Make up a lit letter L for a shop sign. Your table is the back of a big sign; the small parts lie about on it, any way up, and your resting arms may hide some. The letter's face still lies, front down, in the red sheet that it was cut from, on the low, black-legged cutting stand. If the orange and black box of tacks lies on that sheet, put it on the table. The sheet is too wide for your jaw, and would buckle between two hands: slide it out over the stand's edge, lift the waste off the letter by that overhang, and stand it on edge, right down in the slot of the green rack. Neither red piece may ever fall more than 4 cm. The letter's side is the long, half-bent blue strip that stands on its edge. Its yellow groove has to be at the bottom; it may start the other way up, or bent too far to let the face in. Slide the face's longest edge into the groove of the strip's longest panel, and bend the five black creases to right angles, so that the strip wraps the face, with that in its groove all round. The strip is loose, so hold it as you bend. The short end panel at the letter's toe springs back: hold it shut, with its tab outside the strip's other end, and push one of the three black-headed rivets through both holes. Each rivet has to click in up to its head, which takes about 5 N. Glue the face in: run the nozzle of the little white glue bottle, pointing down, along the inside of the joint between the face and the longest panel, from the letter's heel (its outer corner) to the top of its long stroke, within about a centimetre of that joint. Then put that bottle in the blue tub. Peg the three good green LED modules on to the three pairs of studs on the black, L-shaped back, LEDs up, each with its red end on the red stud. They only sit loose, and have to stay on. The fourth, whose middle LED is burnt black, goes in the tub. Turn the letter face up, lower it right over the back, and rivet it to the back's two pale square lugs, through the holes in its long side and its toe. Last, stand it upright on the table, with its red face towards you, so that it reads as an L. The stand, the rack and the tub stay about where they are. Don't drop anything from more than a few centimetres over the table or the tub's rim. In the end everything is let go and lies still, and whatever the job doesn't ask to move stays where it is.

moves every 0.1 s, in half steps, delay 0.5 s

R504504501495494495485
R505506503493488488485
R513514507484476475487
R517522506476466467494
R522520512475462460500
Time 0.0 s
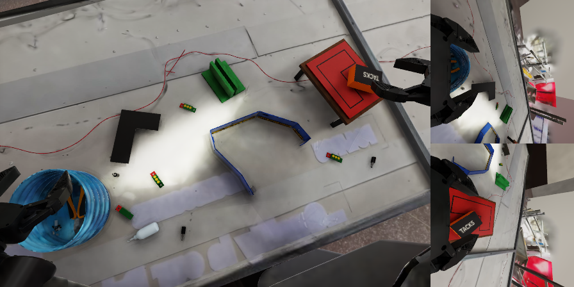C575 R623631341448558562576499565103e654605219 L414633270507559581600499492104e480626186

R522524510473460460500
R522522510473460460500
R524522510475462462500
R520518509479470468500
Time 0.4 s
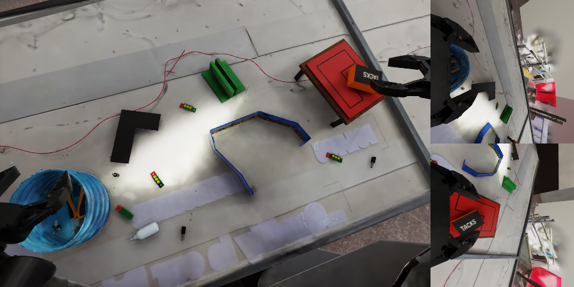C575 R625632341448569550567496574088e661597227 L414633270507559581600499492104e480626186

R517516506482476473500
R511510505488482482500
R511506505493490488500
R506504502497496495500
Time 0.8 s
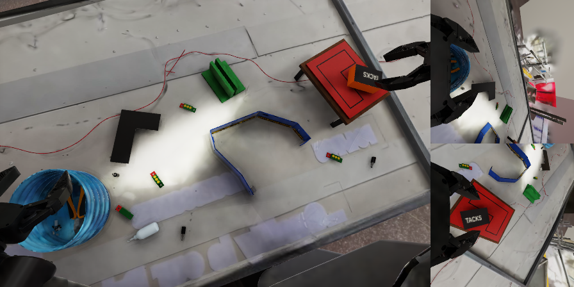C575 R629636343460589522542497591088e671577246 L414633270507559581600499492104e480626186

hold
hold
hold
hold
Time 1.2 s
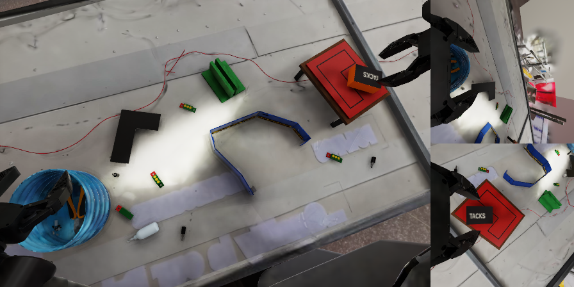C575 R632639345472596507527501596088e672562260 L414633270507559581600499492104e480626186

hold
R498512499
R496522499
R495538497501500496500
R494546500
R493544496
R502538499
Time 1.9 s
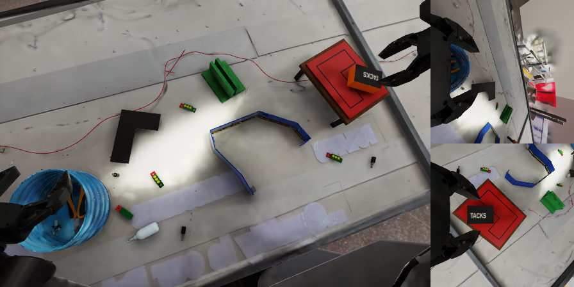C575 R632639345474596506525501597088e671559261 L414633270507559581600499492104e480626186

R503530495
R506524493
R501514496499500498460
R503506497501500498460
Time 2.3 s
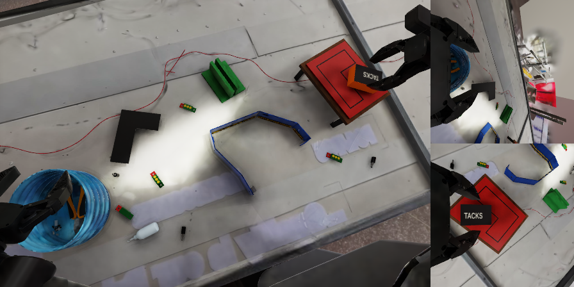C575 R630646345474596507526500597088e670556264 L414633270507559581600499492104e480626186

R500500500500500500460
R499500498499500502460
R501502498500500500460
R498502499500500500460
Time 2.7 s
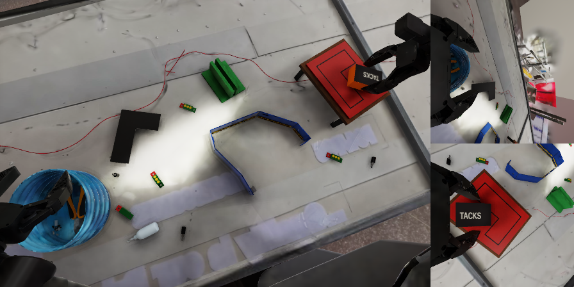C575 R630652345475597507526500597085e669550268 L414633270507559581600499492104e480626186

hold
hold
hold
hold
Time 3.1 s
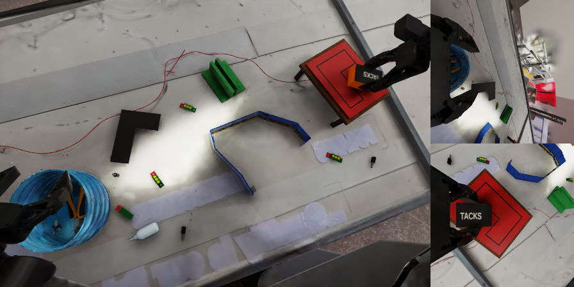C575 R630652345475597507525499597064e669550268 L414633270507559581600499492104e480626186

R501486498
R501470498
R492434516
R485404533
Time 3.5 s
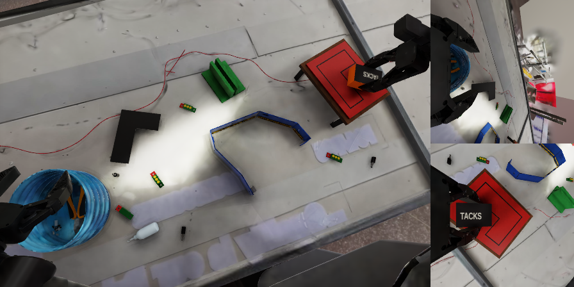C575 R630652345475597507525499597064e669551268 L414633270507559581600499492104e480626186

R486384554504502501490
R488382561504504499490
R491386566505504497490
R485398556
R474410559501504496490
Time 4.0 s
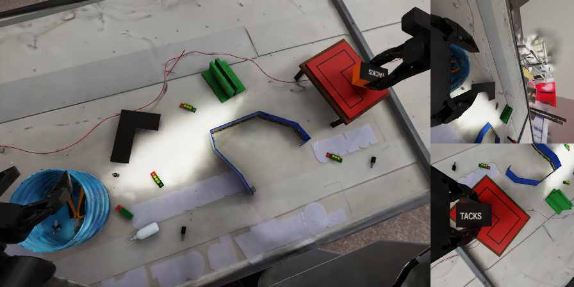C575 R630644345475597505525501597064e670553266 L414633270507559581600499492104e480626186

R463418565
R442440574501506496490
R424460577501510498490
R414496567499508498490
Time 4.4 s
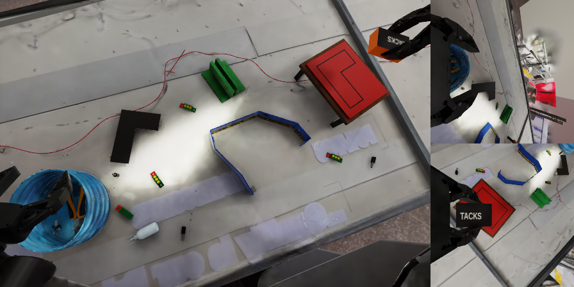C575 R627621356474596507528501596064e664539273 L414633270507559581600499492104e480626186

R413522558499508498490
R415554542499508498490
R415568534499508498490
R421592519499508498490
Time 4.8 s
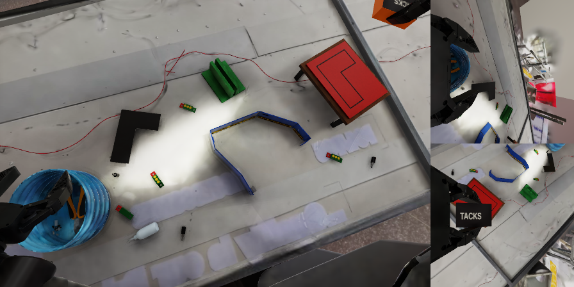C575 R617606370475596509532500595064e652527283 L414633270507559581600499492104e480626186

R422606513499506498490
R438608498496504499490
R450602493498504499490
R460606487
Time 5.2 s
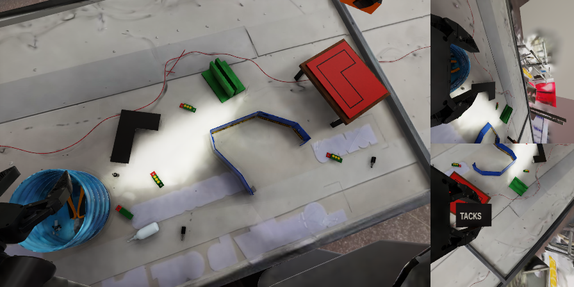C575 R599612381476597510538499592064e635528296 L414633270507559581600499492104e480626186

R459610481498502499490
R463616476
R461620475
R469614477498502501490
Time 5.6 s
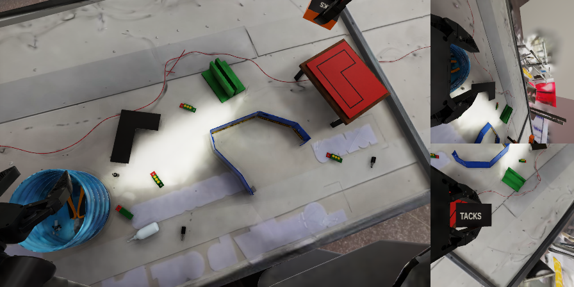C575 R585631384477597511542499591064e624537303 L414633270507559581600499492104e480626186

R474606479
R488574489
R496548493
R500524500
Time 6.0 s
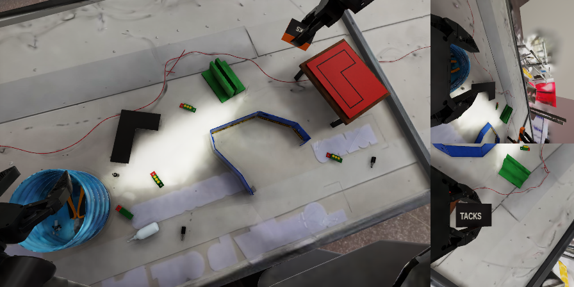C575 R577654381478597512544499590064e618549306 L414633270507559581600499492104e480626186

R498516499
R498506501
R499506498
R499506496
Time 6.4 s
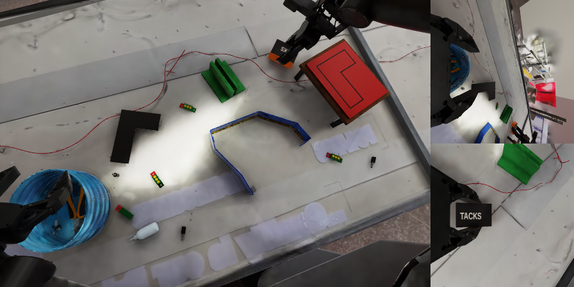C575 R573672378477597511545500589064e613560306 L414633270507559581600499492104e480626186

R499506496
R499506496
R499506496
R499506496
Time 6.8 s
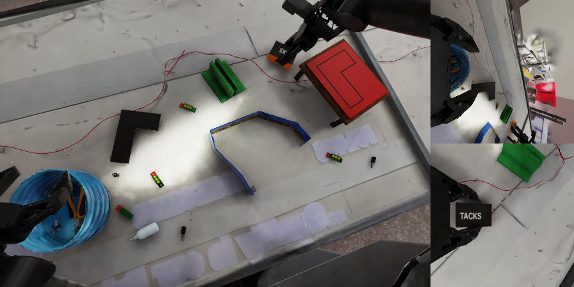C575 R573674378477597512545500589064e612563306 L414633270507559581600499492104e480626186

R499506496
R500506494
R502506494
R502506494
R500506494
R500504494
R502504494499500498525
R502506494499500498525
R499504496498500499522
R501500498500500500510
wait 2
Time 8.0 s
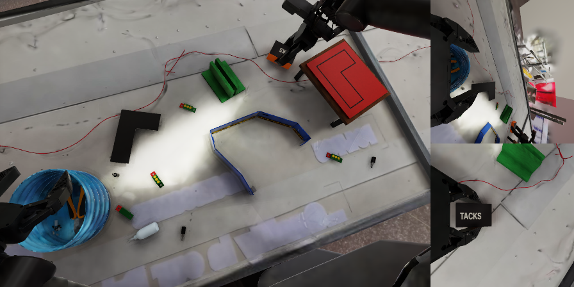C575 R573674379477597512545500589064e612563306 L414633270507559581600499492104e480626186

R501498502
hold
R501488502
R502478501
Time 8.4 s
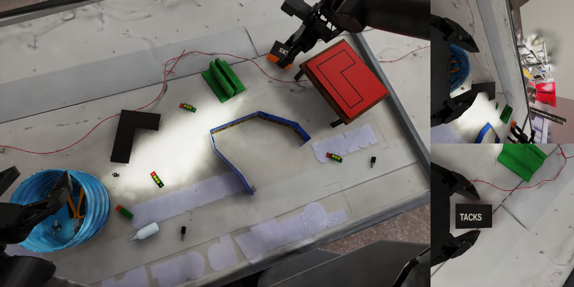C575 R573675378478597511545500589088e611563306 L414633270507559581600499492104e480626186

R506458502
R506442500
R506448502
R501462502
R502482501
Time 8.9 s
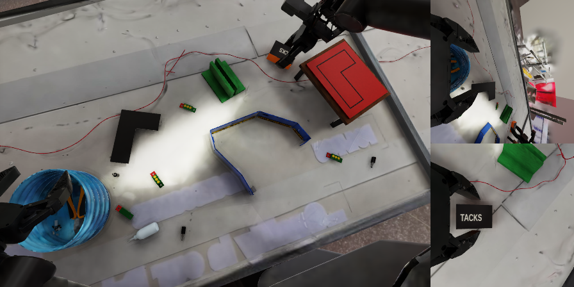C575 R573674377478597511545500589088e612562306 L414633270507559581600499492104e480626186

R500492500
R501500498
R502500501
hold
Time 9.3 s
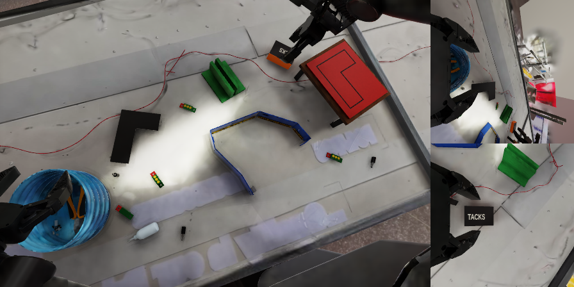C575 R574665377478597511545500589088e616556306 L414633270507559581600499492104e480626186

hold
hold
hold
R509484498500504500476
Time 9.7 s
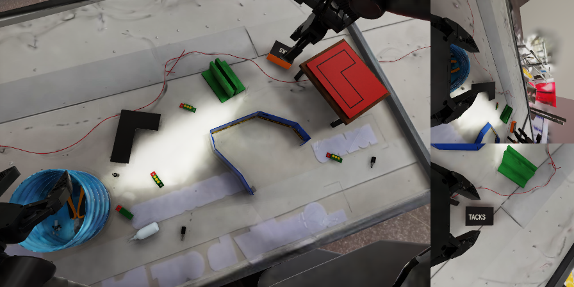C575 R574664377478597511545500589088e617555306 L414633270507559581600499492104e480626186

R517470498500510500476
R541442500501524502481
R561424497503534503493
R579420498505540503500
R580424496505544505500
R574446494503540505500
R561462497503534505500
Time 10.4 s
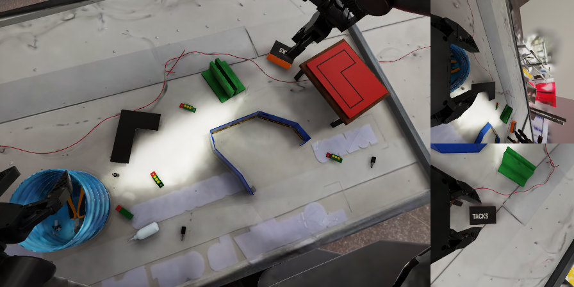C575 R577660376478597512551500586068e621552305 L414633270507559581600499492104e480626186

R540484496501522502500
R528496497501514502500
R511500497499506502500
R504500499
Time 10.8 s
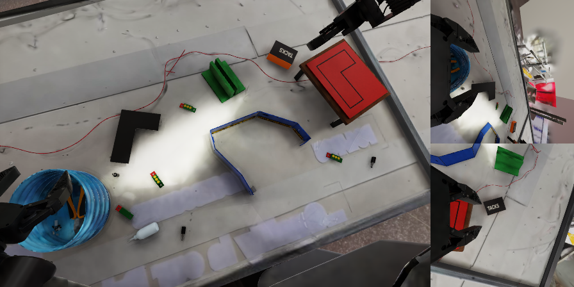C575 R593646375482596521574499567065e636546299 L414633270507559581600499492104e480626186

hold
hold
hold
hold
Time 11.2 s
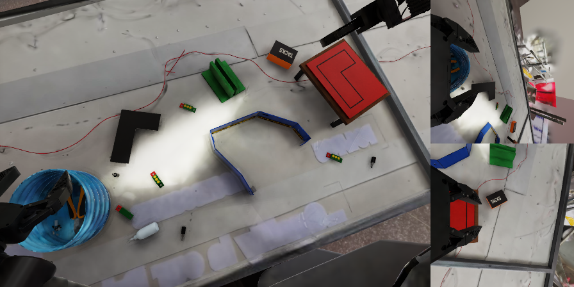C575 R601643375483595525583500556065e643545295 L414633270507559581600499492104e480626186

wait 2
R499516502
R501532502
R502544499
R505548497
R503542497
R503534497
R507520487
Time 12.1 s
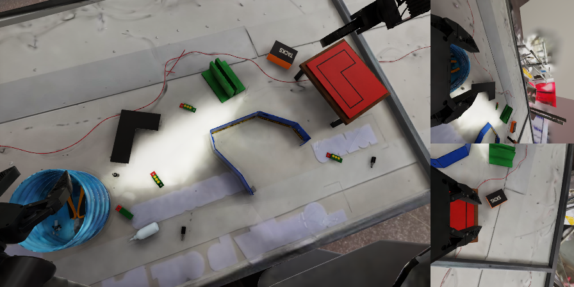C575 R601645375483595525583501555065e643546296 L414633270507559581600499492104e480626186

R514510477
R522504471
R525502469
R525502469
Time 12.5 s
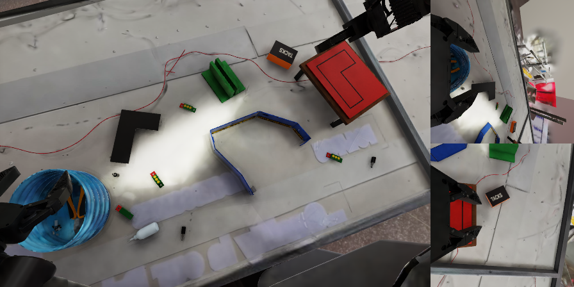C575 R601653375483595525583501555065e642549296 L414633270507559581600499492104e480626186

R523502469
R520502472
R517502475
R510492486
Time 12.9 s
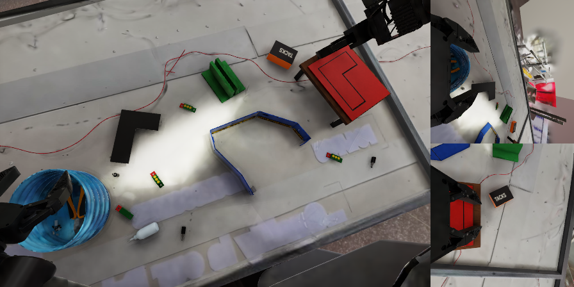C575 R604654371483595525583501556065e646550294 L414633270507559581600499492104e480626186

R505482495
R499460504
R494442509
R493448513
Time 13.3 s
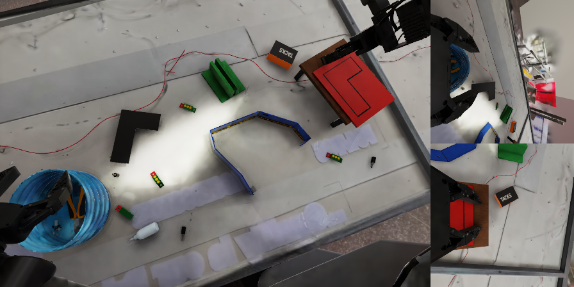C575 R607654366483595525583501556065e651550290 L414633270507559581600499492104e480626186

R493466511
R497486503
R498494501
hold
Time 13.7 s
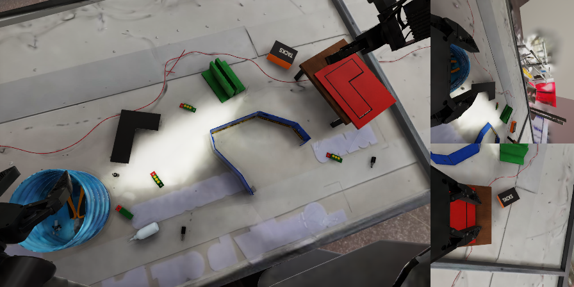C575 R608649365484596524583501555065e652548289 L414633270507559581600499492104e480626186

hold
hold
hold
hold
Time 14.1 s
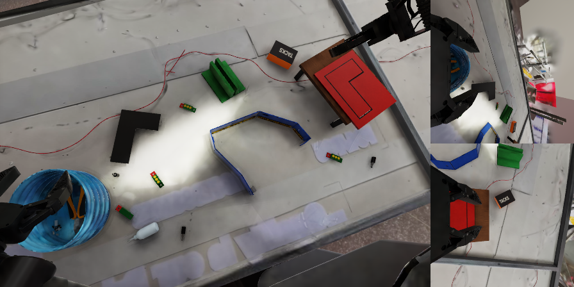C575 R607644366483596524583500555065e652546288 L414633270507559581600499492104e480626186

hold
R507482496507496498468
R513464489514492495468
R525430475525486492476
R532404465534480490492
R536410458540474490500
R537430454542472488500
R536458447540474488500
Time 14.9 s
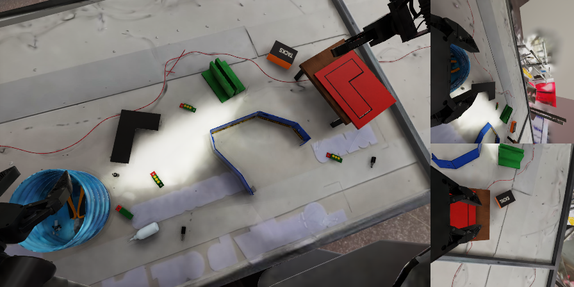C575 R608641365484595527582497557049e655546285 L414633270507559581600499492104e480626186

R534474449540474488500
R535490443540472490500
R539502436538472487500
R547518430535474484500
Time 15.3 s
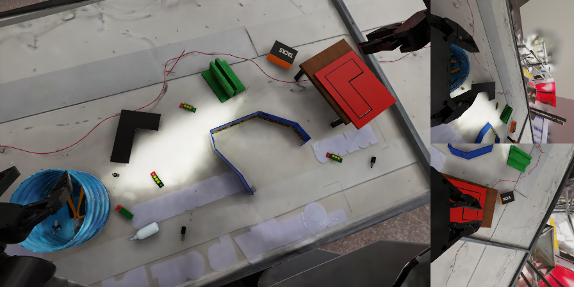C575 R617626359487587548571474566033e669551266 L414633270507559581600499492104e480626186

R550526428535474486500
R554538429535476486500
R561542433535478484500
R559550433537474485500
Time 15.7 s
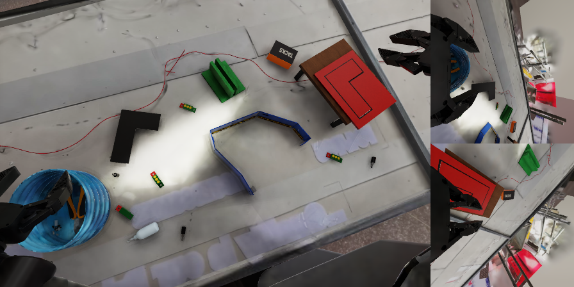C575 R625618351483568571553445565033e676563235 L414633270507559581600499492104e480626186

R563556432541472484500
R565572434539474483500
R561578441539474485500
R550592451537476487500
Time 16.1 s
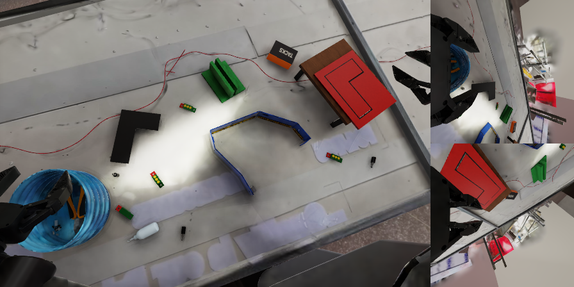C575 R633618340473545585532421552033e672562207 L414633270507559581600499492104e480626186

R545604460532478488500
R533596469525482492500
R525584482519488492500
R513560489512492495500
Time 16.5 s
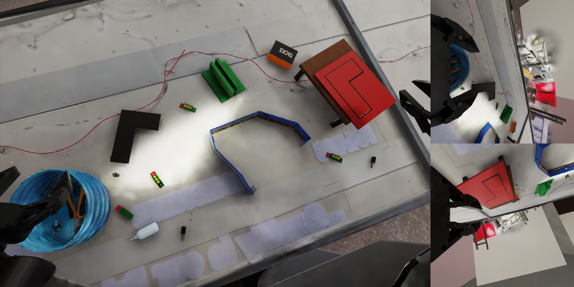C575 R645628326459520589512405527033e670566204 L414633270507559581600499492104e480626186

R507538496507494498500
R502518501
R499508502
hold
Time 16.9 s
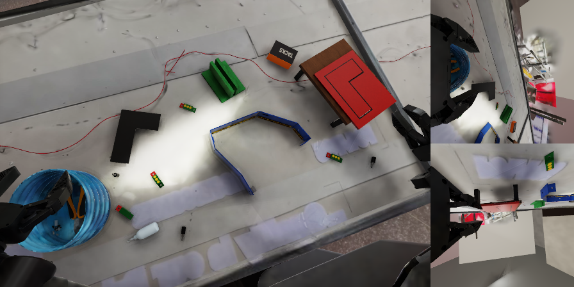C575 R653646317447504584502400505033e670579216 L414633270507559581600499492104e480626186

hold
hold
hold
R499502498
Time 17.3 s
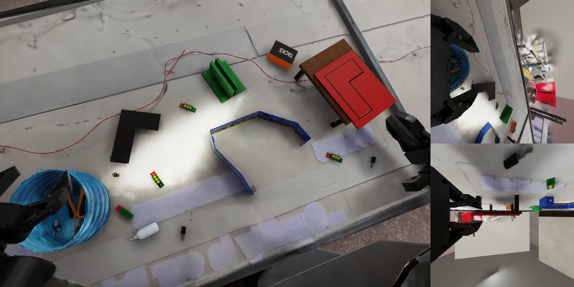C575 R655652316444500583500400500033e669586223 L414633270507559581600499492104e480626186

R499502498
R494502507
R488502515
R480498528
R476498535
R474498537
R474498535
R483498527
R489498518
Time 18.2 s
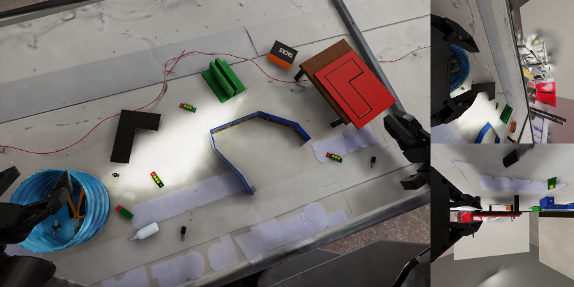C575 R653653318444501583499400501033e669586223 L414633270507559581600499492104e480626186

R496498509498502499468
R497498503498502499468
R500498500500500500478
R502502499500500500494
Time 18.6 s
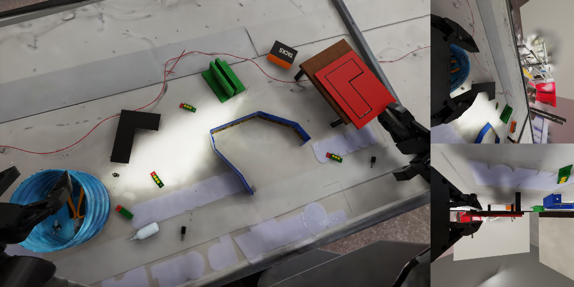C575 R649653325443501582500400501033e668588225 L414633270507559581600499492104e480626186

R502502499500500500494
R501502498500500500494
hold
hold
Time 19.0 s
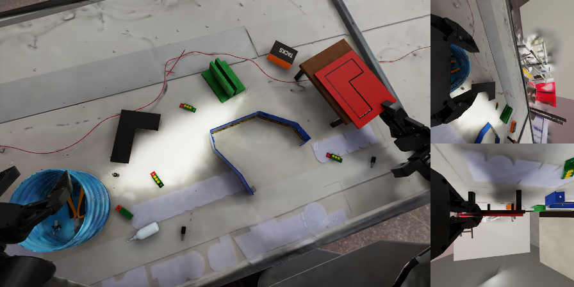C575 R647653327444501583500400501007e668588226 L414633270507559581600499492104e480626186

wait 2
R500494500
R500488500
R500474500
R499462502
R499434504
R497414503502500499494
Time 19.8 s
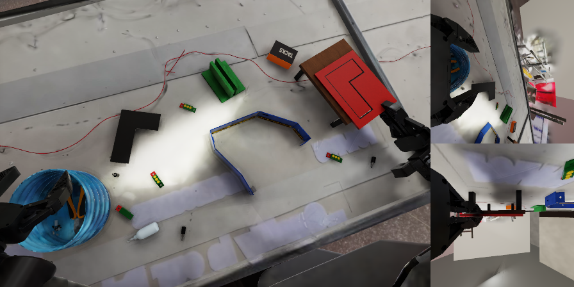C575 R648653326444501583500400501007e668588225 L414633270507559581600499492104e480626186

R466424504511500488494
R435444502516500477494
R402460501522500473494
R387466506527500468494
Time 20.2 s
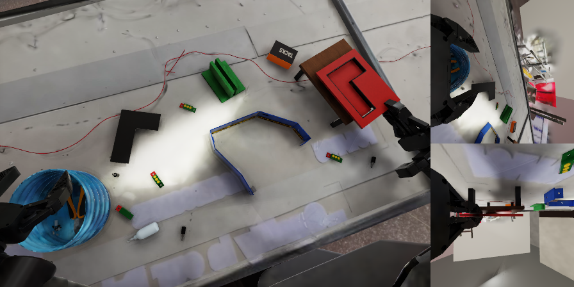C575 R647648326444502583499400502007e669585222 L414633270507559581600499492104e480626186

R377470505529498468494
R377470505529498468494
R376470507526498470494
R374470507526498470494
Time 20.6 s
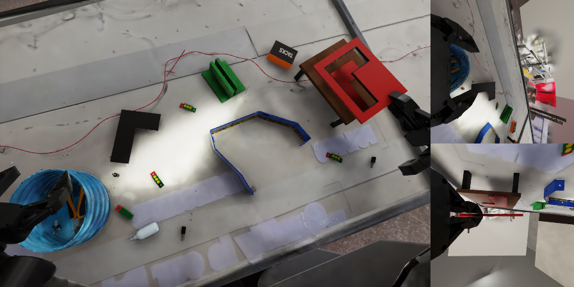C575 R638637327444504583486401495007e669579212 L414633270507559581600499492104e480626186

R376470507528498470494
R376470507528500470494
R376470507526500470494
R374468507526498470494
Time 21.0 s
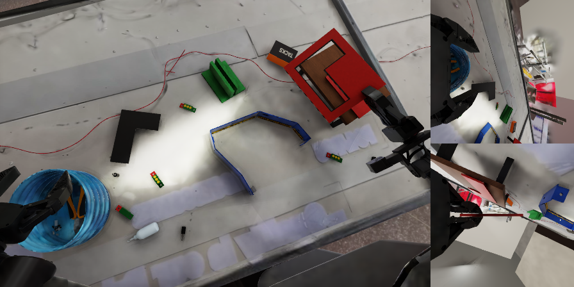C575 R614634328444504583460411477007e663585203 L414633270507559581600499492104e480626186

R376470509526498470494
R376468509526498470494
R374468509526498470494
R374468507526496470494
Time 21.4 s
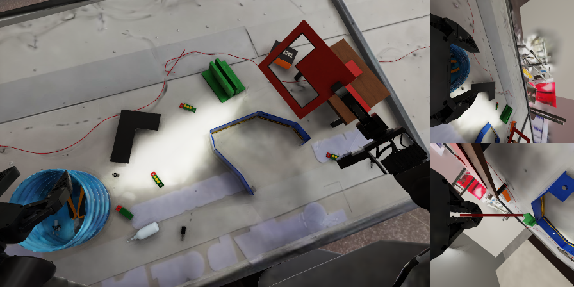C575 R590631329445504583438431462007e658594203 L414633270507559581600499492104e480626186

R374468507526496470494
R376466507526498470494
R393468507523498475494
R410470505520496480494
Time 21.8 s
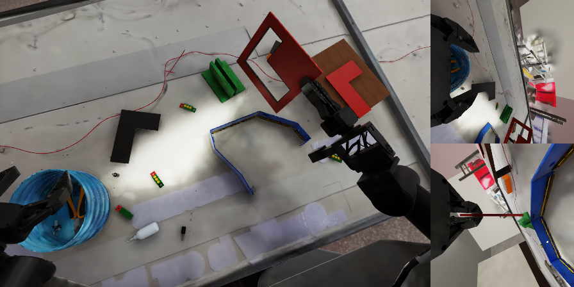C575 R566628330445504584423458451007e651604210 L414633270507559581600499492104e480626186

R441476505514498487494
R462482503508500494494
R483488502e504500532
R493490502e510496525
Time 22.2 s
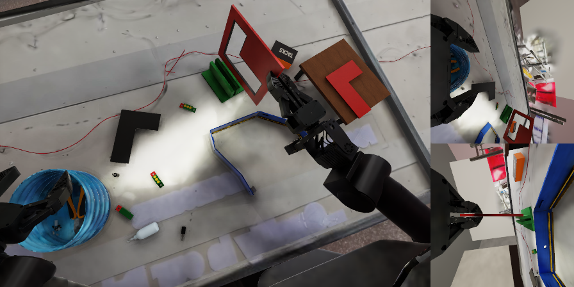C575 R542626331445504584417488446007e643614220 L414633270507559581600499492104e480626186

R497490503
R499492502
R500492500
R500492500
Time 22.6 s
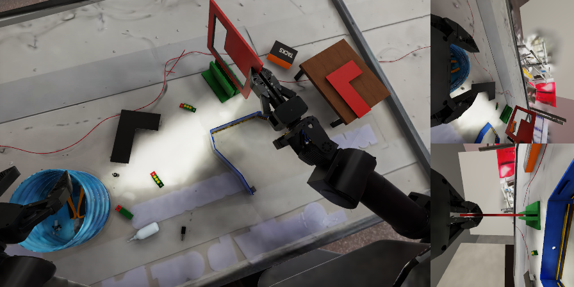C575 R531623331445503583417500445007e637618227 L414633270507559581600499492104e480626186

R500492500
R499492502
R499492502
R501492502
R501490502
R499490502
R499490502
R501490502
R502492501
R499504504504498501494
R498516508
R500520506
R499510504e510494523
R499504502e513492528
R499506502
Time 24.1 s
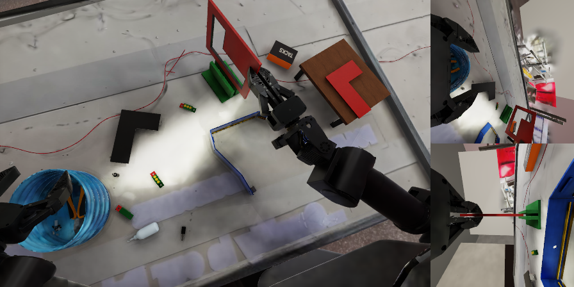C575 R531623332444502583417501444007e638618230 L414633270507559581600499492104e480626186

R499514502
R499524502
R499528502e501498519
R499530502e502498523
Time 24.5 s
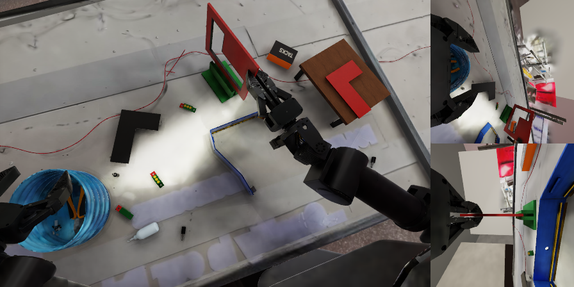C575 R531628332444502583417501444007e639618232 L414633270507559581600499492104e480626186

R499520502
R499510502
hold
R499494504e501498511
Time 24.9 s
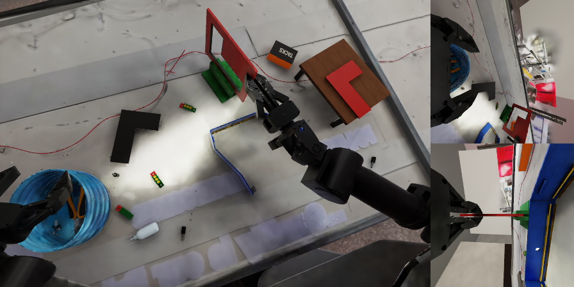C575 R531633332444501583417501444007e639617233 L414633270507559581600499492104e480626186

R498492501e501498511
R499492502
R499490502
R501490502
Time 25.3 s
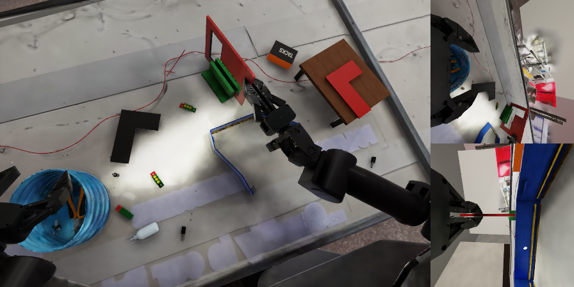C575 R531638332444502583417502444007e640617236 L414633270507559581600499492104e480626186

R501490502
R499492502
R499492502
R501492502
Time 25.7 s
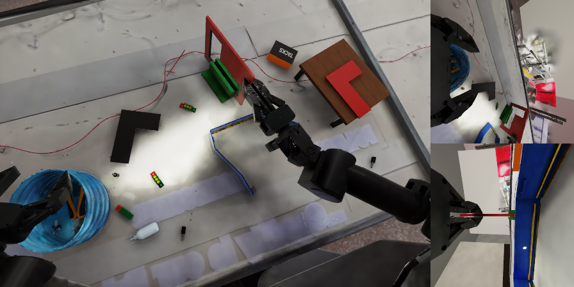C575 R531638332444502583417502444007e640617237 L414633270507559581600499492104e480626186

R501492502
R499492502
R499492502
R501492504503500503524
R501492502503500503524
R499496502500500500520
R499498502500502500507
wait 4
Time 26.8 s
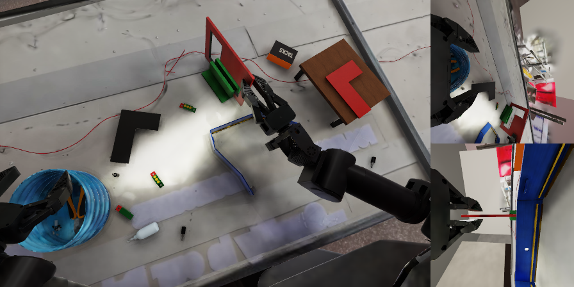C575 R531637332444500583417502444026e640617237 L414633270507559581600499492104e480626186

R509498490
R516498477
R530502456
R539504444e551466488
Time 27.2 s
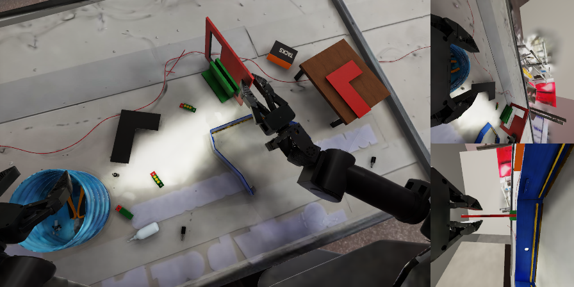C575 R531637333444500583417502444030e640617237 L414633270507559581600499492104e480626186

R533506453e544468497
R517506465
R509502482
R504502493
hold
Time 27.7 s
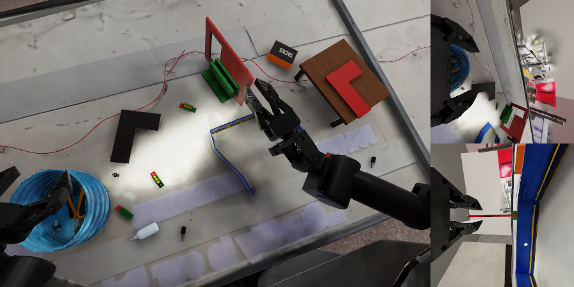C575 R535636327445499583417501445030e643615234 L414633270507559581600499492104e480626186

hold
hold
hold
R515504504489504503500
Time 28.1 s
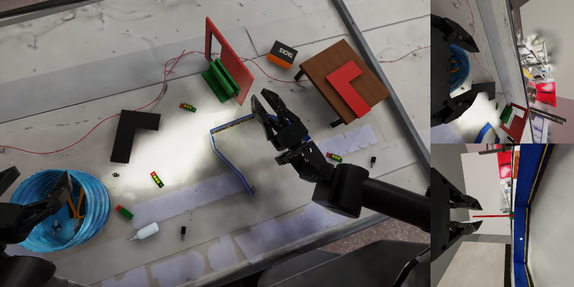C575 R538637321444500583417502444030e649611234 L414633270507559581600499492104e480626186

R530508510478510507500
R556514517455524513500
R573520521435534518500
R555508512442530518500
R533502509453526515500
R521506507450526516500
R516504510448528517500
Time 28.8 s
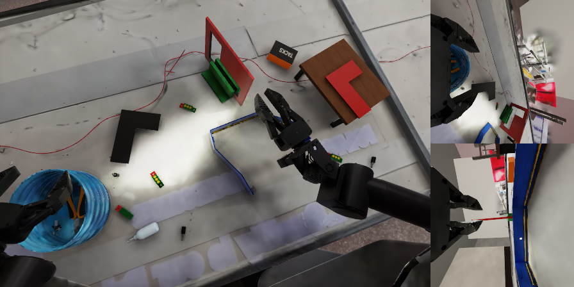C575 R543639323450510586414490451030e651609233 L414633270507559581600499492104e480626186

R512500511446532517500
R508502510445532519500
R501500513447532521500
R503506513445532519500
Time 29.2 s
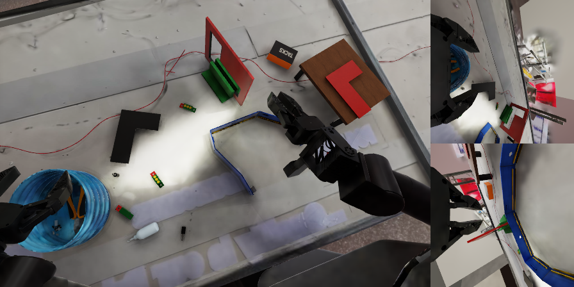C575 R554644324466544583408464482030e652608232 L414633270507559581600499492104e480626186

R496504509444532518500
R494506509444534518500
R486506507445532519500
R483506504448530517500e460502558
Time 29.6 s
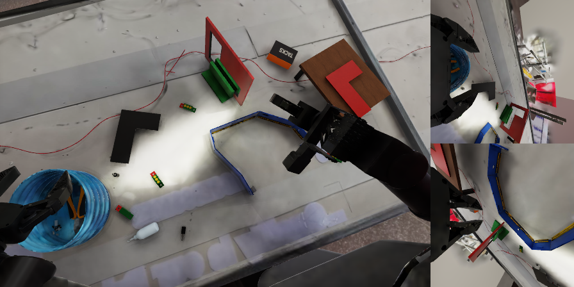C575 R556648323476573564414454521030e643615237 L414633270507559581600499492104e480626186

R469508498444532518500e461496564
R461512492440532517500
R445510488448528517500
R445508488458524512500e486480561
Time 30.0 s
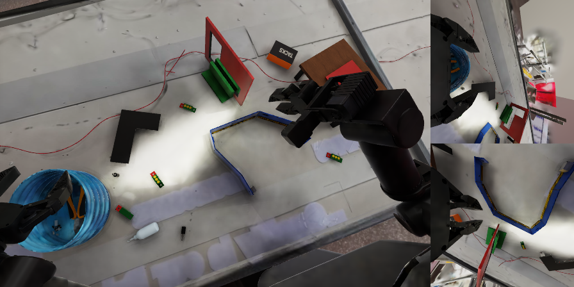C575 R556651322477592532429462559030e629621245 L414633270507559581600499492104e480626186

R458506487471514507500e495482544
R476504496485508502500
R490502499493504502500
R494500500e502496507
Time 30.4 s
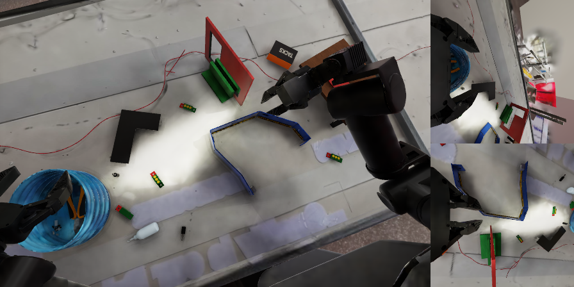C575 R549654319468595498450485585030e622620257 L414633270507559581600499492104e480626186

Re504496507
hold
hold
hold
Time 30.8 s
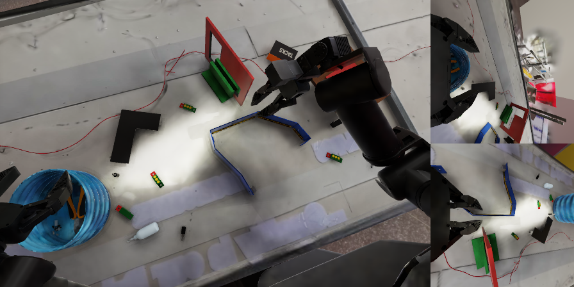C575 R543655317462591484459499591030e620618264 L414633270507559581600499492104e480626186

R498510499
R496520499499502498500
R495536495e516490510
R491546494499502498500e521488514
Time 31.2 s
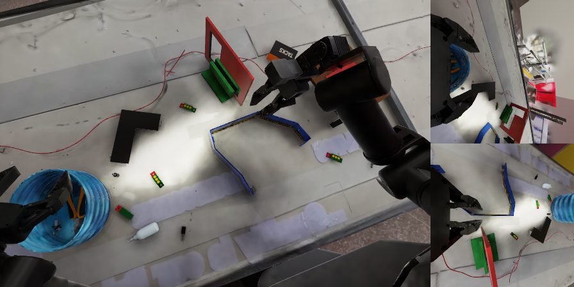C575 R542655317461591483459500591030e620617265 L414633270507559581600499492104e480626186

R501544498
R495536495
R495526497
R494520492e513490512
R495510495500500500471e515488514
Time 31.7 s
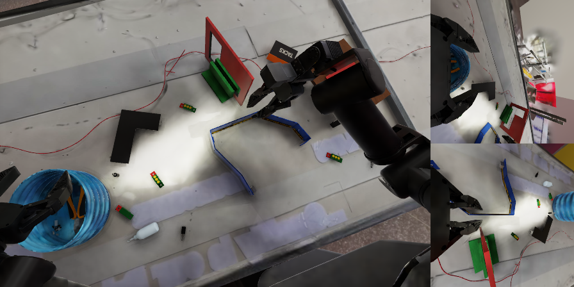C575 R541660317462591483461500592030e621617265 L414633270507559581600499492104e480626186

R504502501501500498471
R500498500500500500480
R500498500
hold
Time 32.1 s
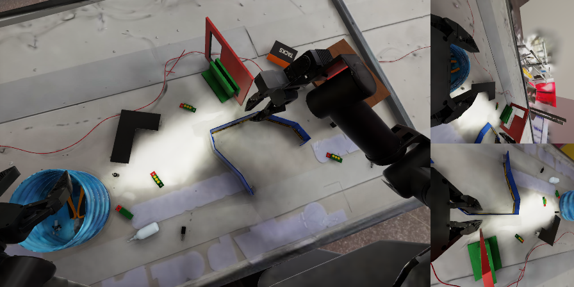C575 R540667316462591483461501592030e622616266 L414633270507559581600499492104e480626186

hold
hold
hold
hold
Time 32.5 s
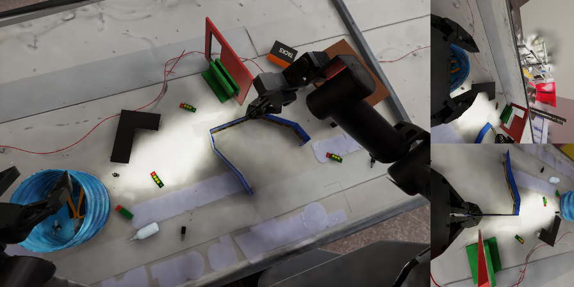C575 R540668316463591483461501592003e624615267 L414633270507559581600499492104e480626186

hold
R499484502
R499470502
R496436501
R494410498502498501498e518466544
R488388497e520452559
R492382498
R487382493504496501498
R487388495504496501498
R482386489504494501498e507416576
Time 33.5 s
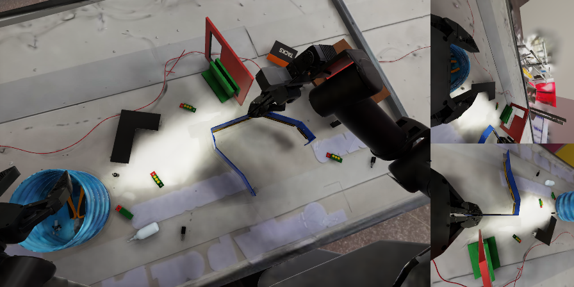C575 R540659315463591482461503592003e624613270 L414633270507559581600499492104e480626186

R479382484504492501498
R470396474506490502498
R460414456504488501498
R454478447504488499498e469460533
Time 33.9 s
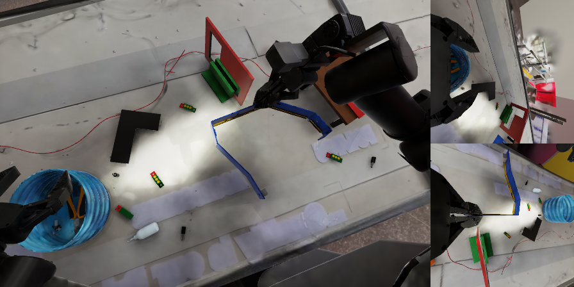C575 R538637313464591482460503592003e626604281 L414633270507559581600499492104e480626186

R450532446504486499498
R464584449499488498498
R473606460498492499498
R487616470e514540471
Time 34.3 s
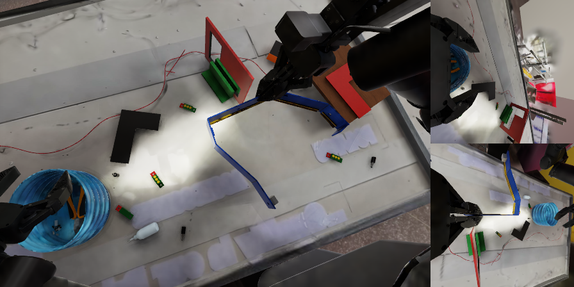C575 R533616307464591480455502589003e624590294 L414633270507559581600499492104e480626186

R490614475496496499498e516534471
R497614487
R496622483498498499498
R497614481
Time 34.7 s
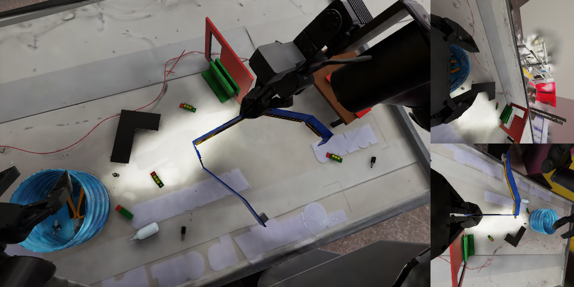C575 R525623298465592480448499586003e619589295 L414633270507559581600499492104e480626186

R496602483496498499498
R499574489
R500552492
R499530496
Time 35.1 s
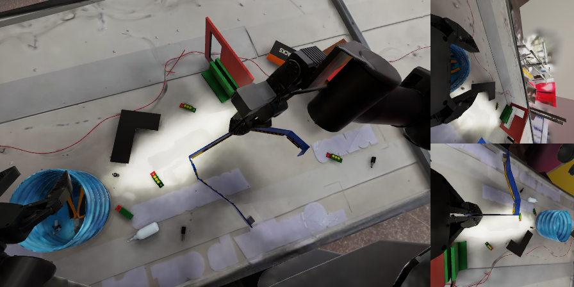C575 R522646295466592479446499584003e622597289 L414633270507559581600499492104e480626186

R497520497
R497508497500498500514
R497502497500498500507
hold
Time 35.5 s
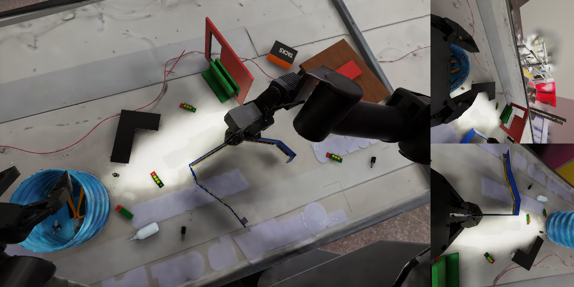C575 R522664293466591478446500584003e622603283 L414633270507559581600499492104e480626186

hold
hold
hold
R498502499500500500492
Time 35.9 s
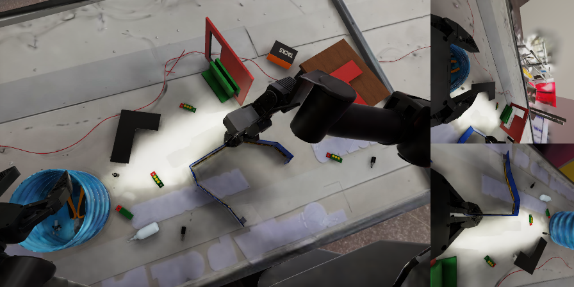C575 R522668293467592477446501584007e622604282 L414633270507559581600499492104e480626186

R500502500500500500492
hold
hold
hold
hold
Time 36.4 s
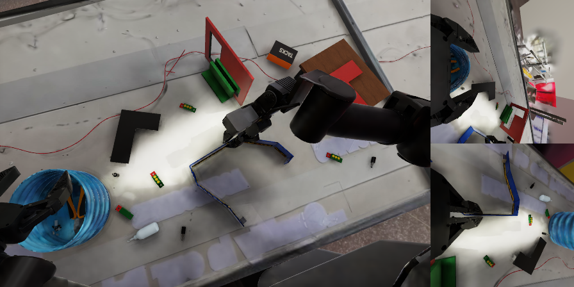C575 R522667293467591477445501584007e622604282 L414633270507559581600499492104e480626186

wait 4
L520500495499512502460
L537500491499522504460
L578504477497546510460e488482427
L618506467496568514460e480470404
L614520457491566512460
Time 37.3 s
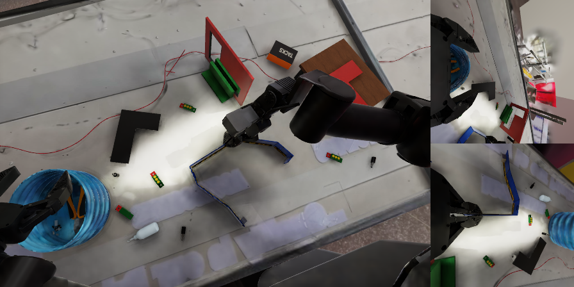C575 R521667293466591477445501583003e622605282 L414633270507559581600499492104e480626185

L600522464491558510466
L599522470495558511480e471468443
L605522469495562511492e460460440
L609530462493566511500
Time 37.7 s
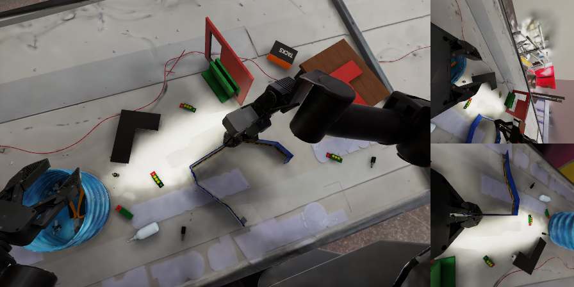C575 R521667293466591477445501583003e622605282 L427632268525558578594504467061e479624178

L613528463495568511500
L614528468495566511500e442462477
L616526468495566511500e426454483
L613530461493570513500
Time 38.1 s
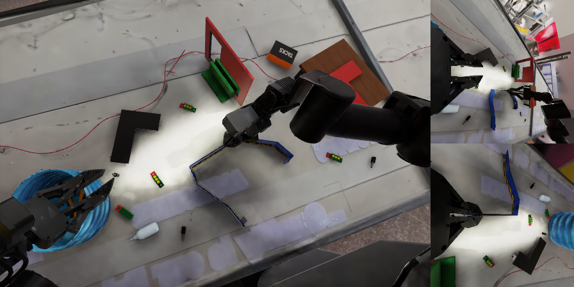C575 R521667293466591477445501583003e622605282 L449634262550563559570510429024e475618166

L615528464495570511500
L607524472499564512500e423470542
L600522474499560510500e419468557
L589524469497560512500
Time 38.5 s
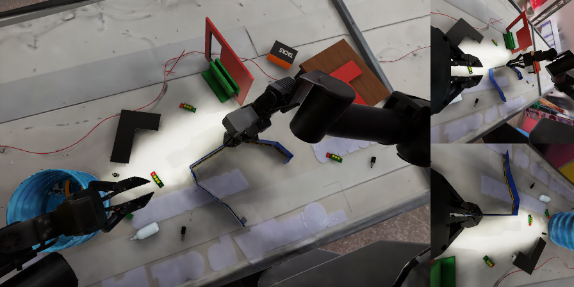C575 R521667293466591477445501583003e622605282 L472640256566569529529512405023e465612161

L587524477499556510500
L585520483500554508500e479516596
L586520485500552508500e492520601
L569524489501546511500
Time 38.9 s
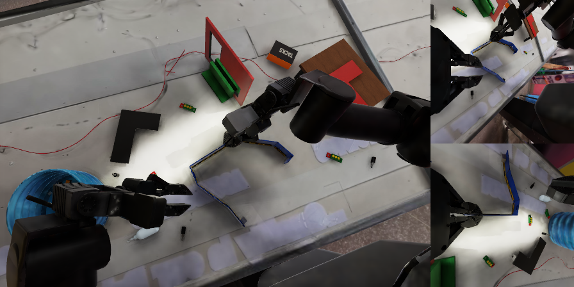C575 R521667293466591477445501583003e622605282 L495645249566575496482510402023e452607167

L568522491500540506500
L551516495501528502500e502504571
L529510499501520502500e494496554
L508504502501510502500
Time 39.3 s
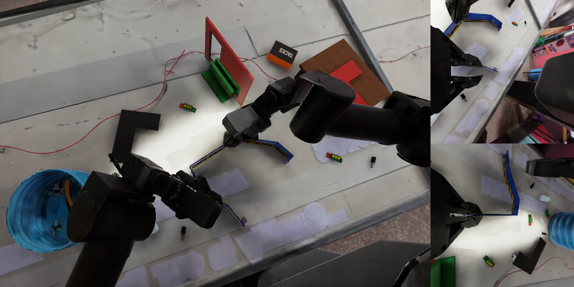C575 R521667293466591477445501583003e622605282 L513651242554579469445505417023e446609183

L503500503
hold
hold
hold
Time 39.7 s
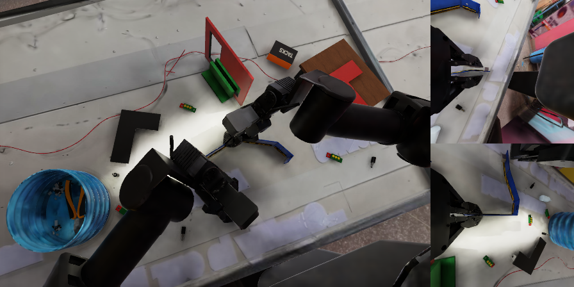C575 R521667293466591477445501584003e622605282 L525655240541581457426502433023e448612198

hold
L502514499
L503528495501502502500
L505540489e485488509
L509542488e480484511
L496536491
L498526493
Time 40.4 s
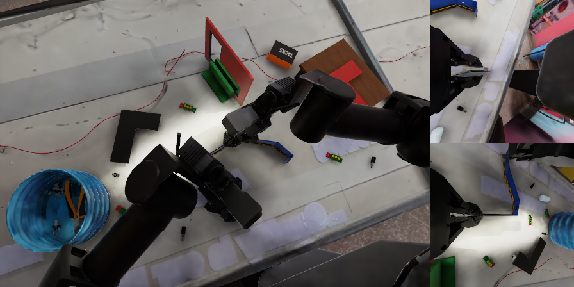C575 R521667293466591477445501584003e622605282 L525656240539581457424502435023e447611201

L497514495499500502477e487488509
L499506498500500500477e487488509
L493500502499500502486
L496500501
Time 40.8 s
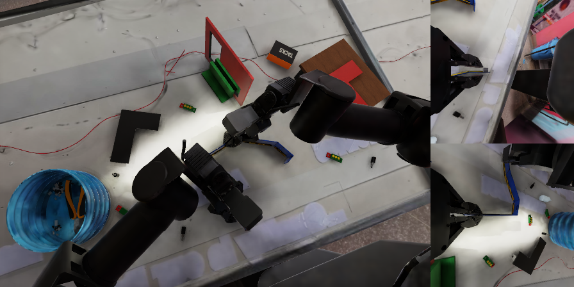C575 R521667293466591477445501584003e622605282 L527663238539582457423502436023e446610202

hold
hold
hold
hold
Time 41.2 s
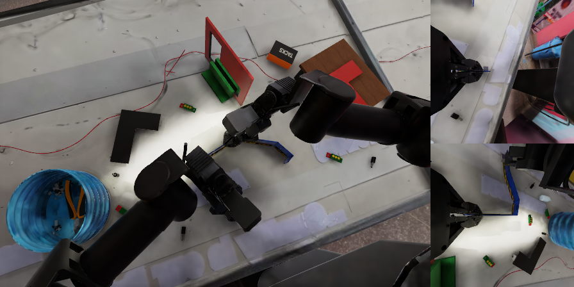C575 R521667293466591477445500584003e622605282 L527666238538582457423502436003e444608203

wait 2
L491498496500506500498
L484494490502510501498
L475496483502516501498
L470496480502522501498e471468523
L464498478502526501498e468462529
L455498476502530501498
L450500477502530501498
L450500479502532501498
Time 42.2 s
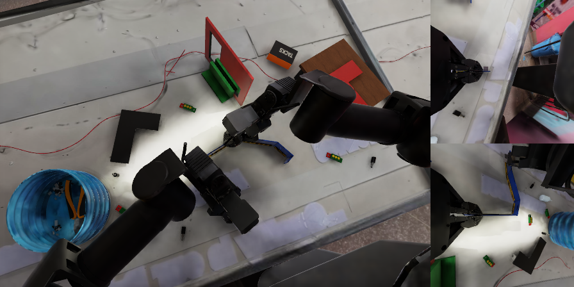C575 R521667293466591477445500584004e622605282 L525665236536582455420502440003e443607203

L453502484501528502498e481468526
L457502489502524501498e478464529
L463500492502520501498
L474500497499514502498
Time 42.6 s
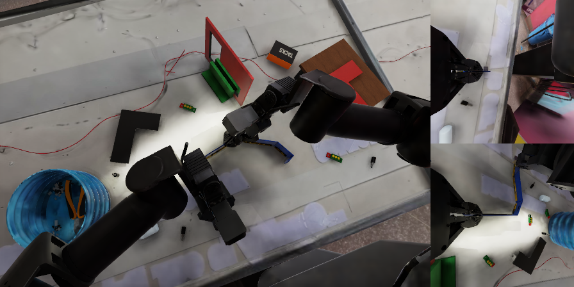C575 R521667293466591477445500584004e622605282 L517665230526582449410502457003e438602207

L487500501500506500498
Le495488511
Le495488511
hold
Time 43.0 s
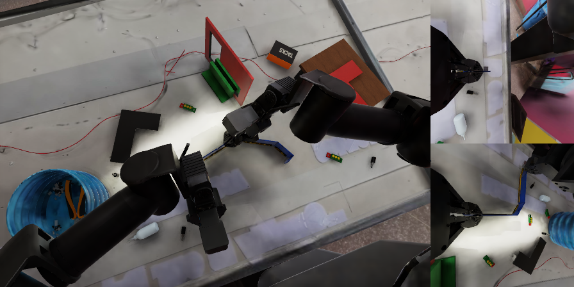C575 R521667293466591477445500584004e622605282 L508665226516582445403502475003e435597210

R501500498500500500516 L499500502500500500516
R501500498500500500516 L501500502500500500516
R499500498500500500513 L502500501500500500513
R494496500499500502505 L502500499500500500505
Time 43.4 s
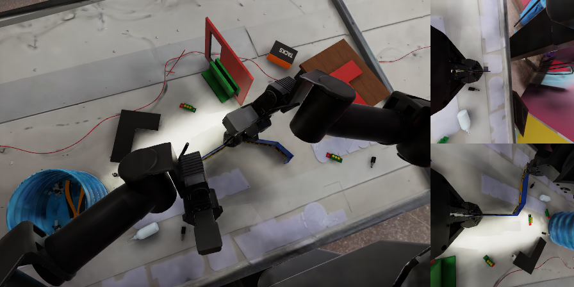C575 R521667293466591478445500584004e622605282 L506665226514582445402502479003e434596212

R494494500
R492492500
R492490500
R492492500
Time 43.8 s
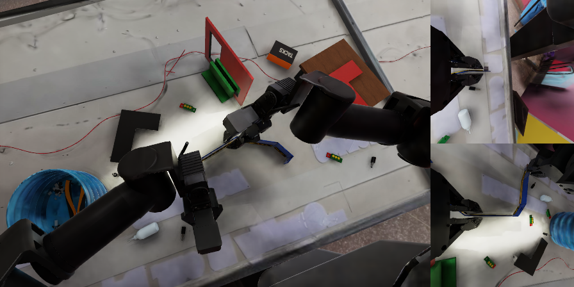C575 R522668293467592477445501584016e622605282 L505665226513582445402502479015e434595212

R492482500 L502492499
R492472500 L502482499
R491452502 L500462500
R493438504 L499448502e478460515
R490446506 L499458502e478456521
R490460506 L492472506
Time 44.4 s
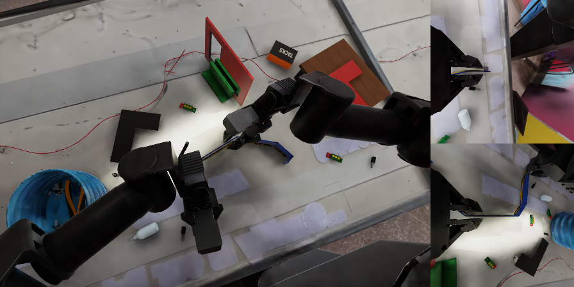C575 R523669292467592477446502584018e622604282 L506665226513582445402502479017e434594212

R493476502 L495486503
R493486502
R496490501
R494490500
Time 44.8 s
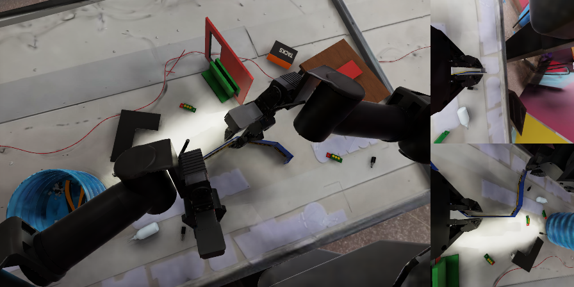C575 R523661292467592477446502584018e622603284 L506657225514582444402502479017e432591213

R494492500
R494492500
R494490500
R494490500
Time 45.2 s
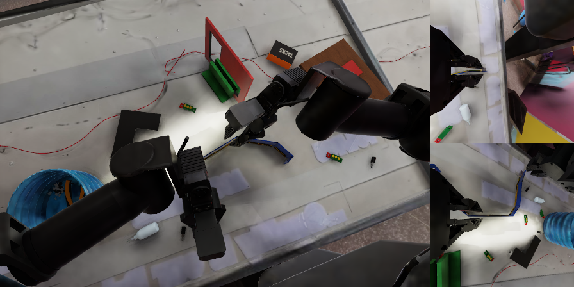C575 R522658292467592477446501584018e622602285 L506655226513582445402502479017e430588215

R494492500
R494492500
R494492500
R494492500
R494492500
R494492500
R496494501
R496496499
R496498499
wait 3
R516496510502500499540 L500500516504510499512
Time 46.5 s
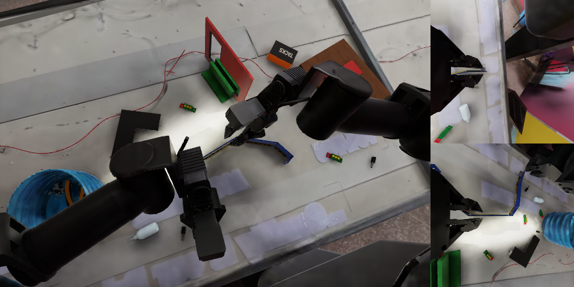C575 R522657293466591477445501584018e622602285 L506655226513582445402502479017e430588215

R534494521503500497540 L498502532511520497512
R569490545504500493540 L500502564521536491509
R594486560506500491525 L496504588527550491500e527486586
R607484571509500490513 L498504603532556490500e534476598
R609484567507500489505 L493500608534558490500
R610484570507502487500 L497500609534556490500
R610484570509502488500 L497502607532556490500
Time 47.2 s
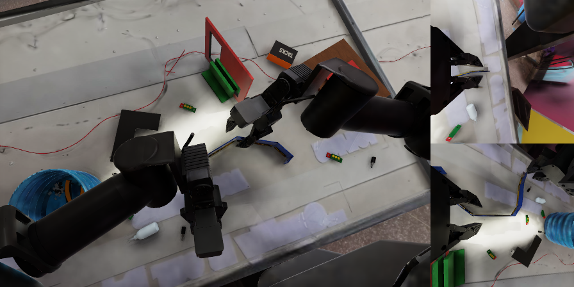C575 R527657295468592478445501583052e626599285 L505655230509585448401504490027e432588219

R608484569509500490500 L500500597530554489500e535472563
R612484570507500489500 L502500589527548491500e532472554
R612484570507502487500 L496496578524540494500
R612484570507502487500 L502496565519534492500
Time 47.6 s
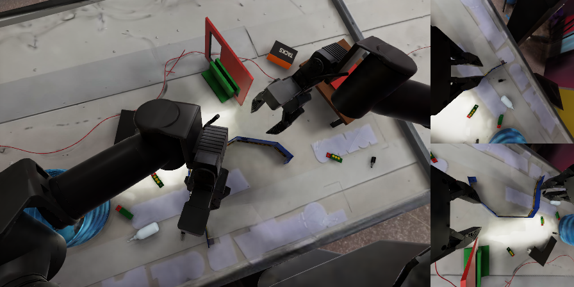C575 R547654308475595482444501583070e640591285 L503656249499594466406510532029e439586235

R610484568507502489500 L504500547514526493500
R612484568509502490500 L505502534510520494500e500454523
R611484566507502489500 L500494533509518496500
R610484568507502489500 L496490538513518499500
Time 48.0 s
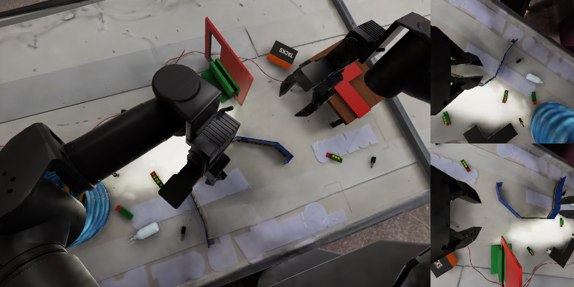C575 R569651321482598487444501583070e651581282 L502657267497599487425506566029e445582246

R610482568507502489500 L496492530511516499500
R610482568507502487500 L499496520507512498500
R596486558507502489500 L497496512504506501500
R581488548506500493500 L499498504
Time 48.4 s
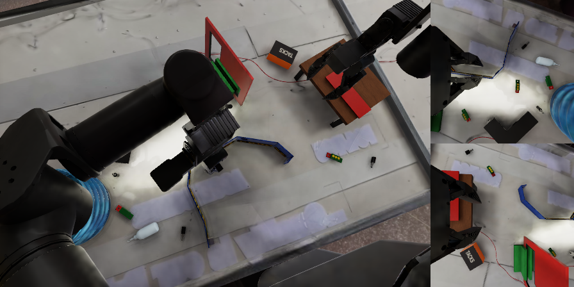C575 R591648335490599492444501583070e658573279 L503658276500600496438504578029e448579250

R555490533503500495500 Le496468507
R536492522 Le494462507
R514496510 L493496504
R503498505 L495496503
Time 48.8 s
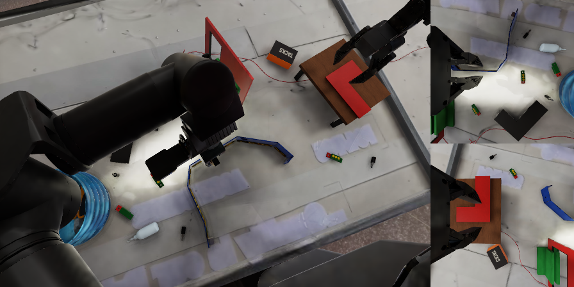C575 R613645348497600497444501583070e660569278 L502657281501600501445499584029e447572252

hold
hold
hold
hold
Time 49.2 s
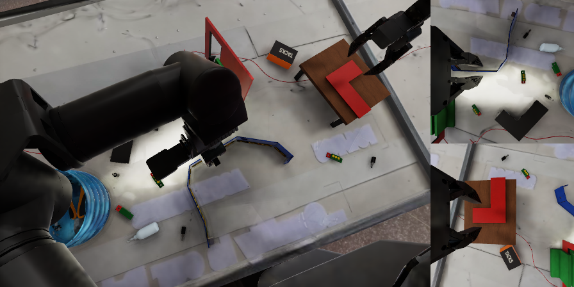C575 R623644353500600499444501583070e660568278 L503657281501600501446499584029e446568253

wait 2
L502518501
L502534501501502498500
L506548493
L506552491e502508499
L506544491e503490505
L498528499
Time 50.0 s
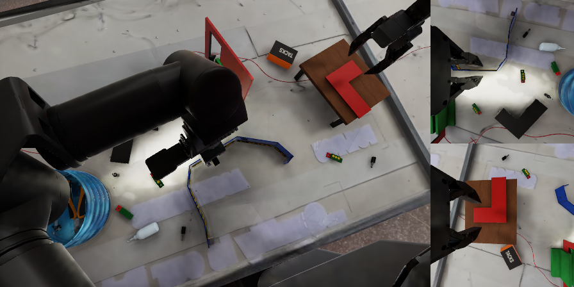C575 R623644354500600499444501583070e659568279 L502657281500600502446498584029e446568253

L499512502500502500471
L502504499500500500471e499492502
L502502499500500500481e499492502
hold
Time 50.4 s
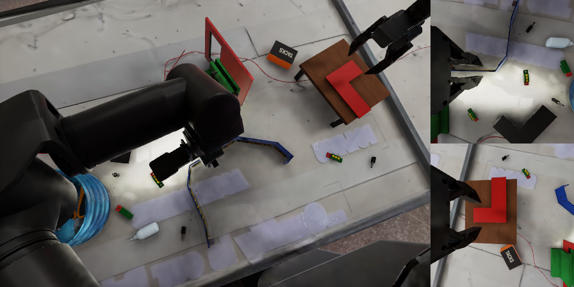C575 R623644354500600499444501583070e659568279 L503666281502600502446499584029e447572252

hold
hold
hold
hold
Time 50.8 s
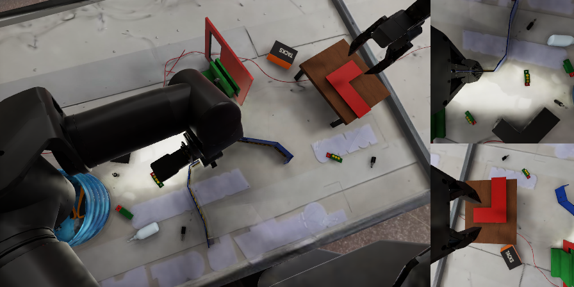C575 R623644354500600499444501583070e659568279 L503669281502600502446499584003e447570253

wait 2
R500512500
R500524500
R501540498
R501550496
R502544494
R502532494
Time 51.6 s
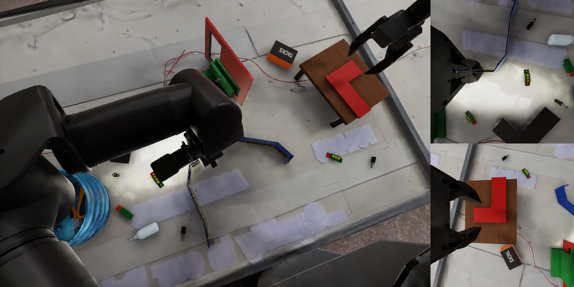C575 R623644354500600499444501583070e659568279 L503669281502600502447499585003e447570253

R501522496
R501518496
R501512496
R501506496
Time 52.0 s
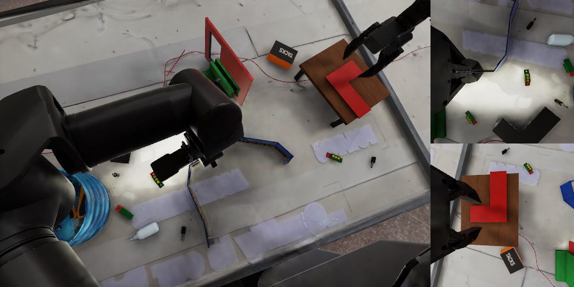C575 R623650355500600499444501583070e658570279 L503669281502600502447499585003e447570253

R501504498501500498460
R501504498501500498460
R499504496500500500460
R501504496500500500460
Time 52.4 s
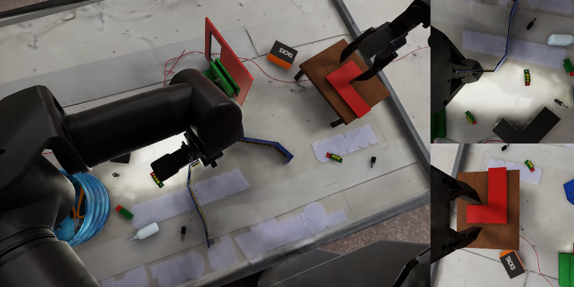C575 R623654355500600499444501583070e658572279 L503669281502600502447499585003e447570253

R501504496500500500460
R501506496498500499460
R501506496
R501504496
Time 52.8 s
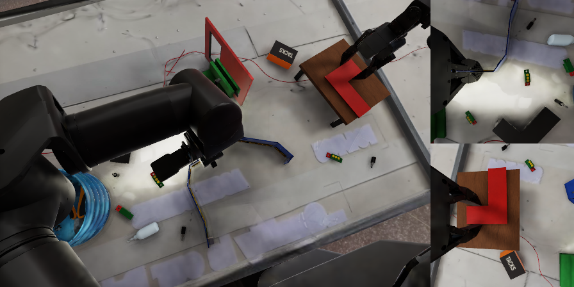C575 R623654355501600500444501583056e658572279 L503669281502600502447499585003e447570253

R501504496
R501504496
R501504496
R501504496
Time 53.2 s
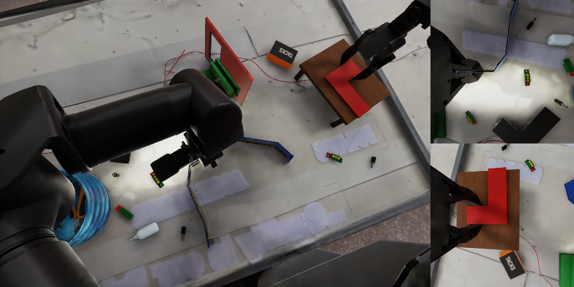C575 R623654355501600500444501583056e658572279 L503669281502600502447499585003e447570253

R501504496
R501504496
R501504496
R501504498
R501504498
R501504496
R501504498
R501488498
R501474496
R523458491502512501490
R545448487504524501490
R548462459504540499490
R536478433504552499490
R508492413501548498490
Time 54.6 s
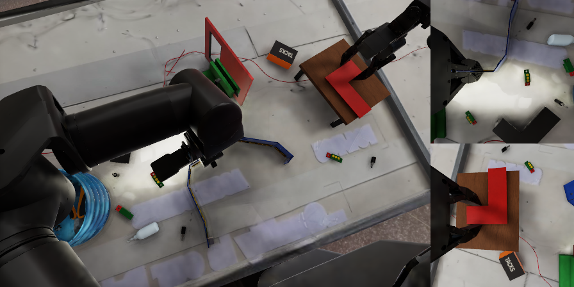C575 R623654354501600498443502582056e658571279 L503669281502600502447499585003e447570253

R484496411501544498490
R456502408501542498490
R446504405501544498490
R440502412502538501490
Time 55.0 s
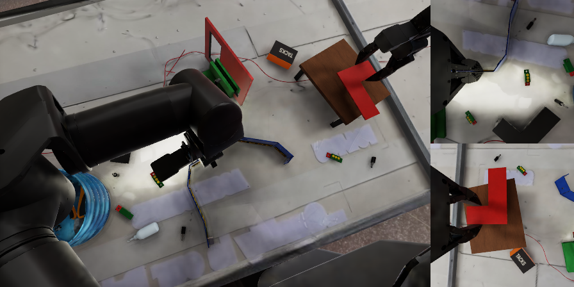C575 R629646347500600500464500593056e665563272 L503669281502600502447499585003e447570253

R445500426502532501490
R443496440504528501490
R445496449504524501490
R455494466504518501490
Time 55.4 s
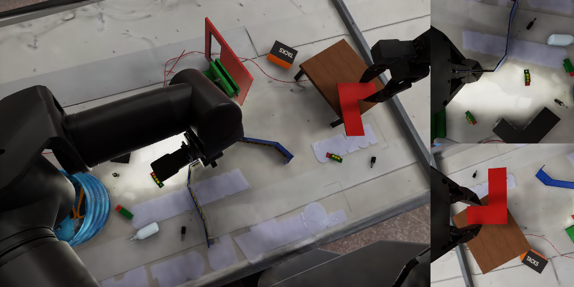C575 R625647329501600500500500600056e670555265 L503669281502600502447499585003e447570253

R464494478504514501490e483512525
R470496482504512501490
R472492489504514499490
R470494488504516499490
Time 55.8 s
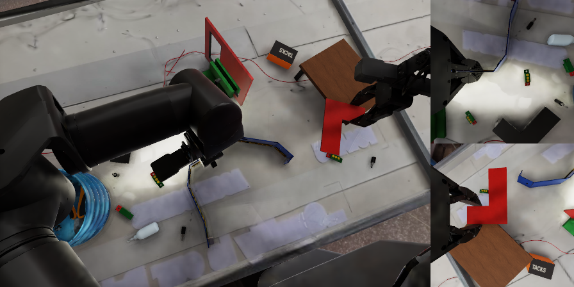C575 R615648312501600500525500597056e668557268 L503669281502600502447499585003e447570253

R472498482504516501490
R462502470502518501490
R457504460500520500490
R449508451500522500490
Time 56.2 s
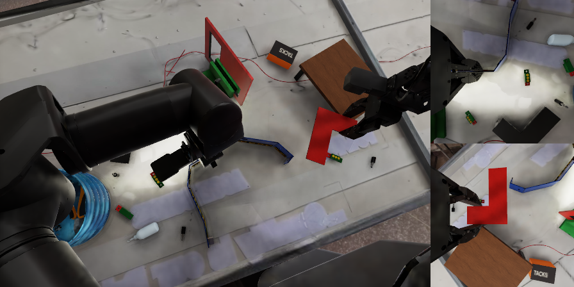C575 R608649304501600500535500594056e665560273 L503669281502600502447499585003e447570253

R446508447500522500490
R434510435500522500490
R425510431500524500490
R415512420498524501490
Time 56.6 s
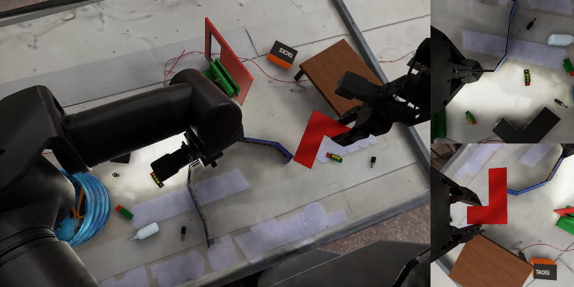C575 R600649298501600502547498588056e663562276 L503669281502600502447499585003e447570253

R408512418499524502490
R400512416499522502490
R397514418498520501490e416566544
R398514424498518501490e394534565
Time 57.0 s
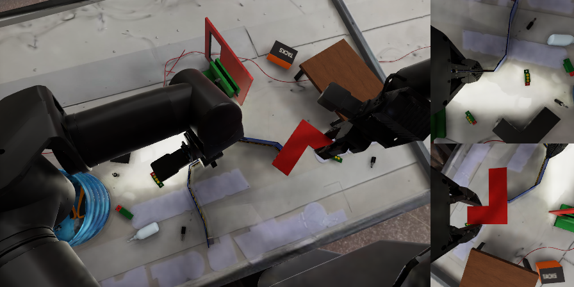C575 R588651287502600503563497578056e660567278 L503669281502600502447499585003e447570253

R399512435500514500490
R410514456502510501490
R419520471504508501490
R442528501502506501490e425496528
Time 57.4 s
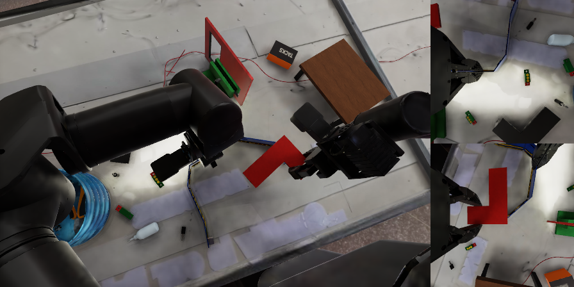C575 R569653272503600503577496564056e649578285 L503669281502600502447499585003e447570253

R462532525
R480524536
R488516522
R493506511e483474516
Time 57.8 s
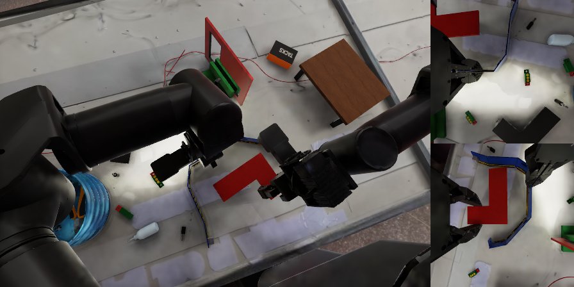C575 R550657260502600501584497554056e627584295 L503669281502600502447499585003e447570253

R495500505e486474515
R496494509
R497496503
R497496503
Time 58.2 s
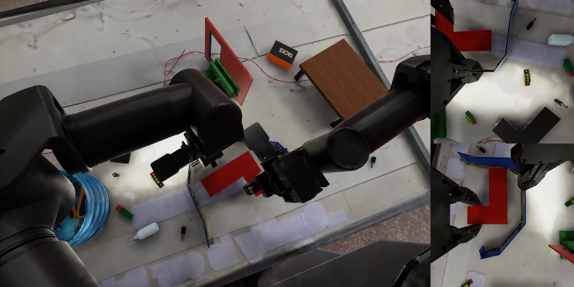C575 R543663263502600502585497553056e618583299 L503669281502600502447499585003e447570253

R498496501
R498496501
R498498501
R497498503
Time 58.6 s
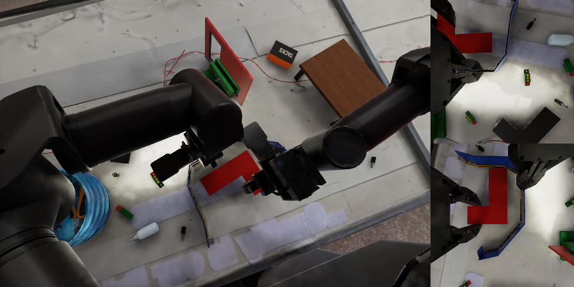C575 R543664264503600502585497553056e616581300 L503669281502600502447499585003e447570253

R497496503
R497496503
R497496503
R497496503
R497496503
R498498501
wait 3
R494508507
R490516514
R487526519501502502490
R484532523e476480512
R489534518e472476513
R491528527
R494524517
R495520511
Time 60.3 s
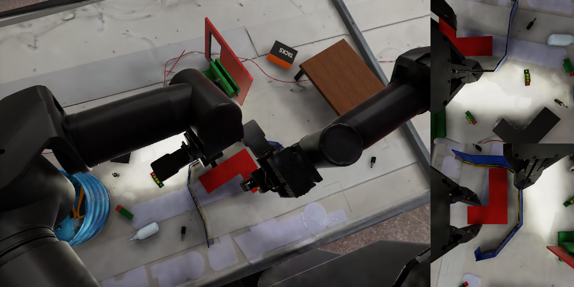C575 R541665266502600502585498553056e616580301 L503669281502600502447499585003e447570253

R497516505
R497514503e486490505
R498510501498500499514e488488505
R501502504500500500513
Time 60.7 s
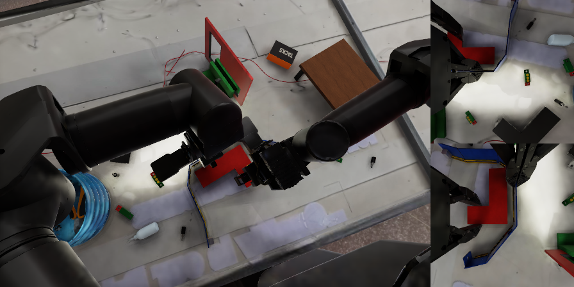C575 R538671270501600502585498552056e612578302 L503669281502600502447499585003e447570253

R501500502500500500511
R502502501500500500505
hold
hold
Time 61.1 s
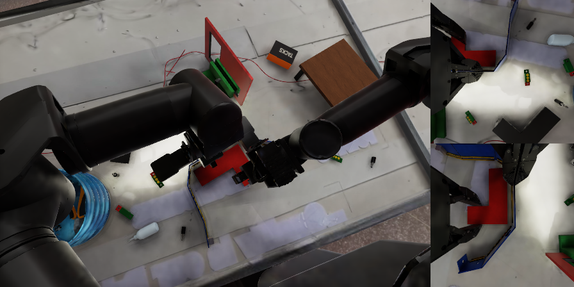C575 R537674271501600502585498552056e610578303 L503669281502600502447499585003e447570253

hold
hold
R498506508
R492510514501500498500
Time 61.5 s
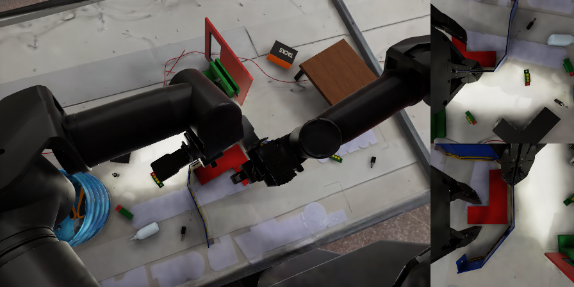C575 R537674271501600502585499552068e610577303 L503669281502600502447499585003e447570253

R489510520501498496500
R485510519
R485504519
R487502517
R489502518e484486504
R489500520e484486504
R491500518
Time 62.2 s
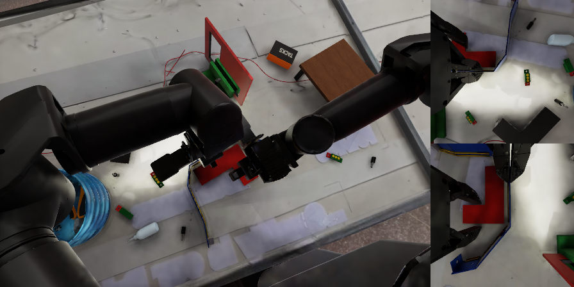C575 R536676274502600502585497553068e608577303 L503669281502600502447499585003e447570253

R492500514
R497492503
R503484495
R505460487
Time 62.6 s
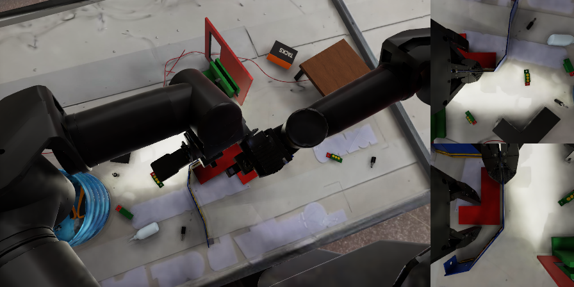C575 R534677277502600502585498553069e606575304 L503669281502600502447499585003e447570253

R504442485
R499440489
R500446494
R499462496
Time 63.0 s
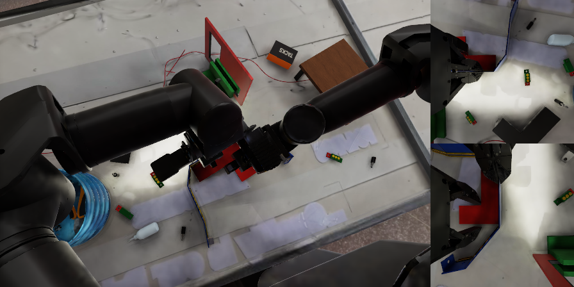C575 R533676278502600502585497553069e605574304 L503669281502600502447499585003e447570253

R499476498
R499488498e492478506
R498494499e491480504
hold
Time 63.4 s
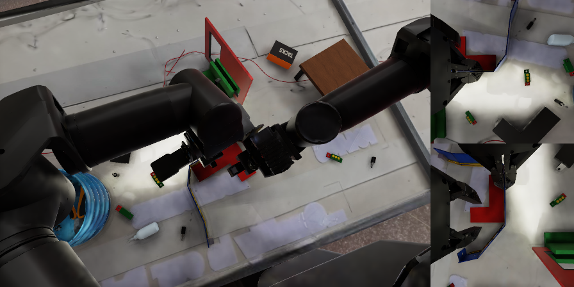C575 R535666276503600502585497553069e607571305 L503669281502600502447499585003e447570253

hold
hold
hold
hold
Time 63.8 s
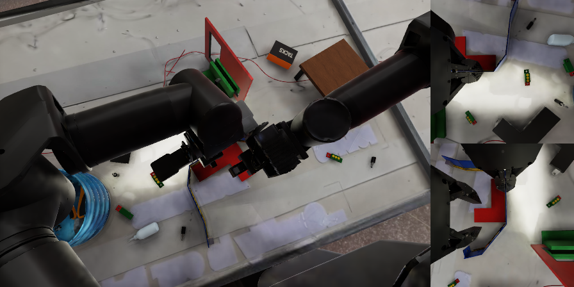C575 R534662275502600502585497552069e608568306 L503669281502600502447499585003e447570253

hold
L500500500500500500516
L500500500500500500516
L501498498500500500513
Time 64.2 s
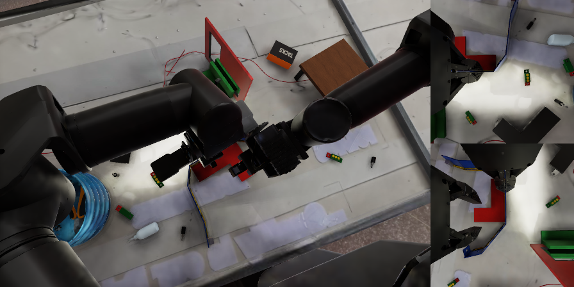C575 R534662275502600502585497553069e607566306 L503669281502600502447499585003e447570253

L503498497499500498505
hold
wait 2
L502490499
L502480499
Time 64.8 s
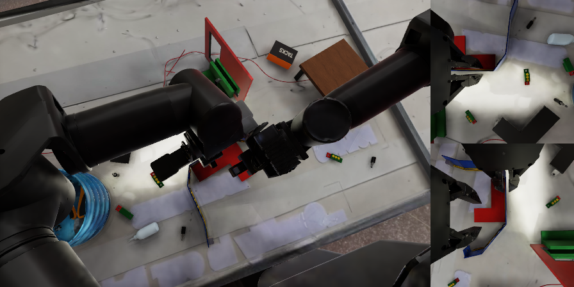C575 R534662275502600502585497553069e607566306 L503669281501600502447499585017e447570253

L499460502e497452510
L499446504e497436512
L493452511
L497468512
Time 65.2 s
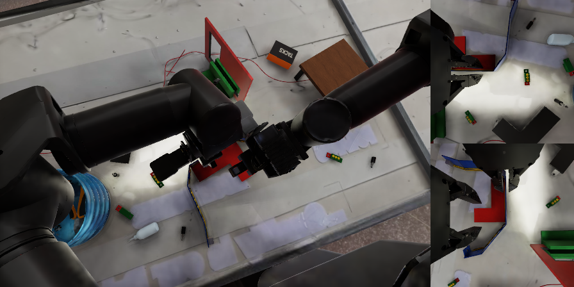C575 R534662275502600502585497553069e607566306 L503669281502600502447500585018e447569253

L499486504
L499494502e503482505
Le503484505
hold
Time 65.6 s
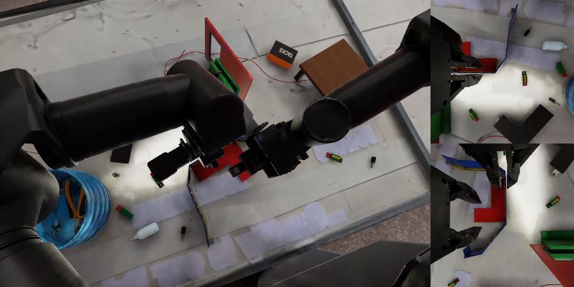C575 R534662275502600502585497553069e607566306 L503661280503600501447501585018e446562254

hold
L504500499
L504500499
hold
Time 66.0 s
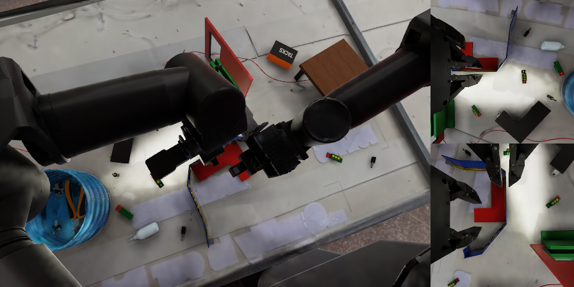C575 R534662275502600502585497553069e607566306 L503658281502600502447500584018e446559254

hold
hold
R497494505501490504462 L516488488495498495500
R494488509502482509462 L529478475488496489500
R490478522503462519470 L552456458477490477500
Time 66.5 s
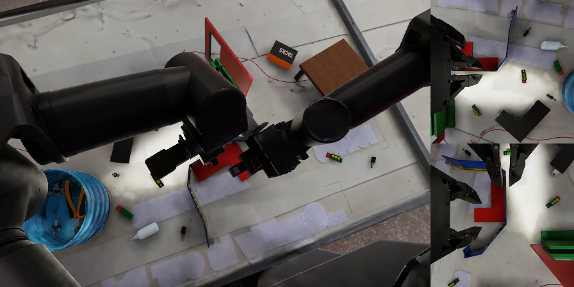C575 R534662275502600502585497553069e607566306 L503658281502600502447500585018e446558254

R487472528505446530489 L569440441468484471500e493472496
R488476536507448529500 L573434442467484469500e491474494
R491482533508450527500 L573434442467484469500
R490486532508448527500 L576434439467482467500
R490488532507448529500 L578434438467484467500
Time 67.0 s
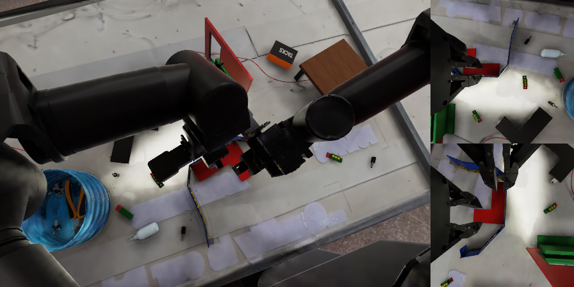C575 R533660276496600502578502562037e609564306 L508655276509599494445510583018e446557254

R488490532507448529500e551506486 L574436437465484466500
R490492532505448528500e552514484 L574436439463484466500
R487496528503448530500 L567434447463484466500
R489498528505448528500 L564432453465482466500
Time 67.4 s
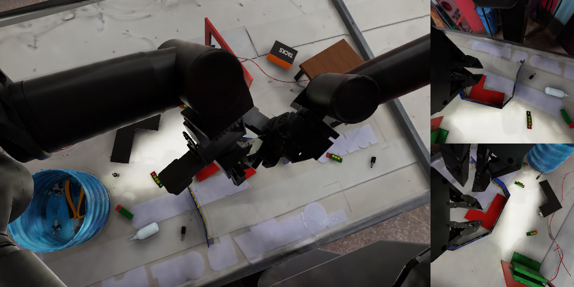C575 R529656280473596499545513588031e618557306 L525641262534590472443544570018e444554253

R491504527505450528500 L559432464465482468500
R493510525504452526500 L552430468463482468500
R498518522503458521500 L548424482461480467500
R496522522503464519500e500540494 L547418487460478465500e488558468
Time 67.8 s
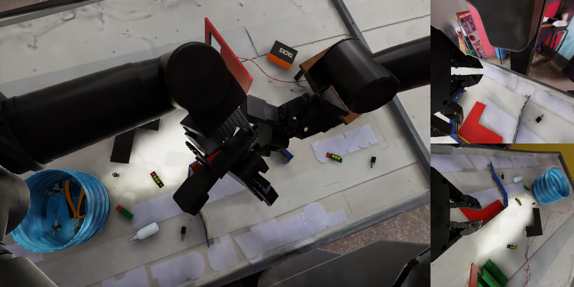C575 R525654286454588488501514599031e627557303 L541626248559568456451573548018e441558250

R498520514503478513500e497536495 L541410502458476464500e489560464
R496514509500488508500 L534402511452474461500
R497504505499494504500 L523400531452474463500
R498504506 L514398541451474465500
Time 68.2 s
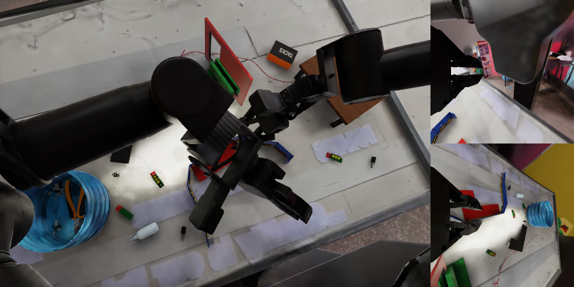C575 R522653290445578471461507592031e631560301 L554610241578538451467592520018e439565246

L506404555453472465500
L497408561455474468500e492540459
L489422567454472469500e493540457
L484432568452472469500
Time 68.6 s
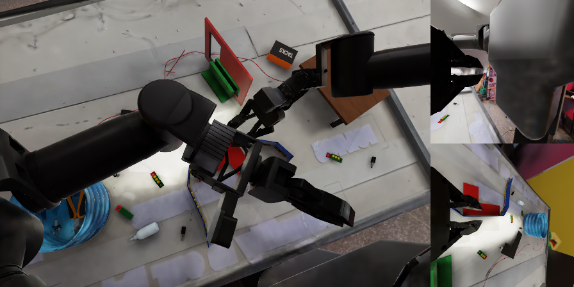C575 R522656292443573462446502584031e631565301 L562590243591500459494599485018e436574240

L476450570452472471500
L471460573451470473500
L462478581449470474500
L456492582449470474500e495530449
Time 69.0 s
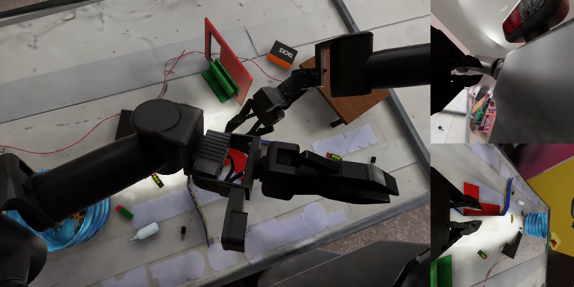C575 R522656293443573462446502584031e631565301 L564568255593466484524586454018e435580233

L446514587448468478500e495530447
L438526589446468478500
L434542586445470480500
L434552580447470482500
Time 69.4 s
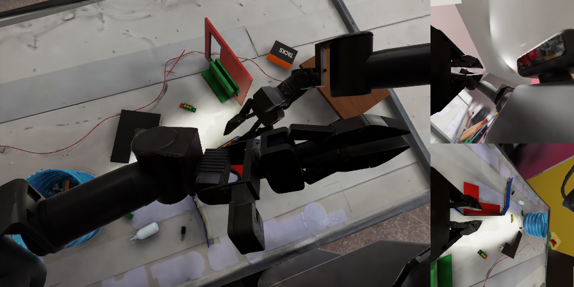C575 R521656293443573462446502584031e631565301 L558557272583447520552557437018e433585225

L435564566448470486500
L438570554447472488500e493504463
L443576537449476491500e494504461
L444580525451476491500
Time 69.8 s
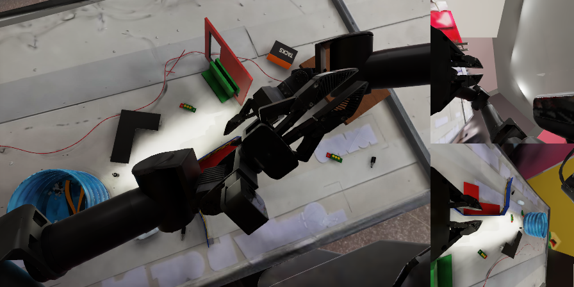C575 R521656293443573462446502584031e631565301 L547560291564450558574521436018e432589217

L448590511450478493500
L452592500452480496500
L456600486451480498500
L459604477452482500500
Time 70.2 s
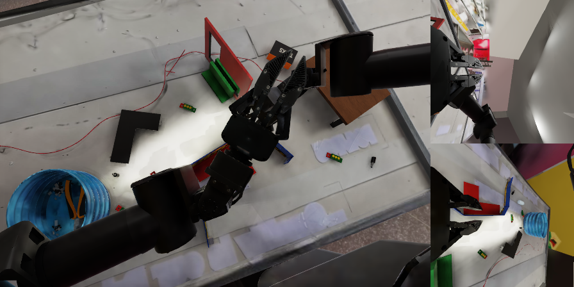C575 R521656293443573462446502584031e631565301 L534574305545474586587490452018e430589211

L462608465452486500500e496498468
L462608457450486501500e496500468
L465604445450486501500
L468594440454490502500
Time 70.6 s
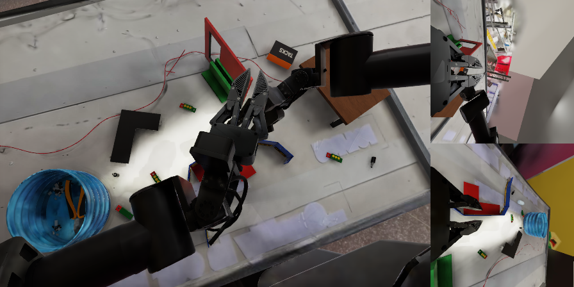C575 R521656293443573462446502584031e631565301 L523593308529506596592471474018e429588206

L471586430453492504500
L472578425453492504500
L480566418457496505500
L481560413457498505500
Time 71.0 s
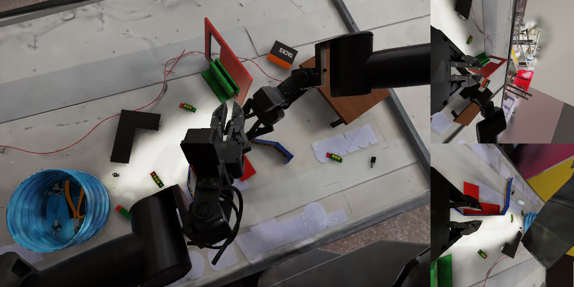C575 R521656293443573462446502584031e631565301 L515616300518541589594466496018e428587201

L484554401457500505500
L484548397459502508500
L488544387457502507500e498494475
L490540386457504505500e500498475
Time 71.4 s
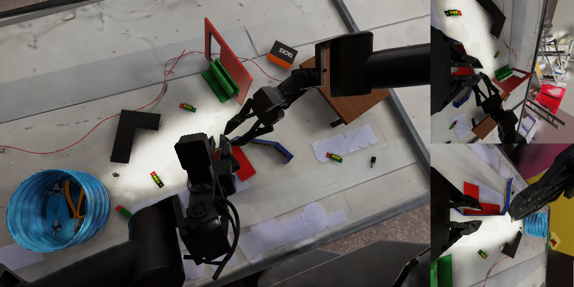C575 R521656293443573462446502584031e631565301 L510634284512570570594470513018e426585198

L494540381457504505500
L490540380459504508500
L495534393464504505500
L495530410468502504500
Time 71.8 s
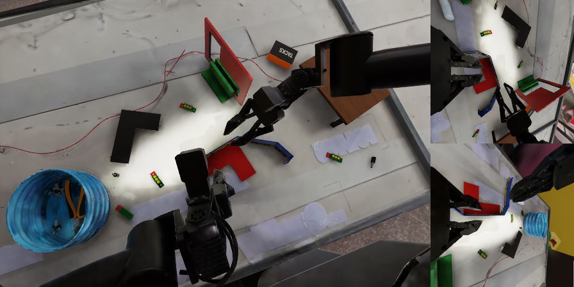C575 R521656293443573462446502584031e631565301 L507646263509589544596480521018e425582195

L495522441479500503500
L496516462487500501500
L497508481494500500500
L498504493
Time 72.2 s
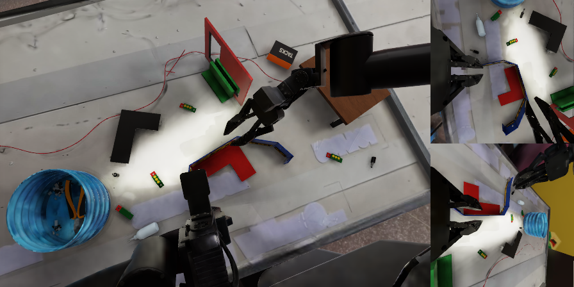C575 R521656293443573462446502584031e631565301 L506654239506599515597491522018e425582192

hold
hold
hold
R495514497
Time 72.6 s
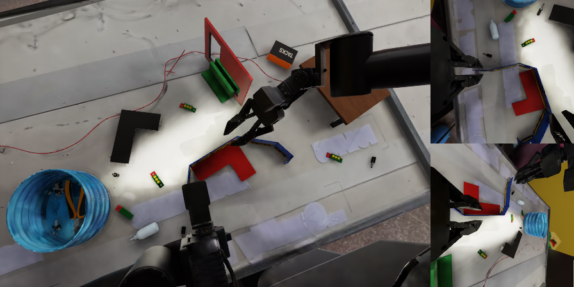C575 R521656293443573462446502584031e631565301 L505657228504600502597495522018e425582190

R489530493502500501500
R489542487
R489548485
R493542488
R496530491e493526496
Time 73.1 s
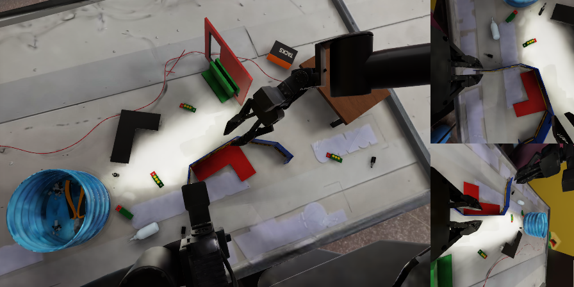C575 R521657293443573463447501584031e630565301 L505658227504600501597496522018e425582190

R500516494500500500470e499518496
R499506496499500502470
R500502500500500500479
hold
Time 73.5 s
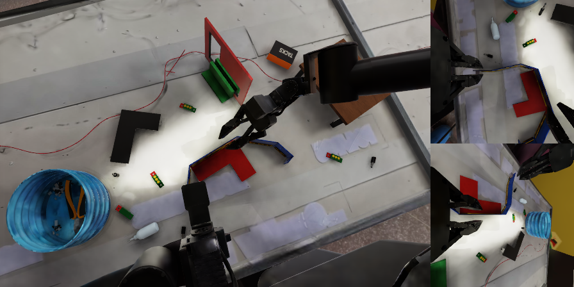C575 R518664291443573463447500585031e627569301 L505658227504600501597496522018e425582190

hold
R504502501
R504502501
hold
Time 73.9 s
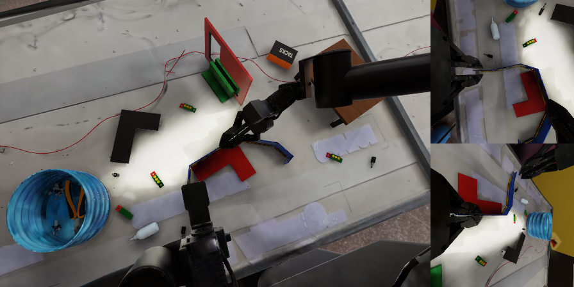C575 R518667290442573463446500584003e626572301 L505658227504600501597496522018e425582190

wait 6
L498516499499502502500
L498534499501502504500
L503546497
L506550493
L503540495
L503528497
L502514499500500500482
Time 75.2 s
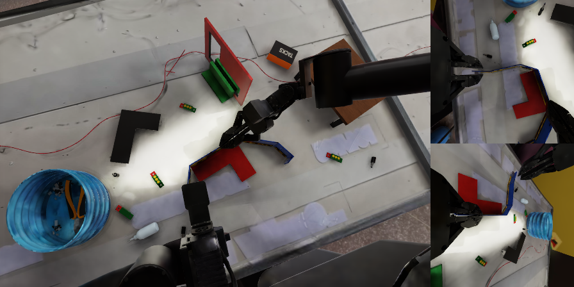C575 R518667290442573463446500584003e626572301 L504660228503600502598497522018e426583190

L502504499500500500482
L502500499500500500489
hold
hold
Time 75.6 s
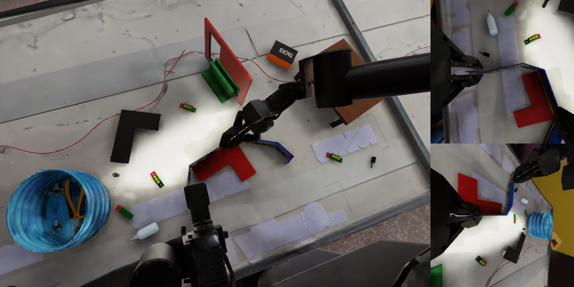C575 R518667290442573463446500584003e626572301 L505668228502600502598498522018e427586190

hold
hold
hold
hold
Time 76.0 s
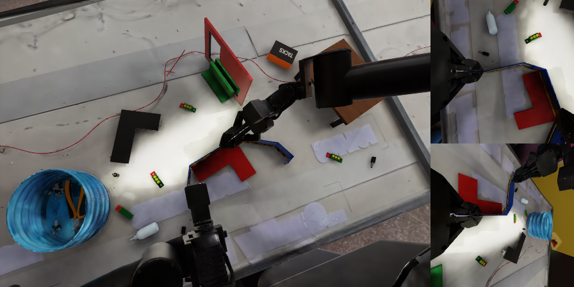C575 R518667290442573463446500584003e626572301 L505670227502600502598498522003e428587191

hold
L512498503
L521498507
L529496514
L533496517
L535496524
L538496528
L538496535502498501498
L539496541
L534496550
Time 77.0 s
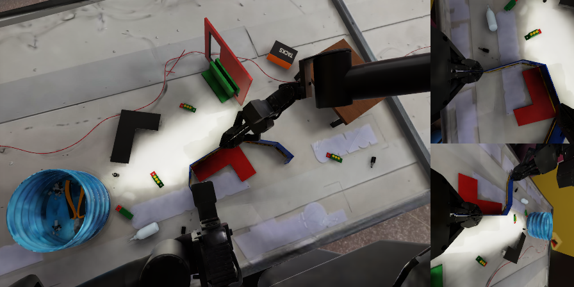C575 R518667290443573463446500584003e626572301 L509669229501600501598498522003e430591194

L536496559504500499498
L542496577507498498497
L534496575e531494580
L523496578506498502498
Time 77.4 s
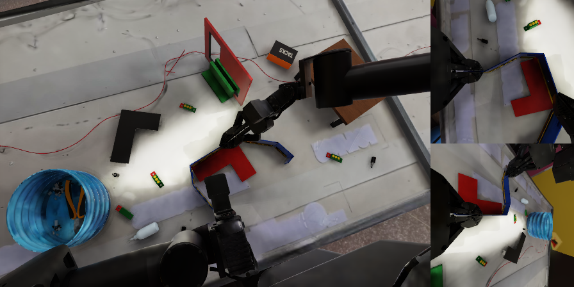C575 R518667290443573463446500584003e626572301 L517669233502600500597498524003e434597205

R499500496 L517496579506496502498
R499500496 L508496579506496502498
R499500496 L505496576506496502498e512466557
R499500496 L500496570506492502498e509460554
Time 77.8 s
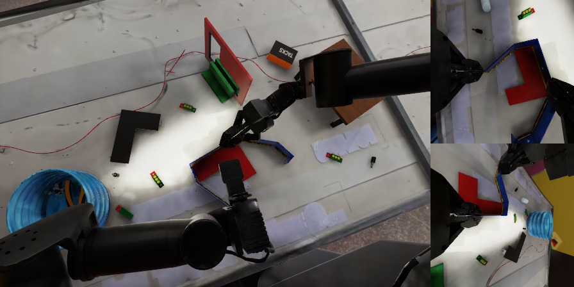C575 R518667291442573464447500585003e626572301 L524669241502600499597498523003e439597222

R499500496 L496496565506490502498
R499500496 L492496554506490502498
R499500496 L492496546506490502498e505470530
R500500494 L494496531504492501498e503472528
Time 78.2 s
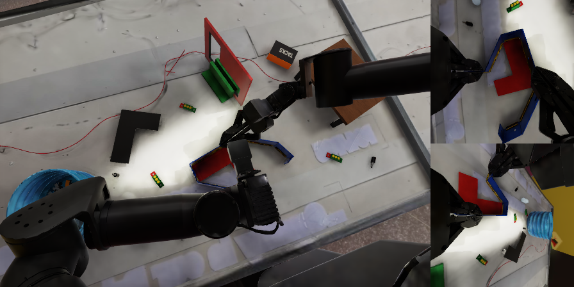C575 R518667291442573464447500585003e626572301 L529669252503600499597498524003e444595232

R500500494 L492496523
R499500496 L494496517
R500500494 L494496515
R500500494 L494496515
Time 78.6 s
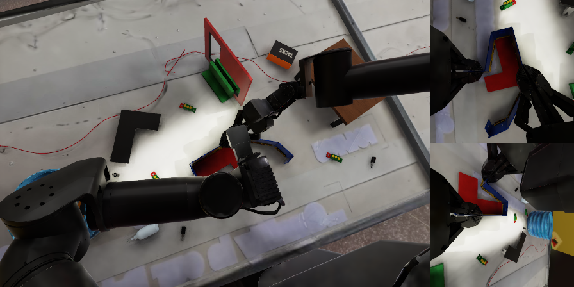C575 R518667291442573464447500585003e626572301 L529669260503600500596497529003e445591239

R500500494 L495496511
R500500494 L498496508
R500500494 L498496508
R502500494 L498496508
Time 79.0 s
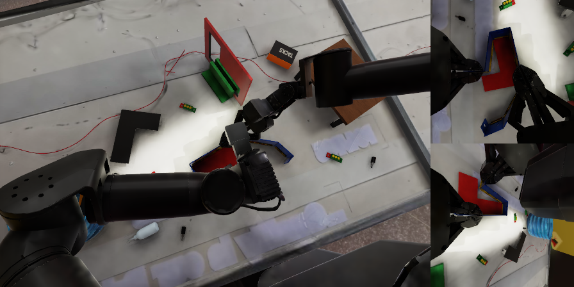C575 R518667291442573464447500585003e626572301 L529669262503600500595498531003e446588242

R502500494 L498496508
R500500494 L498496506
R500500494 L499498504
R502500494
R502500494
R502500494
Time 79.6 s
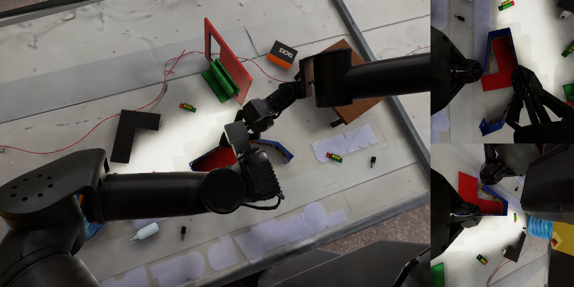C575 R518667291442573464447500585004e626572301 L529668263502600501595498531003e446588242

R502500494
R502500494498498501514 L499498502500500500514
R502500494498498501507 L499498502500500500507
R498498493 L501502496
R488490497 L501506490
R488488497 L501506490
R489488495 L501504490
R489488495501500504491 L501504490498502499491
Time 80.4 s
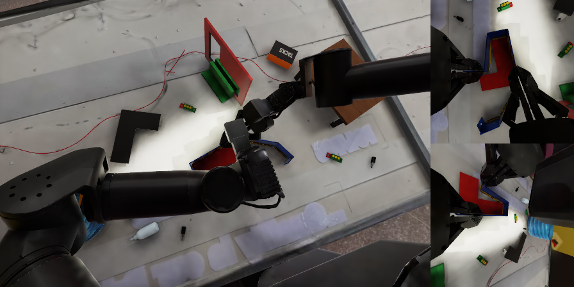C575 R519668291443574463447501585008e626572301 L528668265502600502595498532007e446588242

R489488495501500504491 L501504490498502499491
R491488496 L503504490
R491488496 L501504490
R491488496 L501504490
R491488496 L501504490
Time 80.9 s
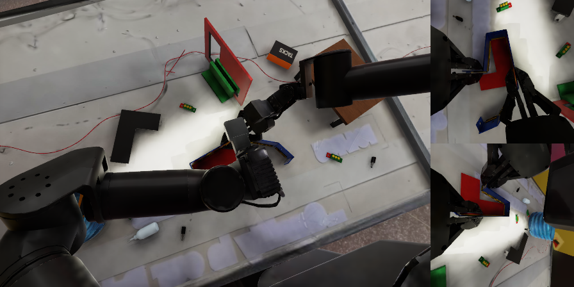C575 R519668291443574464447501585007e626573301 L528667265502600503595498532007e445587242

R491488496 L501504498498494501498
R491488496 L501504504498490501498
R490490497 L501504511498486499498e508484519
R492490498 L500504515498484499498e508478525
R492490500 L500502516500484500498
R492490500 L499502518500484500498
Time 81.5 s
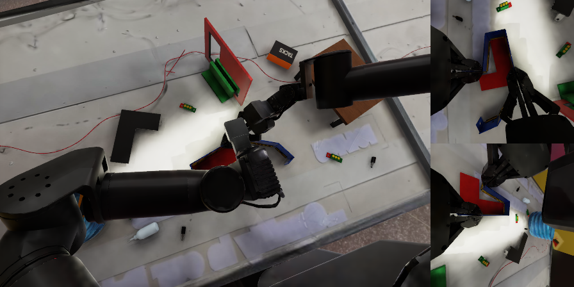C575 R519668291443574464447500585003e626573301 L528667265502600503595497532003e446587243

R492490500 L499504518498482499498e510484519
R492492498 L499504518498482499498e510478523
R490492497 L498502514499486502498
R492492498 L499504512500488500498
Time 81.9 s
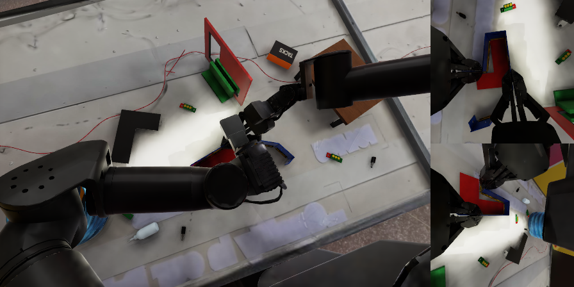C575 R519668290443574464447501585003e626573301 L528667268502600502591498542003e447585245

R492492498 L502504507500494500498
R492492498 L504504501e504490509
R493492496 L504504499e504488509
R492492498 L504504499
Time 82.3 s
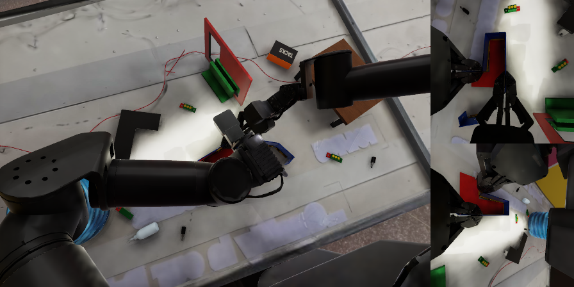C575 R519668291443574464447500585003e627572301 L528667272502600502585498553003e448583248

R492492498 L504504499
R492492498 L504504499
R492492498 L504504499
R492492498 L504504499
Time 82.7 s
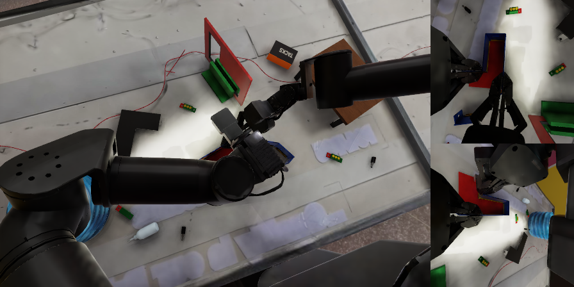C575 R519668291443574464447500585003e627572301 L528667273501600502582498557003e449582249

R493494496 L504504499
R493494496 L504504499
R493494496 L504504499
R493494496 L504504499
R493494496 L505504497
R495494497499498502516 L505504497
R495494497499498502516 L505504497
R502504501501500498513 L505504497
R517520506502502494505 L503504497
R516520508502502494500 L503504497
R516520508502502494500 L503502497
R516520508502502494500 L503502497
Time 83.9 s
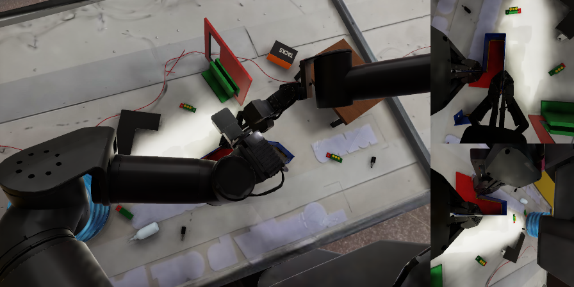C575 R517665290441572463446499584009e626572301 L527667273501600502582498557003e449581250

R516520508502502494500 L503502497
R516512508502502494500 L503502497
R515498504 L503502497
R510472503 L501502498
R507456504
R504460507
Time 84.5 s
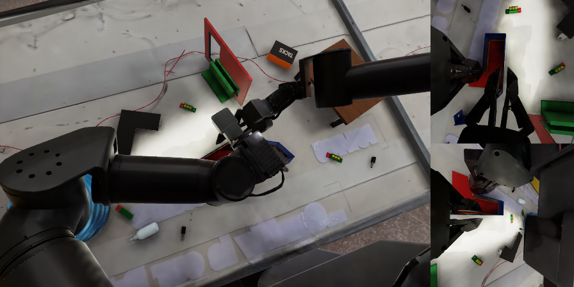C575 R516664290441571462446499584018e626572301 L528667273501600502582498557003e449581250

R504472507
R507490506
R505500505
R507506504
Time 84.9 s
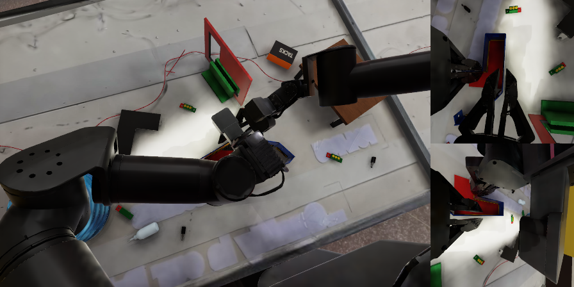C575 R517661289442572462446501584018e627570301 L528667273501600502582498557003e449581250

R507506504
R507506504
R505506503
R505506503
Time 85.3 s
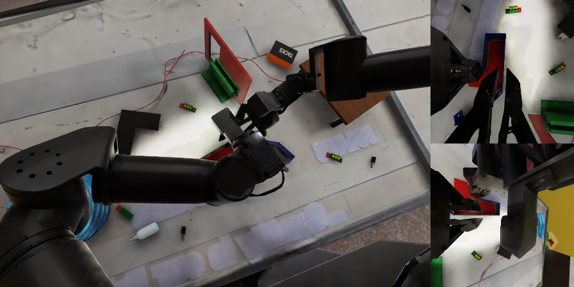C575 R517656290442572463446500584018e629567301 L528667273501600502582498557003e449581250

R505506503
R503504503
R503504503
R503504503
R503504503
R503504503
R503504503
R503504503
R502504501
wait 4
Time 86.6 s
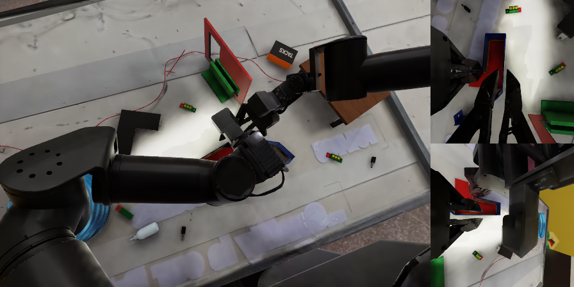C575 R517656290442573463446500584018e629567301 L528667273501600502582498557003e449581250

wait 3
R514498504503490497483
R527496507506480493483
R547486518513460489489
R564484523518444486500
R569482530526432488500
R569486528531424492500
R552490522528434495500e486494505
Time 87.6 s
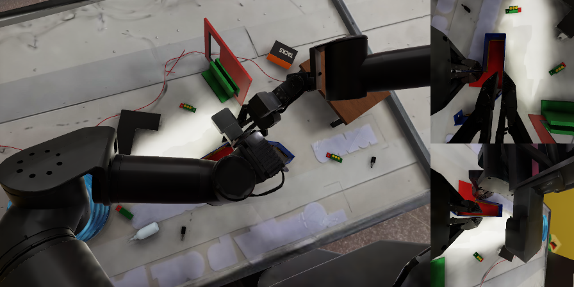C575 R520657290446574461442500582006e629566301 L528667273501600502582498557003e449581250

R537492516523448498500e491502502
R525492507520450503500
R529494509522446502500
R530494512524442502500
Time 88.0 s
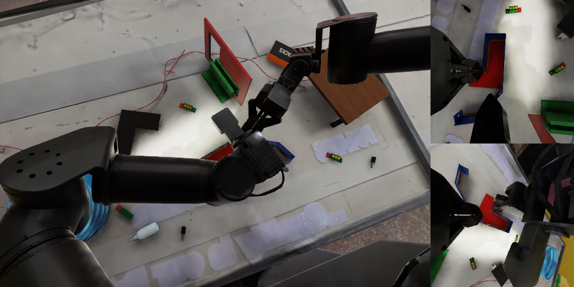C575 R534654294472585455412497548000e626560303 L528667273501600502582498557003e449581250

R530496510524440504500
R529496509523440506500e500498500
R527496507523440508500e507502498
R524496504522440512500
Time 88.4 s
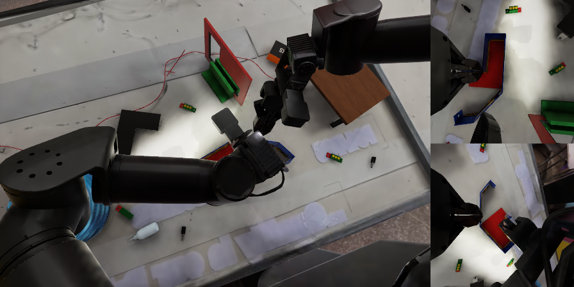C575 R543654297491593464401493507000e624559304 L528667273501600502582498557003e449581250

R522496504519440513500
R521494506516440517500
R519494505516440519500
R519494505513440520500
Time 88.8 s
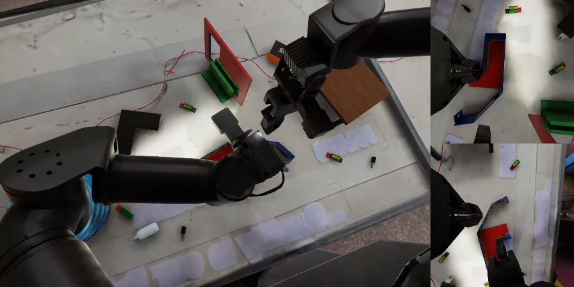C575 R550654300501598480408493462000e622556305 L528667273501600502582498557003e449581250

R516496500511442521500e547524479
R515496500509446521500e552528474
R512498495505448522500
R512498495503450521500
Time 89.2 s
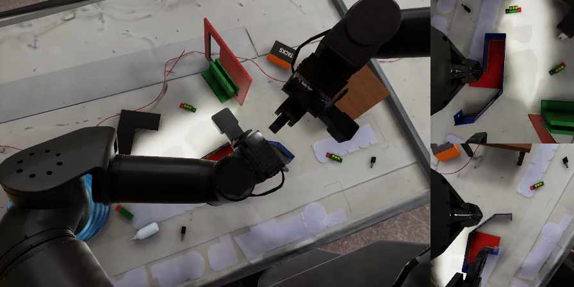C575 R555654301496600494435493425000e626556304 L528667273501600502582498557003e449581250

R512498493503452521500
R510498492501454521500
R513502489499454518500
R513504491499452518500
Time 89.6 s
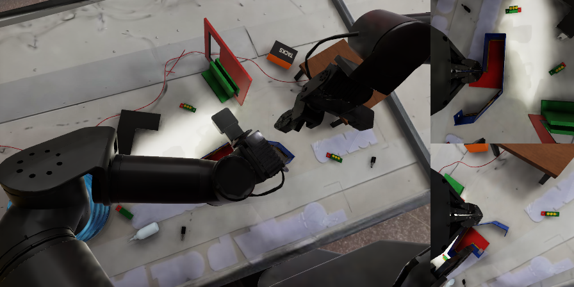C575 R559654303482598498473493404000e635559300 L528667273501600502582498557003e449581250

R513506491499452520500
R508510492494444521500
R506514493492438523500
R497518495490440522500
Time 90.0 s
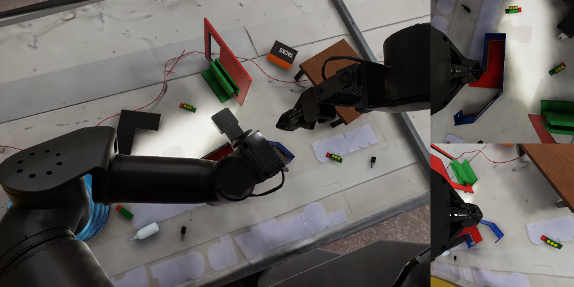C575 R560654303469595491510494401000e647559292 L528667273501600502582498557003e449581250

R490524491487442519500
R483534494488452513500
R486542496489464510500e442548532
R492552492493482504500e462546517
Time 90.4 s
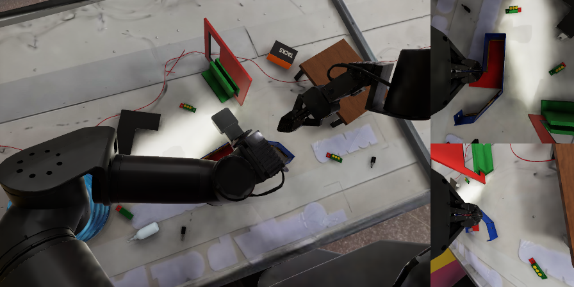C575 R560655301460588474551498414000e654559287 L528667273501600502582498557003e449581250

R492558492
R493536471499510502500
R491512454499516502500
R490502442498522499500
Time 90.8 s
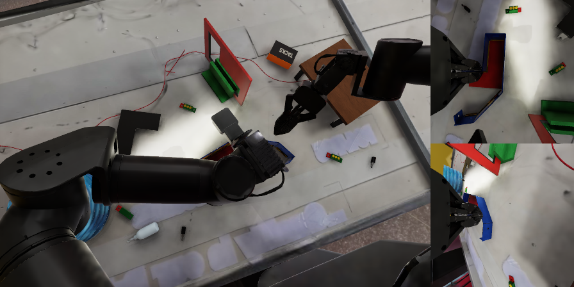C575 R558659299464580452580500441000e647564292 L528667273501600502582498557003e449581250

R483500438498526499500
R477498436498526501500
R472498439499526502500
R470498447499524502500
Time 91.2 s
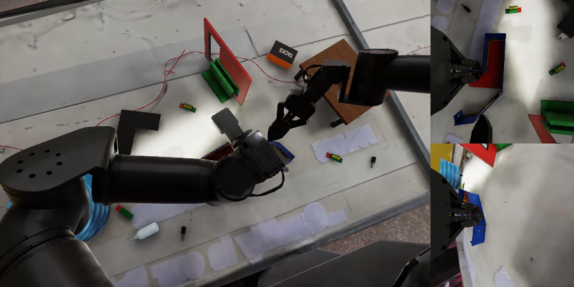C575 R557668296462579451580501440000e644570293 L528667273501600502582498557003e449581250

R469498453498520501500
R476498465498514501500
R480496474498508501500
R484496483498506501500
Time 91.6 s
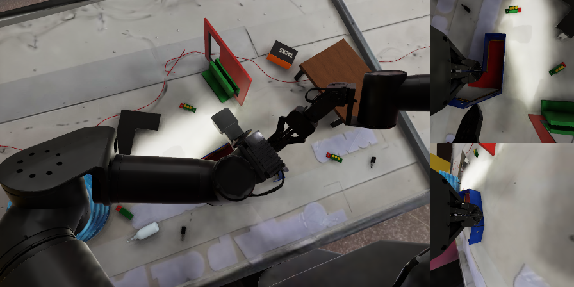C575 R553669286454579460567502425000e650569288 L528667273501600502582498557003e449581250

R483496485499506502500
R488496489
R490494489
R490494489
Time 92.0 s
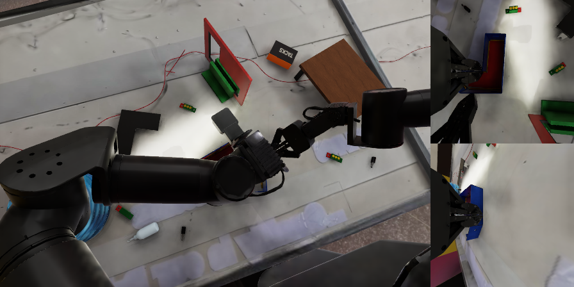C575 R548669279448579467556502417000e651570286 L528667273501600502582498557003e449581250

R490494489
R490492489
R490492489
R490492489
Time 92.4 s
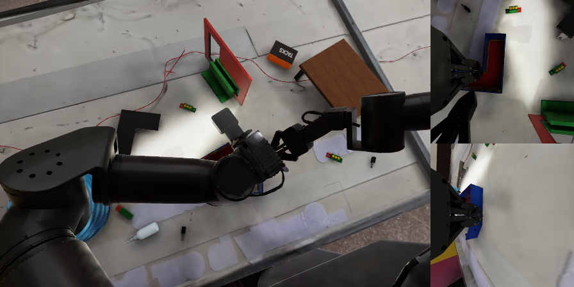C575 R547669279447579469552502415000e651571286 L528667273501600502582498557003e449581250

R490492489
R490492489
R492494490
R492494490
R492494490
R492494490
R492494490
R492494490
R498486493 L501502498498500499516
R503478497 L501502498498500499516
R503466503 L500492500500500500512
R507460514 L500480500500500500505e500466516
R503466511 L499460502e497452520
R501476511 L496442509
R502488507 L498450508
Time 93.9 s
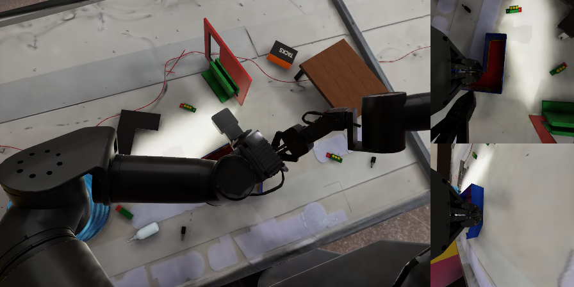C575 R547668277447578468553501415000e652570286 L528668273501600501582498557009e449581250

R502496509 L498466506
R502500509 L497482503e498474508
R502500509 L498492501e500478508
R502500507 L497496503
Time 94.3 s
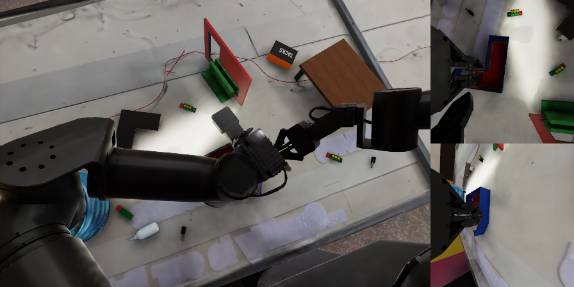C575 R547661277446578467553501415000e654567285 L528663272501600500582499557018e449577252

R502502507
R502502507
R502500507
R502500507
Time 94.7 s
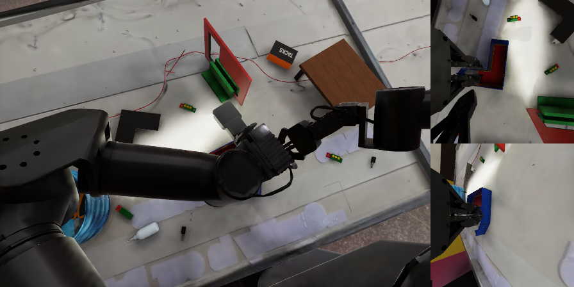C575 R547660277446578468553501415000e654567285 L528658273502600501582498557018e449573253

R502502507
R502502509
R502502509
R502500507
R502500507
R502500507
R496486491501494498540 L481492495
R490472475501486498540 L462484488
R472486441498474499540 L425474478
R464508416498464499540 L402464470
R473526431498472499540 L418470481
R487532462499484498538 L445480490
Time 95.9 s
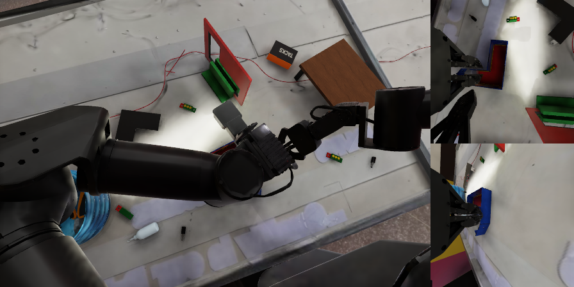C575 R547660277447578467554501416004e654567285 L528657272501600501582498557018e447571253

R499524489499496498524 L474492495
R501510498500500500511 L490498499e493486494
R501504504 Le499488502
R503502505
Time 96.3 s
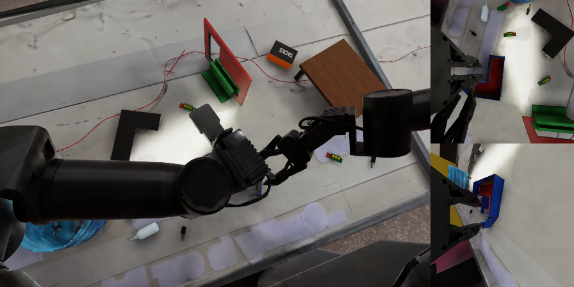C575 R542659264454578457569500428057e648569290 L514652267501600501583498556018e437565243

R503502505
R503502505
R501502504
R501502504
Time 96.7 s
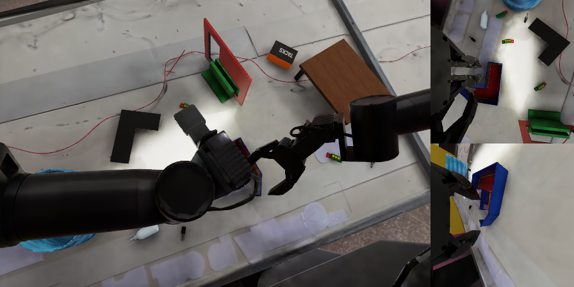C575 R541662261457578454572499431088e644572292 L509650266501600501582498557018e432562238

R501502504
R503502505
R503502505
R501502504
R501502504
R501502504
R501502504
R499516502500504500500
R498530499500508500500
R500540492498506499500
R502544492
R501536496
R501528496
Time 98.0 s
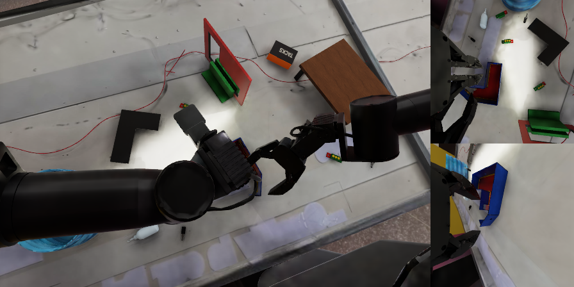C575 R541663261456578455572500430088e644572292 L509650266501600501582498557018e432561238

R501514498500500500492
R501504498498500499492
R496496501500508500487
R493494502500516500491
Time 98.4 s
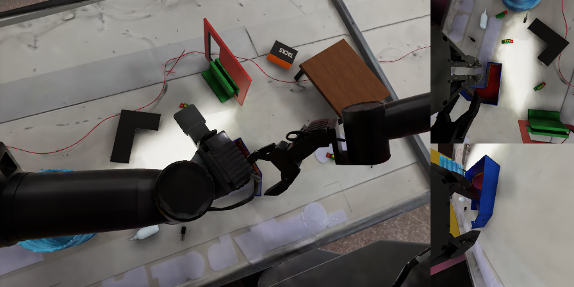C575 R540670261455577456569499428088e643575291 L509650266501600501582498557018e432561238

R493494502500518500488
R493494504500520500491
R493494504500520500487
R493494504500518500490
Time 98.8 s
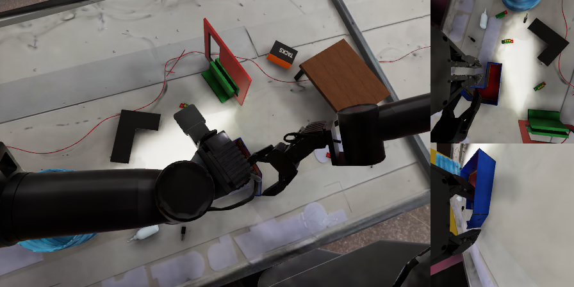C575 R540672261454578456568499427081e642576291 L509650266501600501582498557018e432561238

R493494504500518500486
R492494506502518501490
R494496507501518502486
R494496509499518502490
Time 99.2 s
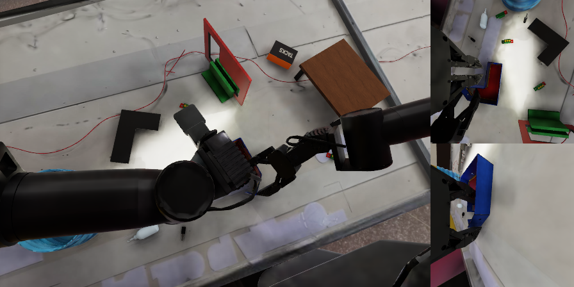C575 R539672261449578463558499418068e644577290 L509650266501600501582498557018e432561238

R496496509500520500485
R495496511502520501489
R496496509500518500485
R496498509500518500489
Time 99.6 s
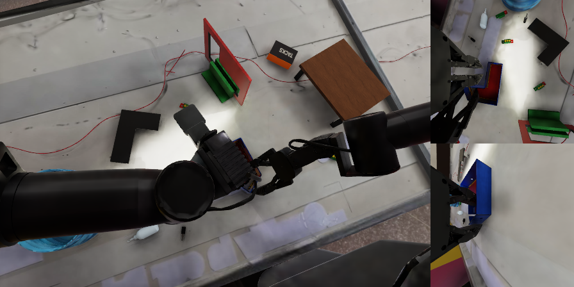C575 R537671262444578470546499411053e645578289 L509650266501600501582498557018e432561238

R496498507500512500488
R499498502500504500493
hold
hold
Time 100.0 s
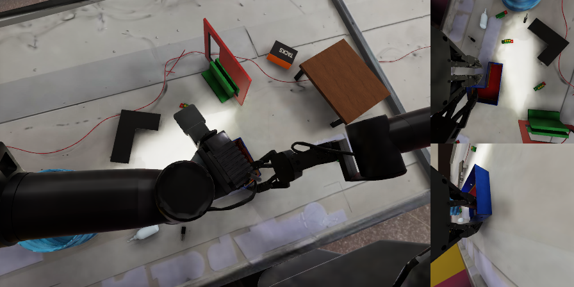C575 R536670263441578478534499406037e646579287 L509650266501600501582498557018e432561238

hold
R501500502500500500507
hold
hold
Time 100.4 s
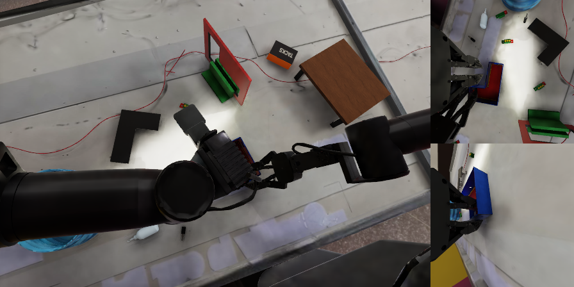C575 R536670264439578482527499404027e647580286 L509650266501600501582498557018e432561238

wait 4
L499502498500512500512
L498502493502522501512
L488506491504538501509
L484508483502554501500
L476510481503568503500
L475512483506580502500
L477510486504570501500
L478508490503556503500
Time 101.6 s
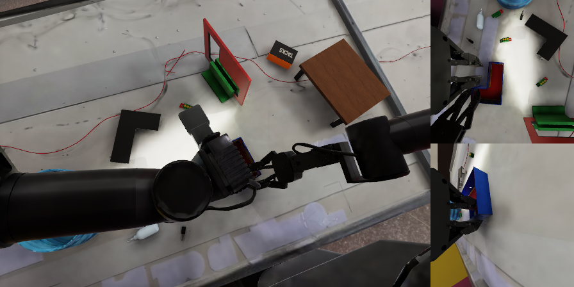C575 R536670264439578482527499404027e647580286 L509650265502600502589497545027e431560237

L484508490504554501500
L487508486504554501500e501496502
L485508486504556501500e501500502
L488508482502560499500
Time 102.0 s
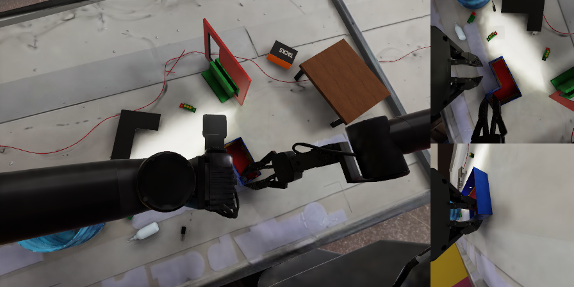C575 R536670264439578482527499404027e647580286 L507653260504600503600496494029e430554235

L486508482502562499500
L488508484502562499500
L489508480502564499500
L489506480502564499500
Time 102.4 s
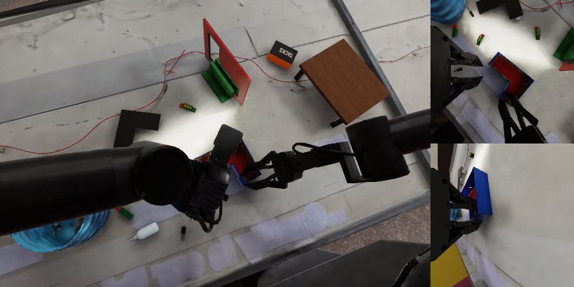C575 R536670264439578482527499404027e647580286 L504655256504600504588498453029e430551236

L490506477501562498500
L490508477501560498500e488516482
L490508475501560498500e486508476
L493508471499558496500
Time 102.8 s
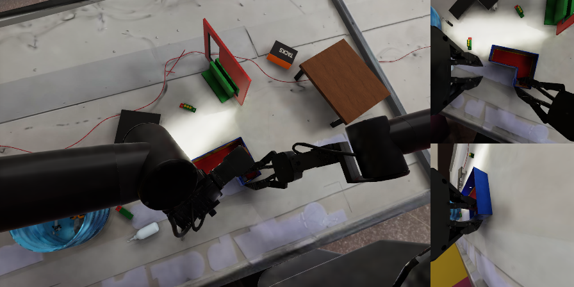C575 R536670264439578482527499404027e647580286 L501657252508600502558498418029e431551237

L487508470499558498500
L480508472500558500500
L477508476500560500500
L475508477498562501500
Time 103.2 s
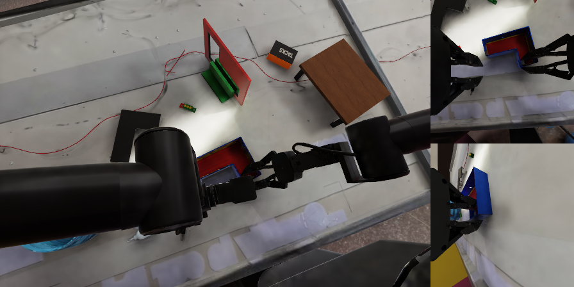C575 R536670264439578482527499404027e647580286 L499659249509600500514498401029e430551236

L472508482499558502500
L475510485499558502500e524456519
L475510483499556502500e524468521
L480510482500554500500
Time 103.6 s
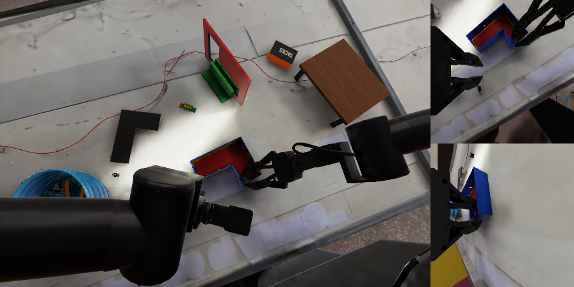C575 R536670264439578482527499404027e647580286 L498660244512599495470499405029e429543233

L478510482498562499500
L478512482498570499500
L478512482499570502500e533494533
L479512478498570501500e525504529
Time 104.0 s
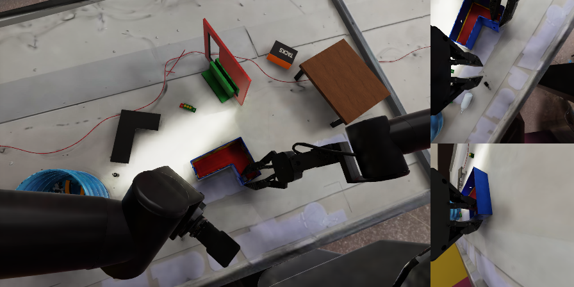C575 R536670265439578482527499404027e647580286 L495662239510599490431499427029e435532238

L489512480496556499500
L491510487498544499500
L496506493498528499500
L497504495498518499500e494512500
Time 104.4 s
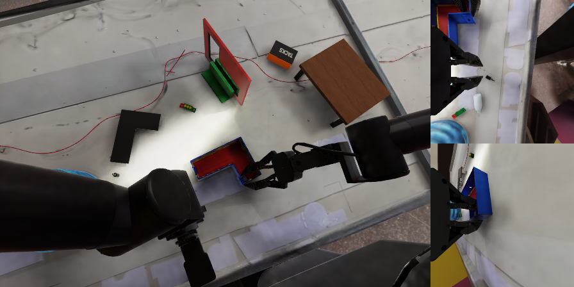C575 R536670265439578482527499404027e647580286 L492664235505599485405500467029e442527245

L500502500501508498500e484512492
L504502501
hold
hold
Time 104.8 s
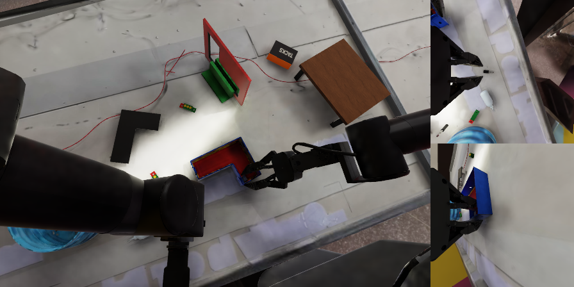C575 R536670265439578482527499404027e647580286 L489666231499598483400500505029e447528250

hold
hold
hold
hold
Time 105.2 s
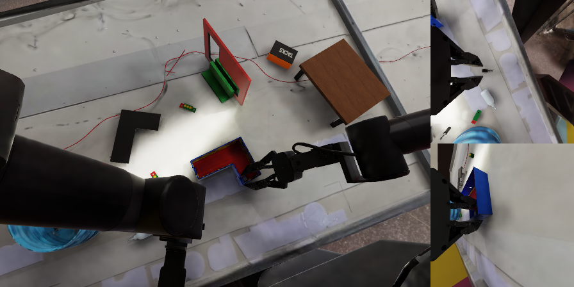C575 R536670265439578482527499404027e647580286 L489666230498598482401500511029e446529250

hold
L501516498500500500494
L501530496502502501494
L501536490
L500536485e482552499
L499528489e475544492
L504518491
L503512497
L501510498
L500506500e486516490
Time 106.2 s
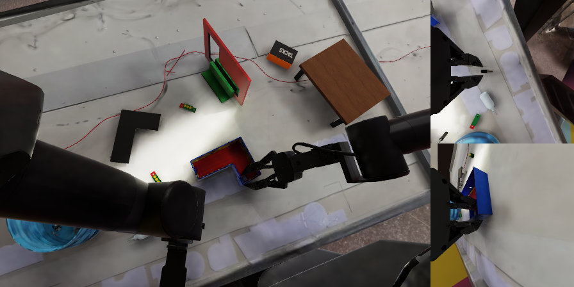C575 R536670265439578482527499404027e647580286 L489672230498599484401500511024e446534252

Le486512490
hold
hold
hold
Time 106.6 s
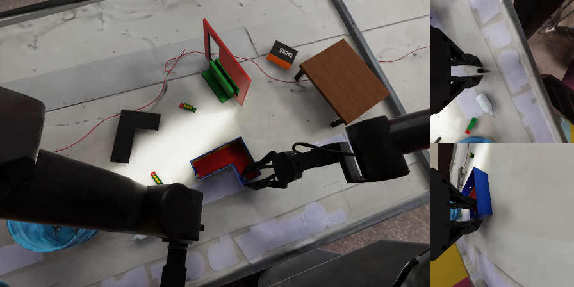C575 R536670265439578482527499404027e647580286 L489675229498599483401500511024e443540251

L500500500
L500500500500500500476
L500500500500500500476e493508494
L498502499499500502485e493506494
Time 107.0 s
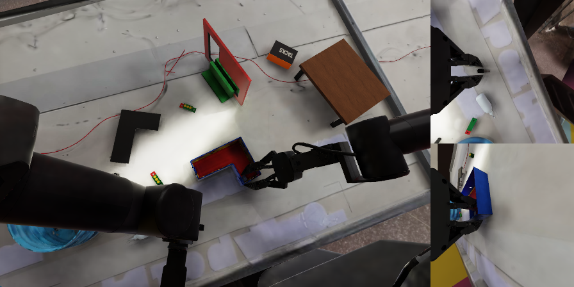C575 R536670265439578482527499404027e647580286 L489675229498599483401500511024e442541249

L498502499499498502490
L498502499500500500490
L500502500500500500490
hold
hold
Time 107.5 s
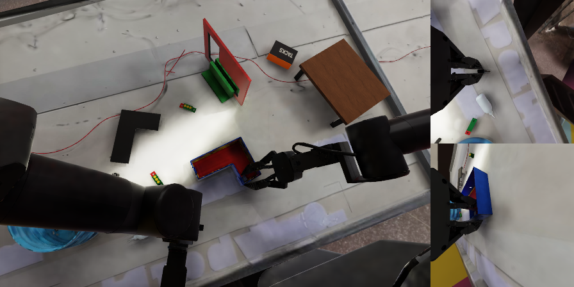C575 R536670265439578482527499404027e647580286 L489675229498599483401500511011e441542249

hold
hold
L500488500
L500474500
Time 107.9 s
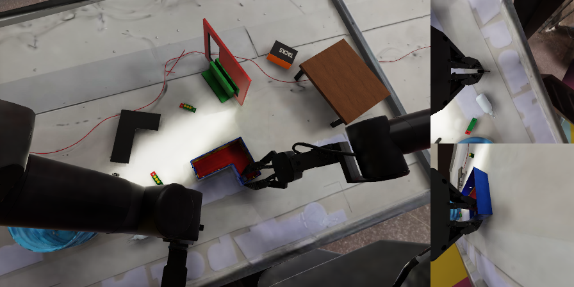C575 R536670265439578482527499404027e647580286 L489675229498599483401500511011e441542248

L504462507500488500490
L509458513500476500490e466484456
L519472523502462501490e457506450
L528488528501452498490
L528494526501450498490
L527496524501448498490
L530496520499448498490e471538461
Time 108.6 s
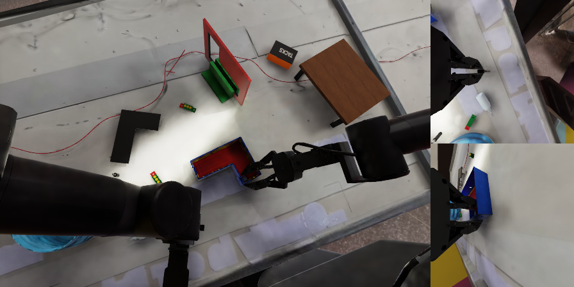C575 R536670265439578482527499404027e647580286 L490670229498598482400499505011e439539246

L530496520499448498490e474542464
L532496521501448498490
L532494519499450498490
L532494519499450498490
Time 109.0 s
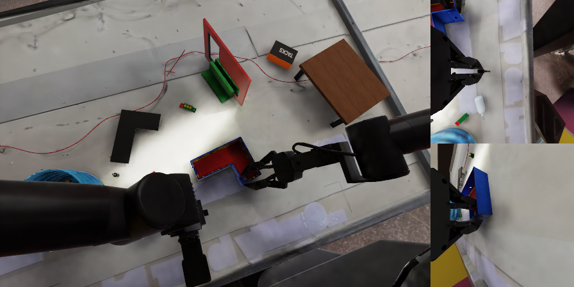C575 R536670265439578482527499404027e647580286 L494668235504599484404499471011e432542237

L532496521501450498490
L535496517499450496490e496560484
L535496517499450496490e499566487
L535496515499450498490
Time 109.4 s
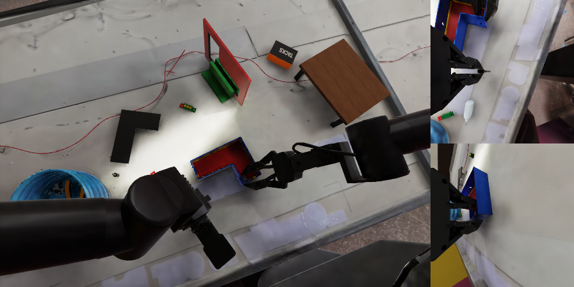C575 R536670265439578482527499404027e647580286 L499667240510599487423499436011e428549231

L537496516499450498490
L540496514499454496490
L538496512500458494490
L536496512499462496490
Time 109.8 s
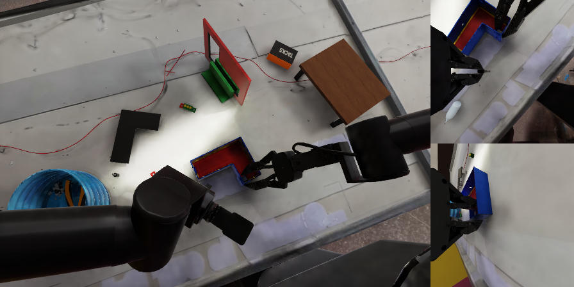C575 R536670265439578482527499404027e647580286 L504666246515599492453500412011e427559229

L535498509497464495490
L537498508498466493490
L531500506497466495490
L525494523501466498490e526502544
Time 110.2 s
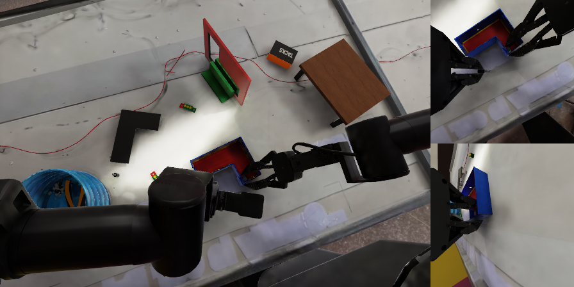C575 R536670265439578482527499404027e647580286 L508666251516599499488501401011e430573228

L523490531502462501490e527510538
L526490536502458499490e525512529
L527494532501458498490e519506523
L523510524500468500490
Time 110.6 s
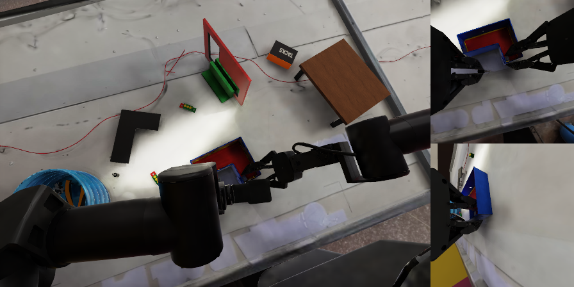C575 R536670265439578482527499404027e647580286 L513666252518598502513499401011e435587228

L516524519500480500490
L515522506499492498490
L510520501e501482519
L509510498e499476520
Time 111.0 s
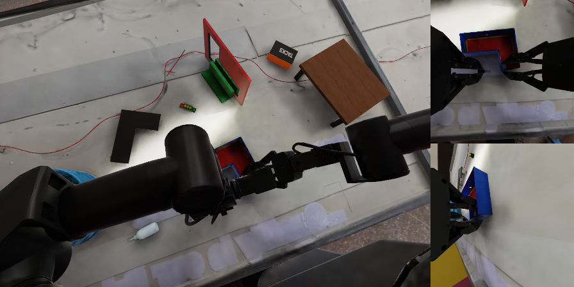C575 R536670265439578482527499404027e647580286 L517665255517598506535500406011e439588232

L498500506
L503496505
L506498502
L506498502
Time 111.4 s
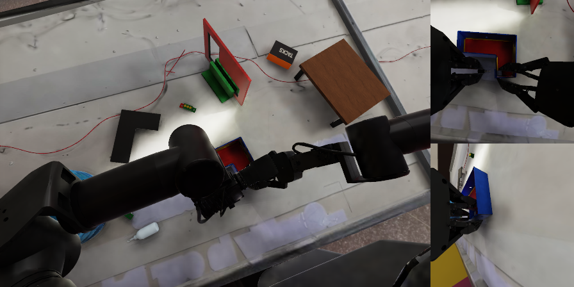C575 R536670265439578482527499404027e647579286 L520670258517598508547499412012e441590234

L504498501
L504498501
L504498501
L504496501
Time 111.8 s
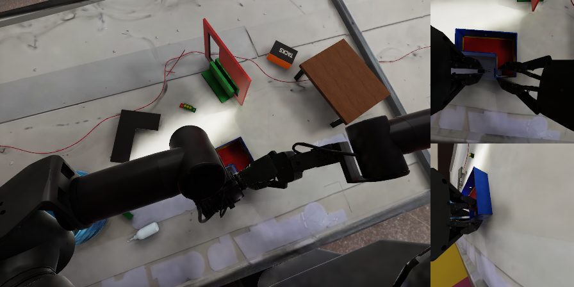C575 R536670265439578482527499404027e647579286 L520670258517598508546500411012e440587236

L504496501
L504498501
L503498503
L503498503
L504498501
L504498501
L508496502500496500490
L514494502502492499490
L516496502502494499490
L516496496501494498490e499486512
L511496499e499484510
L501496504
L501498502
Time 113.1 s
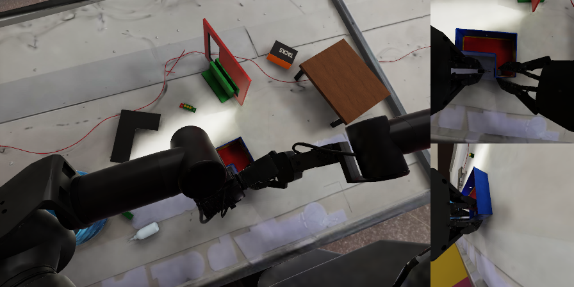C575 R536670265439578482527499404027e647579286 L520670259516598509548500412012e440587236

hold
hold
hold
hold
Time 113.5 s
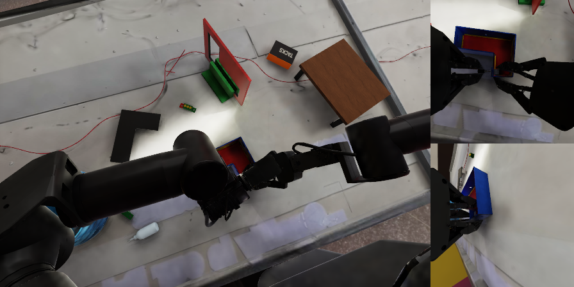C575 R536670265439578482527499404027e647579286 L522670258516598510551500414012e441586237

L506500502
L508500502
L509502504
L509504504
L509502504
L509500504e504488516
L511498505e506486518
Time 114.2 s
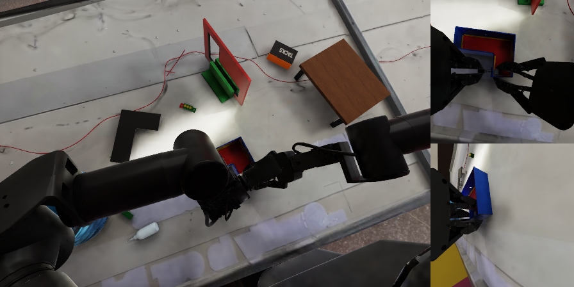C575 R536670265439578482527499404027e647579286 L522670259517598510551500414012e441586238

L509498506
L507498506
L503498503
hold
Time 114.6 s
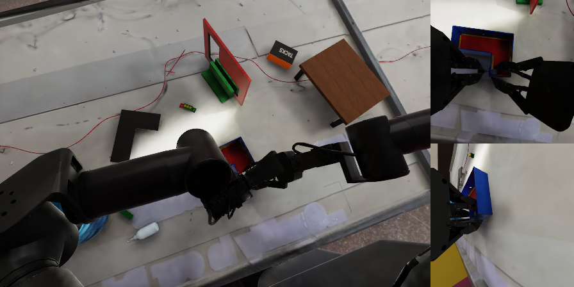C575 R536670265439578482527499404027e647579286 L524670259517598511551501414012e442586239

hold
R499498498 L505500503
R497498497 L509498506
R497496495 L512498509
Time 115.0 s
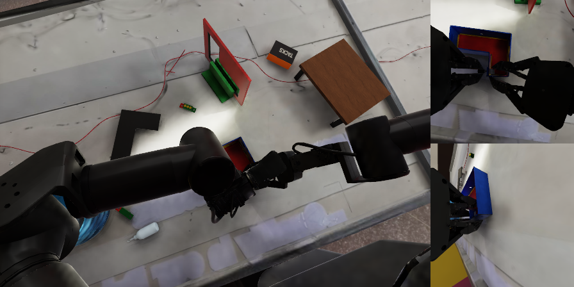C575 R536670265439578482527499404027e647580286 L525670260517598510551500414012e443585241

R495496495 L514498510
R495496495 L517498513
R493496494 L519498513
R494496492 L518496511
R492494492 L516494510
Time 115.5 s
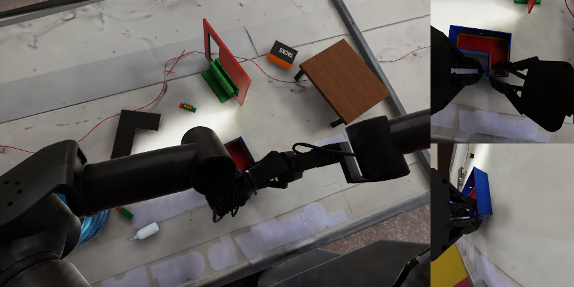C575 R536670265440578483527499404027e647579286 L526670260516598510551500414012e443585242

R492494492 L514494508
R492494492 L514494508
R492494492 L514494508
R492494492 L514494508
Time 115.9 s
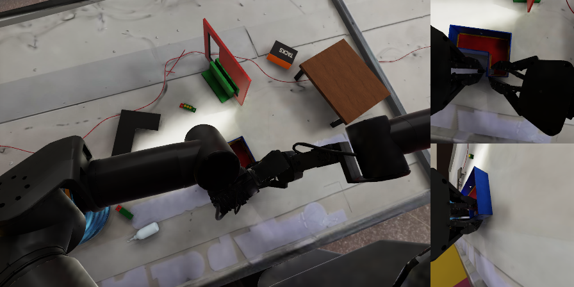C575 R536670265440578483527500404027e647579286 L526670261515598509551500414012e445585243

R492494492 L514494508
R492494492 L514494508
R492494492 L514494508
R492494490 L514494508
R492494490 L513494507
R492494492 L513494507
R492494492 L514494508
R490492489497496503500 L514492508503498495490
R489492487497496503500 L516492510503498495490
R489492487 L514492508
R494496490 L507494504
R494496490 L507494504
R494496490 L507494504
R494496490 L507496504
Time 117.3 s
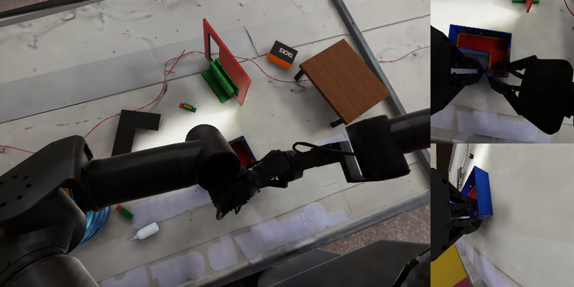C575 R536670265440578483527499404027e647579287 L527670261516598510551501414012e445585243

R494496490 L507496504
R494496490 L507496504
R496496491 L507496504
R496496493 L507496506
R496496493 L507496506
R496496493 L507496504
R496496493 L507496506
R496496493 L507496506
R496496493 L507496506
R496496493 L507496506
R496496493 L505496505
R496496493 L505496505
R499498498500500500514 L503496503501500498514
R501502502501500498506 L501496502501500498511
R501502504 L499498502500500500509
R503502505 L496502499
R503492505 L492494498
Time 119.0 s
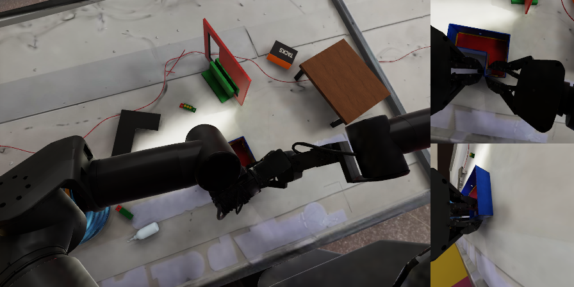C575 R536670265440578482528499404027e646579287 L528670262517598511551501414012e445585243

R503480503 L489486495
R503460505 L481468493
R504448507 L473454491
R501456511 L474462495
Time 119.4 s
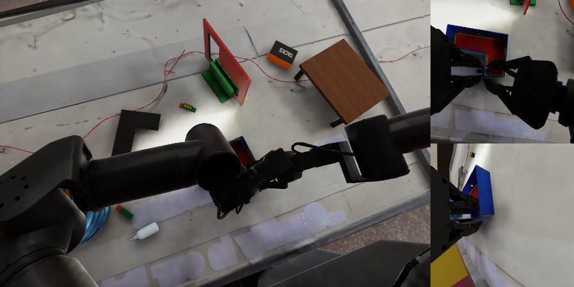C575 R535669264440578482528499404034e646579287 L529669262518598511551500414021e445585243

R501472511 L480476499
R504488507 L488490499
R504498507 L492498500
R505504505 L492502498
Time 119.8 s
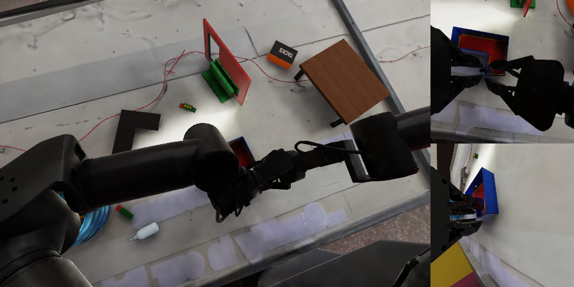C575 R535664263440578481528498404034e647577287 L527664260518598510551499414021e443583243

R505504505 L492502498
R505504505 L494502498
R505504505 L494502498
R505504505 L494502498
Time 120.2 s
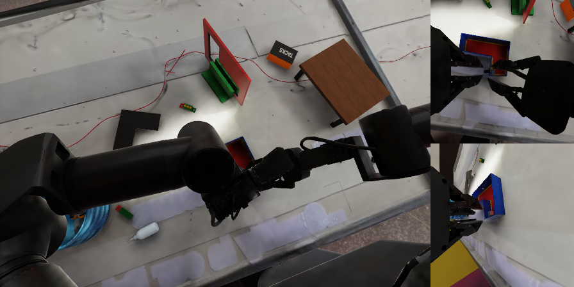C575 R535658264440578481528499404034e648575288 L525659260518598511551500414021e441579242

R505502505 L494502498
R503502503 L494502498
L494502498
L496502499
L496502499
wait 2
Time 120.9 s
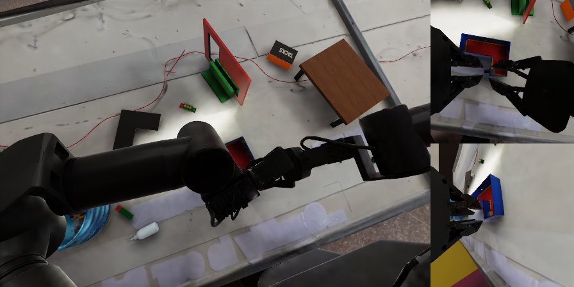C575 R535658265440578482528499404034e648575288 L525659260518598511551500414021e441579242

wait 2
L484504492497500505530
L468504481495500511530
L436504467491502520522
L411504454484504529508
L397504451483504535500
L395504452483504535500
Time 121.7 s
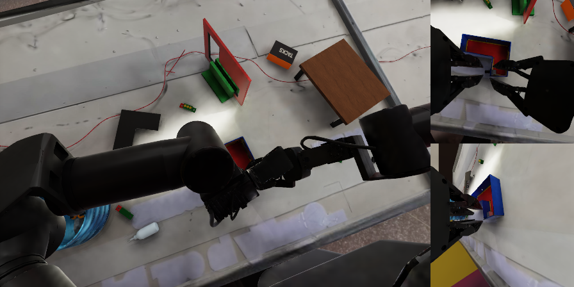C575 R535659265440578482528499404034e648575288 L524659259517598510551500414025e440578242

L393506450483504535500
L393506450483502535500e503446519
L396504448481502534500e508444525
L396500454485504535500
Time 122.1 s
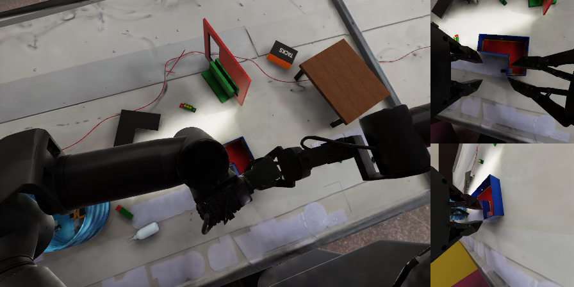C575 R536659265440578482528499404034e648575288 L510660251501600501550500413051e439574243

L413502461488504530500
L429502463488504524500e519470523
L452500477492502516500e520470526
L469498494497502512500
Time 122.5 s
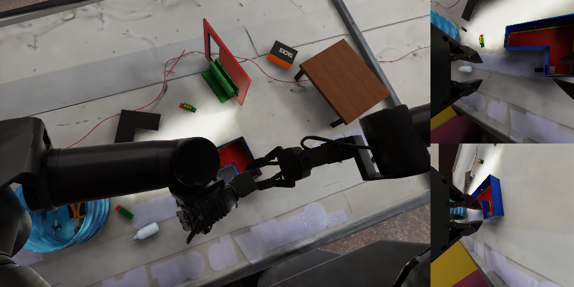C575 R536659265440578482528499404034e648575288 L488662239477596487548499412051e439566245

L486500496
hold
hold
hold
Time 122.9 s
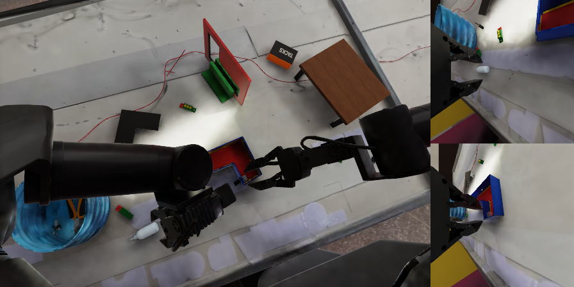C575 R536659265440578482528499404034e648575288 L472662230459588478546500411051e440560249

hold
hold
L498510501
L494520500
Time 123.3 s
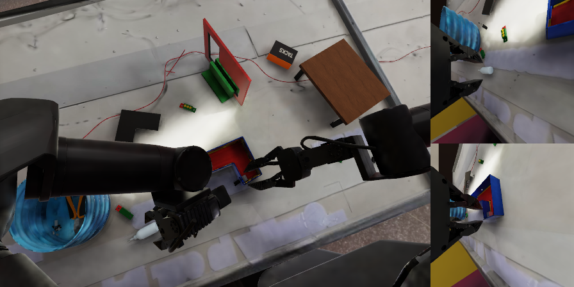C575 R536659265440578482528499404034e648575288 L469662229455587477545500411051e442559250

L491532494499500498500
L488542491499498496500
L490540489e494518490
L493536488e502512501
L493524494
L498516493
L500508494498500499460
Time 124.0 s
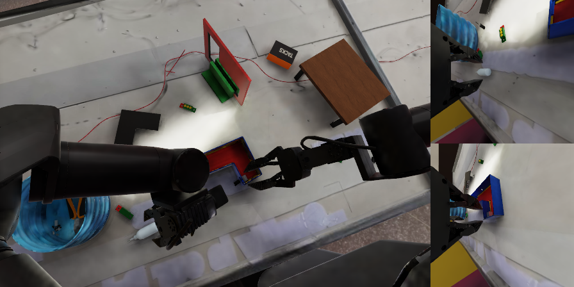C575 R536659265440578482528499404034e648575288 L467667230456587479545501411051e441561249

L501504496498500499460
L501502498500500500460
L501500498500500500475
L501500498500500500475
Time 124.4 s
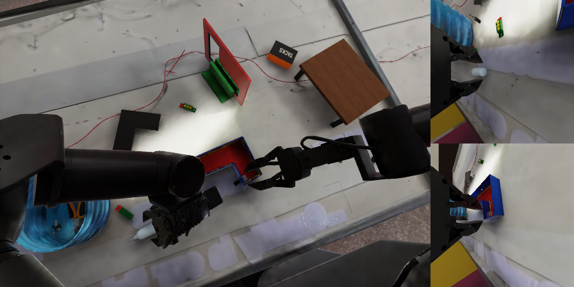C575 R536659265440578482528499404034e648575288 L465673229457587478546501411051e441564248

L501500498500500500475
L501500498
L501500498
L502500499
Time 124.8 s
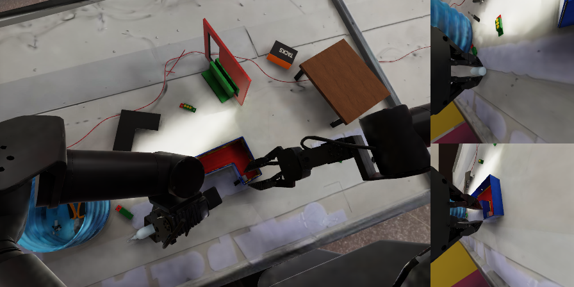C575 R536659265440578482528499404034e648575288 L465674229457587478546500411026e441565248

L502500499
R496484507499500502500 L501486498
R492470516499498504500 L501472498
R478436536499498510500 L505444505501502496490
R470410550498498514500 L510424511502504492490
R467396562500498515500 L532422537510514478490
R466396566500498515500 L551426557513522464490e465436460
R466396566500498515500 L557444558514522462490e465456454
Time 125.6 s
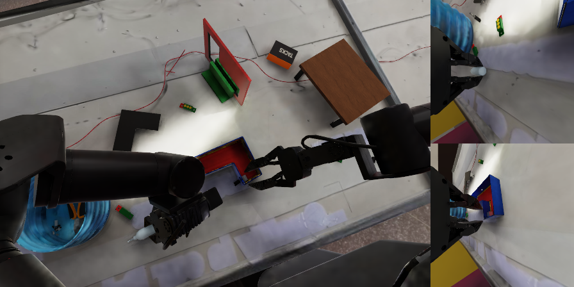C575 R536657265440578481528499404034e648574288 L466672228457587478546500411026e440563248

R469398564500498515500 L551458559515522465490
R473412555501498513500 L548470546512518468490
R478426546501500511500e497492503 L545478534509514471490e468506446
R484450529500500506500e497500503 L539484527507514475490e475492454
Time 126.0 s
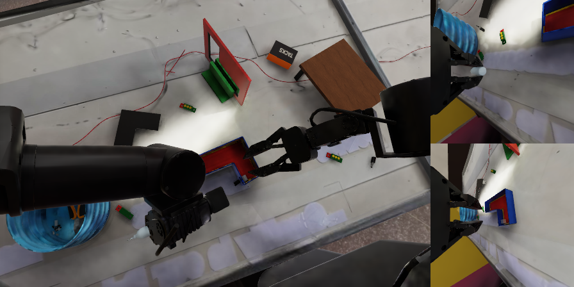C575 R531641273435572478530498405034e650567288 L470658231466592482539497408026e436555244

R488468515 L532484527507514479490
R493484504 L536484530510514478490
R495490503 L539484531509514473490
R498496499 L541484531508516471490e477474428
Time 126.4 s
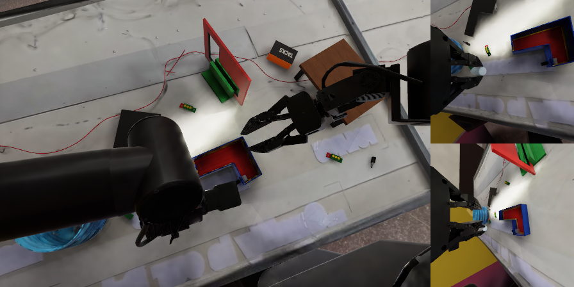C575 R526623284429566476532499405034e651561289 L481651243487599494524497403026e429552234

R498496499 L542484538510518470490e481482429
R498496499 L546484547511520466490
R498496499 L550486552512522462490
L552490555513522460490
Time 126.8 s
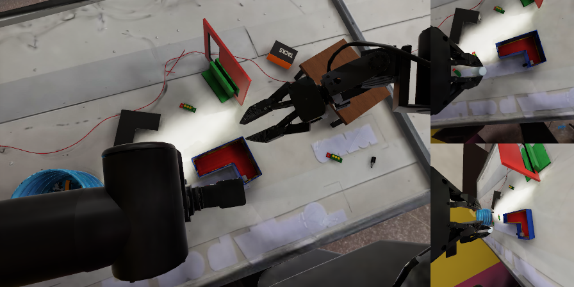C575 R524618287428565476532500405034e650561290 L489648250505600501513500401026e424550224

L554494555511522457490
L552500553511522459490
L551506550510522461490
L560512555511526459490
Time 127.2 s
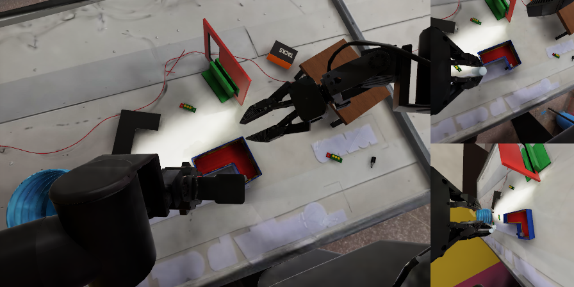C575 R524617287428565476532500405034e650561290 L501644259531595505496507400026e421549212

L563518558511528457490
L556528548509524465490e537576580
L548536539506520470490e540582568
L536528522502512478490
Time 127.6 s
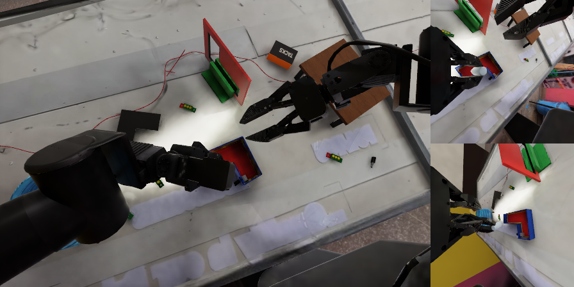C575 R524617288428565476532500405034e650561290 L514641270560580506483520404026e421553211

L522524512501506488490
L511510505502504494490
L505504503
hold
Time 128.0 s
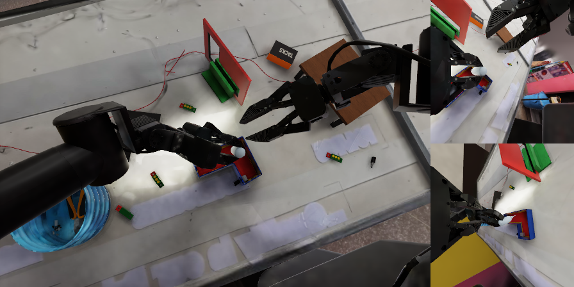C575 R524617287428565476532500405034e650561290 L526643282580560499473536411026e426563226

hold
hold
hold
L499508504500498500490
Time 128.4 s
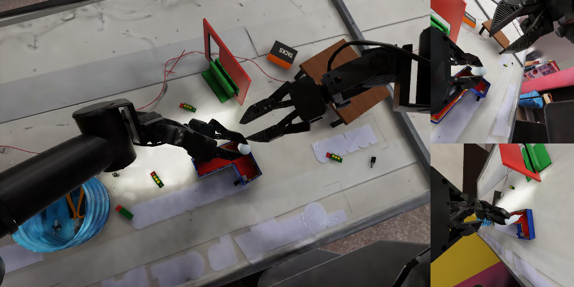C575 R524617287428565476532500405034e650561290 L530646284585553496472539412026e430571232

L498518508
L497530512501496498490
L498538514501496496490
L500534508
L502526507
L502518507
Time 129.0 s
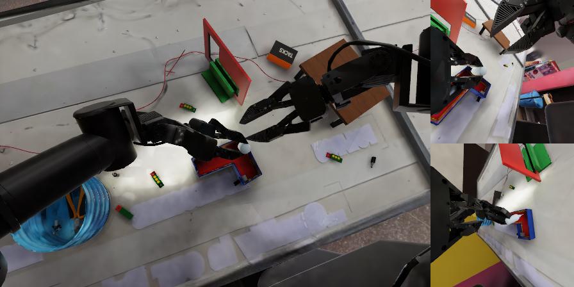C575 R524617287428565476532500405034e650561290 L530647285585553496472539412026e431571233

L501516504501500498490
L502508501
L502504501
hold
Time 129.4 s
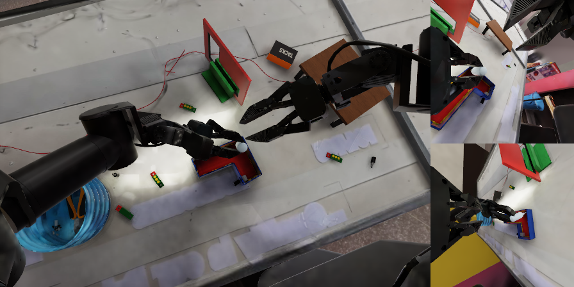C575 R524617287428565476532500405034e650561290 L529653287586551498474540412026e433575234

hold
hold
hold
L499500502502500499490
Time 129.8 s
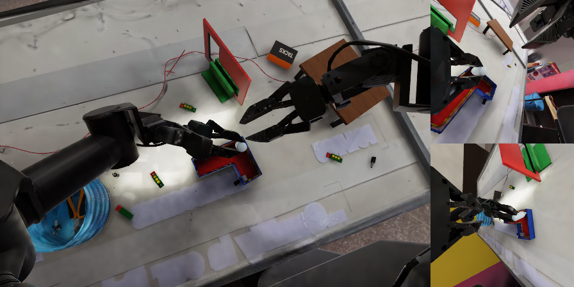C575 R524617287428565476532500405034e650561290 L529656288586551498474540412026e435577236

L501502502
L491502496499500502490
L482500491496498507490
L470500488495498513490
L467496485495500513490
L463496484494498515490
L464498487494498515490
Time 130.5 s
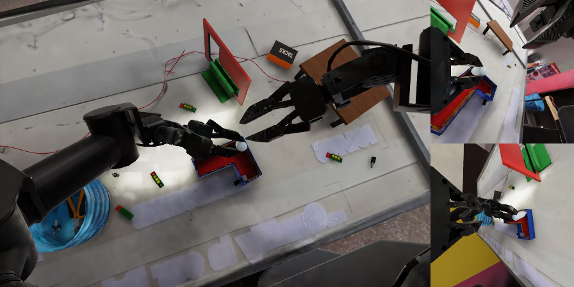C575 R524617287428565476532500405034e650561290 L530656288586550499475541412026e435577235

L464498487494498515490
L464498487494498515490
L463498484494498515490e483486471
L463498484495498513490e483488471
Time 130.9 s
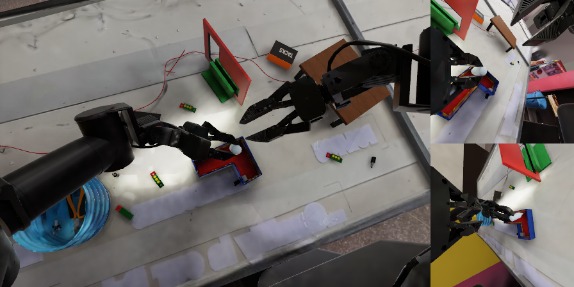C575 R524617287428565476532500405034e650561290 L525656285582557497472535411026e432574233

L465500485495496513490
L465500485494496515490
L465500485494498515490
L464500487495498513490
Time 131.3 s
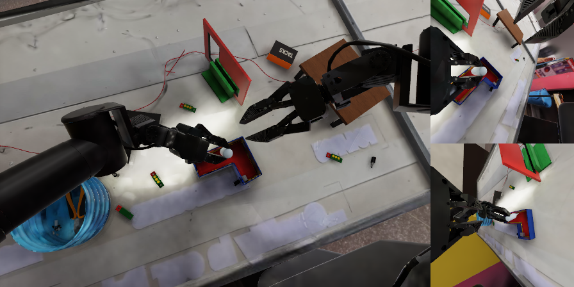C575 R524617287428565476532500405034e650561290 L518656282575565495469528409026e428568229

L464500487493496513490
L465502485493496513490
L472500487495496511490
L476500490496498509490
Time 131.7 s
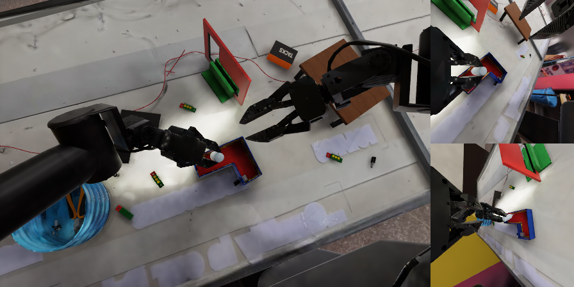C575 R524617287428565476532500405034e650561290 L511656279569572493469521407026e426566224

L487500495
L494500498e498506491
Le498506491
hold
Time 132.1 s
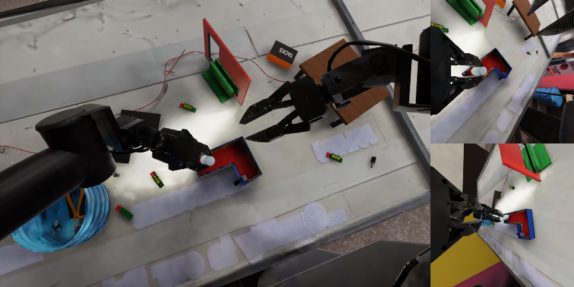C575 R524617287428565476532500405034e650561290 L505657277562578491469514406026e424563221

hold
hold
hold
hold
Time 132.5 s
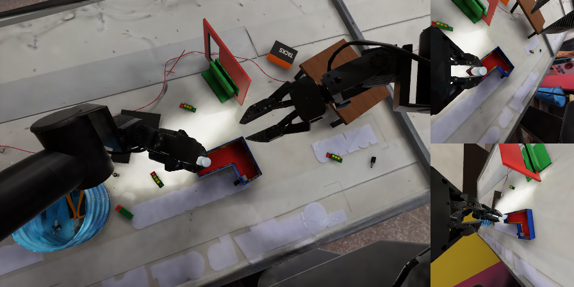C575 R524617287428565476532500405034e650561290 L502657276560580490469512406026e423562220

hold
L501486496
L504470493
L506448493504500499490
L504434493
L471424484503496505490
L441420481503492513490
L411428477503486519490
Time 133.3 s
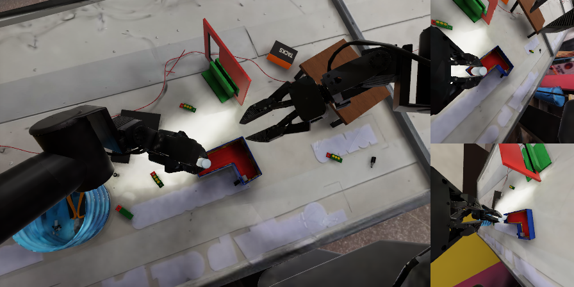C575 R524617287428565476532500405034e650561290 L502655275560580490469511405026e423562218

L395436473503486521490e496494387
L390450471503484521490
L393462468503484521490
L391468465500486523490
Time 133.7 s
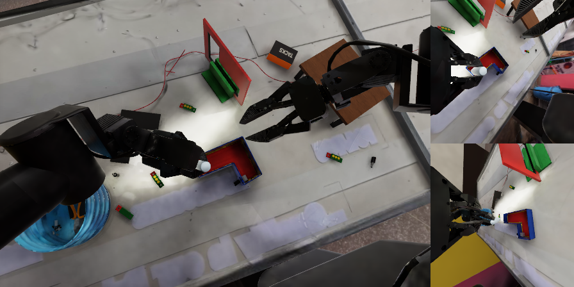C575 R524617287428565476532500405034e650561290 L499643270558581490470510405026e421557209

L387468466502484523490
L383472465502484523490
L383474463500484525490
L385480466500484525490
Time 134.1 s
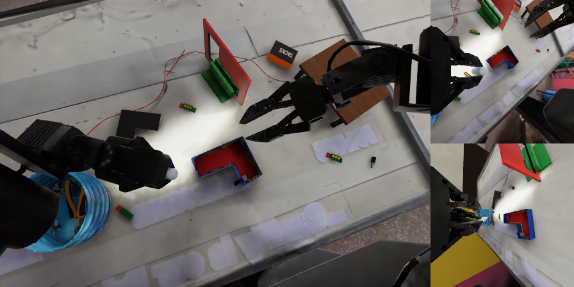C575 R524617287428565476532500405034e650561290 L478632264544589495477506403026e420555188

L387484464502486523490
L384496462502486523490e520482454
L380504461500484525490e518474461
L398534457494486521490
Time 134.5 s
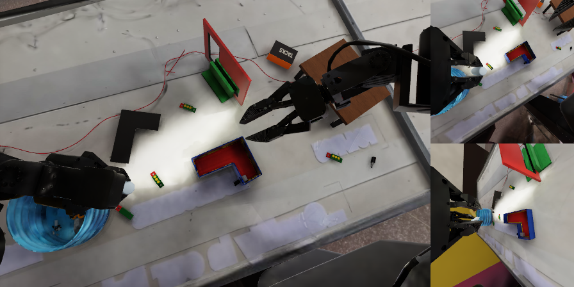C575 R524617287428565476532500405034e650561290 L455626255528596498486502401026e424556172

L421556463496488515490
L459576477498494508490
L485588488
L500584492
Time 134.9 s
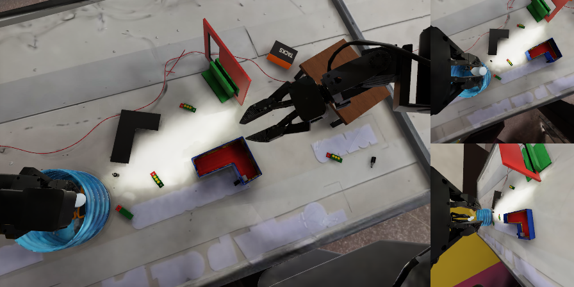C575 R524617287428565476532500405034e650561290 L431624248510599501495502400026e428555162

L503572495
L503548497
L503532497
L502516501
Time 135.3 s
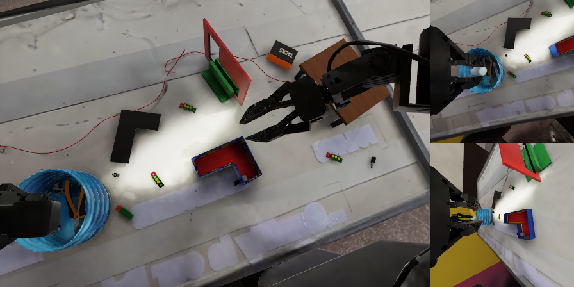C575 R524617287428565476532500405034e650561290 L416636243499600501502501400026e429554160

L502506501e497492505
hold
hold
L502502501500500500518
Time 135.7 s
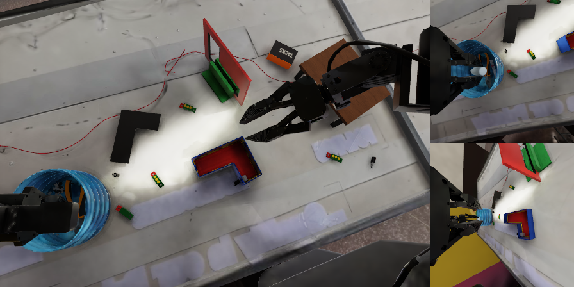C575 R524617287428565476532500405034e650561290 L417648243500600500502500400026e428554162

L501500502500500500518
L499500502500500500516
L500500500500500500507
hold
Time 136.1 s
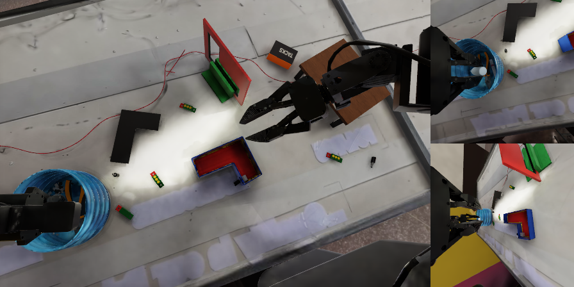C575 R524617287428565476532500405034e650561290 L417649242500600500502500400026e427553163

hold
hold
hold
L500488500
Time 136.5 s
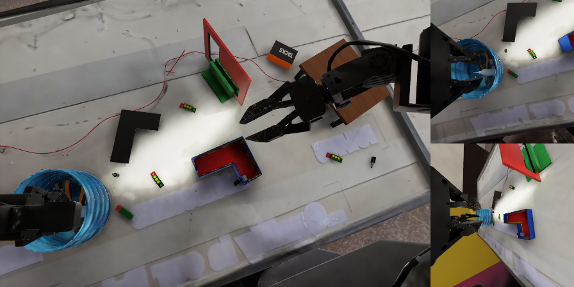C575 R524617287428565476532500405034e650561290 L417649242500600500502500400042e427553163

L500476500
L499448504
L499428504
L498428508
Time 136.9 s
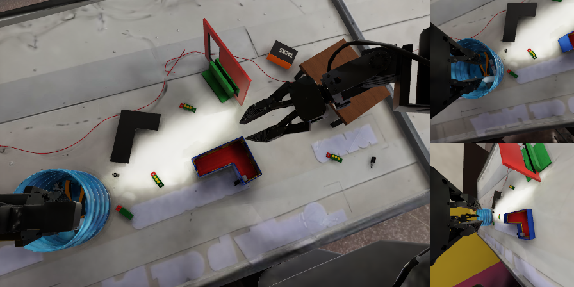C575 R524617287428565476532500405034e650561290 L417649242500600500502500400043e427553163

L498436506
L499456504
L497472503
L499488502
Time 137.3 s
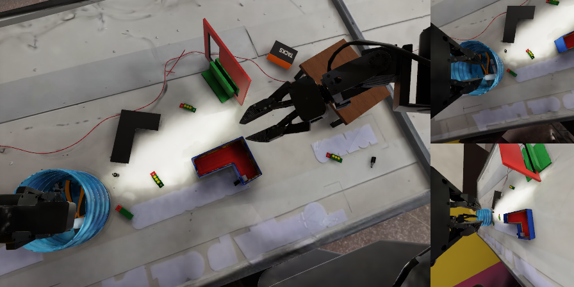C575 R524617287428565476532500405034e650561290 L417642242500600498502498400043e428553161

L499496502
hold
hold
L521502497502492499493
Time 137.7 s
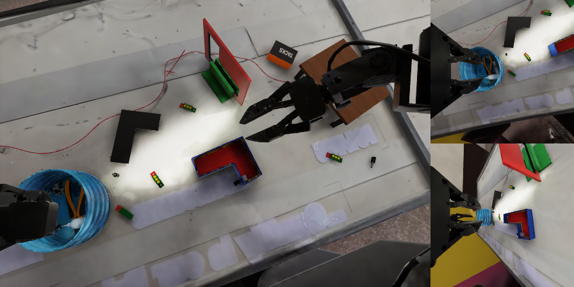C575 R524617287428565476532500405034e650561290 L417631242500600499502499400043e429552159

L541506492504484499493
L574514484504472499494
L599520478507460498500
L604526475507456496500
L595528477507452496500
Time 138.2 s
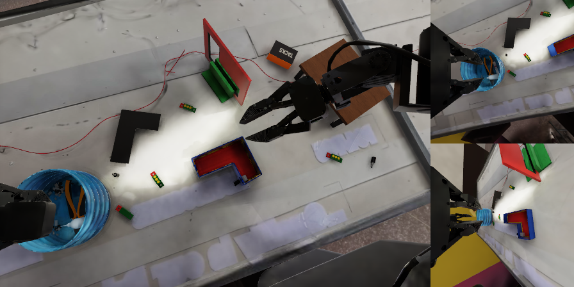C575 R524617287428565476532500405034e650561290 L417631242500600500504500400043e430552158

L577524483507456496500e497500505
L565520488507462496500e490508516
L548518490504466499500
L544516497505470497500
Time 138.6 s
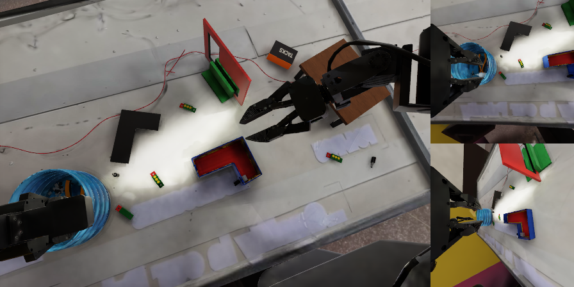C575 R524617287428565476532500405034e650561290 L432633240500600505528505404037e433552153

L530510504507476498500
L518506509508480500500
L514504510506480500500
L516502510506482500500
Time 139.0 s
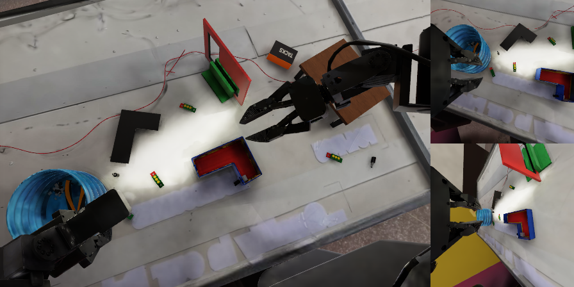C575 R524617287428565476532500405034e650561290 L446639236499599510559509420037e433554153

L511500515508482502500
L503500513508480502500
L503502511505476503500
L509506506506470502500e485490525
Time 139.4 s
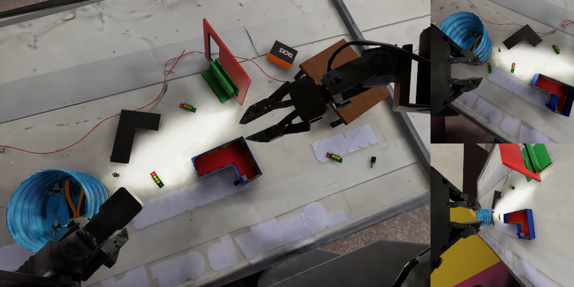C575 R524617287428565476532500405034e650561290 L451642234499599512573509433037e431561157

L513510505506464500500
L515516500506458500500
L517522492505454497500
L521528485503456495500
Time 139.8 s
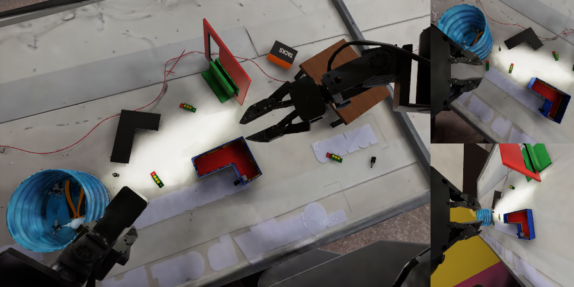C575 R524617287428565476532500405034e650561290 L455644235498599515581511442037e429564161

L520532487505450495500e513486472
L524534488505442495500e513484474
L522538479504438493500
L522540481506436491500
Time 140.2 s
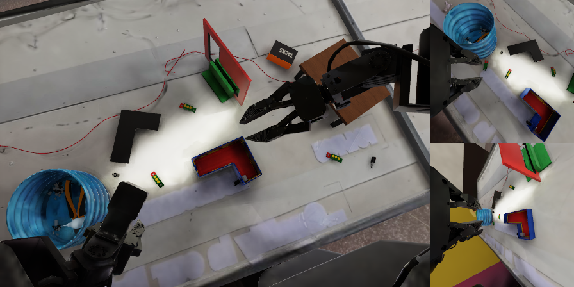C575 R524617287428565476532500405034e650561290 L458645237493597521593514465037e428563163

L509538488508438494500
L504536491508440494500e500502500
L482536499509436496500e493502513
L469540498508434494500
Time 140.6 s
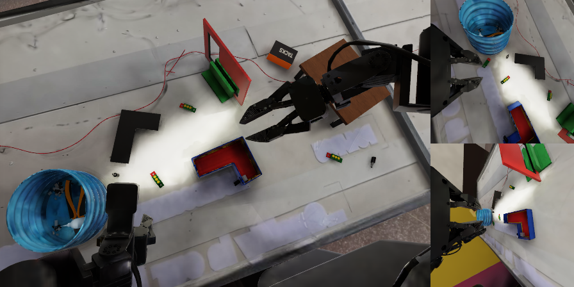C575 R524617287428565476532500405034e650561290 L460650238486596524599513505037e431562158

L449536505507442496500
L434526514507452498500e489506520
L446516515506468500500e489500520
L464510509504484501500
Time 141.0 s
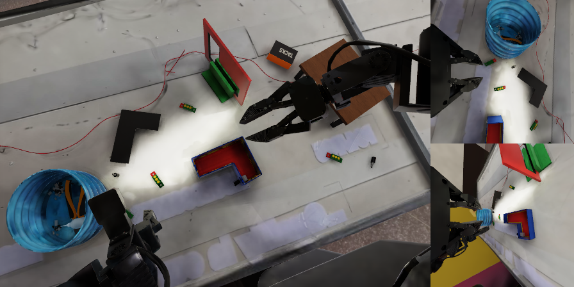C575 R524617287428565476532500405034e650561290 L460657238478595524585507552037e433564155

L485508502500492500500
L493502502
hold
hold
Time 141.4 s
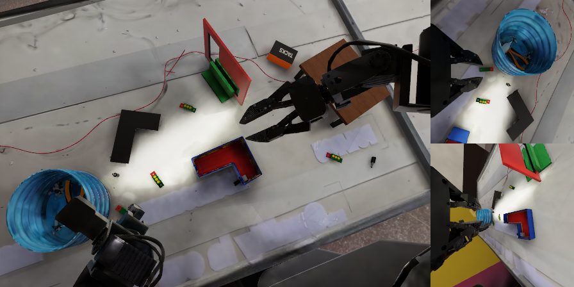C575 R524617287428565476532500405034e650561290 L449663239472594519558501581037e432566158

hold
hold
L496514501500502500491
L493526502500502500491
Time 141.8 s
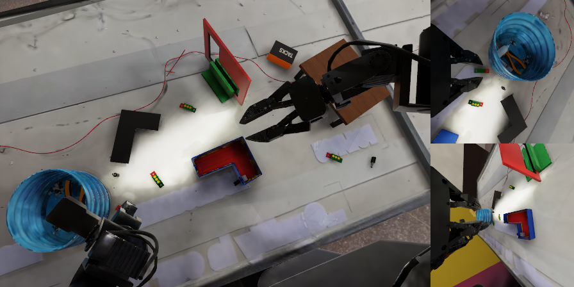C575 R524617287428565476532500405034e650561290 L446664240471594518554500584037e431566159

L489536503500500500494
L488544505
L491538504e465482570
L495528503e469478572
L503522497
L504518493
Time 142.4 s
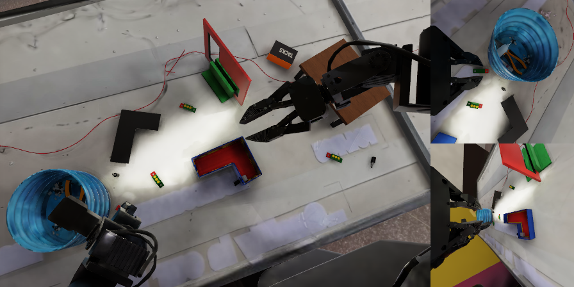C575 R524617287428565476532500405034e650561290 L445668240471594518554500584030e429565162

L501510498498502499471
L501504498500502500471
L501502498500500500481
L501502496500500500485
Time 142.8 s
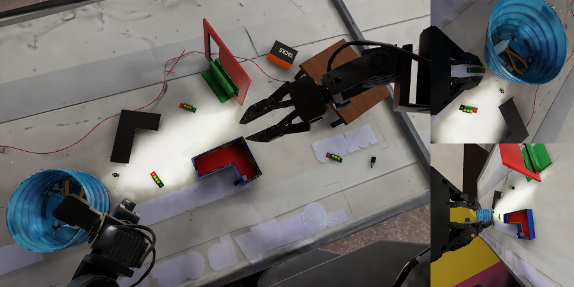C575 R524617287428565476532500405034e650561290 L443674242471594519554499584029e424563173

L502502499500500500485
L502502499500500500485
hold
hold
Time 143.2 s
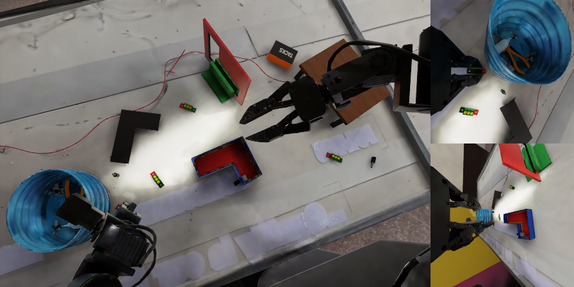C575 R524617287428565476532500405034e650561290 L443676242471594519554500584016e423563176

hold
hold
hold
hold
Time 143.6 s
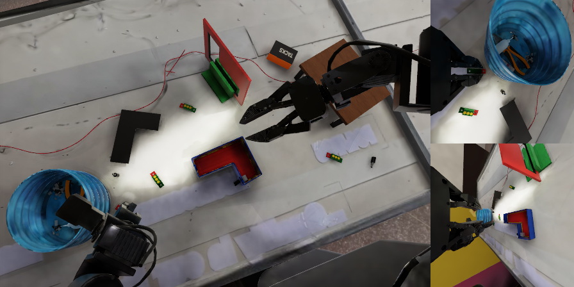C575 R524617287428565476532500405034e650561290 L443676242471594519554500584016e423563176

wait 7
L502484499
L502468499
L497432505
L497404505
L500382506505498503490
L506374500505502503490e541476428
L498374499507504504490e542464434
L483378495506506508490
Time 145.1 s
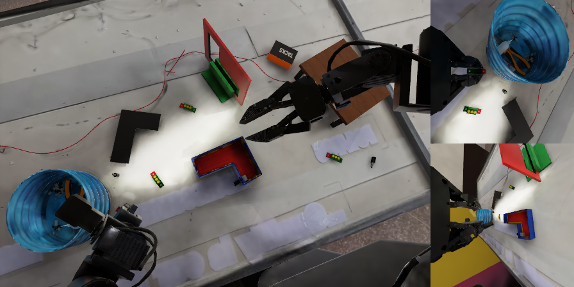C575 R524617287428565476532500405034e650561290 L445672240472594517556501583016e426563169

L454386502508506510490
L430390509511508513490
L399408515512508516490e531462467
L380426518512508516490e517460482
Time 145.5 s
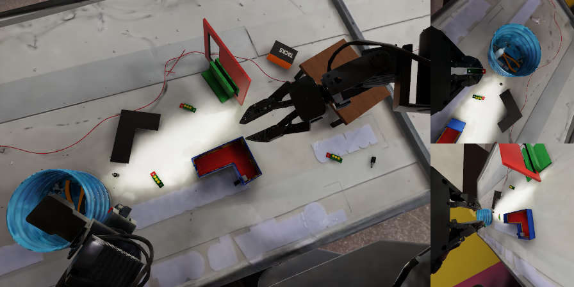C575 R524617287428565476532500405034e650561290 L447649240472594520557500582016e435562152

L378476510505508512490
L381512512506506510490
L404552510502504507490
L423578509e475492525
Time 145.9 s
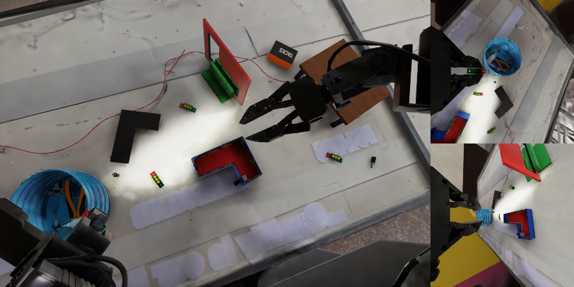C575 R524617287428565476532500405034e650561290 L439627241469591527564499577016e443557142

L460592504e475488526
L485596496498500499490
L502588494
L503576495
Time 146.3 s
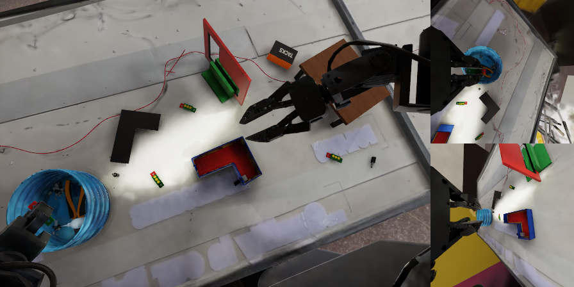C575 R524617287428565476532500405034e650561290 L416625245464587534569500572016e443553141

L503550497
L501532496
L496512501
L498502501e495492505
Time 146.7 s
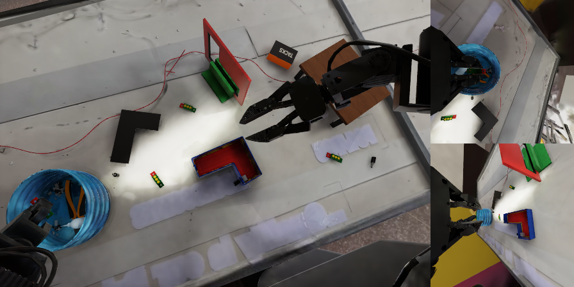C575 R524617287428565476532500405034e650561290 L408642246464586535569500572016e439553146

L498498501
hold
hold
L497496503
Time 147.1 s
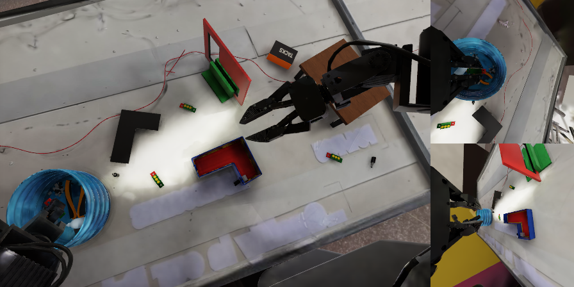C575 R524617287428565476532500405034e650561290 L408651246464587535569500572016e437554148

L497496503
hold
hold
hold
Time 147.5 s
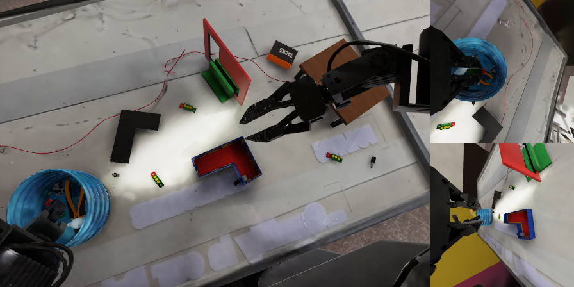C575 R524617287428565476532500405034e650561290 L408652245464587534569500572016e436553149

L498498501500500500521
L498498499500500500521
L500500500500500500518
L501502498500500500507
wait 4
L499488498
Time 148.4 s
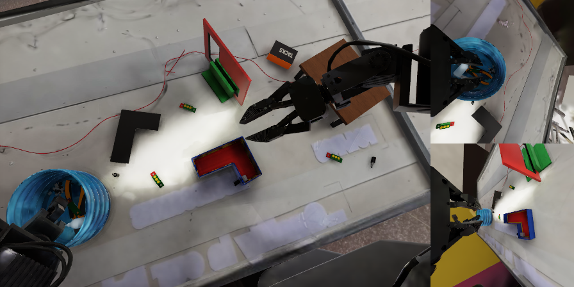C575 R524617287428565476532500405034e650561290 L408651246464587535569500572035e436553149

L499474498
L498448501
L498428501
L493426504
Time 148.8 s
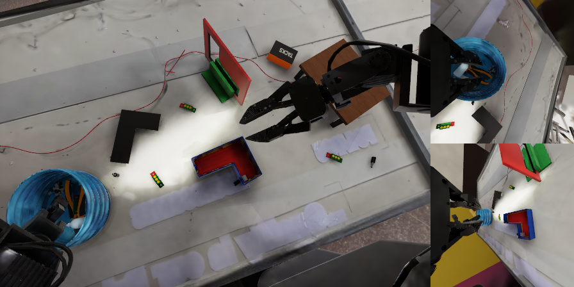C575 R524617287428565476532500405034e650561290 L408651246464587535569500572035e436553149

L493434502
L495454503e506482493
L495470503e502484499
L499490498
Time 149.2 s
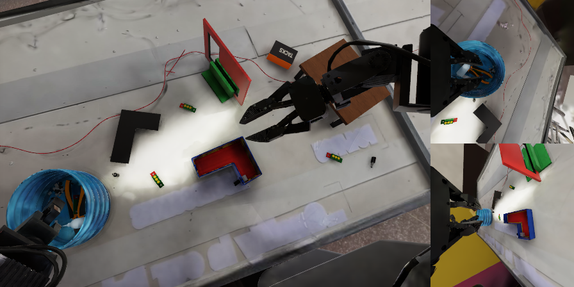C575 R524617287428565476532500405034e650561290 L409645245465587534569500572035e438552147

L499496496
hold
hold
hold
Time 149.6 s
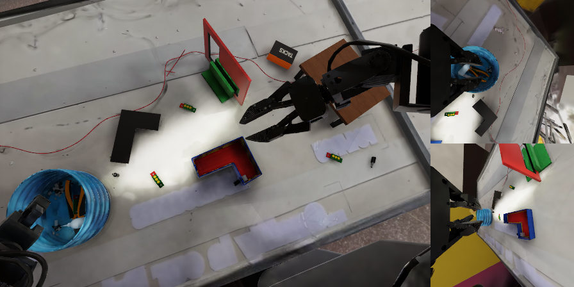C575 R524617287428565476532500405034e650561290 L408634246464587535569499572035e440550145

hold
L505482505498504499540
L510466511498508499540
L517432529498516501534
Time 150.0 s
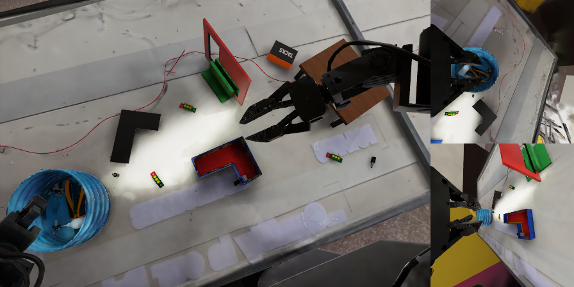C575 R524617287428565476532500405034e650561290 L408633246464587535569500572035e440549144

L525410540498522499516
L537424565498536499506
L548452579496546499500e447488569
L566498589493552496500e439498592
L570534588491554496500
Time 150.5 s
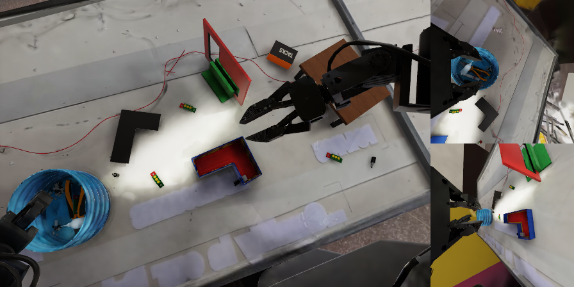C575 R524617287428565476532500405034e650561290 L411628247467588534572500569068e439548146

L571562583491552494500
L563572574491546494500
L557590560491540496500
L552598555493536496500
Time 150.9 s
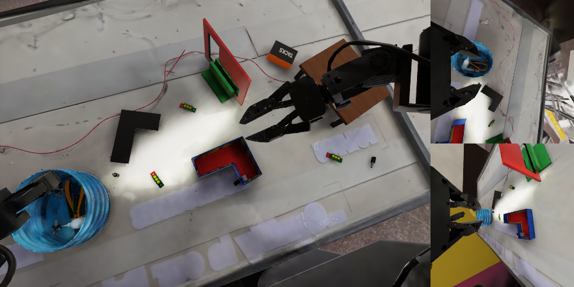C575 R524617287428565476532500405033e650561290 L419616259478589539588501547079e432547155

L546608539493528496500
L537612532495522497500
L530602520495516497500
L526588513495512497500
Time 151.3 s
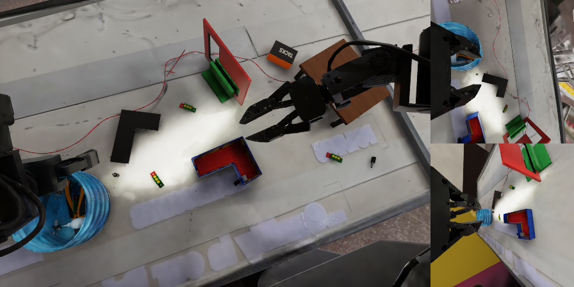C575 R524617287428565476532500405033e650561290 L432628275494592539599500514079e423551175

L516560508497508497500
L511540505
L505518505
L504508501
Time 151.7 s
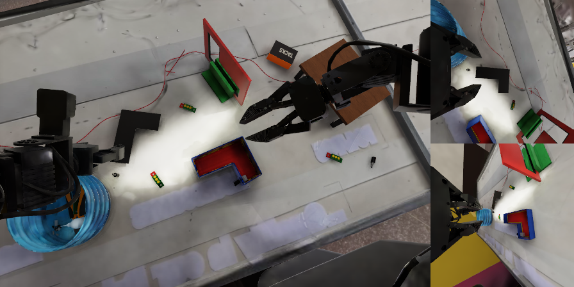C575 R524617287428565476532500405033e650561290 L439649283503593536600499495079e420557188

hold
hold
hold
hold
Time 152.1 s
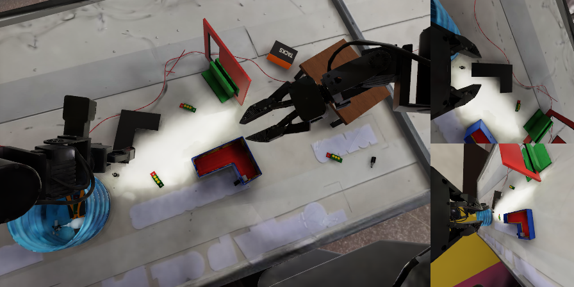C575 R524617287428565476532500405033e650561290 L441659285505594534599498490079e420561194

L499512504
L498522508501502498500
L498538508
L496548509497502497500
L500548506
L500540508
L503528503
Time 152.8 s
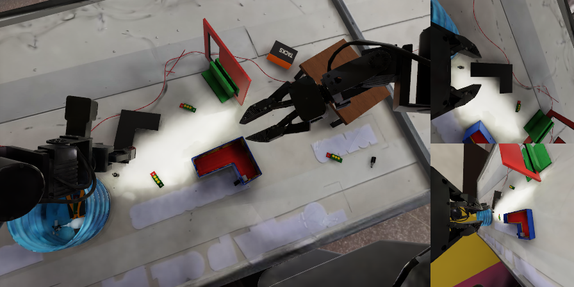C575 R524617287428565476532500405033e650561290 L441661286506594534599498490079e420562195

L504520501
L502510501500500500460
L500504500500500500460
L500502500500500500460
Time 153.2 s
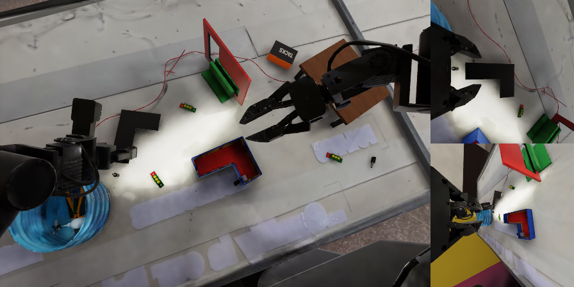C575 R524617287428565476532500405033e650561290 L440670288508594533599496488079e420565198

L500500500500500500460
L500500500500500500460
L500500500500500500460
hold
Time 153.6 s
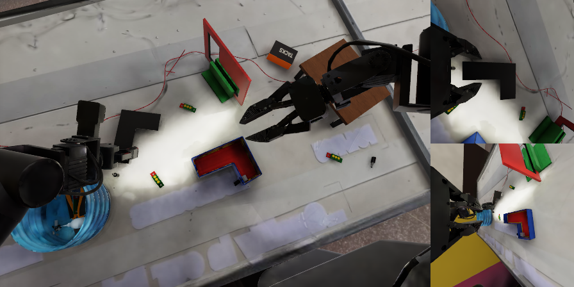C575 R524617287428565476532500405033e650561290 L441673288508594533599496488063e421567200

hold
hold
hold
R505500512497502510500 L500486500
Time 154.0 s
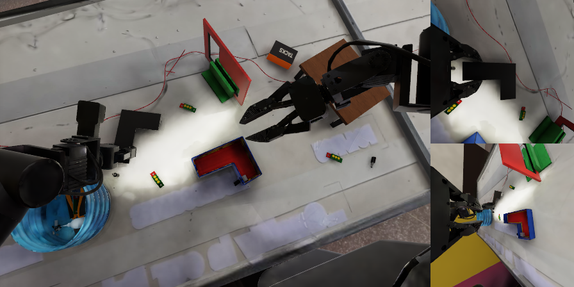C575 R524617287428565476532500405033e651561289 L441673288508594533599496488056e421567200

R510500525495504517500 L500472500
R528508551491510529500 L505440505503498497490
R537506565487512540500 L508418508503498495490
R549516575485516542500 L534416519504496478490
R547518574483516543500 L563420527504494462490
R545518574483516541500 L577428528502494453490
R541518573485514542500 L582432527502492451490
R519516553490510532500 L586436528502492451490
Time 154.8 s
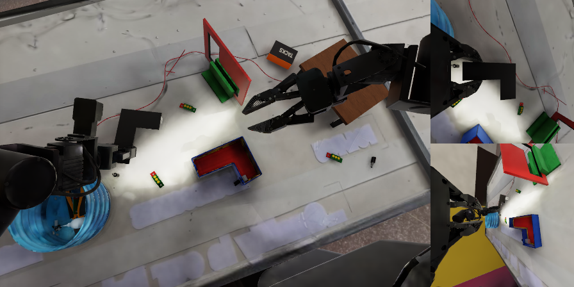C575 R525614294416549476530503405033e657563283 L443666287510594532599493489056e420565198

R501520537490508522500 L588436529503492449490
R476508514495504513500 L588438527501492449490
R463510501 L589440523501492449490
R467502493 L591440524501492449490e506530510
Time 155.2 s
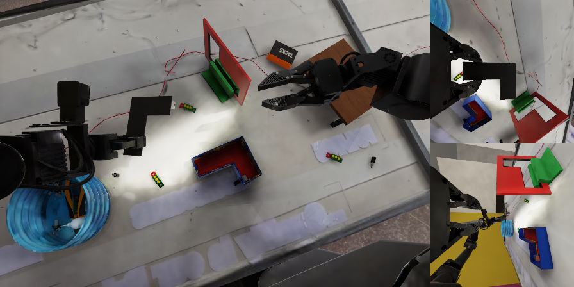C575 R534613310403516481519502402033e660568277 L458651291536587534593465493056e420562198

R474500495e491516502 L591440522501494449490e508536510
R486500498e497514497 L594442520500494446490
R496500499 L594446518500494446490
L592444520499492448490
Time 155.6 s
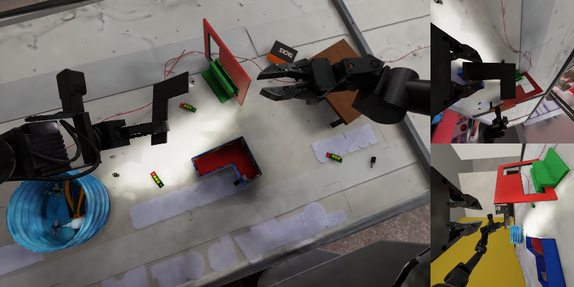C575 R532615316401501486514500401033e656576279 L477637296564567537573432497056e420564199

L595444514499494448490
L584452511499496454490
L570462508499498463490
L548474506500498475490
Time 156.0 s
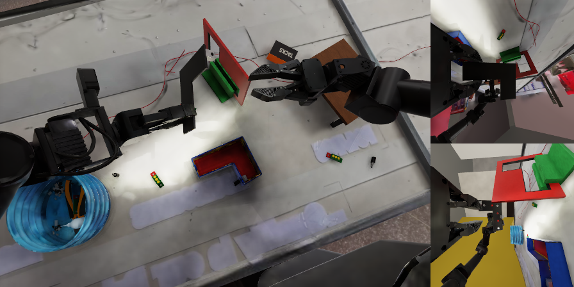C575 R528615316401501486514500401033e654579280 L495624301582538542542409500056e421569202

L532482502500500485490
L515490500500500494490
L506494500
L502496501
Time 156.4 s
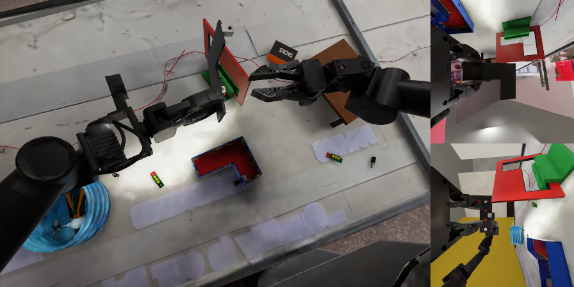C575 R528616316401501486514499401033e654579280 L512613305588509547509400501056e423576205

L502496501
L502496501
hold
hold
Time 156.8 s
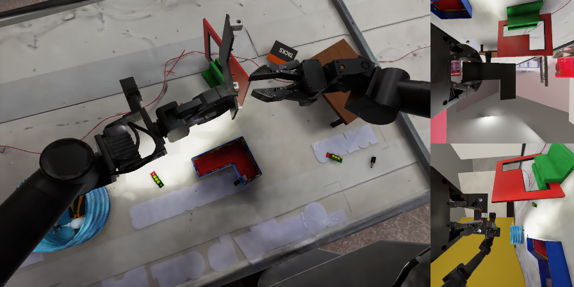C575 R528616316401501486514499401033e654579280 L517610306588501547500400501056e425579207

hold
R490500497498500501500
R478502496
R467502493496498501500
R463502492
R466500495
R468500496
R476500498
R482500497
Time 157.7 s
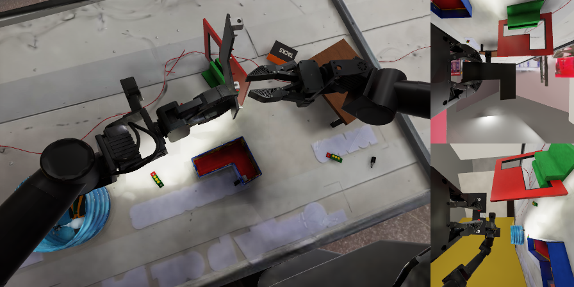C575 R525616315401500485515498401033e653580281 L518610306588501547500400501056e425579207

R490500499500500500467
R494500498500500500467
R498500499500500500477
R499500498500500500483
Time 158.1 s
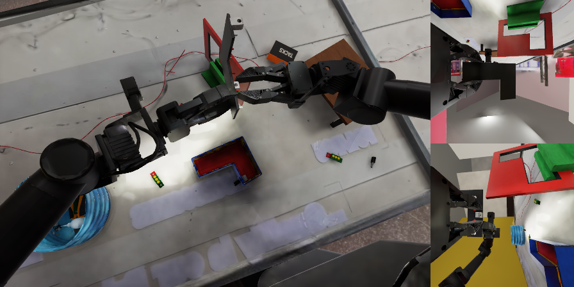C575 R519616314401500485515497401033e650582282 L518610306588501547500400501056e425579207

R499500498500500500483
R499500498500500500483
R499502498
R498502499
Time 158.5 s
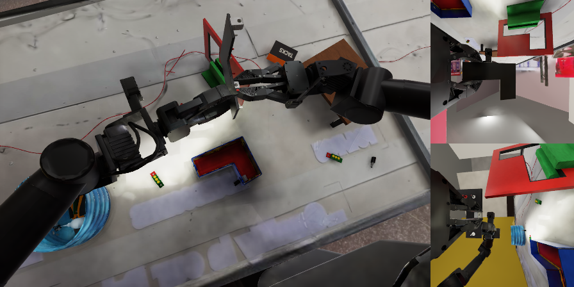C575 R518616314401500485515497401018e649583283 L518610306588501547500400501056e425579207

R498502499
R499502498
R499502498
R499502498
R499502498
R499502498
R499500498 L500500500500500500524
R498500499 L500500500500500500524
L500500500500500500522
R499496502 L500500500500500500509
R499496502
R499496504
R499496504
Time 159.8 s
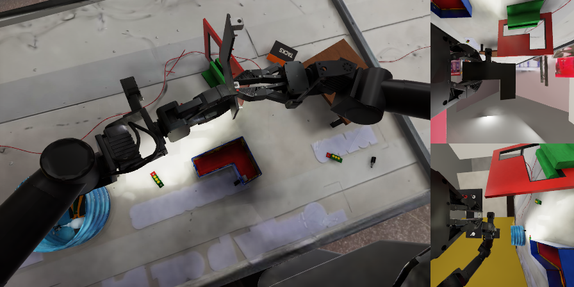C575 R518617314401500485515497401018e649583283 L518610306588501547500400501064e425579207

R499496504
R501494504 L491500494
R501494504 L482500489
R501496502 L462502480
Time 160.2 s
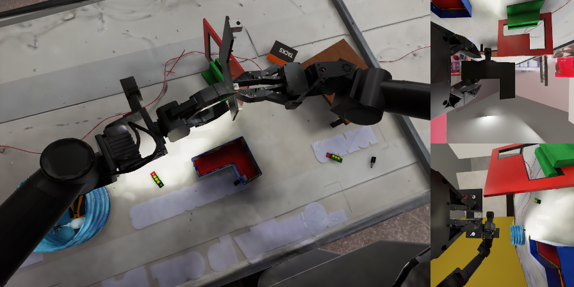C575 R517617313401501485515497401018e648583283 L518610306588501547500400501079e425579206

R501496504 L447504474
R501496504 L452506479
R499496502 L466506487
R499494502 L484506492
R499494502 L493506496
R499494502 L499504498
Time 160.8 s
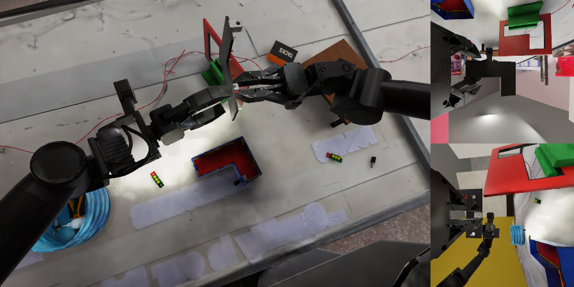C575 R517617313401501485515497401018e648583283 L513609303588499547499400500079e424577204

R501496502 L499504498
R501496504 L499504498
R501496504 L499504498
R501496504 L499504498
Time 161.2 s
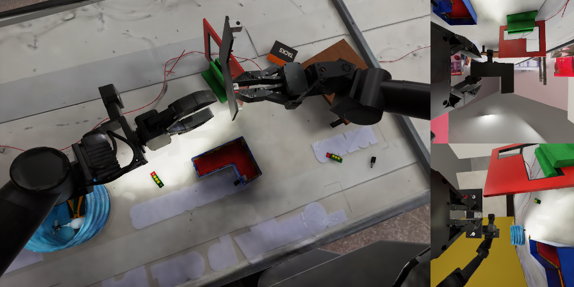C575 R517617313401501485515497401018e648583283 L508609301588500547500400500079e423575201

R499494502 L499504498
R499494502
R499496502
R501496504
R501496504
R501496504
R506476502497504497490 L490514491496498509460
R511456499494508490490 L480528482491494520460
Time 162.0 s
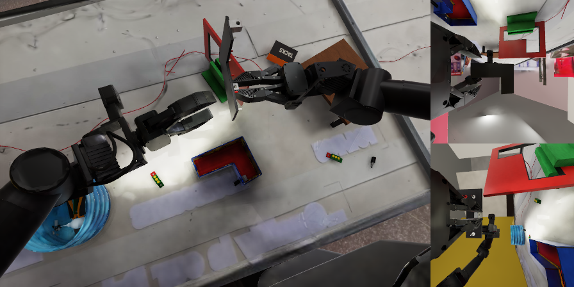C575 R517617313401501485515497401018e649582283 L508610301588500547500400501079e423574201

R522418493489516479490 L459552467483488541465
R530390489485522471490 L446572453477484556484
R536400482486524467490 L437574447476484560494
R536432480485524463490 L440574443476484560500
R538466481483524462490 L440574445476484562500
R535476484486524465490 L443574442476484562500
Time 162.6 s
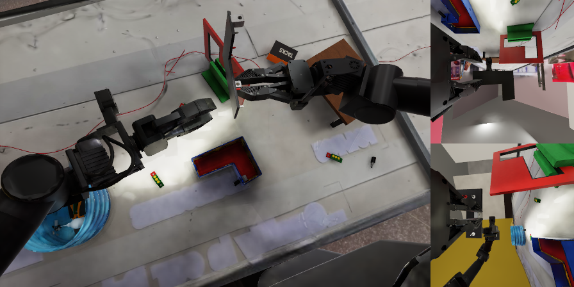C575 R519612313401507490510491401018e653577281 L505615298586514549512401507047e422571196

R537498485485526463490 L445574442476484560500
R539506485483528461490 L450576439474484559500
R537518485481528460490 L452576440474484559500
R535526484481526460490 L460576440475486556500
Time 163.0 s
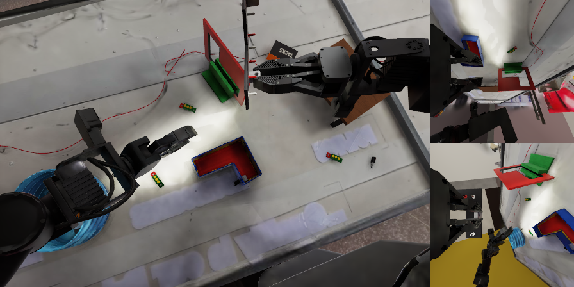C575 R526599310405532505486475404018e664560275 L492633287563558552552419528036e421560184

R537540487480528460490 L472568449478488546500
R537550485479528461490 L482560456480490538500
R538562483477528461490e461532537 L491542471487494526500
R538570483477528461490e459538537 L501528482493496513500e509542513
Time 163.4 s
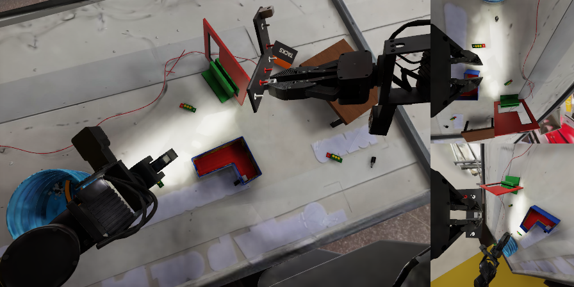C575 R535601307422560517458469415018e663555276 L477649276519588543577459548036e421559181

R532580479476526465490 L500514494497498505500e506524502
R532586479478524465490 L505508495
R532600479479522468490 L502504499
R530610479481522470490
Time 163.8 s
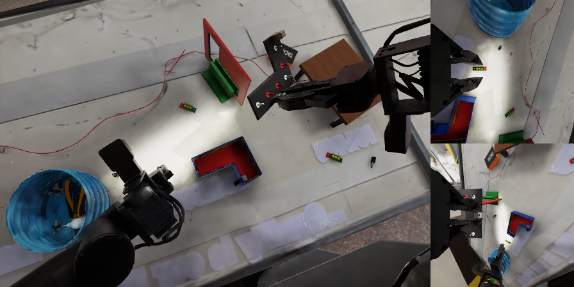C575 R544610304448583521432474432018e657557284 L468661266484594530580495559036e422570188

R528620480482520473490
R524626479484516475490e466566504
R525624482485514478490e468566498
R522622481487514480490
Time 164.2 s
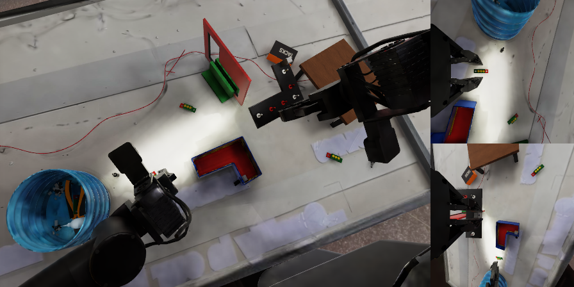C575 R551626301475596515414485450018e649564290 L467664264479594527580500560036e423575190

R514598487491508487490
R507578487493502494490
R505548495
R503526495
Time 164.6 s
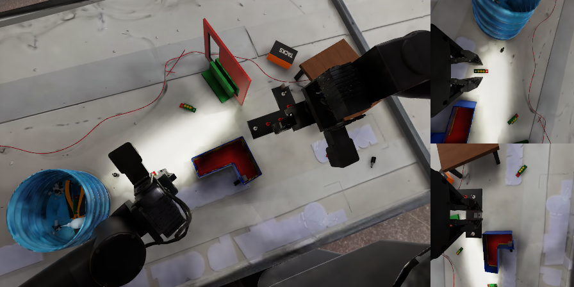C575 R557650299495600506407497464018e642574292 L467664264479594527580500560036e423575190

R501510498
R501504498
hold
hold
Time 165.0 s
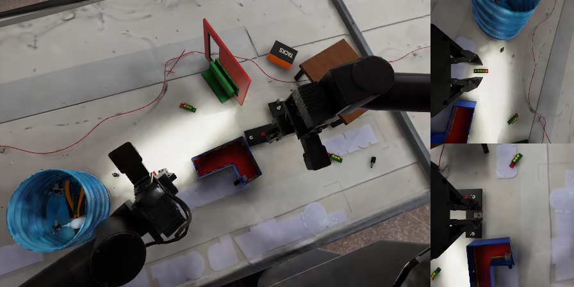C575 R559668297502600501405502469018e638582292 L468664264480594527580500560036e423575190

hold
R502502499500500500519
R501502498500500500519
R501500498500500500516
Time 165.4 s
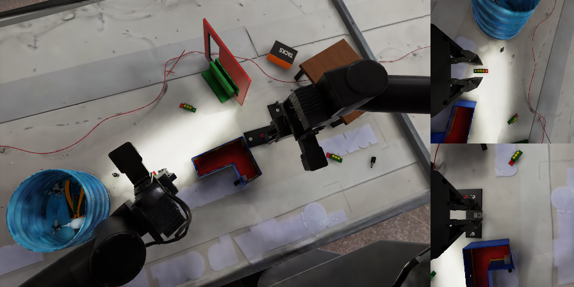C575 R559670297503600501405503469018e637583292 L468664264480594527580500560036e423575190

R502500501500500500507
hold
hold
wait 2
R500490500
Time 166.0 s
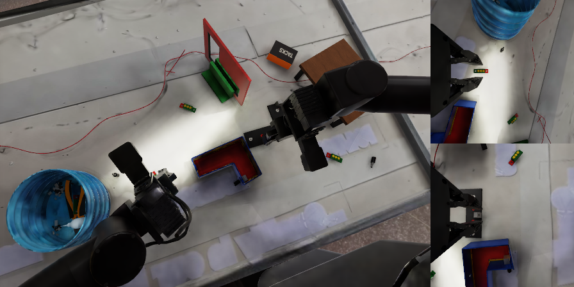C575 R559670297502600501405503468035e637583291 L468664264480594527580500560036e423575190

R500480500
R498458501
R497442503
R495450505
R495466505
R498484501
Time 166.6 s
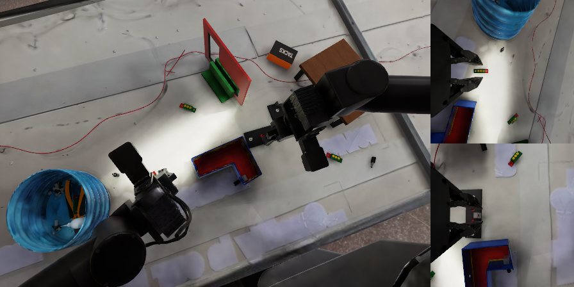C575 R559669297503600500405503468036e637582292 L468664264480594527580500560036e423575190

R498492501
hold
hold
hold
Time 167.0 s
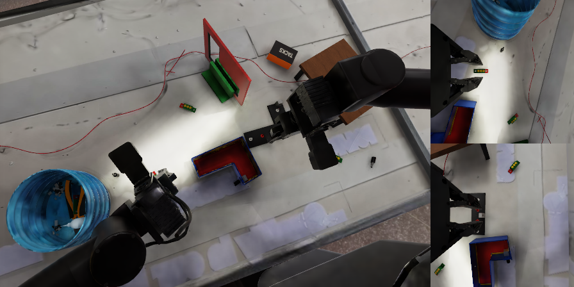C575 R559661297503600500405503468036e638580292 L468664264480594527580500560036e423575190

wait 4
R509500498499512502500 L498510501500500500492
R519502497497522503500 L497522505500500500492
R538504489494542507500 L495536503498498499494
R552504484492558508500 L495542503
R563506479492564508500 L497536503
R563506479492564508500 L498528501
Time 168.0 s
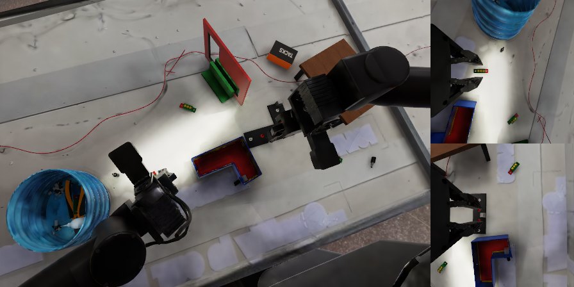C575 R559659297502600501405502470036e640579292 L467664265480594528580500560035e423575190

R564506477489564510500 L500518500
R563506481489564510500 L499514498
R565506482492566508500 L501508498500500500471
R563504481492566506500 L501504498500500500471
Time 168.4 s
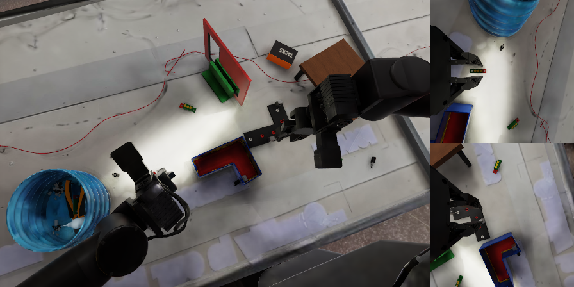C575 R566659296496600497400496504036e651576284 L466671266480594527579500561029e424578191

R564504477490564508500 L501500498500500500481
R563504481492564508500 L501500498500500500486
R568504485492564506500 L501500498500500500486
R565506482490564508500 L501500498500500500486
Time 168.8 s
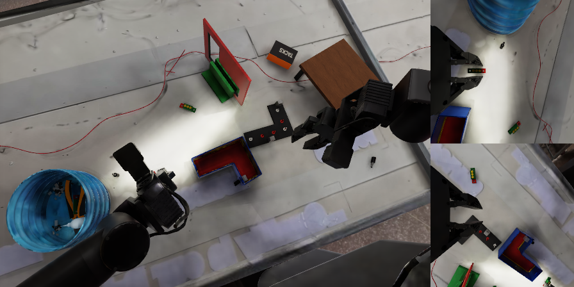C575 R578660293486599495414490551036e664567272 L466674266480594527579500561024e424580192

R566506484492566508500
R565504488492564506500e507432458
R564504486492564508500e502436461
R566506486492562506500
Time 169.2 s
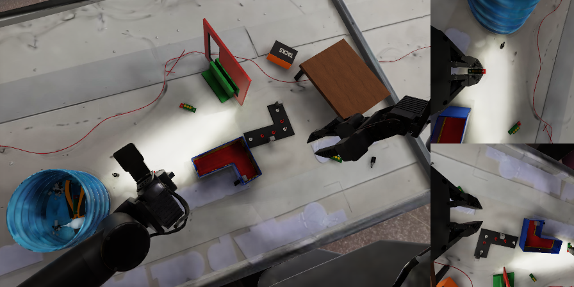C575 R590660290476597498449489586036e672554261 L466675266480594527579500561015e424580192

R560506485492554506500
R546504489494546507500
R533504492495532503500
R522502495498518501500
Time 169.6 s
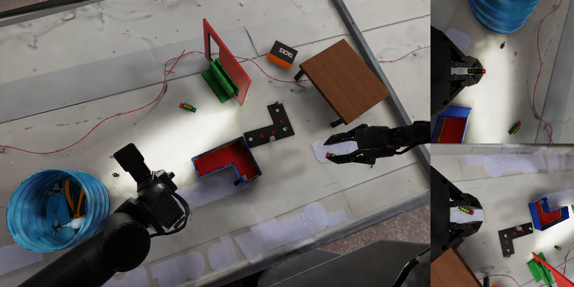C575 R602660287469595505496494600036e674542251 L466675266480594527579500561015e424580192

R508500500499508502500
R506502500
hold
hold
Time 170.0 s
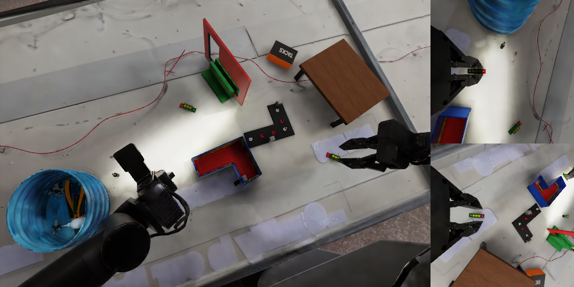C575 R612661284468594512532499595036e675534243 L466675266480594527579500561015e424580192

L500486500
L500470500
L506440508500506500490
L515420514500514500490
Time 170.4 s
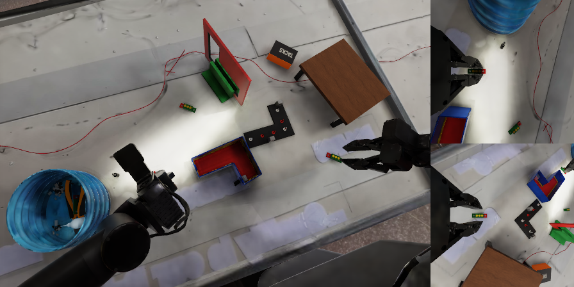C575 R614661284468594513538500593036e674533242 L466675266480594527579500561015e424579192

L543412532504532501490
L569416543504548501490
L581434548504552499490
L578448551506550500490
L577464547504550499490
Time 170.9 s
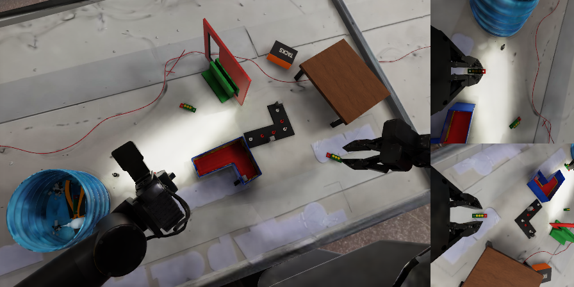C575 R614661284468594513538500593036e674533242 L468667265481595526581500558015e423577192

L577474547504550499490
L581480548504552499490
L583484544504552499490
L585488545502552499490
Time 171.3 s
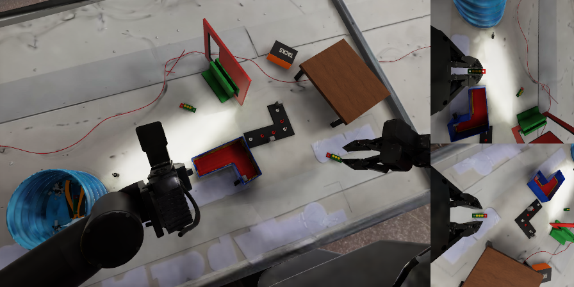C575 R614661284468594513538500593036e674533242 L482654271491595531596500529015e423576198

L586492543502554501490
L587494545504554501490
L587498545502554499490
L584502543502552499490
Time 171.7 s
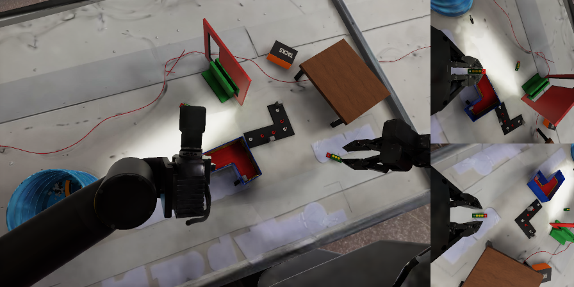C575 R614661284468594513538500593036e674533242 L497650278503594533600499492015e426580213

L578504541502550501490
L580510535502550501490
L577514537502548501490
L578522533502546501490
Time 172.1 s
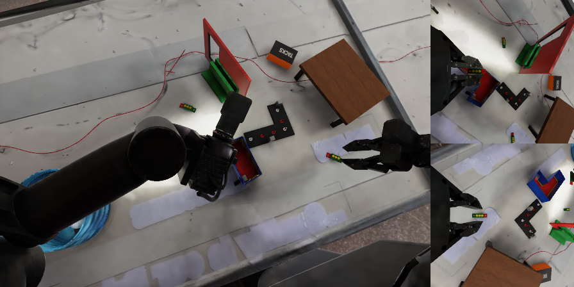C575 R614661284468594513538500593036e674533242 L515650286517594529589499454015e434582231

L578528533502546501490
L571536522500542500490
L557542519500536500490e545468543
L537534516501524502490e531470531
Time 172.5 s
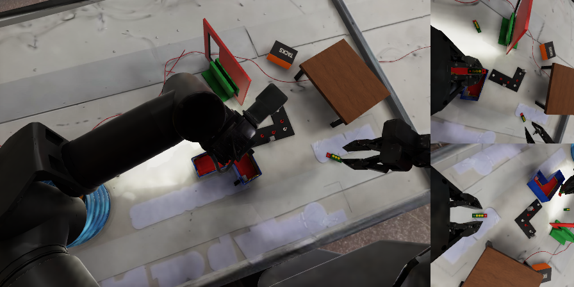C575 R614661284468594513538500593036e674533242 L530653293526594522566499425015e446582247

L517522513503516505490
L510506509502508501490
L503500505
L499498504
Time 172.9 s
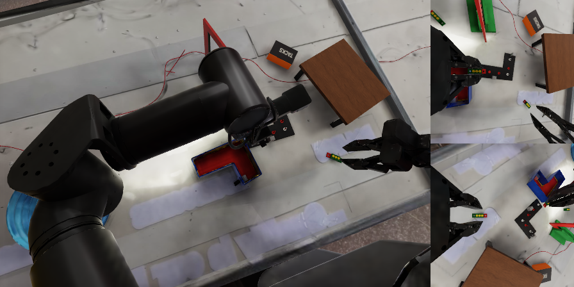C575 R614661284468594513538500593036e674533242 L545660298533593513540498408015e458581256

hold
hold
hold
hold
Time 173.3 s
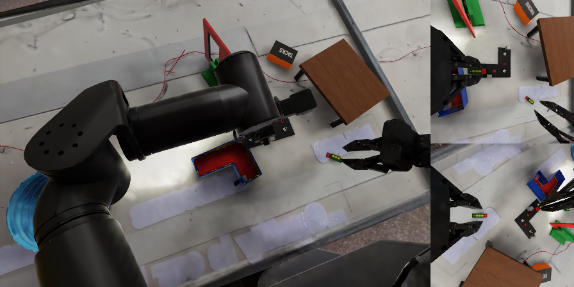C575 R614661284468594513538500593036e674533242 L549664300533594510530499405015e462578260

L499500502
L498504501502498501490
L498506501
L499506496
L501506496
L501506498
L501508498
L501508498
L501510496
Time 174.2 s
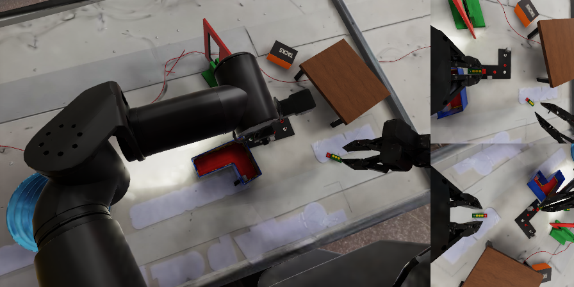C575 R614661284468594513538500593036e674533242 L549664301533594512531501405015e462578260

L501510498
L501514498
L501516498
L501516496
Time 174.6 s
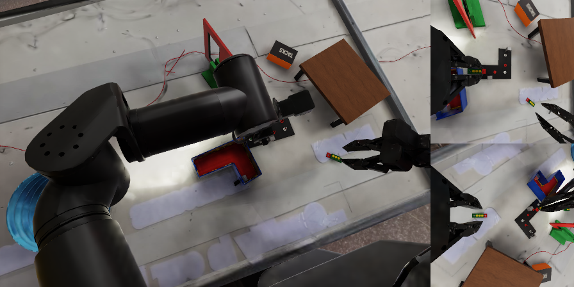C575 R614661284468594513538500593036e674533242 L549665301533594512531501405015e462579260

L503514497
L503510497
L503504497
L503500497
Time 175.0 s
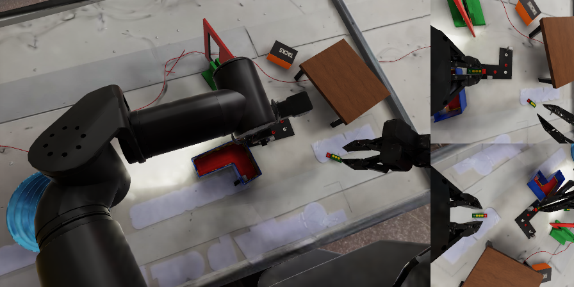C575 R614661284468594513538500593036e674533242 L548668301533594512531501405015e462579259

L503500497
L503500497
L503500497
L503500497
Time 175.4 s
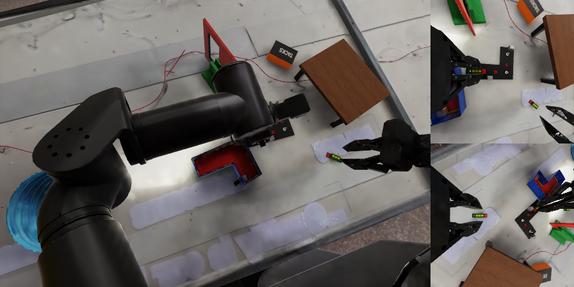C575 R614661284468594513538500593036e674533242 L548670301533594512531501405015e462580259

L503500497
hold
hold
hold
hold
L500500500500502500514
L500500500500500500512
L499500502502500501510
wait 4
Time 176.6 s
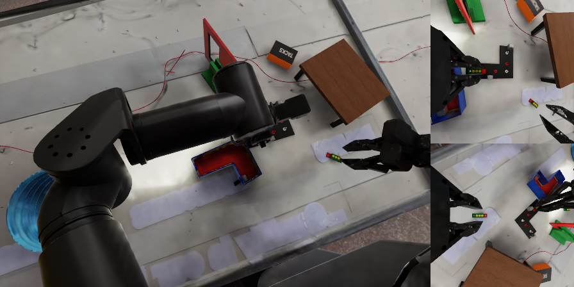C575 R614661284468594513538500593036e674533242 L549670300533594511531500405020e462580259

L499482502
L499460502
L500446506
L498446508
L498468508
L498488508
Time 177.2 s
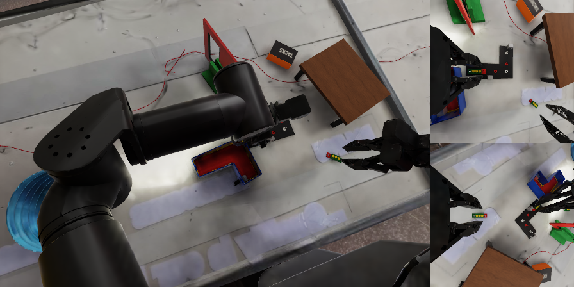C575 R614661284468594513538500593036e674533242 L549669300533594511531501405026e462580259

L498498501
hold
hold
hold
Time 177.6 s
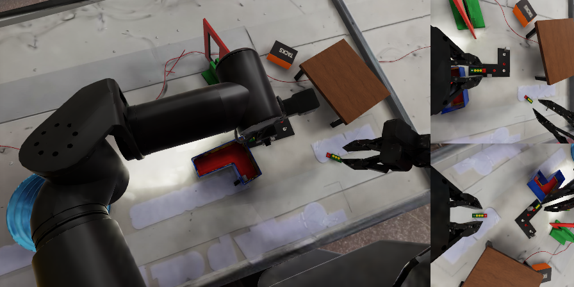C575 R614661284468594513538500593036e674533242 L549661300533594511531501405026e461577260

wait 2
R498512501501500498492 L490486499
R497524503501500498492 L483472495
R492536500498500499494 L455454490
R493542502 L430444482
R494536500 L422458484
R494528498 L425476485
R494518498 L448498486
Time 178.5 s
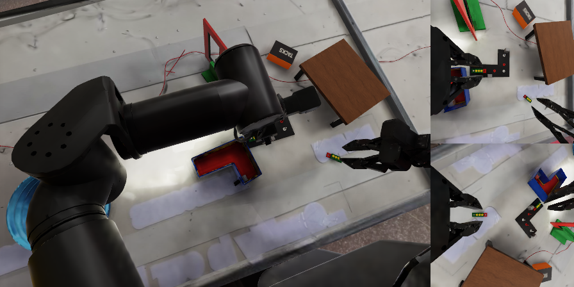C575 R614663285469594514538499592033e675534243 L548658299533594511531501405026e459575259

R494514498 L467512491
R498508499500500500472 L487510495
R499502498500500500472 L497504497
R498500499500500500481
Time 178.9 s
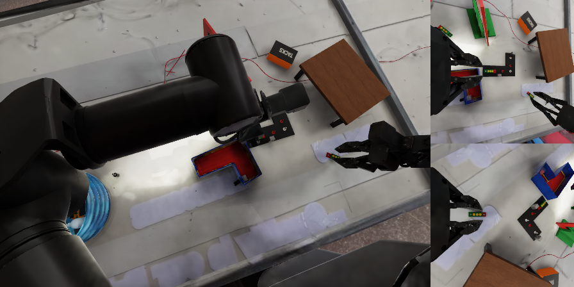C575 R613670285469594513538500592029e675540248 L535650295533594511530501405026e449570254

R499500498500500500486
R499500498498500499486
R497500497498500499486
hold
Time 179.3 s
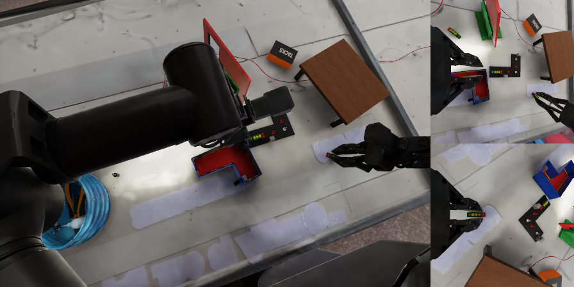C575 R613672285469594513538500592018e675542249 L529650294533594512531501405026e444569250

hold
hold
hold
hold
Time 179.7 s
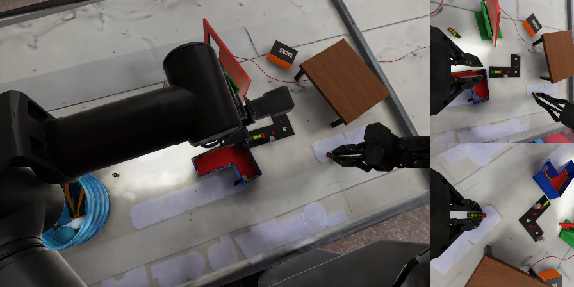C575 R613672285470594513538500592016e675542249 L529650294533594512531501405026e444569250

hold
R500484500
R500470500
R497450510502494501490
R493436513502486501490
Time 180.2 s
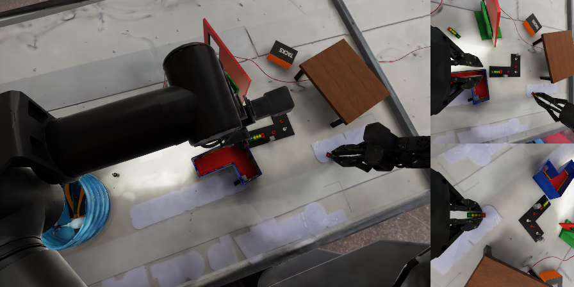C575 R612672285470594513538500592016e675542249 L530650294533594512531501405026e444569250

R481456524504468501490
R471482532504454501490
R462496534502448501490
R460500535502446501490
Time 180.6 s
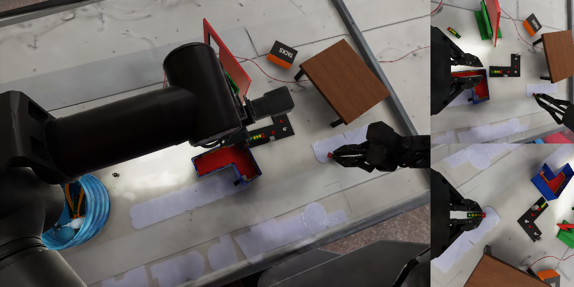C575 R612668284469594511538501593016e675540248 L530650294533594512531501405026e444569250

R460502535502446501490
R460502533502446501490
R458500533502446501490
R458502533501446502490
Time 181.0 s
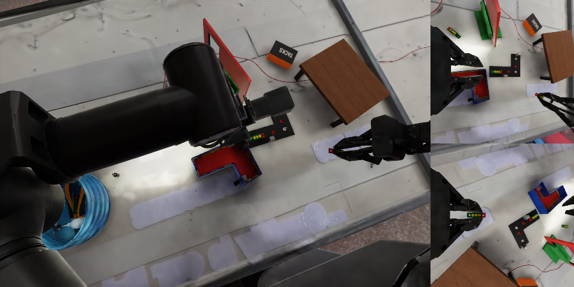C575 R607661288467594503512501599016e675539248 L530650294533594512531501405026e444569250

R458502535501446502490
R459502537502446501490
R457500538501446502490
R459500539501446502490
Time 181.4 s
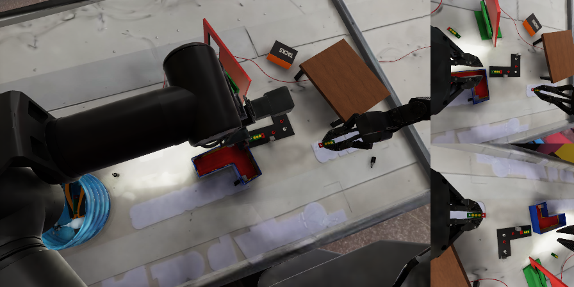C575 R599662294469594490471501596016e673549257 L530650294533594512531501405026e444569250

R461500539502446501490
R457498538501446502490e442576547
R457498538501446502490e435574545
R456504534501448502490
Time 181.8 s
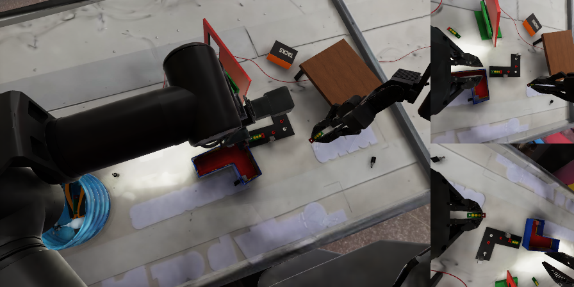C575 R591662299475594478435501576016e668562267 L530650294533594512531501405026e444569250

R458504535501448502490
R457500536501446502490
R459502537502446501490
R459502537502446501490
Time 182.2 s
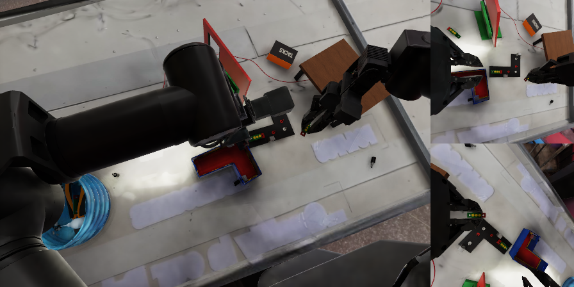C575 R584662305486594469410501543016e657575278 L530650294533594512531501405026e444569250

R467500533502454501490
R470500527500462500490e421478543
R482500520501476498490e445470535
R495498519503484497490
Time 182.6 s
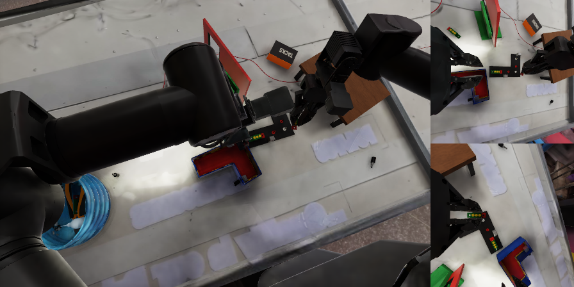C575 R576663311498594466400500505016e640585288 L530650294533594512531501405026e444569250

R500498508502492499490
hold
R504500501
R507502504
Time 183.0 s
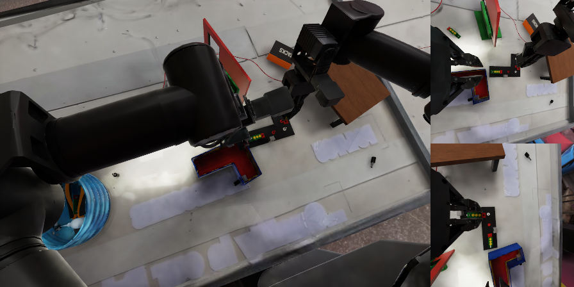C575 R569663316508594467403498474016e623585296 L530650294533594512531501405026e444569250

R507502504
R506500502
hold
hold
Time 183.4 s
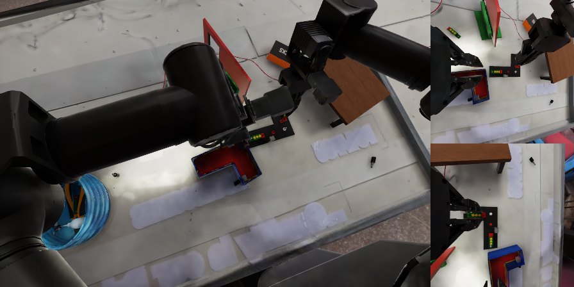C575 R567663317510594468405499469016e619583299 L530650294533594512531501405026e444569250

hold
hold
hold
hold
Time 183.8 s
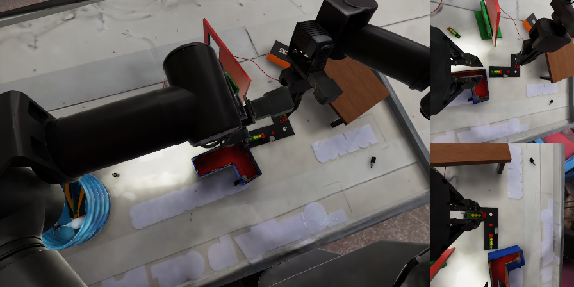C575 R568663317510594468405500469016e619583299 L530650294533594512531501405026e444569250

hold
R501508504
R502514507499500502490
R499514504
R498510499e496482509
R496506499e495476511
R505502505
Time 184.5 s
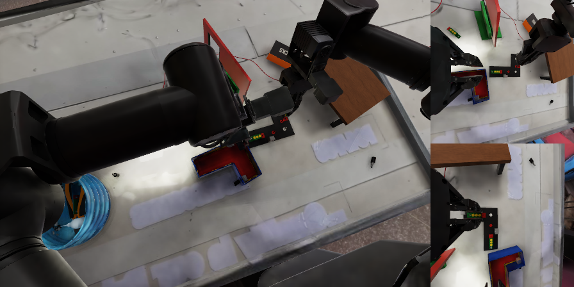C575 R569663318510594469405500469016e619583299 L530650294533594512531501405026e444569250

R503506503
R500508500
R498510499
R497510497
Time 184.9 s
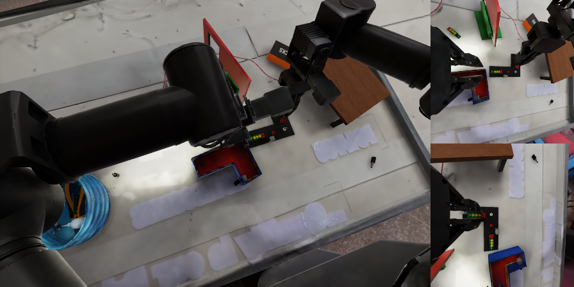C575 R568666318509594468405498469016e618583299 L530650294533594512531501405026e444569250

R497514497e491494504
R497520497e489496503
R501522496
R500500500500500500490
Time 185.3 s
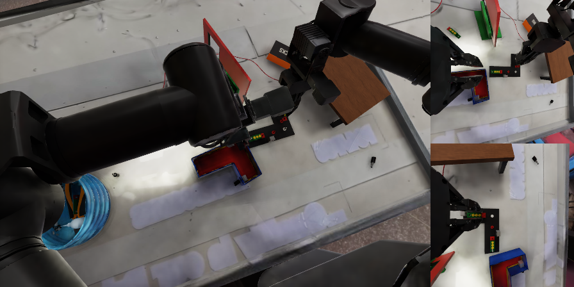C575 R569667319510594468405499469016e618581300 L530650294533594512531501405026e444569250

R500500500
R498500499
R497496497
hold
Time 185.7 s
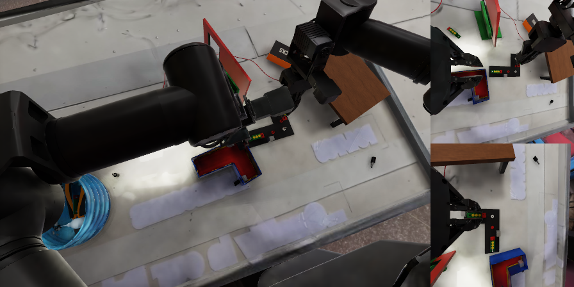C575 R569667319509595469405499469016e618580300 L530650294533594512531501405026e444569250

hold
hold
hold
R497494495
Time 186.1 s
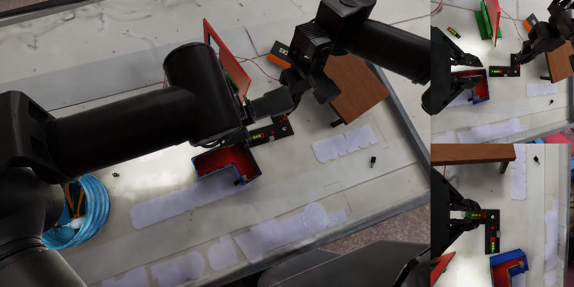C575 R569666319509595469405499468016e617581300 L530650294533594512531501405026e444569250

R496490493
R496488493
R496488493
R497494497
Re498488506
Re497488505
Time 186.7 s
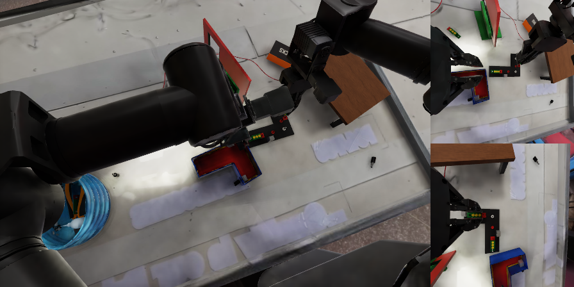C575 R569666319509595469405499469016e618580300 L530650294533594512531501405026e444569250

hold
hold
hold
hold
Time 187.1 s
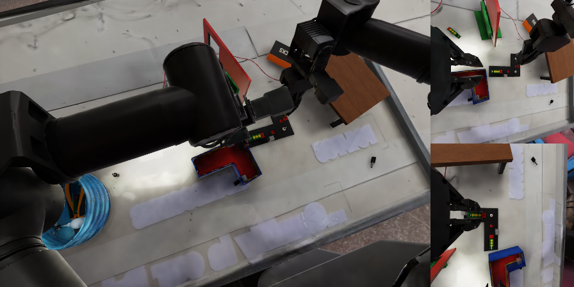C575 R568664318509595469405498469016e619579300 L530650294533594512531501405026e444569250

hold
hold
R500504500
R500508500
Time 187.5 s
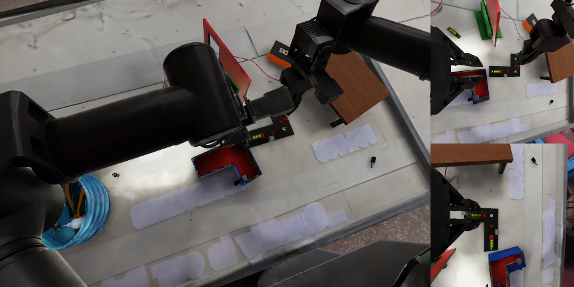C575 R568664318509595469405499468016e619578301 L530650294533594512531501405026e444569250

R502510501
R500508500
R498508499
R498506499
R499506498
R498508499
R498510499
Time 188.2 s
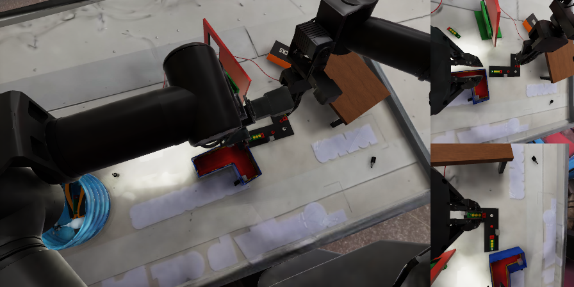C575 R569665318509595469405499469016e619578301 L530650294533594512531501405026e444569250

R498510499
R499512498
R499516498
R498516499
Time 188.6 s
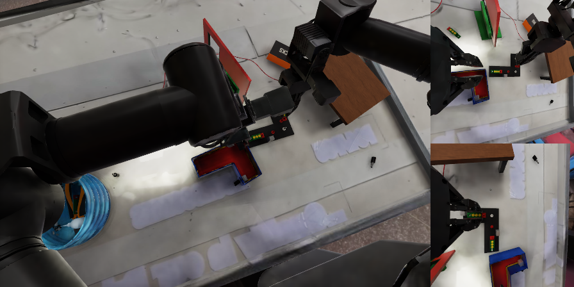C575 R569666318509595469405499469016e618579301 L530650294533594512531501405026e444569250

R498512499
R498506499
hold
hold
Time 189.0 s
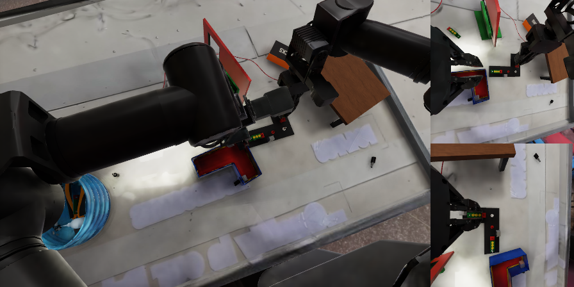C575 R568668318509595469405499469016e617580301 L530650294533594512531501405026e444569250

hold
R499502498500500500514
R499502498500500500512
R500500500500500500510
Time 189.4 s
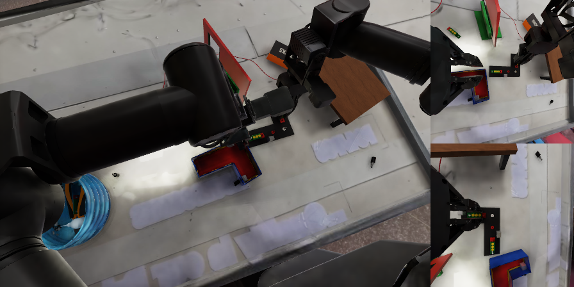C575 R568670318509595469405499469016e616581300 L530650294533594512531501405026e444569250

hold
hold
hold
hold
R500480500
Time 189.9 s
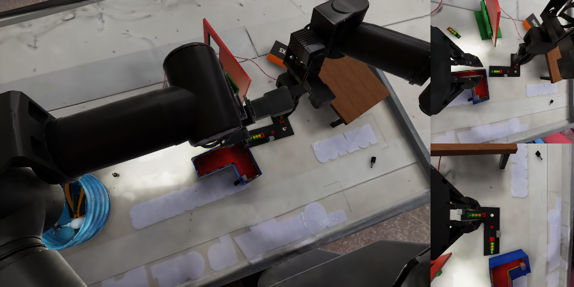C575 R568671318509595469405499469025e616581300 L530650294533594512531501405026e444569250

R500460500
R501452502
R503452503
R503472503
R503492503
hold
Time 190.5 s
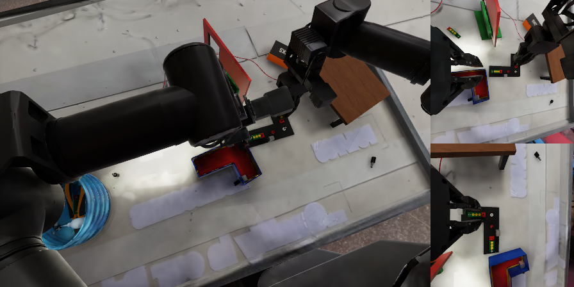C575 R568668318509594468405498469027e617580301 L530650294533594512531501405026e444569250

hold
R496480499500506500510 L481504493497500505500
R490460499500510500510 L462508488496500509500
R476422504499518502507 L421512479493498521500
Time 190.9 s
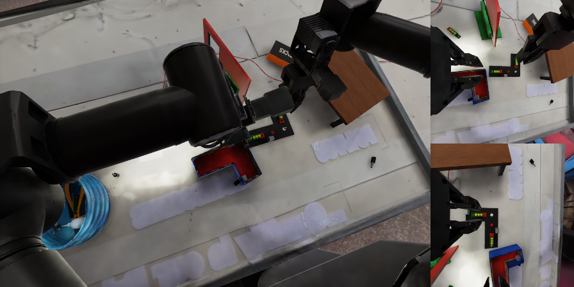C575 R568660318508595469405498469027e620576301 L530650294533594512531501405026e444569250

R468394504499524502500 L389516473491496529500
R463382507499528502500e531434506 L379516471490496530500
R459384508499530504500e528432505 L378516470490498532500
R454396511501536502500 L376516468490498532500
R448406509499542502500 L376516470490498532500e487456493
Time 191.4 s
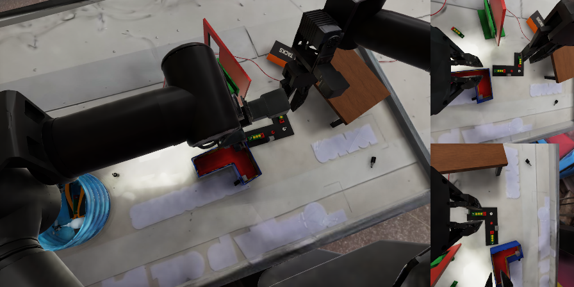C575 R566655318507594467403498475035e623574301 L524652292528596509531500405026e443567250

R434418506497550505500 L374518467490496532500e489456493
R426428508498556506500 L373514471491496533500
R418446506497562505500 L373514471490496532500
R412458506497566505500 L376516468488498532500
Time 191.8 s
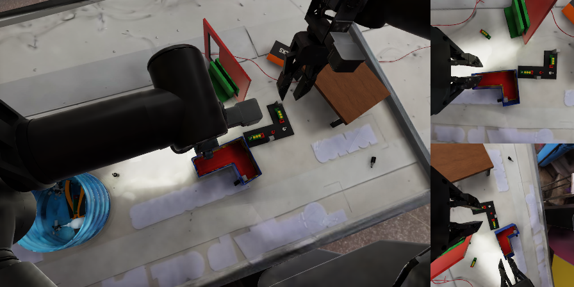C575 R558632319497594465400496497036e629563302 L501656285506600501532499405026e440562247

R414476505497566505500 L374516467490498532500
R411486502497566505500 L377514466490498532500
R411504500495566505500 L395512468491496529500e510482511
R409516499495566505500 L411510475492498525500e514482516
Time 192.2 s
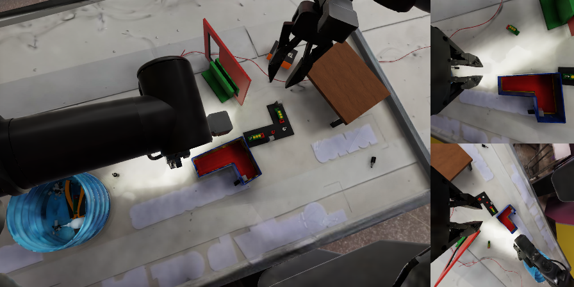C575 R544617320481592466407494537036e631556302 L476660278484598493534499406026e438555246

R412536498495564505500 L440504491495500517500
R412546496495560505500e411590508 L463502492497500510500
R421564494493554504500e408614495 L482500497
R423576486490550508500 L492500500e515478514
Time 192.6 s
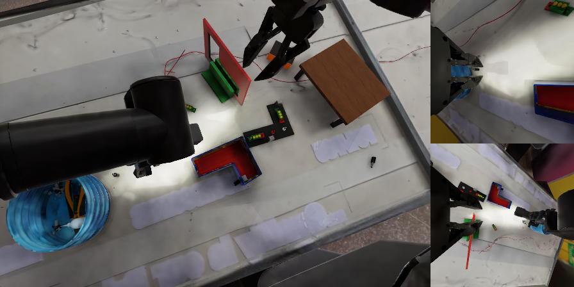C575 R526613323462590478439493579036e627554303 L452664271463592485536499407026e437552246

R438592490490544506500 Le518472517
R444602485488538505500 L491492510
R455616488491534504500 L497494505
R460624487491530504500e466576450
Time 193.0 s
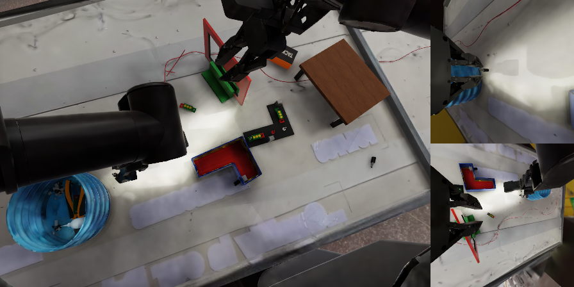C575 R509621325454589498483493598036e613565305 L441665268454587482536500407026e439550248

R468612488491524502500e479550463 Le519478515
R479596494496520499500 Le522472518
R482564491498512501500 L491494510
R488544489496508501500 L494496507
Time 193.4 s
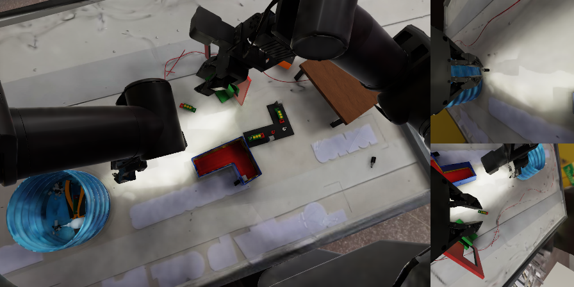C575 R497639326452587511515496599036e598588298 L440665268454587482536500407026e442547250

R494518498e499496502
R497504497e502490509 Le509492506
R502500507 Le509492506
L497496503
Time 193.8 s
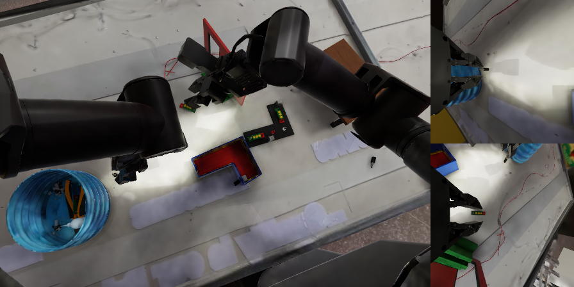C575 R491659326453587516531499595036e592599290 L441665268454587482536499407026e444544252

hold
hold
hold
R498512501500500500493
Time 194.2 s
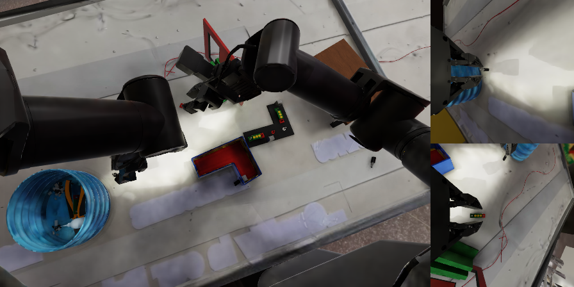C575 R490662324453587516533501594036e592600289 L441665268454587482536499407026e444543252

R495522503501500498493
R495536503501500496494
R489540501
R492536498e496490507
R494528498e498490508
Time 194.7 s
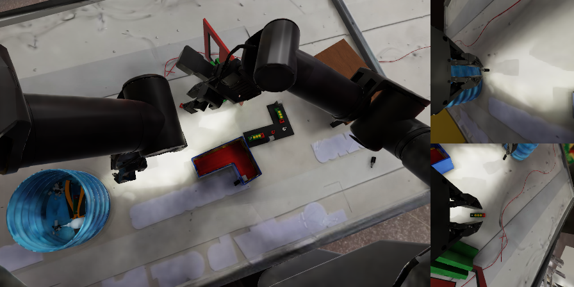C575 R489663325453587516533500594035e592600289 L440665268454587482536500407026e445543253

R502518509
R501512504
R498506499500500500472
R498502499500500500472
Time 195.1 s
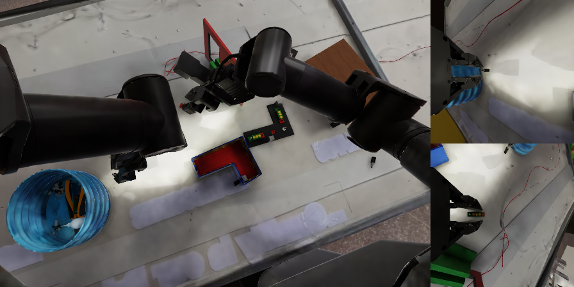C575 R488670325454587517534500594029e590600289 L440665268454587482536500407026e445543253

R499500498500500500481
R499500498500500500486
R499500498500500500486
R499500498500498500486
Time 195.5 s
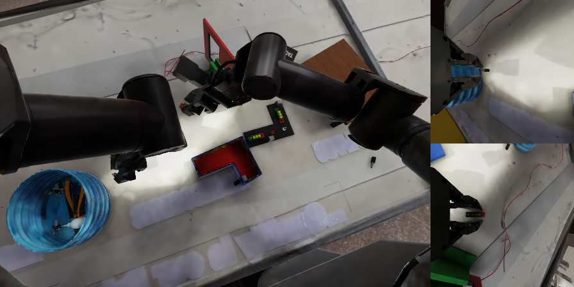C575 R488673326454587517534499594024e590599290 L440665268454587482536500407026e445543253

hold
hold
hold
hold
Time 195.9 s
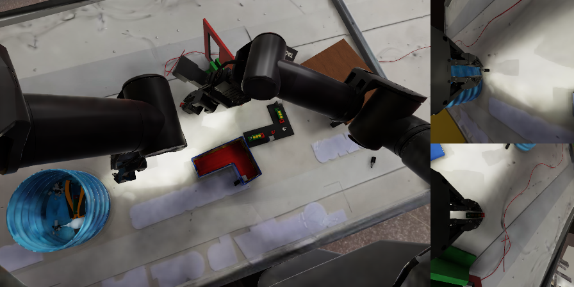C575 R488673326454587517534499594016e590599290 L440665268454587482536500407026e445543253

R500486500
R500472500
R504436501
R508412502
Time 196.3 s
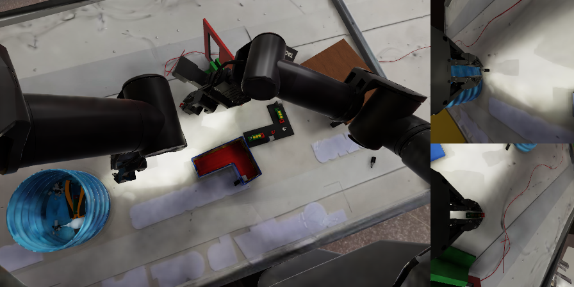C575 R487673326454587517533499594016e590599290 L440665268454587482536500407026e445543253

R518390503499496502490
R530386497499492502490e532456535
R541386502503490503490e544450538
R550390505506488502490
R563404496503486503490
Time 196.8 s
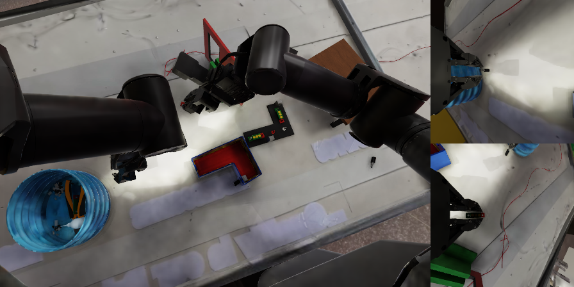C575 R489665324455588516533499594016e591597292 L440665268454587482536500407026e445543253

R571414490501484502490
R590434486502480501490e600438522
R599444484503478503490e623426513
R615470487504476499490
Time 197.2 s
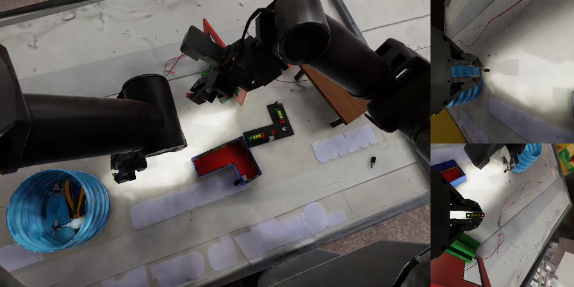C575 R495644322453588512526501596016e597589297 L440665268454587482536500407026e445543253

R615486480504474499490
R616506474502476499490
R614522474502476499490
R610544473501476498490
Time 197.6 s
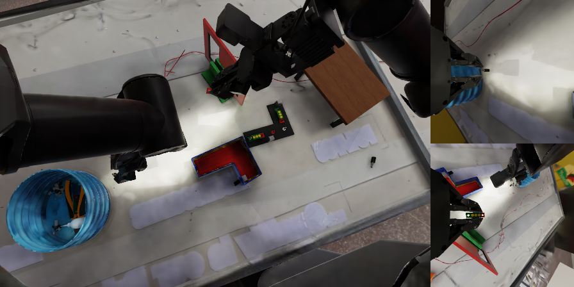C575 R511628318450586505512502599016e613580301 L440665268454587482536500407026e445543253

R607560472499478498490
R592580472497482497490
R579590473496486499490
R564602475496488499490
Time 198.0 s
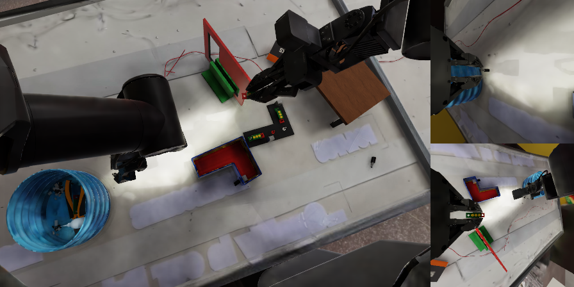C575 R533626314449586497494500600016e639569295 L440665268454587482536500407026e445543253

R558612482497492497490
R544600481496494499490
R537584485496494499490
R525556490
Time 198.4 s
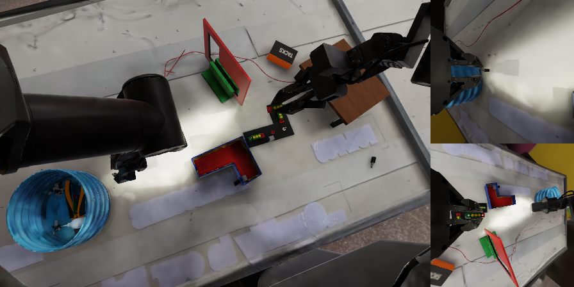C575 R551637310450586490477498597016e657565282 L440665268454587482536500407026e445543253

R515538491
R503516497e499514496
R501506498e499512496
hold
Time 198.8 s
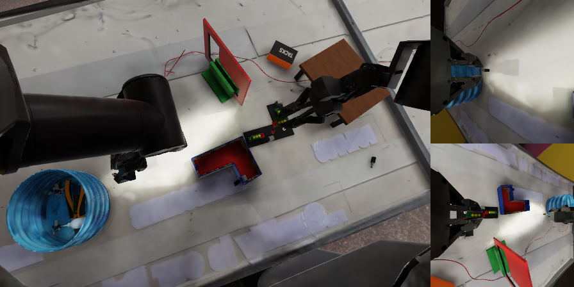C575 R561656307450586486470498595016e661567277 L440665268454587482536500407026e445543253

hold
hold
hold
R502506501501500498490
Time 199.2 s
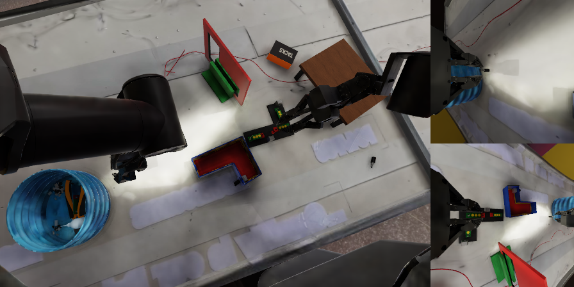C575 R564663306451586485469499595016e661569276 L440665268454587482536500407026e445543253

R504512499
R502512499
R502510499
R501506498
R501506498
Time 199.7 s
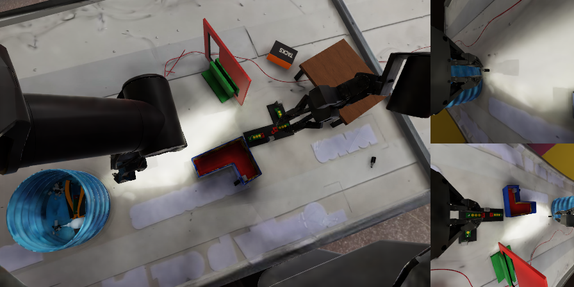C575 R564663306451586485470499595016e661570275 L440665268454587482536500407026e445543253

R500508500
R500510500
R501510498
R501512498
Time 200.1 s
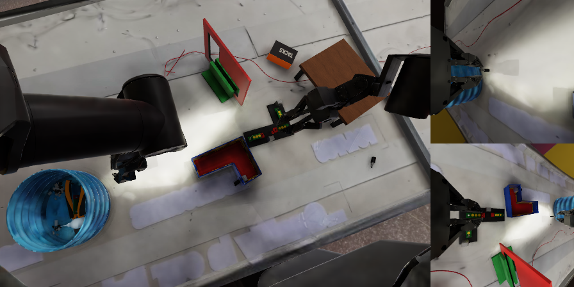C575 R565665306452586485470499595016e661570275 L440665268454587482536500407026e445543253

R501514498
R501516498
R501516498
R500514500
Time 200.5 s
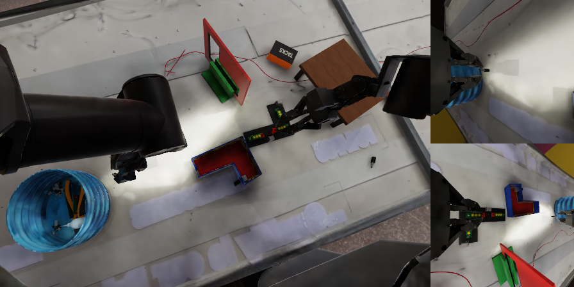C575 R565666306452586485470499595016e661571276 L440665268454587482536500407026e445543253

R498508499
R499504498
hold
hold
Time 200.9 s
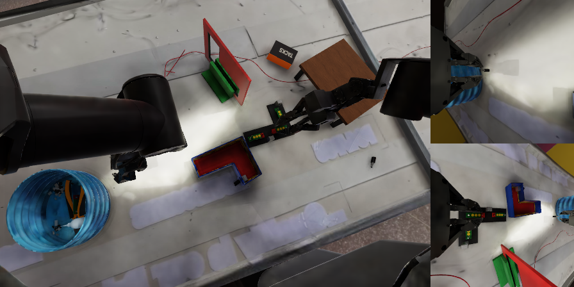C575 R565669306452586485470499595016e660572276 L440665268454587482536500407026e445543253

R501502498501500498514
R501502498501500498512
R500500500502500501510
hold
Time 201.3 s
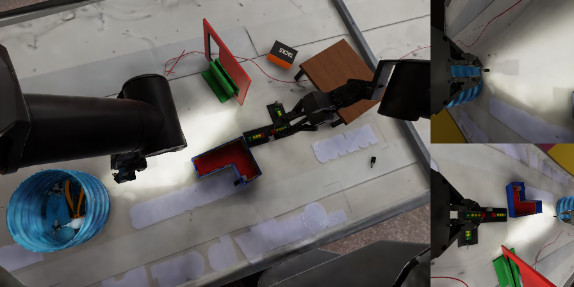C575 R564670306452586485470499595016e660573276 L440665268454587482536500407026e445543253

hold
hold
hold
R500480500
R500460500
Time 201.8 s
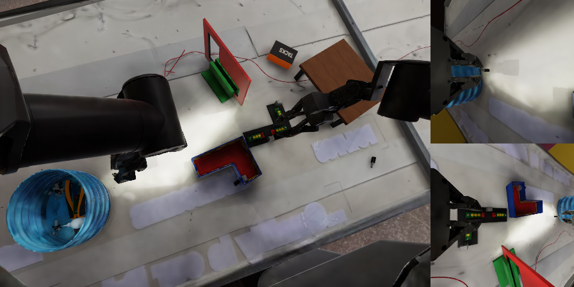C575 R564670306452587486470499595026e660573276 L440665268454587482536500407026e445543253

R498448506
R498446508
R498466506
R498486506
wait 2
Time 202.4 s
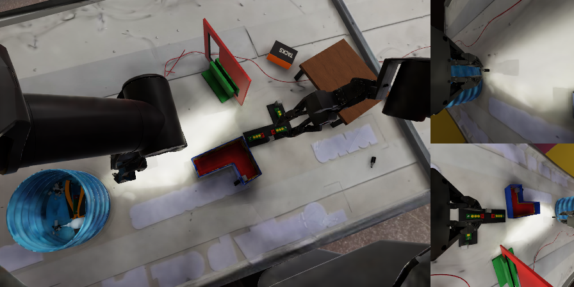C575 R565665305452587485469499595027e661571275 L440665268454587482536500407026e445543253

hold
L496514501500496500500
L491528502
L490542499500496500500
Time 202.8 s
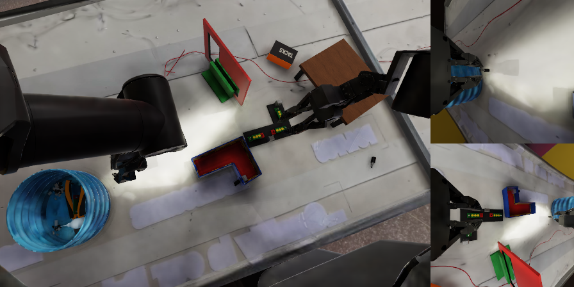C575 R564660305452587486469499595027e662568275 L440665268454587482536500407026e445543253

L489546495
L493536494
L497522495
L498516499e512502509
L498514499e512500509
L496510501
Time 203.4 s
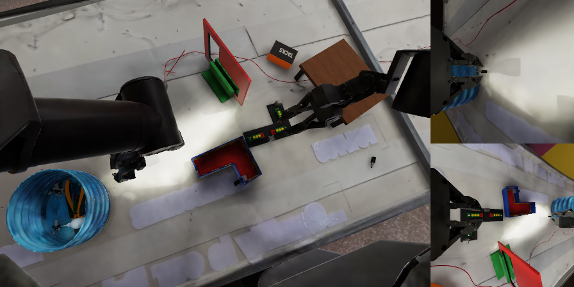C575 R564660306452587486470499595027e662568275 L438670269454587481539501408026e445546253

L498510501
L501508498
L500504500
hold
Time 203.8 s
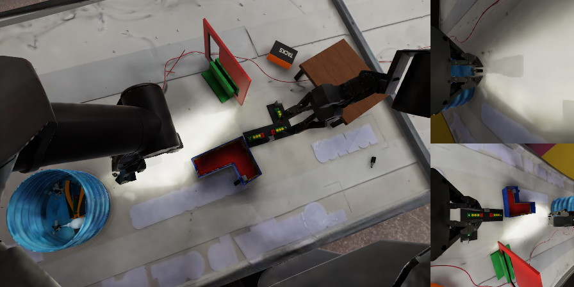C575 R564660306452587486470499595027e662568275 L438675268454587481539500408026e446549254

hold
L500508500
L500512500
L501510498
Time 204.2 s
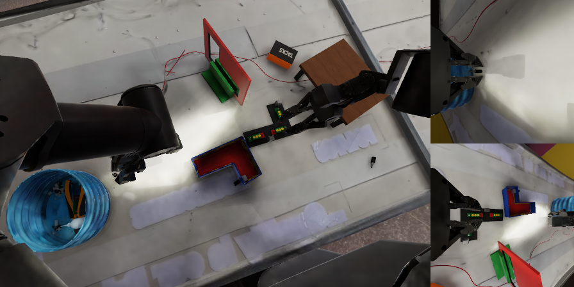C575 R564660306452587486470499595027e662568275 L437676268454587481539500408026e446550255

L501508496
L503508497
L503508497
L501508496
L501508496
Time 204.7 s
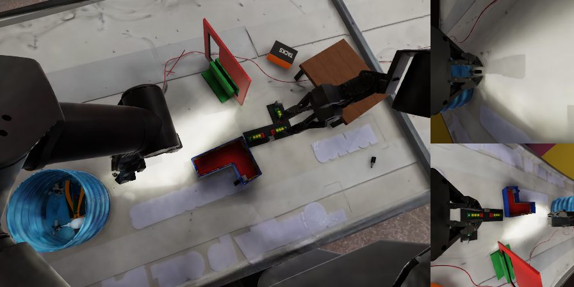C575 R564660306452587486470499595027e662568275 L437676268454587481539500408027e447550255

L503508497
L503508497
L501508496
L501508496
L503508497
L503508497
L501508496
L501506496
L499502496
L497500495
L497498495
L497498495500498500472
L498498499500498500472
L500498500500500500482
L500500500500500500489
L499500502500500500489
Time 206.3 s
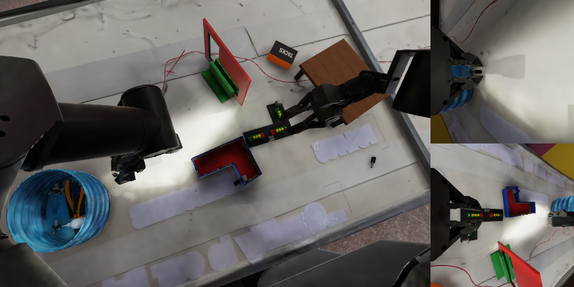C575 R564660306452587486470499595027e662568275 L437676268454587481539500408028e446550255

L499500502500500500489
hold
hold
hold
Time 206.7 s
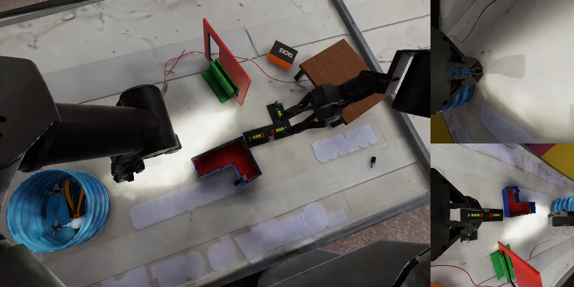C575 R564660306452587486470499595027e662568275 L437676267454587480539500408012e446550255

hold
L500486500
L500472500
L509442498503500497490
L517422498504498493490
L550418499511498482490
L580422496516498471490
L601436491520498464490
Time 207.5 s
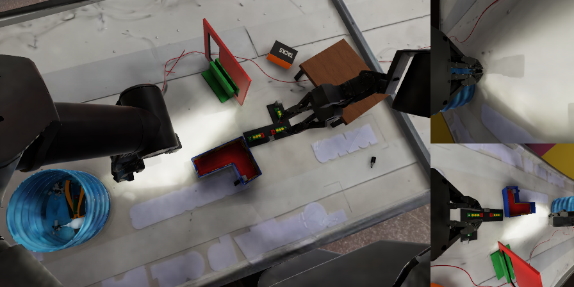C575 R564660306452587486470499595027e662568275 L437674268454587481539500408012e446548254

L614450492523498460490
L612466490521498460490
L606474488520498462490e448524422
L609482485521496460490e450542423
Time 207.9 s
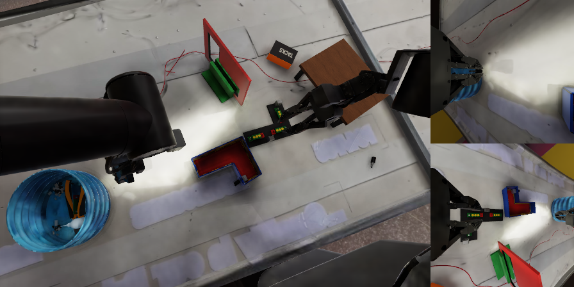C575 R564660306452587486470499595027e662568275 L444661266463591483540500408012e441537247

L619490479519496457490
L622494476519498457490
L620496475519498457490
L619500473517496457490e475572436
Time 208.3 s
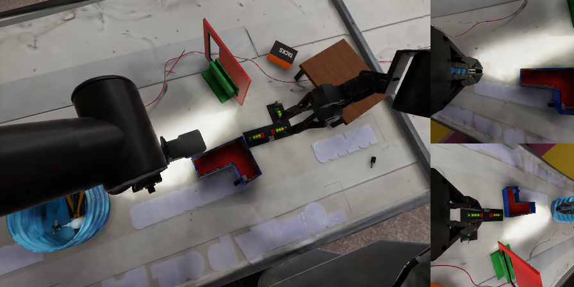C575 R564660306452587486470499595027e662568275 L467652264489599497541502409012e431533232

L619506471515496456490e482578444
L622512468515498456490
L619516463513498458490
L610522460510498461490
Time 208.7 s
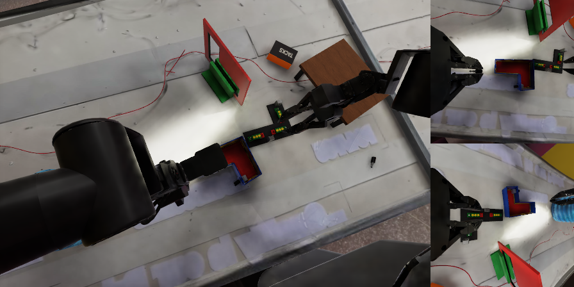C575 R564660306452587486470499595027e662568275 L492650262519597513542504410012e424541219

L601526462509498465490
L609544462512498462490e520594520
L622558459513500458490e536622530
L606576451505500464490
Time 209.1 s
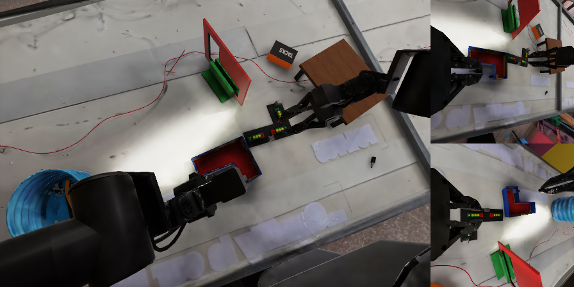C575 R564660306452587486470499595027e662568275 L516650260547584528545505411012e420555210

L590580457504500470490
L553570472502500484490
L522562481
L505536495e513526491
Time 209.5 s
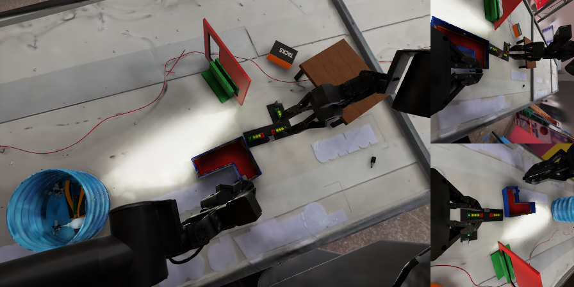C575 R564660306452587486470499595027e662568275 L538654257567563540547506412012e423569212

L502522499e505516489
L501510498
L498504499
hold
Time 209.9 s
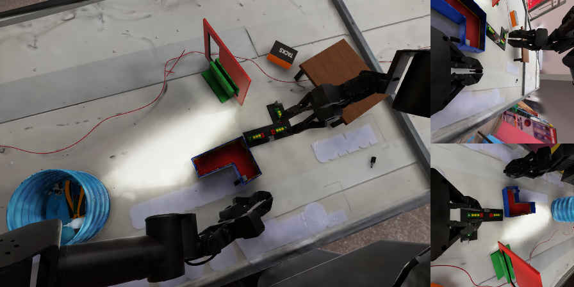C575 R564660306452587486470499595027e662568275 L552667252576549542548501412012e431588217

hold
L500500500500500500514
L500500500500500500510
L500500500500500500507
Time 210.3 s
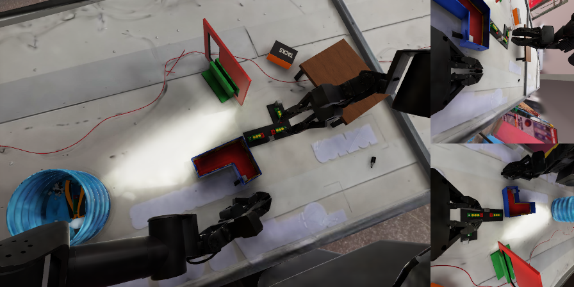C575 R564660306452587486470499595027e662568275 L553671251577549542548501412012e433591216

hold
hold
hold
hold
L491484496
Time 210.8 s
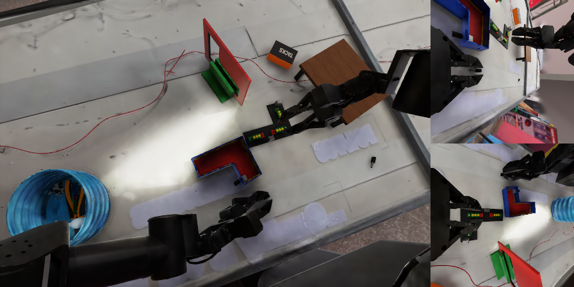C575 R564660306452587486470499595027e662568275 L553671251577549542547501412020e433591216

L482468491
L476460490
L475458492
L485474496
L494492500
hold
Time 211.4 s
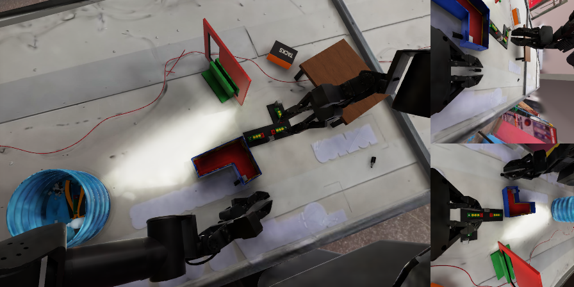C575 R564660306452587486470499595027e662568275 L552669251577549542547501412020e432590215

hold
hold
R486492492498500501540
R469482484498498501540
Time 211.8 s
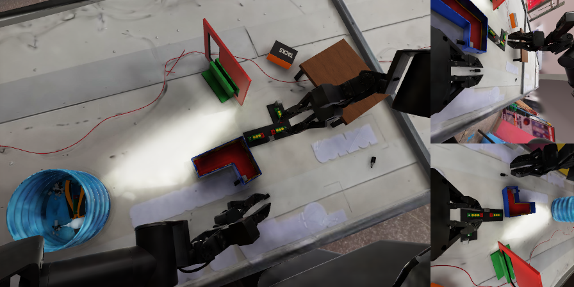C575 R564660306452587486470499595027e662568275 L549663249577549542548501412020e428585211

R429474469499494504540
R400472455498492508529
R384478445497488510518
R386488446498488508509
R387496444496490507500
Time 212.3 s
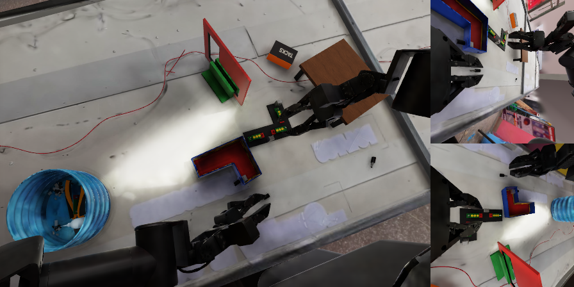C575 R563659305452587485470500595046e661569276 L549663249577549542547501412020e428585211

R391500443496490507500e423568525
R405510451496492507500e430566515
R417518454496494507500
R447520472
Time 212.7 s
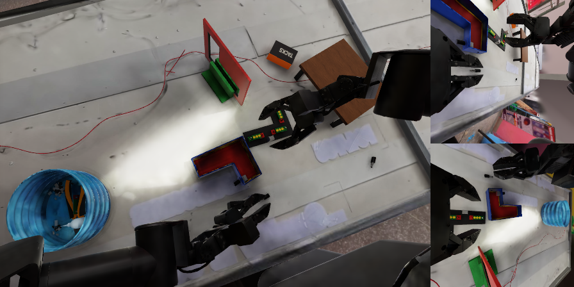C575 R545655296450584481465500594083e653576282 L549663249577549542548501412020e428585211

R468516479498496501500
R486510492
R495506495
R499502496
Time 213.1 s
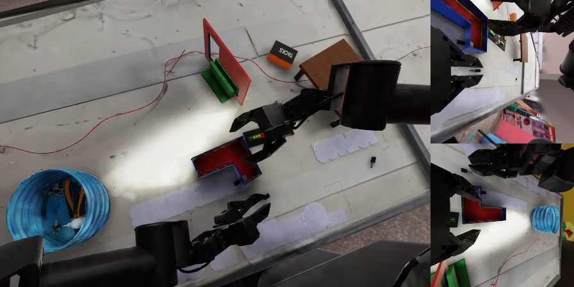C575 R524656286447581477460500591084e639587288 L549663249577549542548501412020e428585211

R499502496
R499502498
hold
R499502496
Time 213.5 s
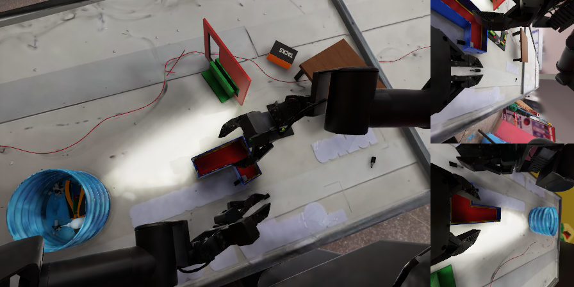C575 R518658283446581475458500591084e634591289 L549663249577549542548501412020e428585211

R499502496
R499502496
R499502496
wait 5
R498510499
R497520497501500498500
R499538496500500494500
R497548495500500494500
R495546495
R493538494
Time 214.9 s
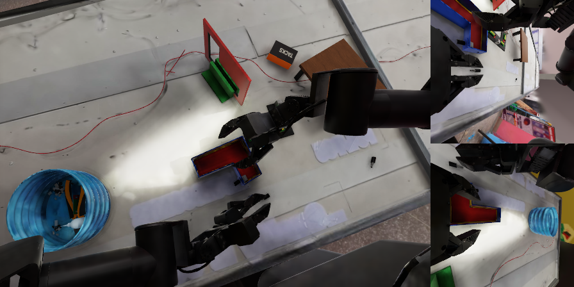C575 R518659283446581475458500591084e633591289 L549663249577549542548501412020e428585211

R495528497
R501522498
R504514501501502498460
R505510503501502498460
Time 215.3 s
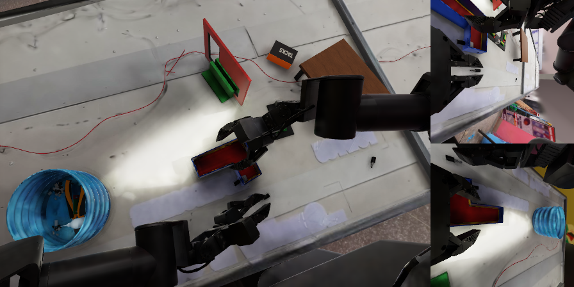C575 R517666282449582475458501591084e631593288 L549663249577549542548501412020e428585211

R507506504501502498460
R507508506501502496460
R507508506501502496460
R507506506501502498460
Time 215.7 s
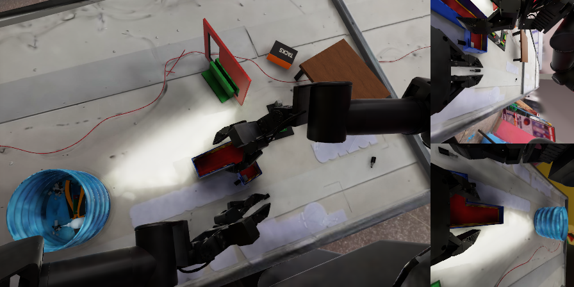C575 R515670281448582475457501590081e629595288 L549663249577549542548501412020e428585211

R507506506
R507508506
R507506506
R507506506
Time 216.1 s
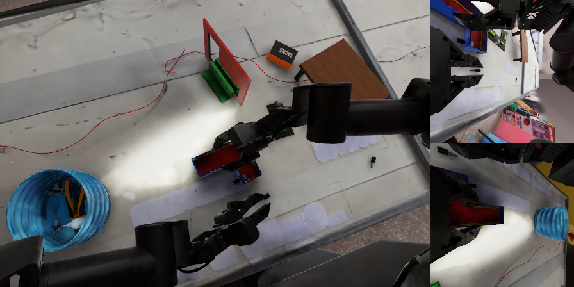C575 R515670281448582475457501590064e629596288 L549663249577549542548501412020e428585211

R507508506
R507508506
R507506506
R507506506
R507508506
R507508506
R507506506
R507506506
R507508506
R507494506
R507478506
R505446505
R498418508503498503490
R504408516515494514490
R515412521524492521490
R529426522534490527490
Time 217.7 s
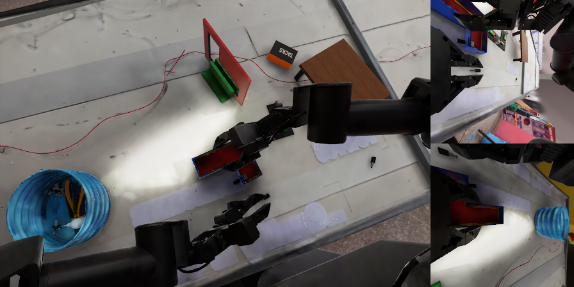C575 R516670281449582475458501591064e629595288 L549663249577549542548501412020e428585211

R535434526542486536490e604454451
R543452517537486532490e599454443
R540464513532488527490
R537464518534488529490
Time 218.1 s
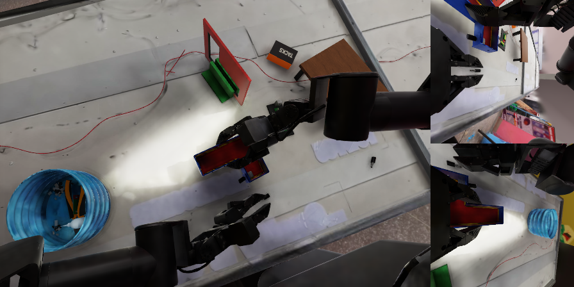C575 R517656282445581479456494589064e635590288 L549663249577549542548501412020e428585211

R539464516536488530490
R544468520536488530490 L493490511489498493540
R543468519536488530490 L486480521480498489540
R543472524538488530490 L471458548466496479540
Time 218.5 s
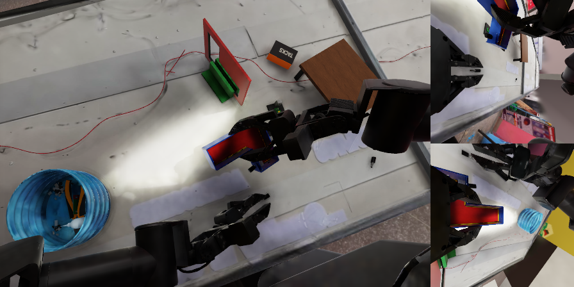C575 R523643287428569494453458578064e653580280 L549663249577549542548501412020e428585211

R540472523538488530490 L463442565450496468537
R540474523534488527490 L454434583449494466526
R536474522534488527490 L451434586451494467515
R537474524536490530490 L452436582450494468505e494472509
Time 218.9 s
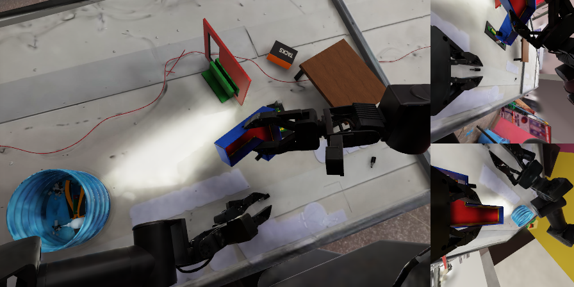C575 R530634290414550502460429558064e664571271 L548662249578549539547494412039e427583211

R539474525537488532490 L452436581448494468500e498480516
R533484523532490527490 L455434579446494467500
R523490523527492524490 L455438577446496467500
R513492514516494517490 L457436578449496466500
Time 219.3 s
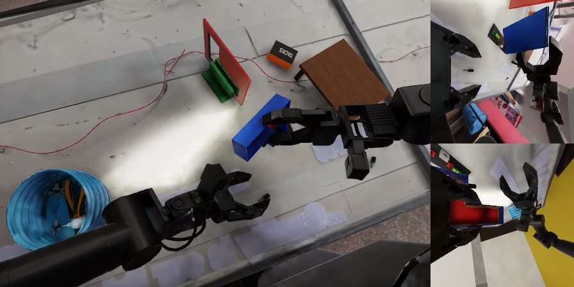C575 R537627293404528504475408531064e667566268 L542651259589540522542450424083e424575211

R507494512510498509490 L457438578448496468500
R502492509507500506490 L474448570454496471500
R500492508 L488454563461496475500e526512552
R498492508 L520476536477500486500e520518534
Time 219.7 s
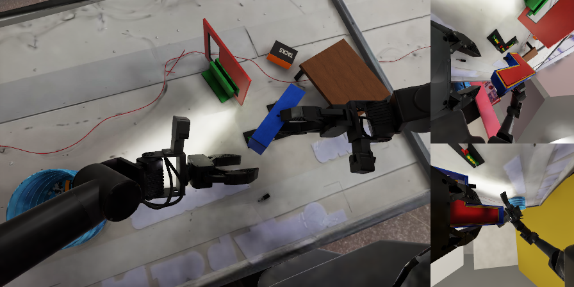C575 R544623296400506499494400506064e667567268 L534637273597523512526414456085e424570216

R498492508 L542492521491500496500
R498492508 L542500505
R498492506 L528498503
R498492506 L514500502
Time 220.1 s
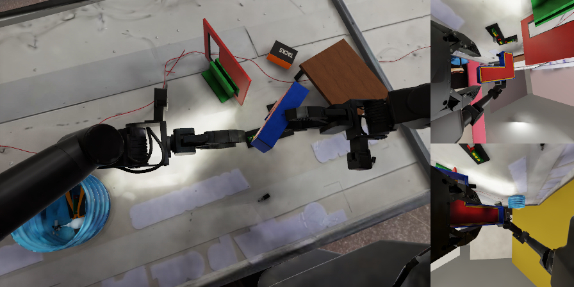C575 R546623297400501497499400499064e666569269 L527625286599504509504400492085e428569227

R498494506 L506500502
R499494504
R499494504
R499494504
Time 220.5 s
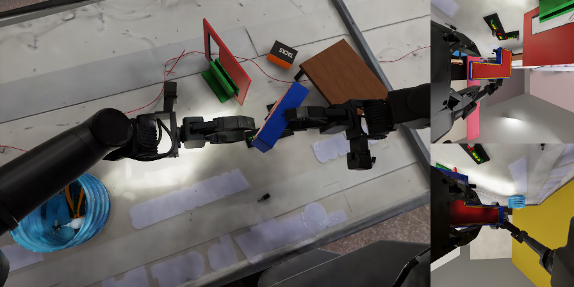C575 R546623297400501497499400499064e666569269 L533623290600501509501400500085e431571232

R499494504
R499494504
R499496504
R499496502
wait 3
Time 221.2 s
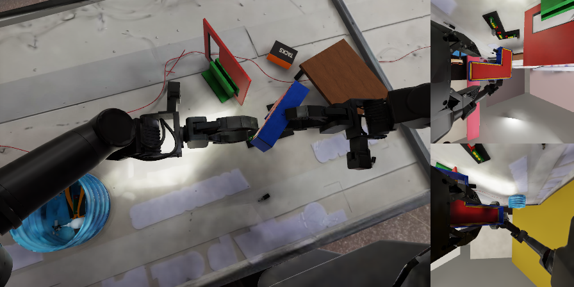C575 R546623298400500498500400499064e666569269 L534623290600500509500400500085e431572233

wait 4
L515496498502496499500
L528494497504494499500
L535496493
L534498496
L532498498
L527498499
L515500498500500500460
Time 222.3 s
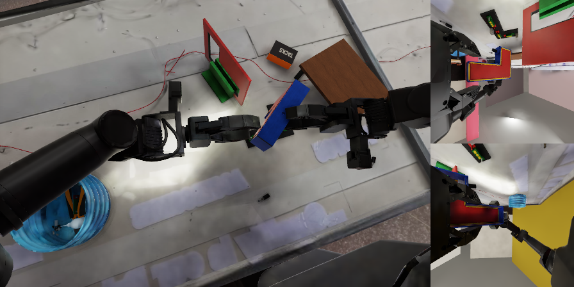C575 R546622298400500498500400499064e666569269 L536622291599500511500400498085e431572233

L505500495500500500460
L501500496500500500460
L498500499500500500460
L498500499500500500460
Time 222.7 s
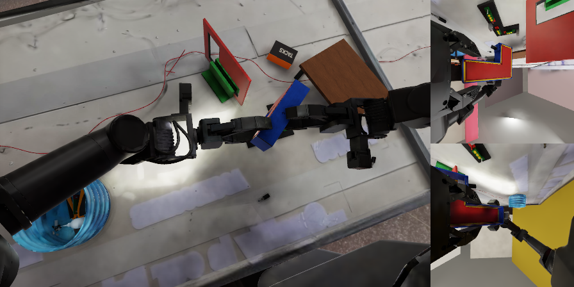C575 R546622298400500498500400499064e666569269 L542622291599500512500400498085e432574233

L500500500500500500460
hold
hold
hold
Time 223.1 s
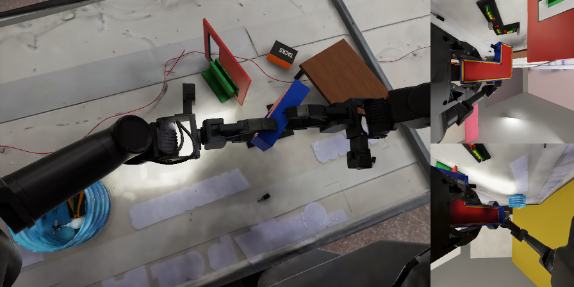C575 R546622298400500498500400499064e666569269 L544622291599500512500400498064e432574233

hold
R500502500500500500521
R500500500500500500521
R500502500498500499519
R501506498499500498508
R501508498
R501506498
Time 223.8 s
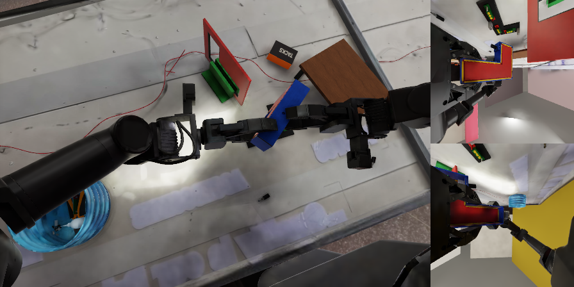C575 R546622298400500498500400499064e666569269 L544622291599500512500400498064e432574233

R501506498
R501506498
R511506497
R521504497
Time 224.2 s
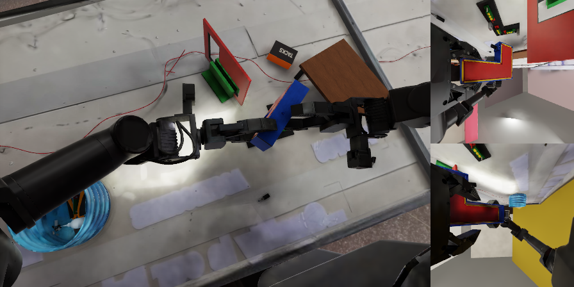C575 R546621298400499498501400499084e666568269 L543622291599500513501400498064e432574233

R544506499
R560508501
R551510501
R533510500
R516508496
R507508496
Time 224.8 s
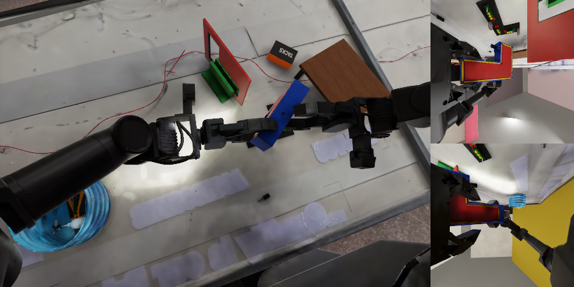C575 R548621298400499498501400499084e667567268 L544622291599500512500400498064e432574233

R505506495
R505506495
R503506497
R501506496
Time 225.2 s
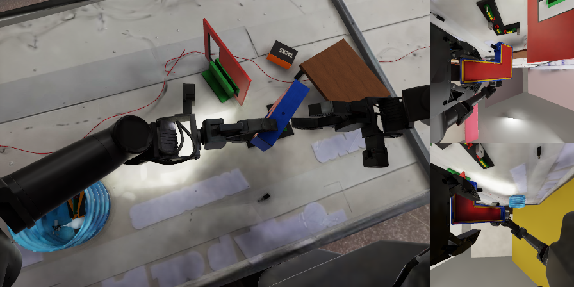C575 R556621299400500498500400498084e669564266 L544622291599500512500400498064e432574233

R501504498
hold
hold
hold
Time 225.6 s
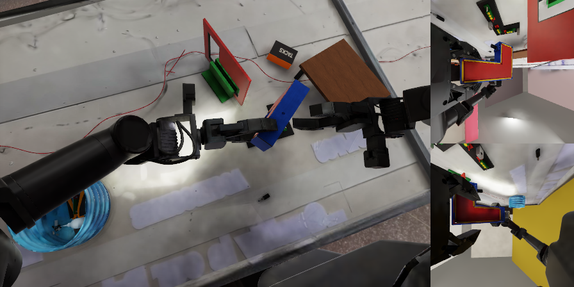C575 R557622299400500498500400499084e669564266 L544622291599500512500400498064e432574233

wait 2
R500506506509496498460
R501510513518492494460
R502514533537484491460
R500520548553478487473
R499518560559478486485 L501506490507504506490
R497516559559476486493 L503512482512506511490
R497518559559476486500 L508526471526510521490
R497516567561478487500 L515540450538518530490
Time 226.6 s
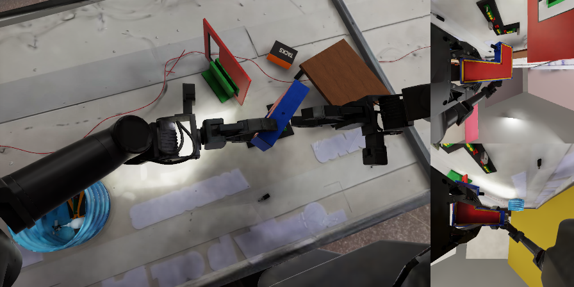C575 R558625300400504493496401489051e668564267 L544622291599500512500400498064e432574233

R498512570561478487500 L517536459534520527490
R500512572563480488500 L514530469527518524490
R495506552550480490500 L513532489530516526490
R498506547541486492500 L517532484532518527490
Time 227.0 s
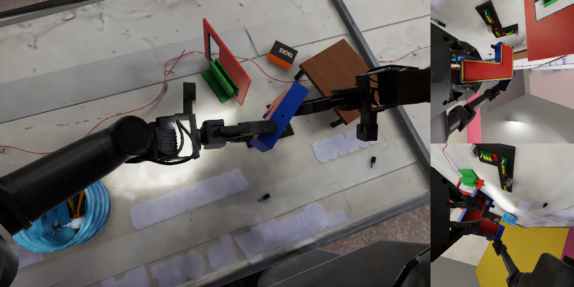C575 R558632308405522479491414449030e664567272 L544624289599506510507401489064e432573233

R498502539530492495500e495510503 L521532485534520527490e509502513
R497498526519496499500e496510501 L520534487534520527490e511504515
R493494511508498502500 L521534497533518525490
L516532510535518526490
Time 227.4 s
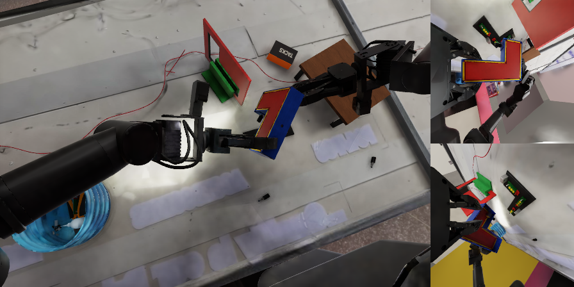C575 R559637319412542476496444418031e661569276 L545632285597526504525411463064e431571233

R496496499 L516530517538518528490
R493494496 L520526520539518527490
R492496492 L521520524537516524490
R490496489 L522516526536516522490
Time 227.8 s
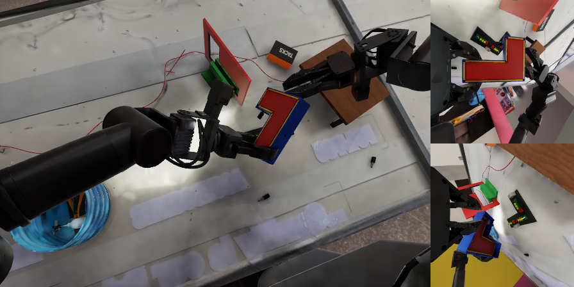C575 R559638325415549479499460408031e660570277 L547641284589546500536430439064e432570236

R489496487 L525514538538518522490e532502537
R486494484 L529516549541520525490e538504543
R486494484497496503500 L533508556536518520490
R482492481497494503500 L534500559531514514490
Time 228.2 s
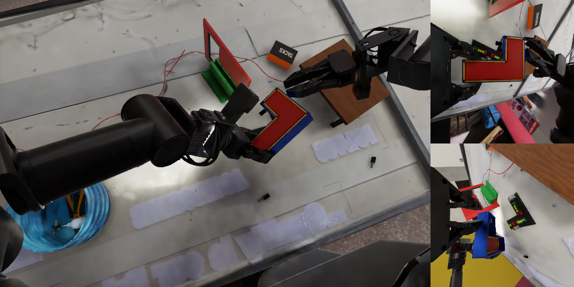C575 R560639327415550481498461408030e660570277 L547650286577564504541457420064e436568242

R481492478497494505500 L531492549525510508490
R481494477497494505500 L527486538516506502490
R481498477497494503500 L526480527511504497490
R481498477495494503500 L526476521510502494490
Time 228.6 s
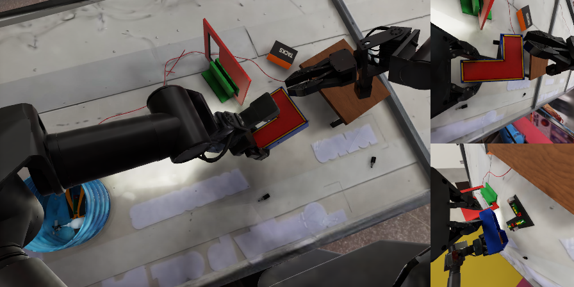C575 R561639328416551482497462408030e660570277 L547659293562577513536486408065e441568248

R484498475495494503500 L524474519508502494490
R483498477497494503500 L524474519508502494490
R483498477497496503500 L524474519508502494490
R483500477497496503500 L524474519508500494490
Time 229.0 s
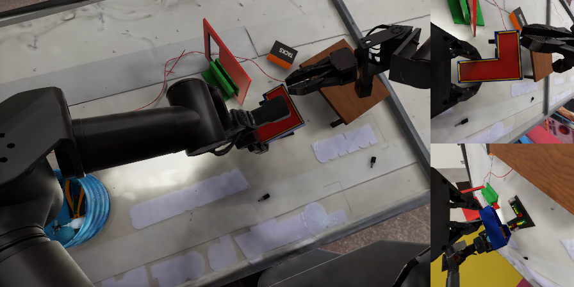C575 R561638328416551482497462407030e660569277 L548662298556581517531499405066e446567253

R484500475495494503500 L527474517508500492490
R484500475495494503500 L527474517508502492490
R484500475495494503500 L525474517508502494490
R483500477497494503500 L525472517506500493490
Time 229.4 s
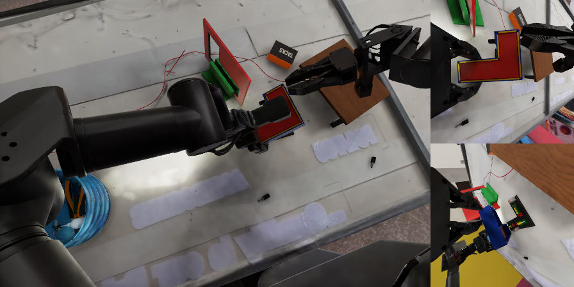C575 R561638328416551482497462407030e660569277 L548662299555581517531499405066e447567253

R483500477497494503500 L524472519506500493490
R483500477495494503500 L524474519508502494490
R483500477495496503500 L524474519508502494490
R483500477495496503500 L524474519508502494490
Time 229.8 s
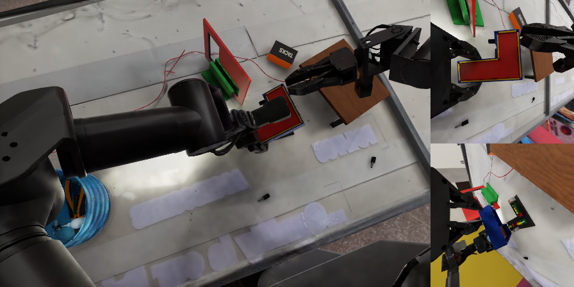C575 R561638328416551482497462407030e660569277 L548662299555581518531500405066e447567253

R483500477497494503500 L524474519508502492490
R500500500500500500500 L500500500500500500490
hold
hold
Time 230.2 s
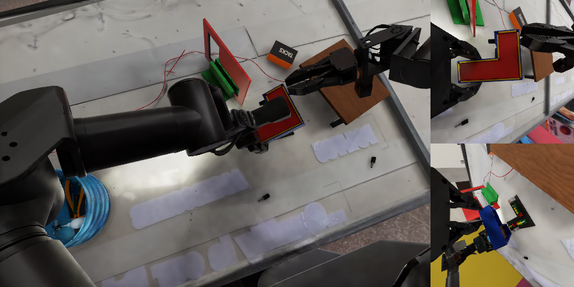C575 R561638328416551482497462407030e660569277 L548662299555581517531499405066e447567253

L501498502
L503498503
L492494500
L480488497
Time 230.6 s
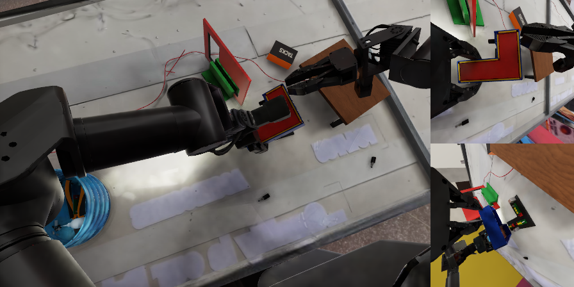C575 R561638328416551482497462407030e660569277 L548662299555581517531499405066e447567253

L465480493
L457478491
L451478491501500504490
L447480490500500508490
L438482490497500520490e483472485
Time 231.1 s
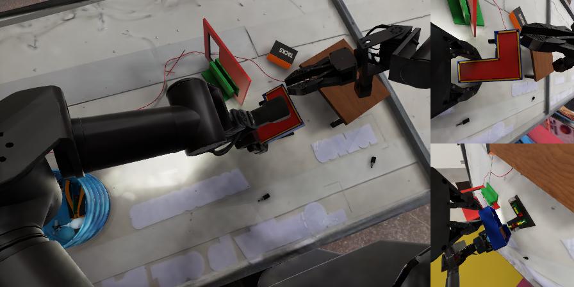C575 R561638328416551482497462408030e660569277 L547661298556581517531499405066e446566253

L429486486492500529490e496468499
L433486489492500529490
L430492490494500531490
L429504488494502531490
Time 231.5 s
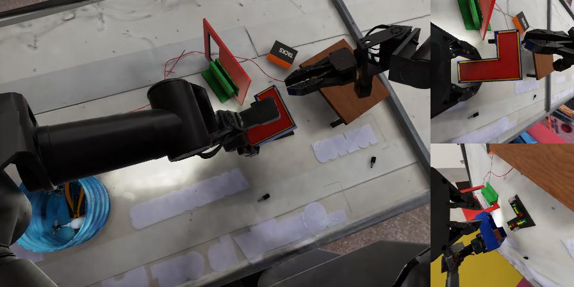C575 R561638328416551482497462408030e660569277 L538658295554583516530499405066e440562248

L427514487493502527490
L424526482493500525490e502502501
L420532483493500525490e498512499
L435532481493500521490
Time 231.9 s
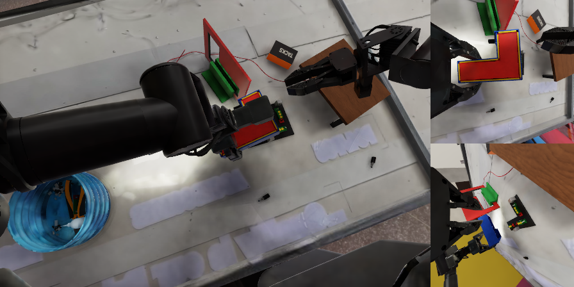C575 R561638328416551482497462408030e660569277 L523656291536593510531498405066e439556248

L444528485495500517490
L463520492497500512490
L474512495498500508490
L487506501
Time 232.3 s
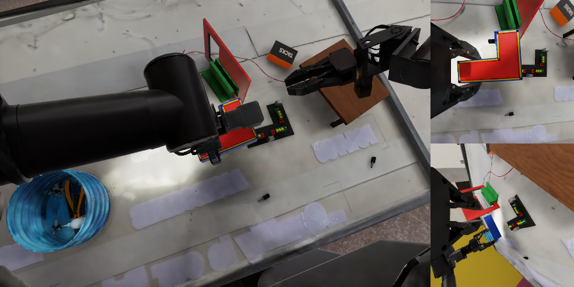C575 R561638328416551482497462408030e660569277 L508660287517599505529500404066e440552249

L493502502
L497502503
L497502503
L497502503
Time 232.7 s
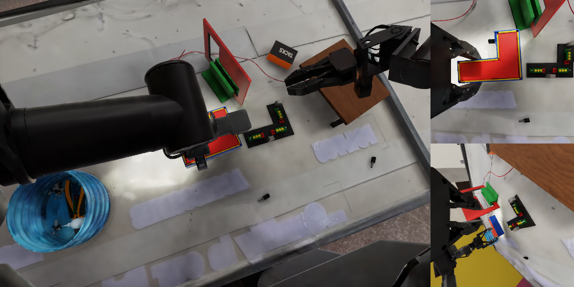C575 R561638328416551482497462408030e660569277 L498664284506600501529499404066e441553250

L497502503
L497502503
hold
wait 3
L500512500
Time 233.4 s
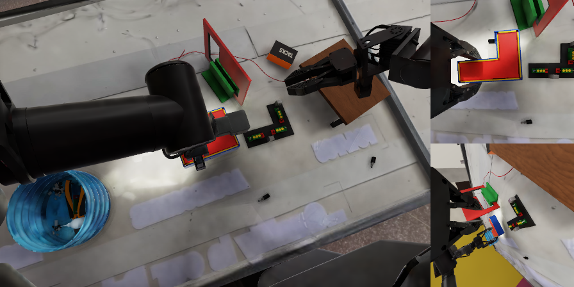C575 R561638328416551482497462408030e660569277 L497665284505600501529499404066e441553250

L500524500
L503534497
L503536497499500498490
L501528496
L501518496
L502508499501500498515
L502504499501500498514e497510495
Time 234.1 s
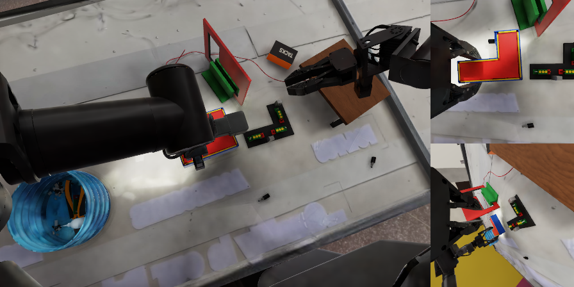C575 R561638328416551482497462408030e660569277 L497668284505600501529500404066e441555250

L501502496500498500512
L500502492498498499506
L502500494
L499500496
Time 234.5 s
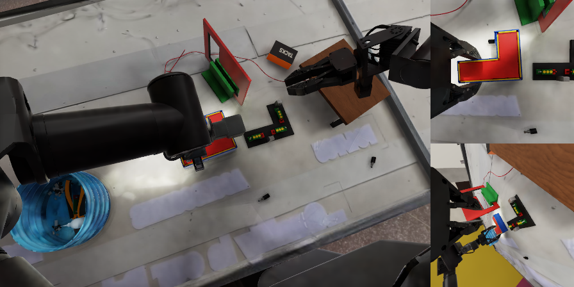C575 R561638328416551482497462408030e660569277 L497672284506600501529499404066e442557250

L499500496
hold
L501502496504498486500
L501502498508498475500
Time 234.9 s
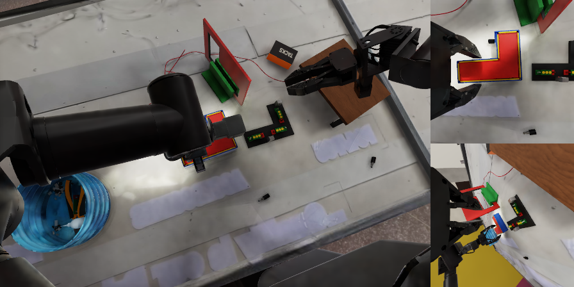C575 R561638328416551482497462408030e660569277 L497673285506600502530500405079e441559250

L490502491509494465500
L492500492511492459500
L488504489511490457500
L491506485511492457500
L487510486511492457500
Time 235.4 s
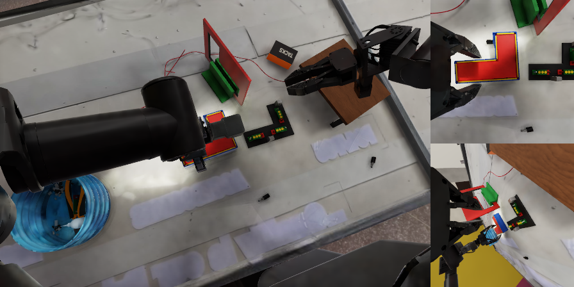C575 R561638328416551482497462408030e660569277 L498673285513599504529501404079e438559246

L487510488511492457500e480544416
L485514486506492469500e491538440
L489514485502492478500
L496508491501496490460
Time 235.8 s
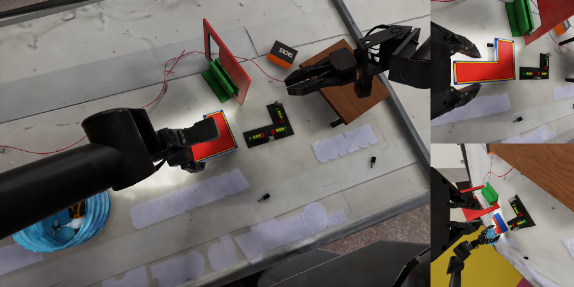C575 R561638328416551482497462408030e660569277 L499671286542590515532501405079e427562228

L495506495499498498460
L499502498498500499460
L499502498498500499460
L499502498500500500460
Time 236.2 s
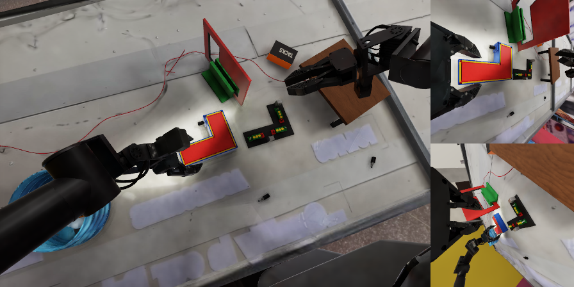C575 R561638328416551482497462408030e660569277 L498671286563574524536500407079e423568214

L499502496500500500460
hold
hold
hold
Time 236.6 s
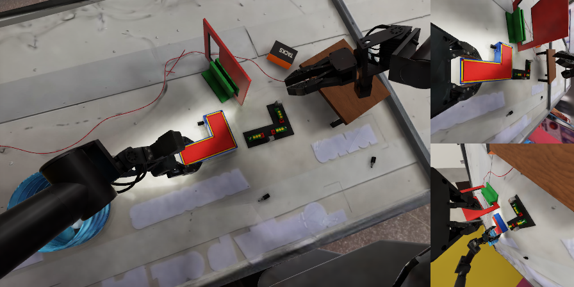C575 R561638328416551482497462408030e660569277 L498672285565572525536499407064e423569212

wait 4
L501486496
L502472494
L507444498
L512422503
L538428514
L562444524504502501490
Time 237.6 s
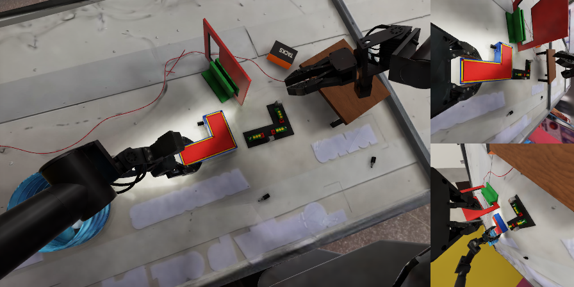C575 R561638328416551482497462408030e660569277 L498672284565572525536499407064e423569212

L590462526503506503490
L606472530503506505490e521520572
L612480531503506505490e528528582
L616482532502506501490
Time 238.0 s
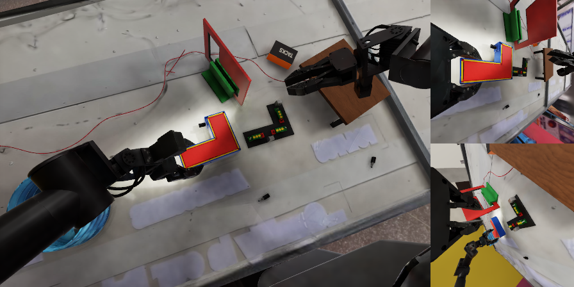C575 R561638328416551482497462408030e660569277 L500664282564573524537498407064e421565209

L609488533501508502490
L599492540503508503490
L596494546501506502490e559532582
L593496547501504502490e565536575
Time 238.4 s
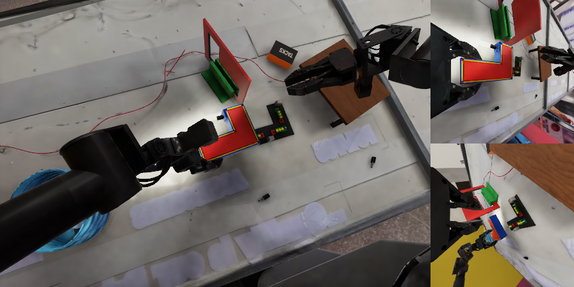C575 R561638328416551482497462408030e660569277 L515659286561576523537499407064e424566219

L586494541
L574496534502504501490
L549496525
L536490520
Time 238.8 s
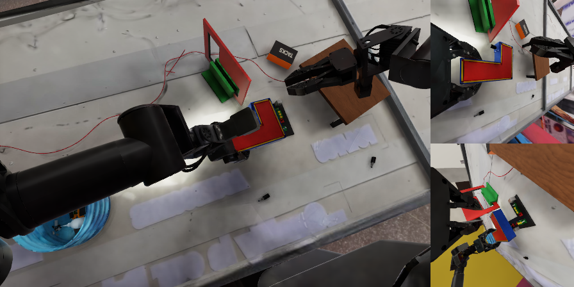C575 R561638328416551482497462408030e660569277 L534659293559578521533500406064e433571236

L519492513
L510492509
L506490508
L506490508
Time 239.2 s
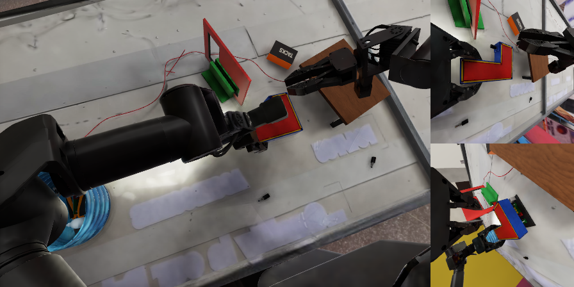C575 R561638328416551482497462408030e660569277 L548660299558579520532501405064e443576247

L506490508
L506490508
L507490506
L505492505
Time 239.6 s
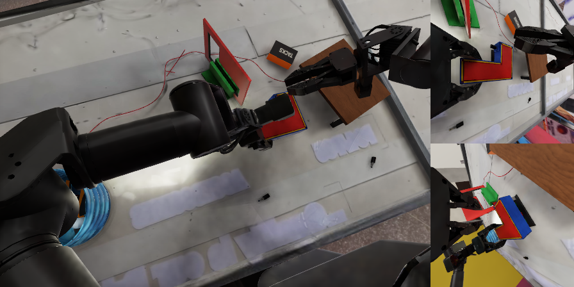C575 R561638328416551482497462408030e660569277 L550660301558579520531501405064e446576250

L503494503
L503494503
L503494503
L503494503
L501494502
L501496502
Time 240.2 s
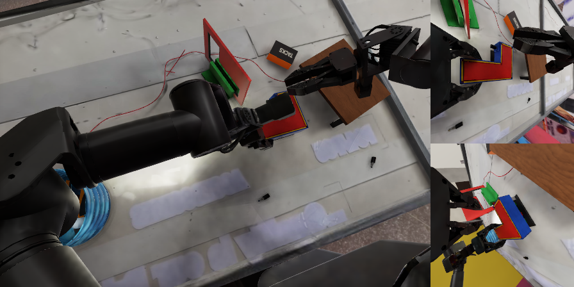C575 R561638328416551482497462408030e660569277 L551659301558579520531501405064e446576250

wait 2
L498504501496500499490
L494510500
L494508500
L497506497
L497504497
hold
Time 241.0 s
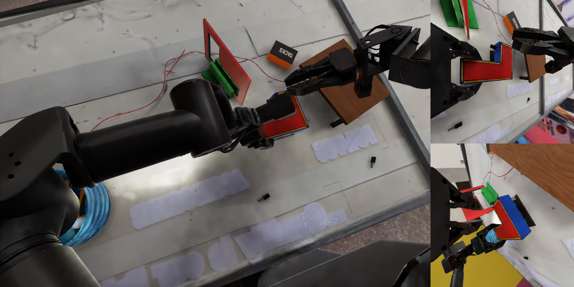C575 R561638328416551482497462408030e660569277 L551659301558579520531501405064e446576250

hold
hold
hold
L501502496
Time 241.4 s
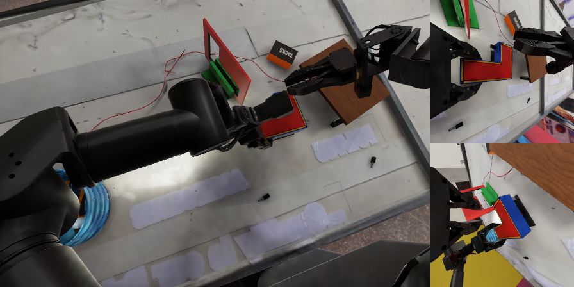C575 R561638328416551482497462408030e660569277 L550660301558579519531500405064e446576250

L501500496
hold
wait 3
L501504498
L501510498
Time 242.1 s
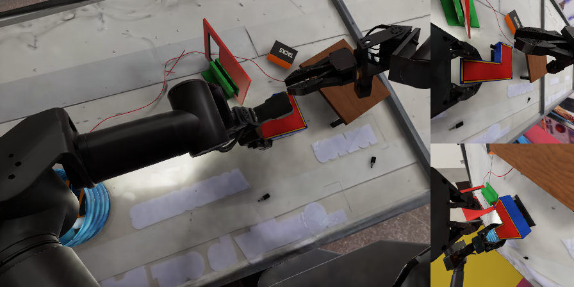C575 R561638328416551482497462408030e660569277 L551660301558579519531500405064e446576249

L500512500
L499512502
L502510501
L502512499
L502514499
L502514499
L502508499
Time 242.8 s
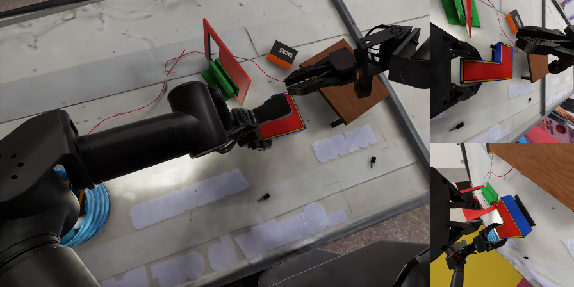C575 R561638328416551482497462408030e660569277 L550662301558579519532500405064e446577249

L504502501
hold
hold
hold
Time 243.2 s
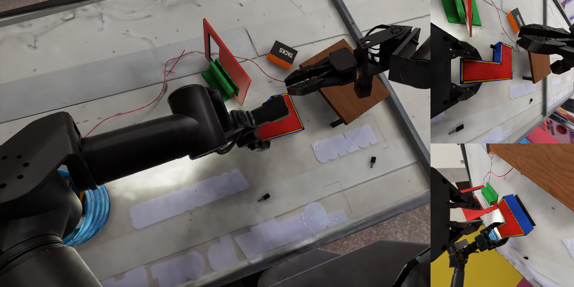C575 R561638328416551482497462408030e660569277 L550664301558579519532500405064e446578249

L502506501
L502512501
L501516498
L501514498
L501510498
L501510498
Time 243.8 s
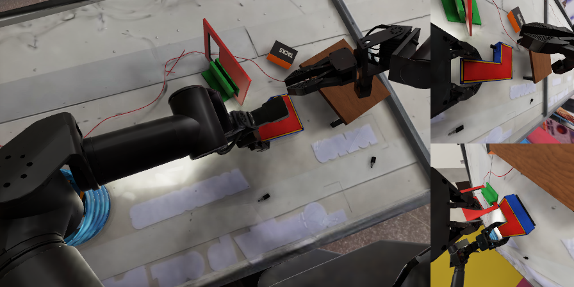C575 R561638328416551482497462408030e660569277 L550665301558579519531500405064e447579249

L499506498
L493502496
L492504498499500498490
L492508498499500496490
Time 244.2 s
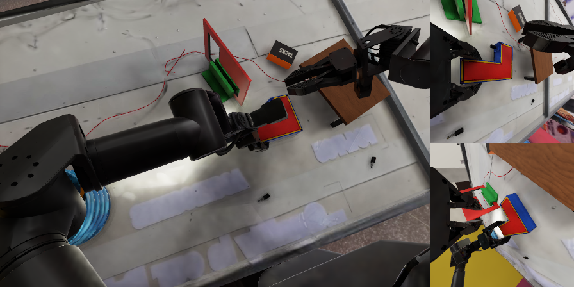C575 R561638328416551482497462408030e660569277 L550667301558579519531500405064e447580249

L494512498502498494490
L494514498502498492490
L494514498502498494490
L492514498502500494490
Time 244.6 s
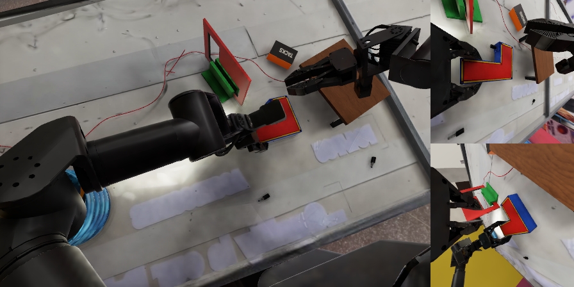C575 R561638328416551482497462408030e660569277 L550668300559579519531500405064e447581248

L495508497501500496514
L494506498498498499505
hold
L496504499
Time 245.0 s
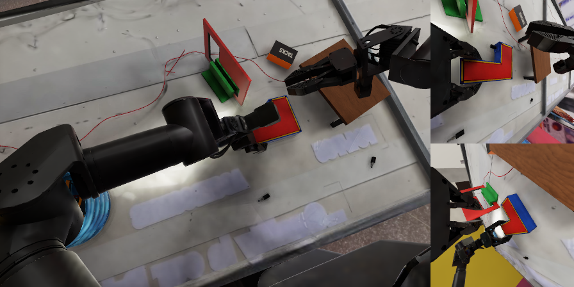C575 R561638328416551482497462408030e660569277 L550670301562575520531499405064e446582246

L497506497
L497506497
L497504497499500502460
L497504497499500502460
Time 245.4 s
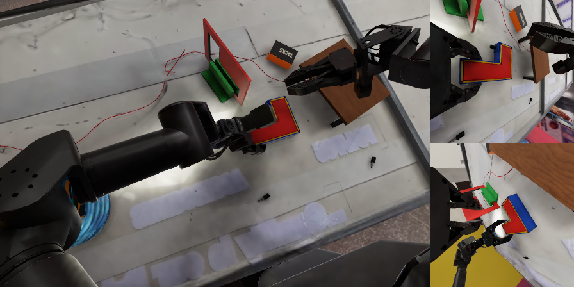C575 R561638328416551482497462408030e660569277 L549670301564574521531499405069e445583244

L497504497499500502460
L497504497499500502460
L497504497499500502460
L496504499
L496504499
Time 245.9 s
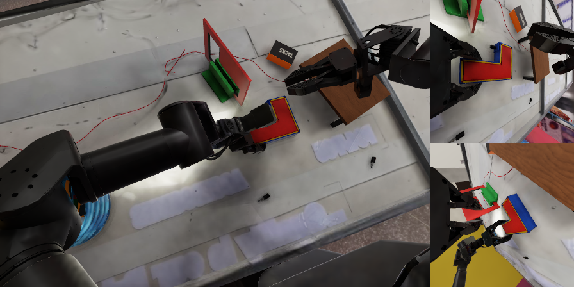C575 R561638328416551482497462408030e660569277 L549670301564574521532499405064e445583244

L496504499
L497504497
L497504497
L496504499
L496504499
L497504497
L497504497
L496504499
L496504499
L496504499
L497504497
R499502479504494493500 L497504497
R496502460510490486500 L496504499
R491508423517480475500 L496504499
R490516394521474466500 L496504499
R485520382523470467500 L496504499
R487524385523470467500 L498504499
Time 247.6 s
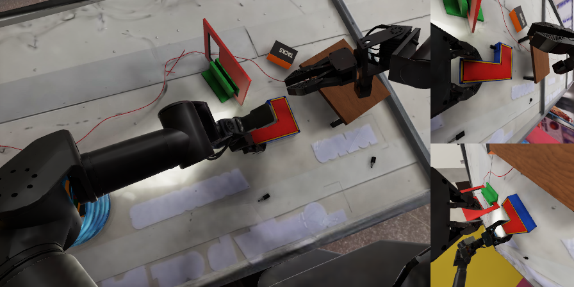C575 R561639327416552482497463407030e660569277 L549670301564574521532499405064e445583244

R487530383522470464500 L498504499
R481532381524468465500 L498504499
R481530392520470470500 L498504499
R483528400517474473500 L498504499
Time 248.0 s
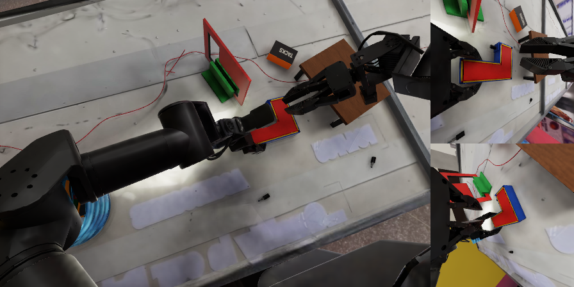C575 R559642311431570479504475403030e662566276 L549670300564574521532499405064e445583244

R485526414517478475500e404574551 L498504499
R484524419516478479500 L498504499
R484520436510482484500 L498504499
R487516455507486487500 L498504499
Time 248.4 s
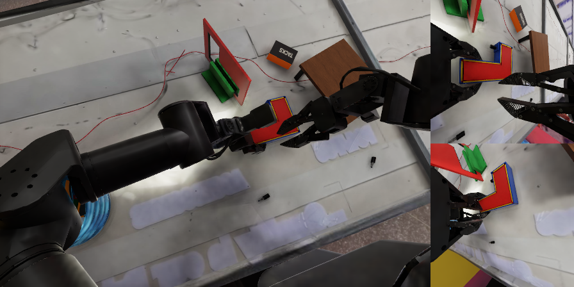C575 R558649289457588481518488402030e656570281 L549670300564574521531499405064e445583245

R493518471510490486500 L499504498
R496520466510490486500 L499504498
R496524462510488484500 L498504499
R495528455508486484500e398464535 L498504499
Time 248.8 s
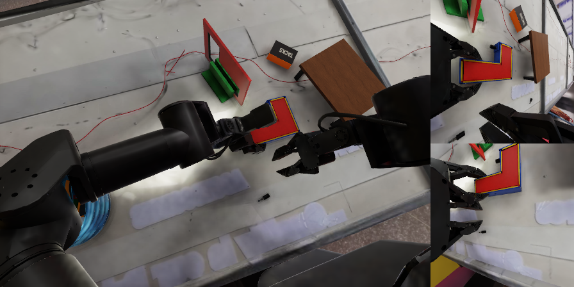C575 R556655272476596487531495405030e638581292 L549670300564574521531499405064e445583245

R498532454511486482500e385458530 L498504499
R502532459515486481500 L498504499
R502528468510488484500 L498504499
R502522476507490489500 L498504499
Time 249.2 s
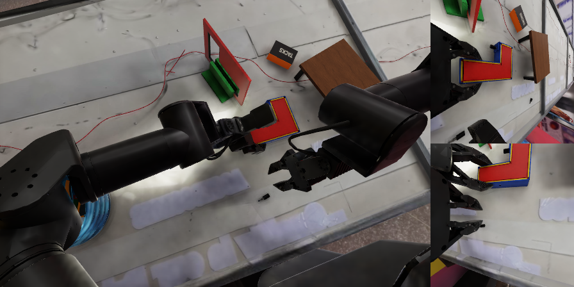C575 R555659264486599492538498407030e620581299 L549670300564574521531499405064e445583245

R501512490503496495500e463488501 L499504498
R502504494e483486502 L499504498
R499500504
L498504499
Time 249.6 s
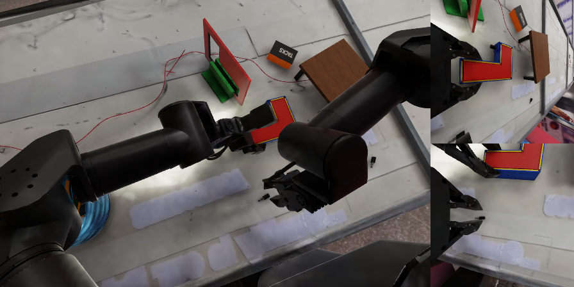C575 R553664254498600499546500411030e599576304 L549670300564574521531499405064e445583245

L498504499
hold
hold
hold
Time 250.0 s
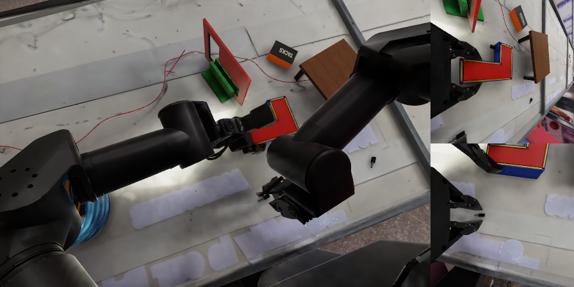C575 R553666252501600501548500412030e592575303 L549670300564574521531499405064e445583245

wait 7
R503512503500500500494
R505526503500500500494
R508530502498500499495
R507528498
R502520499e496500499
R502516499e491492502
R501512504
R501510502
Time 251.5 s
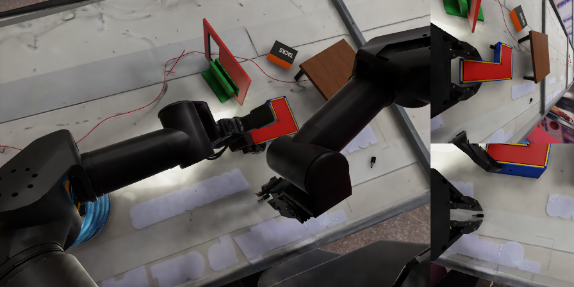C575 R554670252501600501548501413025e592576303 L549670300564574521531499405064e445583245

R500506500
hold
hold
hold
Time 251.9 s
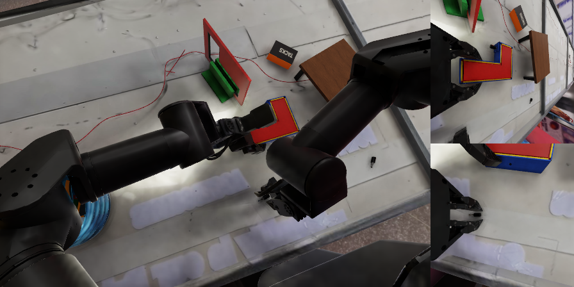C575 R554673252501600500548500412024e593578302 L549670300564574521531499405064e445583245

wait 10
R501500498
R501500498500500500476
R500502500500500500476
R502502501500500500485
R502502501500500500490
R502502501501500498490
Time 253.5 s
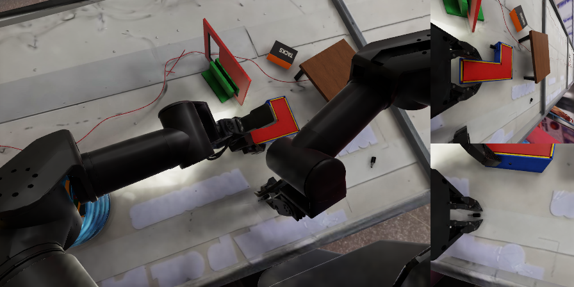C575 R554674252501600500548500412024e593578302 L549671300564574521531499405064e445583245

R502502501501500498490
hold
hold
hold
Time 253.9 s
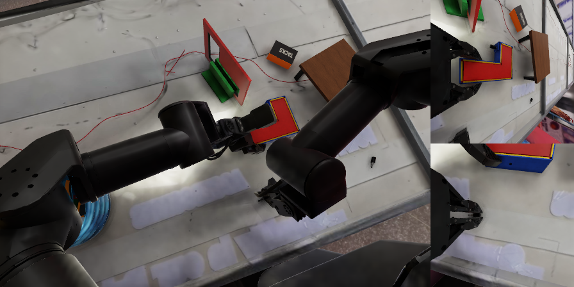C575 R554674252501600501549500413012e592578302 L549671300564574521531499405064e445583245

hold
R502488501
R502474501
R497464510501514502490
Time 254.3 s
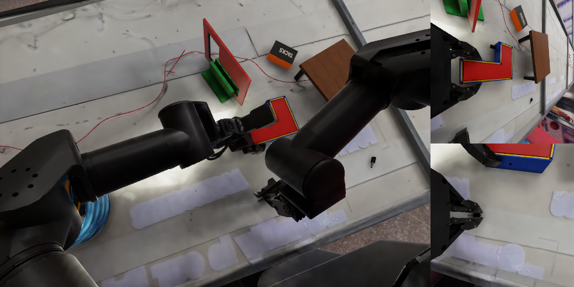C575 R554674252501600501549500413012e592577302 L549671300564574521531499405064e445583245

R497460518501526502490
R504474532501540502490
R504488538501550502490
R509496537499554502490
R507498537499554502490
R509496536500556500490
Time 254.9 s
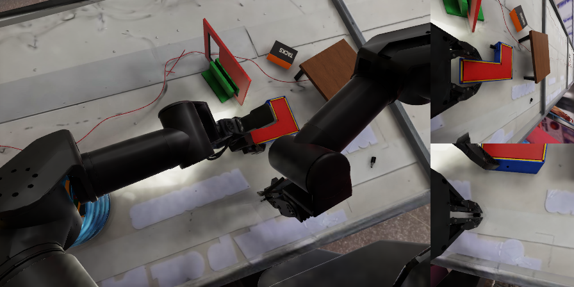C575 R555669252502600500543500410012e594574304 L549671300564574521531499405064e445583245

R509496536500556500490
R509498537499554502490
R509498536499554502490
R510496534500554500490e566514478
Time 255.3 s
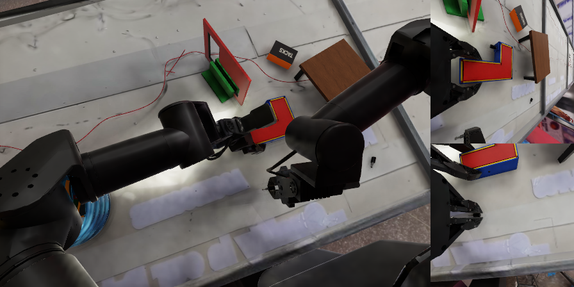C575 R556666259501600500509500400012e606571305 L549671300564574521531499405064e445583245

R508496531500554500490e562516475
R508498531498554501490
R510496532499554502490
R510496534499554502490
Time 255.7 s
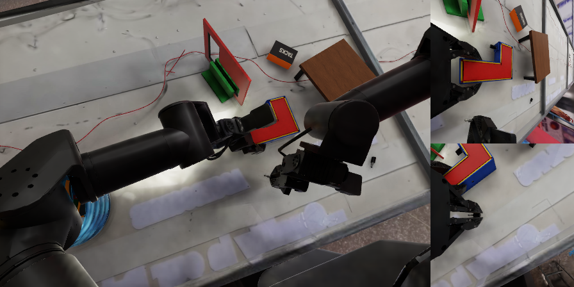C575 R558666266500600500469500405012e619571303 L549671300564574521531499405064e445583245

R511496530499554502490
R510498534500554500490
R510498532500552500490
R505512528499538502490e524516477
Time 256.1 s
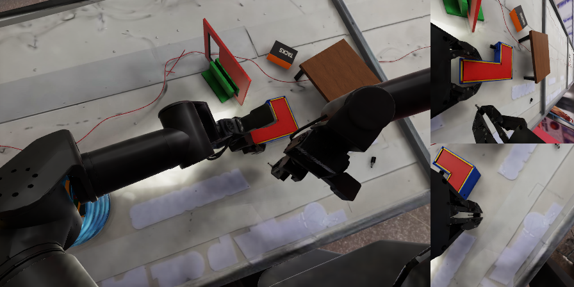C575 R560665273500600500435500424012e631572299 L549671300564574521531499405064e445583245

R503526521499524502490e512522485
R500528515500512500490
R500520508
R497510503
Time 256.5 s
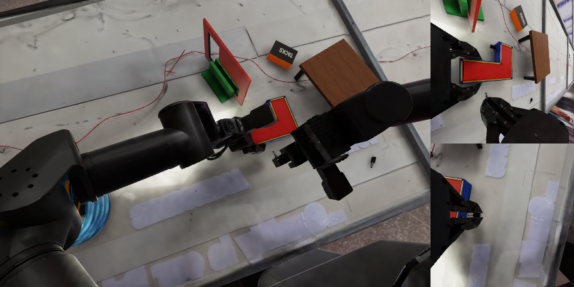C575 R561665280499600500411499455012e640573294 L549671300564574521531499405064e445583245

R500504500
hold
hold
hold
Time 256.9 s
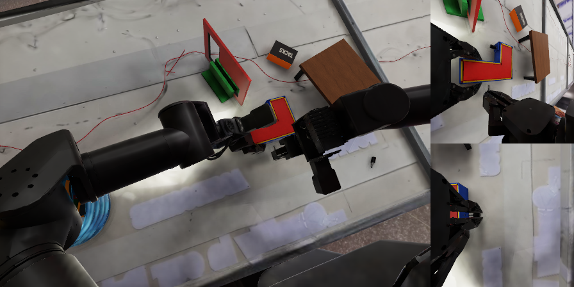C575 R562669284499600500405499469012e642575292 L549671300564574521531499405064e445583245

hold
R498500506
R497500510501500498490
R497498512501500496490
R495498513
R496498509
R498498506
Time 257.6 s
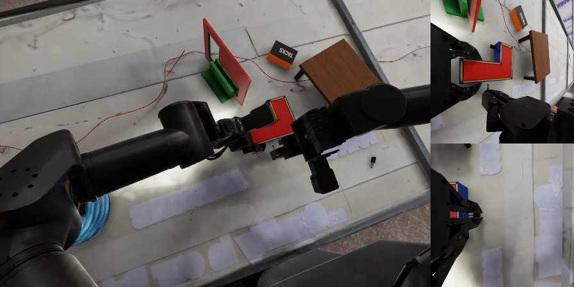C575 R562670284499600500405499469012e642576292 L549671300564574521531499405064e445583245

hold
hold
hold
hold
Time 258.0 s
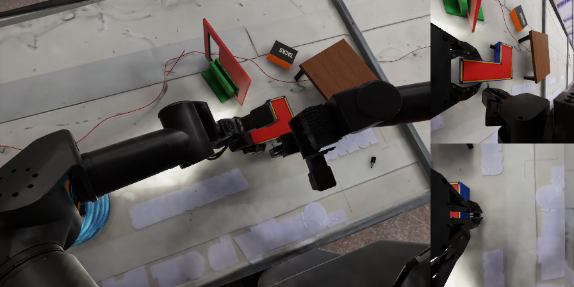C575 R562670286501600500405501469012e640576293 L549671300564574521531499405064e445583245

R498496501
R500496500
hold
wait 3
R499502504
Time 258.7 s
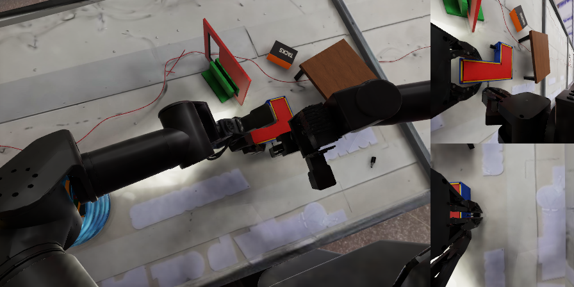C575 R561670286500600500405501469012e640576293 L549671300564574521531499405064e445583245

R497504505
R496504507
R494504507
R496502507
R496500507
R495500511
R494500515
R495500513
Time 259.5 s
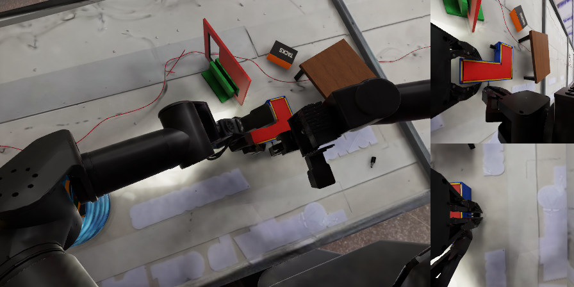C575 R561670287501600500405501469012e640576293 L549671300564574521531499405064e445583245

R496500509
hold
hold
R496500507 L501500496
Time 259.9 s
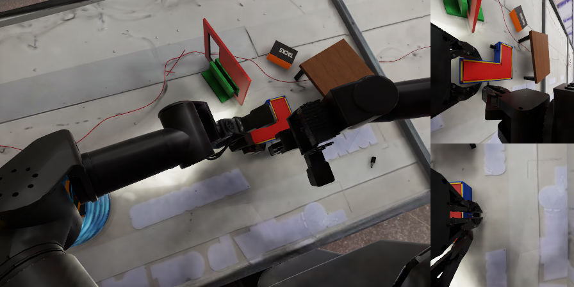C575 R561670288501600499405501469012e639576293 L549671301564574521532500405064e445583245

R495500511 L502500494
R495502517502500499490 L504500491499502498490
R494502523 L505500489
R493502525 L505500489
R495500517502502501490 L504500491
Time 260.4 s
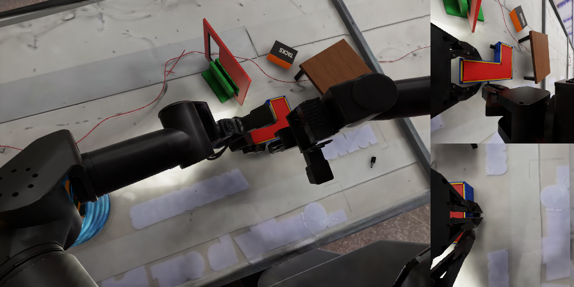C575 R560670289501600500405501469012e639575294 L549671301564574521532500405064e445583245

R497500512 L504500491
R497500512 L505500489
R497500510 L505500489
R497500510 L504500491
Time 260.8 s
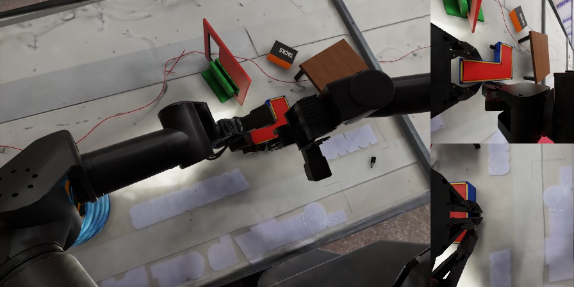C575 R560670292501600500405501469012e638575295 L549671301564574521531500405064e445583244

R497500510 L504500491
R497500510 L505500489
R497500510 L505500489
R497500510 L505500489
R499500510 L505500489
R499500510 L505500489
R499500510 L504500491
R499500510 L506500491
R499500510 L506500491
R500500506502502501514 L503500495
R502500501502502501512 L500502500498500499490
R502500501502502501509 L501502498
hold
R503480495
R504460491
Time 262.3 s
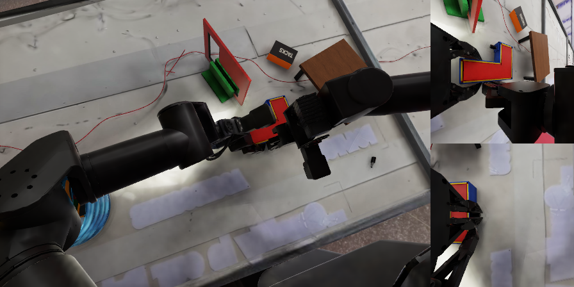C575 R559670292501600500405501469012e637575295 L549671301564574521532500405064e445583244

R501450488
R502452486
R501472490
R500490492
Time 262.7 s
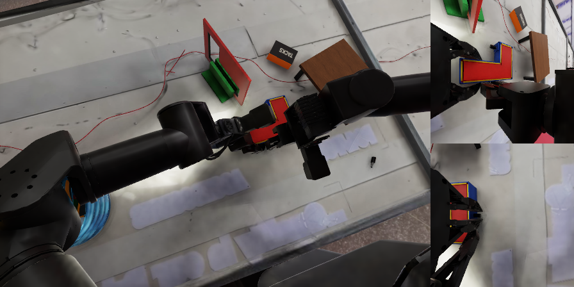C575 R560669292501600501405502470021e638575294 L549671301564574521532500405064e445583244

R502500492
R502500492
R502500492
R502500492
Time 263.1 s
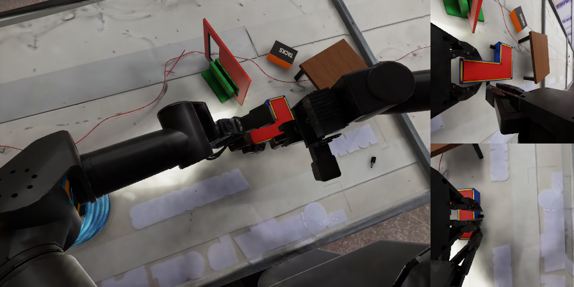C575 R560661291501600502404502470022e640572294 L549671301564574521532500405064e445583244

R502500492
R503500495
R503500497
hold
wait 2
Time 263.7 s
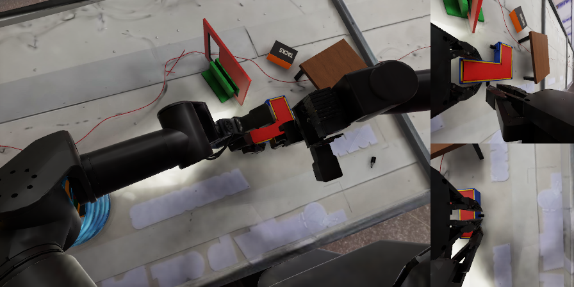C575 R560660291501600502405501470022e641572294 L549671301564574521532500405064e445583244

R519498497500504500509
R538492496500508500509
R580490494500518500506
R614488490500526500500
R625494489498530499500
R615498488498528499500
R617504489500526500500
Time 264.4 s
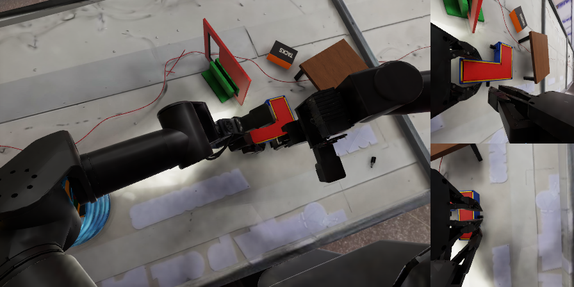C575 R563659290501600501404501472026e644570292 L549671301564574521532500405064e445583244

R621506486500528500500
R628508486499530498500
R625508487498528499500
R625512489498528499500
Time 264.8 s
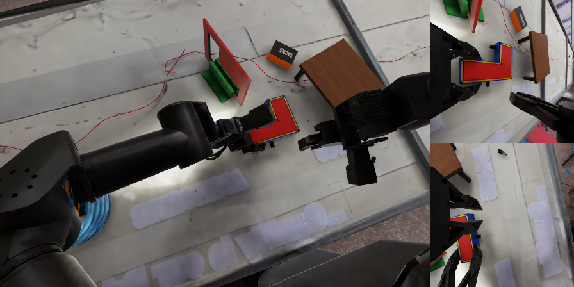C575 R584657289501600501401501489030e661563277 L549671301564574521532500405064e445583244

R627514490499530498500e512434431
R623518489499530498500e503434449
R628520486499526496500
R611524486499522498500
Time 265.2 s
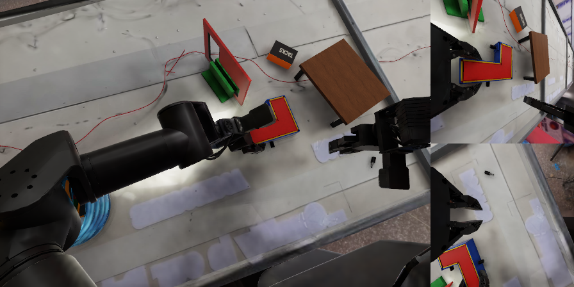C575 R607658287500600501400500508030e673553256 L549671301564574521532500405064e445583244

R594526487497522497500
R563520489499514498500
R539512494498508499500
R518506494
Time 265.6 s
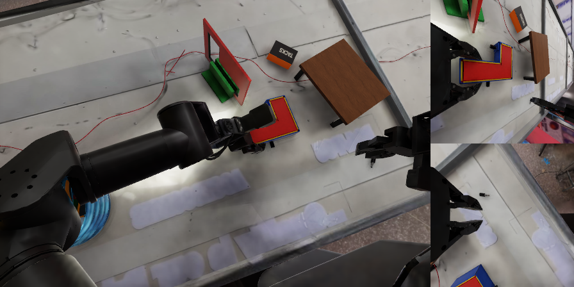C575 R631661286499600501404499528030e676542242 L549671301564574521532500405064e445583244

R507504498
hold
hold
hold
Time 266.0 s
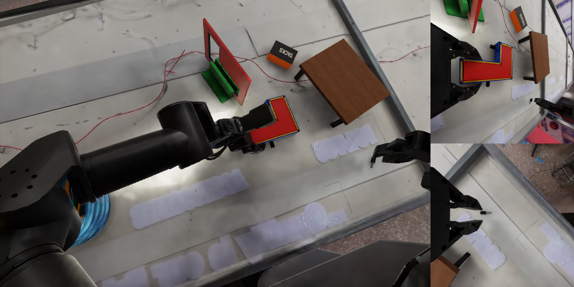C575 R647665284500600500408500540030e676538237 L549671301564574521532500405064e445583244

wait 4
R501514502502500499494
R501526504502498499494
R499530498
R501528498
R501522498
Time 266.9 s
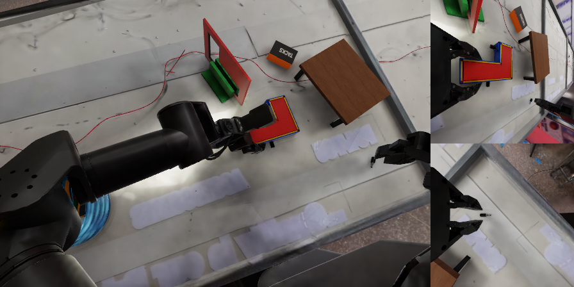C575 R649665284500600500409500540030e676539238 L549671301564574521532500405064e445583244

R501516498
R500512500
R500510500
R500506500
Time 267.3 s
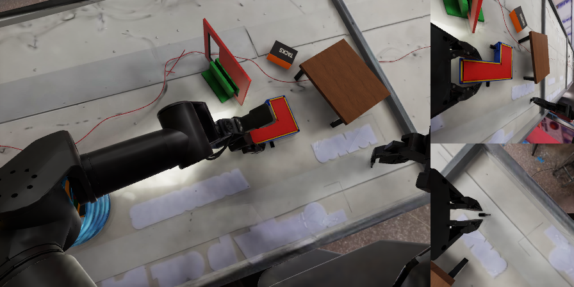C575 R649670284500600501408500540025e676540240 L549671301564574521532500405064e445583244

hold
hold
hold
hold
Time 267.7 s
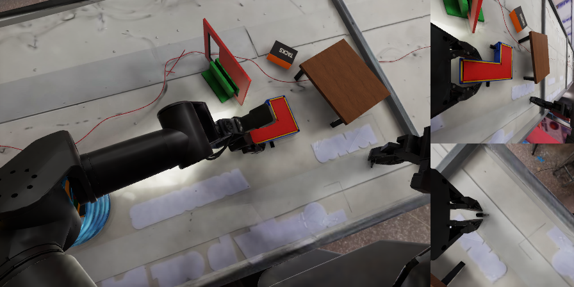C575 R649673284501600501408500540024e676542242 L549671301564574521532500405064e445583244

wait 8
R500508500
R500512500
R501512498
R501512498
R500512500
R501512498
R501512498
R501512498
R501512498
R501512498
R501512498
R501512498
R501512498
R501512498
R501512498
R502506501
R502502501
R502502501500500500476
R502502501500500500476
R498500501499500502484
R496500501499500502490
R496500501500500500490
R496500501500500500490
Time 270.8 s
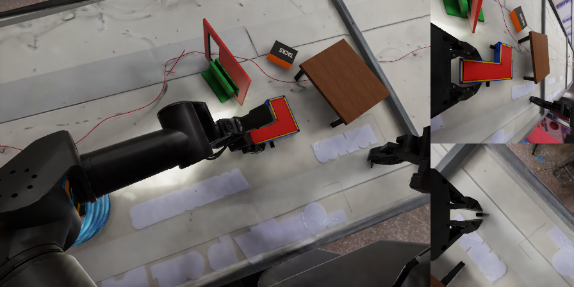C575 R649673284501600501408500540021e676542242 L549671301564574521532500405064e445583244

hold
hold
hold
hold
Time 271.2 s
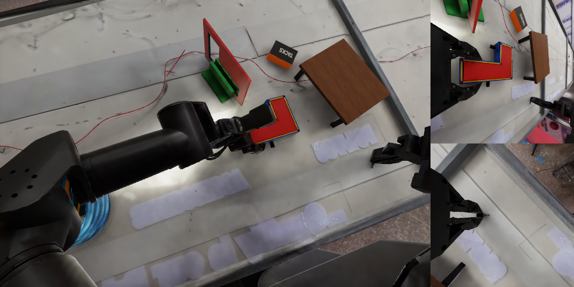C575 R649673284501600500408500540011e676542242 L549671301564574521532500405064e445583244

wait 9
R496484499
R496468499
R486432515502496501490
R472406528502492501490
R452396548504488499490
R440396555504486499490
R424412563504482501490e495496534
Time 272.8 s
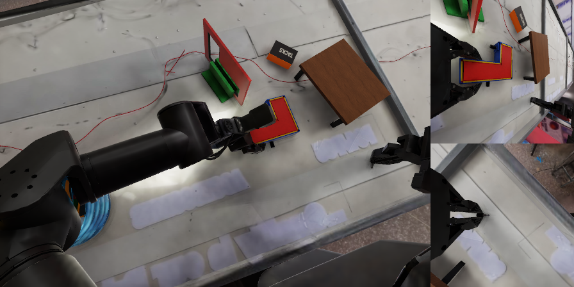C575 R648672284500600500408500540011e676541241 L549671301564574521532500405064e445583244

R418428570504480501490e495510559
R413448566502476501490
R409458571502476499490
R400470575502478501490
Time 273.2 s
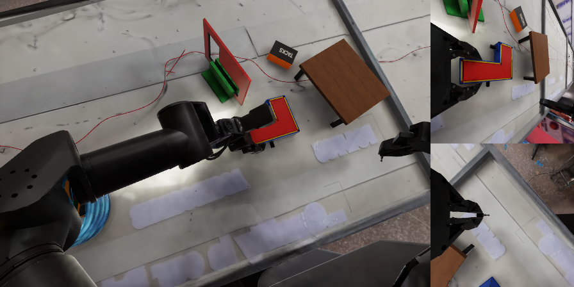C575 R641654288501600499406501535012e676538238 L549671301564574521532500405064e445583244

R393476580503476503490
R393486578501476502490
R393492580501476502490
R393502580502476501490
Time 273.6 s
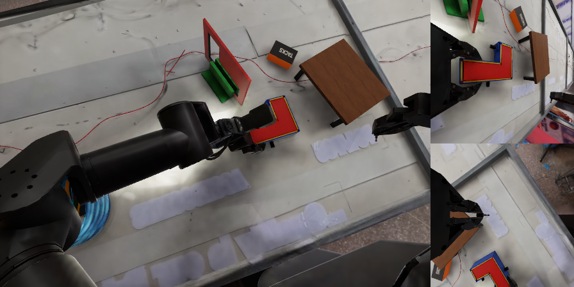C575 R625641301501600499402501521012e674542249 L549671301564574521532500405064e445583244

R391508577502478501490
R396518572501478502490
R406526568501480502490e399550571
R413546566502482501490e393544561
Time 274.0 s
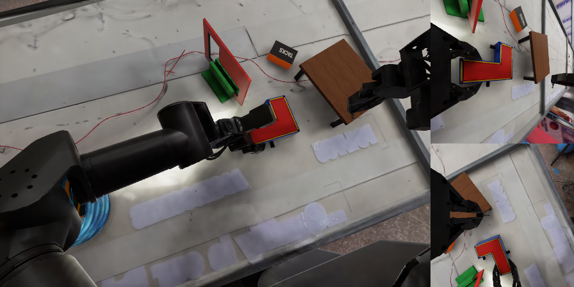C575 R604638316502600500400502505012e667557270 L549671301564574521532500405064e445583244

R411560564500482500490
R424578555500484500490
R434590549500486500490
R458588528499490498490
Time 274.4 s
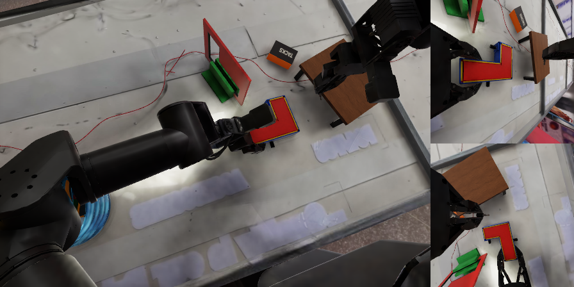C575 R583641330501600500401501488012e648570288 L549671301564574521532500405064e445583244

R472576513499494498490
R491550504
R502530494
R505512495
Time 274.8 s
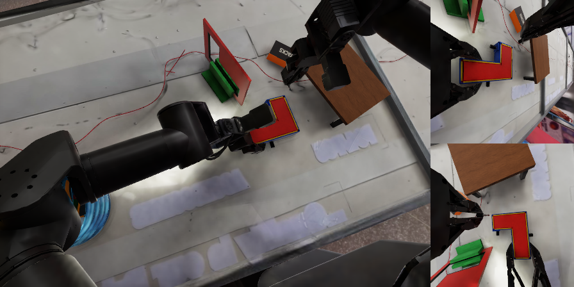C575 R566655343500600502403501476012e627578298 L549671301564574521532500405064e445583244

R505504497
R504500501
R506500502
R506500502
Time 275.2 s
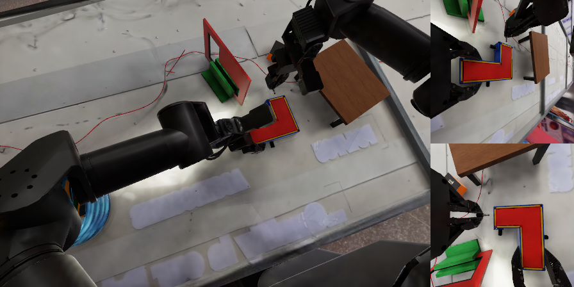C575 R561668345501600501404501472012e614582301 L549671301564574521532500405064e445583244

R505500503
R505500503
R506500502
R504500501
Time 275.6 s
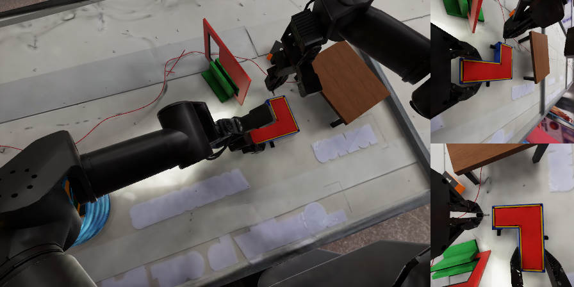C575 R561669345501600501404501472012e614582300 L549671301564574521532500405064e445583244

R506500502
R506500502
R505500503
R505500503
R506500502
R504498501
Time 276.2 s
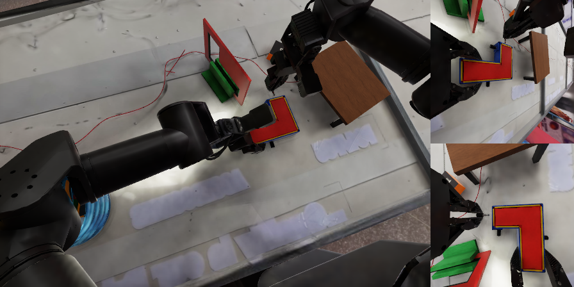C575 R561669345501600501404501472012e614582300 L549671301564574521532500405064e445583244

R504500501
R506500502
R506500502
R507500498
R510500492
R513502491
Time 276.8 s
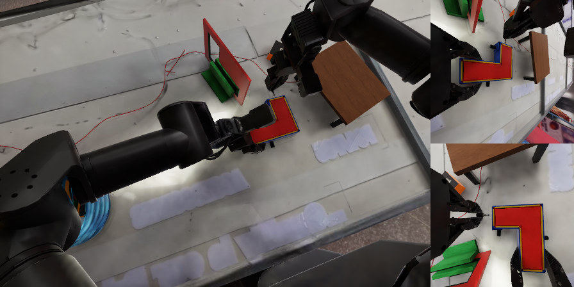C575 R561669345501600501404501472012e614582300 L549671301564574521532500405064e445583244

R513502491499500498490
R507500496
R504498499
R504500501
R504500501
R504500501
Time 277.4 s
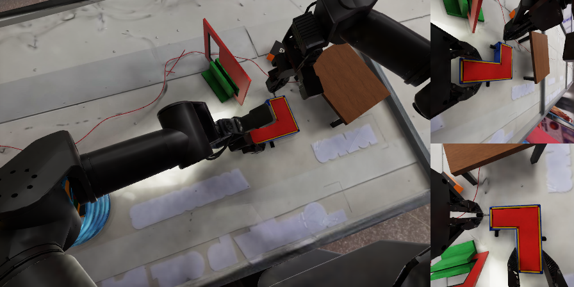C575 R562670343501600501404502471012e616583300 L549671301564574521532500405064e445583244

R504500501
R504500501
R504500501
R504500501
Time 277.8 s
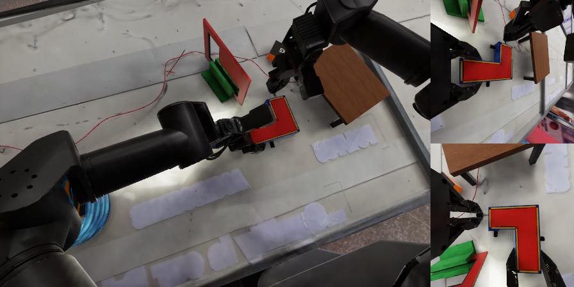C575 R562670342502600500404502472012e616583300 L549671301564574521532500405064e445583244

R504500501
R504500501
R502498501
R498498499
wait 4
R496500501
R494500500
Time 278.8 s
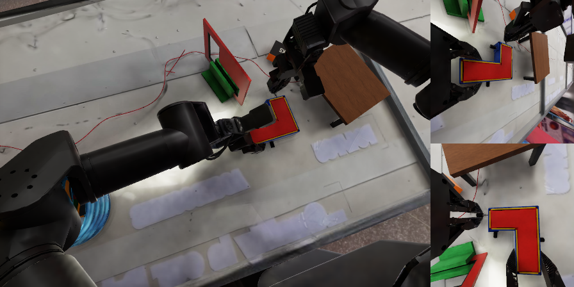C575 R563669343502600501404502471012e616583299 L549671301564574521532500405064e445583244

R496500499
hold
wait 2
R502504499
R505506495
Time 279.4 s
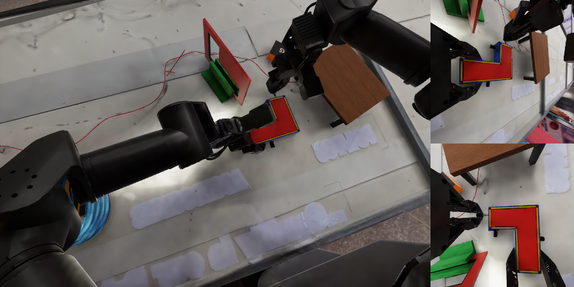C575 R562669342502600500404502471012e616583300 L549671301564574521532500405064e445583244

R506506493
R504504493
R503502495
R504500493
R505500489
R505502489
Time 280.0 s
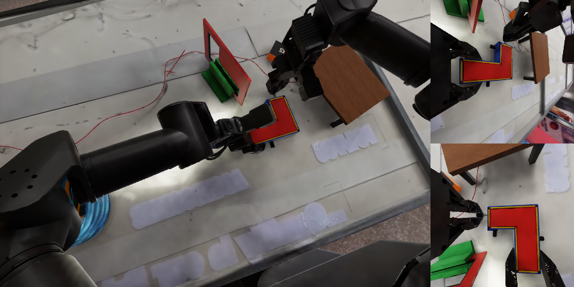C575 R562670342502600500404502471012e617583299 L549671301564574521532500405064e445583244

R503502495
R501500496
hold
hold
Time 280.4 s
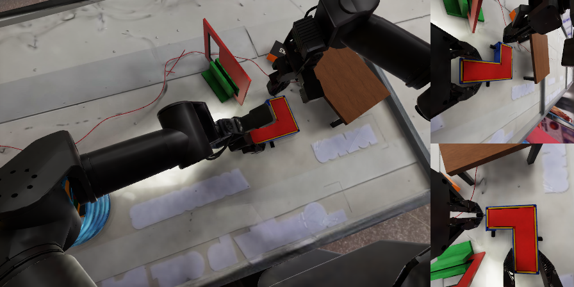C575 R563670340502600501404502471012e618584299 L549671301564574521532500405064e445583244

hold
R499502496 L498502499
R500502492
R502502486 L498502501499498502490
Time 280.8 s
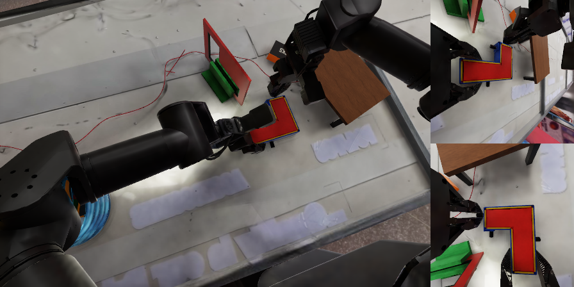C575 R563670339502600501404502471012e620584298 L549671301564574521532500405064e445583244

R502502484 L495502503
R501502482 L494502507
R501504480 L491504510
R498504483 L491504512
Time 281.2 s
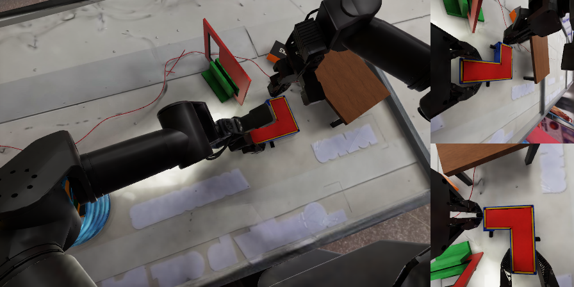C575 R563670339502600501404503472012e620584298 L549671301564574521532499405064e445583244

R496504491 L491502512
R496504493 L491502512
R498504493 L491502512
R496504493 L491502512
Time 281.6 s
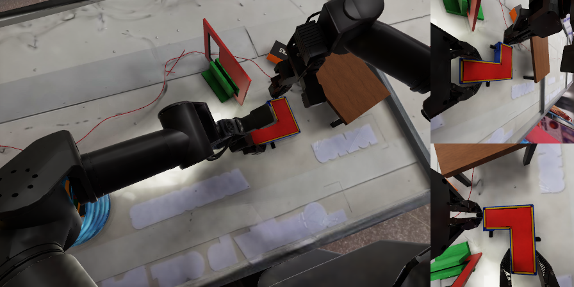C575 R564670338503600502404503472012e622585297 L549671300564574520531499405064e445583244

R498504493 L491502512
R498504493 L491502512
R496504493 L491502512
R496504493 L491502512
R498504493 L491502512
R498504493 L491502512
R496504493 L491502512
R496504493 L491502512
R496504491498498501490 L488504513
R497506489 L488504515
R496506491 L488504515503496503490
R496506491 L485504517503496503490
R496506491 L486504515
R498506491 L486504513
R498506491 L486504513
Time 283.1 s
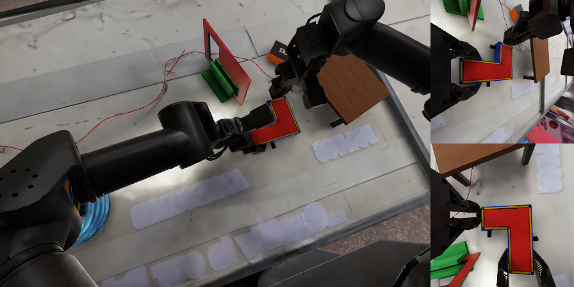C575 R564670337502600501404503472012e623585297 L549671300565574520531498405064e445583244

R498506491 L486504513
R498506491 L486504513
R498506491 L486504513
R498506491 L486504513
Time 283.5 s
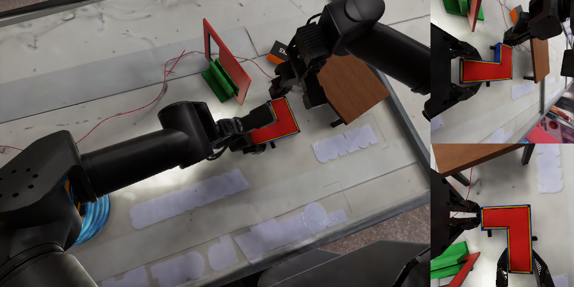C575 R564670337502600501404502472012e623585297 L549671300565574520531499405064e445583244

R498506491 L486504513
R498506491 L486504513
R498506491 L486504513
R498506491 L486504513
R498506491 L486504513
R498506491 L486504513
R495506495498498501514 L489502510
R494506498498498501512 L492502506
R496504499498498499509 L495502503501500502490
R501498504 L498500501
R500478508 L498500501
R497458512
R495448517
R497446518
R498466514
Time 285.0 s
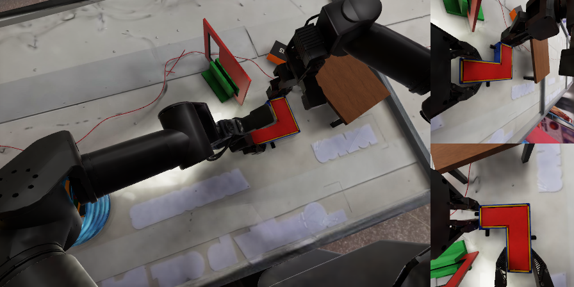C575 R563671336502600499404501471022e622585297 L549671300564574521532499405064e445583244

R501486511
R503496505
R503498505
R503498505
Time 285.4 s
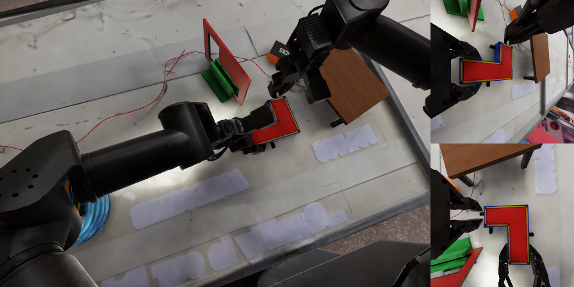C575 R563664337502600499404501471022e622583298 L549671300564574521532500405064e445583244

R503496505
R503496505
R503498505
R503498505
R503496505
R503496505
R503498505
R503498505
R511486507 L498486501
R520474511 L498472501
R541446519 L497452503502504501490
R554426524 L502434509504508501490
R560418532 L494426515513518507490
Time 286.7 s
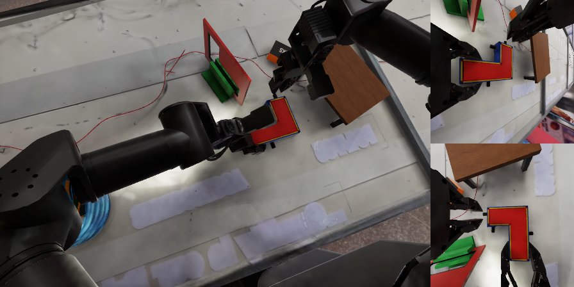C575 R562661338502600499404501471022e622581299 L549671300564574521532500405064e445583244

R558418530 L484426521519528515490e490448514
R551430526 L470434519521534524490
R544444522e526450503 L470436521523538524490
R529464514e518456503 L475444518521536522490
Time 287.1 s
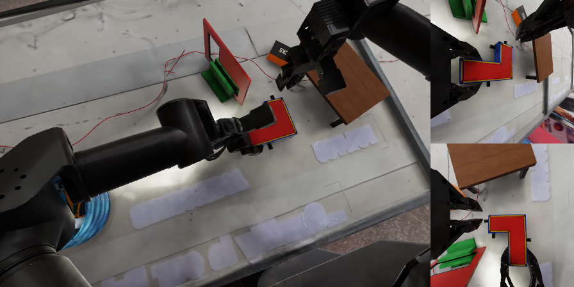C575 R568655339502600498404501470022e626578299 L546668299561577519531499405064e443580245

R523472514 L479454515520530520490
R511486507 L480460511517532521490
R507494506 L477460510517534523490
R505498503 L476460512519534523490
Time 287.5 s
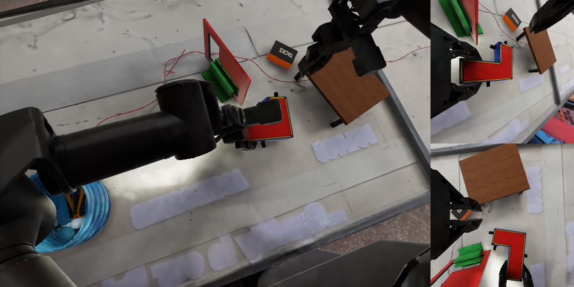C575 R578640343501600499404501471022e632571299 L539659300551585515510512401064e442570248

R503498503e503478503 L477460510519536523490e503452503
R503498503e503476503 L475462508519536523490e502456501
R508494508 L475466508519536523490
R505496505 L473468508516536525490
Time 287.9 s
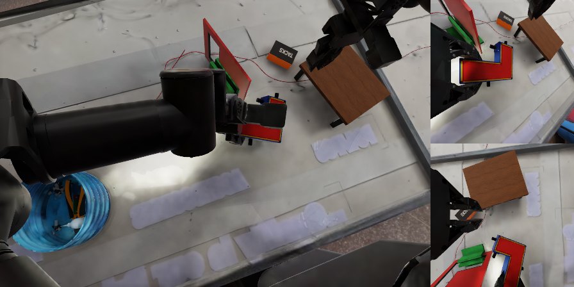C575 R581636344501600499404501471022e634566299 L530653303538591515485522404064e442558250

R503498505 L473468508516536525490
R503498505 L471468509518536525490
R503498505 L469470508518534527490
R503498505 L471472507516534527490
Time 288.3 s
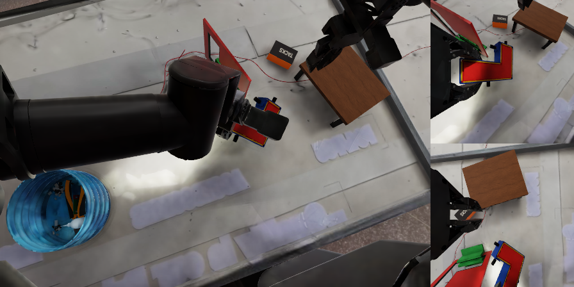C575 R581636344501600499404501471022e635563299 L522648305524595519459528413064e442548251

R503498503 L474474506514534524490e504464491
Re502486501 L474478506515530522490e501470490
Re501484502 L474482504513528520490
R505496505 L466482504516534527490
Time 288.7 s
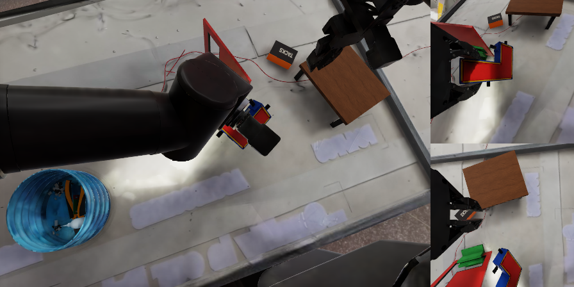C575 R581636344502600499404501471022e635563299 L514644307510596527435527429064e444539251

R503496505 L459482508518540534490
L466488505515534529490
L474492504511526521490
L487494501507518514490e501490496
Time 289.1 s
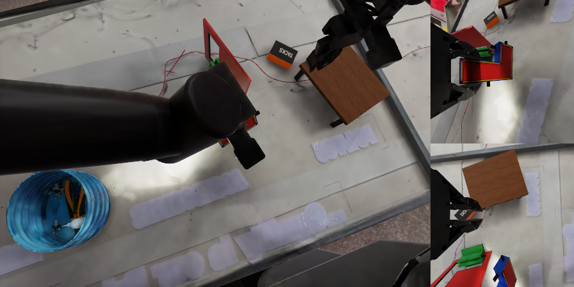C575 R581636344501600499404501471022e635562299 L506640308500593536417520448064e445531250

L494494498504512509490e499498498
L502498499501506502490
L505498497
L507496498
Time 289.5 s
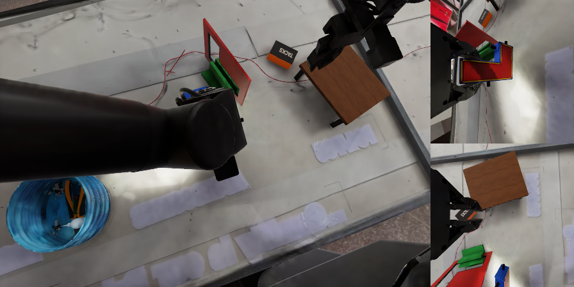C575 R581636344502600499404501471022e635561300 L498639310491588548405507470064e447524248

L507496498
L509496498
L508496500
L508496500
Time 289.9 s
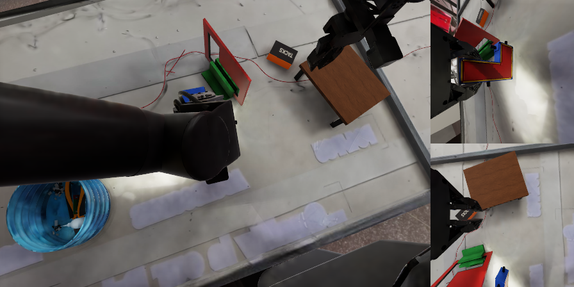C575 R581636345502600500404501471022e635561300 L495638311489586550403502476064e447523248

L508496500
L508496500
L508496500
L506496500
L504496499
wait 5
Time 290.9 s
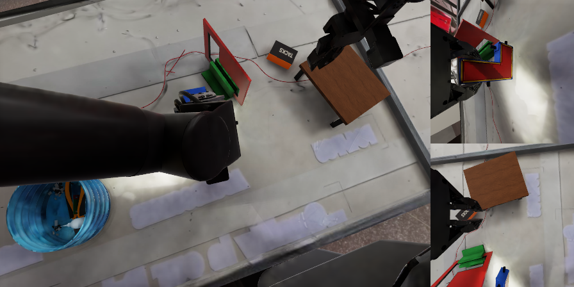C575 R582636345502600500404502471022e635561300 L496638310490586551403502477064e448524248

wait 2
L499506502508500502490
L499510504515500504490
L499520496517500505490
L498526491517500505490
L498526491517500505490
L498528491517500505490
L500528492515500504490
L501528490509500504490
L500526492e499538510
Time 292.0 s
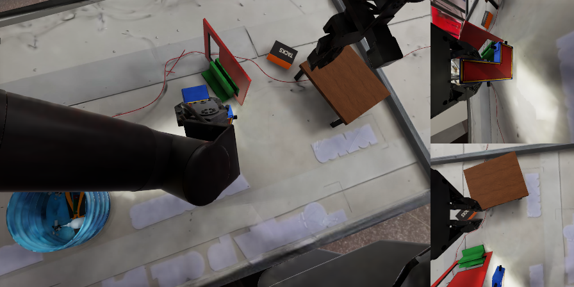C575 R582636345502600500404502471022e635561300 L496638313488578562403503477064e449527251

L501520496e488532499
L496516499
L500514500
L501512498
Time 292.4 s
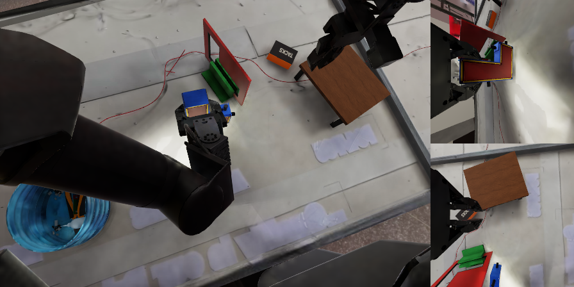C575 R582636345502600500404502471022e635561300 L496641313486568571403503477064e453534257

L499512496
L500512494
L500512494
L500512494
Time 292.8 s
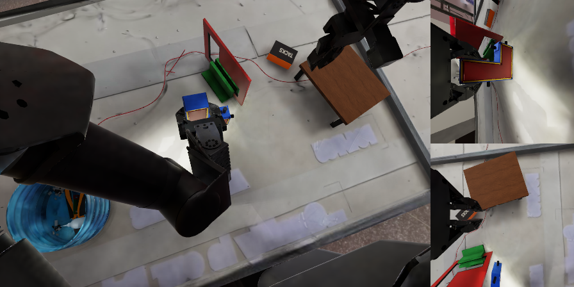C575 R582636345502600500404502471022e635561300 L496644312485567572403503477064e453539258

L500512494
L500512494
L500512494
L500512494
L500512494
L500512494
L500512494
L500512494
L500512494498500499530
L500512494498500499530
L498510493498500501527
L497508495498500501512
L497508495
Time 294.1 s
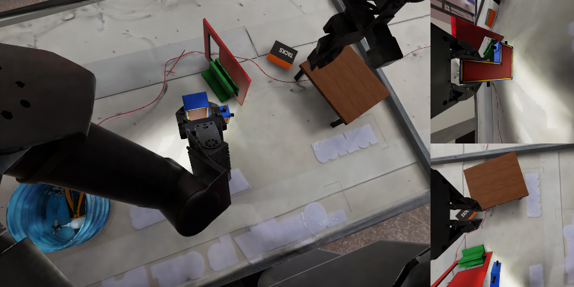C575 R582636345502600500404502471022e635561300 L496644313485567573403503477064e453539258

L497506495
L497506495
L497506495
L499490496
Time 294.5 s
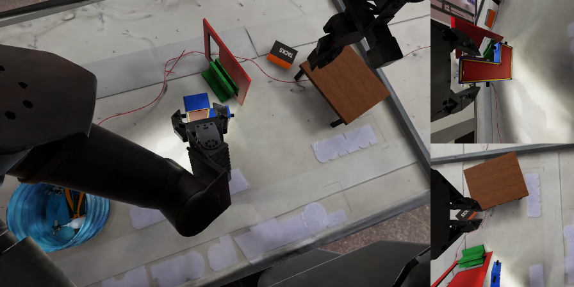C575 R582636345502600500404502471022e635561300 L496645313485567573403504477092e453540258

L499474496
L500440500
L498416499
L499412504e469440453
L498422506e471452453
L495448503
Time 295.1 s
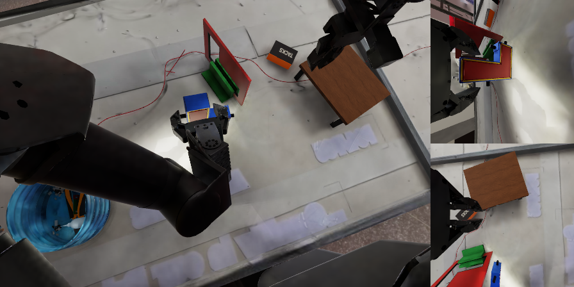C575 R582636345502600500404502471022e635561300 L496643312485568572403503477093e452537257

L499464504
L500486500
hold
L499504498
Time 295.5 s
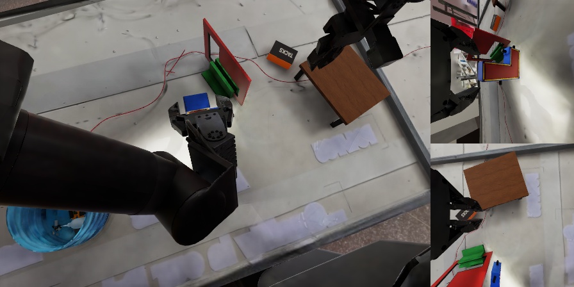C575 R582636345502600500404502471022e635561300 L496629312485568572403503477093e448527251

L499504498
L499504498
L499504498
L499504498
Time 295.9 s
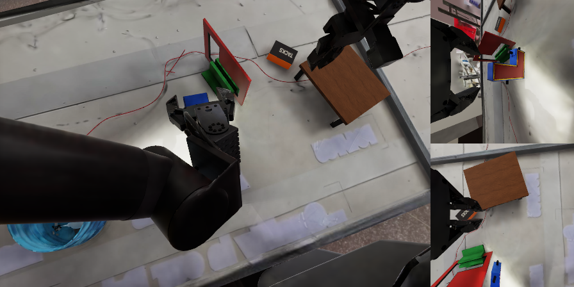C575 R582636345502600500404502471022e635561300 L496622312485567572403503477093e446523246

L499504498
L499502498
hold
hold
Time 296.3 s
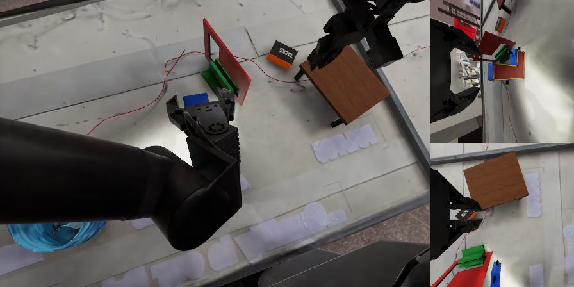C575 R582636345502600500404502471022e635561300 L496622312485567572403503477093e446523246

hold
hold
hold
hold
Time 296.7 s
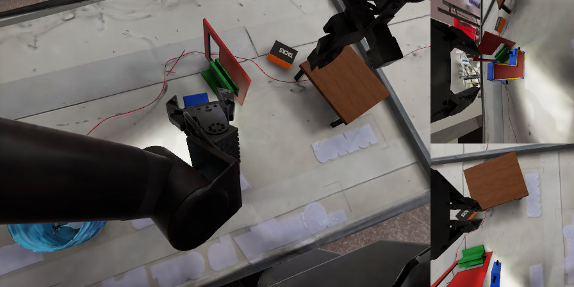C575 R582636345502600500404502471022e635561300 L496623312485568572403503477093e446523246

hold
hold
hold
hold
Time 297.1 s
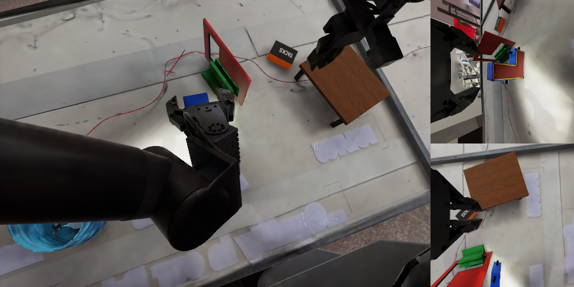C575 R582636345502600500404502471022e635561300 L496623312485568572403503477093e446523246

done
